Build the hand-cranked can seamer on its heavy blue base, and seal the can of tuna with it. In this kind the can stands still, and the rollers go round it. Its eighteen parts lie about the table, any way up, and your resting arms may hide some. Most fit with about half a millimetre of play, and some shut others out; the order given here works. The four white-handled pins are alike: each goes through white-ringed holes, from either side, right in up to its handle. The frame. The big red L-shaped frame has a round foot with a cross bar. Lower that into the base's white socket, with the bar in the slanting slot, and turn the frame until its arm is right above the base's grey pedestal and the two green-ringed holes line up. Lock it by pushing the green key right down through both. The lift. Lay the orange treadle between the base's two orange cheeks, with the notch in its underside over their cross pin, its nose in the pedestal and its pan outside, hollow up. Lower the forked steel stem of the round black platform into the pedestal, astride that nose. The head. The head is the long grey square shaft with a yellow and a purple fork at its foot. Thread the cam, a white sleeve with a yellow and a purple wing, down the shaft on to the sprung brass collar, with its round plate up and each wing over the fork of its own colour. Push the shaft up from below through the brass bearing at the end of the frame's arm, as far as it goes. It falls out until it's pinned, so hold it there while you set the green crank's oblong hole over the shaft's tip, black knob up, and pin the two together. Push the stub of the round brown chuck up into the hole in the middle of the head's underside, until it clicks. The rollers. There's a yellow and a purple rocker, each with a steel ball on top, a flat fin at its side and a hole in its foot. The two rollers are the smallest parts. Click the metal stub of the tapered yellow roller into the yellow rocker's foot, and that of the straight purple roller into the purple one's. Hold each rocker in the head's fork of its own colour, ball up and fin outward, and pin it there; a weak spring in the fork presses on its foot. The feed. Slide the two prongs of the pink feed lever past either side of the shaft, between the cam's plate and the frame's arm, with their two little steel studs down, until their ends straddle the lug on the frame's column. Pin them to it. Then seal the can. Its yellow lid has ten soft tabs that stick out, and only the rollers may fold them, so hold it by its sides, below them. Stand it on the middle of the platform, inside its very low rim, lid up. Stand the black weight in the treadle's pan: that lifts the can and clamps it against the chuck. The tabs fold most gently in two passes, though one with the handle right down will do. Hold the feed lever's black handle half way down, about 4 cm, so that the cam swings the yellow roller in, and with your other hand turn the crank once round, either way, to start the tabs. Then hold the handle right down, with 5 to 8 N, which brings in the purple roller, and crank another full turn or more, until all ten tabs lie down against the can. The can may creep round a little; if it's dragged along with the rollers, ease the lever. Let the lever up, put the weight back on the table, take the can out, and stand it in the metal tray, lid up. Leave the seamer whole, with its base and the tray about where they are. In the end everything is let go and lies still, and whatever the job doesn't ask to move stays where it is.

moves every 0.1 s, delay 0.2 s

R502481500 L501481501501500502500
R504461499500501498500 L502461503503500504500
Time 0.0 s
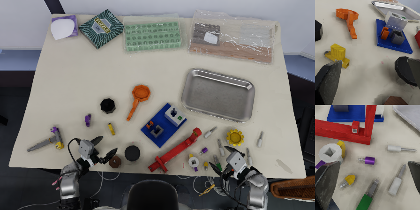C568 R556736299439547564572499569081e572712225 L455738311568530567573471439081e432724235

R512455499500504495500 L504461505506501508500
R521459499500508493500 L505473507508501511500
R524469500500509492500 L503487507508500512500
R526469500499509492500 L500491507508500513500
R527468500498509492500 L499493506509500514500
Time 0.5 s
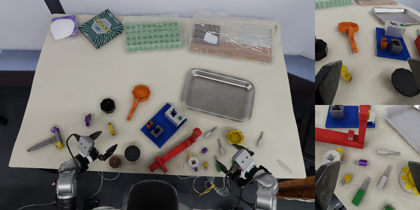C568 R564720298449554567577493563081e576703225 L456726313564532570576486436081e429721237

R529466500497510492500 L499493506509500514500
R527466497496510493500 L495495506511500517500
R524466494496510493500 L491497505511501519500
R515477495498507496500 L486500503513501521500
R508487498500504499500 L483501501513501522500
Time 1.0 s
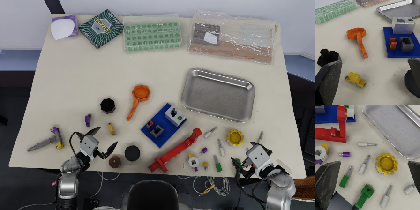C568 R573708297464563569582487556081e578696226 L455724315558534574576510436081e428720236

R504495500 L476506497512501522500
R503498500 L472508495512502522500
R502498500 L465509490511502520500
R502498500 L463509487510502517500
R502499500 L463508486508502514500
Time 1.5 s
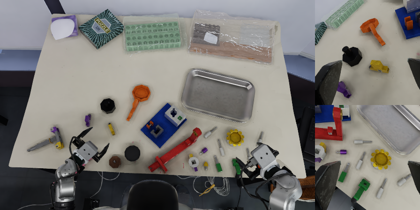C568 R574705296466564569583486553081e579693226 L444728313548537579565545439081e428718232

L464505483506503511500
L464503479503503508500
L462502476502503507500
L472499484502502504500
L477492483501503501500
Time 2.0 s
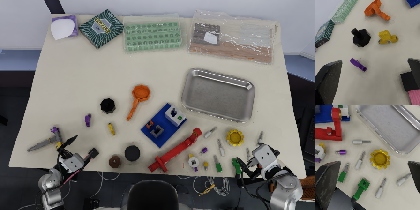C568 R575705296467564570584486553081e579693226 L429731305547539579555558439081e428717229

L480487481499503499500
L480484480499503499500
L483485483
L487488488500501499500
L491488490
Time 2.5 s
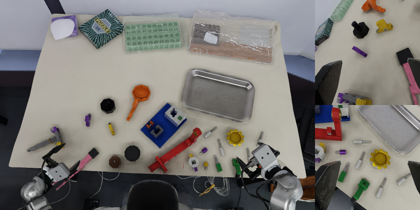C568 R575705296467564570584486553081e579692226 L422727298551540576552557436081e426713228

L493488492500501499500e493484496
L495488493e493483495
L496489495500501499500
L496489496
L496489496500501499500
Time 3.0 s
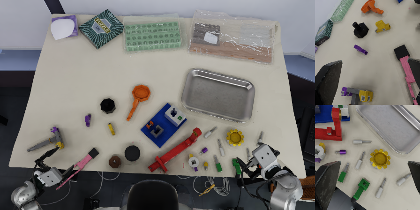C568 R575705296467564570584486553081e579692226 L420724294552541575551556434081e424709227

L495489496
L496492497
L496495498e496489498
L497496499e497490499
L498497500
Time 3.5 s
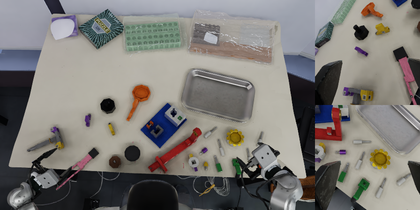C568 R575705296467564570584486553081e579692226 L419722293554541574550555433081e423707226

L498497501
L498498500
L498498500
L498498501
hold
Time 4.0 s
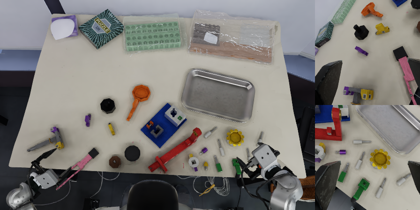C568 R575705296467564570584486553081e579692226 L419721293554540574551555434081e423705226

hold
hold
hold
R490510502501497503460
R481521505503494506460
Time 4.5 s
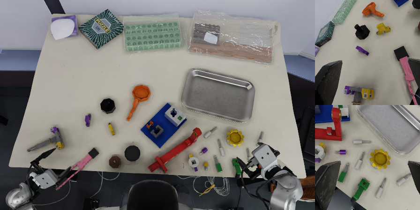C568 R575705296466563570584486553074e578694226 L418721293553540575551555434081e422705226

R473530507503493508467
R470533508502494508486
R472530508501495507495
R472529509500496507500
R471529510500497507500
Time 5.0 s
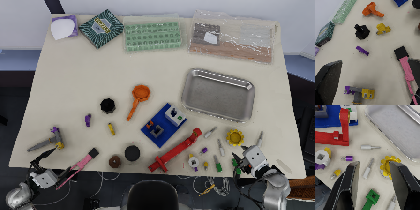C568 R566717300456557569581493558034e577701226 L418721293553540575551555434081e422705226

R471528509499498507500
R471527511499499506500
R470527514499499505500
R470526513499499505500
R472522512499500504500
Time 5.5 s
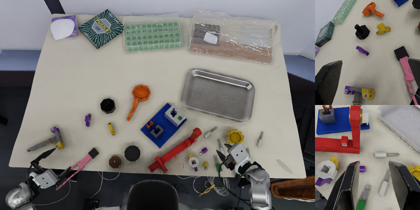C568 R556728305450553569581501558034e575708229 L418721293553540575551555434081e422705226

R476519510498500504500
R478516509498500503500
R482513507499500503500
R486510506
R487507505
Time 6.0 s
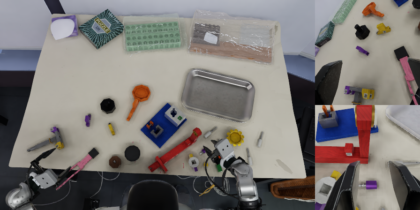C568 R547736309448551569582506557034e572714234 L418721293553540575551555434081e422705226

R488504505500499501500
R488503505
R489503505
R489504504500500501500
R489503504
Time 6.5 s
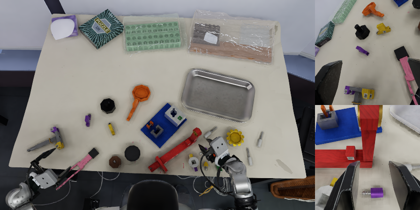C568 R544738312448551568582508556034e571717236 L418721293553540575551555434081e422705226

R491502503
R493499502
R494499501
R494498502
R494498501
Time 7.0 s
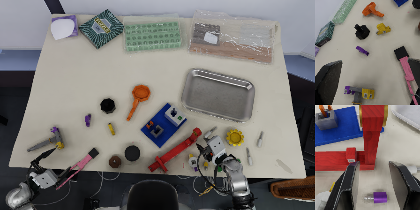C568 R542740312449551569583509555034e570718237 L418721293553540575551555434081e422705226

R495497501
R496498500
R497498501
R498499501
hold
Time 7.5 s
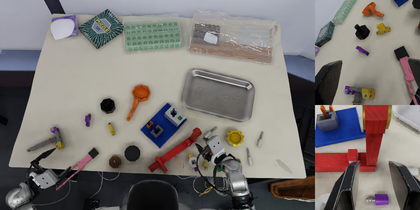C568 R541739313448551569582509556034e570718238 L418721293553540575551555434081e422705226

hold
hold
R494505507501500501500
R488509515
R487512518
R489514515
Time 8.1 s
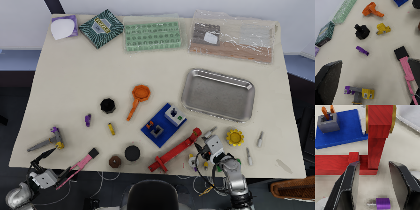C568 R539740315447549569582509557034e569719239 L418721293553540575551555434081e422705226

R492512510
R495508507
R498504504
R499502502
R499502500
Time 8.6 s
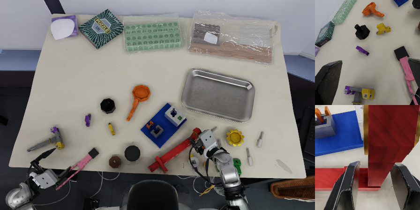C568 R535744320447549569582508557034e566722245 L418721293553540575551555434081e422705226

R499502500
R499502500499500500466
R500502500499500500466
R500500500500500500480
R500500500500500500484
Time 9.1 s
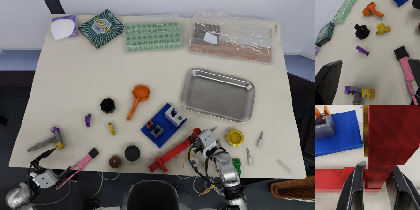C568 R535744320447550569582509557016e566722245 L418721293553540575551555434081e422705226

R501500500500500500484
R500500500500500500484
R501493500
R501486500
R500471499
R498456501
R497466500502499502490
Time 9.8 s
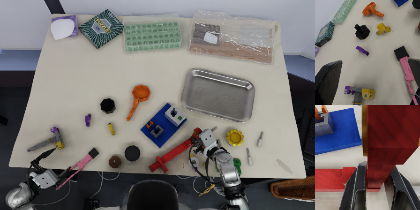C568 R536740320449552569583508555016e567721246 L418721293553540575551555434081e422705226

R498482499
R499494499
R499495500
R498495501
R498495501
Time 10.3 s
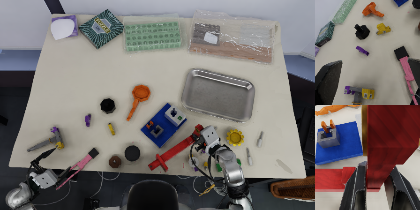C568 R536734320448551569583509555016e568719248 L418721293553540575551555434081e422705226

R498496501
R499496501
R499497501
R499498500
hold
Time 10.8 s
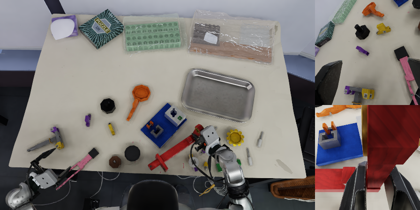C568 R536734320448550569582509556016e568719248 L418721293553540575551555434081e422705226

hold
hold
hold
R496489504506497496490
R491477507513494492490
R487468509518492488490
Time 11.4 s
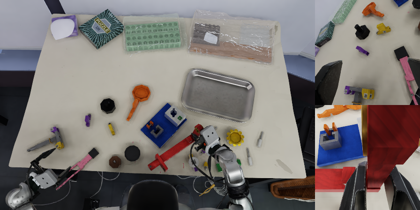C568 R535732320447549569582508557016e569719249 L418721293553540575551555434081e422705226

R486467509518492488490
R486467509518492488490
R487467510517492488490 Le498492499
R488467510518492488490 Le497491499
R488467510518492488490
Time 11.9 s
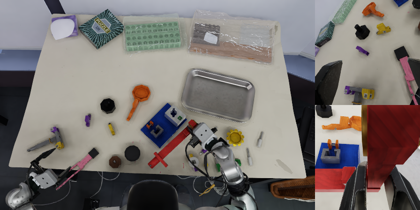C568 R528715325444538574570475566016e571714255 L418721293553541574551555434081e422705226

R489469509517493489490 L514502507502501496500
R489470509517493489490 L527504513502503493500
R494481507512496493490 L525506511500504495500
R496485507511496494490 L527507512499503495500
R497485508511497494490 L530508514499503495500
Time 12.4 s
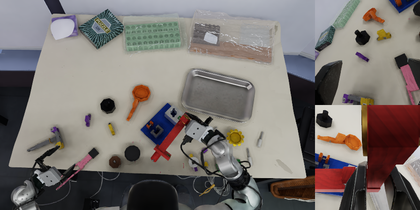C568 R522703327439530574556450566016e572708261 L425721296557535574552554434081e422705226

R496481509513496493490 L536508517500504494500
R496481509513496493490 L536509518500503494500
R497483509513496493490 L537511518499503493500
R498483509513497493490 L536511517498503494500
R498484509513496493490 L536511517497502494500
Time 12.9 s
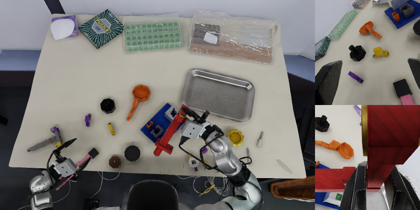C568 R519696329435524572546436562016e572706263 L438723304563529572554551433081e423707229

R498484509514496493490 L537512517497502494500
R498486508514496493490 L536511517498502494500
R498487508514497493490 L536512516497501494500
R498487508514496494490 L537513516496501494500
R499488508514496494490 L537513515496501495500
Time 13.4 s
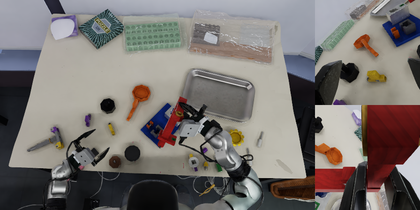C568 R516690331430517570533421552016e571704266 L453725312567523570557545431081e424712235

R499490508514496494490 L537512516497501495500
R498491507514496494490 L537513516496501494500
R498491506513496495490 L537512516496500494500
R499492506514496495490 L537512515496500494500
R499494506514496495490 L538513514496500494500
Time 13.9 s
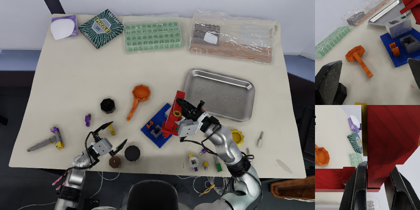C568 R514687332425511565519409537016e571703268 L471728322570518569561535429081e429720245

R499495506514496495490 L537511514497500495500
R499496505514496496490 L535513513495500495500
R500497505513496496490 L532511511496500495500
R500497505511497497490 L528510509496500495500
R501497505509497498490 L523509506497500497500
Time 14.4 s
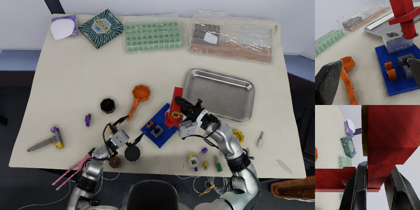C568 R513687333420507560508403521016e569703269 L485731328571514569565525428081e436726253

R501497504507499499490 L517506504498500498500
R501497504507499499490 L515504503
R501497503507499499490 L514503502500500498500
R501498504507498499490 L514502501
R501498504507499500490 L513502501500500498500
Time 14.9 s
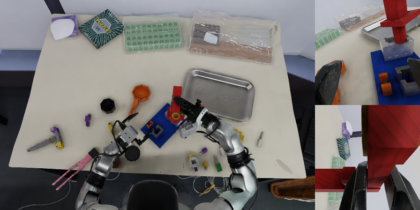C568 R512688333418505557502401513016e569703270 L491733331570514570567520429081e440728256

R501498504506499500490 L513500501
R501498503506499500490 L513501501500501498500
R501498503506499500490 L512501501
R501496503504500500490 L510500500
R501496503 L508499498
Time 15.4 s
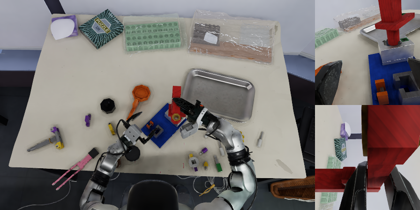C568 R512689333416504554499400505016e568703271 L494734332570513571569517429081e443729257

R501495504 L506498497
R502495504 L506498497
R502495504 L506498497
R501496503 L506498497
R501496502 L505498498
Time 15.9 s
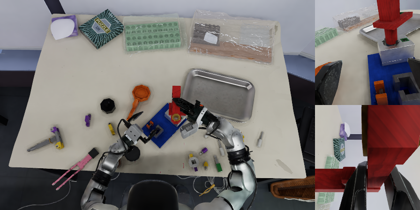C568 R512689333416504554498400503016e568703271 L495734332570513570568517429081e444730258

R501497501 L503498499
L502498499
hold
hold
hold
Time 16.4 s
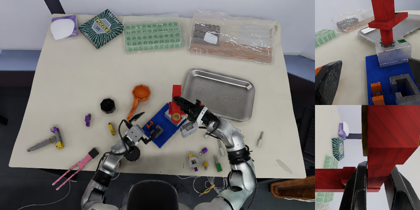C568 R513688334416503554499400503016e568703271 L496734332571512570568518429081e444730258

hold
R501501498501500502490
R502503497502501503490
R501503497
R500504499
R500502500
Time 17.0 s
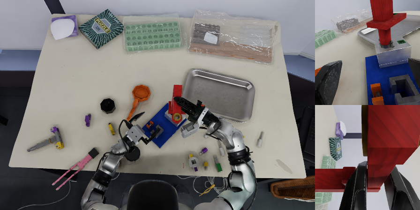C568 R513688333416499555502400501016e568704270 L496734332571512570568518429081e444730258

R500503500
R500506500
R500508500
R500510501498500499490
R500511501498500498490
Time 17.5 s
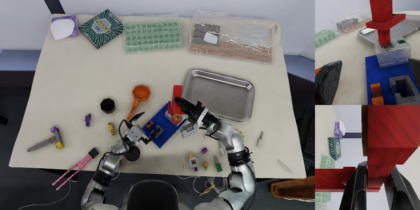C568 R513689333417499555502400501016e568704270 L496734332571512570568518429081e444730258

R500512501498500498490
R499514500
R499515500
R500500500500500500490
R500500500
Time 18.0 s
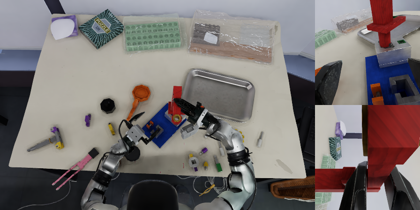C568 R513690333416498554501400499017e568705270 L496734332571512570568518429081e444730258

hold
hold
hold
R500500500
R500498500
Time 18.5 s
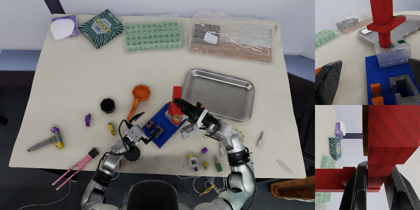C568 R513690333416499555501400500016e568705270 L496734332571512570568518429081e444730258

hold
hold
R499498499
R499498499
hold
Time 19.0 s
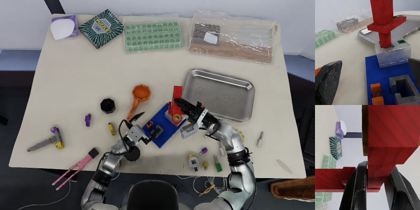C568 R513689333416499555501400501016e568705270 L496734332571512570568518429081e444730258

hold
hold
hold
R501500499
R501500499499500500490
R501499500
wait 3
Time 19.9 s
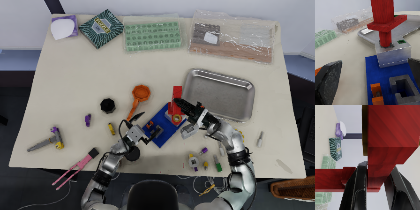C568 R513689333416499554501400501016e568704270 L496734332571512570568518429081e444730258

R501504501
R501506501
R500508502499501499490
R500511503498501497490
R499513502498500498490
R499514501
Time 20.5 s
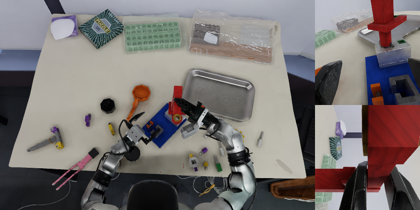C568 R513690333417500555501400501016e568705270 L496734332571512570568518429081e444730258

R499514501
R500513501
R500514501
R500513501
R500513501
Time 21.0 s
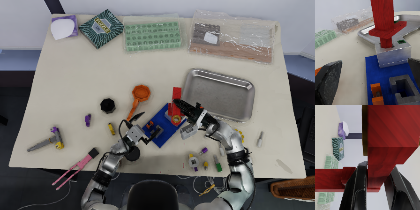C568 R513693333416501554500400502016e567706270 L496734332571512570568518429081e444730258

R500513501
R500513501
R500514500
R500514500
R500513500
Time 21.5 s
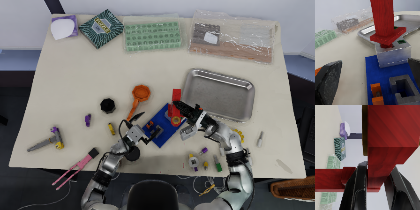C568 R513697333416501554500400502016e567707269 L496734332571512570568518429081e444730258

R500513501
R500513501
R500513501
R500510500
R500508500
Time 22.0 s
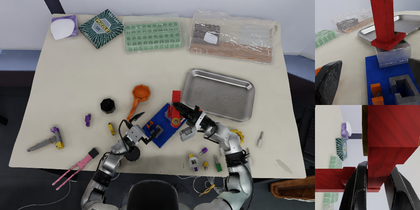C568 R513700333416501554500400502016e567708269 L496734332571512570568518429081e444730258

R500506500
R500505500
R500505500
R500505500
R500505500
R500505500
R498503501500507500490
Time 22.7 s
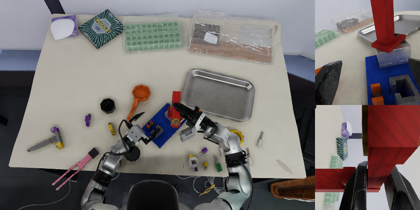C568 R513700333416500554501400501016e567709268 L496734332571512570568518429081e444730258

R496501502500514500490
R494500504500518500490
R494500504500519500490
R495500504500519500490
R495500505500520500490
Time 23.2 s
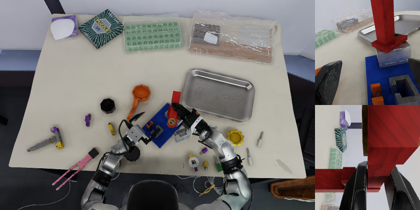C568 R511700334429500570501400501016e564715265 L496734332571512570568518429081e444730258

R495500505500520500490
R496501505501520500490
R497501505501519500490
R496501504501519499490
R497501505500520499490
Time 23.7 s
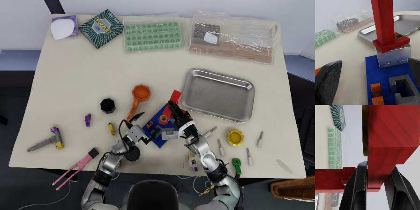C568 R509700337452500588502400501017e556721266 L496734332571512570568518429081e444730258

R497501505500520499490
R498501503500513499490
R499501501501506498490
hold
hold
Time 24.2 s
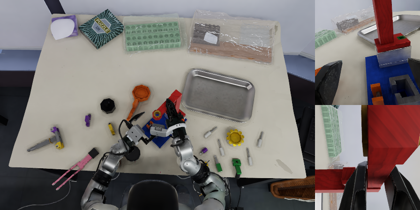C568 R508700338470500595503400501017e549724268 L496734332571512570568518429081e444730258

hold
hold
hold
hold
hold
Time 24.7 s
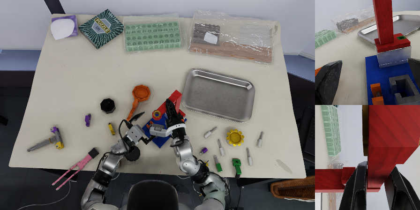C568 R508700338470500596502400501017e549724268 L496734332571512570568518429081e444729258

R500501500500500500518 L490503512495495500460
R500500500501500500518 L480505524491491501460
R499500500500499500514 L482505521492492501462
R498503499 L477511519489490501481
R498504499 L472513520488488501493
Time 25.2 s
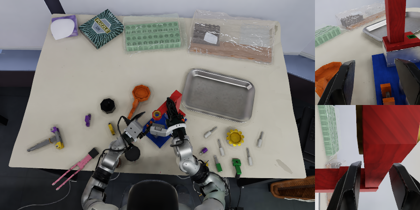C568 R508699339471498596502400498032e549724268 L492735338565518574572515433034e444728261

R498503499 L476510517490490501500
R502503491 L475513514489489501500
R505503482 L472516514487487501500
R509503470 L471518516485485502500
R512497463 L474519514484485502500
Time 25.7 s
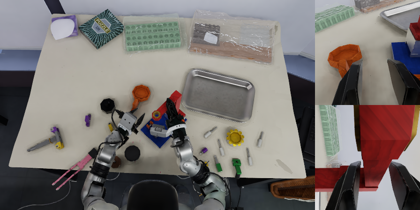C568 R509702335470502595501400503033e551725265 L481740345551533580583507444030e444726265

R509493471504500501500 L483514509489490501500
R510493477504496495500 L490514510488490501500
R514494481504493488500 L493512513486488502500
R519499480502490483500 L496509510489491501500
R519498480502489483500 L496509502493496500500
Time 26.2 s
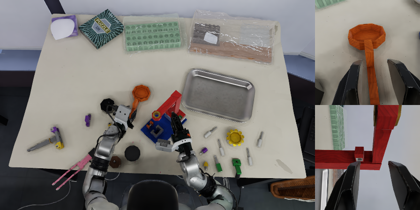C568 R514703324468505595493400502033e558723256 L476744351537547580590502457030e445725269

R521500480502488483500 L498505499
R521501479502488483500
R523502478502488483500
R524501477503488483500
R525502478503489483500e511460460
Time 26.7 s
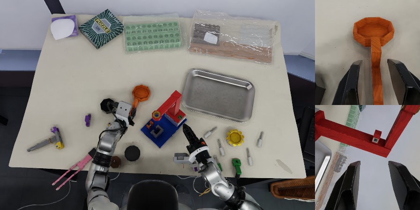C568 R527709313456521587460408502033e576707241 L474746352533552579592501461030e447723272

R527502479504489482500e503470463
R518496488505492488500
R519500488504493486500
R522504485503493484500
R521507487501495487500
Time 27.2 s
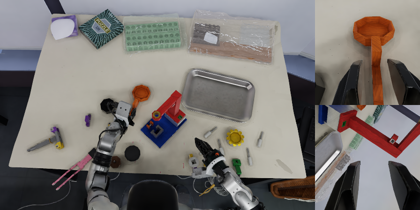C568 R536713304451533581441419497033e579694226 L474747351533552579592500461030e447723272

R521507487502494486500
R525512485501493484500
R523513486499495486500
R523513486499495485500
R525516483498495483500
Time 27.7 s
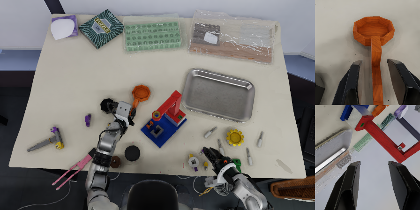C568 R545718297452544576425434491033e577691220 L474746352534552579592500461030e447723272

R522515486498496486500
R522517486497495485500
R524520484496495483500
R527527481494495479500
R526528482494495478500
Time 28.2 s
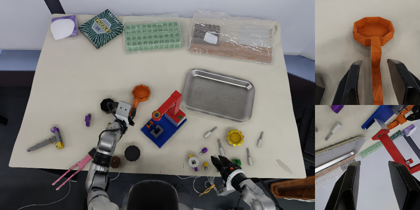C568 R554727290459559570413453488033e575689217 L474746352534552579592500461030e447723272

R522529484493494479500
R519529485492494480500
R512521489494496486500
R508519491494497487500
R506519493494497488500
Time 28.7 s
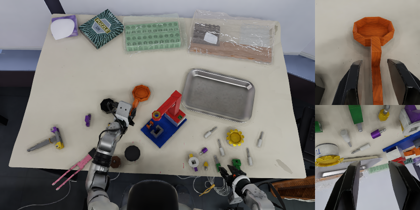C568 R562737285472574561404476484033e575688216 L475746352534552579592500461030e447723272

R505519494494496488500
R504513495496497492500
R502511497497498494500e504491509
R500510498497498494500e504490511
R499510499497498494500
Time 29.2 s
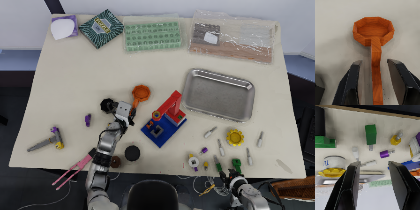C568 R563743283481581555402489481033e576687219 L475746352534552579592500461030e447723272

R499509498496499495500
R499509498496499496500
R499509498496498496500
R499508497497499497500
R500506496497500498500
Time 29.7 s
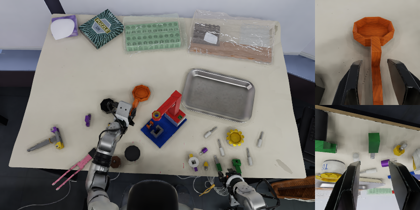C568 R563747283487585550402498478033e578684224 L475746352534552579592500461030e447723272

R500503497e501493504
Re500493504
hold
hold
hold
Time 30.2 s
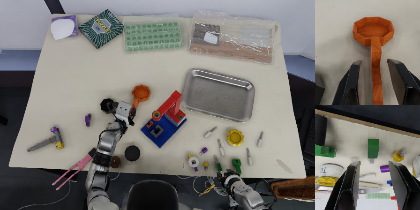C568 R562748283489586549402500478033e579683225 L475746352534552579592500461030e447723272

hold
hold
hold
hold
hold
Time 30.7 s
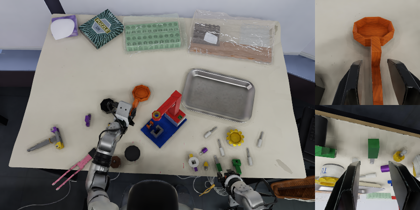C568 R563748283488586549402499478033e579683227 L475746352534552579592500461030e447723272

R499509505
R498518509
R498523511
R499524506
R500521500496501500500e502507515
R500517497496500500500e501504511
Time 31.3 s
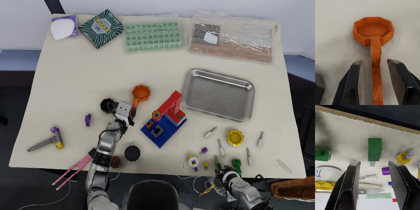C568 R561754288487585550402498478033e580685232 L475746352534552579592500461030e447723272

R501510496
R500506497
R500502499
hold
R499500500500500500466
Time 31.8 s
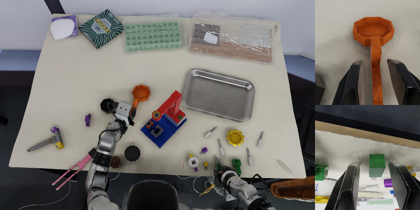C568 R562757287488587548402498478033e581687235 L475746352534552579592500461030e447723272

R499500500500500500466
R499500500500500500480
R499500500500500500485
R499500500500500500485
R499500500500500500485
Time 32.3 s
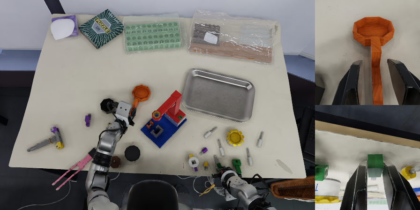C568 R562757287488587548402498478015e581686235 L475746352534552579592500461030e447723272

R499493499
R499486499
R499470502
R498457508504499500490
R497466510504499500490
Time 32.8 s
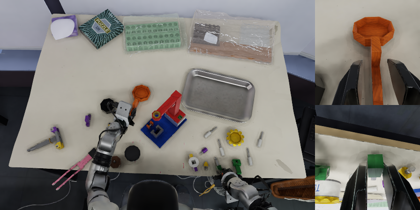C568 R562755284489589545402498480015e580683234 L475746352534552579592500461030e447723272

R497476515506498500490
R499492508503499500490
R500497503
R501498502
R501498502
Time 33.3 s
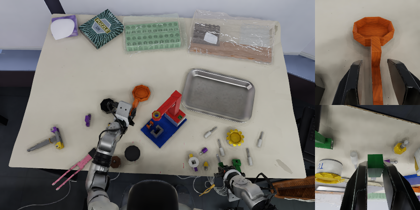C568 R561746287488587547402498478015e580679232 L475746352534552579592500461030e447723272

hold
hold
hold
R498492508504505505490
R494484516507510511490
R492477522510513515490
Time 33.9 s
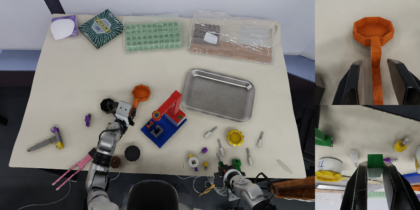C568 R561745288486585550402495481015e580680231 L475746352534552579592500461030e447723272

R493475524511514516490
R495474523510514516490
R496473524510514516490
R498472523510514517490
R499472523510514517490
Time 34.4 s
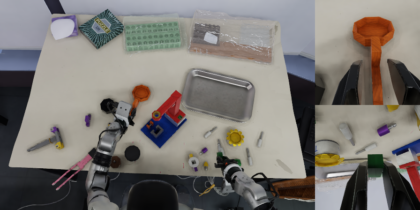C568 R558735297480574564403476497015e579682229 L475746352534552579592500461030e447723272

R500472522509515517490
R501472522509514517490
R503473521508514518490
R504473521507514518490
R505475520506515519490
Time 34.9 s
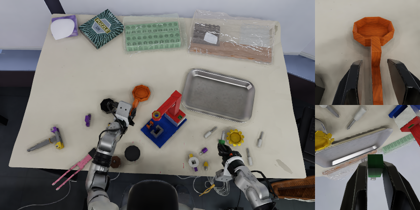C568 R558724307479558578413452512015e580684229 L475746352534552579592500461030e447723272

R506476519506514520490
R506478518505514520490
R507480518504514519490
R507482517503514520490
R507483517503513520490
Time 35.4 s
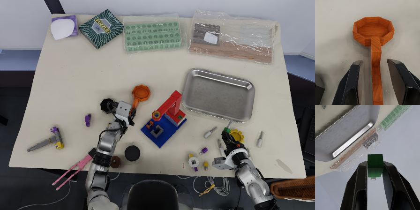C568 R560713316482544588437426524015e580686232 L475746352534552579592500461030e447723272

R508485516502513520490
R508487515502512520490
R507490515501512520490
R506491515500512520490
R505494515499511520490
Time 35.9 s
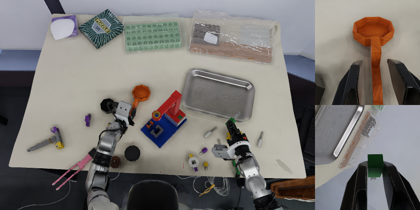C568 R563707323487535593468410530015e581688236 L475746352534552579592500461030e447723272

R505497514498511521490
R503500513497510521490
R501500513497509521490
R500505513495509521490
R499507513494508521490
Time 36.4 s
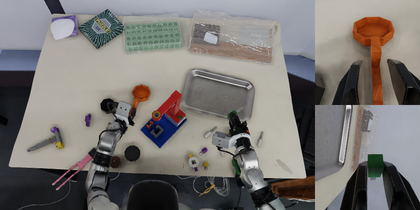C568 R564705329490533594503406534015e581691242 L475746352534552579592500461030e447723272

R496510513493508521490
R495510512493507521490
R491510512493506521490
R490511512492505521490
R485509513492503521490
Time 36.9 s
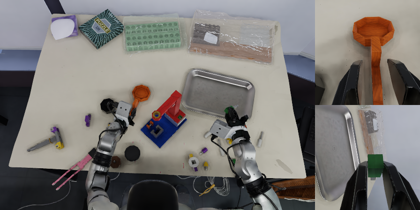C568 R561710335488538592538417540015e579697250 L475746352534552579592500461030e447723272

R484510512491503520490
R480510511491502520490
R478511510490501520490
R476510509490499519490
R473509508490498519490
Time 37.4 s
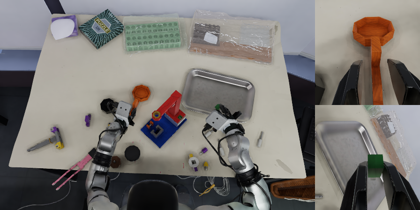C568 R554715340478545587562438548015e575703258 L475746352534552579592500461030e447723272

R469508506490497519490
R467508504489496519490
R465507501489494518490
R465506500489494517490
R476501500494495511490
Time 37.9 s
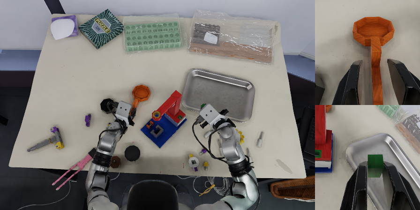C568 R541722342460550577575469559015e570708265 L475746352534552579592500461030e447723272

R478499498495495509490
R479498497495494508490
R476498496495494509490
R482496498497495507490
R485494498498495505490
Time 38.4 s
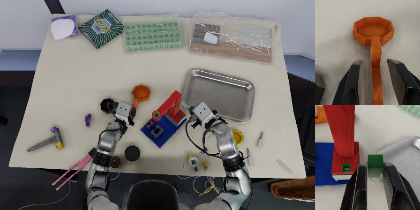C568 R530726340446552566574491567015e566711268 L475746352534552579592500461030e447723272

R487493498499496504490
R486493498499496504490
R487493498500496504490
R488493498500496503490
R488493498500496503490
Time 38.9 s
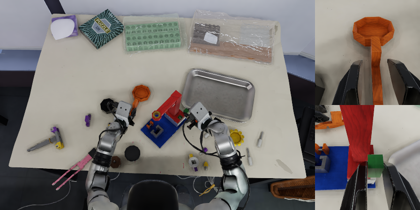C568 R526727339441552562572499569015e564711269 L475746352534552579592500461030e447723272

R486493497499495504490
R491493499500497502490
R494493500
R495493501
R495493501
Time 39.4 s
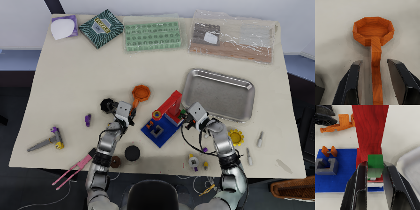C568 R524727338438551559570504571015e563712270 L475746352534552579592500461030e447723272

R495493501502498500490
R497494501502498500490
R498495501
R499496501
R500498501
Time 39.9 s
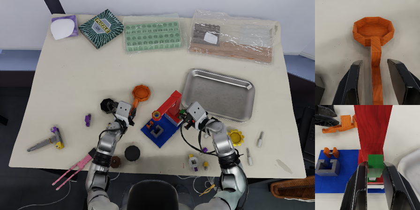C568 R523726338436550558569503572015e563711270 L475746352534552579592500461030e447723272

hold
hold
R500501500501501500490
R499503499502501499490
R499503499
R500503499
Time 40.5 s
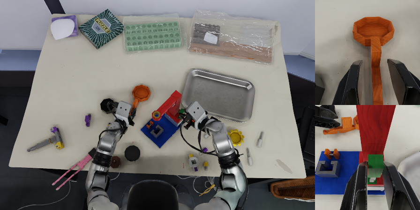C568 R522726338437550559569502572015e563711270 L475746352534552579592500461030e447723272

R500502500
R500503500
R501506500
R501508500
R501507500
R501505500
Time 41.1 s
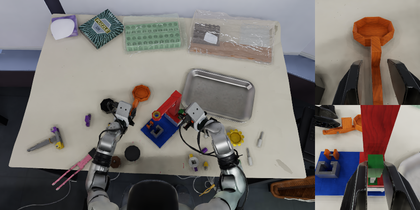C568 R522726338437549560569501572015e563712270 L475746352534552579592500461030e447723272

R501507499
R501510499498501500490
R501512499
R501513500
R501514500
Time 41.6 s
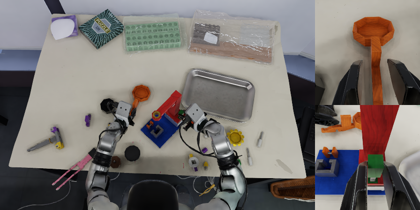C568 R522729338437549560569501572015e563713269 L475746352534552579592500461030e447723272

R501515500
R502513499
R502514499498501499490
R502513498497501499490
R503514498496501498490
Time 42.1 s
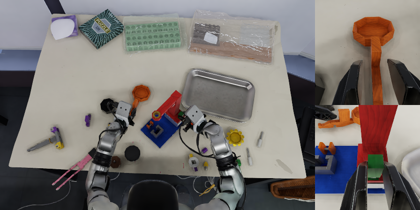C568 R522733338437549560569501572015e562715268 L475746352534552579592500461030e447723272

R504514497496501498490
R504516497496501498490
R504515496496501498490
R505517496496502498490
R506517495495502498490
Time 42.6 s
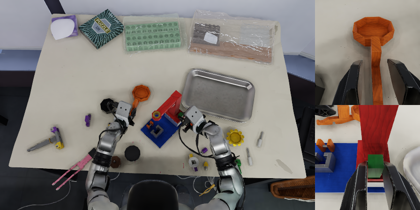C568 R522736338437550559569502572015e562715268 L475746352534552579592500461030e447723272

R506517495495502498490
R506515495495502498490
R506515496495502498490
R505515495495502498490
R506515495494502498490
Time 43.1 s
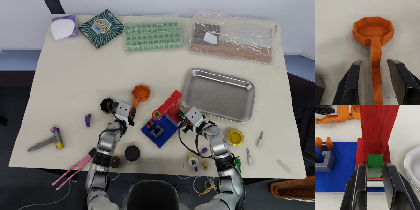C568 R522736338437550560569502572015e562716268 L475746352534552579592500461030e449723273

R505515495495502498490
R505515495495502498490
R505514496495502498490
R505515495495502498490
R505515495495502498490 L504505509
R505514495495502498490 L508510518
R505515495494502498490 L509514521
R505514495495502498490 L506517518
R505514495495502498490 L504513512
R505514496495502498490 L503510508
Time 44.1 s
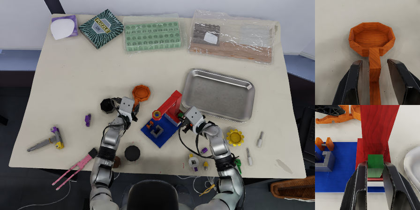C568 R522736338437550560569501572015e562716268 L478749358534551579592499461030e452721277

R505514496495502498490 L500506504
R505514496495501498490 L501502502
R505513496495501498490
R504513496495501498490 L502499500
R504513496495502498490 L502499500501501501469
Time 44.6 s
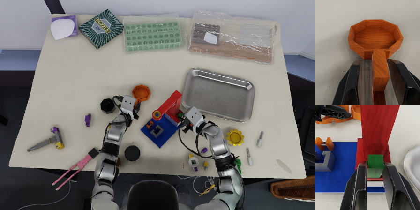C568 R522736338437550559569501572016e562716268 L478752360534552578592499461030e455719279

R504513496495502498490 L502499500501501501469
R504513496495502498490 L501499500501500500483
R505513496495502498490 L501499500501500500489
R505513496495502498490 L501499500501500500489
R505513496495502498490 L500500500500500500489
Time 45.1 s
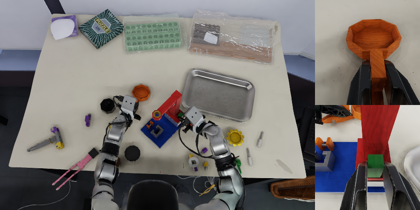C568 R522736338437550559569502572016e562716268 L479751360534552579592499460012e455719279

R505513496495502498490 L500494500
R505513496495502498490 L499487499
R505513496495502498490 L499473499
R505513496495502498490 L497462499
R505513496495502498490 L498472499
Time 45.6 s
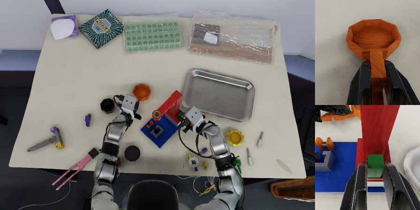C568 R522736338437550559569502572016e562716268 L479746360534552579592501460012e454719279

R505513496495502498490 L500485500
R505513496495502498490 L499496501
R505513496495502498490 L498497501
R505513496495502498490 L498496501
R505513496495502498490 L498497501
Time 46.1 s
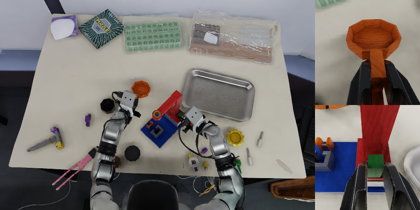C568 R522736338437550559569502572016e562716268 L479741360534552578592501460012e453718280

R505513496495502498490 L499497501
R505513496495502498490 L499498501
R505514496495502498490
R505513496495502498490
R505513496495502498490
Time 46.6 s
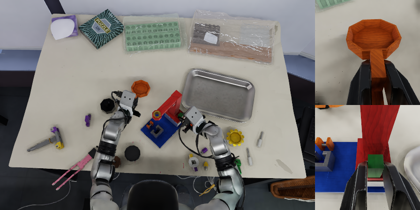C568 R522736338437550559569501572016e561716268 L479740360534552579592500460012e452717280

R502506498498501499490
R499498501501500500490
R500498501501501500518
R500500500500501500518
R500499500501500500514
R498496501
R498496501
R498497501
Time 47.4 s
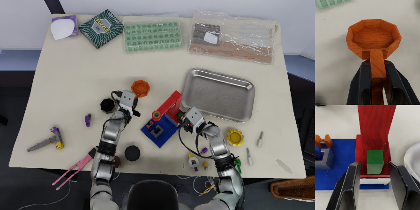C568 R523737338438551560570501571032e561716267 L479740360534552579592500460012e452717280

R499498500
R499498500
hold
R504496496
R509492492
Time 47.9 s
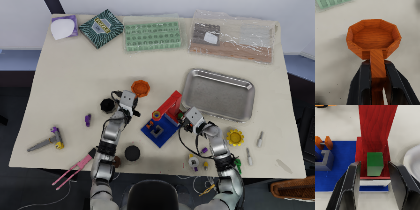C568 R523736338438550560570501572032e563716266 L479740360534552579592500460012e452717280

R516486485
R519483481
R522480478
R523480478
R525481481501499501500
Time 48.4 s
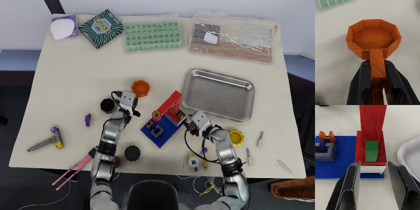C568 R531731331438551560570500571032e568714261 L479740360534552579592500460012e452717280

R522483484
R519487487501499500500
R516488490
R512492494
R510494495
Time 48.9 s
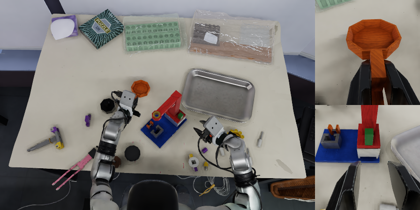C568 R539726324438550560569499572032e573711254 L479740360534552579592500460012e452717280

R509495495500499500500
R510496495
R509497496
R510497496
R510497496
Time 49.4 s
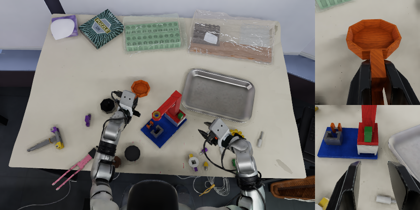C568 R542724322437550559568499574032e575709252 L479740360534552579592500460012e452717280

R509497497500500500500
R506499499
R505500500
R504501500
R504501500
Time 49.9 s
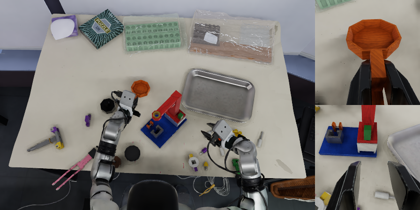C568 R544723321436549559567498574032e575708251 L479740360534552579592500460012e452717280

R504501500
R504501500
R503501500
R502501500
hold
hold
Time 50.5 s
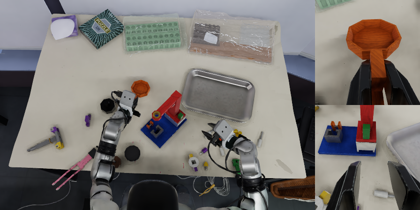C568 R545723321437550559568499574032e575708251 L479740360534552579592500460012e452718280

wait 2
Le500500500
L500500500501498500490e501501499
L500501501502496501490e502503498
L501500501503494501490e503505497
L503501500503493501490e504507496
L503502498504491501490e504508494
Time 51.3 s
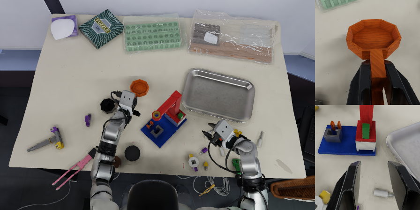C568 R545723321437550559568499574032e576708251 L478740361529551581594502465012e453718279

L502502497504489500490e505509493
L503501495505488500490e506510492
L502501493504486500490e507511492
L499501491504485500490e506511491
L500501488504484499490e507511491
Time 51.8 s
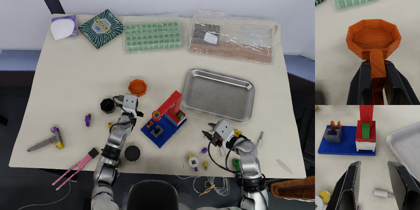C568 R545723321437550559568499574032e576708251 L477741359511546588599505485012e455722276

L498501486503483498490e507511490
L498502483502482497490e508510490
L498503480500482497490e508510490
L497504477499482497490e508510489
L496505475498482497490e507509489
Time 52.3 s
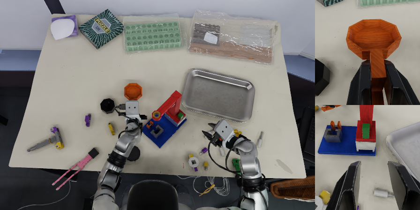C568 R545723321437550559568499574032e576708251 L474741352487543589599503513012e458726272

L497505473498483497490e507509489
L497507473497484497490e507508489
L498507473496486497490e507507490
L498507474495487497490e506506491
L499506476495489497490e505505492
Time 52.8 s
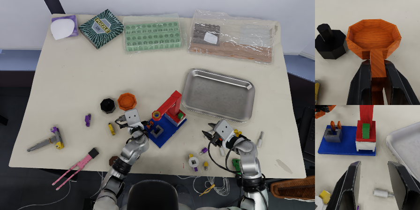C568 R545723321437550559568499574032e576708251 L471743342467548581593500537012e460729268

L501506479496491498490e505504493
L502506483497494499490e504504494
L503505488497496499490e503503495
L503504493e503502497
L504504496
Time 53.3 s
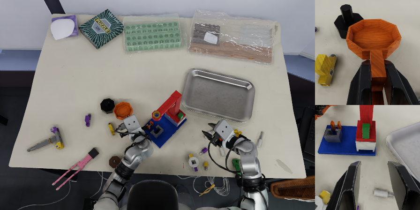C568 R545723321437550559568499574032e576708251 L470744335459552575588500548012e461731266

L503503497
L503503497
L503503497
L502502498
L501501499
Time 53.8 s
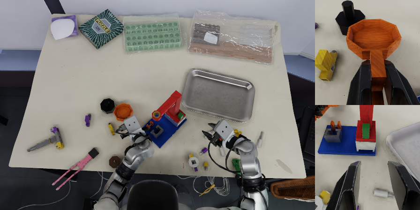C568 R545723321437550559568499574032e576708251 L470745335459553574587500549012e462731266

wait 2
L501505500
L501509500
L500512500
L500511500
L500509501
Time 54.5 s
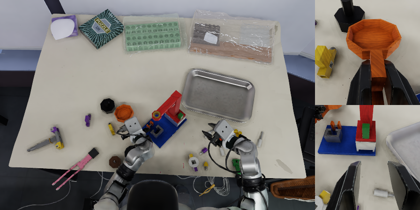C568 R545723321437550559568499574032e576708251 L470748334458553574587501548012e462731265

L500507501
L500508501e505503494
L500508500e505503494
L498506500
L497502501
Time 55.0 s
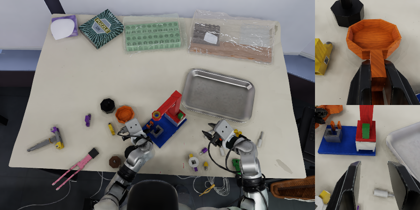C568 R545723321437550559568499574032e576708251 L471751334459553574588500548012e463732264

L498501501
L498500501
hold
hold
hold
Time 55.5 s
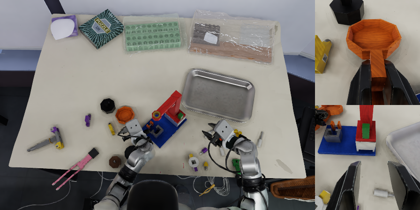C568 R545723321437550559568499574032e576708251 L471752334459553574587501548013e464732263

hold
L500500500500500500518
L501500499500500500518
L501500499500500500514
hold
L505495493
L509490486
L513480478
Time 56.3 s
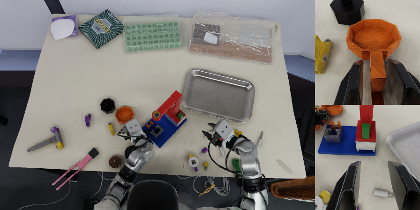C568 R545723321437550559568499574032e576708251 L471751334458553574587500549028e464733263

L516472475
L514472477501506499514e512505485
L509477480501511499514e507506482
L497484487503516500508
L492487493504520500500
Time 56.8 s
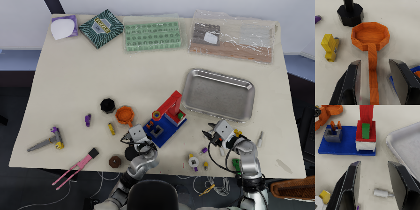C568 R545723321437550559568499574032e576708251 L475740324464552578590499543041e463734258

L493493495503523499500
L496494496503524497500
L495496497503524498500
L495496497503524497500
L494496497502524498500
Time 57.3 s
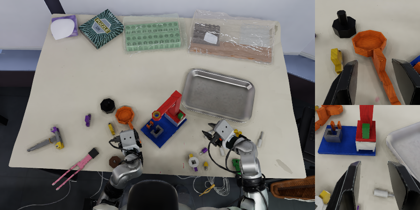C568 R545723321437550559568499574032e576708251 L471737323488547588599499515041e452733252

L493495498502523498500
L492495499502522498500
L490495500502522498500
L488496501502521498500
L487495502501521499500
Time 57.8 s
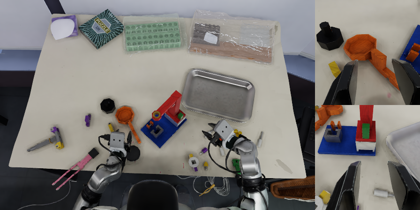C568 R545723321437550559568499574032e576708251 L468736322525544586596498474041e434725247

L487496503501521499500
L485496505500520500500
L486499505499520500500
L485500506498520501500
L488502507497520500500
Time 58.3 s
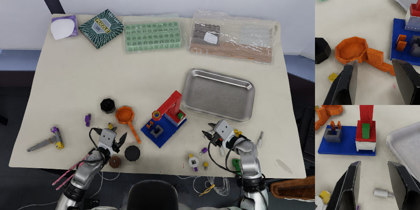C568 R545723321437550559568499574032e576708251 L465735323553544572581496442041e426716248

L490505507495520500500
L493510507492519500500
L495511507492518500500
L494511504493511500500
L496511502494507500500
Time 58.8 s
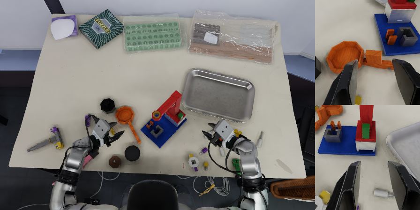C568 R545723321437550559568499574032e576708251 L465737326573549548559491420041e426712257

L498508502496505499500
L500505504496504498500
L499505505497504498500
L499504505497504499500
L499504505497504499500
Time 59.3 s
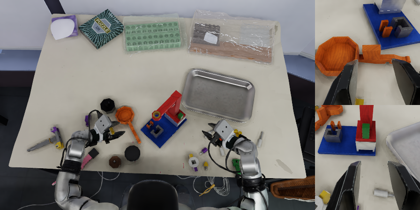C568 R545723321437550559568499574032e576708251 L467741327578551537550485415041e428712264

L497502503
L496500503
L496498502
L496496503
L497495503501498498500
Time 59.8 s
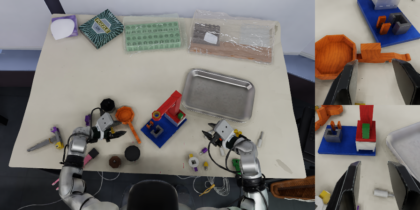C568 R545723321437550559568499574032e576708251 L467743327579553531546483413041e430712267

L497495503501498498500
L497495503
L498496502
L498498501
hold
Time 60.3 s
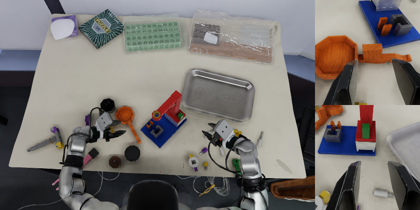C568 R545723321437550559568499574032e576708251 L467742328580551532547483413041e430712267

hold
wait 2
L508505504
L516511508501499501500
L520514510
L518514509
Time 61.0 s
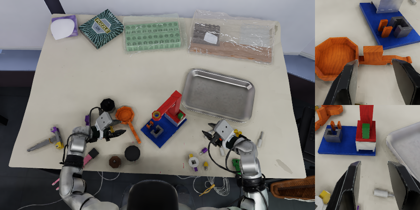C568 R545723321437550559568499574032e576708251 L469743329580550533547482414041e431713268

L513510507
L510509504
L506506502
L504503501
L503501501500500501460
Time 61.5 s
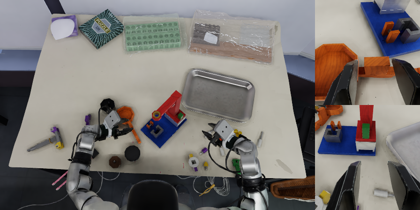C568 R545723321437550559568499574032e576708251 L474747332579551534548483414041e435715270

L503501500500501500460
L503501500500501500471
L503501500500501500471
L503501499500501501471
L502494499
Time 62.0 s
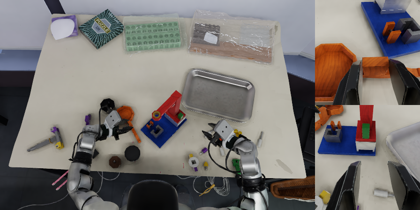C568 R545723321437550559568499574032e576708251 L474747332579551534548483414029e435715270

L501487499
L500472499
L500460500
L501468501
L502484500
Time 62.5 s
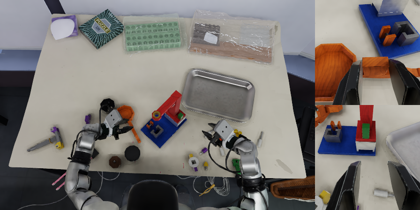C568 R545723321437550559568499574032e576708251 L474740331578553533548484414029e434713270

L500494501
L499496501
L498496502
L498496502
L499497501
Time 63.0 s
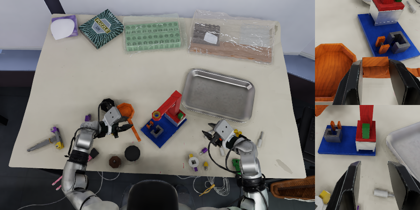C568 R545723321437550559568499574032e576708251 L475737331579552533547483414029e432711271

L499498501
hold
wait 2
L510498507500495498490
L519496512499491497490
L521495510499492497490
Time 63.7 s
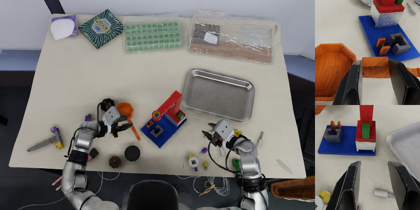C568 R545723321437550559568499574032e576708251 L475736332578551535549483415029e433711271

L518496509499492498490
L516498508498492498490
L517499508498493497490
L514499507498493498490
L511499504499495498490
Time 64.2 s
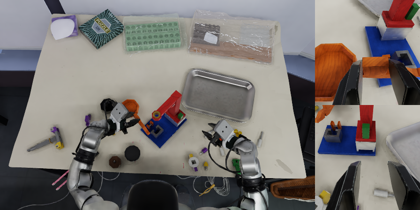C568 R545723321437550559568499574032e576708251 L483735337575549545560480423029e436714273

L508501503499495499490
L507503502498495499490
L508507501497494499490
L507508501497493499490
L507507501497494499490
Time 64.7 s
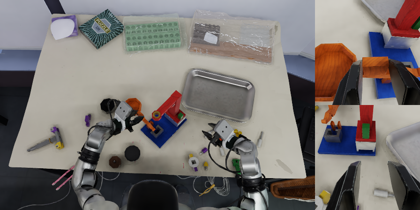C568 R545723321437550559568499574032e576708251 L486736339570550551568477430029e439716273

L506504500498497499490
L504502499
L503501498
L504501498
L504502498
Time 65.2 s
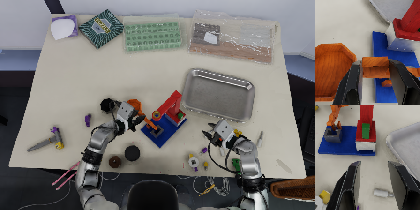C568 R545723321437550559568499574032e576708251 L486737340568550554571475434029e440717273

L504502498
L503502498
L502501499
hold
hold
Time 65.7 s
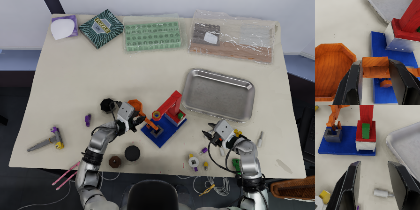C568 R545723321437550559568499574032e576708251 L487737339568550553570474434029e441718273

hold
hold
L501502500
L501505500
L500504500
L499503500
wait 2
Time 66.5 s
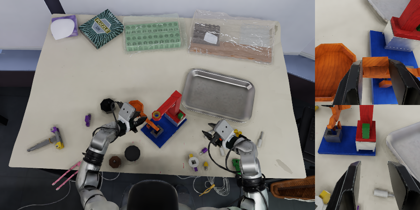C568 R545723321437550559568499574032e576708251 L488738339569550553570474433029e441718273

L499504500
L499506500
L499508500
L499509500
L499507500
L499507501
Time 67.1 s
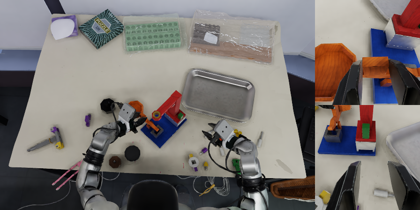C568 R545723321437550559568499574032e576708251 L487741339569550553570474434029e441719273

L499507501
L499506500
L499507500
L499510500
L499510500
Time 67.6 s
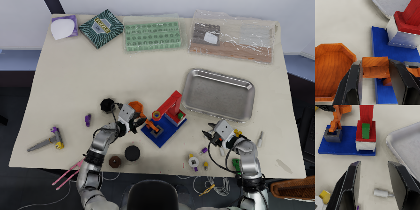C568 R545723321437550559568499574032e576708251 L487742339570548553569474433030e441719272

L500509499
L500503499
L500502499
L500502499
L500502499
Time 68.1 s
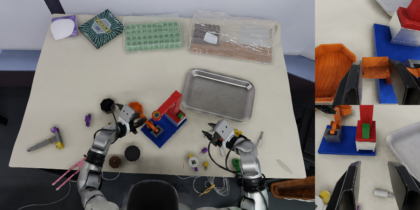C568 R545723321437550559568499574032e575709250 L487744339569549553570474433030e442720272

L500502499
L500502499
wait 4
R491505489499499503500 L500501499500500501518
R482510478497497507500 L500501500500500500518
R480509477498497508500 L501500500500500500515
R478506478499496508500 L500497502
R475507475498496509500 L499497502
R471510471497495511500 L499497502
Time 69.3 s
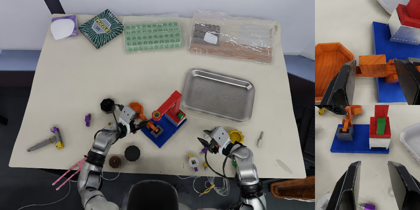C568 R539727314431547555565506575032e574712245 L487745339569550553570474433046e442720272

R479505480498496507500 L499498502
R479505481499496507500 L495494498
R475507477498495508500 L491491495
R469511471497494511500 L491488491
R477506480498495507500 L496491493
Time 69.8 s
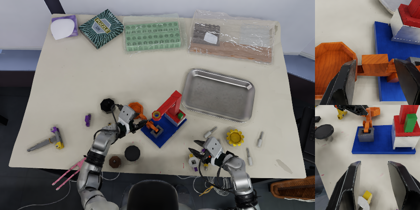C568 R528731303422539550559518578032e571717237 L485743338568551554571475434046e440719271

R476506480499494507500 L495486493
R473509477499493508500 L492481493
R467512471498493510500 L487476490
R476507479499494506500 L493484492
R475507478499494506500 L488485489498501497500
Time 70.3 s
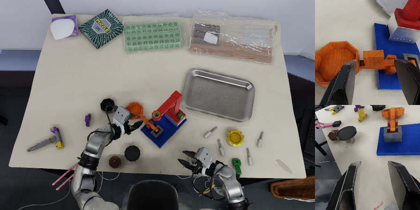C568 R519735295416531544552526581032e567720231 L481738336568550554571476434046e436717269

R472509475498493507500 L480485486497501496500
R466511469498492509500 L474481482497501495500
R475507478499493507500 L484485487499502496500
R476507478499494507500 L484485485500501497500
R475508477498494506500 L482484484
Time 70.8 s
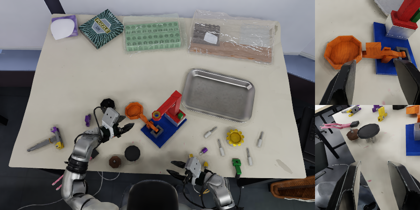C568 R508739286410523536542531585032e562723226 L472731330569550552570471434046e429713264

R473508476498494507500 L479484482
R477508478498494506500 L484484485
R482505483499495505500 L489488490
R485503485499496504500 L490490493501501500500
R486502486499496504500 L490493494
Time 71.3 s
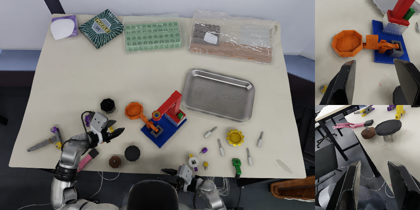C568 R501742280406517531535534587032e558724223 L465726325570550552569471434046e425710258

R486502486499496504500 L489494493501500501500
R487501487499497504500 L491494495
R488501488498497503500 L492494495502500500500
R488500489498497503500 L492494496
R488500489498497504500 L492494496502500501500
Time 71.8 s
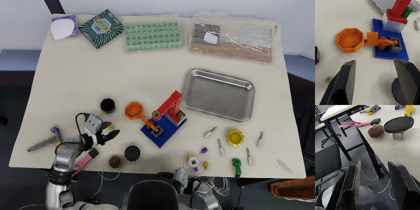C568 R498743278405515528532535588032e557725223 L461725323569550552570473434046e423708256

R489500489498498504500 L493494497
R491499491499498503500 L496496498
R493498492499498503500 L497497499
R493498493499498503500 L498498499
R493497493499499503500 L498498499
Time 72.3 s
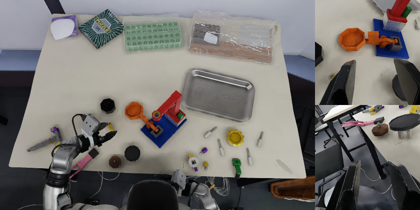C568 R497744276405514527530535589032e556725222 L459724322569550553570474433046e422707254

R493497494 L498499499
R494497494 L498499499
R495497496
R497498497
R498499498
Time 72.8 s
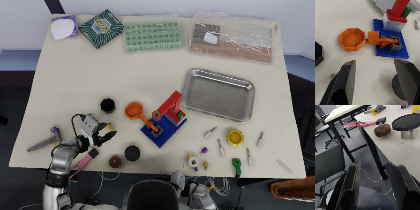C568 R495744275404513526529537588032e555725222 L459723321569550553570474433046e422707254

hold
hold
hold
L500501493508499498523
L500501485516497496523
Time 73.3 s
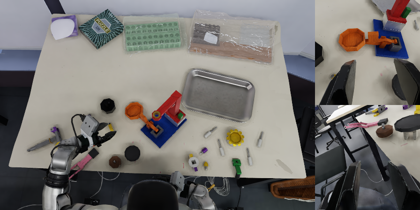C568 R495744275404512526529537588032e555725221 L459724321569549553570474433051e422709249

L506505476518496496513
L510502475520495498500
L514507472517495499500
L515511472514494501500
L516515472511494502500
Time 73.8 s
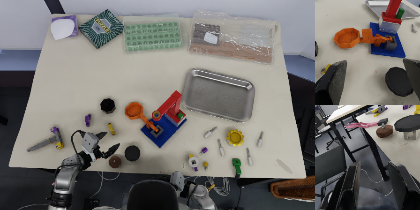C568 R495744275404512526529537588032e555725221 L461729310568534565573480434068e426715235

L518517471509494502500
L515512480507497502500
L515512482505496503500
L516514483504495503500
L516517481502493502500
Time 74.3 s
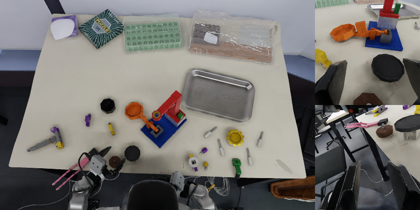C568 R495744275404512526529537588032e555725221 L465735299559527576580491441068e437719218

L516513485503495502500
L514511487502496501500
L512507490
L511508494501497501500
L510507496501495501500
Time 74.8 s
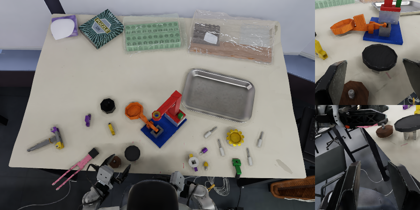C568 R495744275404512526529537589032e555725221 L468740294551526582585496448068e444720211

L511509497500494501500
L511509497500494502500
L511508497500494502500
L511508497500495502500
L510505497
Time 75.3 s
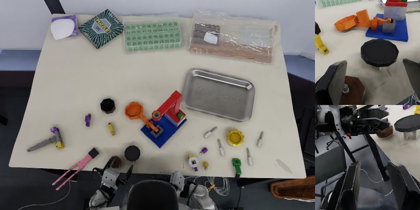C568 R495744275404512526529537588032e555725221 L469744294542527587590501456068e448721210

L509502497
L508500497
L507499497
L507499497
L507499497
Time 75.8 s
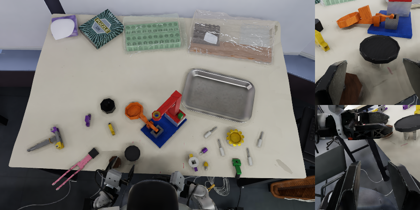C568 R495744275404512526529537589032e555725221 L470745294539527588591503459068e450721209

L506499498
L504499499
L502499499
hold
hold
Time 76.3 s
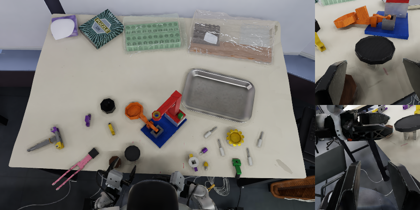C568 R495744275404512526529537589032e555725221 L472745293540527587591501458068e450721209

hold
hold
L505504509499499499500
L509507518
L511510521
L509511518497499500500
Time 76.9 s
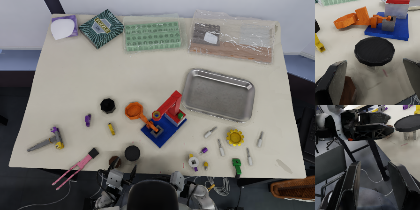C568 R495744275404512526529537588032e555725221 L474745298540526588591501459068e451723211

L506509512
L504507508
L502504504
L501503502
L501502501500500500460
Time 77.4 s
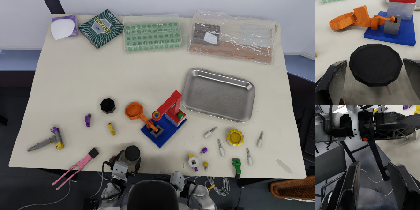C568 R495744275404512526529537588032e555725221 L476748302539528588591499460068e452727216

L501501501500500500460
L501500501500500500460
L501500501500500500460
L500500501500500500460
L500493500
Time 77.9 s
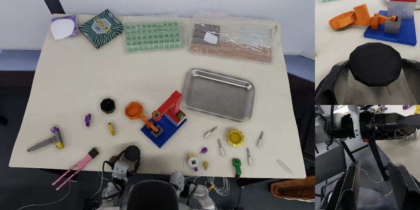C568 R495744275404512526529537588032e555725221 L476748302539528588592499460062e452728216

L500487500
L500471500
L499458501
L500468500
L500483500
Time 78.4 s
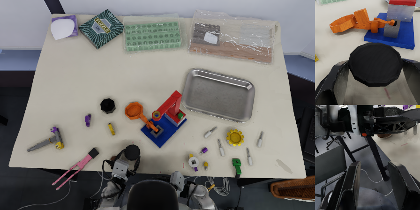C568 R495744275404512526529537588032e555725221 L476740302538529588592500460062e451727216

L500495500
L500495500
L500495501
L500495501
L500497500
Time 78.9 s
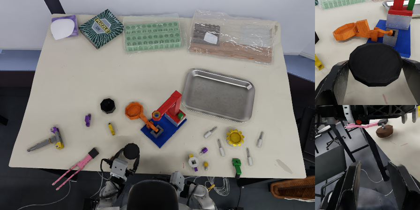C568 R495744275404512526529537588032e555725221 L476737302538529588592500460062e450727217

L500498500
hold
hold
hold
hold
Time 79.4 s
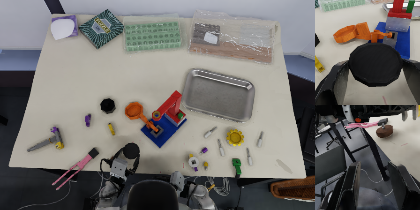C568 R495744275404512526529537588032e555725221 L476737302539528588592500460062e450729219

L506485509502498496490
L513469518503497491490
L525459527503496487490
L532462528500496487490
L536479526497497491490
L539492521496499495490e521509547
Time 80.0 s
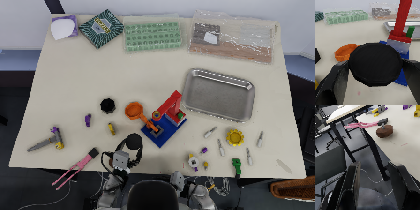C568 R495744275404512526529537588032e555725221 L483722313535517592594490466062e454734232

L536505520493498497490e533506534
L528517520494497504490
L521523517496496508490
L517525514497497509490
L516517512499497506490
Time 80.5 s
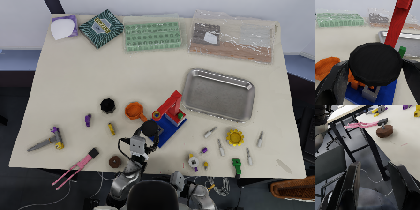C568 R495744275404512526529537588032e555725221 L496726321531524592595488471062e461737247

L512510509500498504490
L508508506500498504490
L505507505501498505490
L504506505501499504490
L504505505502499504490
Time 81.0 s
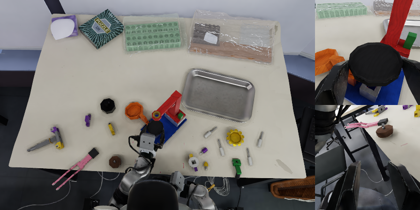C568 R495744275404512526529537588032e555725221 L499732324526529592597494475062e463736248

L504503504502499503490
L504503504502499504490
L503503504502499504490
L504502504502499503490
L503498503
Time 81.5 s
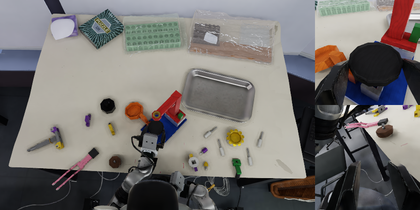C568 R495744275404512526529537588032e555725221 L499736325523530593597498476062e463736249

L503496502
L504494502
L503494502
L503495502
L503496501
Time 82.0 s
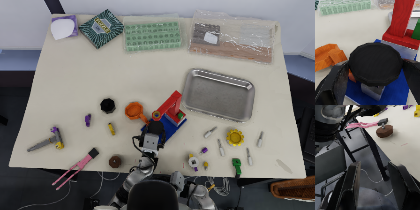C568 R495744275404512526529537588032e555725221 L500736325522529593597500477062e463736249

L502498501
hold
hold
hold
hold
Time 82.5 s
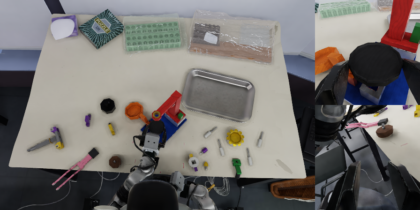C568 R495744275404512526529537588032e555725221 L500736325522528593597501477062e463736249

L501502499
L501505499500501499490
L501507499
L500508499
L500506500
L499503500
L499502499
hold
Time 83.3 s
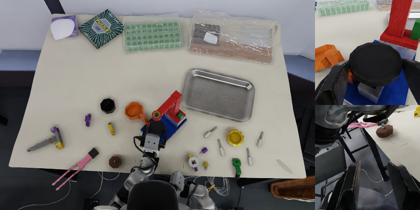C568 R495744275404512526529537588032e555725221 L501738325523528593597499476062e463736248

L499504499
L499506500
L500506500
L500504500
L500505499499500501490
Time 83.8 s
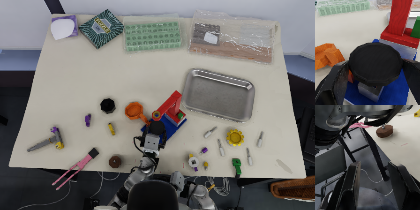C568 R495744275404512526529537588032e555725221 L500739325523528593597499476062e463737248

L499507499
L499510499
L499512499
L500500500500500500490
L500500500500500500490
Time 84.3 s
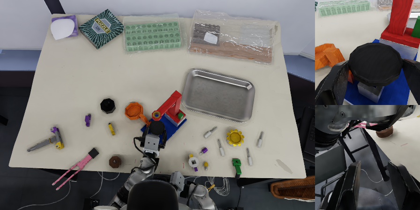C568 R495744275404512526529537588032e555725221 L500739326522526594597499477062e463737248

hold
hold
hold
L500503498
L499505497500500501490
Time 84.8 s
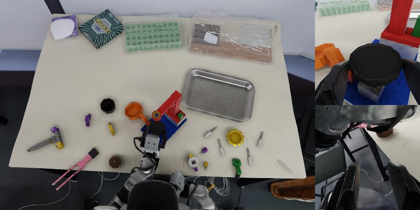C568 R495744275404512526529537588032e555725221 L500739326522526594597499477062e462737247

L499505497
L499507498
L499510498
L499510498
L499511499
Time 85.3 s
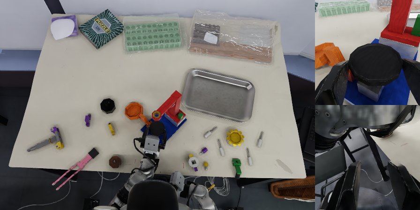C568 R495744275404512526529537588032e555725221 L500741325522525594597499477062e462737247

L499512499
L499511499
L499510498
L499510498
L499512499
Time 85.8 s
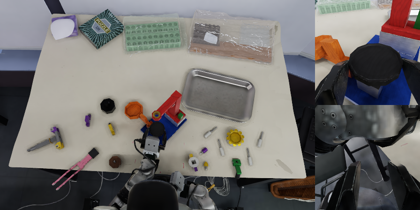C568 R495744275404512526529537588032e555725221 L500743325522525594597499477062e462737246

L499513499
L499513499
L499512499
L499509499
L498506498
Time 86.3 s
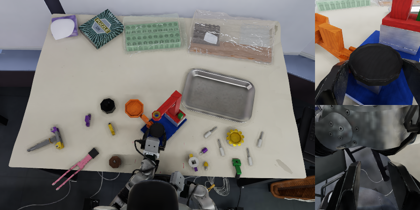C568 R495744275404512526529537588032e555725221 L500747325522525594597499477062e462737246

L499506498
L499506498
L499506498
L499506498
L499506499
L499506499
L498505499
R511493509500502499507 L499503499499500500490
R521486518500505499507 L500501499
R522485518500506499500 L500499500500500499490
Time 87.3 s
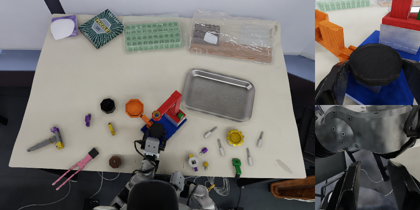C568 R497743276405513527530537588036e556724221 L500747325523524594597499477062e462737245

R526483518501507500500 L500500500500500499518
R531483516501509499500 L500500500500500500518
R535482516501509498500 L500499500500500499515
R537484511501511498500 L501493501502500498500
R540486508501513497500 L501492502503500498500
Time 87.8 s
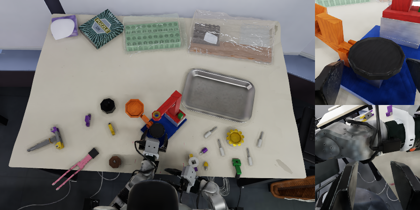C568 R508737282408515537540536584038e560721220 L500749324522527594597501477078e462737245

R539488505502513497500 L501492502503500498500
R539491502504515495500 L502493502503500498500
R541495498505518493500 L501495501
R539501496505520492500 L499496492
R535504497507519491500 L497497483
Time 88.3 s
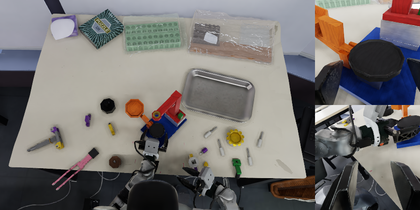C568 R526735281421520558561533572038e559714211 L500748324522525594597499477078e460737243

R529510498507519489500 L488498478499500500462
R526514498506519489500 L479499478499499502462
R519515500505516490500 L470496482498499502475
R514516501503514491500 L465491487497498502493
R510516502502513492500 L462487490497498501500
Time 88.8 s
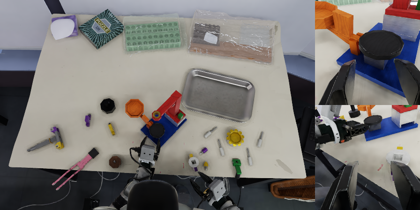C568 R536738280441522578581520555038e551711203 L493748316521527594597501478041e456736238

R507511500501508494500 L475491494
R505512502501508494500 L473492493498498501500
R504515504502509494500 L468494491497498502500
R504518506502512493500 L459493488496497502500
R502513504502507495500 L472494493497498501500
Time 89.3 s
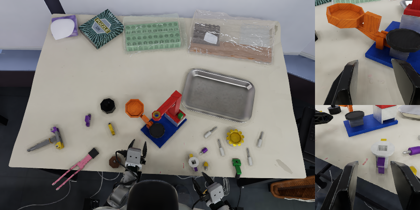C568 R538744281458524588591511540038e544714202 L478743312518531593598502480040e447732231

R501512506501507495500 L471494493498497501500e482487490
R500513508502508495500 L466495491497497501500e480483487
R499515511502509495500 L457494488497496502500
R499512506501506496500 L470493494499496500500
R499507502500502497500 L469493494500495501500
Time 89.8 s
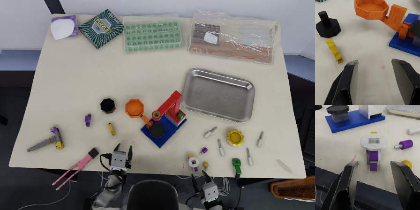C568 R539749285471523593596504529038e539717203 L465741308515536592598503483040e439725225

R500503499 L464495493499495501500
L455495490498493501500
L467495494499495501500
L466496494499494501500e490482491
L461498493498493501500e489481490
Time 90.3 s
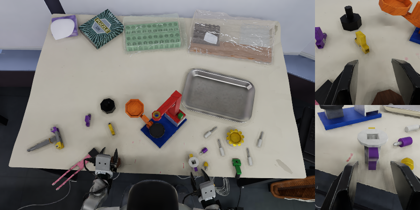C568 R538750285473524593596502527038e537718204 L452739305510538592599502489040e435719219

L453499491497491501500
L464497495499493500500
L464499495499492500500
L459500494498491500500
L451502492497489500500
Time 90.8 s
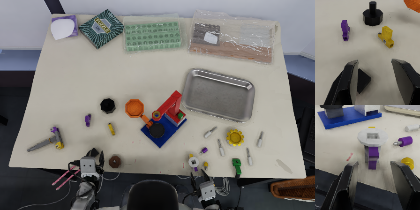C568 R538751285473524593596502528038e537718204 L439739303502541591600500497040e433714216

L463501494498491501500
L461501496498490500500
L458503497497488499500
L449505496496485498500
L462504496497489500500
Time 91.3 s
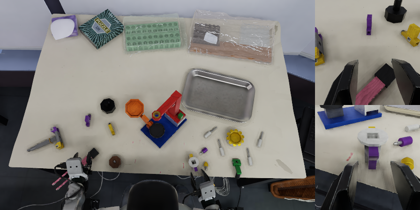C568 R538751285473524593596502528038e537718204 L425741302493544590600498509040e432713215

L464505498497489499500
L465506500497488499500
L463506501497487498500
L466506499497488499500
L475503498498491500500
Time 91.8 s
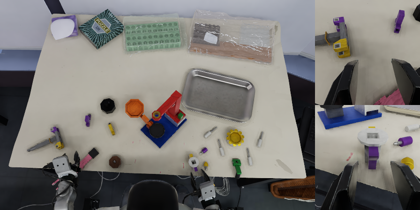C568 R538751285473524593596502528038e537718204 L413744303482548586597493524040e431714219

L478502498498492501500
L480502500498493501500
L480503500498493500500
L482502500498494500500
L483502499498494500500
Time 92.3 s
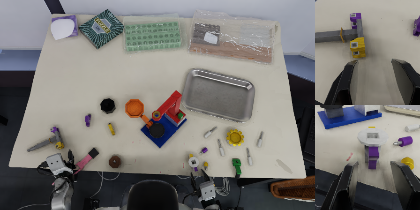C568 R538751285473524593596502528038e537718204 L407747304476550583594492532040e430716222

L483502499498494501500
L483502499499494501500
L484500499499495501500
L487499498499496501500
L489498497499497502500
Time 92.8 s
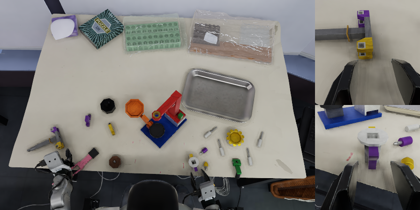C568 R538751285473524593596502528038e537718204 L404749306472552581592490538040e429717225

L490497497499497502500
L490496497500497502500
L490496497500498502500
L491496498
L494497498
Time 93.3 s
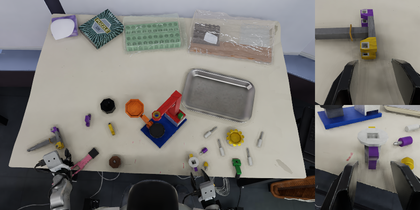C568 R538751285473524593596502528038e537718204 L403749305470552580592492539040e429717225

L497498499
hold
hold
hold
hold
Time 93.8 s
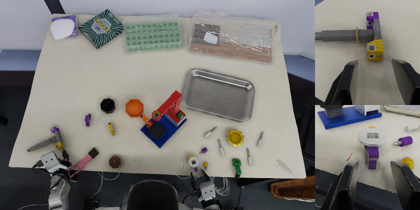C568 R538751285473524593596502528038e537718204 L402748305470552580591492540040e429717226

L497504509
L494509518
L493512521
L492515516
L495513511
L496510508
L499506504
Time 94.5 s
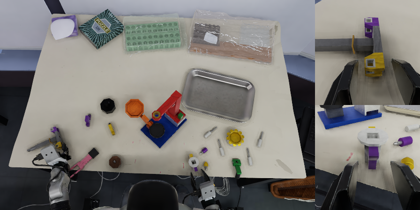C568 R538751285473524593596502528038e537718204 L399752313470551580591491540040e428719233

L500503502
L501501501499500501460
L501501501499500501460
L502501502499501500474
L502501502500501500478
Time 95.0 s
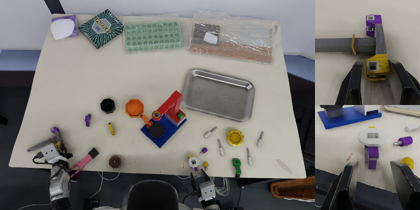C568 R538751285473524593596502528038e537718204 L398753313469552580591491541023e428719234

L501501501500501500478
L501501500500500500478
L501493500
L501486500
L501472499
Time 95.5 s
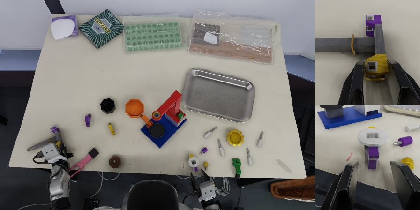C568 R538751285473524593596502528038e537718204 L399753314469552580591492540023e428718234

L500459501
L500468502
L501483501
L499495500
L498496500
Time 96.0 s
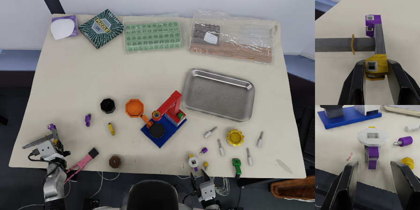C568 R538751285473524593596502528038e537718204 L399743313470553579591493540023e425715233

L498496501
L498496501
L499497500
L499498500
hold
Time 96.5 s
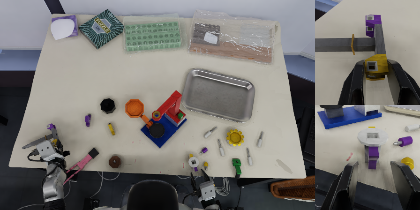C568 R538751285473524593596502528038e537719204 L399742313469552580591492540023e425715233

hold
hold
R496504511
R492507521
R490510524
R491511521
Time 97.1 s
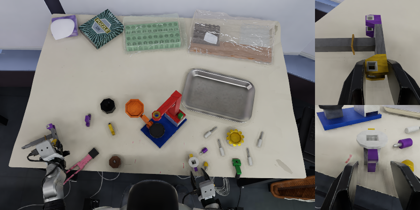C568 R538751289473522594596501528038e537720206 L399742313469552580591492540023e425715233

R493509516
R494506512
R496504505
R497502502
R497501501499500501461
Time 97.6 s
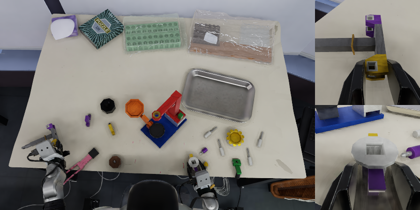C568 R536754296473524593596501528038e538725212 L399742313469552580591492540023e425715233

R497500501499500501461
R498500501499500501476
R498499501500500501479
R499499501500500501479
R499499501500500500479
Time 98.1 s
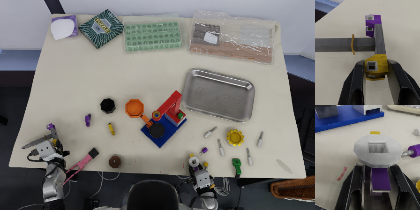C568 R535754296473525593596502527022e538725212 L399742313469552580591492540023e425715233

R499493500
R500486499
R500472499
R500462499
R500470500
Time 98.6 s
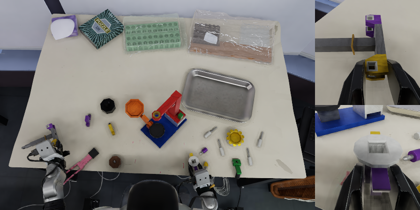C568 R535750296473525593596502528022e537724211 L399742313469552580591492540023e425715233

R500485500
R501497500
R502499499
R502499499
R502499499
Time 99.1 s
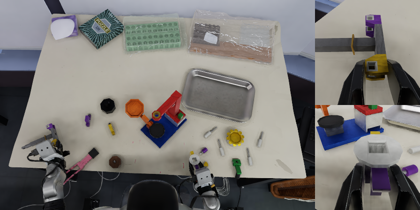C568 R535743296473525593596502528022e538723209 L399742313469552580591492540023e425715233

hold
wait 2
L501497503501501501490e500499501
L504489509504504504490e499499502
L509477518509509507490e499499504
L518464527515515512490e499500506
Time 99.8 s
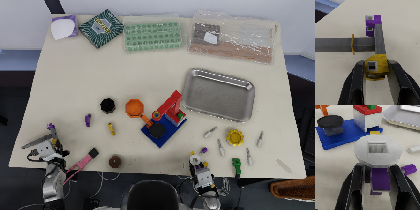C568 R535743296473525593596502527022e538723209 L399739315470549582592493538023e425715234

L526452531519520517490e498499507
L538442533523526521490e498499509
L553436530525531525490e497498510
L567434523526536529490e497498511
L582436512526541534490e497497512
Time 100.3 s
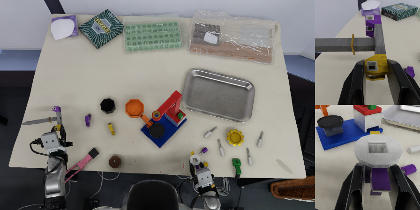C568 R535743296473525593596502527022e538723209 L412719327490518598599508509023e424714237

L593446499525544538490e497497513
L599461484524545542490e497496512
L598480471522545545490e498496512
L592498460519545548490e498496512
L580516454517542549490e498496512
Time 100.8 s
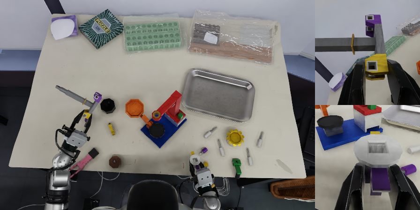C568 R535743296473525593596502527022e538723209 L455697323559494581560570461023e423712242

L564531452515539549490e498496510
L547541454513534547490e499496509
L530545460512529544490e499496508
L516543467510524540490e499497507
L506538475508519534490e499497506
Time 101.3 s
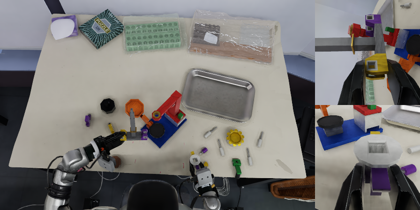C568 R535743296473525593596502527022e538723209 L478710302584534542477593470023e422710246

L500529483506514525490e500498505
L498519491503508515490e500499503
L500509496501504507490e501501502
L501504499
hold
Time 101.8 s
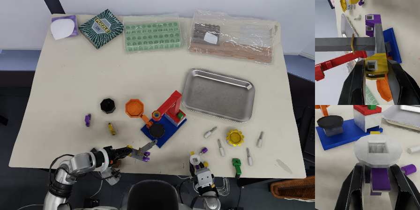C568 R535743296473525593596502527022e538723209 L478719296577556532446583484023e422709248

hold
hold
hold
hold
hold
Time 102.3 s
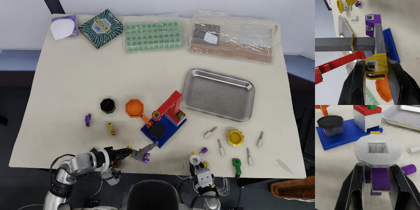C568 R535743296473525593596502527022e538723209 L478720296576556531445582485023e422709248

hold
hold
R495487506502493504490
R490474512503486508490
R486463516504482511490
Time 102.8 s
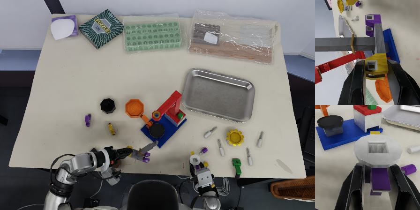C568 R534741297468523592595503532022e541724211 L478720296577556532446583484023e422709248

R484460514503482512490
R482458511503482512490
R481458510503481511490
R480457508503480511490
R480456507502480511490
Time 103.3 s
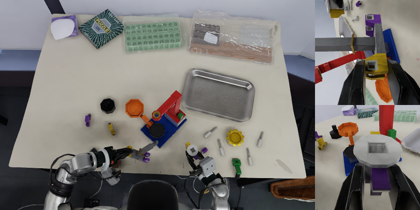C568 R527724303443510582582513556022e550727222 L478720296577556531446583484023e422709248

R479456505501481511490
R477457504501481511490
R477459502501481511490
R477461501501480511490e510491544
R477464499500480511490e506490540
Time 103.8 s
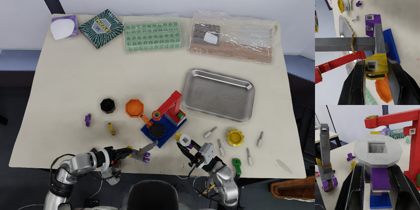C568 R517704306420495560558520579022e557728241 L478720296577556531446583484023e422709248

R476467498500480511490
R476473496500480511490
R477479495500480510490
R483488495500484508490
R488494496500488506490
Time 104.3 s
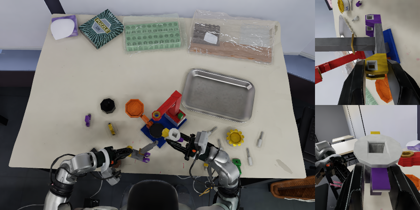C568 R506690304408481533529524593022e558726256 L478720296577556531446583484023e422709248

R492498497501491505490
R493498499501493504490
R494497499502493504490
R495497499502495503490
R497497501501497502490
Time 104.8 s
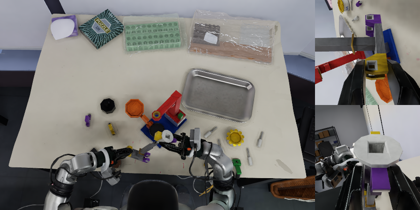C568 R501690302405474519512526596022e556726259 L478720296577556531446583484023e422709248

R499496502
R500496503
R500496502
R500496502
R500496502
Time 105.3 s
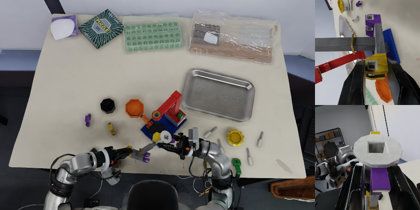C568 R501690302405472517509526596022e555726259 L478720296577556531446583484023e422709248

R501497502
R501498502
hold
hold
hold
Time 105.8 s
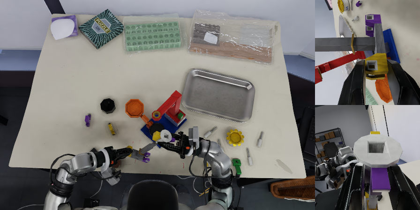C568 R501689302405472516509526596022e555726260 L478720296577556531446583484023e422709248

hold
R500503499501500501490
R499506499501501502490
R498508500
R496509499
R497506499
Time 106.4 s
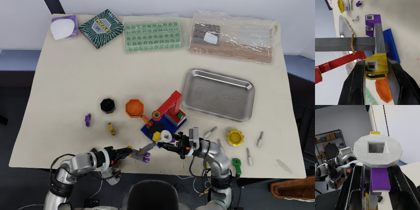C568 R501691302406470517509525596022e554727259 L478720296577556531446583484023e422709248

R498504499
R499502499
R499502499
R498504499
R496506499
R496507499
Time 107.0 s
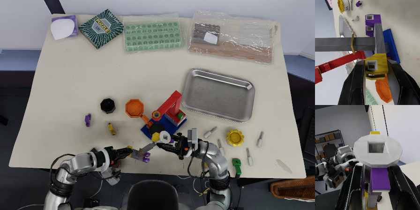C568 R500692302406470517509525596022e553728257 L478720296577556531446583484023e422709248

R495508499
R495508499
R495508499
R496507499
R496507499
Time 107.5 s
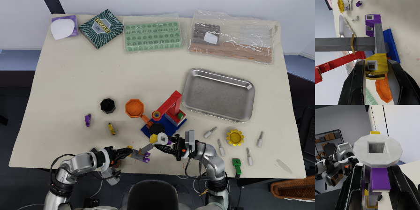C568 R498695301406470517509525597022e552729256 L478720296577556531446583484023e422709248

R496507499
R496508499
R495509498
R494509498
R495507499
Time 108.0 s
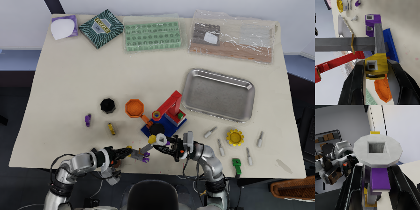C568 R496698301406470517509525596022e551730254 L478720296577556532446583484023e422709248

R495507499
R495508499
R496507499
R496507499
R495507498
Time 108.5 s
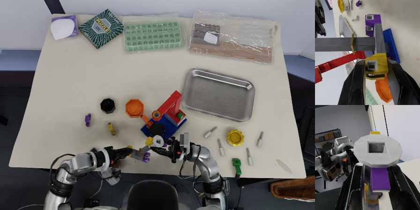C568 R494700300406470517509525596022e550730253 L478720296577556532446583484023e422709248

R495507498
R495508498
R495508498
R496507499
R496507499
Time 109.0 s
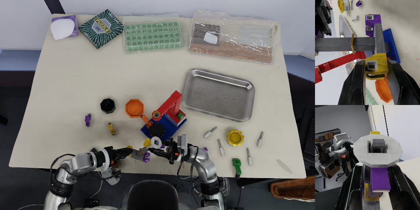C568 R493703300406470517509525596022e549731252 L478720296577556532446583484023e422709248

R495507499
R495507499
R495508498
R495508498
R496508498
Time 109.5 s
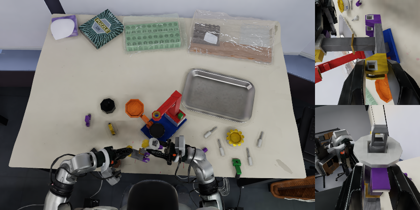C568 R491705300406470517509524597022e547732250 L478720296577556532446583484023e422709248

R495507498
R495508499
R495508499
R495508499
R495509498
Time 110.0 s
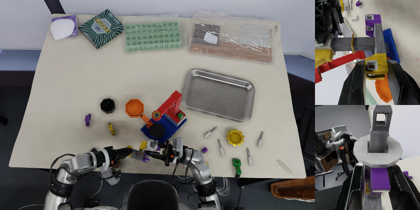C568 R489708299406470516509524597022e546732249 L478720296577556532446583484023e422709248

R495508498
R496508499
R495508499
R495508499
R495509498
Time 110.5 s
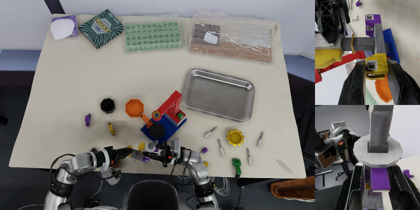C568 R488710299406470516509524597022e545733248 L478720296577556532446583484023e422709248

R496507498
R497506499
R497505499 L501498500
R497505499 L501498500
R497505499 L501498500
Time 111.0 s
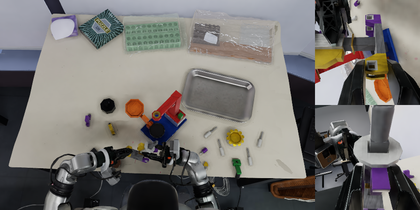C568 R487711299407468516509524597022e544733248 L478720296576557531445582484023e422709248

R497505499
R497505499
R497505499
R499502500500500499490
R500499500500500500490
R500500500500500500514
R499500500500500500509
R499501500500500500506
L495507501499499504490
L496506501500499504490
L497504501
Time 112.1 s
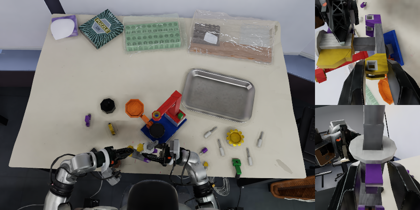C568 R488711299407468517509523597030e544733248 L479719296578554531448584484023e422709248

L498502501
hold
R509503498
R518506497
R530509495
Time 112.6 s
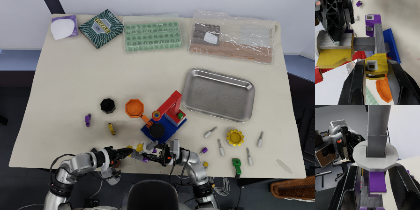C568 R489712298407468516509523597030e546733246 L478720296577556532446583485023e422709248

R537510495
R530508496
R529510499500503497500
R529515500500506493500
R527520503499509487500
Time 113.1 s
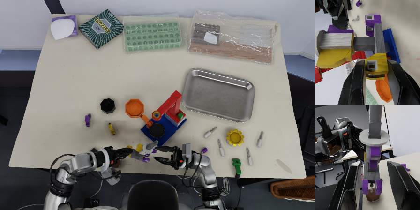C568 R500716296406469517510523597030e550732242 L478720296577556532446583484023e422709248

R521521505500511484500
R518522506501512480500
R519522505501513479500
R521521504501512478500
R523521504501512478500
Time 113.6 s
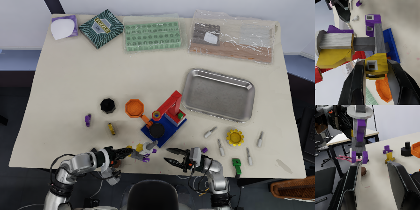C568 R509725297405493531529519594030e556729237 L478720296577556532446583484023e422709248

R525520504501511478500
R527519503502511478500
R529518502502509477500
R530517501503509476500
R531515501503508476500
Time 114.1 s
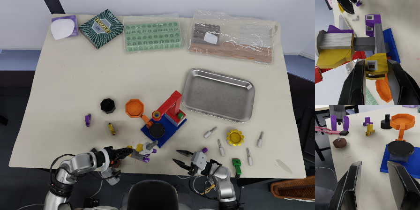C568 R518734297413522545547506588030e562725231 L478720296577556532446583484023e422709248

R532513500503507476500
R534512499504506476500
R536511499504506475500
R536509498505505475500
R536506498505503475500
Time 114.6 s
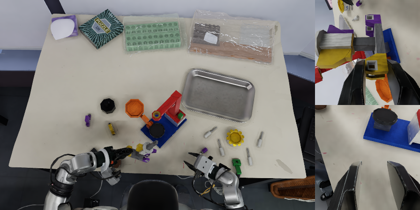C568 R530740296430548553553486584030e567719226 L478720296577556532446583484023e422709248

R537504497505502475500
R536502497506501475500
R536501497506500475500
R536499497506499475500
R536497497506497474500
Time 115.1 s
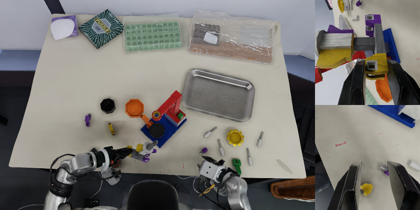C568 R544743293452567557543461582030e570711221 L478720296577556532446583484023e422709248

R535496496506496475500
R534494496507495475500
R533493496506494475500
R531491497506493475500
R529491497506492475500
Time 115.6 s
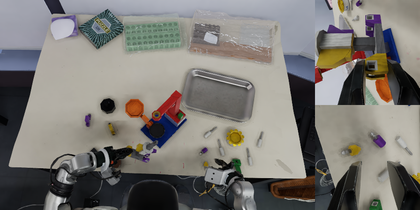C568 R556742290472576559520444581030e572704217 L478720296577556532446583484023e422709248

R528491497506490476500
R527490497505489476500
R526490497505489477500
R525490497504488478500
R523491497504487478500
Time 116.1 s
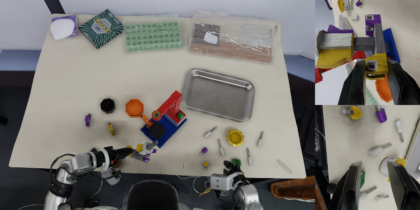C568 R564739288486578561491438578030e573698215 L478720296577556532446583484023e422709248

R521492498503486478500
R519493498503486479500
R518493498502485479500
R517494497501485480500
R516495497501484480500
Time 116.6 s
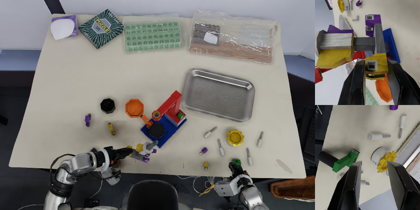C568 R569737286494578562456442569030e573694213 L478720296577556532446583484023e422709248

R515497497500483481500
R514498497500483481500
R513500498499483482500
R513501498498483482500
R513503497497483483500
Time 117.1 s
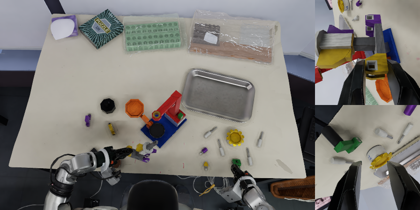C568 R572737285497579561424458550030e574690214 L478720296577556532446583484023e422709248

R513505497497483483500
R513506497496483483500
R513507498496482483500
R512508498495483485500
R513508498495486486500
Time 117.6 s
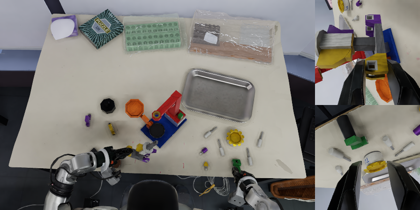C568 R574740283497583556407477530030e575688217 L478720296577556532446583484023e422709248

R512506499496489489500
R511505501497490490500
R512505501497490490500
R512505501497490489500
R512504501498493491500
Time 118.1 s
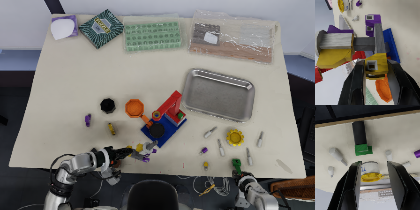C568 R576744282498587549401491511030e577686220 L478720296577556532446583484023e422709248

R510500503500497494500
R509498503501500497500
R507497503
R507496503
R507496504501501497500
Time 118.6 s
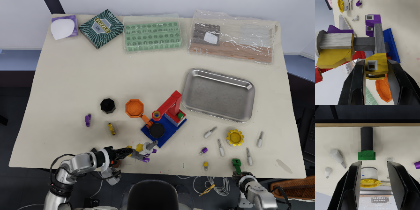C568 R577746282499588547400497504030e578686222 L478720296577556532446583484023e422709248

R508496504501501497500
R506497503
R504498502
R502499501
hold
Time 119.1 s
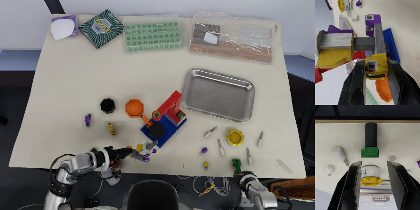C568 R578745283501588548400498504030e578685222 L478720296577556532446583484023e422711248

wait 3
L514500505501496494490
L527499511502493488490
L532508518503492485490
L527517523503493487490
L522524524503494489490
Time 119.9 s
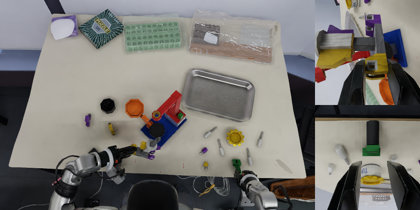C568 R579745283501588548400499504030e578685222 L486720301581543539461590483023e427717249

L517528525504495491490
L516529525506497490490
L514529525506497491490
L511520515504499494490
L508517513505500495490
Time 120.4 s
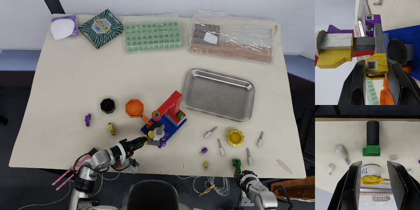C568 R579745283501588548400499504030e578685222 L493732312583527549478596485023e437727252

L507512514506501493490
L508512515506500492490
L507512511505500493490
L507508508505501494490
L506503507505501495490
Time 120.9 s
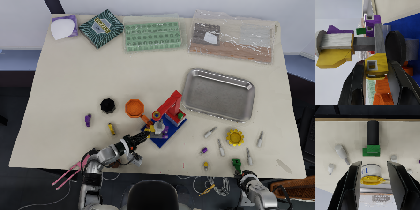C568 R579745283501588548400499504030e578685222 L494737319583516553488599490023e442729255

L505500506505502494490
L504498506505502493490
L504498506505502494490
L504497506505501494490
L505497505505501494490
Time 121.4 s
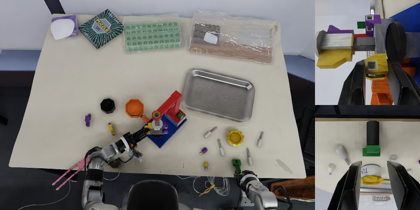C568 R579745283501588548400499504030e578685222 L493739323584506555496600496023e444729259

L505497502504502496490
L506497500503502498490
L506496499502502499490
L506495499
L506495499
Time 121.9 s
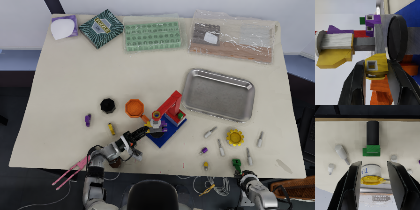C568 R579745283501588548400499504030e578685222 L493740324583500555501600499023e445729261

L506495499
L505495499
L504496499
L502498500
L501499500
hold
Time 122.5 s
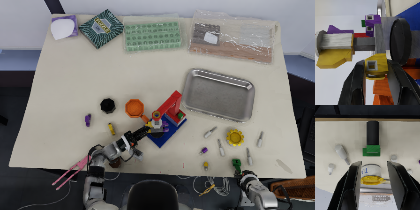C568 R579745283501588548400499504030e578685222 L494739324584499554501600500023e445729261

hold
hold
L499498500
L499494500
L499491500
L499493500
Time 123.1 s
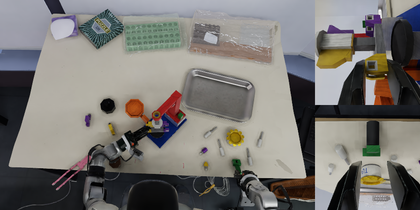C568 R579745283501588548400499504030e578685222 L495738324584499554501600500023e445729261

L498497499
L498499499
hold
hold
L498497500
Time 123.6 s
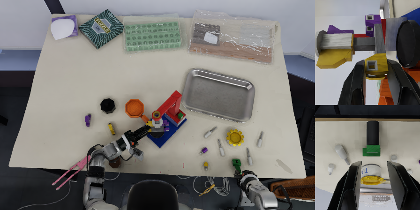C568 R579745283501588548400499504030e578685222 L495736324584498554502600500023e445729261

L499495500
L499495500
L499497500
L499496500500500499490
L500494500501501498490
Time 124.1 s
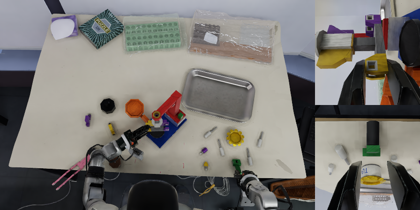C568 R579745283501588548400499504030e578685222 L494735324584498554502600500023e444729260

L500492500
L500491501
L499490501
L499489500
L499490500
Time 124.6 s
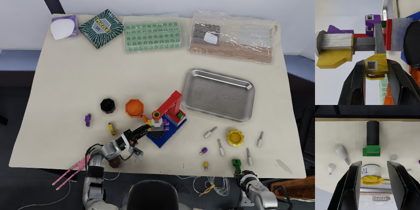C568 R579745283501588548400499504030e578685222 L495732324585497553503600500023e444729261

L499490500
L499490501
L499490500
L499493500
L499492500
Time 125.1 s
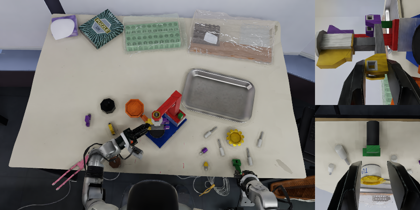C568 R579745283501588548400499504030e578685222 L495729324585497553503600500023e444729260

L499491500
L499492501
L499493500
L499492500501499499490
L499492500
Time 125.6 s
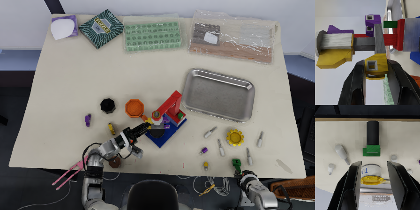C568 R579745283501588548400499504030e578685222 L495727324585498553503600500023e444729260

L499493501
L499493501502500497490
L499493501502500497490
L499493501502500497490
L499493501
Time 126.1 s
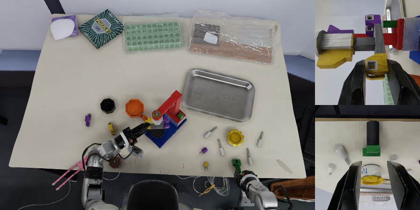C568 R579745283501588548400499504030e578685222 L494726324584498553502600500023e443729260

L500493501
L500494500
L500494500
R500499500 L500494500
R499499499 L500495500
R499499500 L500495500
L500495500
L500496500
L500496500
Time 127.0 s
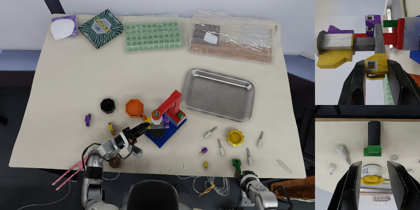C568 R579745283502588548400500505030e578685223 L494726324584498554503600500023e443729260

L500496500
L500497500
L500497500
L500497500
R501509505 L500497500
R501519510 L500497500
R502524511 L500497500
R504524508 L501498500
R503519504 L501498500
R503515501 L501498500
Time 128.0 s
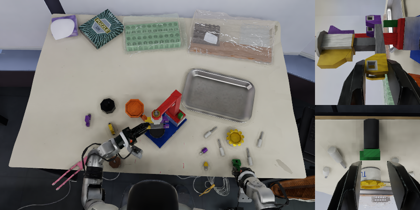C568 R578751287500587549400498504030e579687226 L494726324584498554503600500023e443729260

R502509499 L500498500
R502504500e501497505
R502502500e501495504
hold
R501501500499501500470
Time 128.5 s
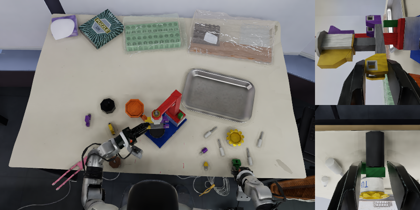C568 R579754287501588547400499505030e580689229 L494726324584498554503600500023e443729260

R501500500499501500470
R500500500499500500484
R500500500500500500485
R500500500500500500485
R500500500500500500485
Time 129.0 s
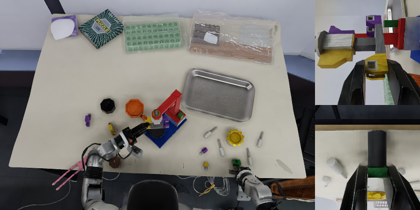C568 R579754287502588547400499506015e580687229 L494726324584497554503600500023e443729260

R500493500
R500486500
R499471501
R498460503
R498468504
R497480507503499500490
R498493504
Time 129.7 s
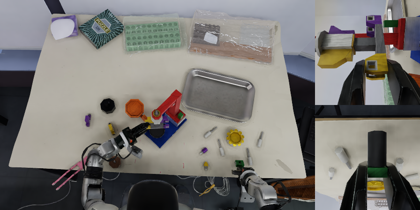C568 R579744287502589546400500505016e579683228 L494726324584497554503600500023e443729260

hold
hold
hold
hold
hold
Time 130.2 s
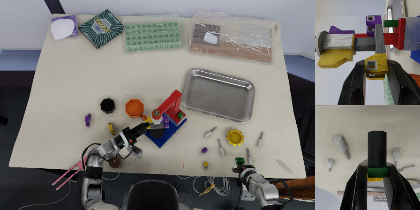C568 R579743287502589546400499505016e579683227 L494726324584497554503600500023e443729260

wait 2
R488496501502499508490
R476492502505498516490
R468488503506498521490
R467485505507497521490
R466482507507497522490
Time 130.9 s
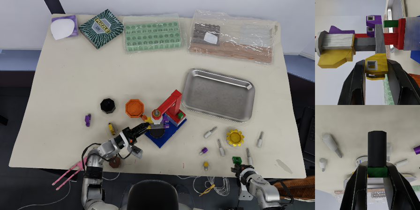C568 R573741288489585551401485504016e579684226 L494726324584497554503600500023e443729260

R466479508508496522490
R467477508507496523490
R468476508507496523490
R469474508507496523490
R471474508507497523490
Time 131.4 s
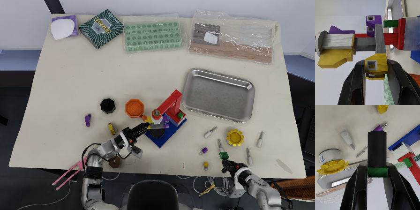C568 R558731292458569559413451495016e578686224 L494726324584497554503600500023e443729260

R472473507506497523490
R473471508505497524490
R475470507505496524490
R477469507505496524490
R479469507505497523490
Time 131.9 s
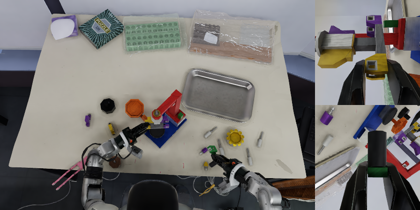C568 R547721295437548562432428486016e579688225 L494726324584497554503600500023e443729260

R480468507505497524490
R482467506504496524490
R484467506504496524490
R486467506503496524490
R488468506503497524490
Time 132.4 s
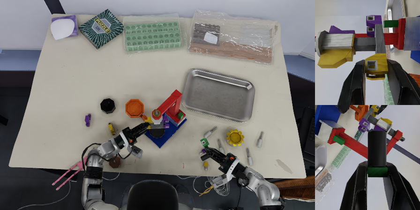C568 R539707298423518561460411476016e580689228 L494726324584497554503600500023e443729260

R490469505502497524490
R492469505502497524490
R493470505501497524490
R495471505501497525490
R497472505500497525490
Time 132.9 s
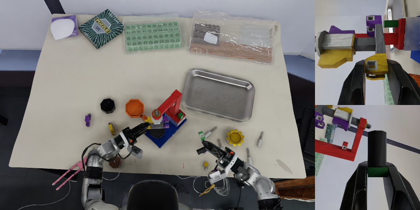C568 R534692301419484557497405470016e580691233 L494726324584497554503600500023e443729260

R498474505499497524490
R499476505498497524490
R500477505498497524490
R501479505498497525490
R501481505498498525490
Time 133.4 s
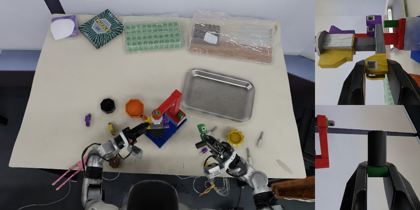C568 R534682303426459553528409469016e580694237 L494726324584497554503600500023e443729260

R501484505496498524490
R501485505496497524490
R500487506495497524490
R500489507495497524490
R498492508494497523490
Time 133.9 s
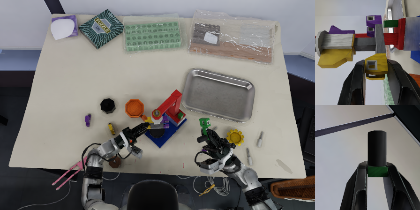C568 R535674306447435554562427473016e578702242 L494726324584497554503600500023e443729260

R497494509494497522490
R495497509492497522490
R493498509492497521490
R490501510491496521490
R487503511491496520490
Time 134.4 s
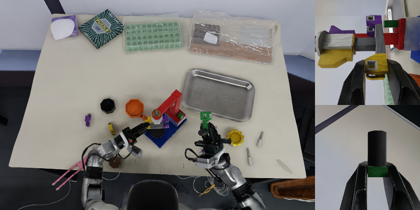C568 R534673310470425559585450481016e573712247 L494726324584497554503600500023e443729260

R483506512490496520490
R480507512489496519490
R474510511488496518490
R469512511487495517490
R463514509487494515490
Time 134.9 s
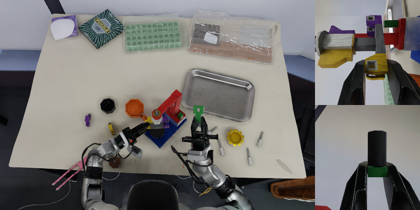C568 R529675316489428569596475489016e564721253 L494726324584497554503600500023e443729260

R459515508487494513490
R466511504490495509490
R466510501492495505490
R468509499493496503490
R467507498494495503490
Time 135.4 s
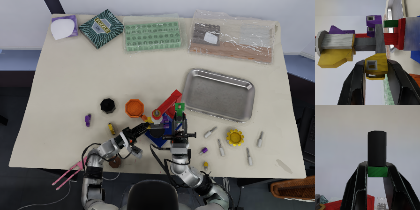C568 R516682320499442581600494497016e550728259 L494726324584497554503600500023e443729260

R472505497496496502490
R478502496498497501490
R481500495499497501490
R483498495
R485497494501497501490
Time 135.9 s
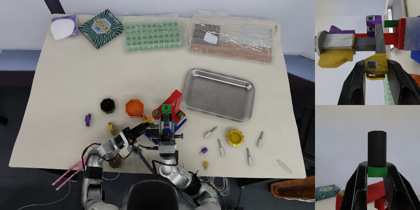C568 R506687321498450587600498501016e542730261 L494726324584497554503600500023e443729260

R486497494
R486496494501497500490
R486496494501497500490
R486496494501497500490
R489495494502498500490
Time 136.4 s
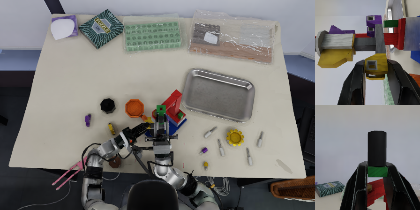C568 R503688321498453588600499502016e539730261 L494726324584497554503600500023e443729260

R491494494503498500490
R493493494503498500490
R493493494503497500490
R493493494502497500490
R493493494502497500490
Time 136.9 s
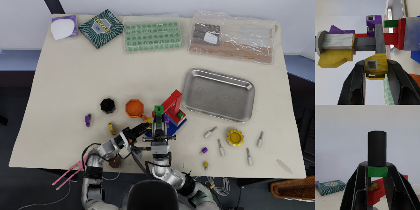C568 R502689321497453588600499502016e538730261 L494726324584497554503600500023e443729260

R495494495
R497496497
R499497499
R500498499
hold
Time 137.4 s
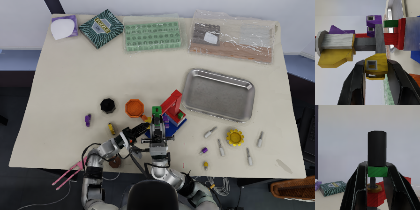C568 R500687320496452588600499504016e538730261 L494726324584497554503600500023e443729260

hold
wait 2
R500503501501500501490
R500506501
R500508502
R500507501
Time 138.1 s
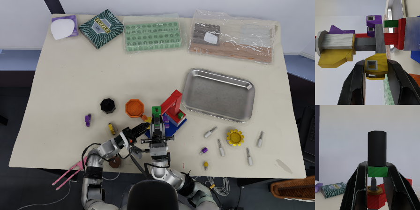C568 R500687320495450587600500505016e538730261 L494726324584497554503600500023e443729260

R501505501
R501503501
R501503501
R501506501
R501508501
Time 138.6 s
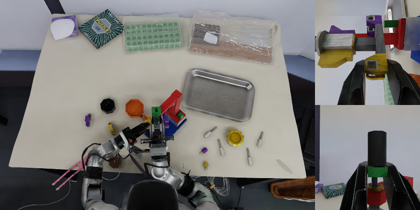C568 R500688320495450587600500505016e538730261 L494726324584497554503600500023e443729260

R500507501
R500504500
R500505500
R500508500
R500508501
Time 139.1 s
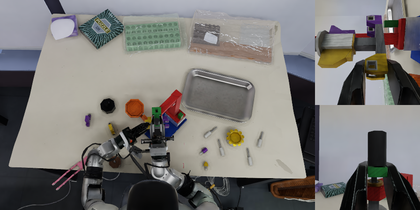C568 R500690320496450587600500505016e539730260 L494726324584497554503600500023e443729260

R500508501
R500509501
R500509501
R500507501
R500504501
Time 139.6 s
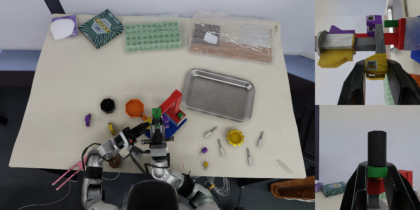C568 R500692320496450586600501505016e539731259 L494726324584497554503600500023e443729260

R500504501
R500504501
R500504501
R500503501
R500503501
R500502501
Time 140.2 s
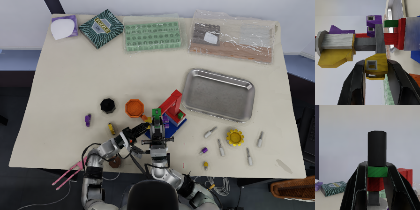C568 R500693320496450586600500505016e539731259 L494726324584497554503600500023e443729260

R500502501
R500502501
R500502501
R500502501
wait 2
R500500500500500500518
R500500500500501500518
R500499500501501501514
R500494498502500503500
R501499489503499502500
R501505482
R506517481500500501500
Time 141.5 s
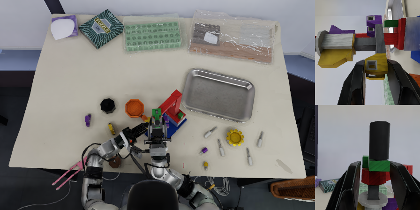C568 R500695319496452587600499504032e540731256 L494726324584497554503600500023e443729260

R510525485497500501500
R521526494492500501500
R528523501489499501500
R532519505487499502500
R534517504486500502500
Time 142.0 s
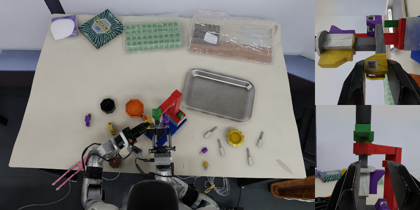C568 R507706315496460591600498503032e546732249 L494726324584497554503600500023e443729260

R536517503485501502500
R537517502485501501500
R525509501491501502500
R525509499491501501500
R530512498489502501500
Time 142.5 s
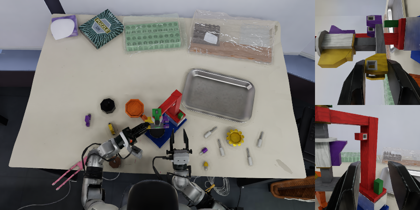C568 R522714316498481598600501502032e557728240 L494726324584497554503600500023e443729260

R538516497486502501500
R527509499490502501500
R528508498491502501500
R532510496490503501500
R540514494487504500500
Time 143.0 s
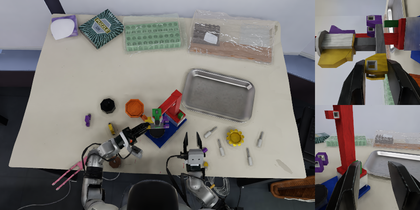C568 R533720315500496600600501500032e563724234 L494726324584497554503600500023e443729260

R529506497492503501500
R530506496492503501500
R534509495490504501500
R541511493488505501500
R530504497493504501500
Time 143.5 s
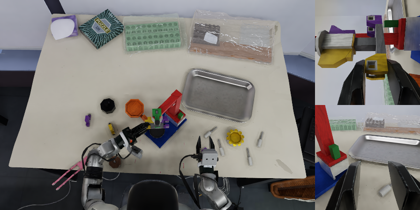C568 R548726312505515599600501495032e569716229 L494726324584497554503600500023e443729260

R531506496492505501500
R536508495491506501500
R543511493489507501500
R533507496492506501500
R533506497492506501500
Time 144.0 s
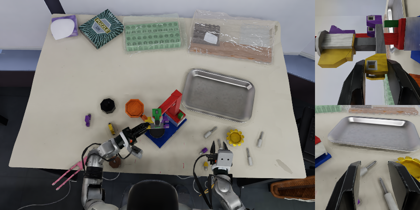C568 R563732308511532594599502488032e574707224 L494726324584497554503600500023e443729260

R537509497491507501500
R544512495489508501500
R534508496492507500500
R535507498492507500500
R538509498491508501500
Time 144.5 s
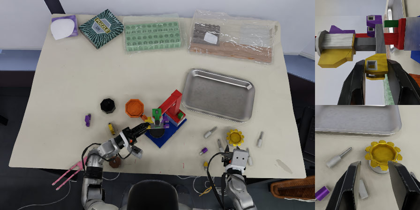C568 R575737306517544588598503480032e576702224 L494726324584497554503600500023e443729260

R546512497488510502500
R534506499493508501500
R533507501493508502500
R533508503493508502500
R535510502491508502500
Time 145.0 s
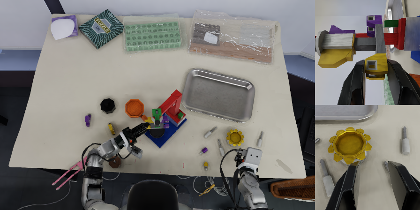C568 R587742305522557579596503471032e578699227 L494726324584497554503600500023e443729260

R531510499492507502500
R523505499494506501500
R520502501496505501500
R517501503497504500500
R518501502497504500500
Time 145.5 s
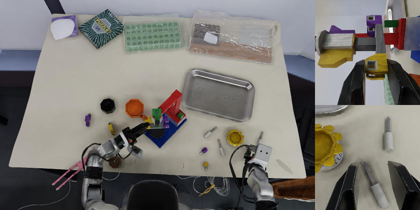C568 R597747305525566571593504463032e579699232 L494726324584497554503600500023e443729260

R516500502498504500500
R515499502498504500500
R515498503498504500500
R515499502498504499500
R514498502499504499500
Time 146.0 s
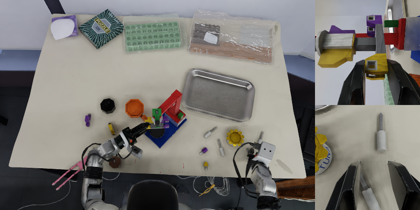C568 R601750306526570566592504460032e579699235 L494726324584497554503600500023e443729260

R511496501
R509495501
R507493502
R507493502
R507493502
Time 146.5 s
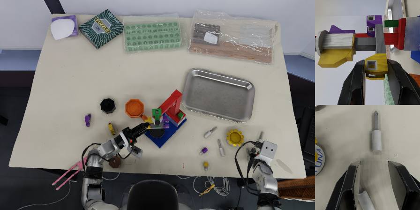C568 R602750306527571565591503458032e579699237 L494726324584497554503600500023e443729260

R506493502
R504495502
R502497501
R502499500
hold
hold
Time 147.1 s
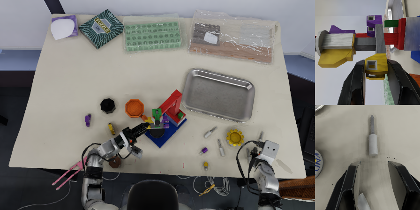C568 R604749306529570565590503457032e579700238 L494726324584497554503600500023e443729260

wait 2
R503506508500499500500
R507513517500498500500
R509520517
R509524510496499499500
R506520504496499499500
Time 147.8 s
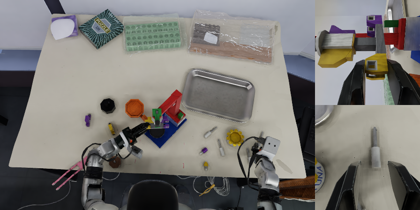C568 R605750313527568568591505459032e579701241 L494726324584497553503600500023e443729260

R504516502497500499500
R501510501
R499505501
R498502500
R497502501
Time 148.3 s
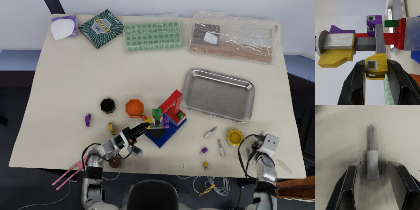C568 R608755314528570566590503458032e577705247 L494726324584497553503600500023e443729260

R497502501499498500467
R497502501499498500467
R498502500499499500481
R499502499499500500488
R499502500500500500488
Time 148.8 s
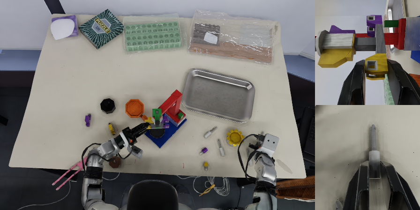C568 R607755314528570566591503459012e577705247 L494726324584497553503600500023e443729260

R499502500500500500489
R499495499
R498488499
R498473499
R500458502
R500466503
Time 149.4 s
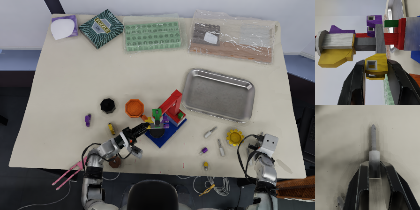C568 R607753313528571565591502459012e578703246 L494726324584497553503600500023e443729260

R498482503
R500494502
R502495501
R503495501
R503495502
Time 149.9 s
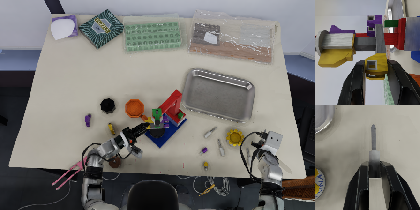C568 R606746314527571565591502459012e580699244 L494726324584497553503600500023e443729260

R502496502
R502497501
R501498501
hold
hold
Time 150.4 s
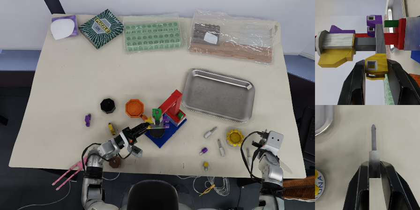C568 R607745314528570566591502459012e580699245 L494726324584497553503600500023e443729260

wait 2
R492492511503494499490
R484485522506488499490
R485485522506488498490
R481483523507486497490
R477479526508483496490
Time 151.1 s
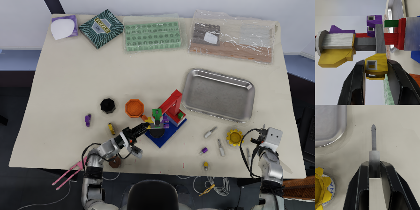C568 R603740321520565573595505469012e579698247 L494726324584497553503600500023e443729260

R470474529510480495490
R467474528510479495490
R465475524510478495490
R465474522510478494490
R463475518510478494490
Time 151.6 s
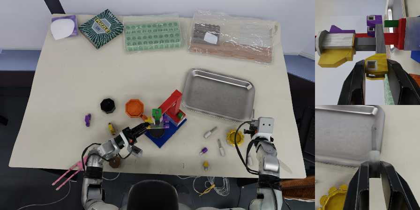C568 R590729333500552585600502498012e579698251 L494726324584497553503600500023e443729260

R462474516510478494490
R461475513510478493490
R461475510509478493490
R460476507509478492490
R460477504509478492490
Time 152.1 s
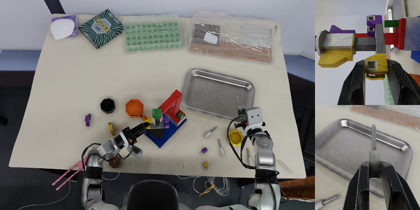C568 R574717340476540588595491530012e578697254 L494726324584497553503600500023e443729260

R460478501509479491490
R460478499509479491490
R459479496509479491490
R460480494509479490490
R461482492509479489490
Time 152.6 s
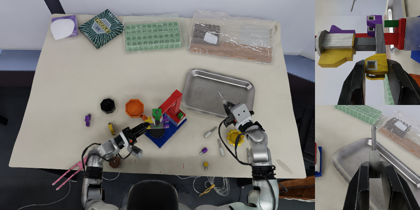C568 R559709340456534583582477553012e578695256 L494726324584497553503600500023e443729260

R461483491509479489490
R462485489508479488490
R462486487508480488490
R463488486508481487490
R464489485508481486490
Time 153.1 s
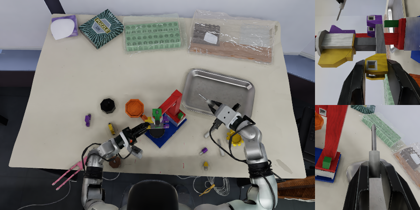C568 R543701337437534570557458571012e577693259 L494726324584497553503600500023e443729260

R466490484508481486490
R468492484508482486490
R478496489505488490490
R480497490505490491490
R481497491504490491490
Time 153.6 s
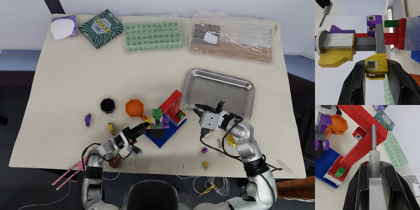C568 R530697331428540557528442576012e576691262 L494726324584497553503600500023e443729260

R481496491505490491490
R486498494503493494490
R488500495502494494490
R488499495503494495490
R488498496503495495490
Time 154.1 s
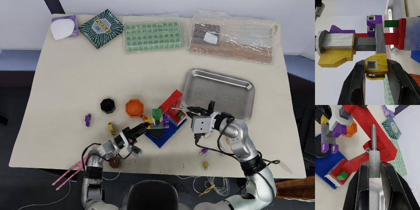C568 R524696327427546550512435575012e576689264 L494726324584497553503600500023e443729260

R489499496502495495490
R489498496502495495490
R490499496502495495490
R491499496502496496490
R493499498501497498490
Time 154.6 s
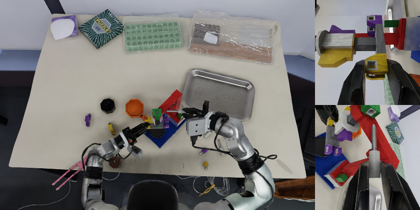C568 R520695326427550547501432574012e575688266 L494726324584497553503600500023e443729260

R496500499
R497499500
R497499500
R497499500
R498499501
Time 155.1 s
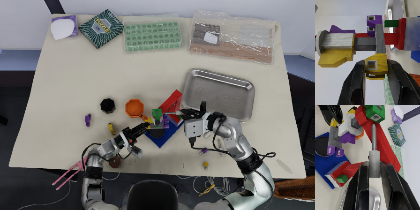C568 R519695325427551545498432573012e574688267 L494726324584497553503600500023e443729260

hold
hold
hold
hold
R497499501503500501490
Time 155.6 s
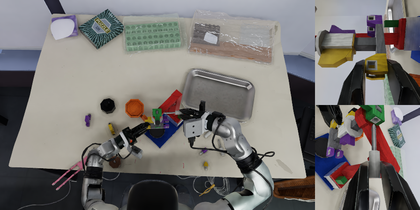C568 R518695325427551545498431573012e574689267 L494726324584497553503600500023e443729260

R494499501506500502490
R495499501505500502490
R497499499503499501490
hold
hold
R497500499
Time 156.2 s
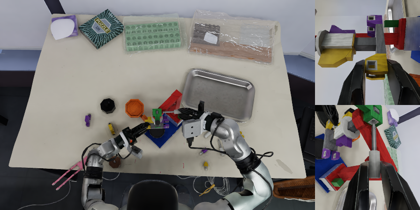C568 R517695326426548548499428570012e574689267 L494726324584497553503600500023e443729260

R494500499
R495500500
R497500500
R496500499
R494499498500499500490
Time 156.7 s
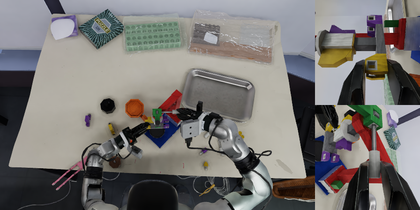C568 R516695325426547548499428570012e574689268 L494726324584497553503600500023e443729260

R494499498
R494500499
R492500499
R492500498
R491500498
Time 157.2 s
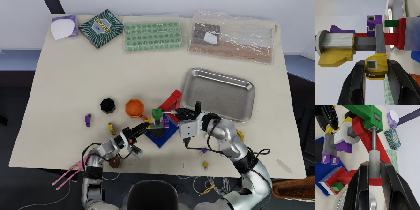C568 R514695325426547548499428570012e573690269 L494726324584497554503600500023e443729260

R491500498 L502500499
R492500498 L502500499
R492500498 L502500499
R491500498 L502500499
R492500498
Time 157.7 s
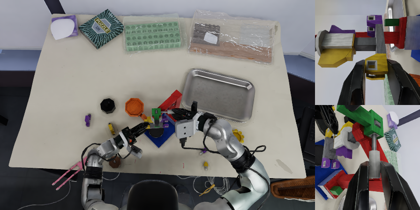C568 R511695325426547548499428570012e572690270 L494726324584497554503600500023e443729260

R493500498
R492500498
R492500498
R492500498
R491500497
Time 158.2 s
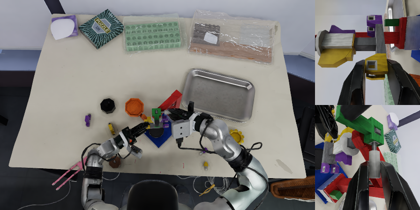C568 R508695325426547548499428570012e571690272 L494726324584497554503600500023e443729260

R492500498
R495500498
R498500499
hold
hold
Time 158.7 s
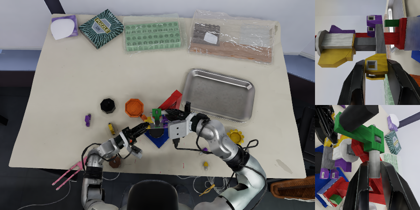C568 R506695325426547548499428570012e570690273 L494726324584497554503600500023e443728260

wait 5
R499500499500499500518 L500500500500500500518
R500500500500500500518 L499500500500500500518
R500500500500500500514 L499501500500500500514
R502500502 L499507500
R510495497 L492508496498499502500
R517490493 L484508491498499502500
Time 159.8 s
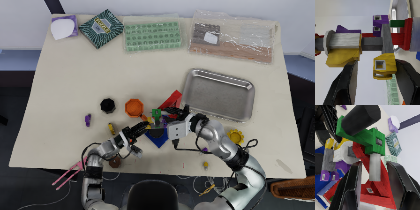C568 R506695324425547547498428570029e571690272 L494724324585494553506600502041e443728259

R522490490498500501506 L474508484498500503500
R524494490497499503506 L466510480497499503500
R518497493497499503500 L470511486497498504500
R513510499494501506500 L481523488489497504522
R511525503489502509500 L486529487483496502523
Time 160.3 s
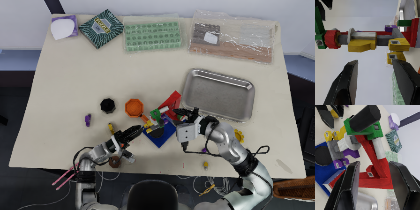C568 R514692321425548546499430571034e574689267 L485719318584486552512599508041e439727255

R510527505489502509500 L487530489482496502513
R509525499490506511500 L487531488480496501500
R508527492489510512500 L487533486477495499500
R508530485488513514500 L485536480474495497500
R507525483490515514500 L485536478473496496500
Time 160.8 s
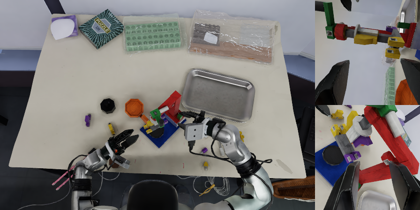C568 R519705321422545544514443581034e576695261 L481721313581485557523597492062e436727247

R507522482491516513500 L484537476473497496500
R507520482493517513500 L483537474473497496500
R508519482493518512500 L482538473473498496500
R510519482494518511500 L481538471473498495500
R510519481494518511500 L481539470473499495500
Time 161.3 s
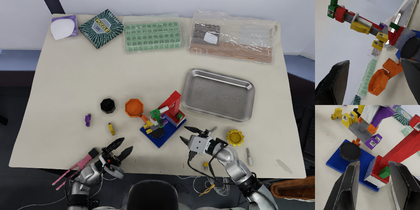C568 R523718313428538558545461581034e579699247 L473726305574489566541586468062e434725235

R511519481494519511500 L480540468472499495500
R512520480494519510500 L480540468472499496500
R514520480494519509500 L481540467472499495500
R516522479494519508500 L482540468472500495500
R516522479494519508500 L482540468472500494500
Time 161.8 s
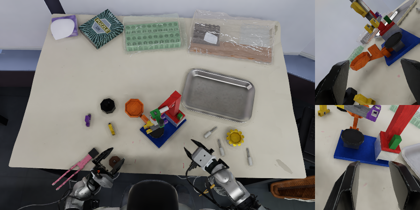C568 R530728305443535575572478565034e578702232 L464732297568495573557565451062e431719226

R517523478494519508500 L483540469471500494500
R517524476493519507500 L485539469471500494500
R519526475492520506500 L488538471471501494500
R520527475491520505500 L490537473472501494500
R512518481493512504500 L495533476477503498500
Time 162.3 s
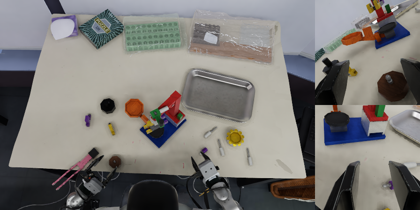C568 R539738297465536586591491540034e573704219 L455739291563504578570539441062e428714224

R510516482493510504500 L498531478479503498500
R510515482493510503500 L500529478479504499500
R511517481493512504500 L500529479479504499500
R507514484494509503500 L502526479482505500500
R505512486494507503500 L503525480483505500500
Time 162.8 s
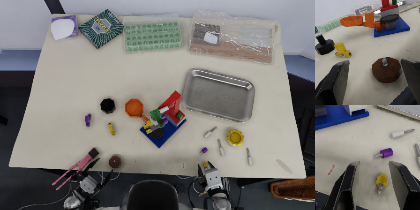C568 R546745290482542589598498520034e568704212 L452744291559513579577518439062e426712224

R504511486494505502500 L505524481484505500500
R503510486495505503500 L505523481484506501500
R503510487495505503500 L505523480485506501500
R502509487495505503500 L505521481485506501500
R502509487495504503500 L505522481485506501500
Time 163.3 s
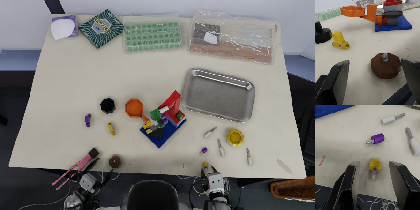C568 R549748288489545589599499513034e566704209 L451746292558517580580508440062e426710224

R502509487495504503500 L505521481486506501500
R500507489496503502500 L504521480488506502500
R498505491496502502500 L504519479490507503500
R497504491497501502500 L504518478491508504500
R496504491497500502500 L505518478491508505500
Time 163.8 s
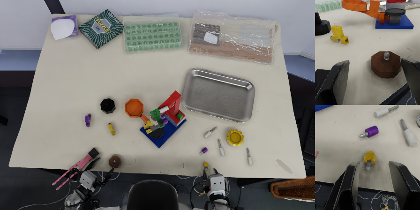C568 R551749287492546588600500509034e565704208 L452747293557519580581502441062e425710224

R496504492497500502500e502495499 L504518478491508505500
R496504492497500502500 L504514483493506504500
R496503494497500502500 L503509490496504502500
R498501496 L501505494497502501500
R498500498 L500502497
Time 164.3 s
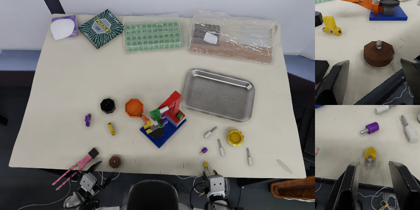C568 R550750285492548587600502508034e566703208 L452751288561526575578500437062e425709224

R499501498
R500501499
hold
hold
L507503508
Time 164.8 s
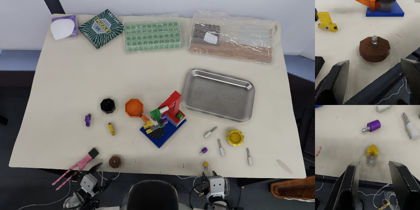C568 R550750284492549587600502508034e566703208 L453751288561528574577500436062e425709225

L514507515500501500500
L517508518
L515509515
L511506510
L508504507
L505502504
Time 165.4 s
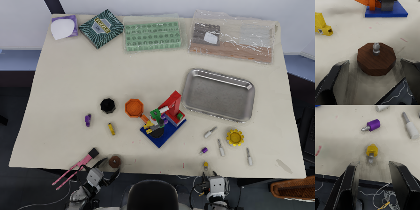C568 R550750284492549587600502508034e566703208 L458754294562528573576500436062e426712227

L503501503
L502500501501500500460
L501499501501500500460
L501499501501500500460
L501499501501499499460
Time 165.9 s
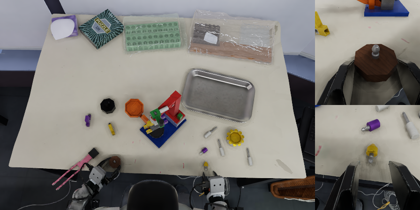C568 R550750284492549587600502508034e566703208 L459755295562528573576500435045e426714228

L501499501501500500460
L500499501500500500460
L500493500
L500486500
L500471500
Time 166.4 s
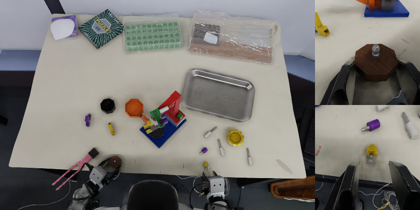C568 R550750284492549587600502508034e566703208 L459754295562528573576500435045e425712228

L500460502
L501469503
L502482505502499498490
L499494504
L499498502
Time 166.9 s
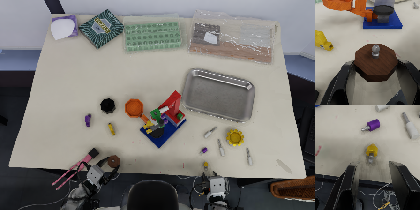C568 R550750284492549587600502508034e566703208 L459744294562529573576500435045e422703227

L499499501
hold
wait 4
L509490508501503499490
L518481516502506497490
L528481522503507497490
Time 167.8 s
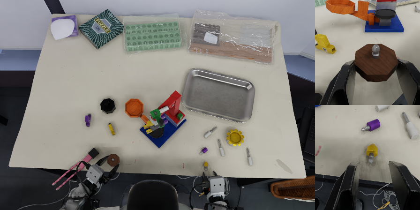C568 R550750284492549587600502508034e566703208 L461741296564527572575500434045e421705229

L532489522502506498490
L532496519500506499490
L533502517499507500490
L534505518499507500490
L533507517499506501490
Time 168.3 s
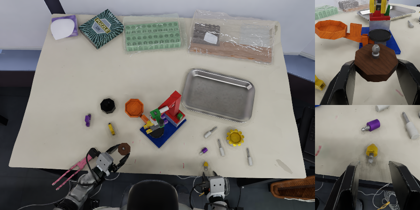C568 R550750284492549587600502508034e566703208 L475736306571521567569499427045e423710238

L531509518499506502490
L532511518498506503490
L531509519499506503490
L528509518498507504490
L524508517498507503490
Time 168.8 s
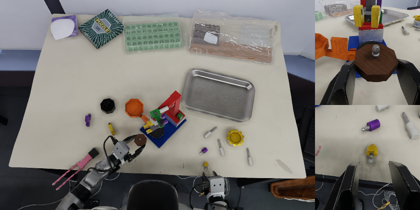C568 R550750284492549587600502508034e566703208 L490737315577521560562499422045e428719249

L521506515499507503490
L516505513499505503490
L512503510500504503490
L508499509500504502490
L507496509500505502490
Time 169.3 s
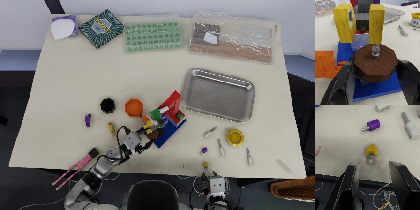C568 R550750284492549587600502508034e566703208 L497740320580524554556498417046e433722258

L506495509500505502490
L505494509501504502490
L505494508500504501490
L505493508500504501490
L505494507500504501490
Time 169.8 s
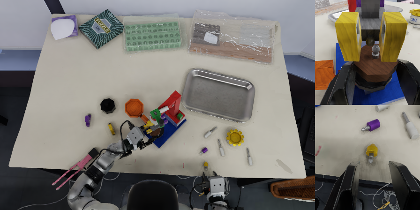C568 R550750284492549587600502508034e566703208 L499739323583527549551499414046e435721262

L503495505
L503495503
L502495503
L502494503
L502494503
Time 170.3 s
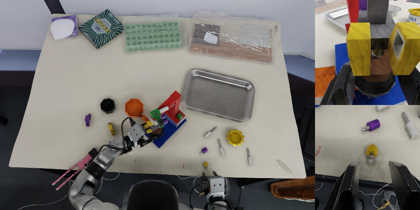C568 R550750284492549587600502508034e566703208 L500739324584529546549498413046e436721265

L503493503
L502495502
L501497501
hold
hold
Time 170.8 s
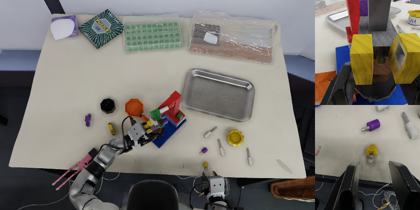C568 R550750284492549587600502508034e566703208 L500738325584528546548499412046e436721265

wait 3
L500497500501499499490
L500494501
L500493501
L499496501
L498498501
L498499502
L498499502
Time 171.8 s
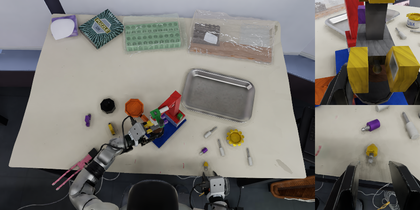C568 R550750284492549587600502508034e566703208 L501736325585527546548499412046e436720265

L498497502
L498495501
L499495500
L500497500
hold
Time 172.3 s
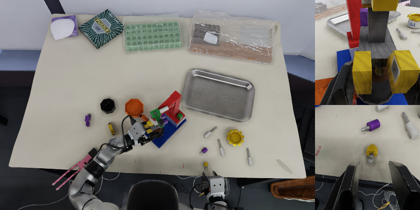C568 R550750284492549587600502508034e566703208 L501735325584527547549500413046e436720266

hold
L500496501501500500490
L500493501
L500493501502500499490
L500493500
L501491500
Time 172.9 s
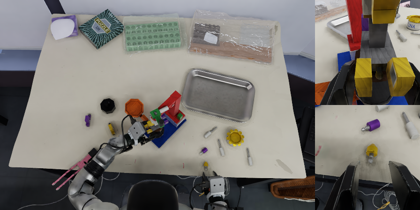C568 R550750284492549587600502508034e566703208 L501733325584527547549500413046e435719266

L501492500
L501490501502500498490
L501488501503500498490
L501490501
L501492501
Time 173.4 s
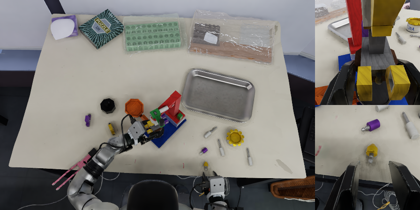C568 R550750284492549587600502508034e566703208 L501731325584526547549500413046e435719266

L501493501
L501493501
L501493501
L501493501
L501493501
L501494501
L501494501
L501495501
L501495501
L501495501
R493491510507496500500 L500497500501500499518
R486483519514491501500 L500499500500500500518
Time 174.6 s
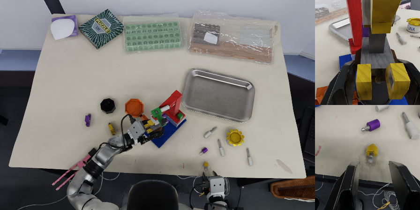C568 R550750284492549587600502508034e566704209 L501731325584526548549500413046e435719266

R479477523519487500500 L500501500500500500515
R477476521519486499500 L497522497493499505500
R476476518518485497500 L496522497493499505500
R475476516518485497500 L496523497493499505500
R475477513518485496500 L488521492493499505500
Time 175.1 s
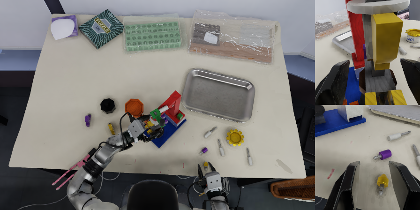C568 R543741293477527593597497525034e566708212 L502724326586518549549504413062e434718266

R474478511518484495500 L480515488494499504500
R475480508516485494500 L472507482497500503500
R476482505515485493500 L469501479
R482487503511489495500 L475501483
R482488502511489494500 L475502489497502502479
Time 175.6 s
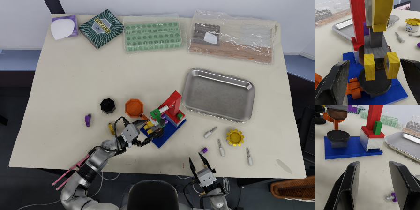C568 R532732298456507589587480545034e567712217 L491730320584525548549502413062e429715260

R479486501512487492500 L470506493495503506479
R476485499514484489500 L462513499490503513487
R476487497514483488500 L462515504488504517500
R477489495513484488500 L461514507486504519500
R479491494513484487500 L458514507485504520500
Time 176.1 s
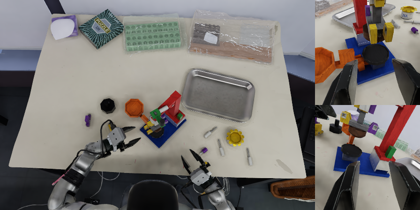C568 R523727298438499579572459556034e569714222 L479730319582540540543503410042e424708258

R480493493512484486500 L456514506484502522500
R481493492512483486500 L455512506485501523500
R483497491510484486500 L456513504485500523500
R485497490510484485500 L456512504485499524500
R487500489509484484500 L459512505486497524500
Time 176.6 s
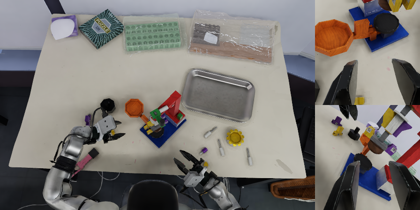C568 R516725295423503563549439562034e572713227 L466731323570566527535501406041e424699265

R489501490509484484500 L461512504486495524500
R492502491508485484500e505496511 L469517503487494524500
R494504491508485484500e505495511 L473519503487493524500
R496505491507486483500 L482524503488492524500
R498507492507485482500 L489527504488491523500
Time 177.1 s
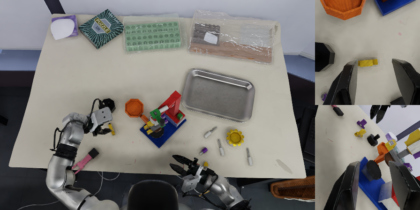C568 R511728290412520543513423563034e575709233 L454735327540590515536499407041e429695274

R500508493506486482500 L491522501492493516500
R502509494506486482500 L490511500496494509500
R504511494505486482500 L489504500498496504500
R506511495505486482500 L492502500499496503500
R509512497504486482500 L493501501499497502500
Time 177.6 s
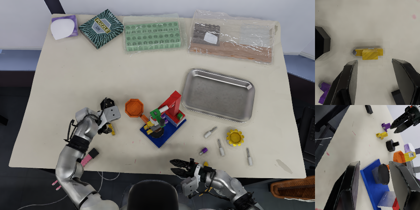C568 R512732285413543525477421556034e578705239 L453741327525596509540498408041e433694279

R511513498504487481500 L494501500500497502500e499493500
R513513499504487481500 L495501500e499493500
R514514500504488481500 L500502498
R517513502504488481500 L500502499
R519513503503488481500
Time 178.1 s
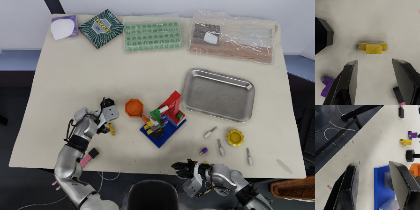C568 R516738283423563511448428546034e579702245 L451742327522597510542499409041e433693279

R521512505503488480500
R522511506503488480500
R524510507504488480500
R525509507504488480500
R527507509504488480500
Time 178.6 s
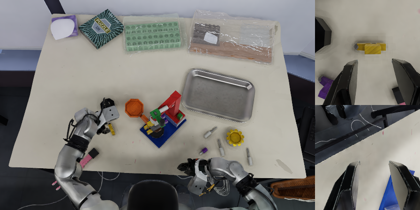C568 R525744283446584499419449528034e578699252 L451742327522597509543499410041e433693279

R528506510504489480500
R529504511504489480500
R530502512505489480500
R529499512505490482500
R525498511505491484500
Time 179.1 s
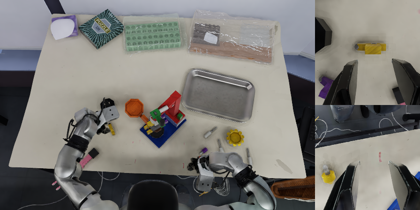C568 R537747285474596495404475510034e578697257 L451742327522597510542499409041e433693279

R521497511505493487500
R513496510504496492500
R511495509504497493500
R511494509504498494500
R511494510504497494500 Le500495501
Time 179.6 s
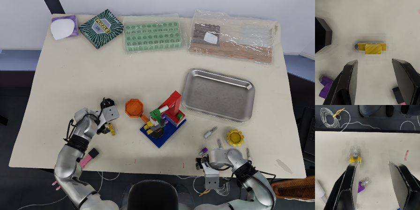C568 R544747287490599495401490499034e577695259 L451742327522597510543499409041e433693279

R510494510504497494500 Le500495501
R509494510504498494500
R509494509504498495500e500489504 L501502499
R508494509504498496500e500488504
R505496507503499498500
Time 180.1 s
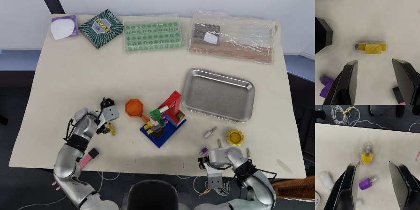C568 R548747288498600497400498495034e577694260 L451741328522597510542500409041e433692279

R500497506
R500495507
R500495507
R500495508
R500496506
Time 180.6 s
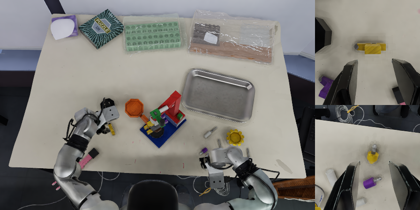C568 R549746288500600498400500493034e577692260 L451742327522597510542499409041e433692279

R500497504
R499498502
R499499502
hold
hold
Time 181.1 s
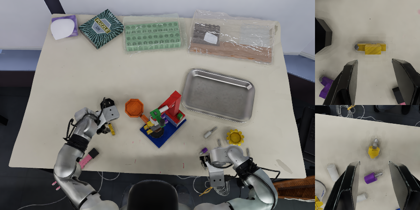C568 R549746289500600500400500493034e577692260 L451742327522597510542499409041e433692279

hold
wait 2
L502511501499501500500
L504522502499502500500
L505526502
L502524502
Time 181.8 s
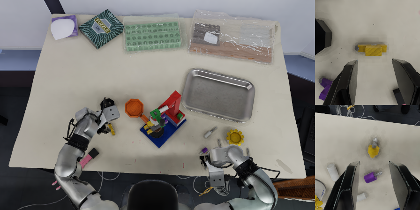C568 R549746289500600500400500494034e577692260 L453745328523597509541498409041e434693280

L501517501
L501513500
L499507500
L500504499
L499502499499501500460
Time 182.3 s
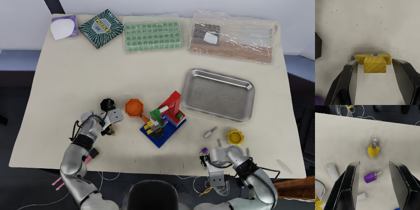C568 R549746289500600500400500494034e577692260 L454752328523597509541498409041e436697281

L499502499499501500460
L498502499499501501472
L498502499500500501477
L498502499500500501477
L499502498500500501477
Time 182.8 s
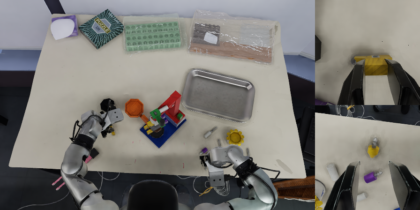C568 R549746289500600500400500494034e577692260 L454752329524597508540498408023e436697281

L498495498
L498488498
L499473499
L501460501
L500470501
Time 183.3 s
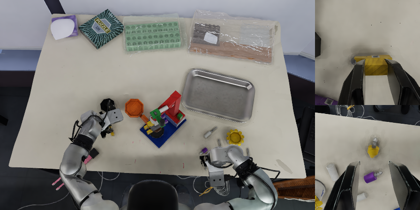C568 R549746289500600500400500494034e577692260 L454746328522597508540499409023e435695280

L500486499
L501497499
L501497501
L500497501
L500497501
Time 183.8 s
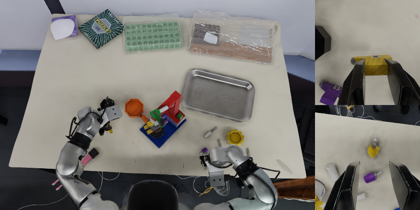C568 R549746289500600500400500494034e577692260 L454741328522597508540498409023e434691280

L501497502
L501498502
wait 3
R499511500500506500500
R499521500499511500500
R501526501500510499500
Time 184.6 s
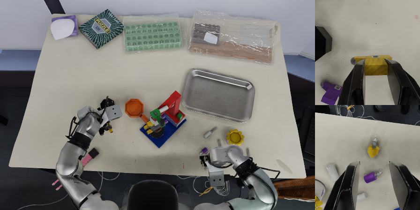C568 R548746289499600499400499495034e577693260 L454741328522597508540499408023e434691280

R502523502500506498500
R504518501500503498500
R503514500
R503508499
R502504498
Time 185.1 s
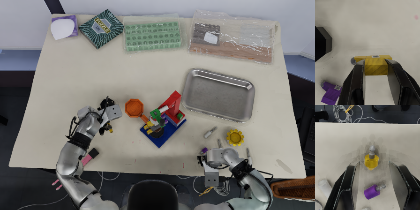C568 R548755290500600499400500504034e576697261 L454741328523597508540499408023e434691280

R502502498
R502502498
R502502498500500499465
R502502498500500499465
R501501498500500499479
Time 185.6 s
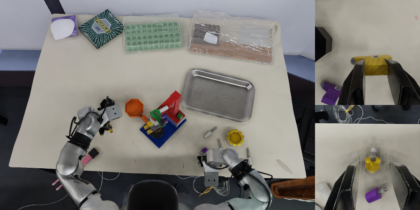C568 R548756290500600499400500505021e576698260 L454741328523597508540499408023e434691280

R501501498500499500484
R501501499500500500484
R501501499500500500484
R501494499
R500487499
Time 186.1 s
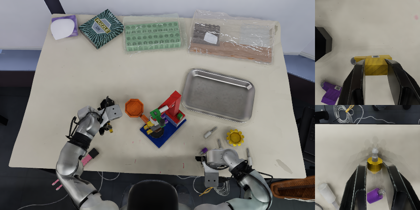C568 R548756290500600500400500505016e576697260 L454741328523597508540499408023e434691280

R499472499
R497460501
R496470501
R494486500
R496496500
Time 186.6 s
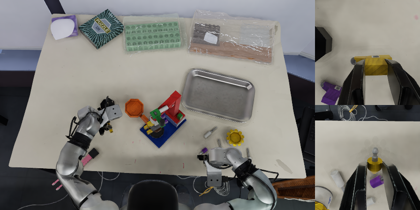C568 R549746289502600499400502505016e577693260 L454741328523597508540499408023e434691280

R497497502
R497497502
R498497502
R498497502
R499498502
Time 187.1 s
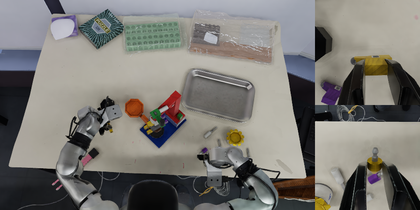C568 R549745289501600499400501505016e577691260 L454741328523597508540499408023e434691280

hold
hold
hold
R497500499497504504490 L510490493499500497490
R494500498493509508490 L520480487498501493490
R493500497493510508490 L521479486498501493490
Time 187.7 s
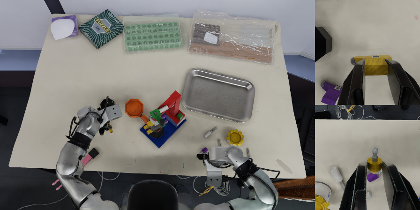C568 R548745289498600498400498507016e577691260 L455739328523597509540498408023e434690280

R491501497493509508490 L523480483499501492490
R491501497493509508490 L525480480500501492490
R491501497492510509490 L530477477500502491490
R493500498494507506490e499495502 L522485483499502494490
R492500498494507507490e499495503 L521486482502503494490
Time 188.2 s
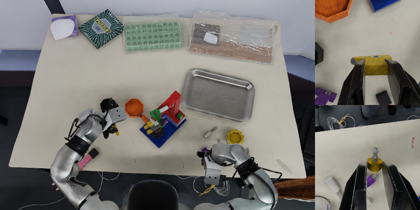C568 R545744289485598489403488521016e577691261 L465730320534594507537494407023e431688277

R492500497494508507490 L523484480505503493490
R491502496492511509490 L529480475506505492490
R493501498494508506490 L521486482504504494490
R491500498493509507490 L520488482507506495490
R488500498492511509490 L523487480510507494490
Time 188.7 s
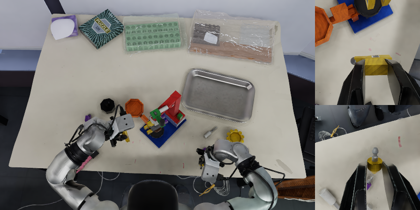C568 R542744289475596485407481532016e577691261 L475723313543590511531497405023e429688275

R489500498493510509490 L522488480509508494490
R487499498491511510490 L520488482511509495490
R484498499490512512490 L521489483514511495490
R480497499489515514490 L522490482516513496490e494501492
R480497500489515515490 L521491484517514496490e494499491
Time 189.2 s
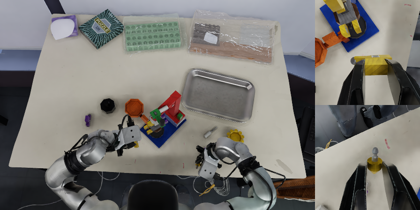C568 R536743289459589480417473548016e576692262 L483718306551583520520511403023e427690273

R479496501489516515490 L520493485516515496490
R479496502488515515490 L519494488516515496490
R479495501488515515490 L516495491517514497490
R479495502489515515490 L514495494518514497490
R479494502489516515490 L512496495518514498490
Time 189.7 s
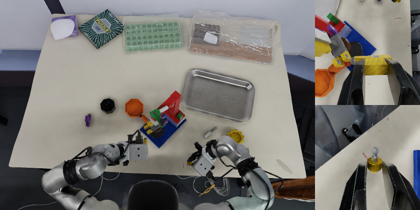C568 R527740291435573480439466572016e576695261 L492714299563572528498538407024e425691269

R478494503489515515490 L512496496518515498490
R477493503489514516490 L511497497517515498490
R478493503489514516490 L510499498517515499490
R479493503489514516490 L509500499516515499490
R479492504489514516490 L509500499517515499490
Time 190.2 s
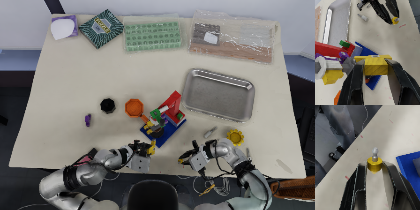C568 R519738293418556486462466586016e576699261 L497712297572562531483559421024e423693266

R479492504489514516490 L507501501516515499490e498502494
R480492504488514516490 L507502501516516500490e499503497
R481491504488513516490 L506503502515516500490
R482491504489513516490 L506503502515516499490
R482491503489513516490 L505504503515516500490
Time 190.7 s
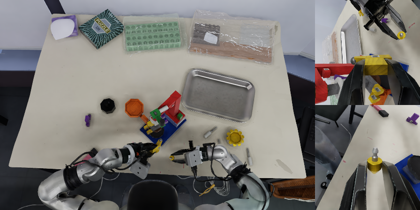C568 R511735295406534499489475596016e575703259 L501710298581552528469578446024e423695265

R483492503489513516490 L505504504515516500490
R484491504489512517490 L504505505514516500490
R484491503488512517490 L503505505514516500490
R486491503488512517490 L501505502509511500490
R487491503488512516490 L500504500503505500490
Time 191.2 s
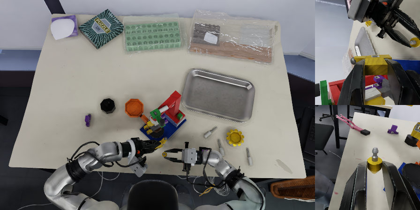C568 R505731298402509517516492598016e573709256 L503710301588544520461589478024e425699267

R488491503488512516490 L500503498
R489491502489512516490 L501502498
R491492501488511516490 L501502498
R492491501489511516490 L501502498
R494493499492507512490e494513489 L500502498
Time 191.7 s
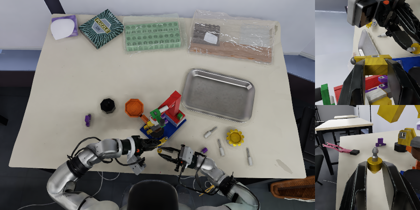C568 R501728301406493534533512594016e571714253 L503711301588544519460590481023e426701268

R495493499492507512490e493513488 L500501498
R496492500491509513490
R496490501489510515490
R498491500489511516490
R498492499493507511490
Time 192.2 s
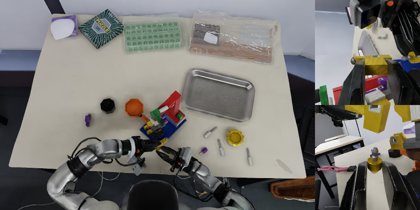C568 R500726303415482550543532585016e568719249 L503711300588543518460590480023e426701268

R498495497497502506490
R497497496
R497498495
R497498495
R497498495
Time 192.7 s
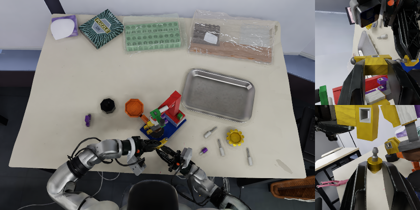C568 R501725303421478557545540579016e567721247 L503711300588543518460590480023e426701268

R497498496
R498499497
R498500498
R499501498
hold
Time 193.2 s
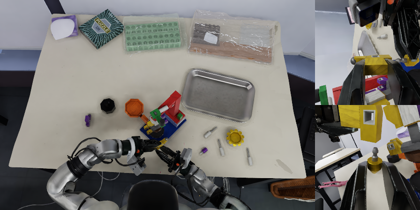C568 R500724303420477556544541580016e567721246 L503711300588543518460589480023e426701268

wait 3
R500497500
R501494500
R502492499
R502494500
R502497501
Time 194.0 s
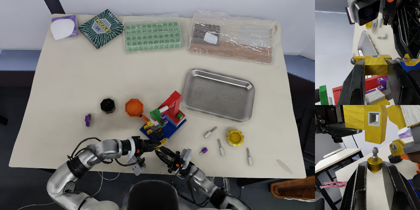C568 R500723302420476555544540580016e567721246 L503711300588543518460589480024e426701268

R502500502
R502500502
R502500502
R503498503
R503496503
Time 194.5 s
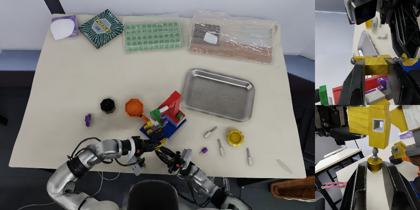C568 R500722302420476555544540580016e568720246 L503711300588543518460589480024e426701268

R502496502
R501497501
R501498501
R501498501
R501496502 L500501500
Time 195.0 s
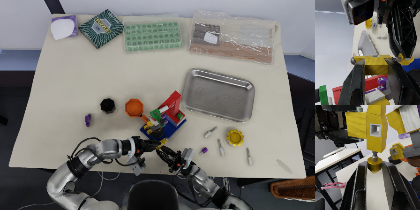C568 R501721302420477556544541580016e568719246 L503711300588543518460589480024e426701268

R502493503501500501490 L499503500500500501490
R502493502 L499503500
R502491502 L499504500500500502490
R502491502502500502490 L499504500
R502491502 L498505500
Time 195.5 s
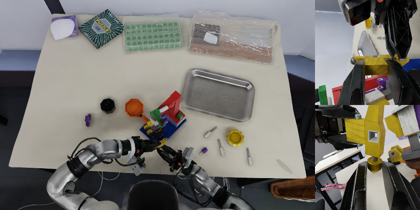C568 R502720303420477556544541580016e569719247 L503711300588543518460589479024e426701268

R502490502502500502490 L498506500499500503490
R502489502502500502490 L498506500499500503490
R502489503502501502490 L498506500499500503490
R502490503503501502490 L498506500499500503490
R502490503503501502490 L498506501499500503490
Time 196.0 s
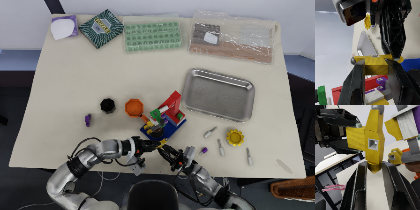C568 R502719303420477556544542580016e570718247 L503712300588544518460589480024e426701268

R502491502503501502490 L498506500499500503490
R502491502503501502490 L498506500499500503490
R502491502503501502490 L498505500
R502491502503501502490 L498505500
R502491502503501502490 L499505500
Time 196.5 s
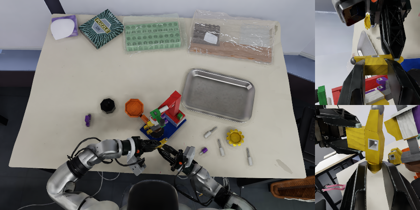C568 R502719303420477556544542579016e570718247 L503712300588544518460589480024e425701267

R501492502503501502490 L499505499
R501496501501500501490 L488503506501497496490
R500501500500500500490 L477501513502495490490
R499502500499500500518 L466507517504492488490
R502503502498502500518 L459513524505487490490
R503505502498502499513 L466512521505488496490
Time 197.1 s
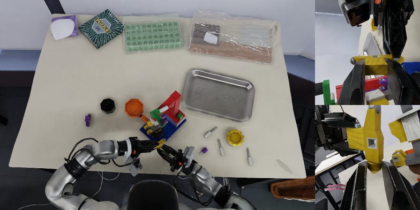C568 R502715303421473555543540581025e570718247 L496714303592533523472593477023e424702263

R497517497495498495500 L481497508509493489490
R497517497495498495500 L476505511509489489490
R504519492494498495500 L477512512510485491490
R512518487495499496500 L484510513512484493490
R517515486499496493500 L497506513514483496490
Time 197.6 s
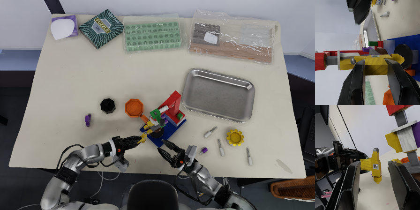C568 R503716303421473556544540580033e571716247 L484722308589524540484596478023e422705255

R517510488503492491500 L507502512514484497490
R514509493505488486500 L508496509511490498490
R511511497504488484500 L504492506507495498490
R509510500505487483500 L501492502504499499490
R509511501505487483500 L503492500503500498490
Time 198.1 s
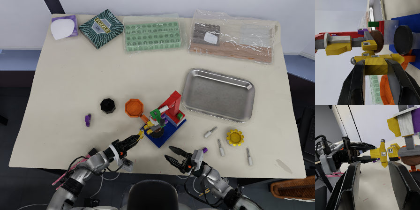C568 R509720298412484545539530587033e575710245 L484727312579517559489598487023e423712249

R511512502505488482500 L503493499503501498490
R512512503506488481500 L502493499503501498490
R513512504507489481500 L502494500502501498490
R513512505508489481500 L501496500
R515512507508490481500 L501498500
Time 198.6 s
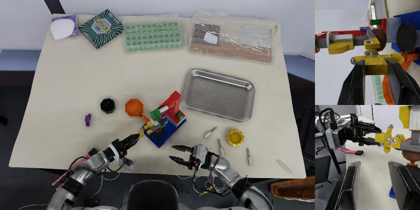C568 R513722299403506523523510597033e578702251 L485725312579515559490599489023e423712249

R515511508508490480500 L501498500
R517511509509491480500
R517510509509492480500
R518511511509493480500
R518510512510493480500
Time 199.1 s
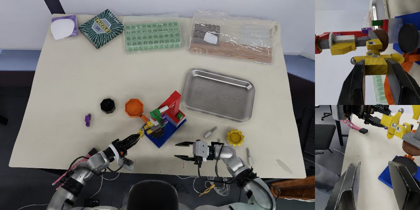C568 R517725300405530508506491599033e578698256 L485725312580514559490599490023e423712249

R519510513510494479500
R520511512510495479500
R520511513510495479500
R520510514510496479500
R520509515510497479500
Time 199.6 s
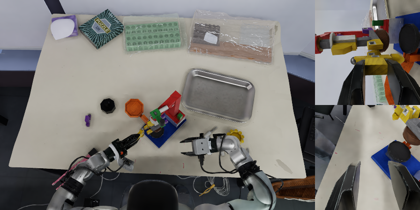C568 R523728304416555503487476596033e577694260 L485725312580514559490599489023e423712250

R521510515510497479500
R521509515510498478500
R521509516510499478500
R520509515510499478500e498498504
R520509515510499478500e498500504
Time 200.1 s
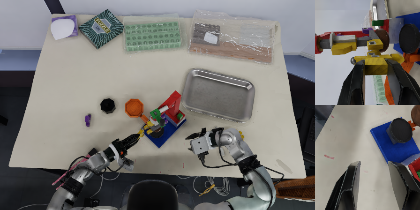C568 R528731308434575506472468591033e576692263 L485725312580514559490599489023e423712250

R520507516510500478500
R520507516510501478500
R518508515510501478500
R518509514509501477500
R518509514508501477500
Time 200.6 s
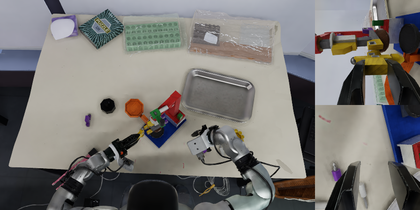C568 R535735312461591514457468585033e575691265 L485725312580514559490599489024e423712250

R518509514508502477500
R519510513507502477500
R519509512507503476500
R519509512507503476500
R517509511507503476500
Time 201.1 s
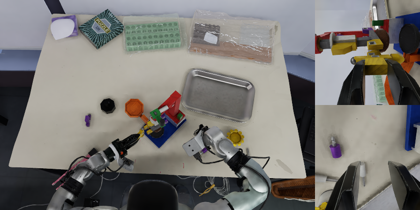C568 R540741315492597522445478580033e573691269 L485725312580514559490599489024e423712250

R517509510506503478500
R515506510506503480500
R514505508505503483500
R510502507504503490500
R510501507504503491500
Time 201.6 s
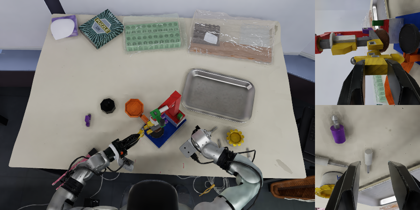C568 R544746317521594527439491578033e568693274 L485725312580514559490599489024e423712250

R509501507504502490500e492494509
R509503507504502487500e489494512
R510505505503503487500
R508505504502503492500
R508499506503503496500
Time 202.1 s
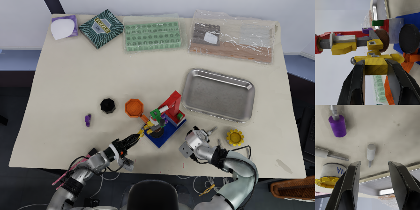C568 R546748317534589529437500578033e566693277 L485725312580514559490599489024e423712250

R506496506503502498500
R504495506504502499500
R504495506504502499500
R504495506503502499500
R503497505
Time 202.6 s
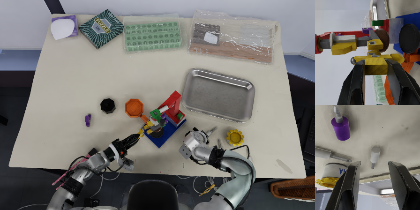C568 R547749317538588529438501578033e564694278 L485725312580514559490599489024e423712250

R502498503
hold
hold
hold
hold
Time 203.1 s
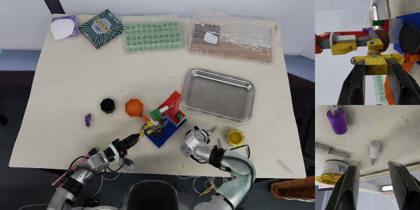C568 R548748318539587530439500579033e564694278 L485725312580514559491599489024e423712250

L500500499501499499490
L500499499
L502499500
L504499502
L505500503
L506502502
L504503501
L502503500
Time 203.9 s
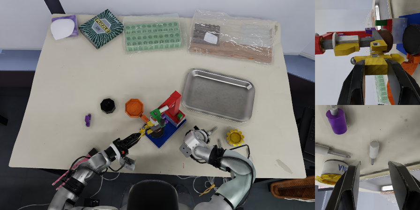C568 R548748318539587530439500579033e564694278 L487724313579512559492599491024e424713250

L502503498
L502502498
L503502497
L503502496
L503503497499503500490
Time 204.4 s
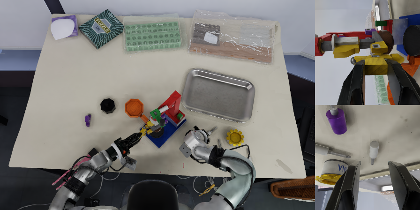C568 R548748318539587530439500579033e564694278 L487724313579512559491599491024e424713251

L502503498499505500490
L502503499499507500490
L501502499499507500490
L502502499499508500490
L502502500499508500490
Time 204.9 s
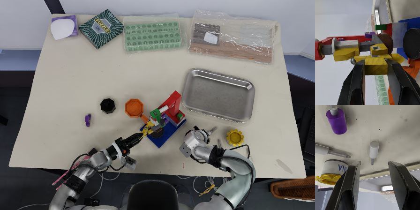C568 R548748318539587530439500579033e564694278 L488724313583513554490599492024e425713253

L502502501499507499490
L502503500498507499490
L502502501498506499490
L503502502499504499490
L503502502499503499490
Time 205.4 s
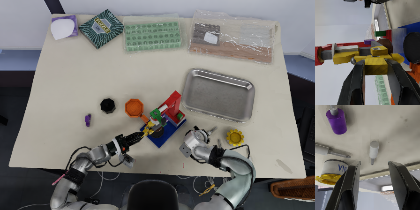C568 R548748318539587530439500579033e564694278 L489724314588513545489599493024e426712257

L504501503499503500490
L502502502
L501502500
L500502499
hold
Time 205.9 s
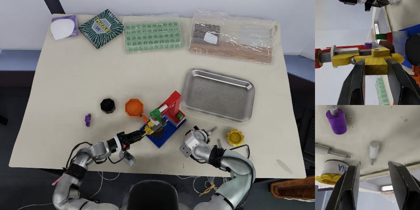C568 R548748318539587530439500579033e564694278 L490724315590513541489599493024e427712260

hold
R504509505
R508518510501501500500
R511523510
R512523507
R509517505
R507513503
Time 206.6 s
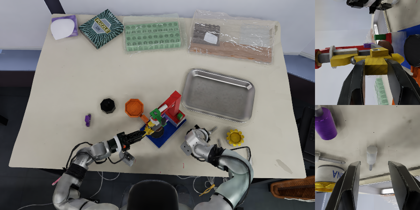C568 R551755322539587531440499580033e563696279 L490725315590513541489599492024e427712260

R504508500
R502505498
R501504497
R501504497
R501504497499500501467
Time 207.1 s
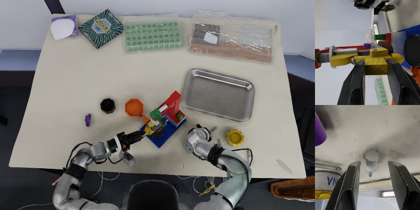C568 R552756323539586532439499579033e562698279 L490725315590513541489599492024e427712260

R501504496498500501467
R501502497499500500480
R501501498499501500488
R501501498499501500488
R501501498499500500488
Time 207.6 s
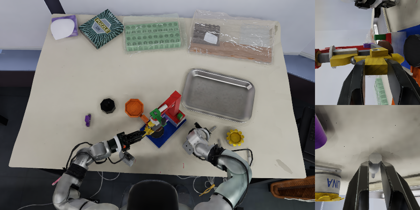C568 R552757323539587532439498579012e563698278 L490725315590513541489599492024e427712260

R500494498
R500487498
R499472500
R496459504
R497468504
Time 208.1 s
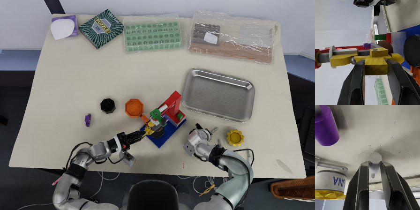C568 R553752322540587529440501580012e564695278 L490725315590513541489599492024e427712260

R496484502e501488501
R496495502
R498496503
R499497503
R498496504
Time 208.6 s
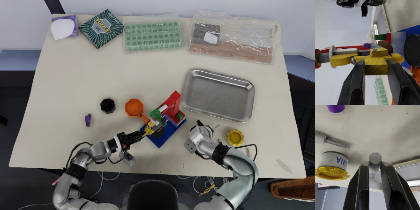C568 R552747321539587528440501580012e565691278 L490725315590513541489599492024e427712260

R498496504
R499497503
R499498502
hold
hold
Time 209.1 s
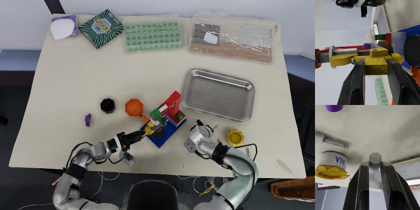C568 R552746322539587530439500580012e565690278 L490725315590513541489599492024e427712260

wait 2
R486495496497493501490
R473490492494486503490
R476492492494488502490
R475493488492487503490
R472490487491484503490
R464487484490480504490e494483505
R464488482490479503490e492482505
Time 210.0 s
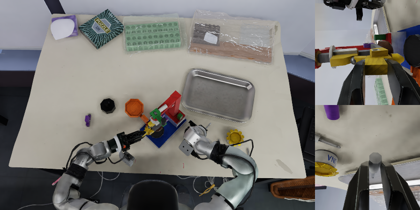C568 R541741320529590531425502566012e564687279 L490725315590513541489599492024e427712260

R467491480490478502490
R469494478490478502490
R470492480491478503490
R469490481493477503490
R471490482494477503490e493486502
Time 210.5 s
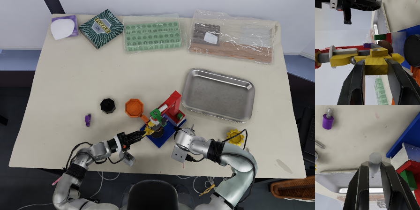C568 R527734314516595528408504538012e561680281 L490725315590513541489599492024e427712260

R472491482495477503490e493485502
R476494481495477503490
R478497480495477502490
R480495483498477502490
R480494485500478503490
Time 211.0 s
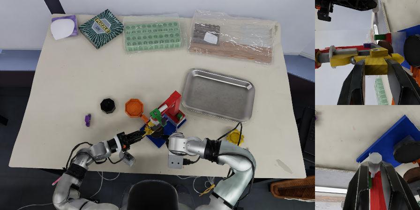C568 R515729307500596527400500501012e558676282 L490725315590513541489599492024e427712260

R487497490500485502490
R489497492502485502490
R490497493503485502490
R491497494503486501490
R492498495504486501490
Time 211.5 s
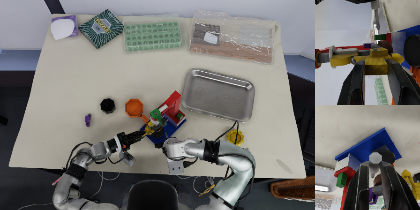C568 R509727303491595529403497478012e558675282 L490725315590513541489599492024e427712260

R493499496505486501490
R493499495505487502490
R494500496507485501490
R494501497509483502490
R495503499511482501490
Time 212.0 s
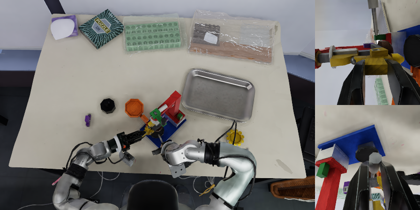C568 R506726302482592535410498457012e559674282 L490725315590513541489599492024e427712260

R496503501512482501490
R497503500508488500490
R500503500503495500490
R500503499
R501504498
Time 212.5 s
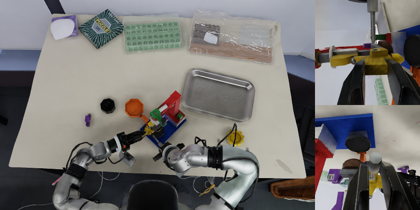C568 R504726302472586543421505439012e561676280 L490725315590513541489599492024e427712260

R502504498
R502504498
R501502499
hold
hold
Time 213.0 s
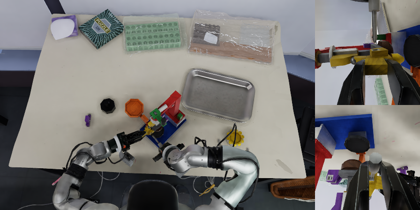C568 R504726302472586542421504439012e561676280 L490725315590513541489599492024e427712260

hold
R499501502 L500501501
R499501505 L501501502
R497501506 L501501502
R496501505
R497501503
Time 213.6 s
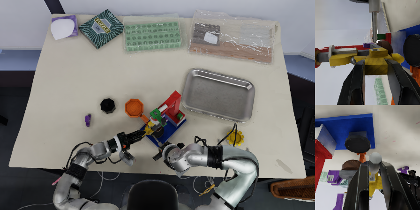C568 R504727303472586542420503440012e560676281 L490725315590513541489599492024e427712260

R499500502
hold
hold
R497499503
R496499505
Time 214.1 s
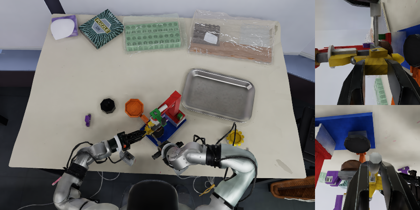C568 R504727304472587541420503440012e559676282 L491725315590513541489599492024e427713261

R497499505
R498499503
R497498504502500501490 L501500498500501499490
R496496506 L503500495
R496496506 L503500495500502499490
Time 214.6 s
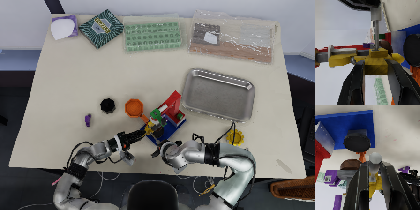C568 R503727305472587541420503440012e559676282 L490725315590513542489599492024e427713261

R495497507 L504499495
R494497508 L503500494499503500490
R494497508 L504500494499503499490
R500500500500500500490 L500500500500500500490
R500500500500500500490 L500500500500500500490
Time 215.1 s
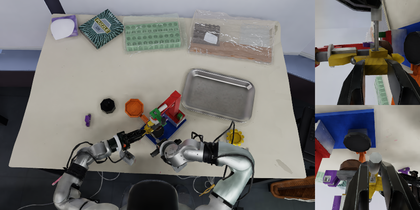C568 R501727307472587541421503439012e558676283 L491725315590513541489599492024e427713261

hold
hold
hold
hold
hold
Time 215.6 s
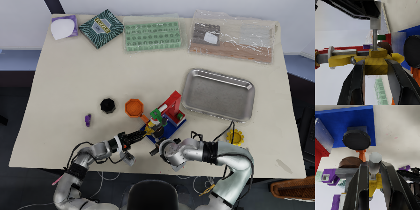C568 R501727307472587541421503439012e557676283 L491725315590513541489599492024e427713261

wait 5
R499497503500499500490 L501500498500501500490
R498496505500498499490 L503499495500502500490
R498494507501497498490 L504499493500503499490
R499494505 L504499494499503499490
R498496505 L503500495
R496497506 L502501496
R495497508 L502501497
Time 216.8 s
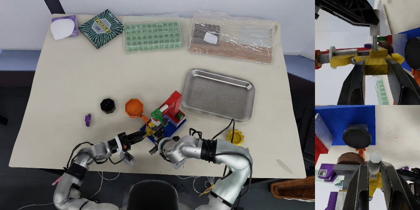C568 R501727308472587540423505436012e555675284 L491725314591512540490599493024e427712261

R494496508 L502501497
R494496509 L502501497
R493496510 L503500496
R494496509 L503500496
R494495509 L503500496
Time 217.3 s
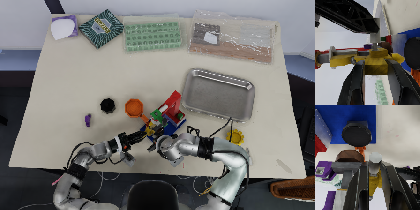C568 R499727310473588540423505436012e553675285 L491725314591513540490599492024e427712260

R494495509 L502500496
R494495509 L502500497
R495495508502501502490 L502500496
R496495507502501503490 L503500495
R496495506502502503490 L504499495500503500490
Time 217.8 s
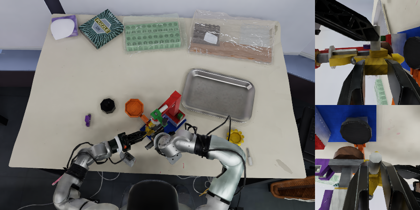C568 R498727312473588539423505436012e551675286 L491725314590513541489599492024e427712260

R497495506502502503490 L504499495500503500490
R497495506502502503490 L504500495500503499490
R497495505502502503490 L504500494500503499490
R497495505502502502490 L504499495500503499490
R497495505502502502490 L504499495500503499490
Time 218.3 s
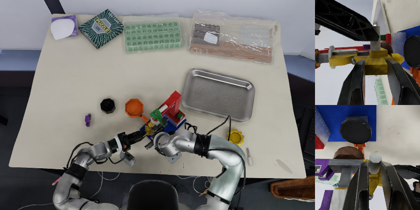C568 R498727312473588539424505436012e551675286 L491725314590513541489599492024e427712260

R498497503501501501490 L502500497500502500490
R499499500500500500490 L500500500500500500490
R499499500500500501518 L500500499500500500518
R499499500500500501518 L501500499500500500518
R499499500500500501514 L500500501500500500514
L496500508500496500500
L496500507500497500500
L496500507501497500500
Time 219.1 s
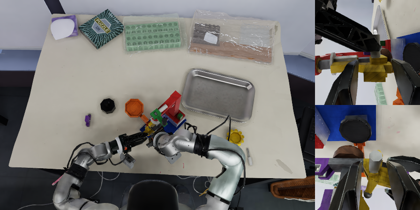C568 R497727312473588539423505436029e551675286 L492725312592513537489599492040e427712260

L497500505
L498499504
L498499502
R503492496 L491498497
R506484492 L482497493
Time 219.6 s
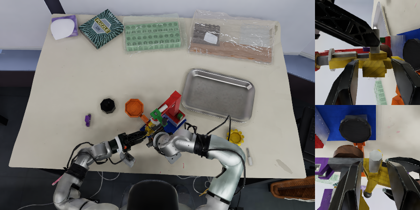C568 R497726312473588539423505436029e552674285 L491725314591513540489599492040e426711259

R506475484500501501508 L473497490498497500489
R505471478500502503508 L468495491497494498489
R490472478500506509505 L475493498496488495494
R476474482500510514500 L481491506495484494500
R477484489500508511500 L490493507496487495500
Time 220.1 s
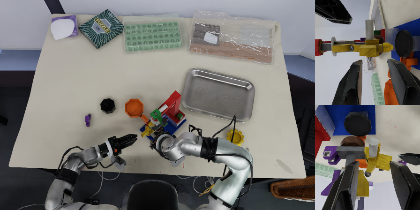C568 R498715306470585543420502440037e554670283 L480725311587514548492599486030e422708253

R479482492500509513500 L488494509496486495500
R479477494501511515500 L485496509494483494500
R477471494500513519500 L480497510492480493500
R479469495500514520500 L478494511492479492500
R484469497499514520500e496503503 L477495511492480491500
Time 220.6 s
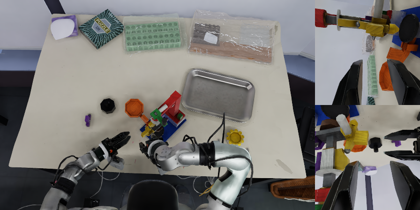C568 R487705303458575551414485452037e553668283 L473723315573512567506597477030e420706247

R487469498498513520500e496503503 L476496510492480490500e500501485
R492468500496513520500 L475496509492480490500e500502486
R496470502495513520500 L475497508491481490500
R499472503494512520500 L475497508491482490500
R502473504493512520500 L474498507490482489500
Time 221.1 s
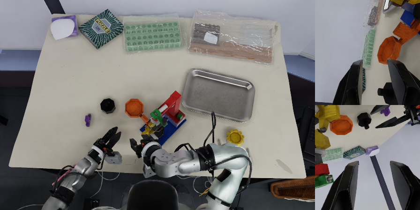C568 R483693303449564557414461468037e552668283 L464722319554513584525592470030e420705241

R505476506491511520500 L474500506489482488500
R507478506490511520500 L475501506488483488500
R509480507489510519500 L475502506488483487500
R510481506488509519500 L475504505487484487500
R512483507487509519500 L475506505487484487500
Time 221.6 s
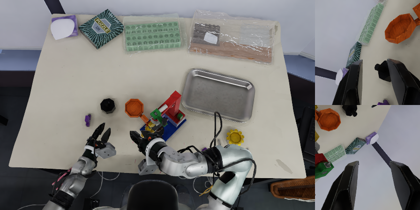C568 R484681305441554560426435487037e555669282 L453721323532519593549580466030e420705239

R513484508486509519500 L476507504486485488500
R513487508485508518500 L477507504486485488500
R514489508485507518500 L478508504485486488500
R515491508484507517500 L479509505485486488500
R515492507483506517500 L478511504484486488500
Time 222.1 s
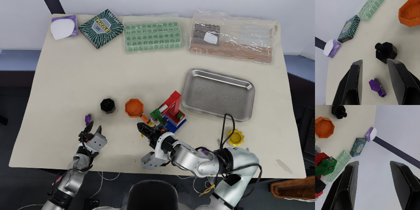C568 R490675308434548557448415511037e561673280 L442723326515535592573559466030e420705241

R514494507483506516500 L478513504483486489500
R515495507482506516500 L478514504483487489500
R515497506482505515500 L480516504482487489500
R515499506481504515500 L481519502481487489500
R514500505481504515500 L482521502480487490500
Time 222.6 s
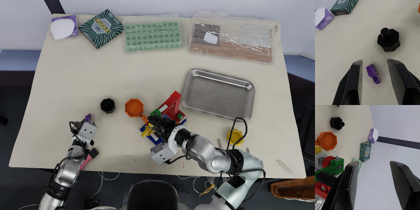C568 R497672310427546551470412537037e565678278 L435727330506554584588536470030e420704249

R514501505481504515500 L482521502480487490500
R513502505480504514500 L483523502480487490500
R513503504480503514500 L485527501479487490500
R512505504480502513500 L488527502479487490500
R511507502480502513500 L488529501478487491500
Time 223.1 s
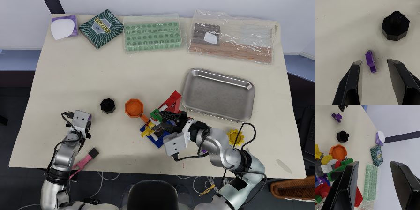C568 R502672312421543545490420559037e567683276 L430733333503571570596517479030e423703259

R510507502480501513500 L489531500477487492500
R510508501479501513500e499516500 L489530501478487492500
R509509501479500513500 L490522499485491496500
R509509501479501512500 L489516494491495500500
R509511501479500512500 L492506495497498502500
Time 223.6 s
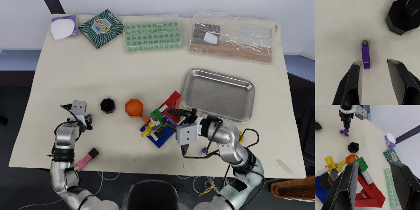C568 R508676314414537535508443581037e568690275 L428743336505588547600498494030e428701272

R507512500478500512500 L496502499
R506513499478499512500 L496500500
R506513498479499511500 L497500500
R505513498480498511500 L497500500
R503512498482498510500
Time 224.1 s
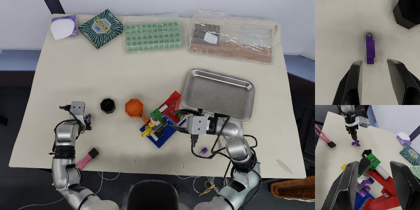C568 R512680315408530526517472594037e568695274 L427744335504589546600499495030e429701273

R502510498485498508500
R501510497488498506500
R500510497489498506500
R500510497489498506500
R500509497489498506500
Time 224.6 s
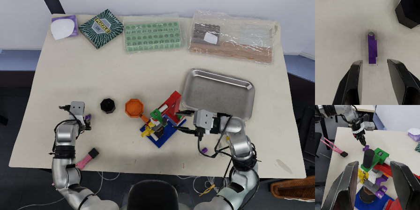C568 R513684315405524521519491598037e568699273 L427744335503589546600499495030e429701273

R500506497492498504500
R499504497496498502500
R498502497 Le498495499
R498502497 Le498495499
R498502497
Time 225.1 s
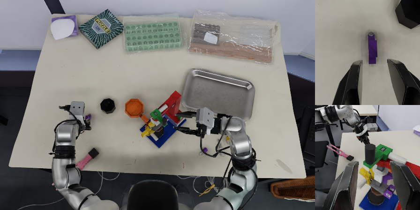C568 R514686315404520519519501598037e568701272 L426744335501589546600501495030e429700273

R498502497 L502501500
R498501498
R498501498
hold
hold
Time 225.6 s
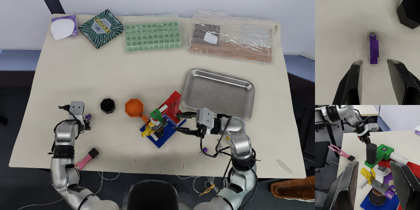C568 R514686315404520517518502598037e568701272 L426744335502589546600500495030e429700273

hold
hold
hold
R487503502
R474506504
R471506505
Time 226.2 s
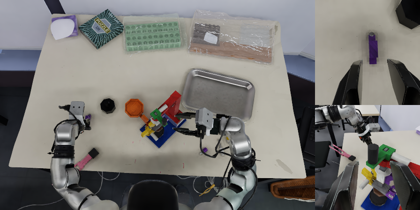C568 R511687315403519516517502599037e566702273 L427744335502589546600500495030e429699273

R477505505500501499500
R488503504500502499462
R495501503500502499462
R500499502501501499477
R500499501501501499485
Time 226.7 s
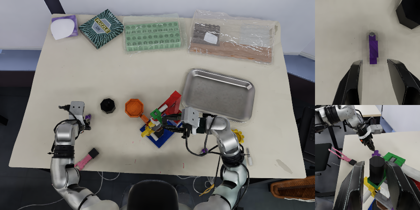C568 R503689316403520516517503598015e562704276 L427744335502589546600500495030e429699273

R500499501501501499485
R500499501501501499485
R494499497
R487499492
R481500491
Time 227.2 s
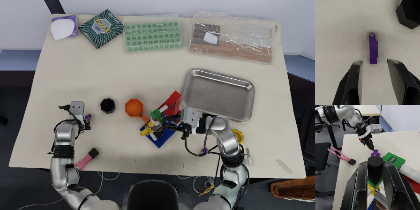C568 R503689316404520517518503598015e562704277 L427744335502589546600500495030e429699273

R478500493
R478499498
R477499501
R479499506
R480499510
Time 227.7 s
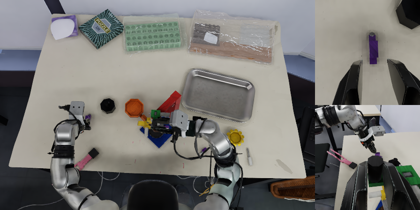C568 R494689314404521518519502598015e557705280 L427744335502589546600500495030e429699273

R482499514
R483500517
R490499512
R494499512
R495499511
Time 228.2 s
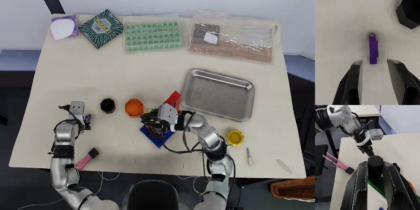C568 R486689320404521518519503598015e551703284 L427744335502589546600500495030e429699273

R495499513
R497499509
R498499507
R499499507
R500499508
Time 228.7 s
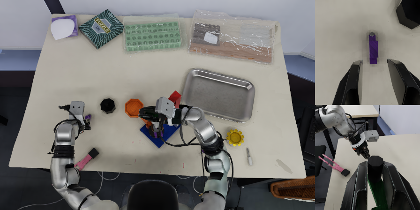C568 R485689324404521518518503598015e550701285 L427744335502589546600500495030e429699273

R501499509
R501499509
R501499507
R500499503
hold
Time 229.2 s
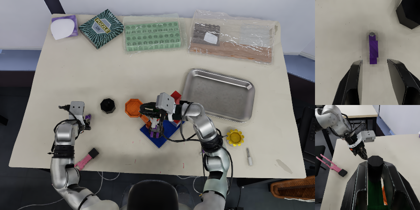C568 R486689328404521518518503598015e549700286 L427744335502589546600500495030e429699273

hold
hold
L500510505
L500519511
L499522513499500501500
L498523510
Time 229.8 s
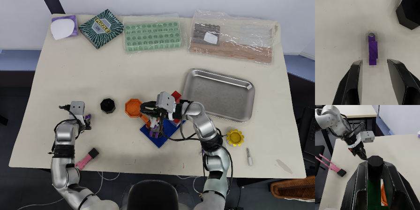C568 R486689328404521518519502598015e549700286 L427746337504589546600499495030e430700274

L497517507
L499514505
L498507502
L499504501
L501502500
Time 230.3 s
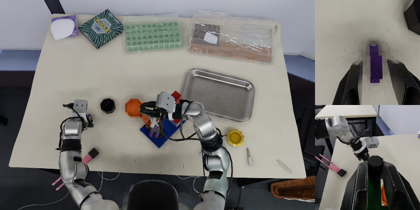C568 R486689328404521517518503598015e549700286 L427752340502589546600499496030e434701278

L501502499
L502501500500501501470
L502502500500501500470
L501502499500500500483
L501502499499500500489
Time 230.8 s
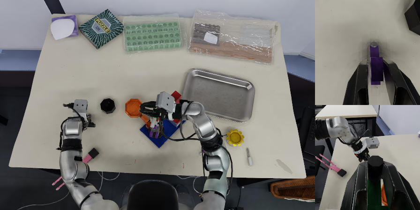C568 R486689328404521517518503598015e549700286 L427752341502589546600500495012e435701278

L502502499499500500489
L500502498499500500489
L501495499
L501488499
L499472499
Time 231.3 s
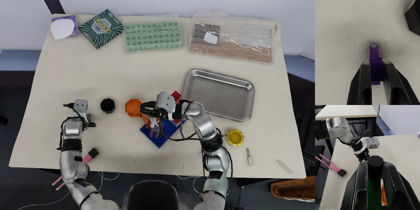C568 R486689328404521517518503598015e549700286 L427752340502589546600500495012e434700278

L499459501
L500468501
L500485501
L501495501
L499495502
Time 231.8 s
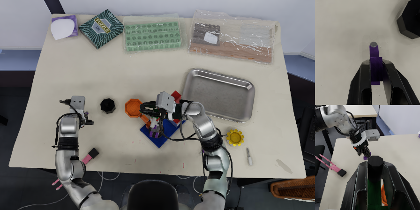C568 R486689328404521517518502598015e549700286 L427743340502590544600501495012e433697278

L499495502
L499495503
L500496502
L500498502
hold
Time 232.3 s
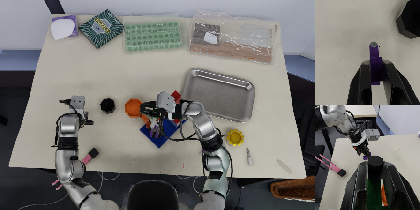C568 R486689328404521517518502598015e549700286 L427742340502589545600501495012e433696278

hold
hold
R500501501500500500518
R501501501499500500518
R501502501499501500514
R501504501
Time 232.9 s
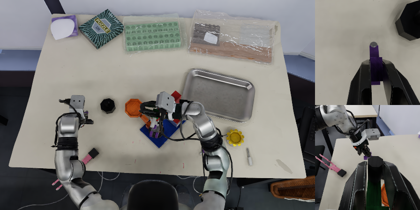C568 R486688328404520517518502598030e549699286 L427741340502589545600500495012e433696278

R510500499
R519498497
R528489495
R531481494499500499500
R525484496503501492500
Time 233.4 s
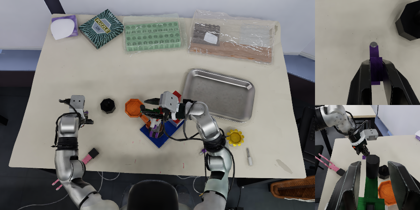C568 R491686327404521519519501598032e551697285 L427742340502589545600500495012e433696278

R516491496506501485500
R512503498508502480500
R514511500508503478500
R516517499507502478500
R517520497507500478500
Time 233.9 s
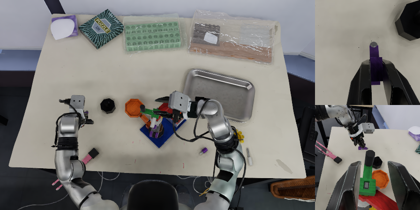C568 R498680325410537522518486597032e557688284 L427742340502589545600500495012e433696278

R519524496507499478500
R520526496507498477500
R522530495506497477500
R523532494505496477500
R526535494504496478500
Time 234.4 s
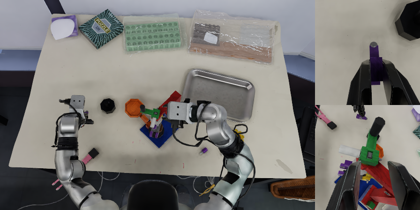C568 R505689322426562525507470595032e562684281 L427742340502589545600500495012e433696278

R527539493503495478500
R520529496501497485500
R519528495500496486500
R522532494500496486500
R523530495500497487500e512498488
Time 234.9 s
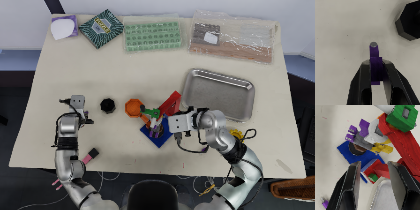C568 R514702318445581522487466593032e567683276 L427742340502589545600500495012e433696278

R522531494500496487500e510497489
R523533493499495486500
R522533492498494487500
R525533494498495486500
R527534493497495486500
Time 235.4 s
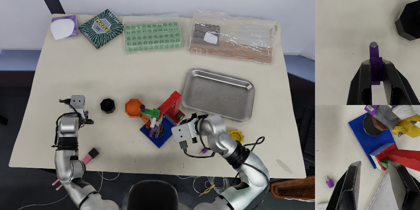C568 R523715314461590518471470591032e570683272 L427742340502589545600500495012e433696278

R528534493497495486500
R529535492497494486500
R530535492497494486500
R530535492496494487500
R530533493496494487500
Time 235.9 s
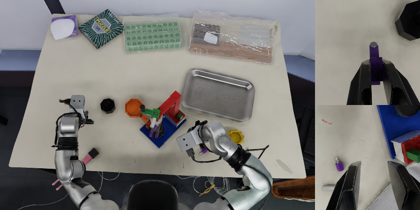C568 R533729310478597510455481587032e572685270 L427742340502589545600500495012e433696278

R528529494496495488500e502500497
R526525495496496490500e501499498
R523522495496498492500
R517517496497499494500
R515514497497500495500
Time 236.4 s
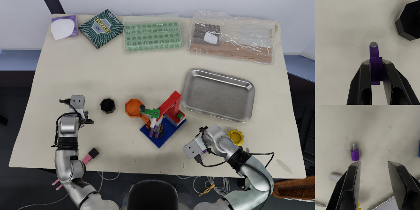C568 R541739307490599504445491583032e573686269 L427742340502589545600500495012e433696278

R514513497497500496500
R513513496497501496500
R512511496497501496500
R510510497498500496500
R511511497498500497500
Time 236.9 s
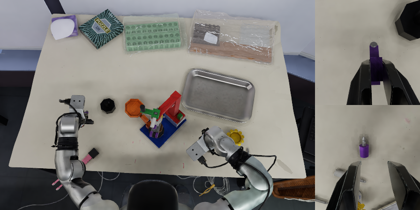C568 R545743306496600502441497581032e573686269 L427742340502589545600500495012e433696278

R511511496498500497500
R509509497498501498500
R507506498498502498500
R506505498498503499500
R505505498498503499500
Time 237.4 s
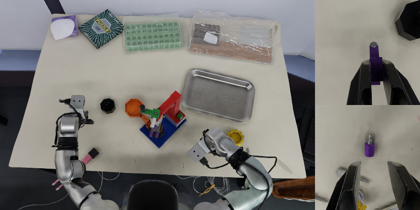C568 R547745306499600500439499580032e573687269 L427742340502589545600500495012e433696278

R505504498
R505504498e500497500
R504503498
R502502499
hold
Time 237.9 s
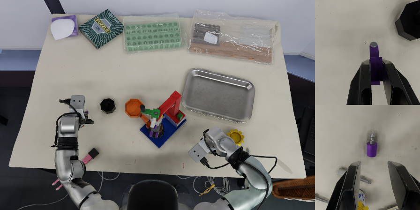C568 R548746305500600499440501580032e573687269 L427742340502589545600500495012e433696278

hold
hold
hold
hold
hold
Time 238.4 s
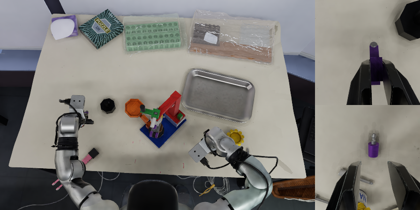C568 R548746305499600498441501581032e573687269 L427742340502589545600500495012e433696278

hold
hold
R501510501
R501521501501501500500
R501526501
R502525500
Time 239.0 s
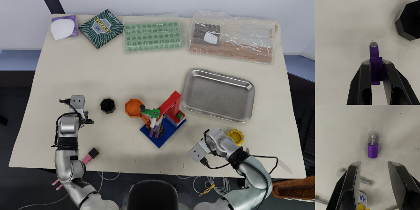C568 R548750305499600499442500581032e572688269 L427742340502589545600500495012e433696278

R502518501
R502514500
R501508500
R500505499
R500503498
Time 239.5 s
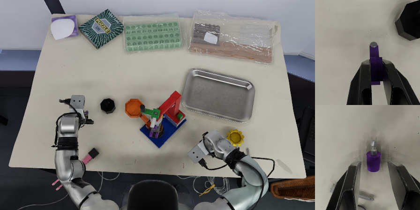C568 R548756306499600500443500582032e572691270 L427742340502589545600500495012e433696278

R499502498
R500502498500499500468
R500502498500499500468
R500502499500500500482
R500501499500500500485
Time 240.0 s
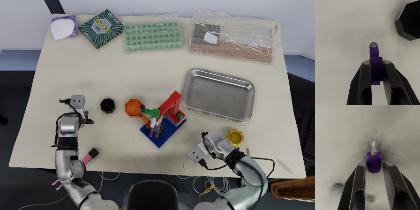C568 R548756306499600500443500582016e572691270 L427742340502589545600500495012e433696278

R500501499500500500485
R500501499499500500485
R500494499
R500488499
R499472499
R498459501
R496469501
R495485500
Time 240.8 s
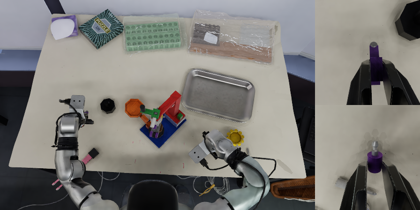C568 R549748306500600499443501582016e572689269 L427742340502589545600500495012e433696278

R497495500
R498495502
R498495502
R498496502
R499497502
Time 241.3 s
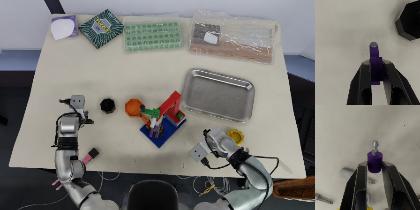C568 R548746305500600499443501582016e573686269 L427742340502589545600500495012e433696278

R500498501
hold
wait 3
L508496498502504493490
L516492495505509487490
L526487493507513481490
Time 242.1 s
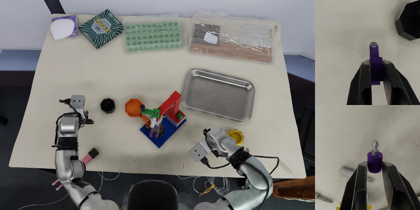C568 R548745306499600499443500582016e573686269 L427742340503589545600499495012e432696277

L531482493508514480490
L535478491508514479490
L535477488508513479490
L537474486509513479490
L539473485509513479490
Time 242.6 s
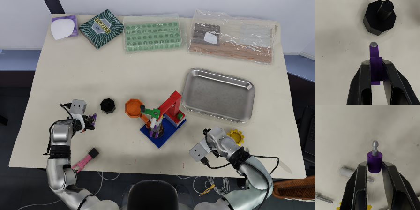C568 R548745306499600499443500582016e573686269 L438737334535581548593473476012e427697271

L527477491507509485490
L526477490507508486490
L528476487507509485490
L524480488506508487490
L525476489507508486490
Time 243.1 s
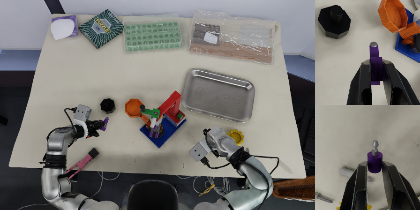C568 R548745306499600499443500582016e573686269 L451731327560566545580454461012e423699264

L527475485507509484490
L523477487506508486490
L524475486507508486490
L526474484507509484490
L523478485506507487490
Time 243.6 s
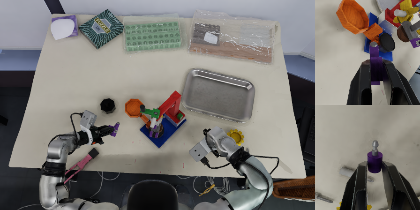C568 R548745306499600499443500582016e573686269 L462724320578548540562441448012e422701259

L524475486507508485490
L527474482507510483490
L521479485506508486490
L521478484506508486490
L524476482507510483490
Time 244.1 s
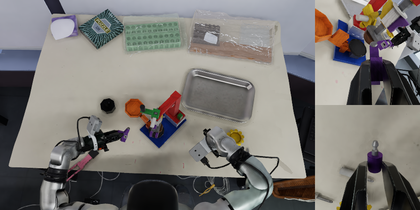C568 R548745306499600499443500582016e573686269 L472716313590528532543435438012e422705256

L527474478507512479490
L524474478508512480490
L515481485505508486490
L513482486505508486490e508516500
L514482484505509484490e510519501
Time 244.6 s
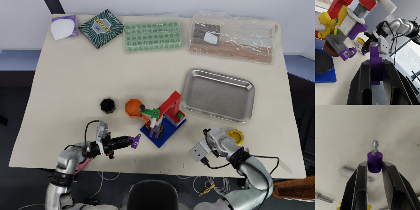C568 R548745306499600499443500582016e573686269 L481709305598504520518433428012e424710254

L513481482507512481490
L511484483507512482490
L507486486507512481490
L504488488506512481490
L501492493504508488490
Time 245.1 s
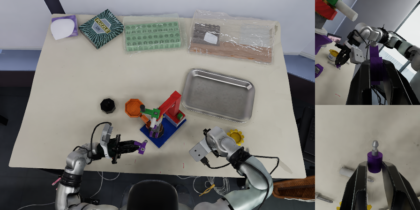C568 R548745306499600499443500582016e573686269 L487700298596473501484440422012e428717255

L499497496502504495490
L499499498
hold
hold
hold
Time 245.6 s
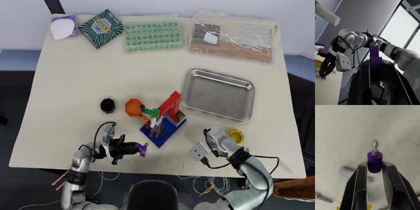C568 R548745306499600499443500582016e573687269 L487699297594466496476443422012e430719257

R494501499500500502490e500502501
R479506495497500508490e498508503
R457511488493502517490e495517506
R435514479487504526490e491528508
R418509472482507534490e488537507
R406498466476510541490e485544504
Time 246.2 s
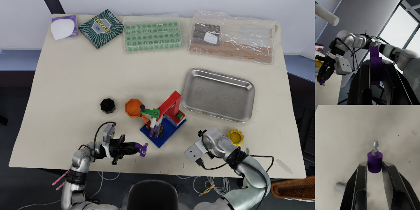C568 R532749301478597489445497584016e570695270 L487699297594466496476443422012e430719257

R406485462471514545490e482548498
R409469462465517547490e479551490
R418454467461519548490e476552483
R434441477459520547490e475548476
R453435488459520545490e474543470
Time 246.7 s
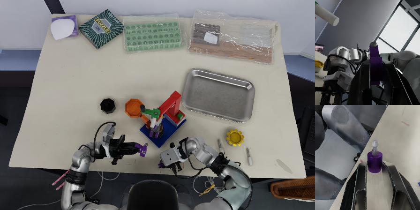C568 R493740286418546466467510594016e562714266 L487699297594466496475443422012e430719257

R472436497461518543490e474536468
R486442503464515539490e475529468
R498453507470513533490e478521471
R503464506477509526490e482515477
R504477502486505517490e488509484
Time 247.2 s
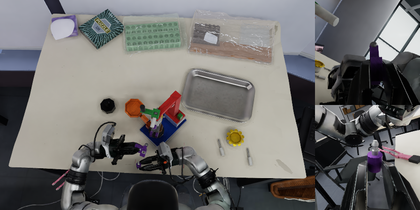C568 R483719287403481484477541588016e552728257 L487699297594466496475443422012e430719257

R502487498493501509490e494504492
R499493495498499504490
R497496494499498502490
R497497494499498502490
R497497493499498502490
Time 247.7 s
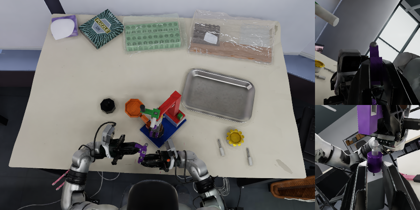C568 R485714289406467493477548585016e549731252 L487699297594466496475443422012e430719257

R497497493500497502490
R497498494
R498499496
R499499498
hold
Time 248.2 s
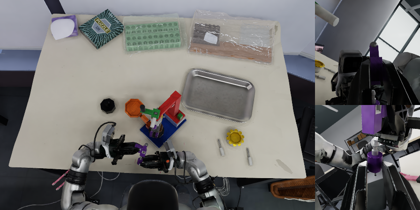C568 R485714288406466492475548584016e548731252 L487699297594466496475443422012e430719257

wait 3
R501497501500500501490
R503494501
R503492502500500502490
R502495502
R501498502
R501500502
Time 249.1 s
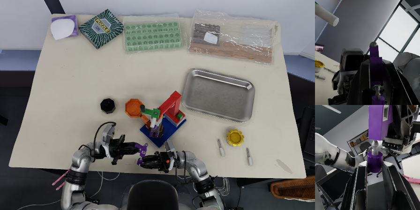C568 R485711288407463490473547584016e548731252 L487699297594466496475443422012e430719257

hold
R502498503
R502496504
R501497503
R502498503
R502498503
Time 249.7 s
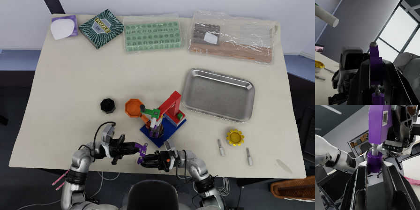C568 R485710288407463490472548583016e548731253 L487699297594465496476443421012e430719257

R501499502
R501497502 L500502500
R502494503501501501490 L500503500499500501490
R503492504 L501504500
R503490505502501502490 L501505500
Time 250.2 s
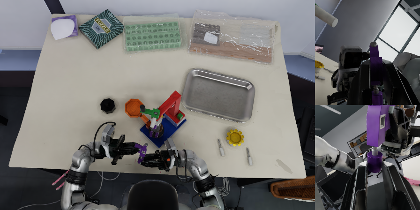C568 R486710289407464491473548583016e549731253 L487699297594465495475444421012e430719257

R503491504 L501505500498500502490
R503491504501500502490 L501505500498500502490
R502494503 L501505500
R502494502 L502505500
R502494502502501502490 L502505500
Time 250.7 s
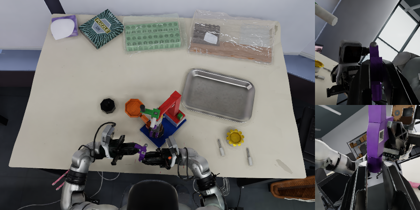C568 R486708290407463491473548584016e549730254 L487699296594465495475443422012e430719256

R502494502502501502490 L501505500
R501494502502501502490 L501505500
R501494502502501502490 L501505500
R501495502 L501504500
R502496502 L501504500
R502496501 L501504500
R501496501 L501505500
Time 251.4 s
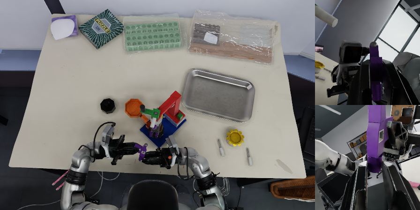C568 R487707290407463491473547584016e549730255 L487698297594465495475444421012e430719256

R501497501 L501505499
R501497501 L501505499497500502490
R501497501 L501505499497501502490
R500498500500500501518 L501505499
R500500500500500500518 L501506499
R499501499500500499513 L501506500
R496511497496498496500 L499500501
R504515498496498496500
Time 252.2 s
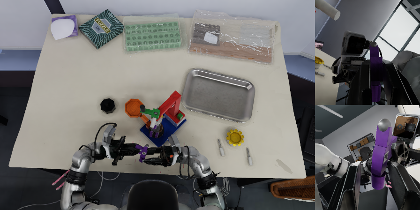C568 R488704291409459491473543586032e550730255 L488700296594467495476441423012e430719256

R512519499496498496500
R519529501496501494500
R521539502495503491500
R523541501494509486500
R525538501494513483500
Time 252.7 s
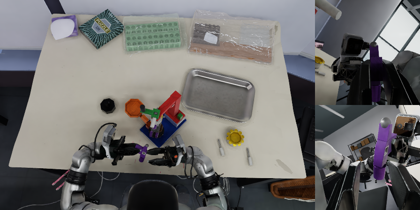C568 R494708291409460492474543587032e552729252 L487701297595468495476441423012e430719256

R528533499494515482500
R529531500494516482500
R533530500494517481500 L503500506500494505490
R536530500494517481500 L507502512500488510490
R524523499495510487500 L506500508500491508490
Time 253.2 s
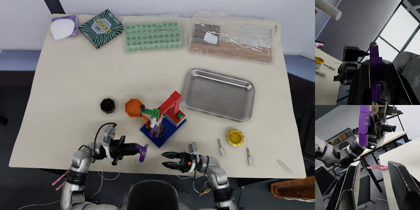C568 R507719292404478516503549587032e560727241 L488701297595470498479440423012e430719256

R525523499494510487500 L506501507500491509490
R531526498493512486500 L507504509499489511490
R527525497493511487500 L506503506499491509490
R529523499494511487500 L506504505499491509490
R534525499493513485500 L506506506499490511490
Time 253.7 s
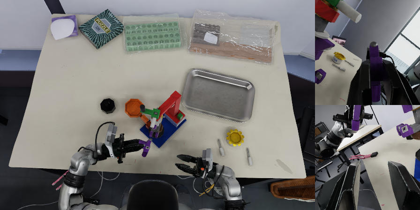C568 R520724292406494534528548584032e564722231 L491703302598487516505438421012e428718255

R531526498492511487500 L505505504500492510490
R533525498493512487500 L505506504501491510490
R538526498492513486500 L505508505501489512490
R534525497492512487500 L504506504501491510490
R536526498492513487500 L503507503502491510490
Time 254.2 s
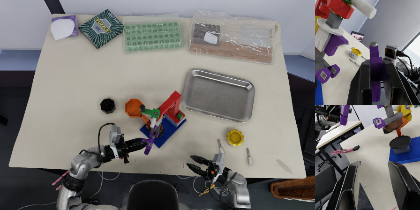C568 R533729292414508550548543576032e566719225 L493707304595505530527442423012e428717254

R540527498492514486500 L503510504502490512490
R535526496491512487500 L503508502502491510490
R537526497491513486500 L503509501504491511490
R541527497491515485500 L503512501505490512490
R535525496492513488500 L503510501505492510490e505507498
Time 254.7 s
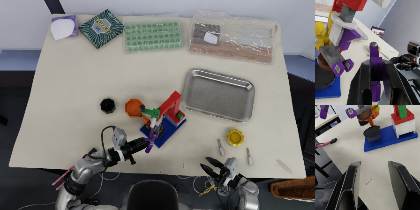C568 R544733293424518562564537568032e566716221 L494710306589517542545450426012e428718253

R536526496492514487500 L503511501507491510490e507511495
R539528497491516485500 L502515500509489511490
R542531498491519483500 L501516499514487512490
R540530498491519484500 L502514499516487510490
R529526495491514488500 L502507500513492506490
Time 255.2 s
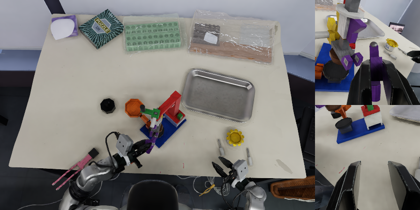C568 R559739295445532577583523550032e566715219 L495717305576525560565469430012e430722249

R525526496491514488500 L502505499514493504490
R523527497491515487500 L502506498515493502490
R518525496492512489500 L502504497513494501490
R513525496491511489500 L503500498514495500490e504502483
R509526496491512489500 L504500498514496499490e504501486
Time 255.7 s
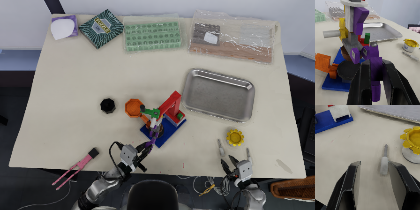C568 R567743297463539585593512535032e564717218 L494721305567517572574485435012e434726241

R508525496491512490500 L504502497513497498490
R507523495491509491500 L504500497511498498490
R507520492491506494500 L504500497513497495490
R506518490492503496500 L503500498517495493490
R506517489492502497500 L503501498520495491490
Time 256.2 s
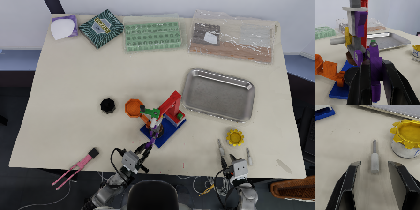C568 R567746300478543588597504523032e562718217 L494721306563502578578494438012e437728235

R506516489492502497500 L503499498521496490490
R507517489492502497500 L503499498520497488490
R507516489492502497500 L503499499520497487490
R506513491493502498500 L503499497513499492490
R504509494495501498500 L505500495506500496490
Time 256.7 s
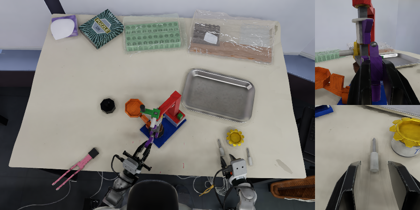C568 R568748299479545587598503522032e561719217 L493722308552470580583498445012e445732232

R502504497 L506499494
R501502498 L506499495
L506498495
L506498495
L505498497
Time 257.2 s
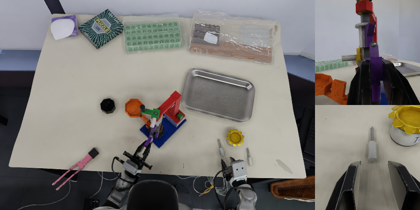C568 R569750297480549585598503521032e561718217 L493722307550464579584498445012e449734234

L503499498
hold
hold
hold
hold
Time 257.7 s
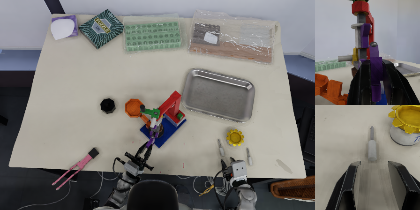C568 R569750297480549585598503521032e561718217 L494721306551463578583498444012e449734234

hold
L501500502
L501500504
L502500506
L502501507
L501502505
L500502503
L498502503
L497501503
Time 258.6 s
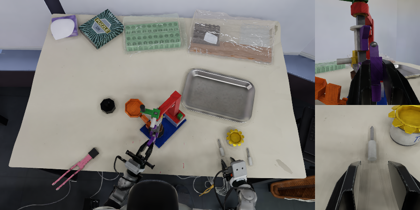C568 R569750297480549585598503521032e561718217 L495721308551463577583498444012e450734235

L496501503
L495501503
L496501504500498500490
L497501504500495501490
L498502504500493501490
L499501503500493501490
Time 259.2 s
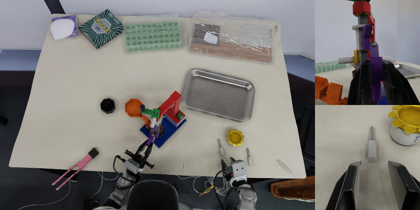C568 R569750297480549585598503521032e561718217 L494721309549463579585497447012e451734235

L499501504500493501490
L500502504499492501490
L501502504500492501490
L501502504500493501490
L501502505500495501490
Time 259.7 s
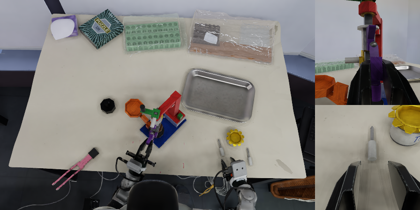C568 R569750297480549585598503521032e561718217 L494721310540463584590497456012e454735234

L501502505499496501490
L502502506499496501490
L503501506499497501490
L502501504
L501502502
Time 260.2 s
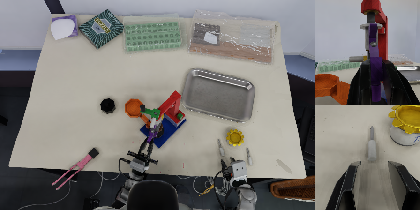C568 R569750297480549585598503521032e561718217 L495721312535463586592498462012e457736234

L501502501
L501501501
L500501501
hold
hold
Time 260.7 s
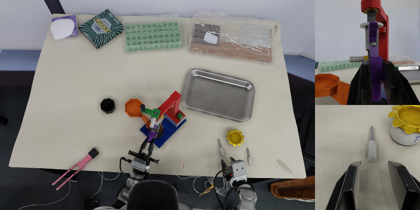C568 R569750297481549585598503521032e562719218 L495721312535464586593498462012e458736234

hold
R497505509500501500500
R494511519500502500500
R494514522
R494515518
R496512512
R496509510
R498505505
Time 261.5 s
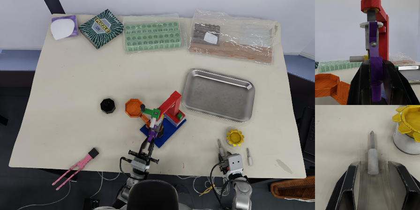C568 R567755305482550585598502519032e562722223 L495722312535464586593498462012e458736234

R498502503
R498500502
R498500502
R498500502501500501467
R498499502501500501467
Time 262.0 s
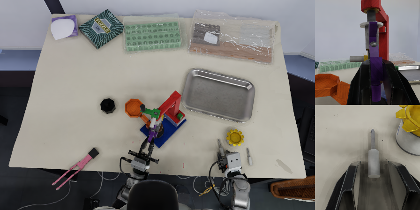C568 R567756305482550585598503519025e561723224 L495722312535464586593498462012e458736234

R499499502501500501481
R499499501500500500488
R499500501500500500488
R499500500500500500488
R500492500
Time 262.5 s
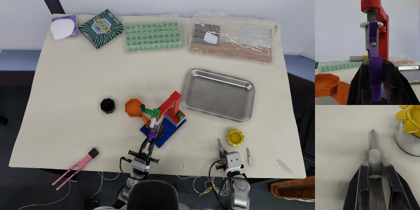C568 R567756306482550585598503519012e561723224 L495722312535464586593498462012e458736234

R500485500
R501472499
R501462498
R501472498
R500486499
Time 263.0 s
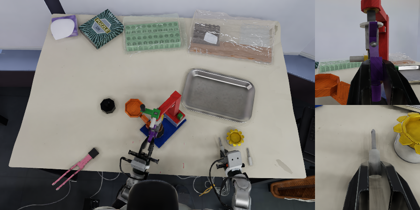C568 R567748306482550585598502519012e563721224 L495722312535464586593498462012e458736234

R501497499
R502499499
R502499499
hold
hold
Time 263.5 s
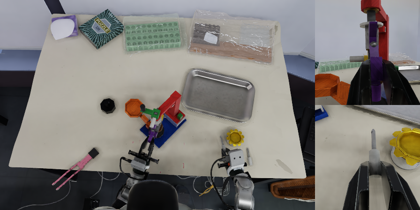C568 R566744306482550585598503519012e564720223 L495722312535464586593498462012e458736234

hold
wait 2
R486494499500494500490
R472487498500488499490
R473488498500489499490
R469489497499488500490
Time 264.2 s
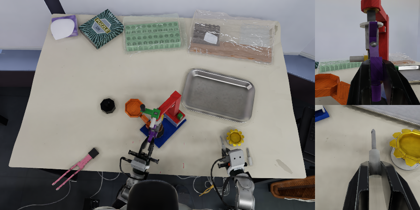C568 R562741306477549584597501526012e565719224 L495722312535464586593498462012e458736234

R466488496499485500490
R468488497499486500490
R467487498499485500490
R464486497499483500490
R471489497499486500490
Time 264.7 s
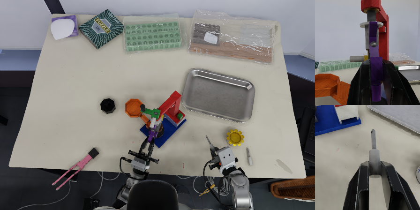C568 R551736305463550578591501542012e568717226 L495722312535464586593498462012e458736234

R470490497499485500490
R467488497499483500490
R463486498499479500490
R463488497498479500490
R465490499497479500490
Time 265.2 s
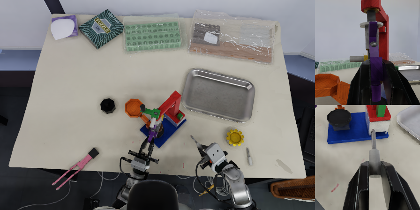C568 R535729305442551564574499567012e572714235 L495722312535464586593498462012e458736234

R467493500497480500490
R480498500497487500490
R483500501497488500490
R484499503498488500490
R483496505499488500490
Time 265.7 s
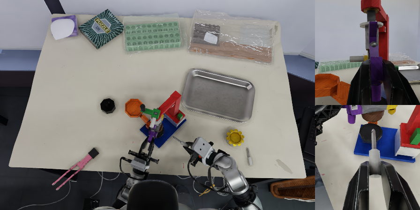C568 R523725305428552546554501584012e574712247 L495722312535464586593498462012e458736234

R490499504499492500490
R492500504500494499490
R493500506500494499490
R492498507501494499490
R493499507501495500490
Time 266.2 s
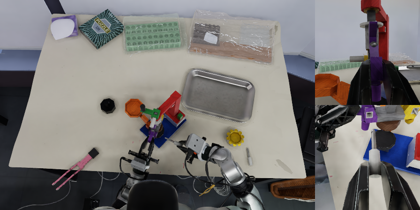C568 R517725306422552535542503591012e573711253 L495722312535464586593498462012e458736234

R493499506501495500490
R492498506501494500490
R494498506501495500490
R497499504
R499499504
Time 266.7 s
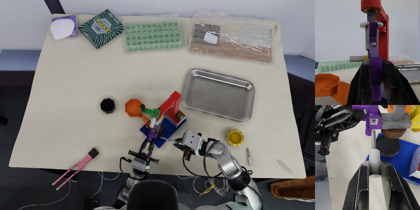C568 R515725308420553528535503594012e573710257 L495722312535464586593498462012e458736234

R499497504
R499497504
R499497504
R499498503
hold
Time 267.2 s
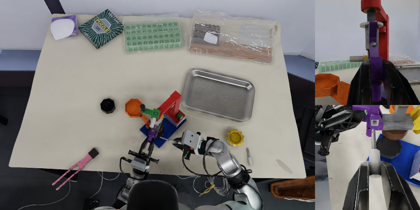C568 R515725308420552528535502594012e572710258 L495722312535464586593498462012e458736234

hold
hold
hold
R498500501 L501501501
R496501502501501501490 L502501502
R495502502 L501501502
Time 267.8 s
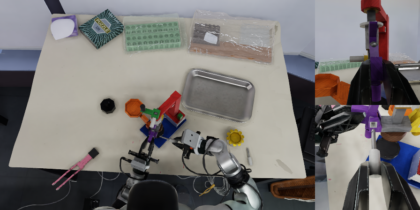C568 R514724309419552528534502594012e572710259 L495722312535464586592499462012e458736234

R494502502
R496502500
R498501500
hold
hold
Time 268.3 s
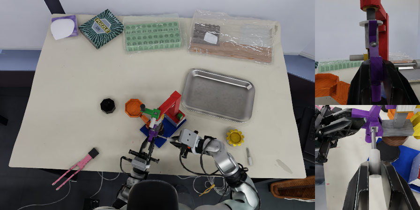C568 R512725310419551530535502594012e571711260 L495722312535464586592499462012e458736235

R497500500
R494500501
R495500501
R498500500
R497499500 L503500499501501500490
R494498500500499501490 L505500498501502501490
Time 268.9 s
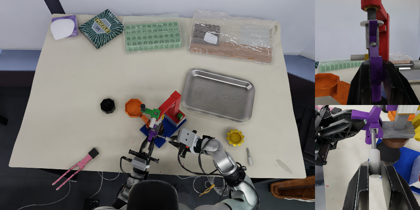C568 R511725310419551530536502593012e570711261 L495722313535464587593498462012e458736235

R494498500 L504500498
R493498500 L504500498
R491498501 L504500498
R492498501 L503500498
R493498501 L503500498
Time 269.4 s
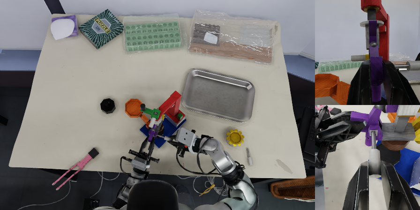C568 R509725311419551530536502593012e569712262 L495722313535463586593498462012e458736235

R492498501 L503500499
R493498501 L502500499
R492498501 L502500499
R491498501
R492498501
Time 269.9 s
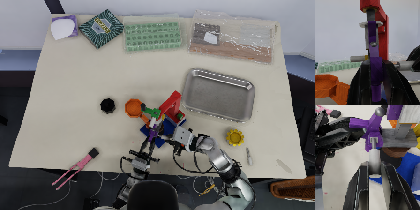C568 R507725312420551530536502593012e567712264 L496722312535463586592499462012e458736235

R492498500
R491498501 L502500499
R492498500
R492498500
R491498500 L501500500
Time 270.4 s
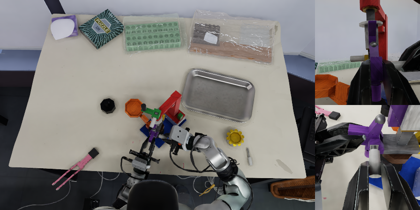C568 R504725313420551530536502593012e566713266 L496722312536463586592499461012e458736235

R492498500
R495498500
R496497499501498502490
R496497499501498502490 L502500499
R496497498501498502490 L502500499
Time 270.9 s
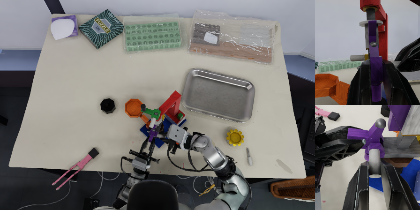C568 R503725313420552530536502593012e565713267 L496722312535464586593499462012e458736235

R496497498
R496497499 L502500499
R496497499
R496497499
R498498500501499501490 L501500499500501500518
R501499500500500500490 L500500500500500500518
R500499500500500500518 L499500500500500500513
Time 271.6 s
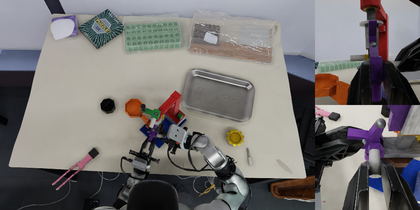C568 R503725313420552530536502593012e565713267 L496722312536463586592499462015e458736235

R501499500500501500518 L495501502
R501499501500501500514 L494501503499497499500
L493501503499497499500
L493502503499497499500
L494502503499497499500
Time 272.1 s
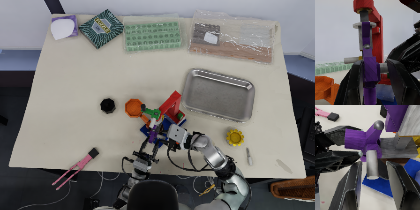C568 R503725313420551531536501593029e565713267 L498722311538463585591500459028e458736235

L495501502
L494501493
L492503484
R506496497 L490489477500500500519
R512491495 L489476475500501501519
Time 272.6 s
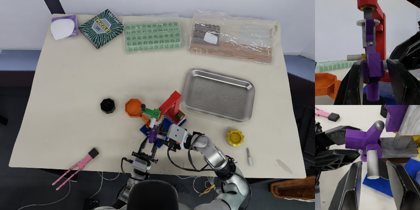C568 R503725313420551530536502593029e565712267 L495723310536464586592499462028e457735233

R511492495 L494476483501501500511
R514484496 L487477496498504505500
R517476496499501500500 L478479506493507511500
R529481504499507501500 L467481506490508514500
R534489511500511504500 L463484504489507512500
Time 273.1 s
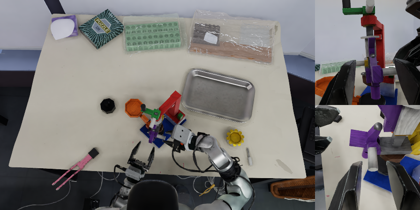C568 R509718312420551531537502593029e568710264 L488714305544472585590507456046e447730226

R531497513500511504500 L468489502492504509500
R532496515501512503500 L466493499492503509500
R536495516502514503500 L462497497492503509500
R540496517502515503500 L460498496493503510500
R540497515502514503500 L458498496494502510500
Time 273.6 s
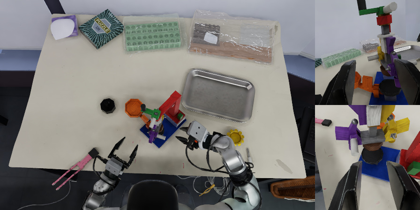C568 R522716315423548542550505586029e572709259 L475712305554492584584514448046e433720224

R541499513502514502500 L457501494493502510500
R542500511502515501500 L455502493493502510500
R529499508502510500500 L468499497496501507500
R523501505502508499500 L468501496496500507500
R522504503502507499500 L465506493494500508500
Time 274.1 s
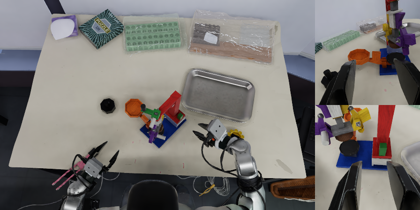C568 R537716320430543557566506575029e575709253 L459715302558510581579518441046e426707219

R526507502501508500500 L458511490492500510500
R519503502501505500500 L469504495496500507500
R510501502501503499500 L469505495495500507500
R505501501 L466509492492500508500
R504502501 L459514489490499510500
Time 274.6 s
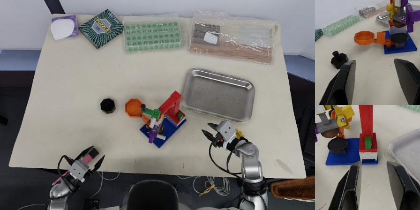C568 R544717320434542563571506570029e575709249 L447720298559525577575519436046e425702217

R503502500 L469507494494499507500
R503502500 L470509494493499507500
R503502500 L467514491491499508500
R502500500 L463517490489499509500
L462521489487499509500
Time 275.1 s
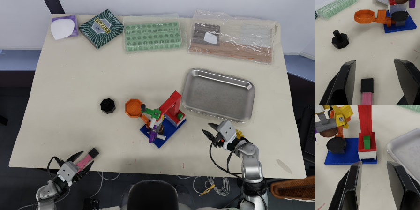C568 R544717320435542563571505570029e575709249 L435728293557542571572516433046e424699219

L463523489485499509500
L469520490488498508500
L474519492488498507500
L478518493489499506500
L480517494488499506500
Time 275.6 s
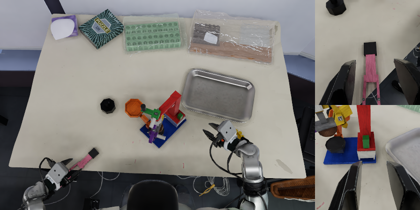C568 R544717320435543563571505570029e575709249 L424738289552560560571509430046e422697223

L483513495491498505500
L486510497492498505500
L489508499494498504500
L490507500494499504500
L490506501495499504500
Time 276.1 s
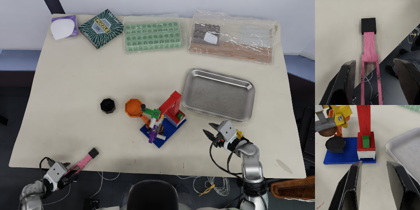C568 R544717320435543563571505570029e575709249 L421745287550570551570503428046e420697226

L490505501495499504500
L490505500495498504500
L490505500496498504500
L491501502498498503500
L491498503
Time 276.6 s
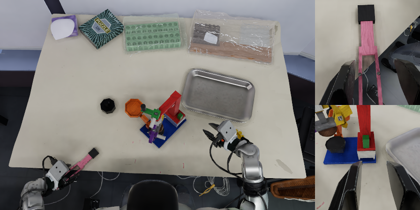C568 R545717320435543563571505570029e575709249 L421749286548575545569499428046e420696228

L492496503
L492495503
L492495503
L492495504
L493495504
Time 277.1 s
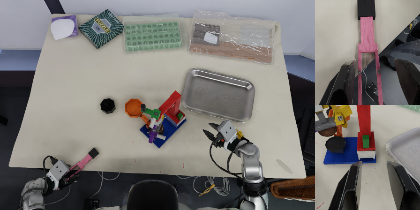C568 R545717320435543563571505570029e575709249 L420749286547576544570499428046e419696229

L496497502
L498498501
hold
hold
hold
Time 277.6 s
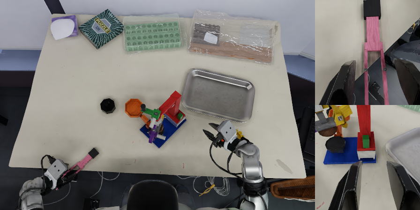C568 R545717320435543563571505570029e575709249 L418748287545577546570500429046e419696229

L506508505
L511516510
L513522510
L512523507
L509519502
L506515500
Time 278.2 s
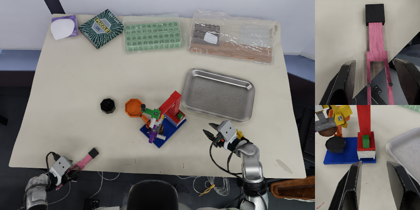C568 R545717320435543563571505570029e575709249 L422753291546576547570501429046e419699231

L503509499
L502505499
L501503498499501500460
L502503499499501500460
L501503499500501500467
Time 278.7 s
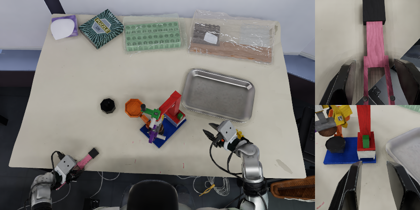C568 R545717320435543563571505570029e575709249 L423756292546576546571500429031e420701233

L502502499500501500471
L501502498499500500471
L501502499499500500471
L501495498
L500488498
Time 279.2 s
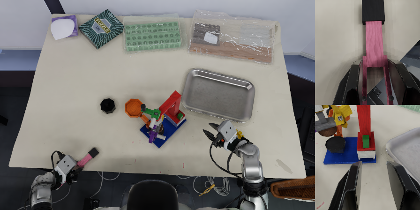C568 R545717320435543563571505570029e575709249 L424756292546576546570501429029e419700232

L500472500
L500458504
L502465508504501500490
L503479510504501499490
L502490508504500499490
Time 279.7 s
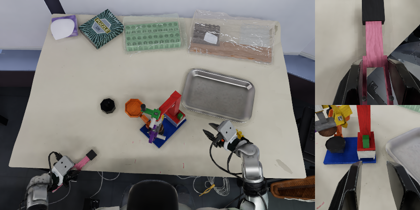C568 R545717320435543563571505570029e575709249 L423748289545578543570499429029e419695231

L500494504
L500496503
L500496503
L500497502
L500498502
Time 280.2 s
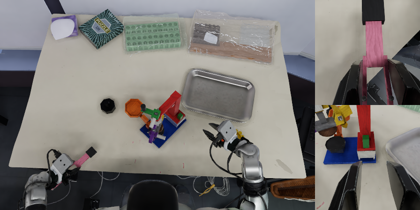C568 R545717320435543563571505570029e575709249 L424746291546577545570500429029e419693230

hold
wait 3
R492495488500498507510 L510497500500502492490
R484490476500496514510 L520494501501504485490
R477487469501493520505 L529491500501505479490
R475485469502492521500 L532492499500505478490
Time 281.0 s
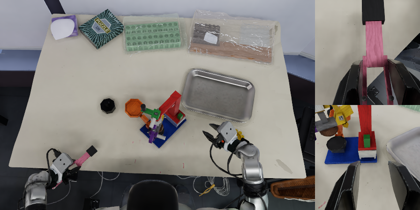C568 R542717315431537562570512571038e574712245 L428743292555571545568494427029e419695231

R474489470502492522500 L535491498500505478490
R474491471502492522500 L536490498500505478490
R474495473502492522500 L540489497500506477490
R475497474502492522500 L542488498501506477490
R475499477502492521500 L543488498501506478490
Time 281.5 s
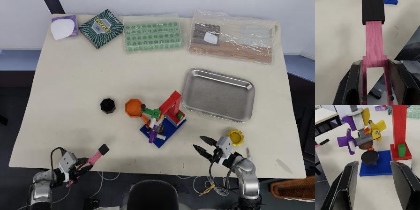C568 R532714303418511556556530577038e568720236 L443738292578548541557474422029e420700232

R475501479502492521500 L543487497501506478490
R481501485501494514500 L531491497500505485490
R483503488501494513500 L531491498500505486490
R482504488500493515500 L535490498500505484490
R484503489500494515500 L531491498500504486490
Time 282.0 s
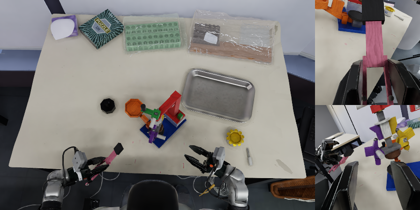C568 R525714297414491550543539582038e560725231 L456734292589527536544463419029e421706232

R484503490500494514500 L533490497500505486490
R483502491500494516500 L537489498500505484490
R485502492500494515500 L534489498501505485490
R485501493500494515500 L535490497500505485490
R484500494500493516500 L538489498500505485490
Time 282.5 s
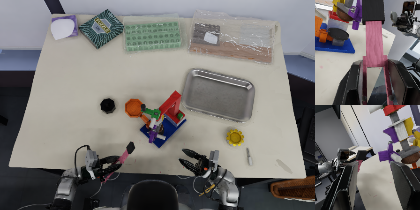C568 R520716295415471544528546584038e554729230 L471729292595505531530455416029e424712233

R485499496500494515500 L536489497500505486490
R485497497500493515500 L536489497500506486490
R485494499501493516500 L539488497500506484490
R486493499501493515500 L537489497500506485490
R490495498500495510500 L535490496500506487490
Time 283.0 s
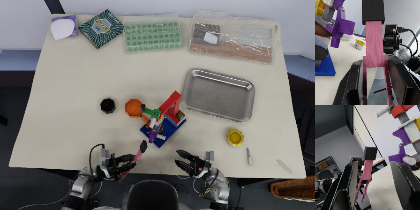C568 R515716295420454539513549586038e549731231 L485724292595483527516451414029e429721236

R493496497500496506500 L533491496501506489490
R494496496500497504500 L531491497501505490490
R494496496501498504500 L526493497501504492490
R494496496501498503500 L518495496501503495490
R495496496501498503500e502499500 L516496496501503495490
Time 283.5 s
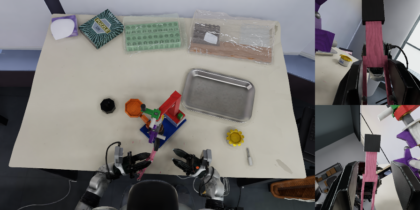C568 R514715295422449537508550586038e547732233 L497720293591466522502449414029e437728240

R496497497 L515495496501503495490
R498498498 L515495496501504495490
L514495496501504496490
L514495496502503496490
L513495496502503496490
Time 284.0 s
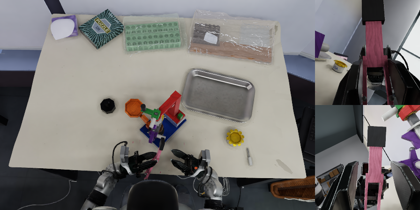C568 R513714294423447535505550587038e547732233 L501719293589461521498449414029e441731241

L513495496502503496490
L511495495502503497490
L508496494501503498490
L506496494502503499490
L506496495502503499490
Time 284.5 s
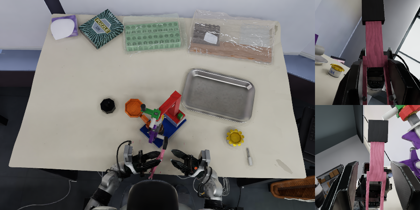C568 R513714294423447535505550587038e547732233 L504719293588458521496449414029e443732242

L506496495501503499490
L506496494501503499490
L504497495
L503498497
L502499499
hold
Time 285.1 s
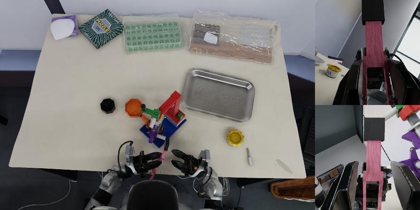C568 R513714294423447535505550587038e547732233 L505718292588457518493450414029e443732243

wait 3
R492495503
R484489506499500500500
R480486507
R481487506
R486491505
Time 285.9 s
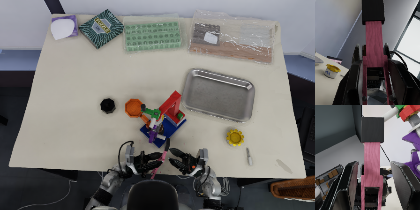C568 R509712296423447536506550586038e546733233 L505718292588457518493450414029e444732243

R489493504
R493496502
R495498501
R497499500500499499461
R498499500500499499461
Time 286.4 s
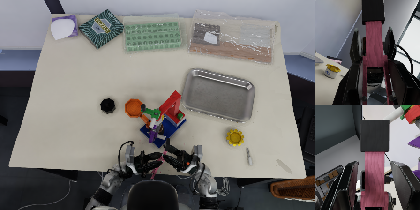C568 R506709297423447536505551586031e544733235 L505718292588457518493450414029e444732243

R498499500501499500476
R498499501501499500480
R498500501500499500480
R499500500500500500480
hold
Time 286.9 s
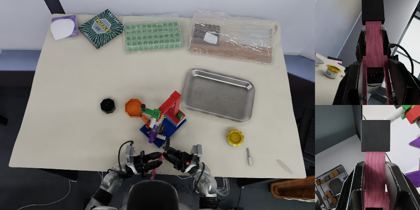C568 R505709297423447535505550586021e544733236 L505717292588456518493451413029e444732243

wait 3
L500500499500500500518
L500500500500500500518
L500500500500500500515
L498499502
L491501500
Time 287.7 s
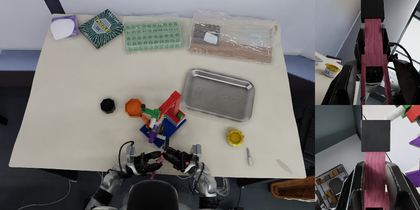C568 R505709297423447535505550586021e544733236 L506718292588457517492450414046e443732242

L484504498
L486504499
L481491498
L475479496
L480480496
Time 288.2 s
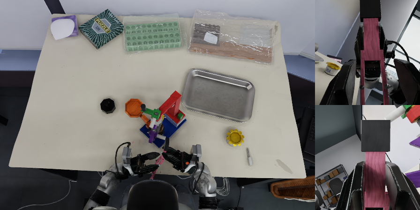C568 R505709297423447535505550586021e544733236 L500718290589457517493450414046e440730241

L491487500
L497495502
L498499502
L498499502
L498500502
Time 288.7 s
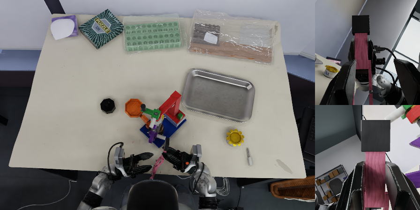C568 R505709297423447535505550586021e544733236 L496714290588456517492451413046e437728239

L498500501
hold
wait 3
R500500500505500493490 L499500500507499505500
R499501499510499487490 L497500499513499509500
R498502499514499482490 L496500499519498513500
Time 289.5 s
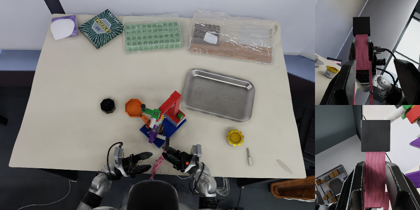C568 R505709297422448535505550587021e545733236 L496714290588457518494451413046e436728240

R498502499514500482490 L495499498520498513500
R499503499514500482490 L495498499520498513500
R499503500515500481490 L495498499520498514500
R499504500515500481490 L495497500521498514500
R499504500515500481490 L494497500521498514500
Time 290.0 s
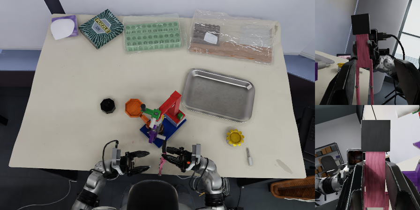C568 R504710296410465524514529595021e551731240 L494713289595470511503476403046e433726241

R500505500515500481490 L494496501521498513500
R500505501515500481490 L495496501520498513500
R501505502515501481490 L496496501520498513500
R500505502515501482490 L496497501521498514500
R500506501515500481490 L497497502521498514500
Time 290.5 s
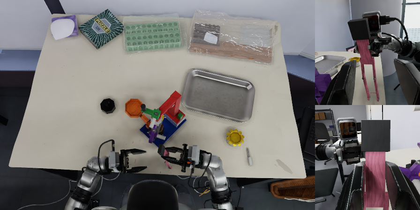C568 R504711295402487518517505598021e557729243 L492712289599486507507505400046e430722243

R500506501515500481490 L498497502521498514500
R501506502515500481490 L500497502520498514500
R501505502515501482490 L501498503520497514500
R501506503515501481490 L503499504521497514500
R501505503516501481490 L504500504521497514500
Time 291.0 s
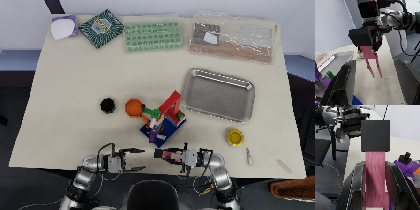C568 R503714294402511515513480597021e562725246 L491711289600504507505535406046e428720245

R502506504515501481490 L503500503514498509500
R503505505515501481490 L500500502507499505500
R503505505515502482490 L499499503503499501500
R503505505516502482490 L499499503
R503503505511502488490 L499499502
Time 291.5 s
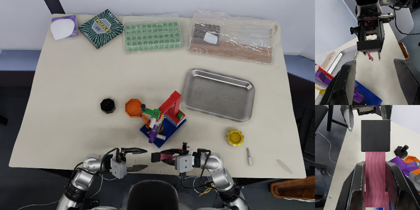C568 R503716293409536518500457590021e566721250 L493711289599514510502551414046e427718246

R503500507506502494490 L499499503
R503499508502503498490 L499499502
R503499508502503498490
R504499507502503499490
R504499507502503499490
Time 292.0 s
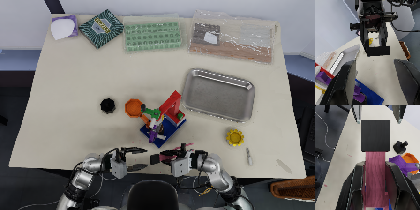C568 R502717293411542519496452588021e568719251 L493711290598514511502552415046e427718246

R503499506502503499490
R502500504
R501500503
hold
hold
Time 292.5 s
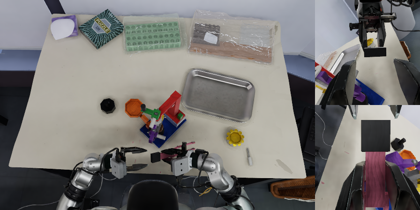C568 R503717294412543522498451587021e568719252 L493711290598514511502552415046e427719246

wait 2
L508502501
L515503502
L518504501499501501500
L513504499
L511503499
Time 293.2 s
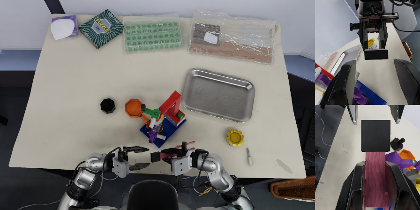C568 R503717294412543523498450587021e568719252 L496711291598513512503553415046e428720247

L510502500
L511502500
L510502500
L507502499
L507501499
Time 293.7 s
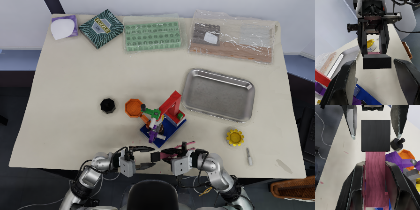C568 R503717294412543523498450587021e568719252 L500712291598514512503552415046e430721250

L508501499
L508501499
L505501499
L503500498
L502499498500501500460
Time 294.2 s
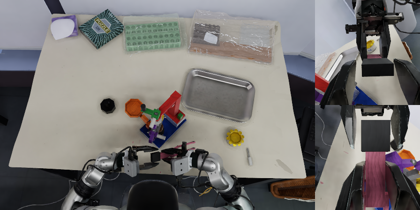C568 R503717294412543523498450587021e568719252 L502713291598514512503552415046e430721251

L502499498500501500460
L501500499500501500467
L501500499500501500471
L501500499500501500471
L501500499500501500471
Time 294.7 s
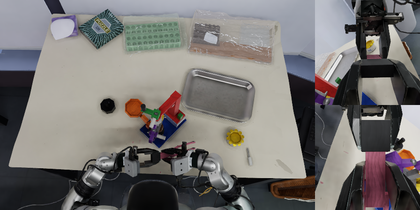C568 R503717294413543523498450587021e568718252 L503713291598514511502552414030e430722251

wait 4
R500499500500499501518
R500499500500500500518
R500500501500500500514
hold
R507497498
R513493497
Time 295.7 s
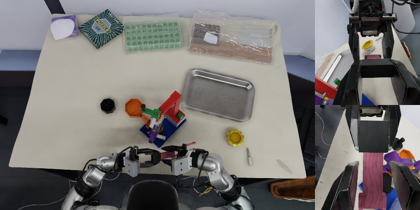C568 R503717294413543523498450587037e568718252 L503713291598514510501552414030e431722252

R511493497
R512484496
R515475495
R512480496
R506490498
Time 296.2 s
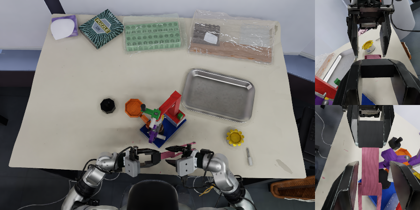C568 R509711293413543523498449586037e570717251 L503713291598514511502552415030e431722252

R502498499
hold
hold
hold
hold
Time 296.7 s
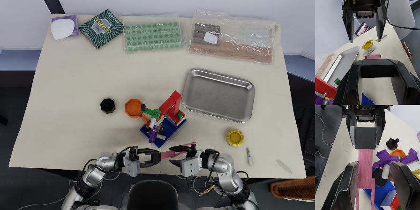C568 R510709293412542523498449586037e571715250 L503713291598514511502552415030e431722252

R514504505497507502493
R528507510496515504493
R525505509497513504500
R527504508498512504500
R532507507498514504500
R533510505497514504500
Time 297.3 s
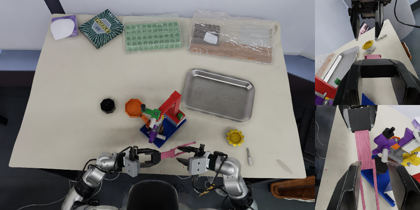C568 R518711295415541533513455588031e571717242 L503713291598514511502552415030e431722252

R534509504498514503500
R536511503498514503500
R538513502497515503500e497498473
R539514500497515503500e497497475
R539514498497514503500
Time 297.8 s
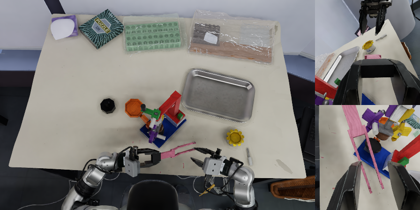C568 R535718296423538550537463585031e568718231 L503713291598514511502552415030e431722252

R539513498498514504500
R527509498498509503500
R527510497498510502500
R531513495497511503500
R538517494496514503500e498494486
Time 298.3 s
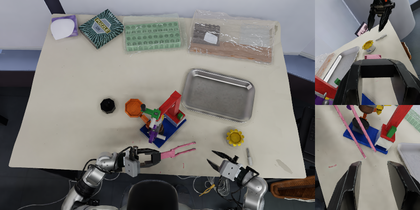C568 R549723295431537562553468578031e566718224 L503713291598514511502552415030e431722252

R528513495497510502500e502492489
R527511495498510502500
R530513495498511504500
R537516493496514504500
R526512494497510503500
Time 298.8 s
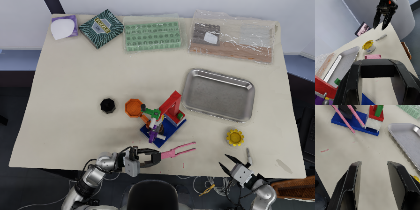C568 R562729293440537571566474570031e566717221 L503713291598514511502552415030e431722252

R526512493497510502500
R530515492496512503500e502496496
R535518491496515503500e502495497
R536519491495516504500
R536519492495517505500
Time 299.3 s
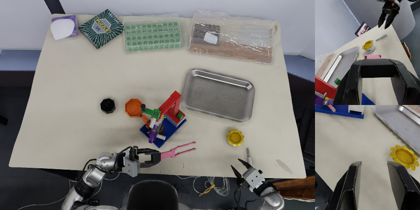C568 R576736290453539579581483556031e565717220 L503713291598514511502552415030e431722252

R530516493495515504500
R527514494496515503500
R524513495496514502500
R522514495496514503500
R515509495497509502500
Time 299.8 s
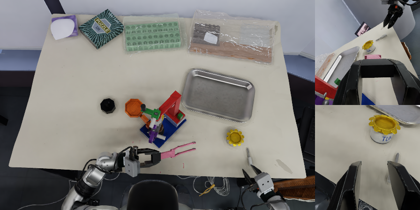C568 R588743287469542585592492538031e566717220 L503713291598514511502552415030e431722252

R512509496497509502500
R511508497496510502500
R511508498496511502500
R509506498497509502500
R507505498498507501500
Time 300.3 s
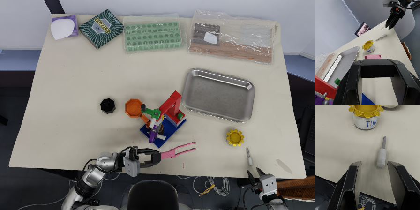C568 R593747287479544587597497525031e565718221 L503713291598514511502552415030e431722252

R505505500497509501500
R503506501496512502500
R502507502495514503500
R501505500496509502500
R500502499497504501500
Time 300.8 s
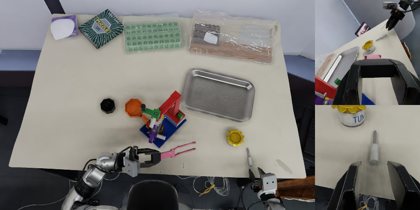C568 R595750288492547588600502508031e563719220 L503713291598514511502552415030e431722252

R500500497
R500500497
R500500498
R500500498
hold
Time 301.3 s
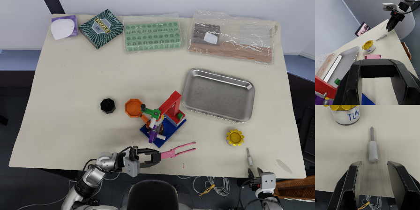C568 R595750287493549587600503506031e562719219 L503713291598514511502552415030e431722252

hold
hold
hold
R499505508
R499510517500499499500
R499513521
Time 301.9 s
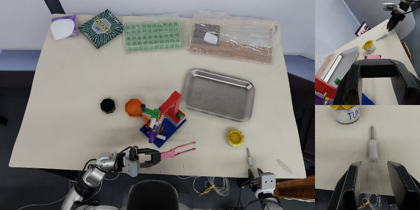C568 R594751288493549587600503506031e563719220 L503713291598514511502552415030e431722252

R500513518
R500510512
R500507509
R500505505
R500502503
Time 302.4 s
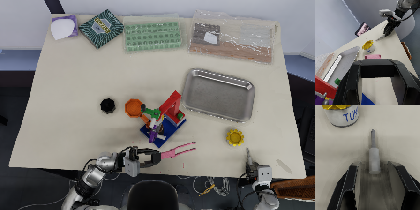C568 R594755294493549587600503506031e563721225 L503713291598514511502552415030e431722252

R500501502
R500500502
R500500502501500500469
R500500502500500500469
R500500502500499500483
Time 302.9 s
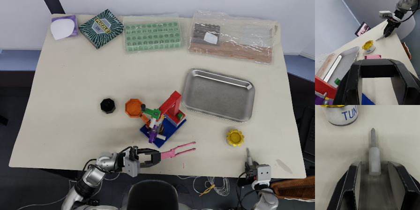C568 R594756295493549587600503506017e564721226 L503713291598514511502552415030e431722252

R499500501500499500488
R500500500500500500488
R499500500500500500488
R499493500
R499487499
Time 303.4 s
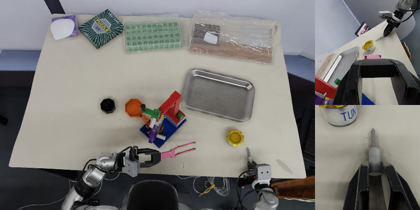C568 R594755295493549587600502507012e564721226 L503713291598514511502552415030e431722252

R500472499
R501460499
R500469500
R500483502
R501496501
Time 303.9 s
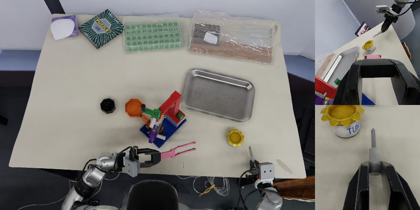C568 R594745295493550586600502508012e565719223 L503713291598514511502552415030e431722252

R502498500
R502498499
R502498499
R501498500
hold
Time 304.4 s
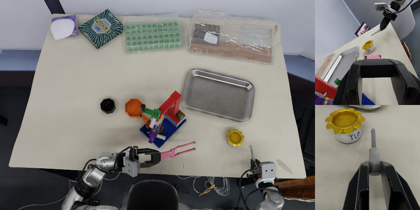C568 R594744295493549587600502507012e566718222 L503713291598514511502552415030e431722251

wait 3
R494486497502496499490 L488494504499499494490
R488473494503491498490 L476489508498498488490
R487470495503491498490 L475487509498498488490
R484469498503490498490 L475486506498498488490
R480467498504489498490 L474487502498498487490
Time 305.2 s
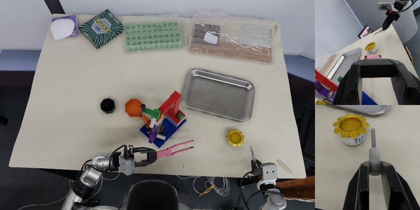C568 R591737294487547587599500515012e567715220 L496710293599504512509549413030e430722248

R477464497504487498490 L471487501497497486490
R484475498503491499490 L480490501499498490490
R482477501503492498490 L480491499499498491490
R478476502502491498490 L478491497498497489490
R471470502503488497490 L472490495496496487490
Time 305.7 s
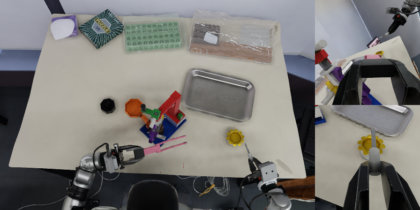C568 R583724294475544586595495530012e569711217 L486707293598489516519542411030e430722243

R481479501502492499490 L481492497498497491490
R479483503501493499490 L481493495498497491490
R475482506500492499490 L480494493497496490490
R468477508501489498490 L475494491496494488490
R479485505501493500490 L483494494498496492490
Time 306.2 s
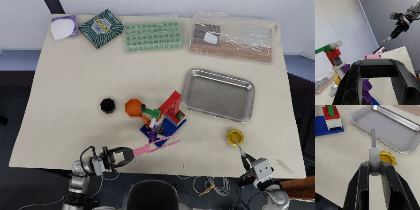C568 R571714296464544582589491544012e571707219 L477704291594475523531533411030e430722236

R479487507500494500490 L484495493498495492490
R475487511499494500490 L484497492497494492490
R466484514499492499490 L480497490496492490490
R478492509499496500490 L487496493498495493490
R478496510497496501490 L490497494498494494490
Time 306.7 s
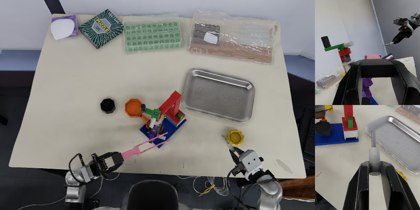C568 R559707300455545577583488555012e576704226 L469703288587464534543523413030e432721228

R475496515496496501490 L491498493497493493490
R467493519496494501490 L489499492496491492490
R479500511496496502490 L493498495498494494490
R479504513494497502490 L496499497498493495490
R476502519495497502490 L498501499497491494490
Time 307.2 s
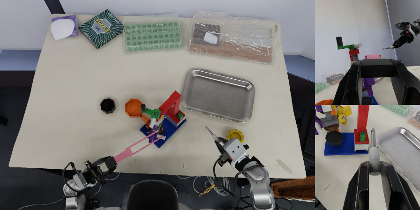C568 R547704306449547572577489563012e579700237 L465703286580458544554515417030e435721221

R469500524494495502490 L498502498495489494490
R481505515494498502490 L501502499497494497490
R484508516493499502490 L505502501497494497490
R483506519495499502490 L507503504497493496490
R481502522496498502490 L508503504497492496490
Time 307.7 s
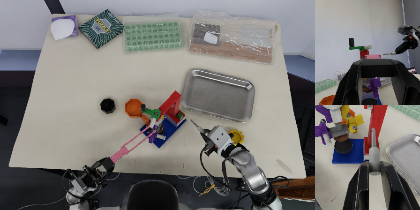C568 R537705313444552565573493568012e580695249 L463702287569454556565506425030e439721217

R485507518495499502490 L508504504497494497490
R490506514496500502490 L507503502498496498490
R493506512497500501490 L506502500
R494503512498500501490 L505502499
R495500512 L504502499
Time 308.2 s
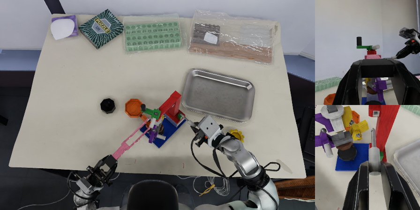C568 R529707319440554559570499571012e578694258 L465703289560452564573501431030e443723215

R496500511500500501490 L503502499
R496500511 L503502499
R496498511500500501490 L502501499
R496497511
R498497509
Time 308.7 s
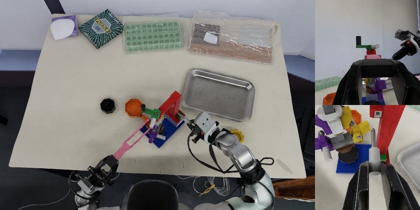C568 R527708322439555558569501572012e576694262 L465704288561452564572500431030e443723215

R499497506
R500496505
R500495505
R500494505
R500494505
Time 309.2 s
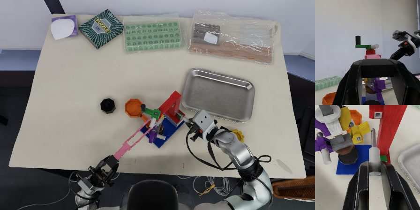C568 R526709323439555557569501572012e575695264 L466704288561452564572500431030e443723215

R500495504
R500498502
R500499501
hold
hold
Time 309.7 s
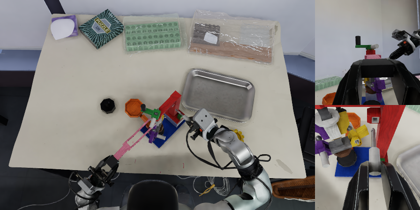C568 R527708324439554558569501572012e575695264 L466704288561452564572500431030e443723215

L504501503
L508502507499499501490
L512501512
L514500514501500501490
L515500515
L514501515501500502490
L513502516502500503490
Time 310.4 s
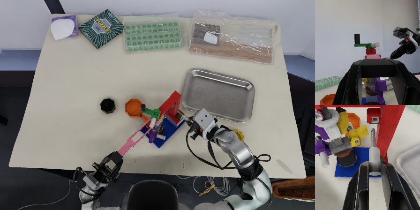C568 R526708324439554558569501572012e575695264 L470703293561453563573502431030e444726219

L513502516504501504490
L508502511502501503490
L508503510502501503490
L508502510504501503490
L508501511505501504490
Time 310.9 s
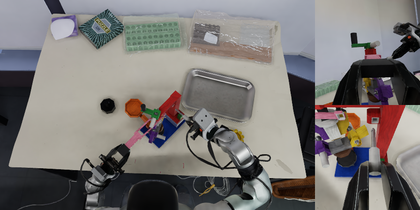C568 R526708324439554558569501572012e575695264 L475704298564454561572509431030e445730226

L505501506503501502490
L504501505502501502490
L505500506503501502490
L506499507504501503490
L506499507504501502490
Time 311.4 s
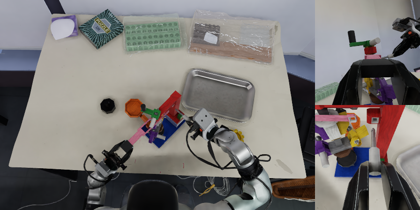C568 R526708324439554558569501572012e575695264 L478704302568454557570516430030e445731231

L505499506504501502490
L504500504
L502500502
L501499501
L501498501
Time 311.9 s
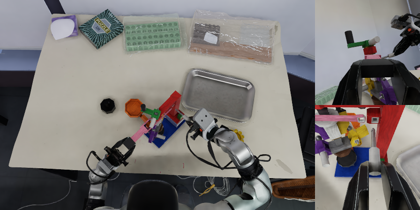C568 R527708324439554558569501572012e575695264 L479705303569454555569520431030e446732234

L501498501
L501498501
hold
hold
hold
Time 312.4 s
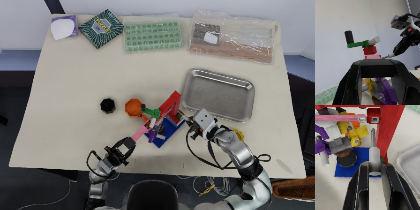C568 R527708324439554558569501572012e575695264 L479704304569453555569520431030e446733234

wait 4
L502499502
L504499504
L504500504
L504500504
L505500505
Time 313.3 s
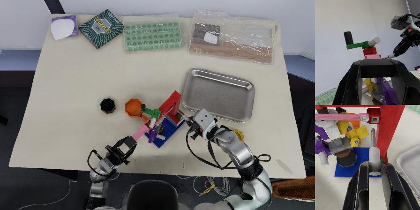C568 R527708324439554558569501572012e575695264 L481704304569453554569521431030e446733235

L504500505
L504500505
L505500505
L503500504
L502500502499500500490
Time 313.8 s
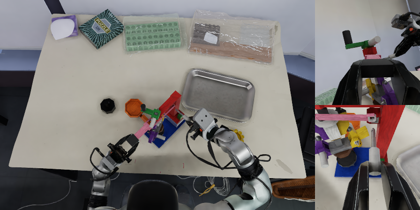C568 R527708324439554558569501572012e575695264 L483704306569453554569521431030e447733237

L501500501498500501490
L501499500
L501499499499499501490
L501500499499498501490
L502500499499497501490
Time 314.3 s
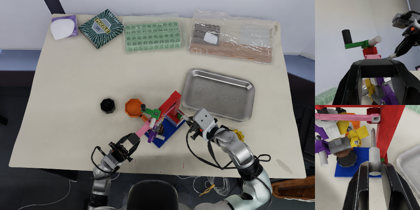C568 R527708324439554558569501572012e575695264 L483703307569454556569520431030e447733237

L502499499499497501490
L502499498
L501499499496498498490
L501499500493498496490
L500498500491498495490
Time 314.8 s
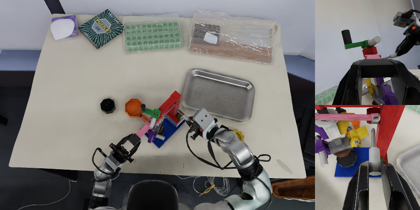C568 R527708324439554558569501572012e575695264 L484703306568455558571520433030e447733235

L500499500491499494490
L499499501491500495490
L499499502491501496490
L499498502491501497490
L499497502491501497490
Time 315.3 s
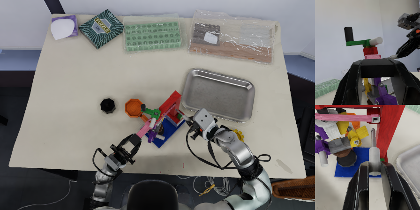C568 R527708324439554558569501572012e575695264 L484702307564459565573506432030e447733233

L499497500494501498490
L499499500497500499490
hold
hold
hold
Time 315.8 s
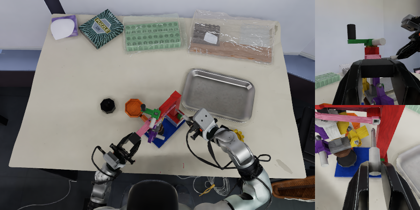C568 R527708324439554558569501572012e575695264 L484702307564462567573501431030e445732233

R499499503 L499502499
R498499505499501500490 L499502498
R497500506 L499502498
R496501505
R497501503
R499500502
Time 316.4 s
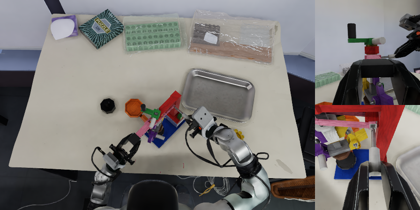C568 R526707326439554558570502571012e574695266 L483702306564462567573500431030e445732232

R500500501
hold
R497500502
R495500504
R496500503
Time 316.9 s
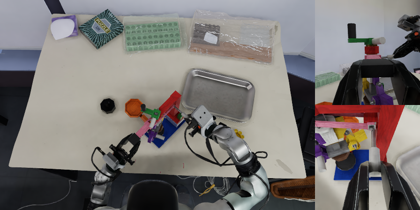C568 R525708327440554558570502571012e573695267 L483702306563462567573500432030e445732232

R497500502
R500500500 L500500500
hold
hold
hold
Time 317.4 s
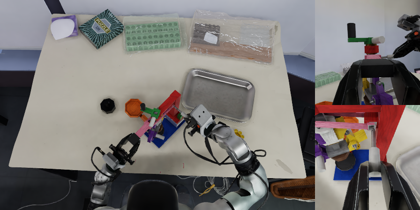C568 R525708327440555558570502571012e573695267 L483702307563462568573500432030e445732232

hold
R501500499
R502500498
R502499498
hold
hold
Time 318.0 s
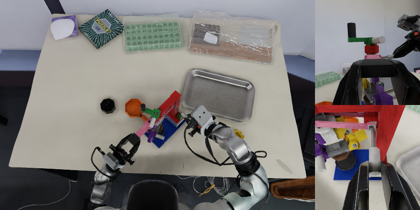C568 R525708327440555558570502571012e573695267 L483702307564462567573501431030e445732232

hold
hold
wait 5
R500501499501500502490 L501500501
R500502499504500503490 L502500501
R500500500504499503490 L502500501
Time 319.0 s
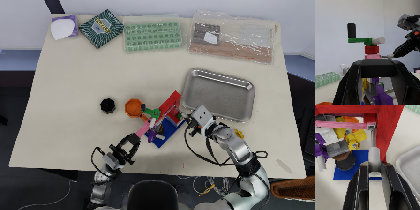C568 R526708326440555558570502571012e574695266 L483702307564462567573501431030e445732232

R499497501504499502490
R500497502
hold
R498500502
R496500504
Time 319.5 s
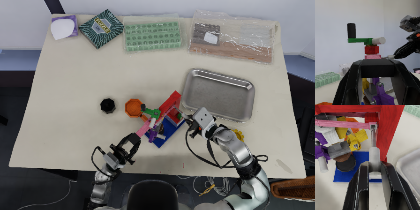C568 R526708326438550560570501572012e574696265 L483702307564462567573500431030e445732232

R497500504
R498501502
R497501503
R495500505
R493500506
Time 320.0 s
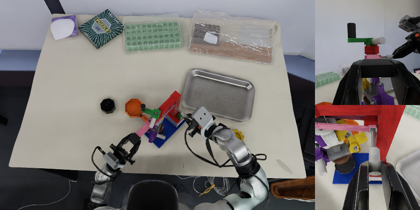C568 R524708327438550560570501571012e573697266 L484702307563462567573500431030e445732233

R493501506
R494501504
R494501504
R493500505
R494501505
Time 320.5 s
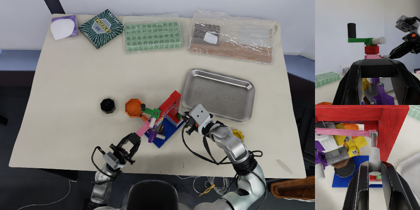C568 R522708329438550560570501571012e572697269 L483702307563462567573500432030e446732233

R494501505
R494500505
R494501504
R494500504
R493500505
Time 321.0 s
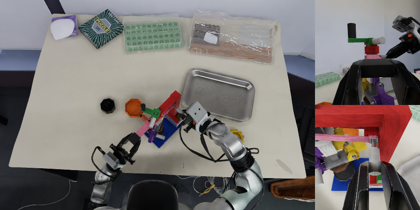C568 R520708331438550560570501571012e570697271 L483702307563462567573500432030e446732233

R493500506
R492500506
R494500504
R496500503
R498500501
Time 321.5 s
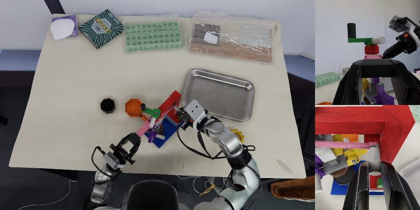C568 R519708333438550560570501571012e569697273 L483702307563462567573500432030e446732233

R498500501
R498500501
R498500501
hold
hold
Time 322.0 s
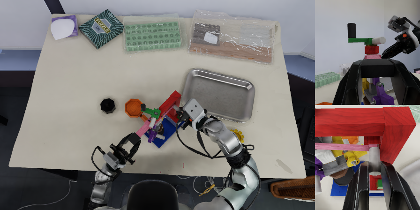C568 R518708333438550560570501571012e568697273 L483702307563462567573500432030e446732233

hold
R500500500500500500518 L500500500500500500518
R501500500500500500518 L500500500500500500518
R501499500500500500514 L500500500500499500515
hold
R507495495 L493501494
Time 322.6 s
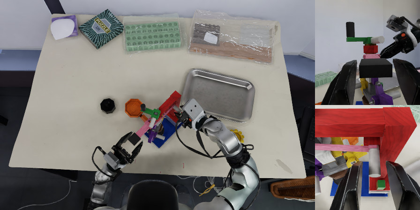C568 R518708333438550560570501572029e569697273 L484703307564463567572500431046e445732231

R512490490 L487504487
R518487484500502500540 L479496479
R521486481500503501540 L475484475
R517490485500503501536 L481482481
R515497492502508503517 L476489495499497501491
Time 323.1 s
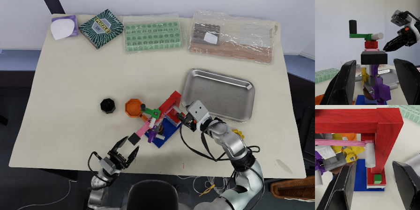C568 R525704329440550562572500569067e572697269 L477702300564464568573500432046e443728226

R517506498503514504507 L468499507495493503491
R514506499503512503500 L473503508495494503495
R512504498504511503500 L472508515493491503500
R514507497504513503500 L470513521490489504500
R514510496503513503500 L471514521490488505500
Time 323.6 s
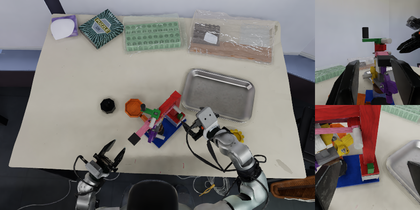C568 R530706328449546572582500557079e574701262 L469701301560469573577500436038e438724223

R516511495505515503500 L473517524489486504500
R520516492505517503500 L475521527488485504500
R515512493504513502500 L481517521490489504500
R517511493505514500500 L484520522489488504500
R520517491504517501500 L484523526487485505500
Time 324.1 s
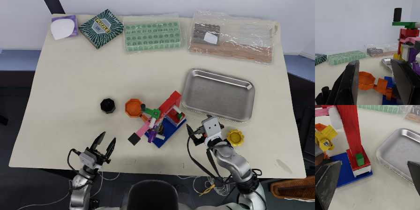C568 R538714325465541584593503537079e574709253 L459708312548485587587495451038e435724227

R524527486503521501500 L485527530485483505500
R525525486505521500500 L485530530483482505500
R525525486505521499500 L486530530482482504500
R524526485505521498500 L487531529482482504500
R522525485504521498500 L488533529482482504500
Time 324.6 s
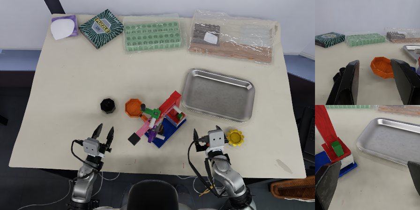C568 R549726319494536593600505504079e568719239 L455719326525508597597493476038e434726238

R521525485504521498500 L488532528482482503500
R520525487503520497500 L488532528482482503500
R521527487502520497500 L488535527481483502500
R520526488502520497500 L488534528481483502500
R519525488502520497500 L487535528481483502500
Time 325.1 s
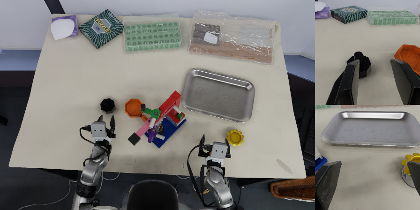C568 R558736314523531592597504474079e559726230 L452730338502530595600494499038e438728252

R511516491501513498500 L490523518487488502500
R511516492501513497500 L489521515488490502500
R512516493501513498500 L489517516490490503500
R509515494501511498500 L492512515492491502500
R508511496501511498500 L493509507495494502500
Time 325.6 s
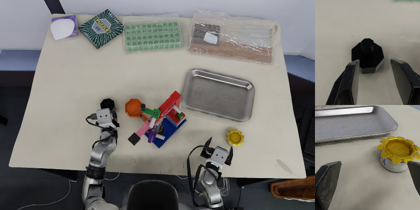C568 R566744311548528583586503450079e551730228 L450741347486549586598497517038e444727264

R508511497501512498500 L494501503499497501500
R507511497501511498500 L497496503
R505508497500507498500 L498494503
R505505498501506498500 L498494503
R504504499501506499500 L498494503
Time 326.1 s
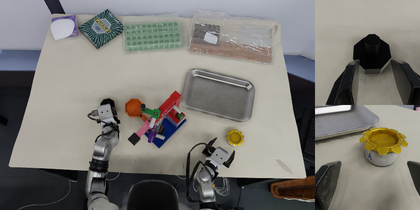C568 R570749310562525574576502435079e546732231 L449744348482553583598499522038e447726268

R504505499501507499500 L498494503
R504505499501507499500 L498496502
R504505499501507498500 L498498501
R502504499500505498500
R500502499
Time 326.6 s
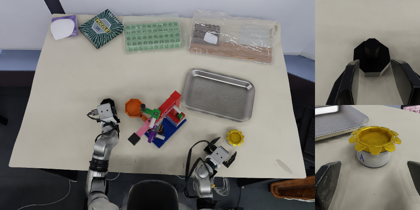C568 R573751311572522566567502426079e543733235 L449743349481552583597499522038e447726268

R498501499
R496500499
R496499500
R495499500
R495499500
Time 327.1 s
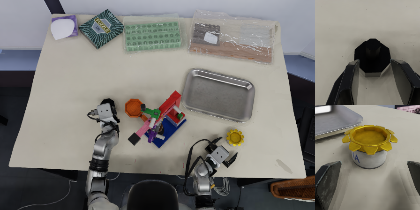C568 R574751310573522564566501425079e542734236 L448743349481552583597499522038e447726268

R495499500
R497501499
R499501499
hold
hold
hold
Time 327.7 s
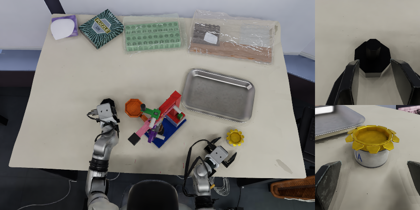C568 R573751310573522565567501425079e543734237 L448743349481552583597499522038e447726268

R507503507
R514506515501499501500
R518507518
R519508515
R515505510
R512504507
R507502504
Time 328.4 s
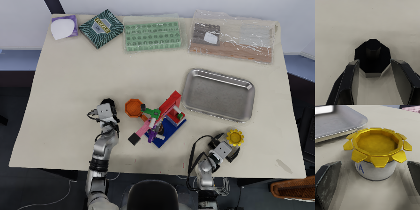C568 R579753316572521566568502426079e544734241 L448743349481552583597499522038e447726268

R505502502
R503502500499501501460
R502502500499501501460
R502502500499501500460
R502502500499500500460
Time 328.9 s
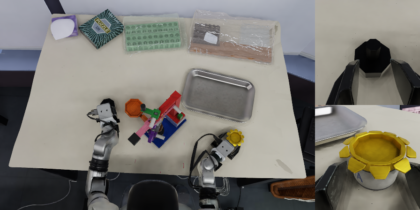C568 R580753317572521566567502426054e545733243 L448743349481552583597499522038e447726268

R502502500499500501460
R501502499499501501460
R501495499
R500488498
R500473498
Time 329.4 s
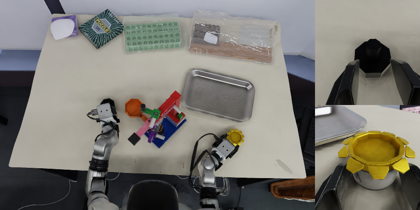C568 R580753318572522566567502426053e545733243 L448743349481552583597499522038e447726268

R500458500
R500464502503499499490
R499481501
R500493500
R501494500
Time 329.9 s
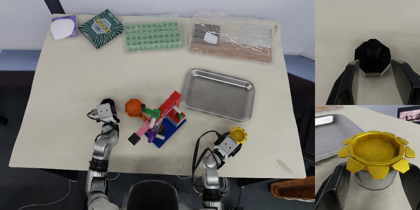C568 R580744317572524566567501426053e547733242 L448743349481552583597499522038e447726268

R501494500
R501494501
R501495501
R501496500
R500497500
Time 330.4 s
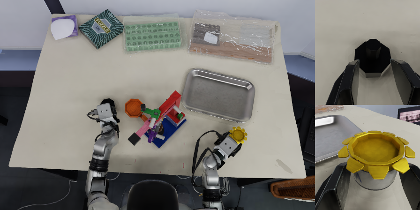C568 R580743317572523566567501426053e547733242 L448743349481552583597499522038e447726268

hold
hold
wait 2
R495501501500492500490
R490502502501484500490
R484501503501479500490
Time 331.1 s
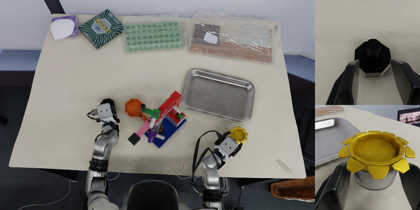C568 R580743317571522567568501427053e548732240 L448743349481552583597499522038e447726268

R480500504502477501490
R478499503502477501490
R478500502502477501490
R476499501502477501490
R476498500501478501490
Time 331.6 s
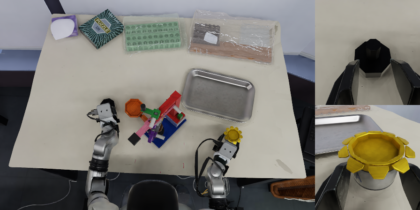C568 R572743318542521588590501457053e554729232 L448743349481552583597499522038e447726268

R475497499501478501490
R474498499501478501490
R473498498501478501490
R473497497501478501490
R473497496500478501490
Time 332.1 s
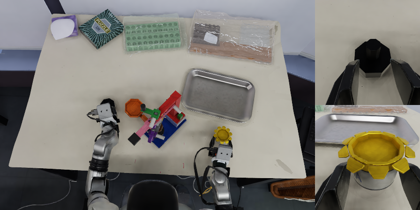C568 R562742318513519597599500486053e558726228 L448743349481552583597499522038e447726268

R472497496500478501490
R471497495500478501490
R471498495500479501490
R471498495500479501490
R471499496499479501490
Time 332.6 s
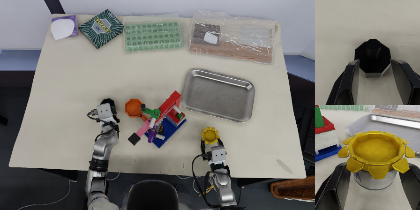C568 R548741316476519595597499524053e563723229 L448743349481552583597499522038e447726268

R471497496499479501490
R471498496499479502490
R471498497499479502490
R471499498499479501490
R472500498498479501490
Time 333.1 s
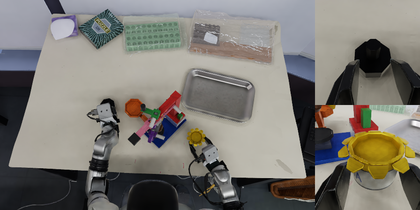C568 R535740315448520583585499553053e566722233 L448743349481552583597499522038e447726268

R474501499498480501490
R484501500498488501490
R487501501498489501490
R487501501498489501490
R487501503499488501490
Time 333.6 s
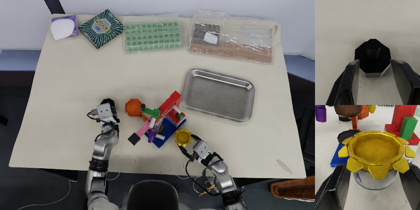C568 R523740315426521564566500575053e566722241 L448743349481552583597500522038e447726268

R492501502498492501490
R494501503499494501490
R494500503499494502490
R494500504499494502490
R493499504500494502490
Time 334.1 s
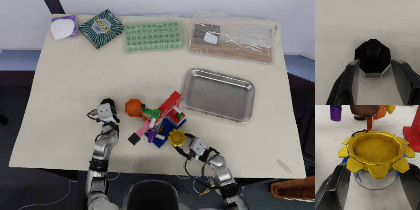C568 R519741315419522554555501583053e566722246 L448743349481552583597499522038e447726268

R493499504500494501490
R494499504500494501490
R497498504500497502490
R500497504
R501496504
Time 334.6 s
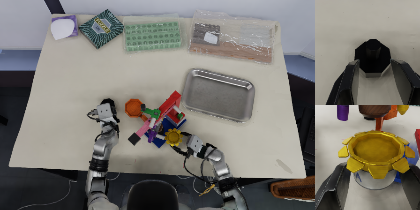C568 R515742315413522545546502589053e565722250 L448743349481552583597500522038e447726268

R501496504
R501495504
R501495504
R501496503
R501496503
R501498502
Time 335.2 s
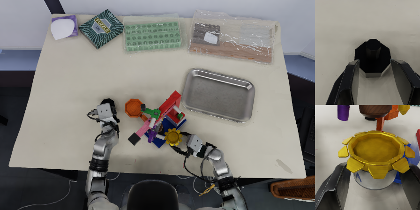C568 R515742316413521545547502588053e564722251 L448743349481552583597500522038e447726268

hold
hold
hold
hold
R497500501
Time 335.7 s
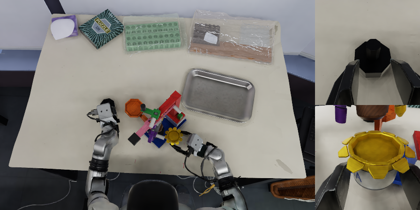C568 R516741316413521546547502588053e564723251 L448743349481552583597500522038e447726268

R494500502
R493500503
R493502502
R493503502
R493503502
R493502502
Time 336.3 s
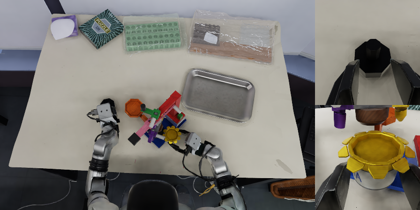C568 R513740318413519546547503588053e563723252 L448743349481552583597500522038e447726268

R493503502
R493503502
R495505501
R497507501
R499506500
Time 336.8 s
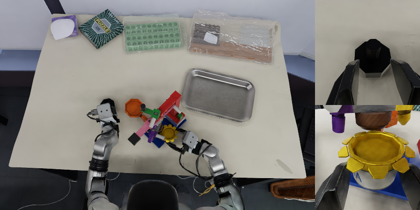C568 R510741319413519546547503588053e562724254 L448743349481552583597500522038e447726268

R499503500
R496502500
R494502502
R493502502
R493503503
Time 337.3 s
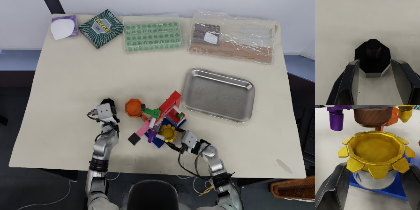C568 R509741320413519546547503588053e561724255 L448743349481552583597500522038e447726268

R493503503
R493503502
R493504502
R493503502
R493503502
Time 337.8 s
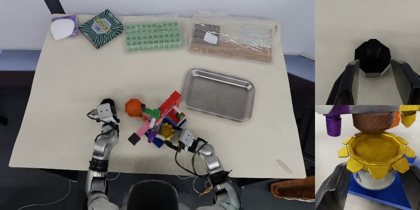C568 R507741321413519546547503588053e559725256 L448743349481552583597500522038e447726268

R493503503
R492503503
R493503503
R493503502
R492503502
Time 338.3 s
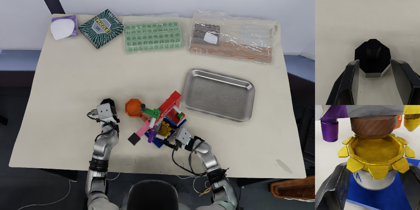C568 R504741323413519546547503588053e557725258 L448743349481552583597500522038e447726268

R493503502
R493503503
R492503503
R492502502
R493503502
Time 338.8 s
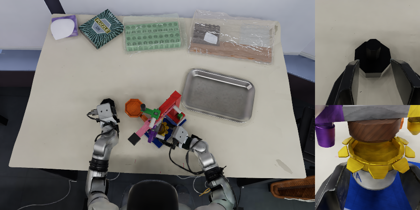C568 R501741324413519546547503588053e555725260 L448743349481552583597500522038e447726268

R493504502
R494504502
R497504500
R498502500
R498502499
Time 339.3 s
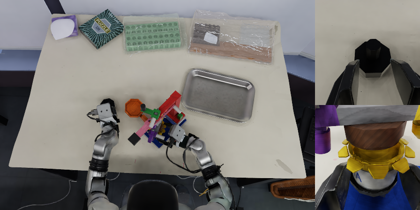C568 R499742325413520546547503588053e554725261 L448743349481552583597500522038e447726268

R498502499
R498502499
R498502499
R499502499
hold
hold
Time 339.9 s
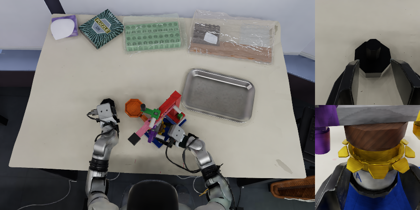C568 R499742325413520546547502588053e554725261 L448743349481552583597500522038e447725269

hold
L498505509
L495509518500501501500
L493513521
L493515518
L494512513
L498509510
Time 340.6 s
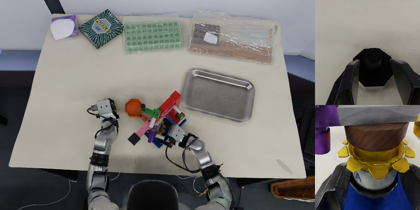C568 R499742325413520546547502588053e554725261 L446746356481552583597500522038e448723272

L501505505
L502502502
L503500501
L503500501
L503500501500501500462
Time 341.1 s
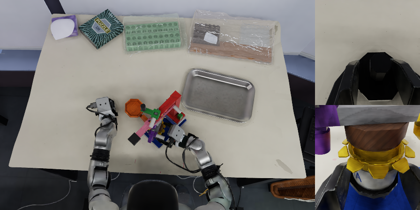C568 R499742325413520546547502588053e554725261 L445748358481552583597500523038e449722274

L503500501500501500462
L502500500500500500476
L500500500500500500480
L500499500500500500480
L500500500500500500480
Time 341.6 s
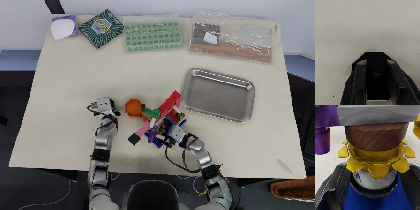C568 R499742325413520546547502588053e554725261 L446748358481552583598500522020e449722274

L500493500
L500486500
L501471500
L499456502
L499458505505500499490
L498466508508499499490
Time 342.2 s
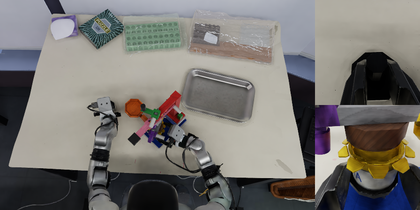C568 R499742325413520546547502588053e554725261 L447745355482558579598503521020e448721275

L498478507507499499490
L498483506506499500490
L498482507507499499490
L498482507507499499490
L498484506506499499490
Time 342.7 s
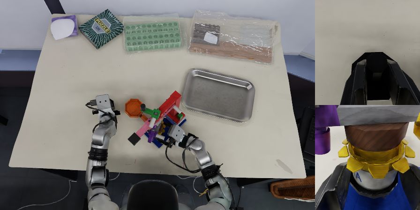C568 R499742325413520546547502588053e554725261 L447741356482557580598502521020e448720276

L499488504504500500490
L499494502
L499498501
hold
hold
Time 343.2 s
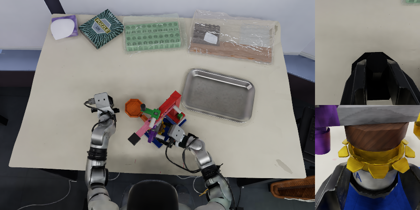C568 R499742325413520546547502588053e554725261 L446738357481553583598501521020e447720276

hold
hold
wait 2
R500499500500500500518 L510488499501506502490
R500498500500500500518 L519476497502512503490
R500498500500500500515 L519478497502511502490
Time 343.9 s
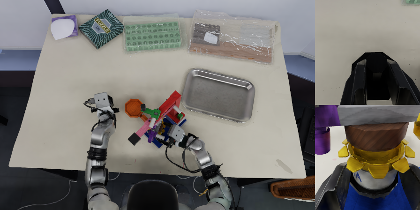C568 R499743325414522545547503588061e554725261 L447736357483552584598502519020e446719276

R500492502503501502500 L525478497502514502490
R500491503503501502500 L527478495502516503490
R500491503503500502500 L520484495501512503490
R500491503503500502500 L524484495502514502490
R500492503503500502500 L527485493501516503490
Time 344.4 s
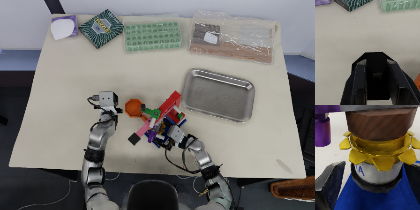C568 R499744324414523545547504588070e554725261 L456726356497548588600506500020e444717277

R507491499 L531484491501519505490
R514492495 L534485491502520504490
R521486489 L533491491501521504490
R526483486 L529496491500520504490
R529479487 L526500492499520504490
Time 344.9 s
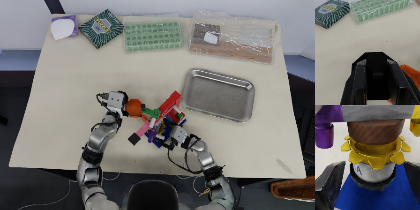C568 R503741323414521546547501588070e557724259 L469720352519547586595512472020e441713277

R528478489 L525503492499519503490
R532480495500500500500 L519506494499518503490
R536482501 L515509496499516502490
R530487503 L509508499500512501490
R533488504499502500500 L504509500500510501490
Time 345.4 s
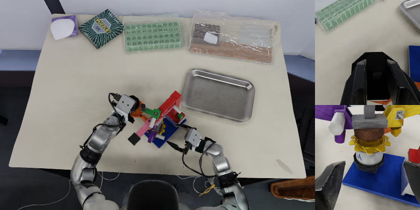C568 R517732319413522545546500589070e566720253 L480723347543552574580517442020e438710277

R537486505 L502511501500511501490
R539487505 L501512501499511501490
R536487505500502500500 L499507503500505500490
R532487504 L498500503
R529488504 L497496504502498498490
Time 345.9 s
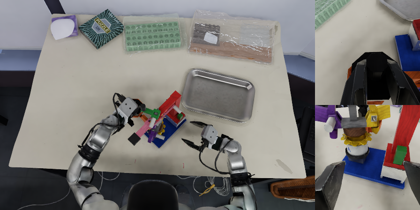C568 R531727320414523545547501589070e571715253 L482728346552555565569517430020e437708277

R525490503500501500500 L497496504501498498490
R519492503 L497496504501498498490
R516493502 L497497504501498498490
R514494502 L497497504501498498490
R514494502501502499500 L498497502
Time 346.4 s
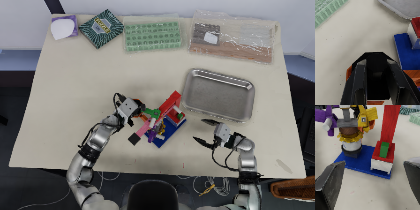C568 R539724320414523545546501589070e572712254 L482728347553554566570518430020e436708277

R513494502
R513495502
R513495502
R511495502
R508496501
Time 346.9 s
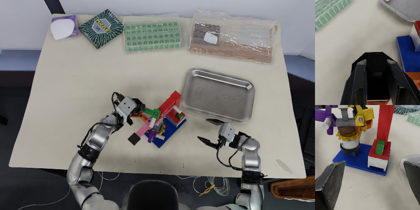C568 R542723321414524545546500589070e573711254 L481727347552553567571517431020e437708277

R506496501
R505497501
R505498501
R505498501
R505498501
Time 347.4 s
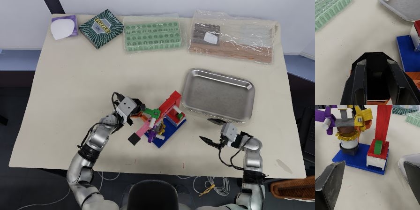C568 R543722321414524545547500588070e573710254 L481727347552553567570517431020e437708277

R504498501
R502499501
hold
hold
hold
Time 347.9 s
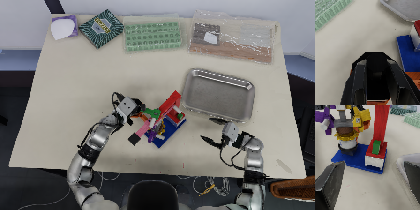C568 R544722321415523546548499588070e573710254 L481727347552553567570517431020e437709277

L499507502
L498513503
L498517504
L497518504499501500490
L497516504497501497490
L496514505495501494490
L495513505493500493490
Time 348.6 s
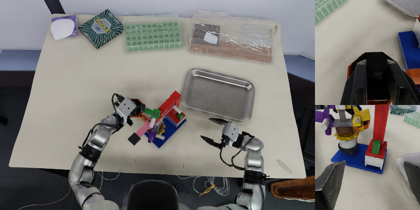C568 R544722321415523546548499588070e573710254 L480734349554553566571513431020e438711277

L494513504492501492490
L496510504492501491490
L495510504492501491490
L496510503491500492490
L495509503492500492490
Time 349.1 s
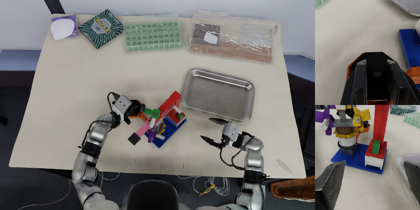C568 R544722321415523546548499588070e573710254 L478739351560553560572497430020e441711278

L497507501494500494490
L499506500495501495490
L500505499495501496490
L500507499495501495490
L500508499494501495490
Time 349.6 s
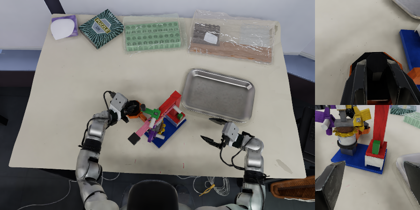C568 R544722321415523546548499588070e573710254 L477741352564552557572487431020e443710281

L500508499494501495490
L500508499494502496490
L500507498496502498490
L500505497497501499490
L500504496
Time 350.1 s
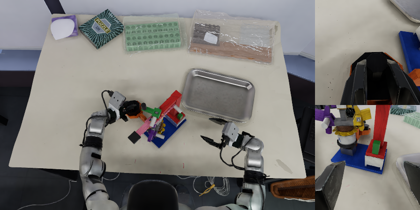C568 R544722321415523546548499588070e573710254 L476742353567551554570478432020e446709283

L501504496
L500504496
L500504496
L500504497
L500503497
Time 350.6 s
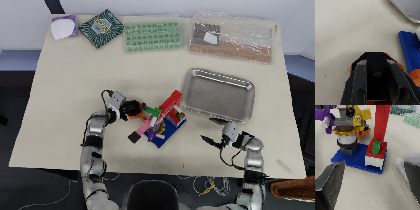C568 R544722321415523546548499588070e573710254 L476743353567551554571478433020e446709283

L501503497
L501503498
L501502498
L501502499
L501502499499501499490
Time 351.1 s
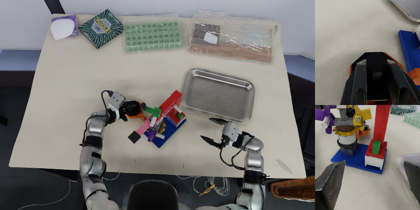C568 R544722321415523546548499588070e573710254 L476743353567551553570478432020e446709283

L501502499
L501502499
L502502499
L502502499
L501502499
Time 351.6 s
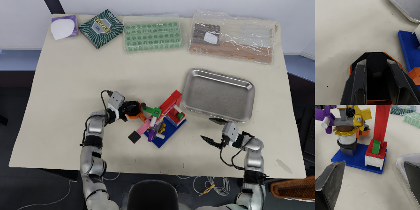C568 R544722321415523546548499588070e573710255 L476743353568551553570478432020e446708283

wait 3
R490490504500499504468 L501501500500500500518
R479480508500499508468 L500500500500500500518
R476478509500498509480 L499500501500500500514
R474477505498497508500 L494500503
R474474504498497508500 L493500503501497502500
R470470503498497509500 L493500503501497502500
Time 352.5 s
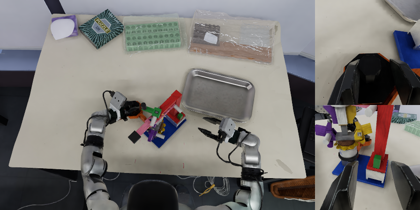C568 R538715324412516545546503589038e573710257 L478743352570550551568475431036e447709283

R478478502498498507500 L494499503501497502500
R478479499498498505500 L490498499
R475475498498497504500 L488495495
R470469497499496505500 L489491493
R478478498499497504500 L493491495
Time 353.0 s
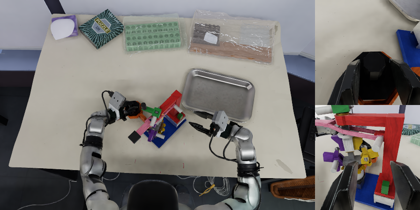C568 R528704325410510542543508590038e571708262 L475743351568551553570478432036e445709282

R477481497498497502500 L491490492
R474478497499497501500 L485488488
R467474495499496500500 L482484485
R476483495498497500500 L488486490
R474487496499497497500 L498482489499503499470
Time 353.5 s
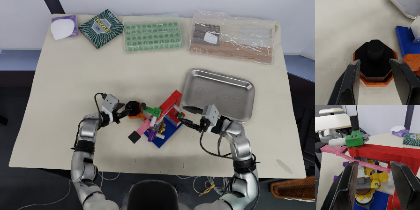C568 R517692325408508538539509592038e569705268 L469739347567552553570478432036e438708278

R469488498500497495500 L502478488498505500470
R461485498500496493500 L501473485497506501482
R474493499499498495500 L504480490498505500500
R480501502499499495500 L506477487497505500500
R480504504500499494500 L508472484496506500500
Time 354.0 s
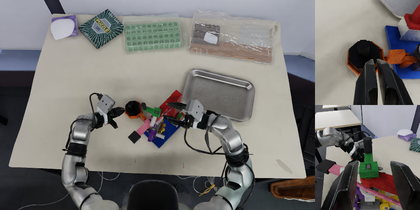C568 R503685325407514534535506593038e564700276 L469730342570554546565477428003e433704276

R475503505502499493500 L510465479496509501500
R484504506501500494500 L508476486497506500500
R493504504500500497500 L507477485497505500500
R498502503 L509474482497506500500
R498501501 L511466478498508500500
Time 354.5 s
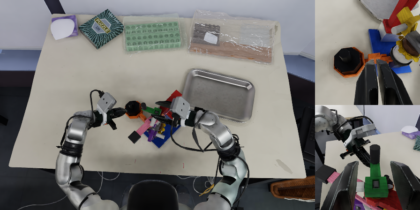C568 R497686326408520533534503594038e561697280 L472719336573557537559474423003e431698276

R498500501 L506477485498505500500
R498499501 L507478484499505500500
L508473481500506499500
L511467477501507499500
L507477484501505499500
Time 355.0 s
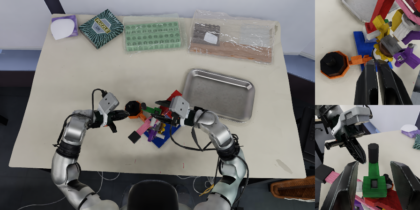C568 R497686326408521533534503594038e560697281 L477706327577558527549474417003e430692276

L507479482503505499500
L508476479505506499500
L510471475506507498500
L507478482505505498500
L505485483507505498500
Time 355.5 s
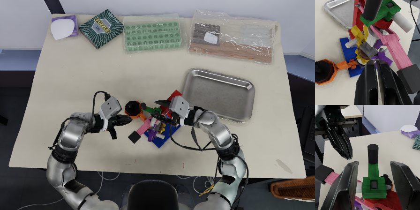C568 R497686326408521533534502594038e560697281 L481695318580556522539478411003e428689274

L504489483509505499500
L504489482511505498500
L503490485510504498500e491499486
L501494489509503498500e491501485
L499499493508502498500
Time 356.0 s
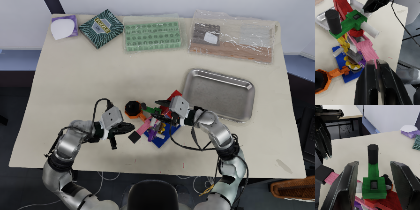C568 R497686326408520533534502594038e560697281 L483691310583552521532489406003e426689270

L499504494507502498500
L498501496508502499500
L498501496507501499500
L497501497507501499500
L497501498506500499500
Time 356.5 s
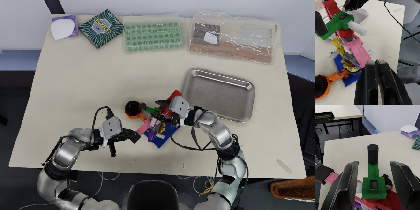C568 R496686326408520533534502594038e560697281 L483694306585549521526496404003e423690266

L497497501505499499500
L497497503503498500500
L496499504
L496500503
L496500504
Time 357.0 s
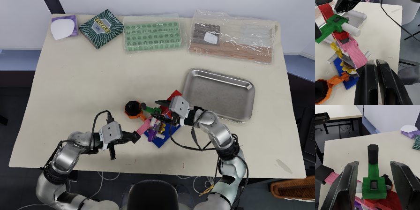C568 R496686326408520533534502594038e560697281 L484693305585547521524500403003e422691264

L497499503
L498500503
hold
hold
hold
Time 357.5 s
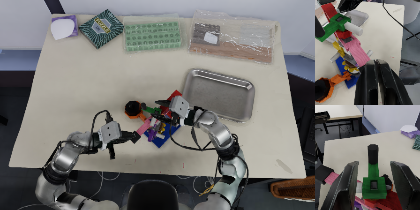C568 R496686326408520533534502594038e559697281 L483693305585547523526501403003e422692263

hold
R488503504 L500511501
R476506509 L499520502
R481506509 L500516501
R486506509 L501510500
R487505508 L502510499
R489503505501501500462 L501515498
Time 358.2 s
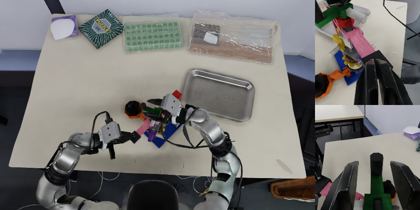C568 R489687329407520532533503594038e555698284 L482700307585548524528499404003e421695261

R496502504501502499462 L501515498
R500501502500501499477 L501513498
R500501500500500500485 L502511499
R500501499500500500485 L502510499
R500500499500500500485 L502507498
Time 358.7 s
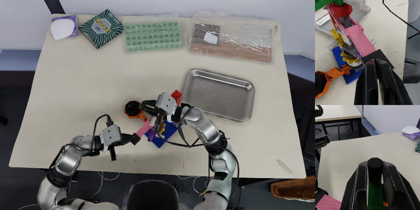C568 R487688330408520534535502594015e553698285 L482705306585547524527501404003e421698259

L501508498
L501510498498500500500
L501512498
L501512498
L501509498
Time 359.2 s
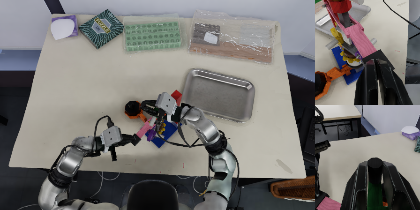C568 R487688330408521534535502594015e553698285 L482708306585546525527501404003e421700258

L501507498
L502504497
L502503498
L502503498
L501502498
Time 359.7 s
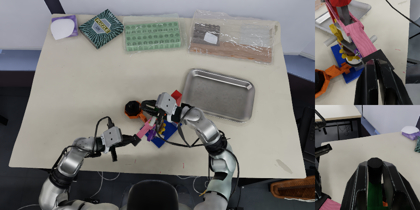C568 R487688330408520534535502594015e553698284 L482709306585546525528500404003e421701258

L501501498
hold
hold
hold
hold
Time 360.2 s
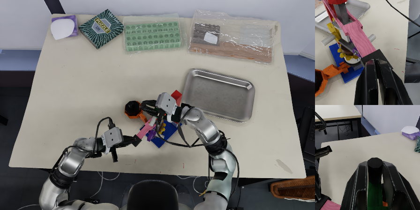C568 R487688330408520533534502594015e553698285 L482710306585547524527500404003e421701258

R503500508
R507500516
R513501521
R518501521
R522501518502503499490
R524501514
R525501508
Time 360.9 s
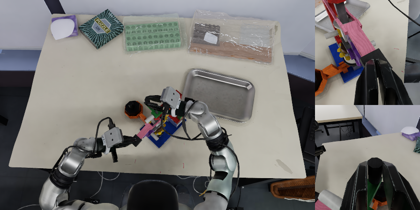C568 R493688336407519532533503594015e554696284 L482710306585547524527499404003e421701258

R526502504
R528502500
R525502494
R520502489
R520502486
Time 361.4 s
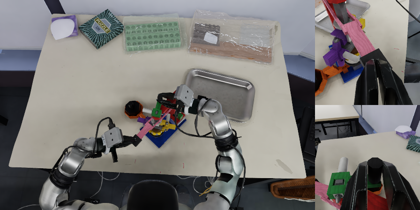C568 R502687336408519533534501594015e559696282 L482710306585547524527499404003e421701258

R516502482
R511501480
R505501477
R503501475
R497501475
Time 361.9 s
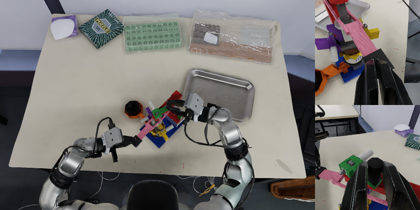C568 R508688327408519535536501593015e565698276 L482710306585547524527500404003e421701258

R493501476
R488501478
R482501474498496500490
R483501486
R480501488
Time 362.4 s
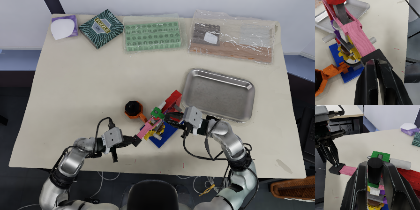C568 R505688318409520535536501593015e567701274 L482710306585547524527500404003e421701258

R474501488499497500490
R476501495
R478502502
R476501504
R479501511
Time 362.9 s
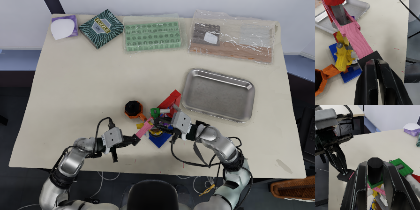C568 R494688315408520533534501594015e562702277 L482710306585547524527500404003e421701258

R481501514
R484501518
R485501522
R490501525
R494501525
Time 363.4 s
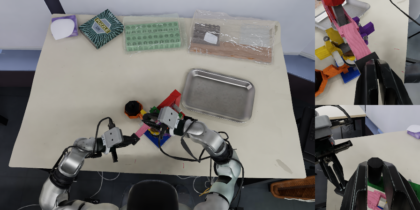C568 R487688321408521533534502594015e557700282 L482710306585547524527500404003e421701258

R500501527
R505501530501503500490
R511501532502505500490 L500508501
R514500527501504500490 L500513502
R511501518501503499490 L500513502
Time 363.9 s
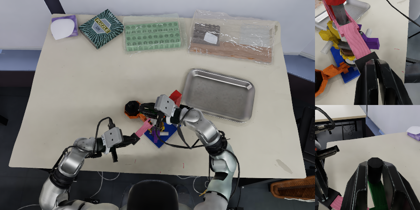C568 R487688330406519530531504595015e553698285 L482711306585547524527500404002e421702258

R514501518502505498490 L500511502
R517501518502506498490 L500511501
R519501518502506497490 L500511501
R520501518502507497490 L500511501499499502500
R519501518501508497490 L499509501
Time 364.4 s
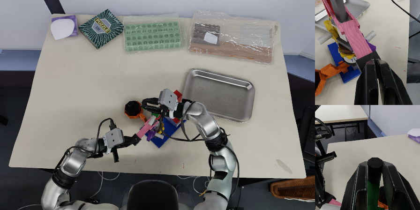C568 R488688332405518526527504596015e553696285 L483714306586546524527500404002e422704257

R518502516501508497490 L499510501
R508502506500503498490 L500508500
R503501503 L500510501499499501500
R503501503 L500508501
R503501503 L499507501
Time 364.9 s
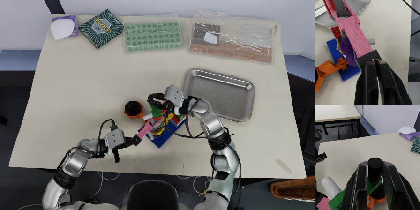C568 R493688336407519532533502594015e554695285 L483717307585547524527500404002e422705257

R503501503 L499507501
R502501502 L499507501
R502501502 L499507501
R502501502 L498507500
R502501501 L498507500
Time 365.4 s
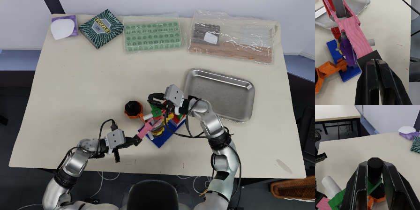C568 R493688336408520532533502594015e554695285 L483717307585547524527501404002e422705257

R501501501 L498506500
L498506501
L498507500
L498507500
L498507500
L498506500
R508501503 L499505501
R516501505 L499505501498499500500
R522501503 L499505501
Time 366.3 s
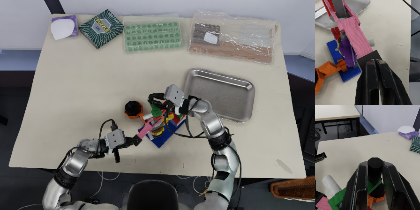C568 R493688336408521533534501594015e555695284 L483717307585547524527501404002e422705257

R523501500 L499505501
R521501494 L498505500
R520501491 L498505500
R517501486 L498505501
R515502483 L498505501
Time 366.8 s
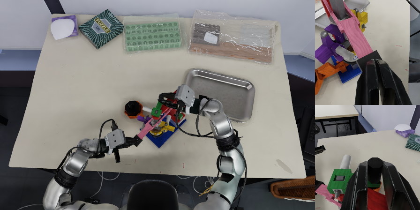C568 R503688335408521533534501594015e560695281 L483717307586546523526500403002e422705257

R512501480 L498505501
R508501478 L498505501
R503501476 L498505501
R500499474 L498505501
R495499473498497502490 L498505502
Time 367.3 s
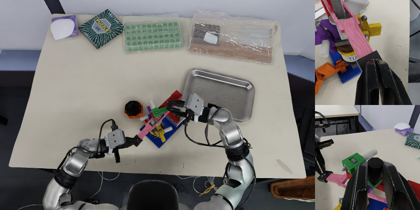C568 R508688328409520536536500593015e566697276 L483717306586546523526500403002e422705257

R491500473498497502490 L498505502
R485499473498496502490 L498505502
R481500473498495502490 L498504502
R476499475498495502490 L498504501
R472499475498493503490 L498504501
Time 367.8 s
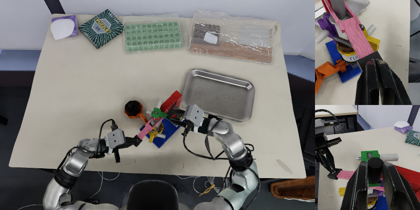C568 R507688322411522540541499591015e568699273 L483717307586546523526500404002e422705257

R471500481498493503490 L499504500
R473499489499496502490 L499504500
R472499495499497502490 L499504500
R473499500499498502490 L499504499
R475499506499498502490 L499505499
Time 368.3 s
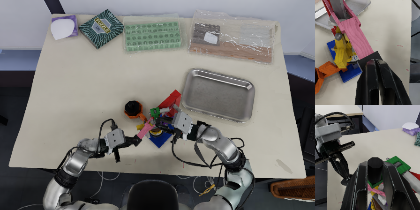C568 R495688316409521535536500593015e563701277 L483717307585546524527500404002e422705257

R477499509498498502490 L499505499
R481499514 L499505499
R484499517 L499505499
R488500521 L499505499
R491499523 L499505499
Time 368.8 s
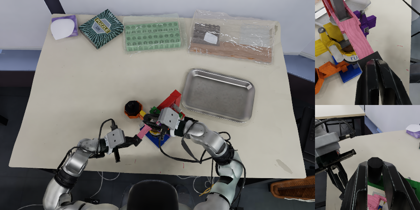C568 R488688320408521533534501594015e558700281 L483717307585546524527500404002e422705257

R496500525 L499504499
R500500525 L499504499
R505500525 L499504500
R509500525 L499504499
R513500523 L499504499
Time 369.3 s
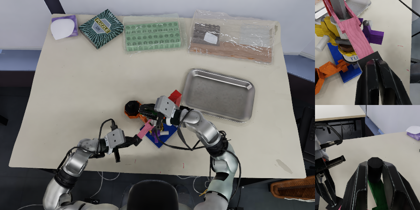C568 R487688329407521530532503595015e554697284 L483717307585546525527501404002e422705257

R517500522 L498504499
R521500517 L498504499
R523500513 L498504500
R522500506 L498504500
R521501501 L498504500
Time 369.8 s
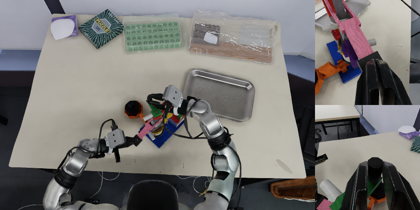C568 R494688337408520533534503594015e555695284 L483717307586546524527500404002e422705257

R513500498 L498493499
R505500498 L497483497499500501500
L497473496
R498501498 L500464496
R498501498 L501464497
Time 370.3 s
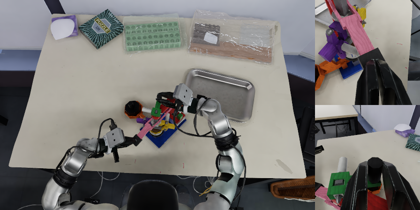C568 R500688337408521534535502594015e558694283 L482714307584549524529499404002e422703258

R498500498 L502468498
R498501498 L502475499
R498501498 L501479499
R498500499 L501483499
R498501499 L501485499
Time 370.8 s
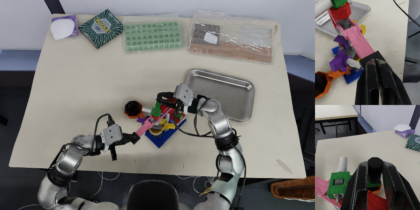C568 R500688337408520534535502594015e558694283 L482702306584549524528500404002e421696261

R498501499 L501487499
L500488500
L500488500
L501488500
L501490499
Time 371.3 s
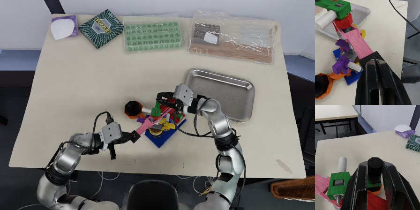C568 R500688337408520534535502594015e558694283 L482698306584549524528500404002e422694263

L501492499
L500494500
L501494500
L501494500
L501494500503501499500
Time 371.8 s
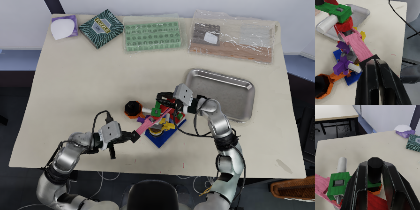C568 R500688337408520534535502594015e558694283 L482697306584549524528499404002e422693263

L500496500
L500497500
hold
hold
hold
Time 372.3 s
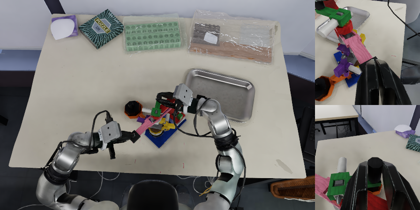C568 R500688337408520534535502594015e558694283 L482696306585548524527500404002e422693263

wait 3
R500500500500500500518 L493498513499496498536
R500500500500500500518 L485496526499493496536
R500499500500500500514 L484497526499493496522
R501493501 L481507525499492496505
R501494501 L479514525499491495500
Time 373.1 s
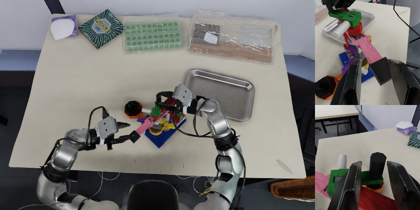C568 R500690337408522533535504594031e558695283 L479694312585545528532499405036e422694264

R501494501 L476517528499490494500
R505493499 L477521525500491494500
R510494497 L479527521500491494500
R514495495 L481529519500491495500
R517497492 L484529518501491495500
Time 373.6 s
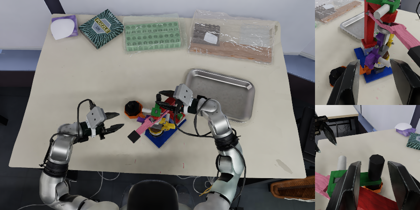C568 R501688337408521534535502593032e559694282 L469704323583539539545492411037e423699263

R522497490 L486530519501491495500
R523496489499500501500 L488533518500491495500
R525496487498504501500 L493534519500492495500
R526497485496507501500 L497535519500492495500
R528496484495509500500 L500536519499492495500
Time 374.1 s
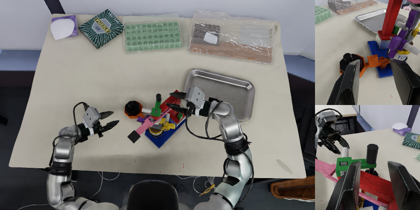C568 R511686333409521536537502593032e565693277 L463718331580533550557487419037e426708262

R531499485494510500500 L504534521499492496500
R535502486494511500500 L507532523499492497500
R536503487494511501500 L511529523499493497500
R535505489495509501500 L510522520499494498500
R536508492495508500500 L511516517500496498500
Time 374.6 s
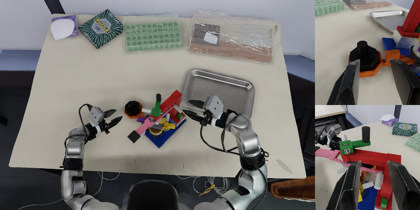C568 R526686327417525549552509585032e573693268 L464734340575528560566480427037e432716266

R537510495495507499500 L513512515500498498500
R535510498496506499500 L510507509
R533511501496505499500 L506502504
R529511502497504499500 L506498501
R525511502497503499500 L507497501
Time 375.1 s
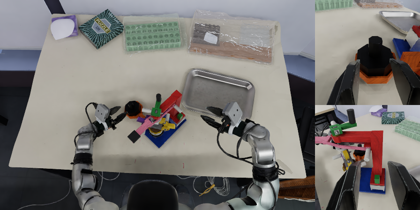C568 R542691325422529555560514578032e577692259 L466740345572527564569477432037e438718271

R519510502497502498500 L507497501
R516509502497502498500 L508496501
R514509502497501498500 L506496500
R512507502498501498500 L504497500
R512507502498501498500 L503498500
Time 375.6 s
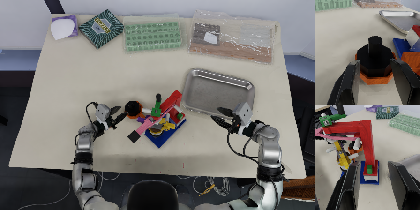C568 R548693325423531555562515577032e578692258 L468739345573527563568478431037e438718271

R511507502498501498500
R511506502498501498500
R511506502498501498500
R508505501
R506504500
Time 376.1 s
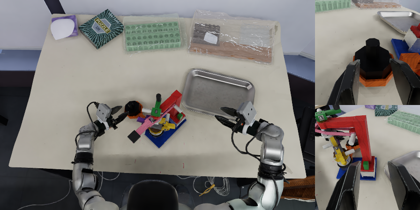C568 R551695326423533555562515577032e578691259 L468739345573527563568478430037e438718271

R503503499
R503503500
R503503500
R503503500
R502502499
R501502499
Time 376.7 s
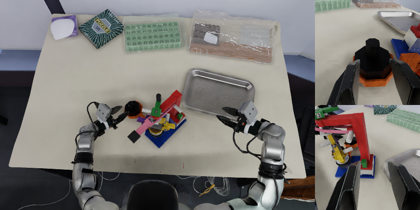C568 R552695326424534555562515577032e578691259 L468739345573527563568478430037e438718271

hold
hold
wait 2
L507503506500499500500
L514505513500498500500
L515507515
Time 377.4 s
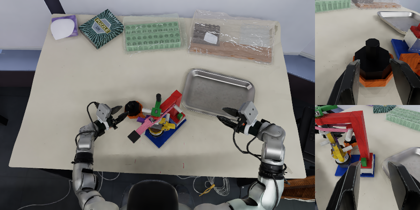C568 R553696326424535555563515576032e578691259 L470739347573526563568477430037e440718273

L509509514500497503500
L507508511500498503500
L507507509
L503505505500500502463
L500504502500500501463
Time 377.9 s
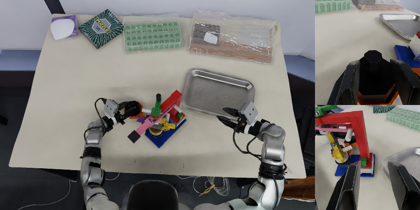C568 R553696326424535555563515576032e578691259 L475740352572526565570478432037e445717276

L499503500500500501477
L500502499500501501480
L501502499499501501480
L501502499499501501480
L502498500501501501490
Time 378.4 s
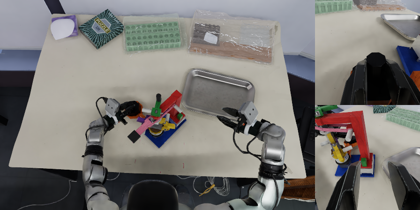C568 R553696326424535555563515576032e578691259 L475741352571526565570478432020e446717278

L502493501503501502490
L503488501505501502490
L504485501507501502490
L505482500509501504490
L506479499511501506490
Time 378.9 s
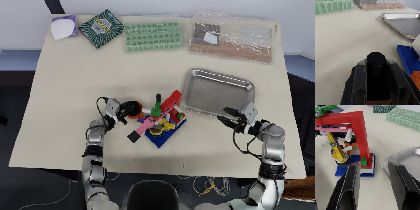C568 R553696326424535555563515576032e578691259 L476740352570527566571482432020e445718276

L507476498513501508490
L508474498514501509490
L510472497516501510490
L510469497517501510490
L511465497517501510490
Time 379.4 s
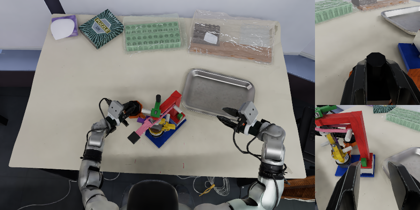C568 R553696326424535555563515576032e578691259 L477737350566529569572500431020e441719272

L510463497517501509490
L509457497513501505490
L507452498510501501490
L503460500507500498490
L502467503508500497490
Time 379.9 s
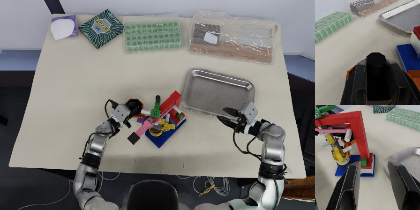C568 R553696326424535555563515576032e578691259 L480730347564531571570516430020e438719270

L501471505509500497490
L499474505508500497490
L499474505508500497490
L500474505508500497490
L500478505507500497490
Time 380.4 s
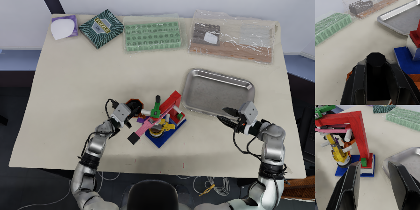C568 R553696326424535555563515576032e578691259 L481726347564529571570516430020e437718270

L500486503505500498490
L499494501
hold
hold
hold
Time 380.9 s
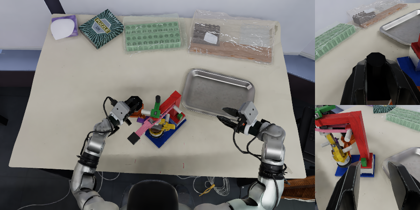C568 R553696326424535555563515576032e578691259 L481722348565524572570518431020e436717269

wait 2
L490502489501498501490
L480502478503497501490
L481502479502497501490
L489497476503499500490
L492494470503499499490
L489499464502498499490
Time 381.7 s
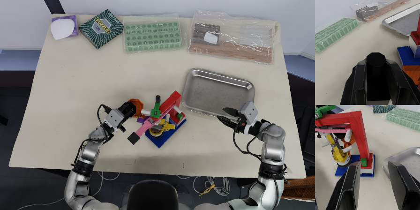C568 R553696326424535555563515576032e578691259 L474724339562523575572521434020e431718259

L492505463499498498490
L495506463498499496490
L497508464497499496490
L498515471495499495490
L498518478494500495490
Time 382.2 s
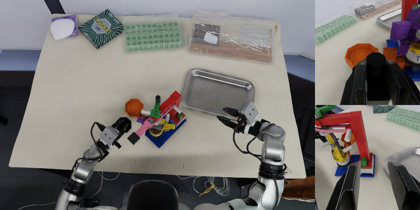C568 R553696326424535555563515576032e578691259 L470727324560524576575516435020e427718247

L498520484494500495490
L499520485494501496490
L499518489495500497490
L499518491495500498490
L500517493495500498490
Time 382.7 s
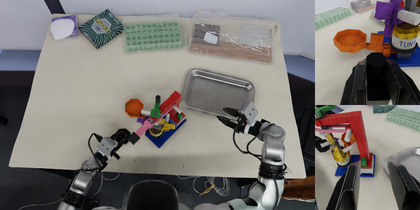C568 R553696326424535555563515576032e578691259 L469733317561525575576507435020e427718239

L500518493494501499490
L500518493495501499490
L500517493495501499490
L500517494495501499490
L501517493495501499490
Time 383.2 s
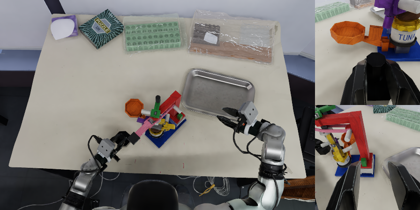C568 R553696326424535555563515576032e578691259 L468737316562527574576504435020e427719238

L501514494496501499490
L502510494497501499490
L502508494497501499490
L503508494497501499490
L503508494497501500490
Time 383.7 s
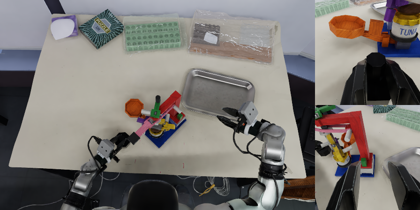C568 R553696326424535555563515576032e578691259 L468739316562528574576502435020e428719238

L502508495497501500490
L502507495
L501505497
L500503498
hold
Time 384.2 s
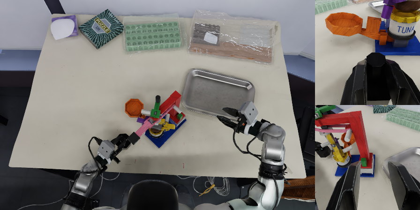C568 R553696326424535555563515576032e578691259 L468740315563529572576501435020e428720237

hold
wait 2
L500505500
L500509501
L500512501
L500509501
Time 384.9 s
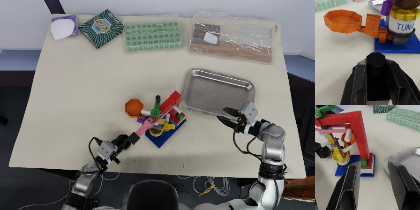C568 R553696326424535555563515576032e578691259 L468743315562530572576500435020e429720237

L501507501
L501505501
L501505501
L501506501
L501504501
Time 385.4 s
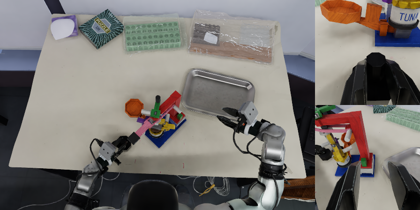C568 R553696326424535555563515576032e578691259 L468746315562530572576500435020e430722237

L500504500
L500504499
L500504499
L500504499
L500504499
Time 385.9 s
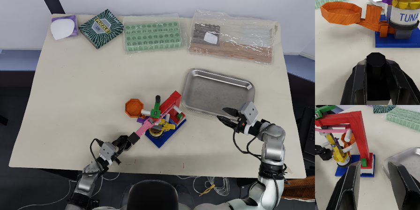C568 R553696326424535555563515576032e578691259 L468746315563528573576501434020e430722238

L500504499
L500503499
L500503499
L500503499
L500503499
L500503499
L500502499
L500502499
L500502499
L500502499
L500502499
hold
L500502499
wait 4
R491511500506500501538 L500501500500499500518
R482523500512500501538 L500500500500500500518
R482518500512499502524 L500499500500500500515
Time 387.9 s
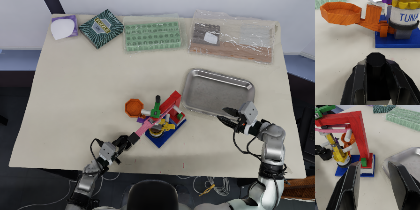C568 R552700326425534556563515576055e578694257 L469747315563529573576500435028e430722238

R479508498515500502506 L499497501
R476513495515501502500 L499497502
R471522490514500502500 L498498502
R470518490514501501500 L495497497
R471517488513501500500 L493496493
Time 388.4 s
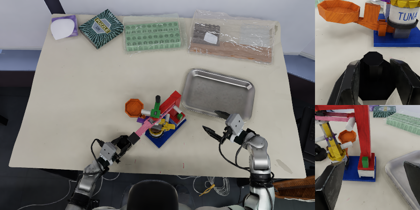C568 R542710323424521562564504577069e576706250 L469746315563529572575500434036e430722237

R470519486511501501500 L491495490
R469521486509502501500 L490491488502500499500
R468522485507503501500 L487489485503500499500
R468522484505503501500 L485487484504501499500
R467522484503504501500 L486481492508501499500
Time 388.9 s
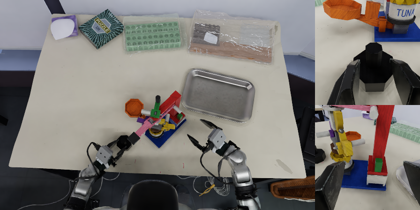C568 R530720318428512568568496573069e570717242 L464745309562529573576502435036e429719233

R466523485502505501500 L487475499512502500500
R465524485501505501500 L488473504514502500500
R466524488499506501500 L486475503513501501500
R468522491497506501500 L486476503512501501500
R472519493497506501500 L487479502511501501500
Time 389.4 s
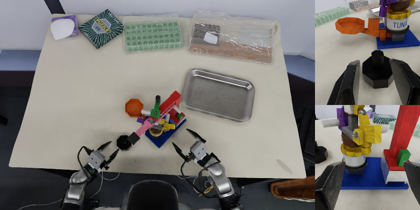C568 R518730314435511575576496565069e563725236 L459735308565517574573513433036e428717230

R476517493496504500500 L488483502509501500500
R481512494497502500500 L491487502506500500500
R484510496497502500500 L493488502506500500500
R486508499498502501500 L495489502507500500500
R486507500498502501500 L495489502507500500500
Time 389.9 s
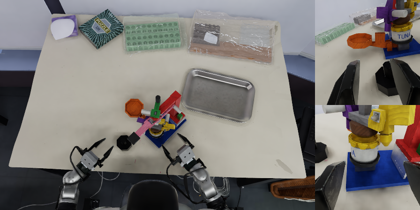C568 R511736313441514580580498560069e557728235 L456729309566510574571521433036e427717230

R487506500498502501500 L495491502506500500500
R487505499498501501500 L496492502505500500500
R487505499498501502500 L496492502506500500500
R487505500498501502500 L496492502505500500500
R488503499 L496495501504500500500
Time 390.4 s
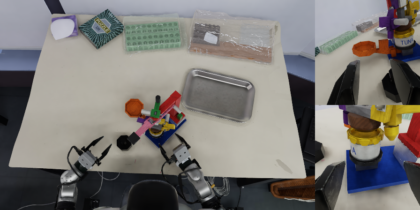C568 R509740315446517582584501555069e554730236 L455725310567502574570528435036e427717232

R489500497 L497498500
R491498496 L498499500
R491497496
R491497496
R491497496
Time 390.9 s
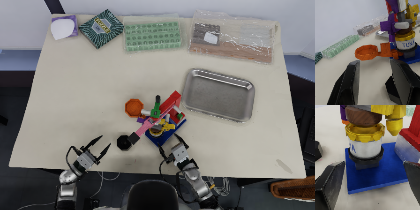C568 R508741315447518583584502554069e552731236 L454724310568501573570530435036e428718232

R493497497
R495497498
R497498499
hold
hold
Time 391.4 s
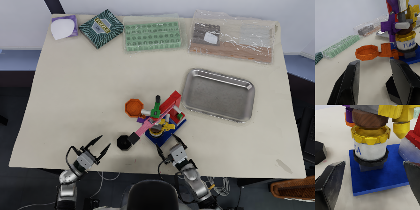C568 R506740315446517582584502555069e552731237 L454724310568500574570530435036e428718232

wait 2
R493502509
R486504519
R484507524
R486511522
R489510517
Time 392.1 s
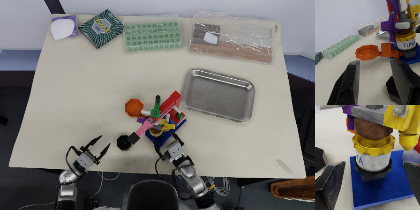C568 R502740321445515582583502556069e549732242 L454724310568500574570530436036e428718232

R492509514
R496506508
R499504504
R500501502500500499460
R499500501500500500460
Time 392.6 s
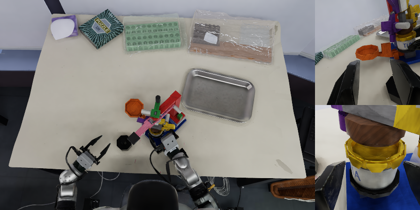C568 R499743325445517582583502555069e545733247 L454724310567500574570530436036e428718232

R499500501500500500460
R500499501500500500460
R500500501500500500460
R500500501500500500460
R500498500
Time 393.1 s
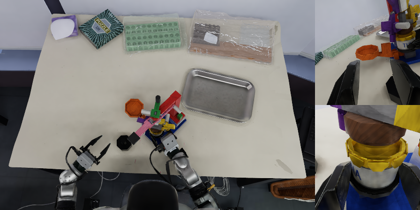C568 R499742325445517582583502555053e545733247 L454724310567500574570530436036e428718232

R500496500
R504496495
R507497489
R510497485
R511497485
R511497485
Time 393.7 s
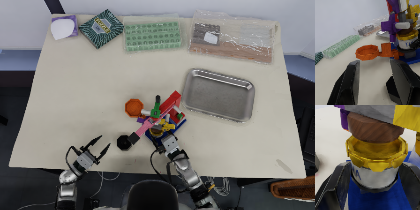C568 R501742323446518582584502555053e547733244 L454724310567500574570530436036e428718232

R511497485
R511498484
R511497485
R507497489
R506496491
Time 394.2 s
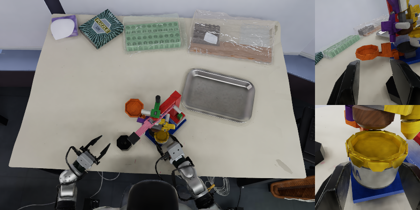C568 R505742316446518582584502555053e550732238 L454724310567500574570530436036e428718232

R506496491
R507496491
R506496492
R506497492
R506497492
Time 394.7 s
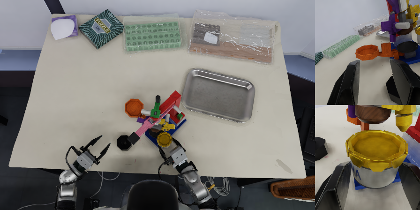C568 R508741312446518582584502555053e552730233 L454724310567500574570530436036e428718232

R505497492
R503497495
R502497497
R502498499
R502499498
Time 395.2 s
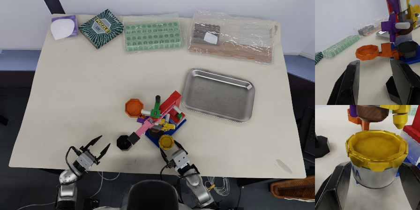C568 R509741310446517582584501555053e553730231 L454724310567500574570530436036e428718232

R501500498
R501500498
hold
hold
hold
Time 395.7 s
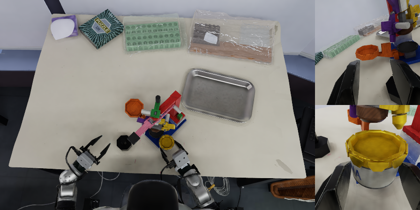C568 R509741310446517582584502555053e553729230 L454724310567500574570530436036e428718232

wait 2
R514496504502507499490
R528491507505515497490
R537488514506518497490
R537487520506517497490
R535489522504515498490
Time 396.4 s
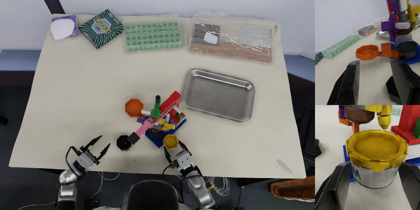C568 R516739311456515589590499544053e553729229 L454724310567500574570530436036e428718232

R534492523502514499490
R534495525500513500490
R536496527500514500490
R535497528499513500490
R535498529498513501490
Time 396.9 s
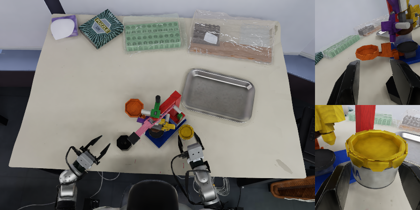C568 R532734322477511597597496523053e553730234 L454724310567500574570530436036e428718232

R535499530497513501490
R535502530495513501490
R535504530494512502490
R534504530493512502490
R534506530492513502490
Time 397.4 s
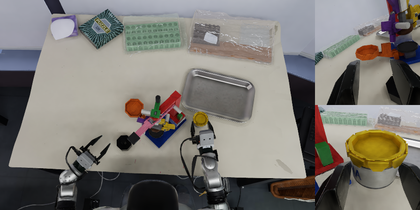C568 R546733335494515599600498507053e553730245 L454724310567500574570530436036e428718232

R534508531491513502490
R534509530490512502490
R531510528490512502490
R526511523490511502490
R521511519491510502490
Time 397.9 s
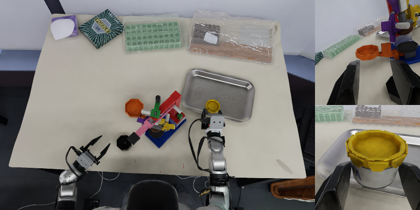C568 R559736347510527596599502490053e553727258 L454724310567500574570530436036e428718232

R517510516492508502490
R512505510495505501490
R509504508495504500490
R508503508496504499490
R507501510496504499490
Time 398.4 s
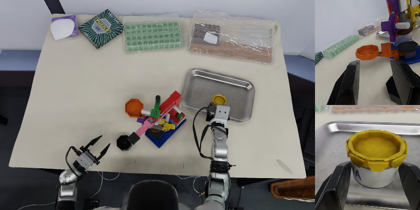C568 R564741352517538591598504481053e552724266 L454724310567500574570530436036e428718232

R507502508497504499490
R506501508497504499490
R506500508497504499490
R505499509498503500490
R503498507
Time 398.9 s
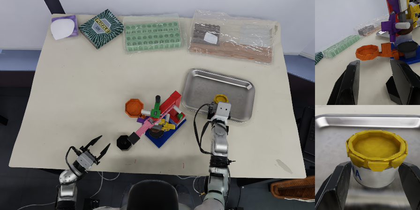C568 R566744354521543588597503475053e551722269 L454724310567500574570530436036e428718232

R502496506
R501493505
R500491505
R499491505
R499491505
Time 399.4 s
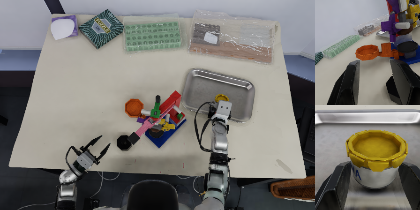C568 R567745354522545586596503473053e551721271 L454724310567500574570530436036e428718232

R500493504
R500497502
hold
hold
hold
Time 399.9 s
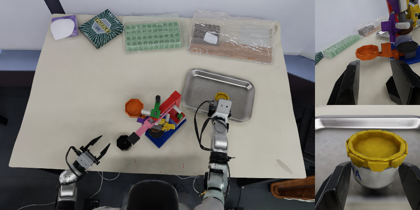C568 R567744355523544587596503474053e550720272 L454724310567500574570530436036e428718232

hold
R501506502
R501512504499500499490
R501516504
R500512502
R499511501
R498509501
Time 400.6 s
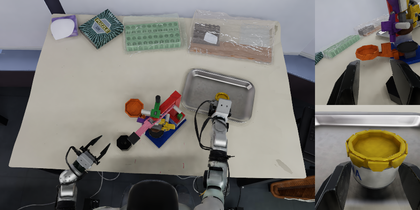C568 R568748356524544586596501473053e550719273 L454724310567500574570530436036e428718232

R497509502
R497510502
R497507501
R497507500
R497507500
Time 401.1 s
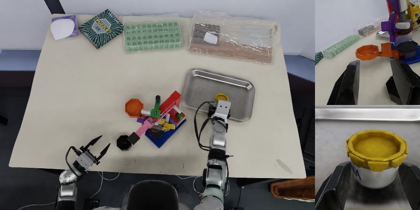C568 R569751357524544587596501473053e549718274 L454724310567500574570530436036e428718232

R497507500
R497504501
R497502500
R497502500
R497502500
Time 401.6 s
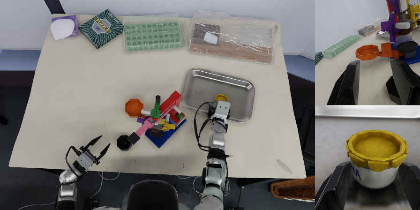C568 R569752357524544587596501473053e549718275 L454724310567500574570530436036e428718232

R497502499
R497502499
R498502499
R500502499
hold
R500502499
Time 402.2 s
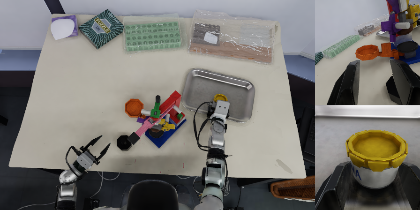C568 R568752357523544587596501474053e549718275 L454724310567500574570530436036e428718232

R500502499
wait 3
R500501500499500500523
R500501500499500500523
R500501500500500500519
R500497501
R500497501
R500498501
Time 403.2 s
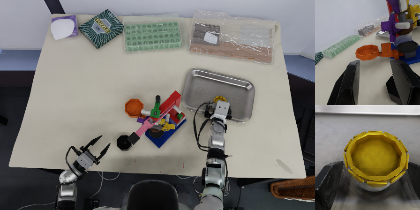C568 R568752357523544587596501474075e549719274 L454724310567500574570530436036e428718232

R499496494
R497493487
R494480482
R492471481
R491464480
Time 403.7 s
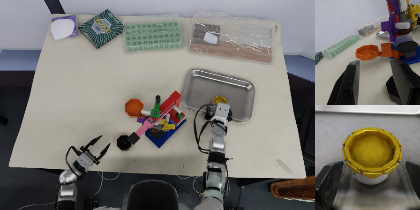C568 R567750352524544586596500474075e550722269 L454724310567500574570530436036e428718232

R492463479
R495464477
R496464477
R499477484
R501490491
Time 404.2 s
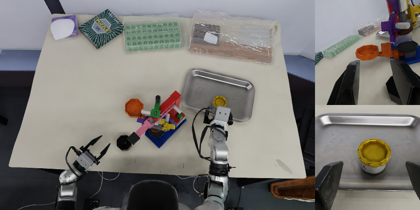C568 R563735345523543587597501474075e551726264 L454724310567500574570530436036e428718232

R503500496
R503501497
R503502498
R503502498
R502501499
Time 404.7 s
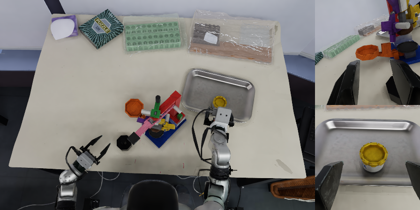C568 R563733343523543587597501474075e551726263 L454724310567500574570530436036e428718232

hold
hold
hold
hold
hold
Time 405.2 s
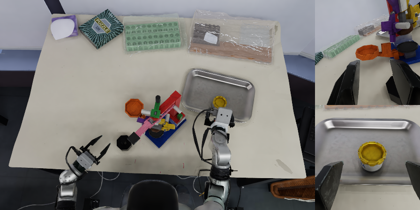C568 R564733342523543587597501474075e552726263 L454724310567500574570530436036e428718232

hold
hold
hold
hold
hold
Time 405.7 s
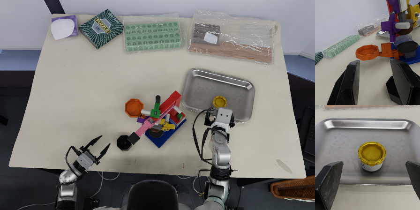C568 R564733342523544587597501474075e552726263 L454724310567500574570530436036e428718232

hold
hold
hold
hold
hold
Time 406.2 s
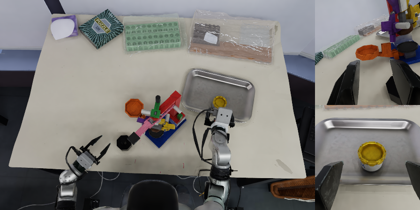C568 R564733342523544587597501474075e552726263 L454724310567500574570530436036e428718232

done
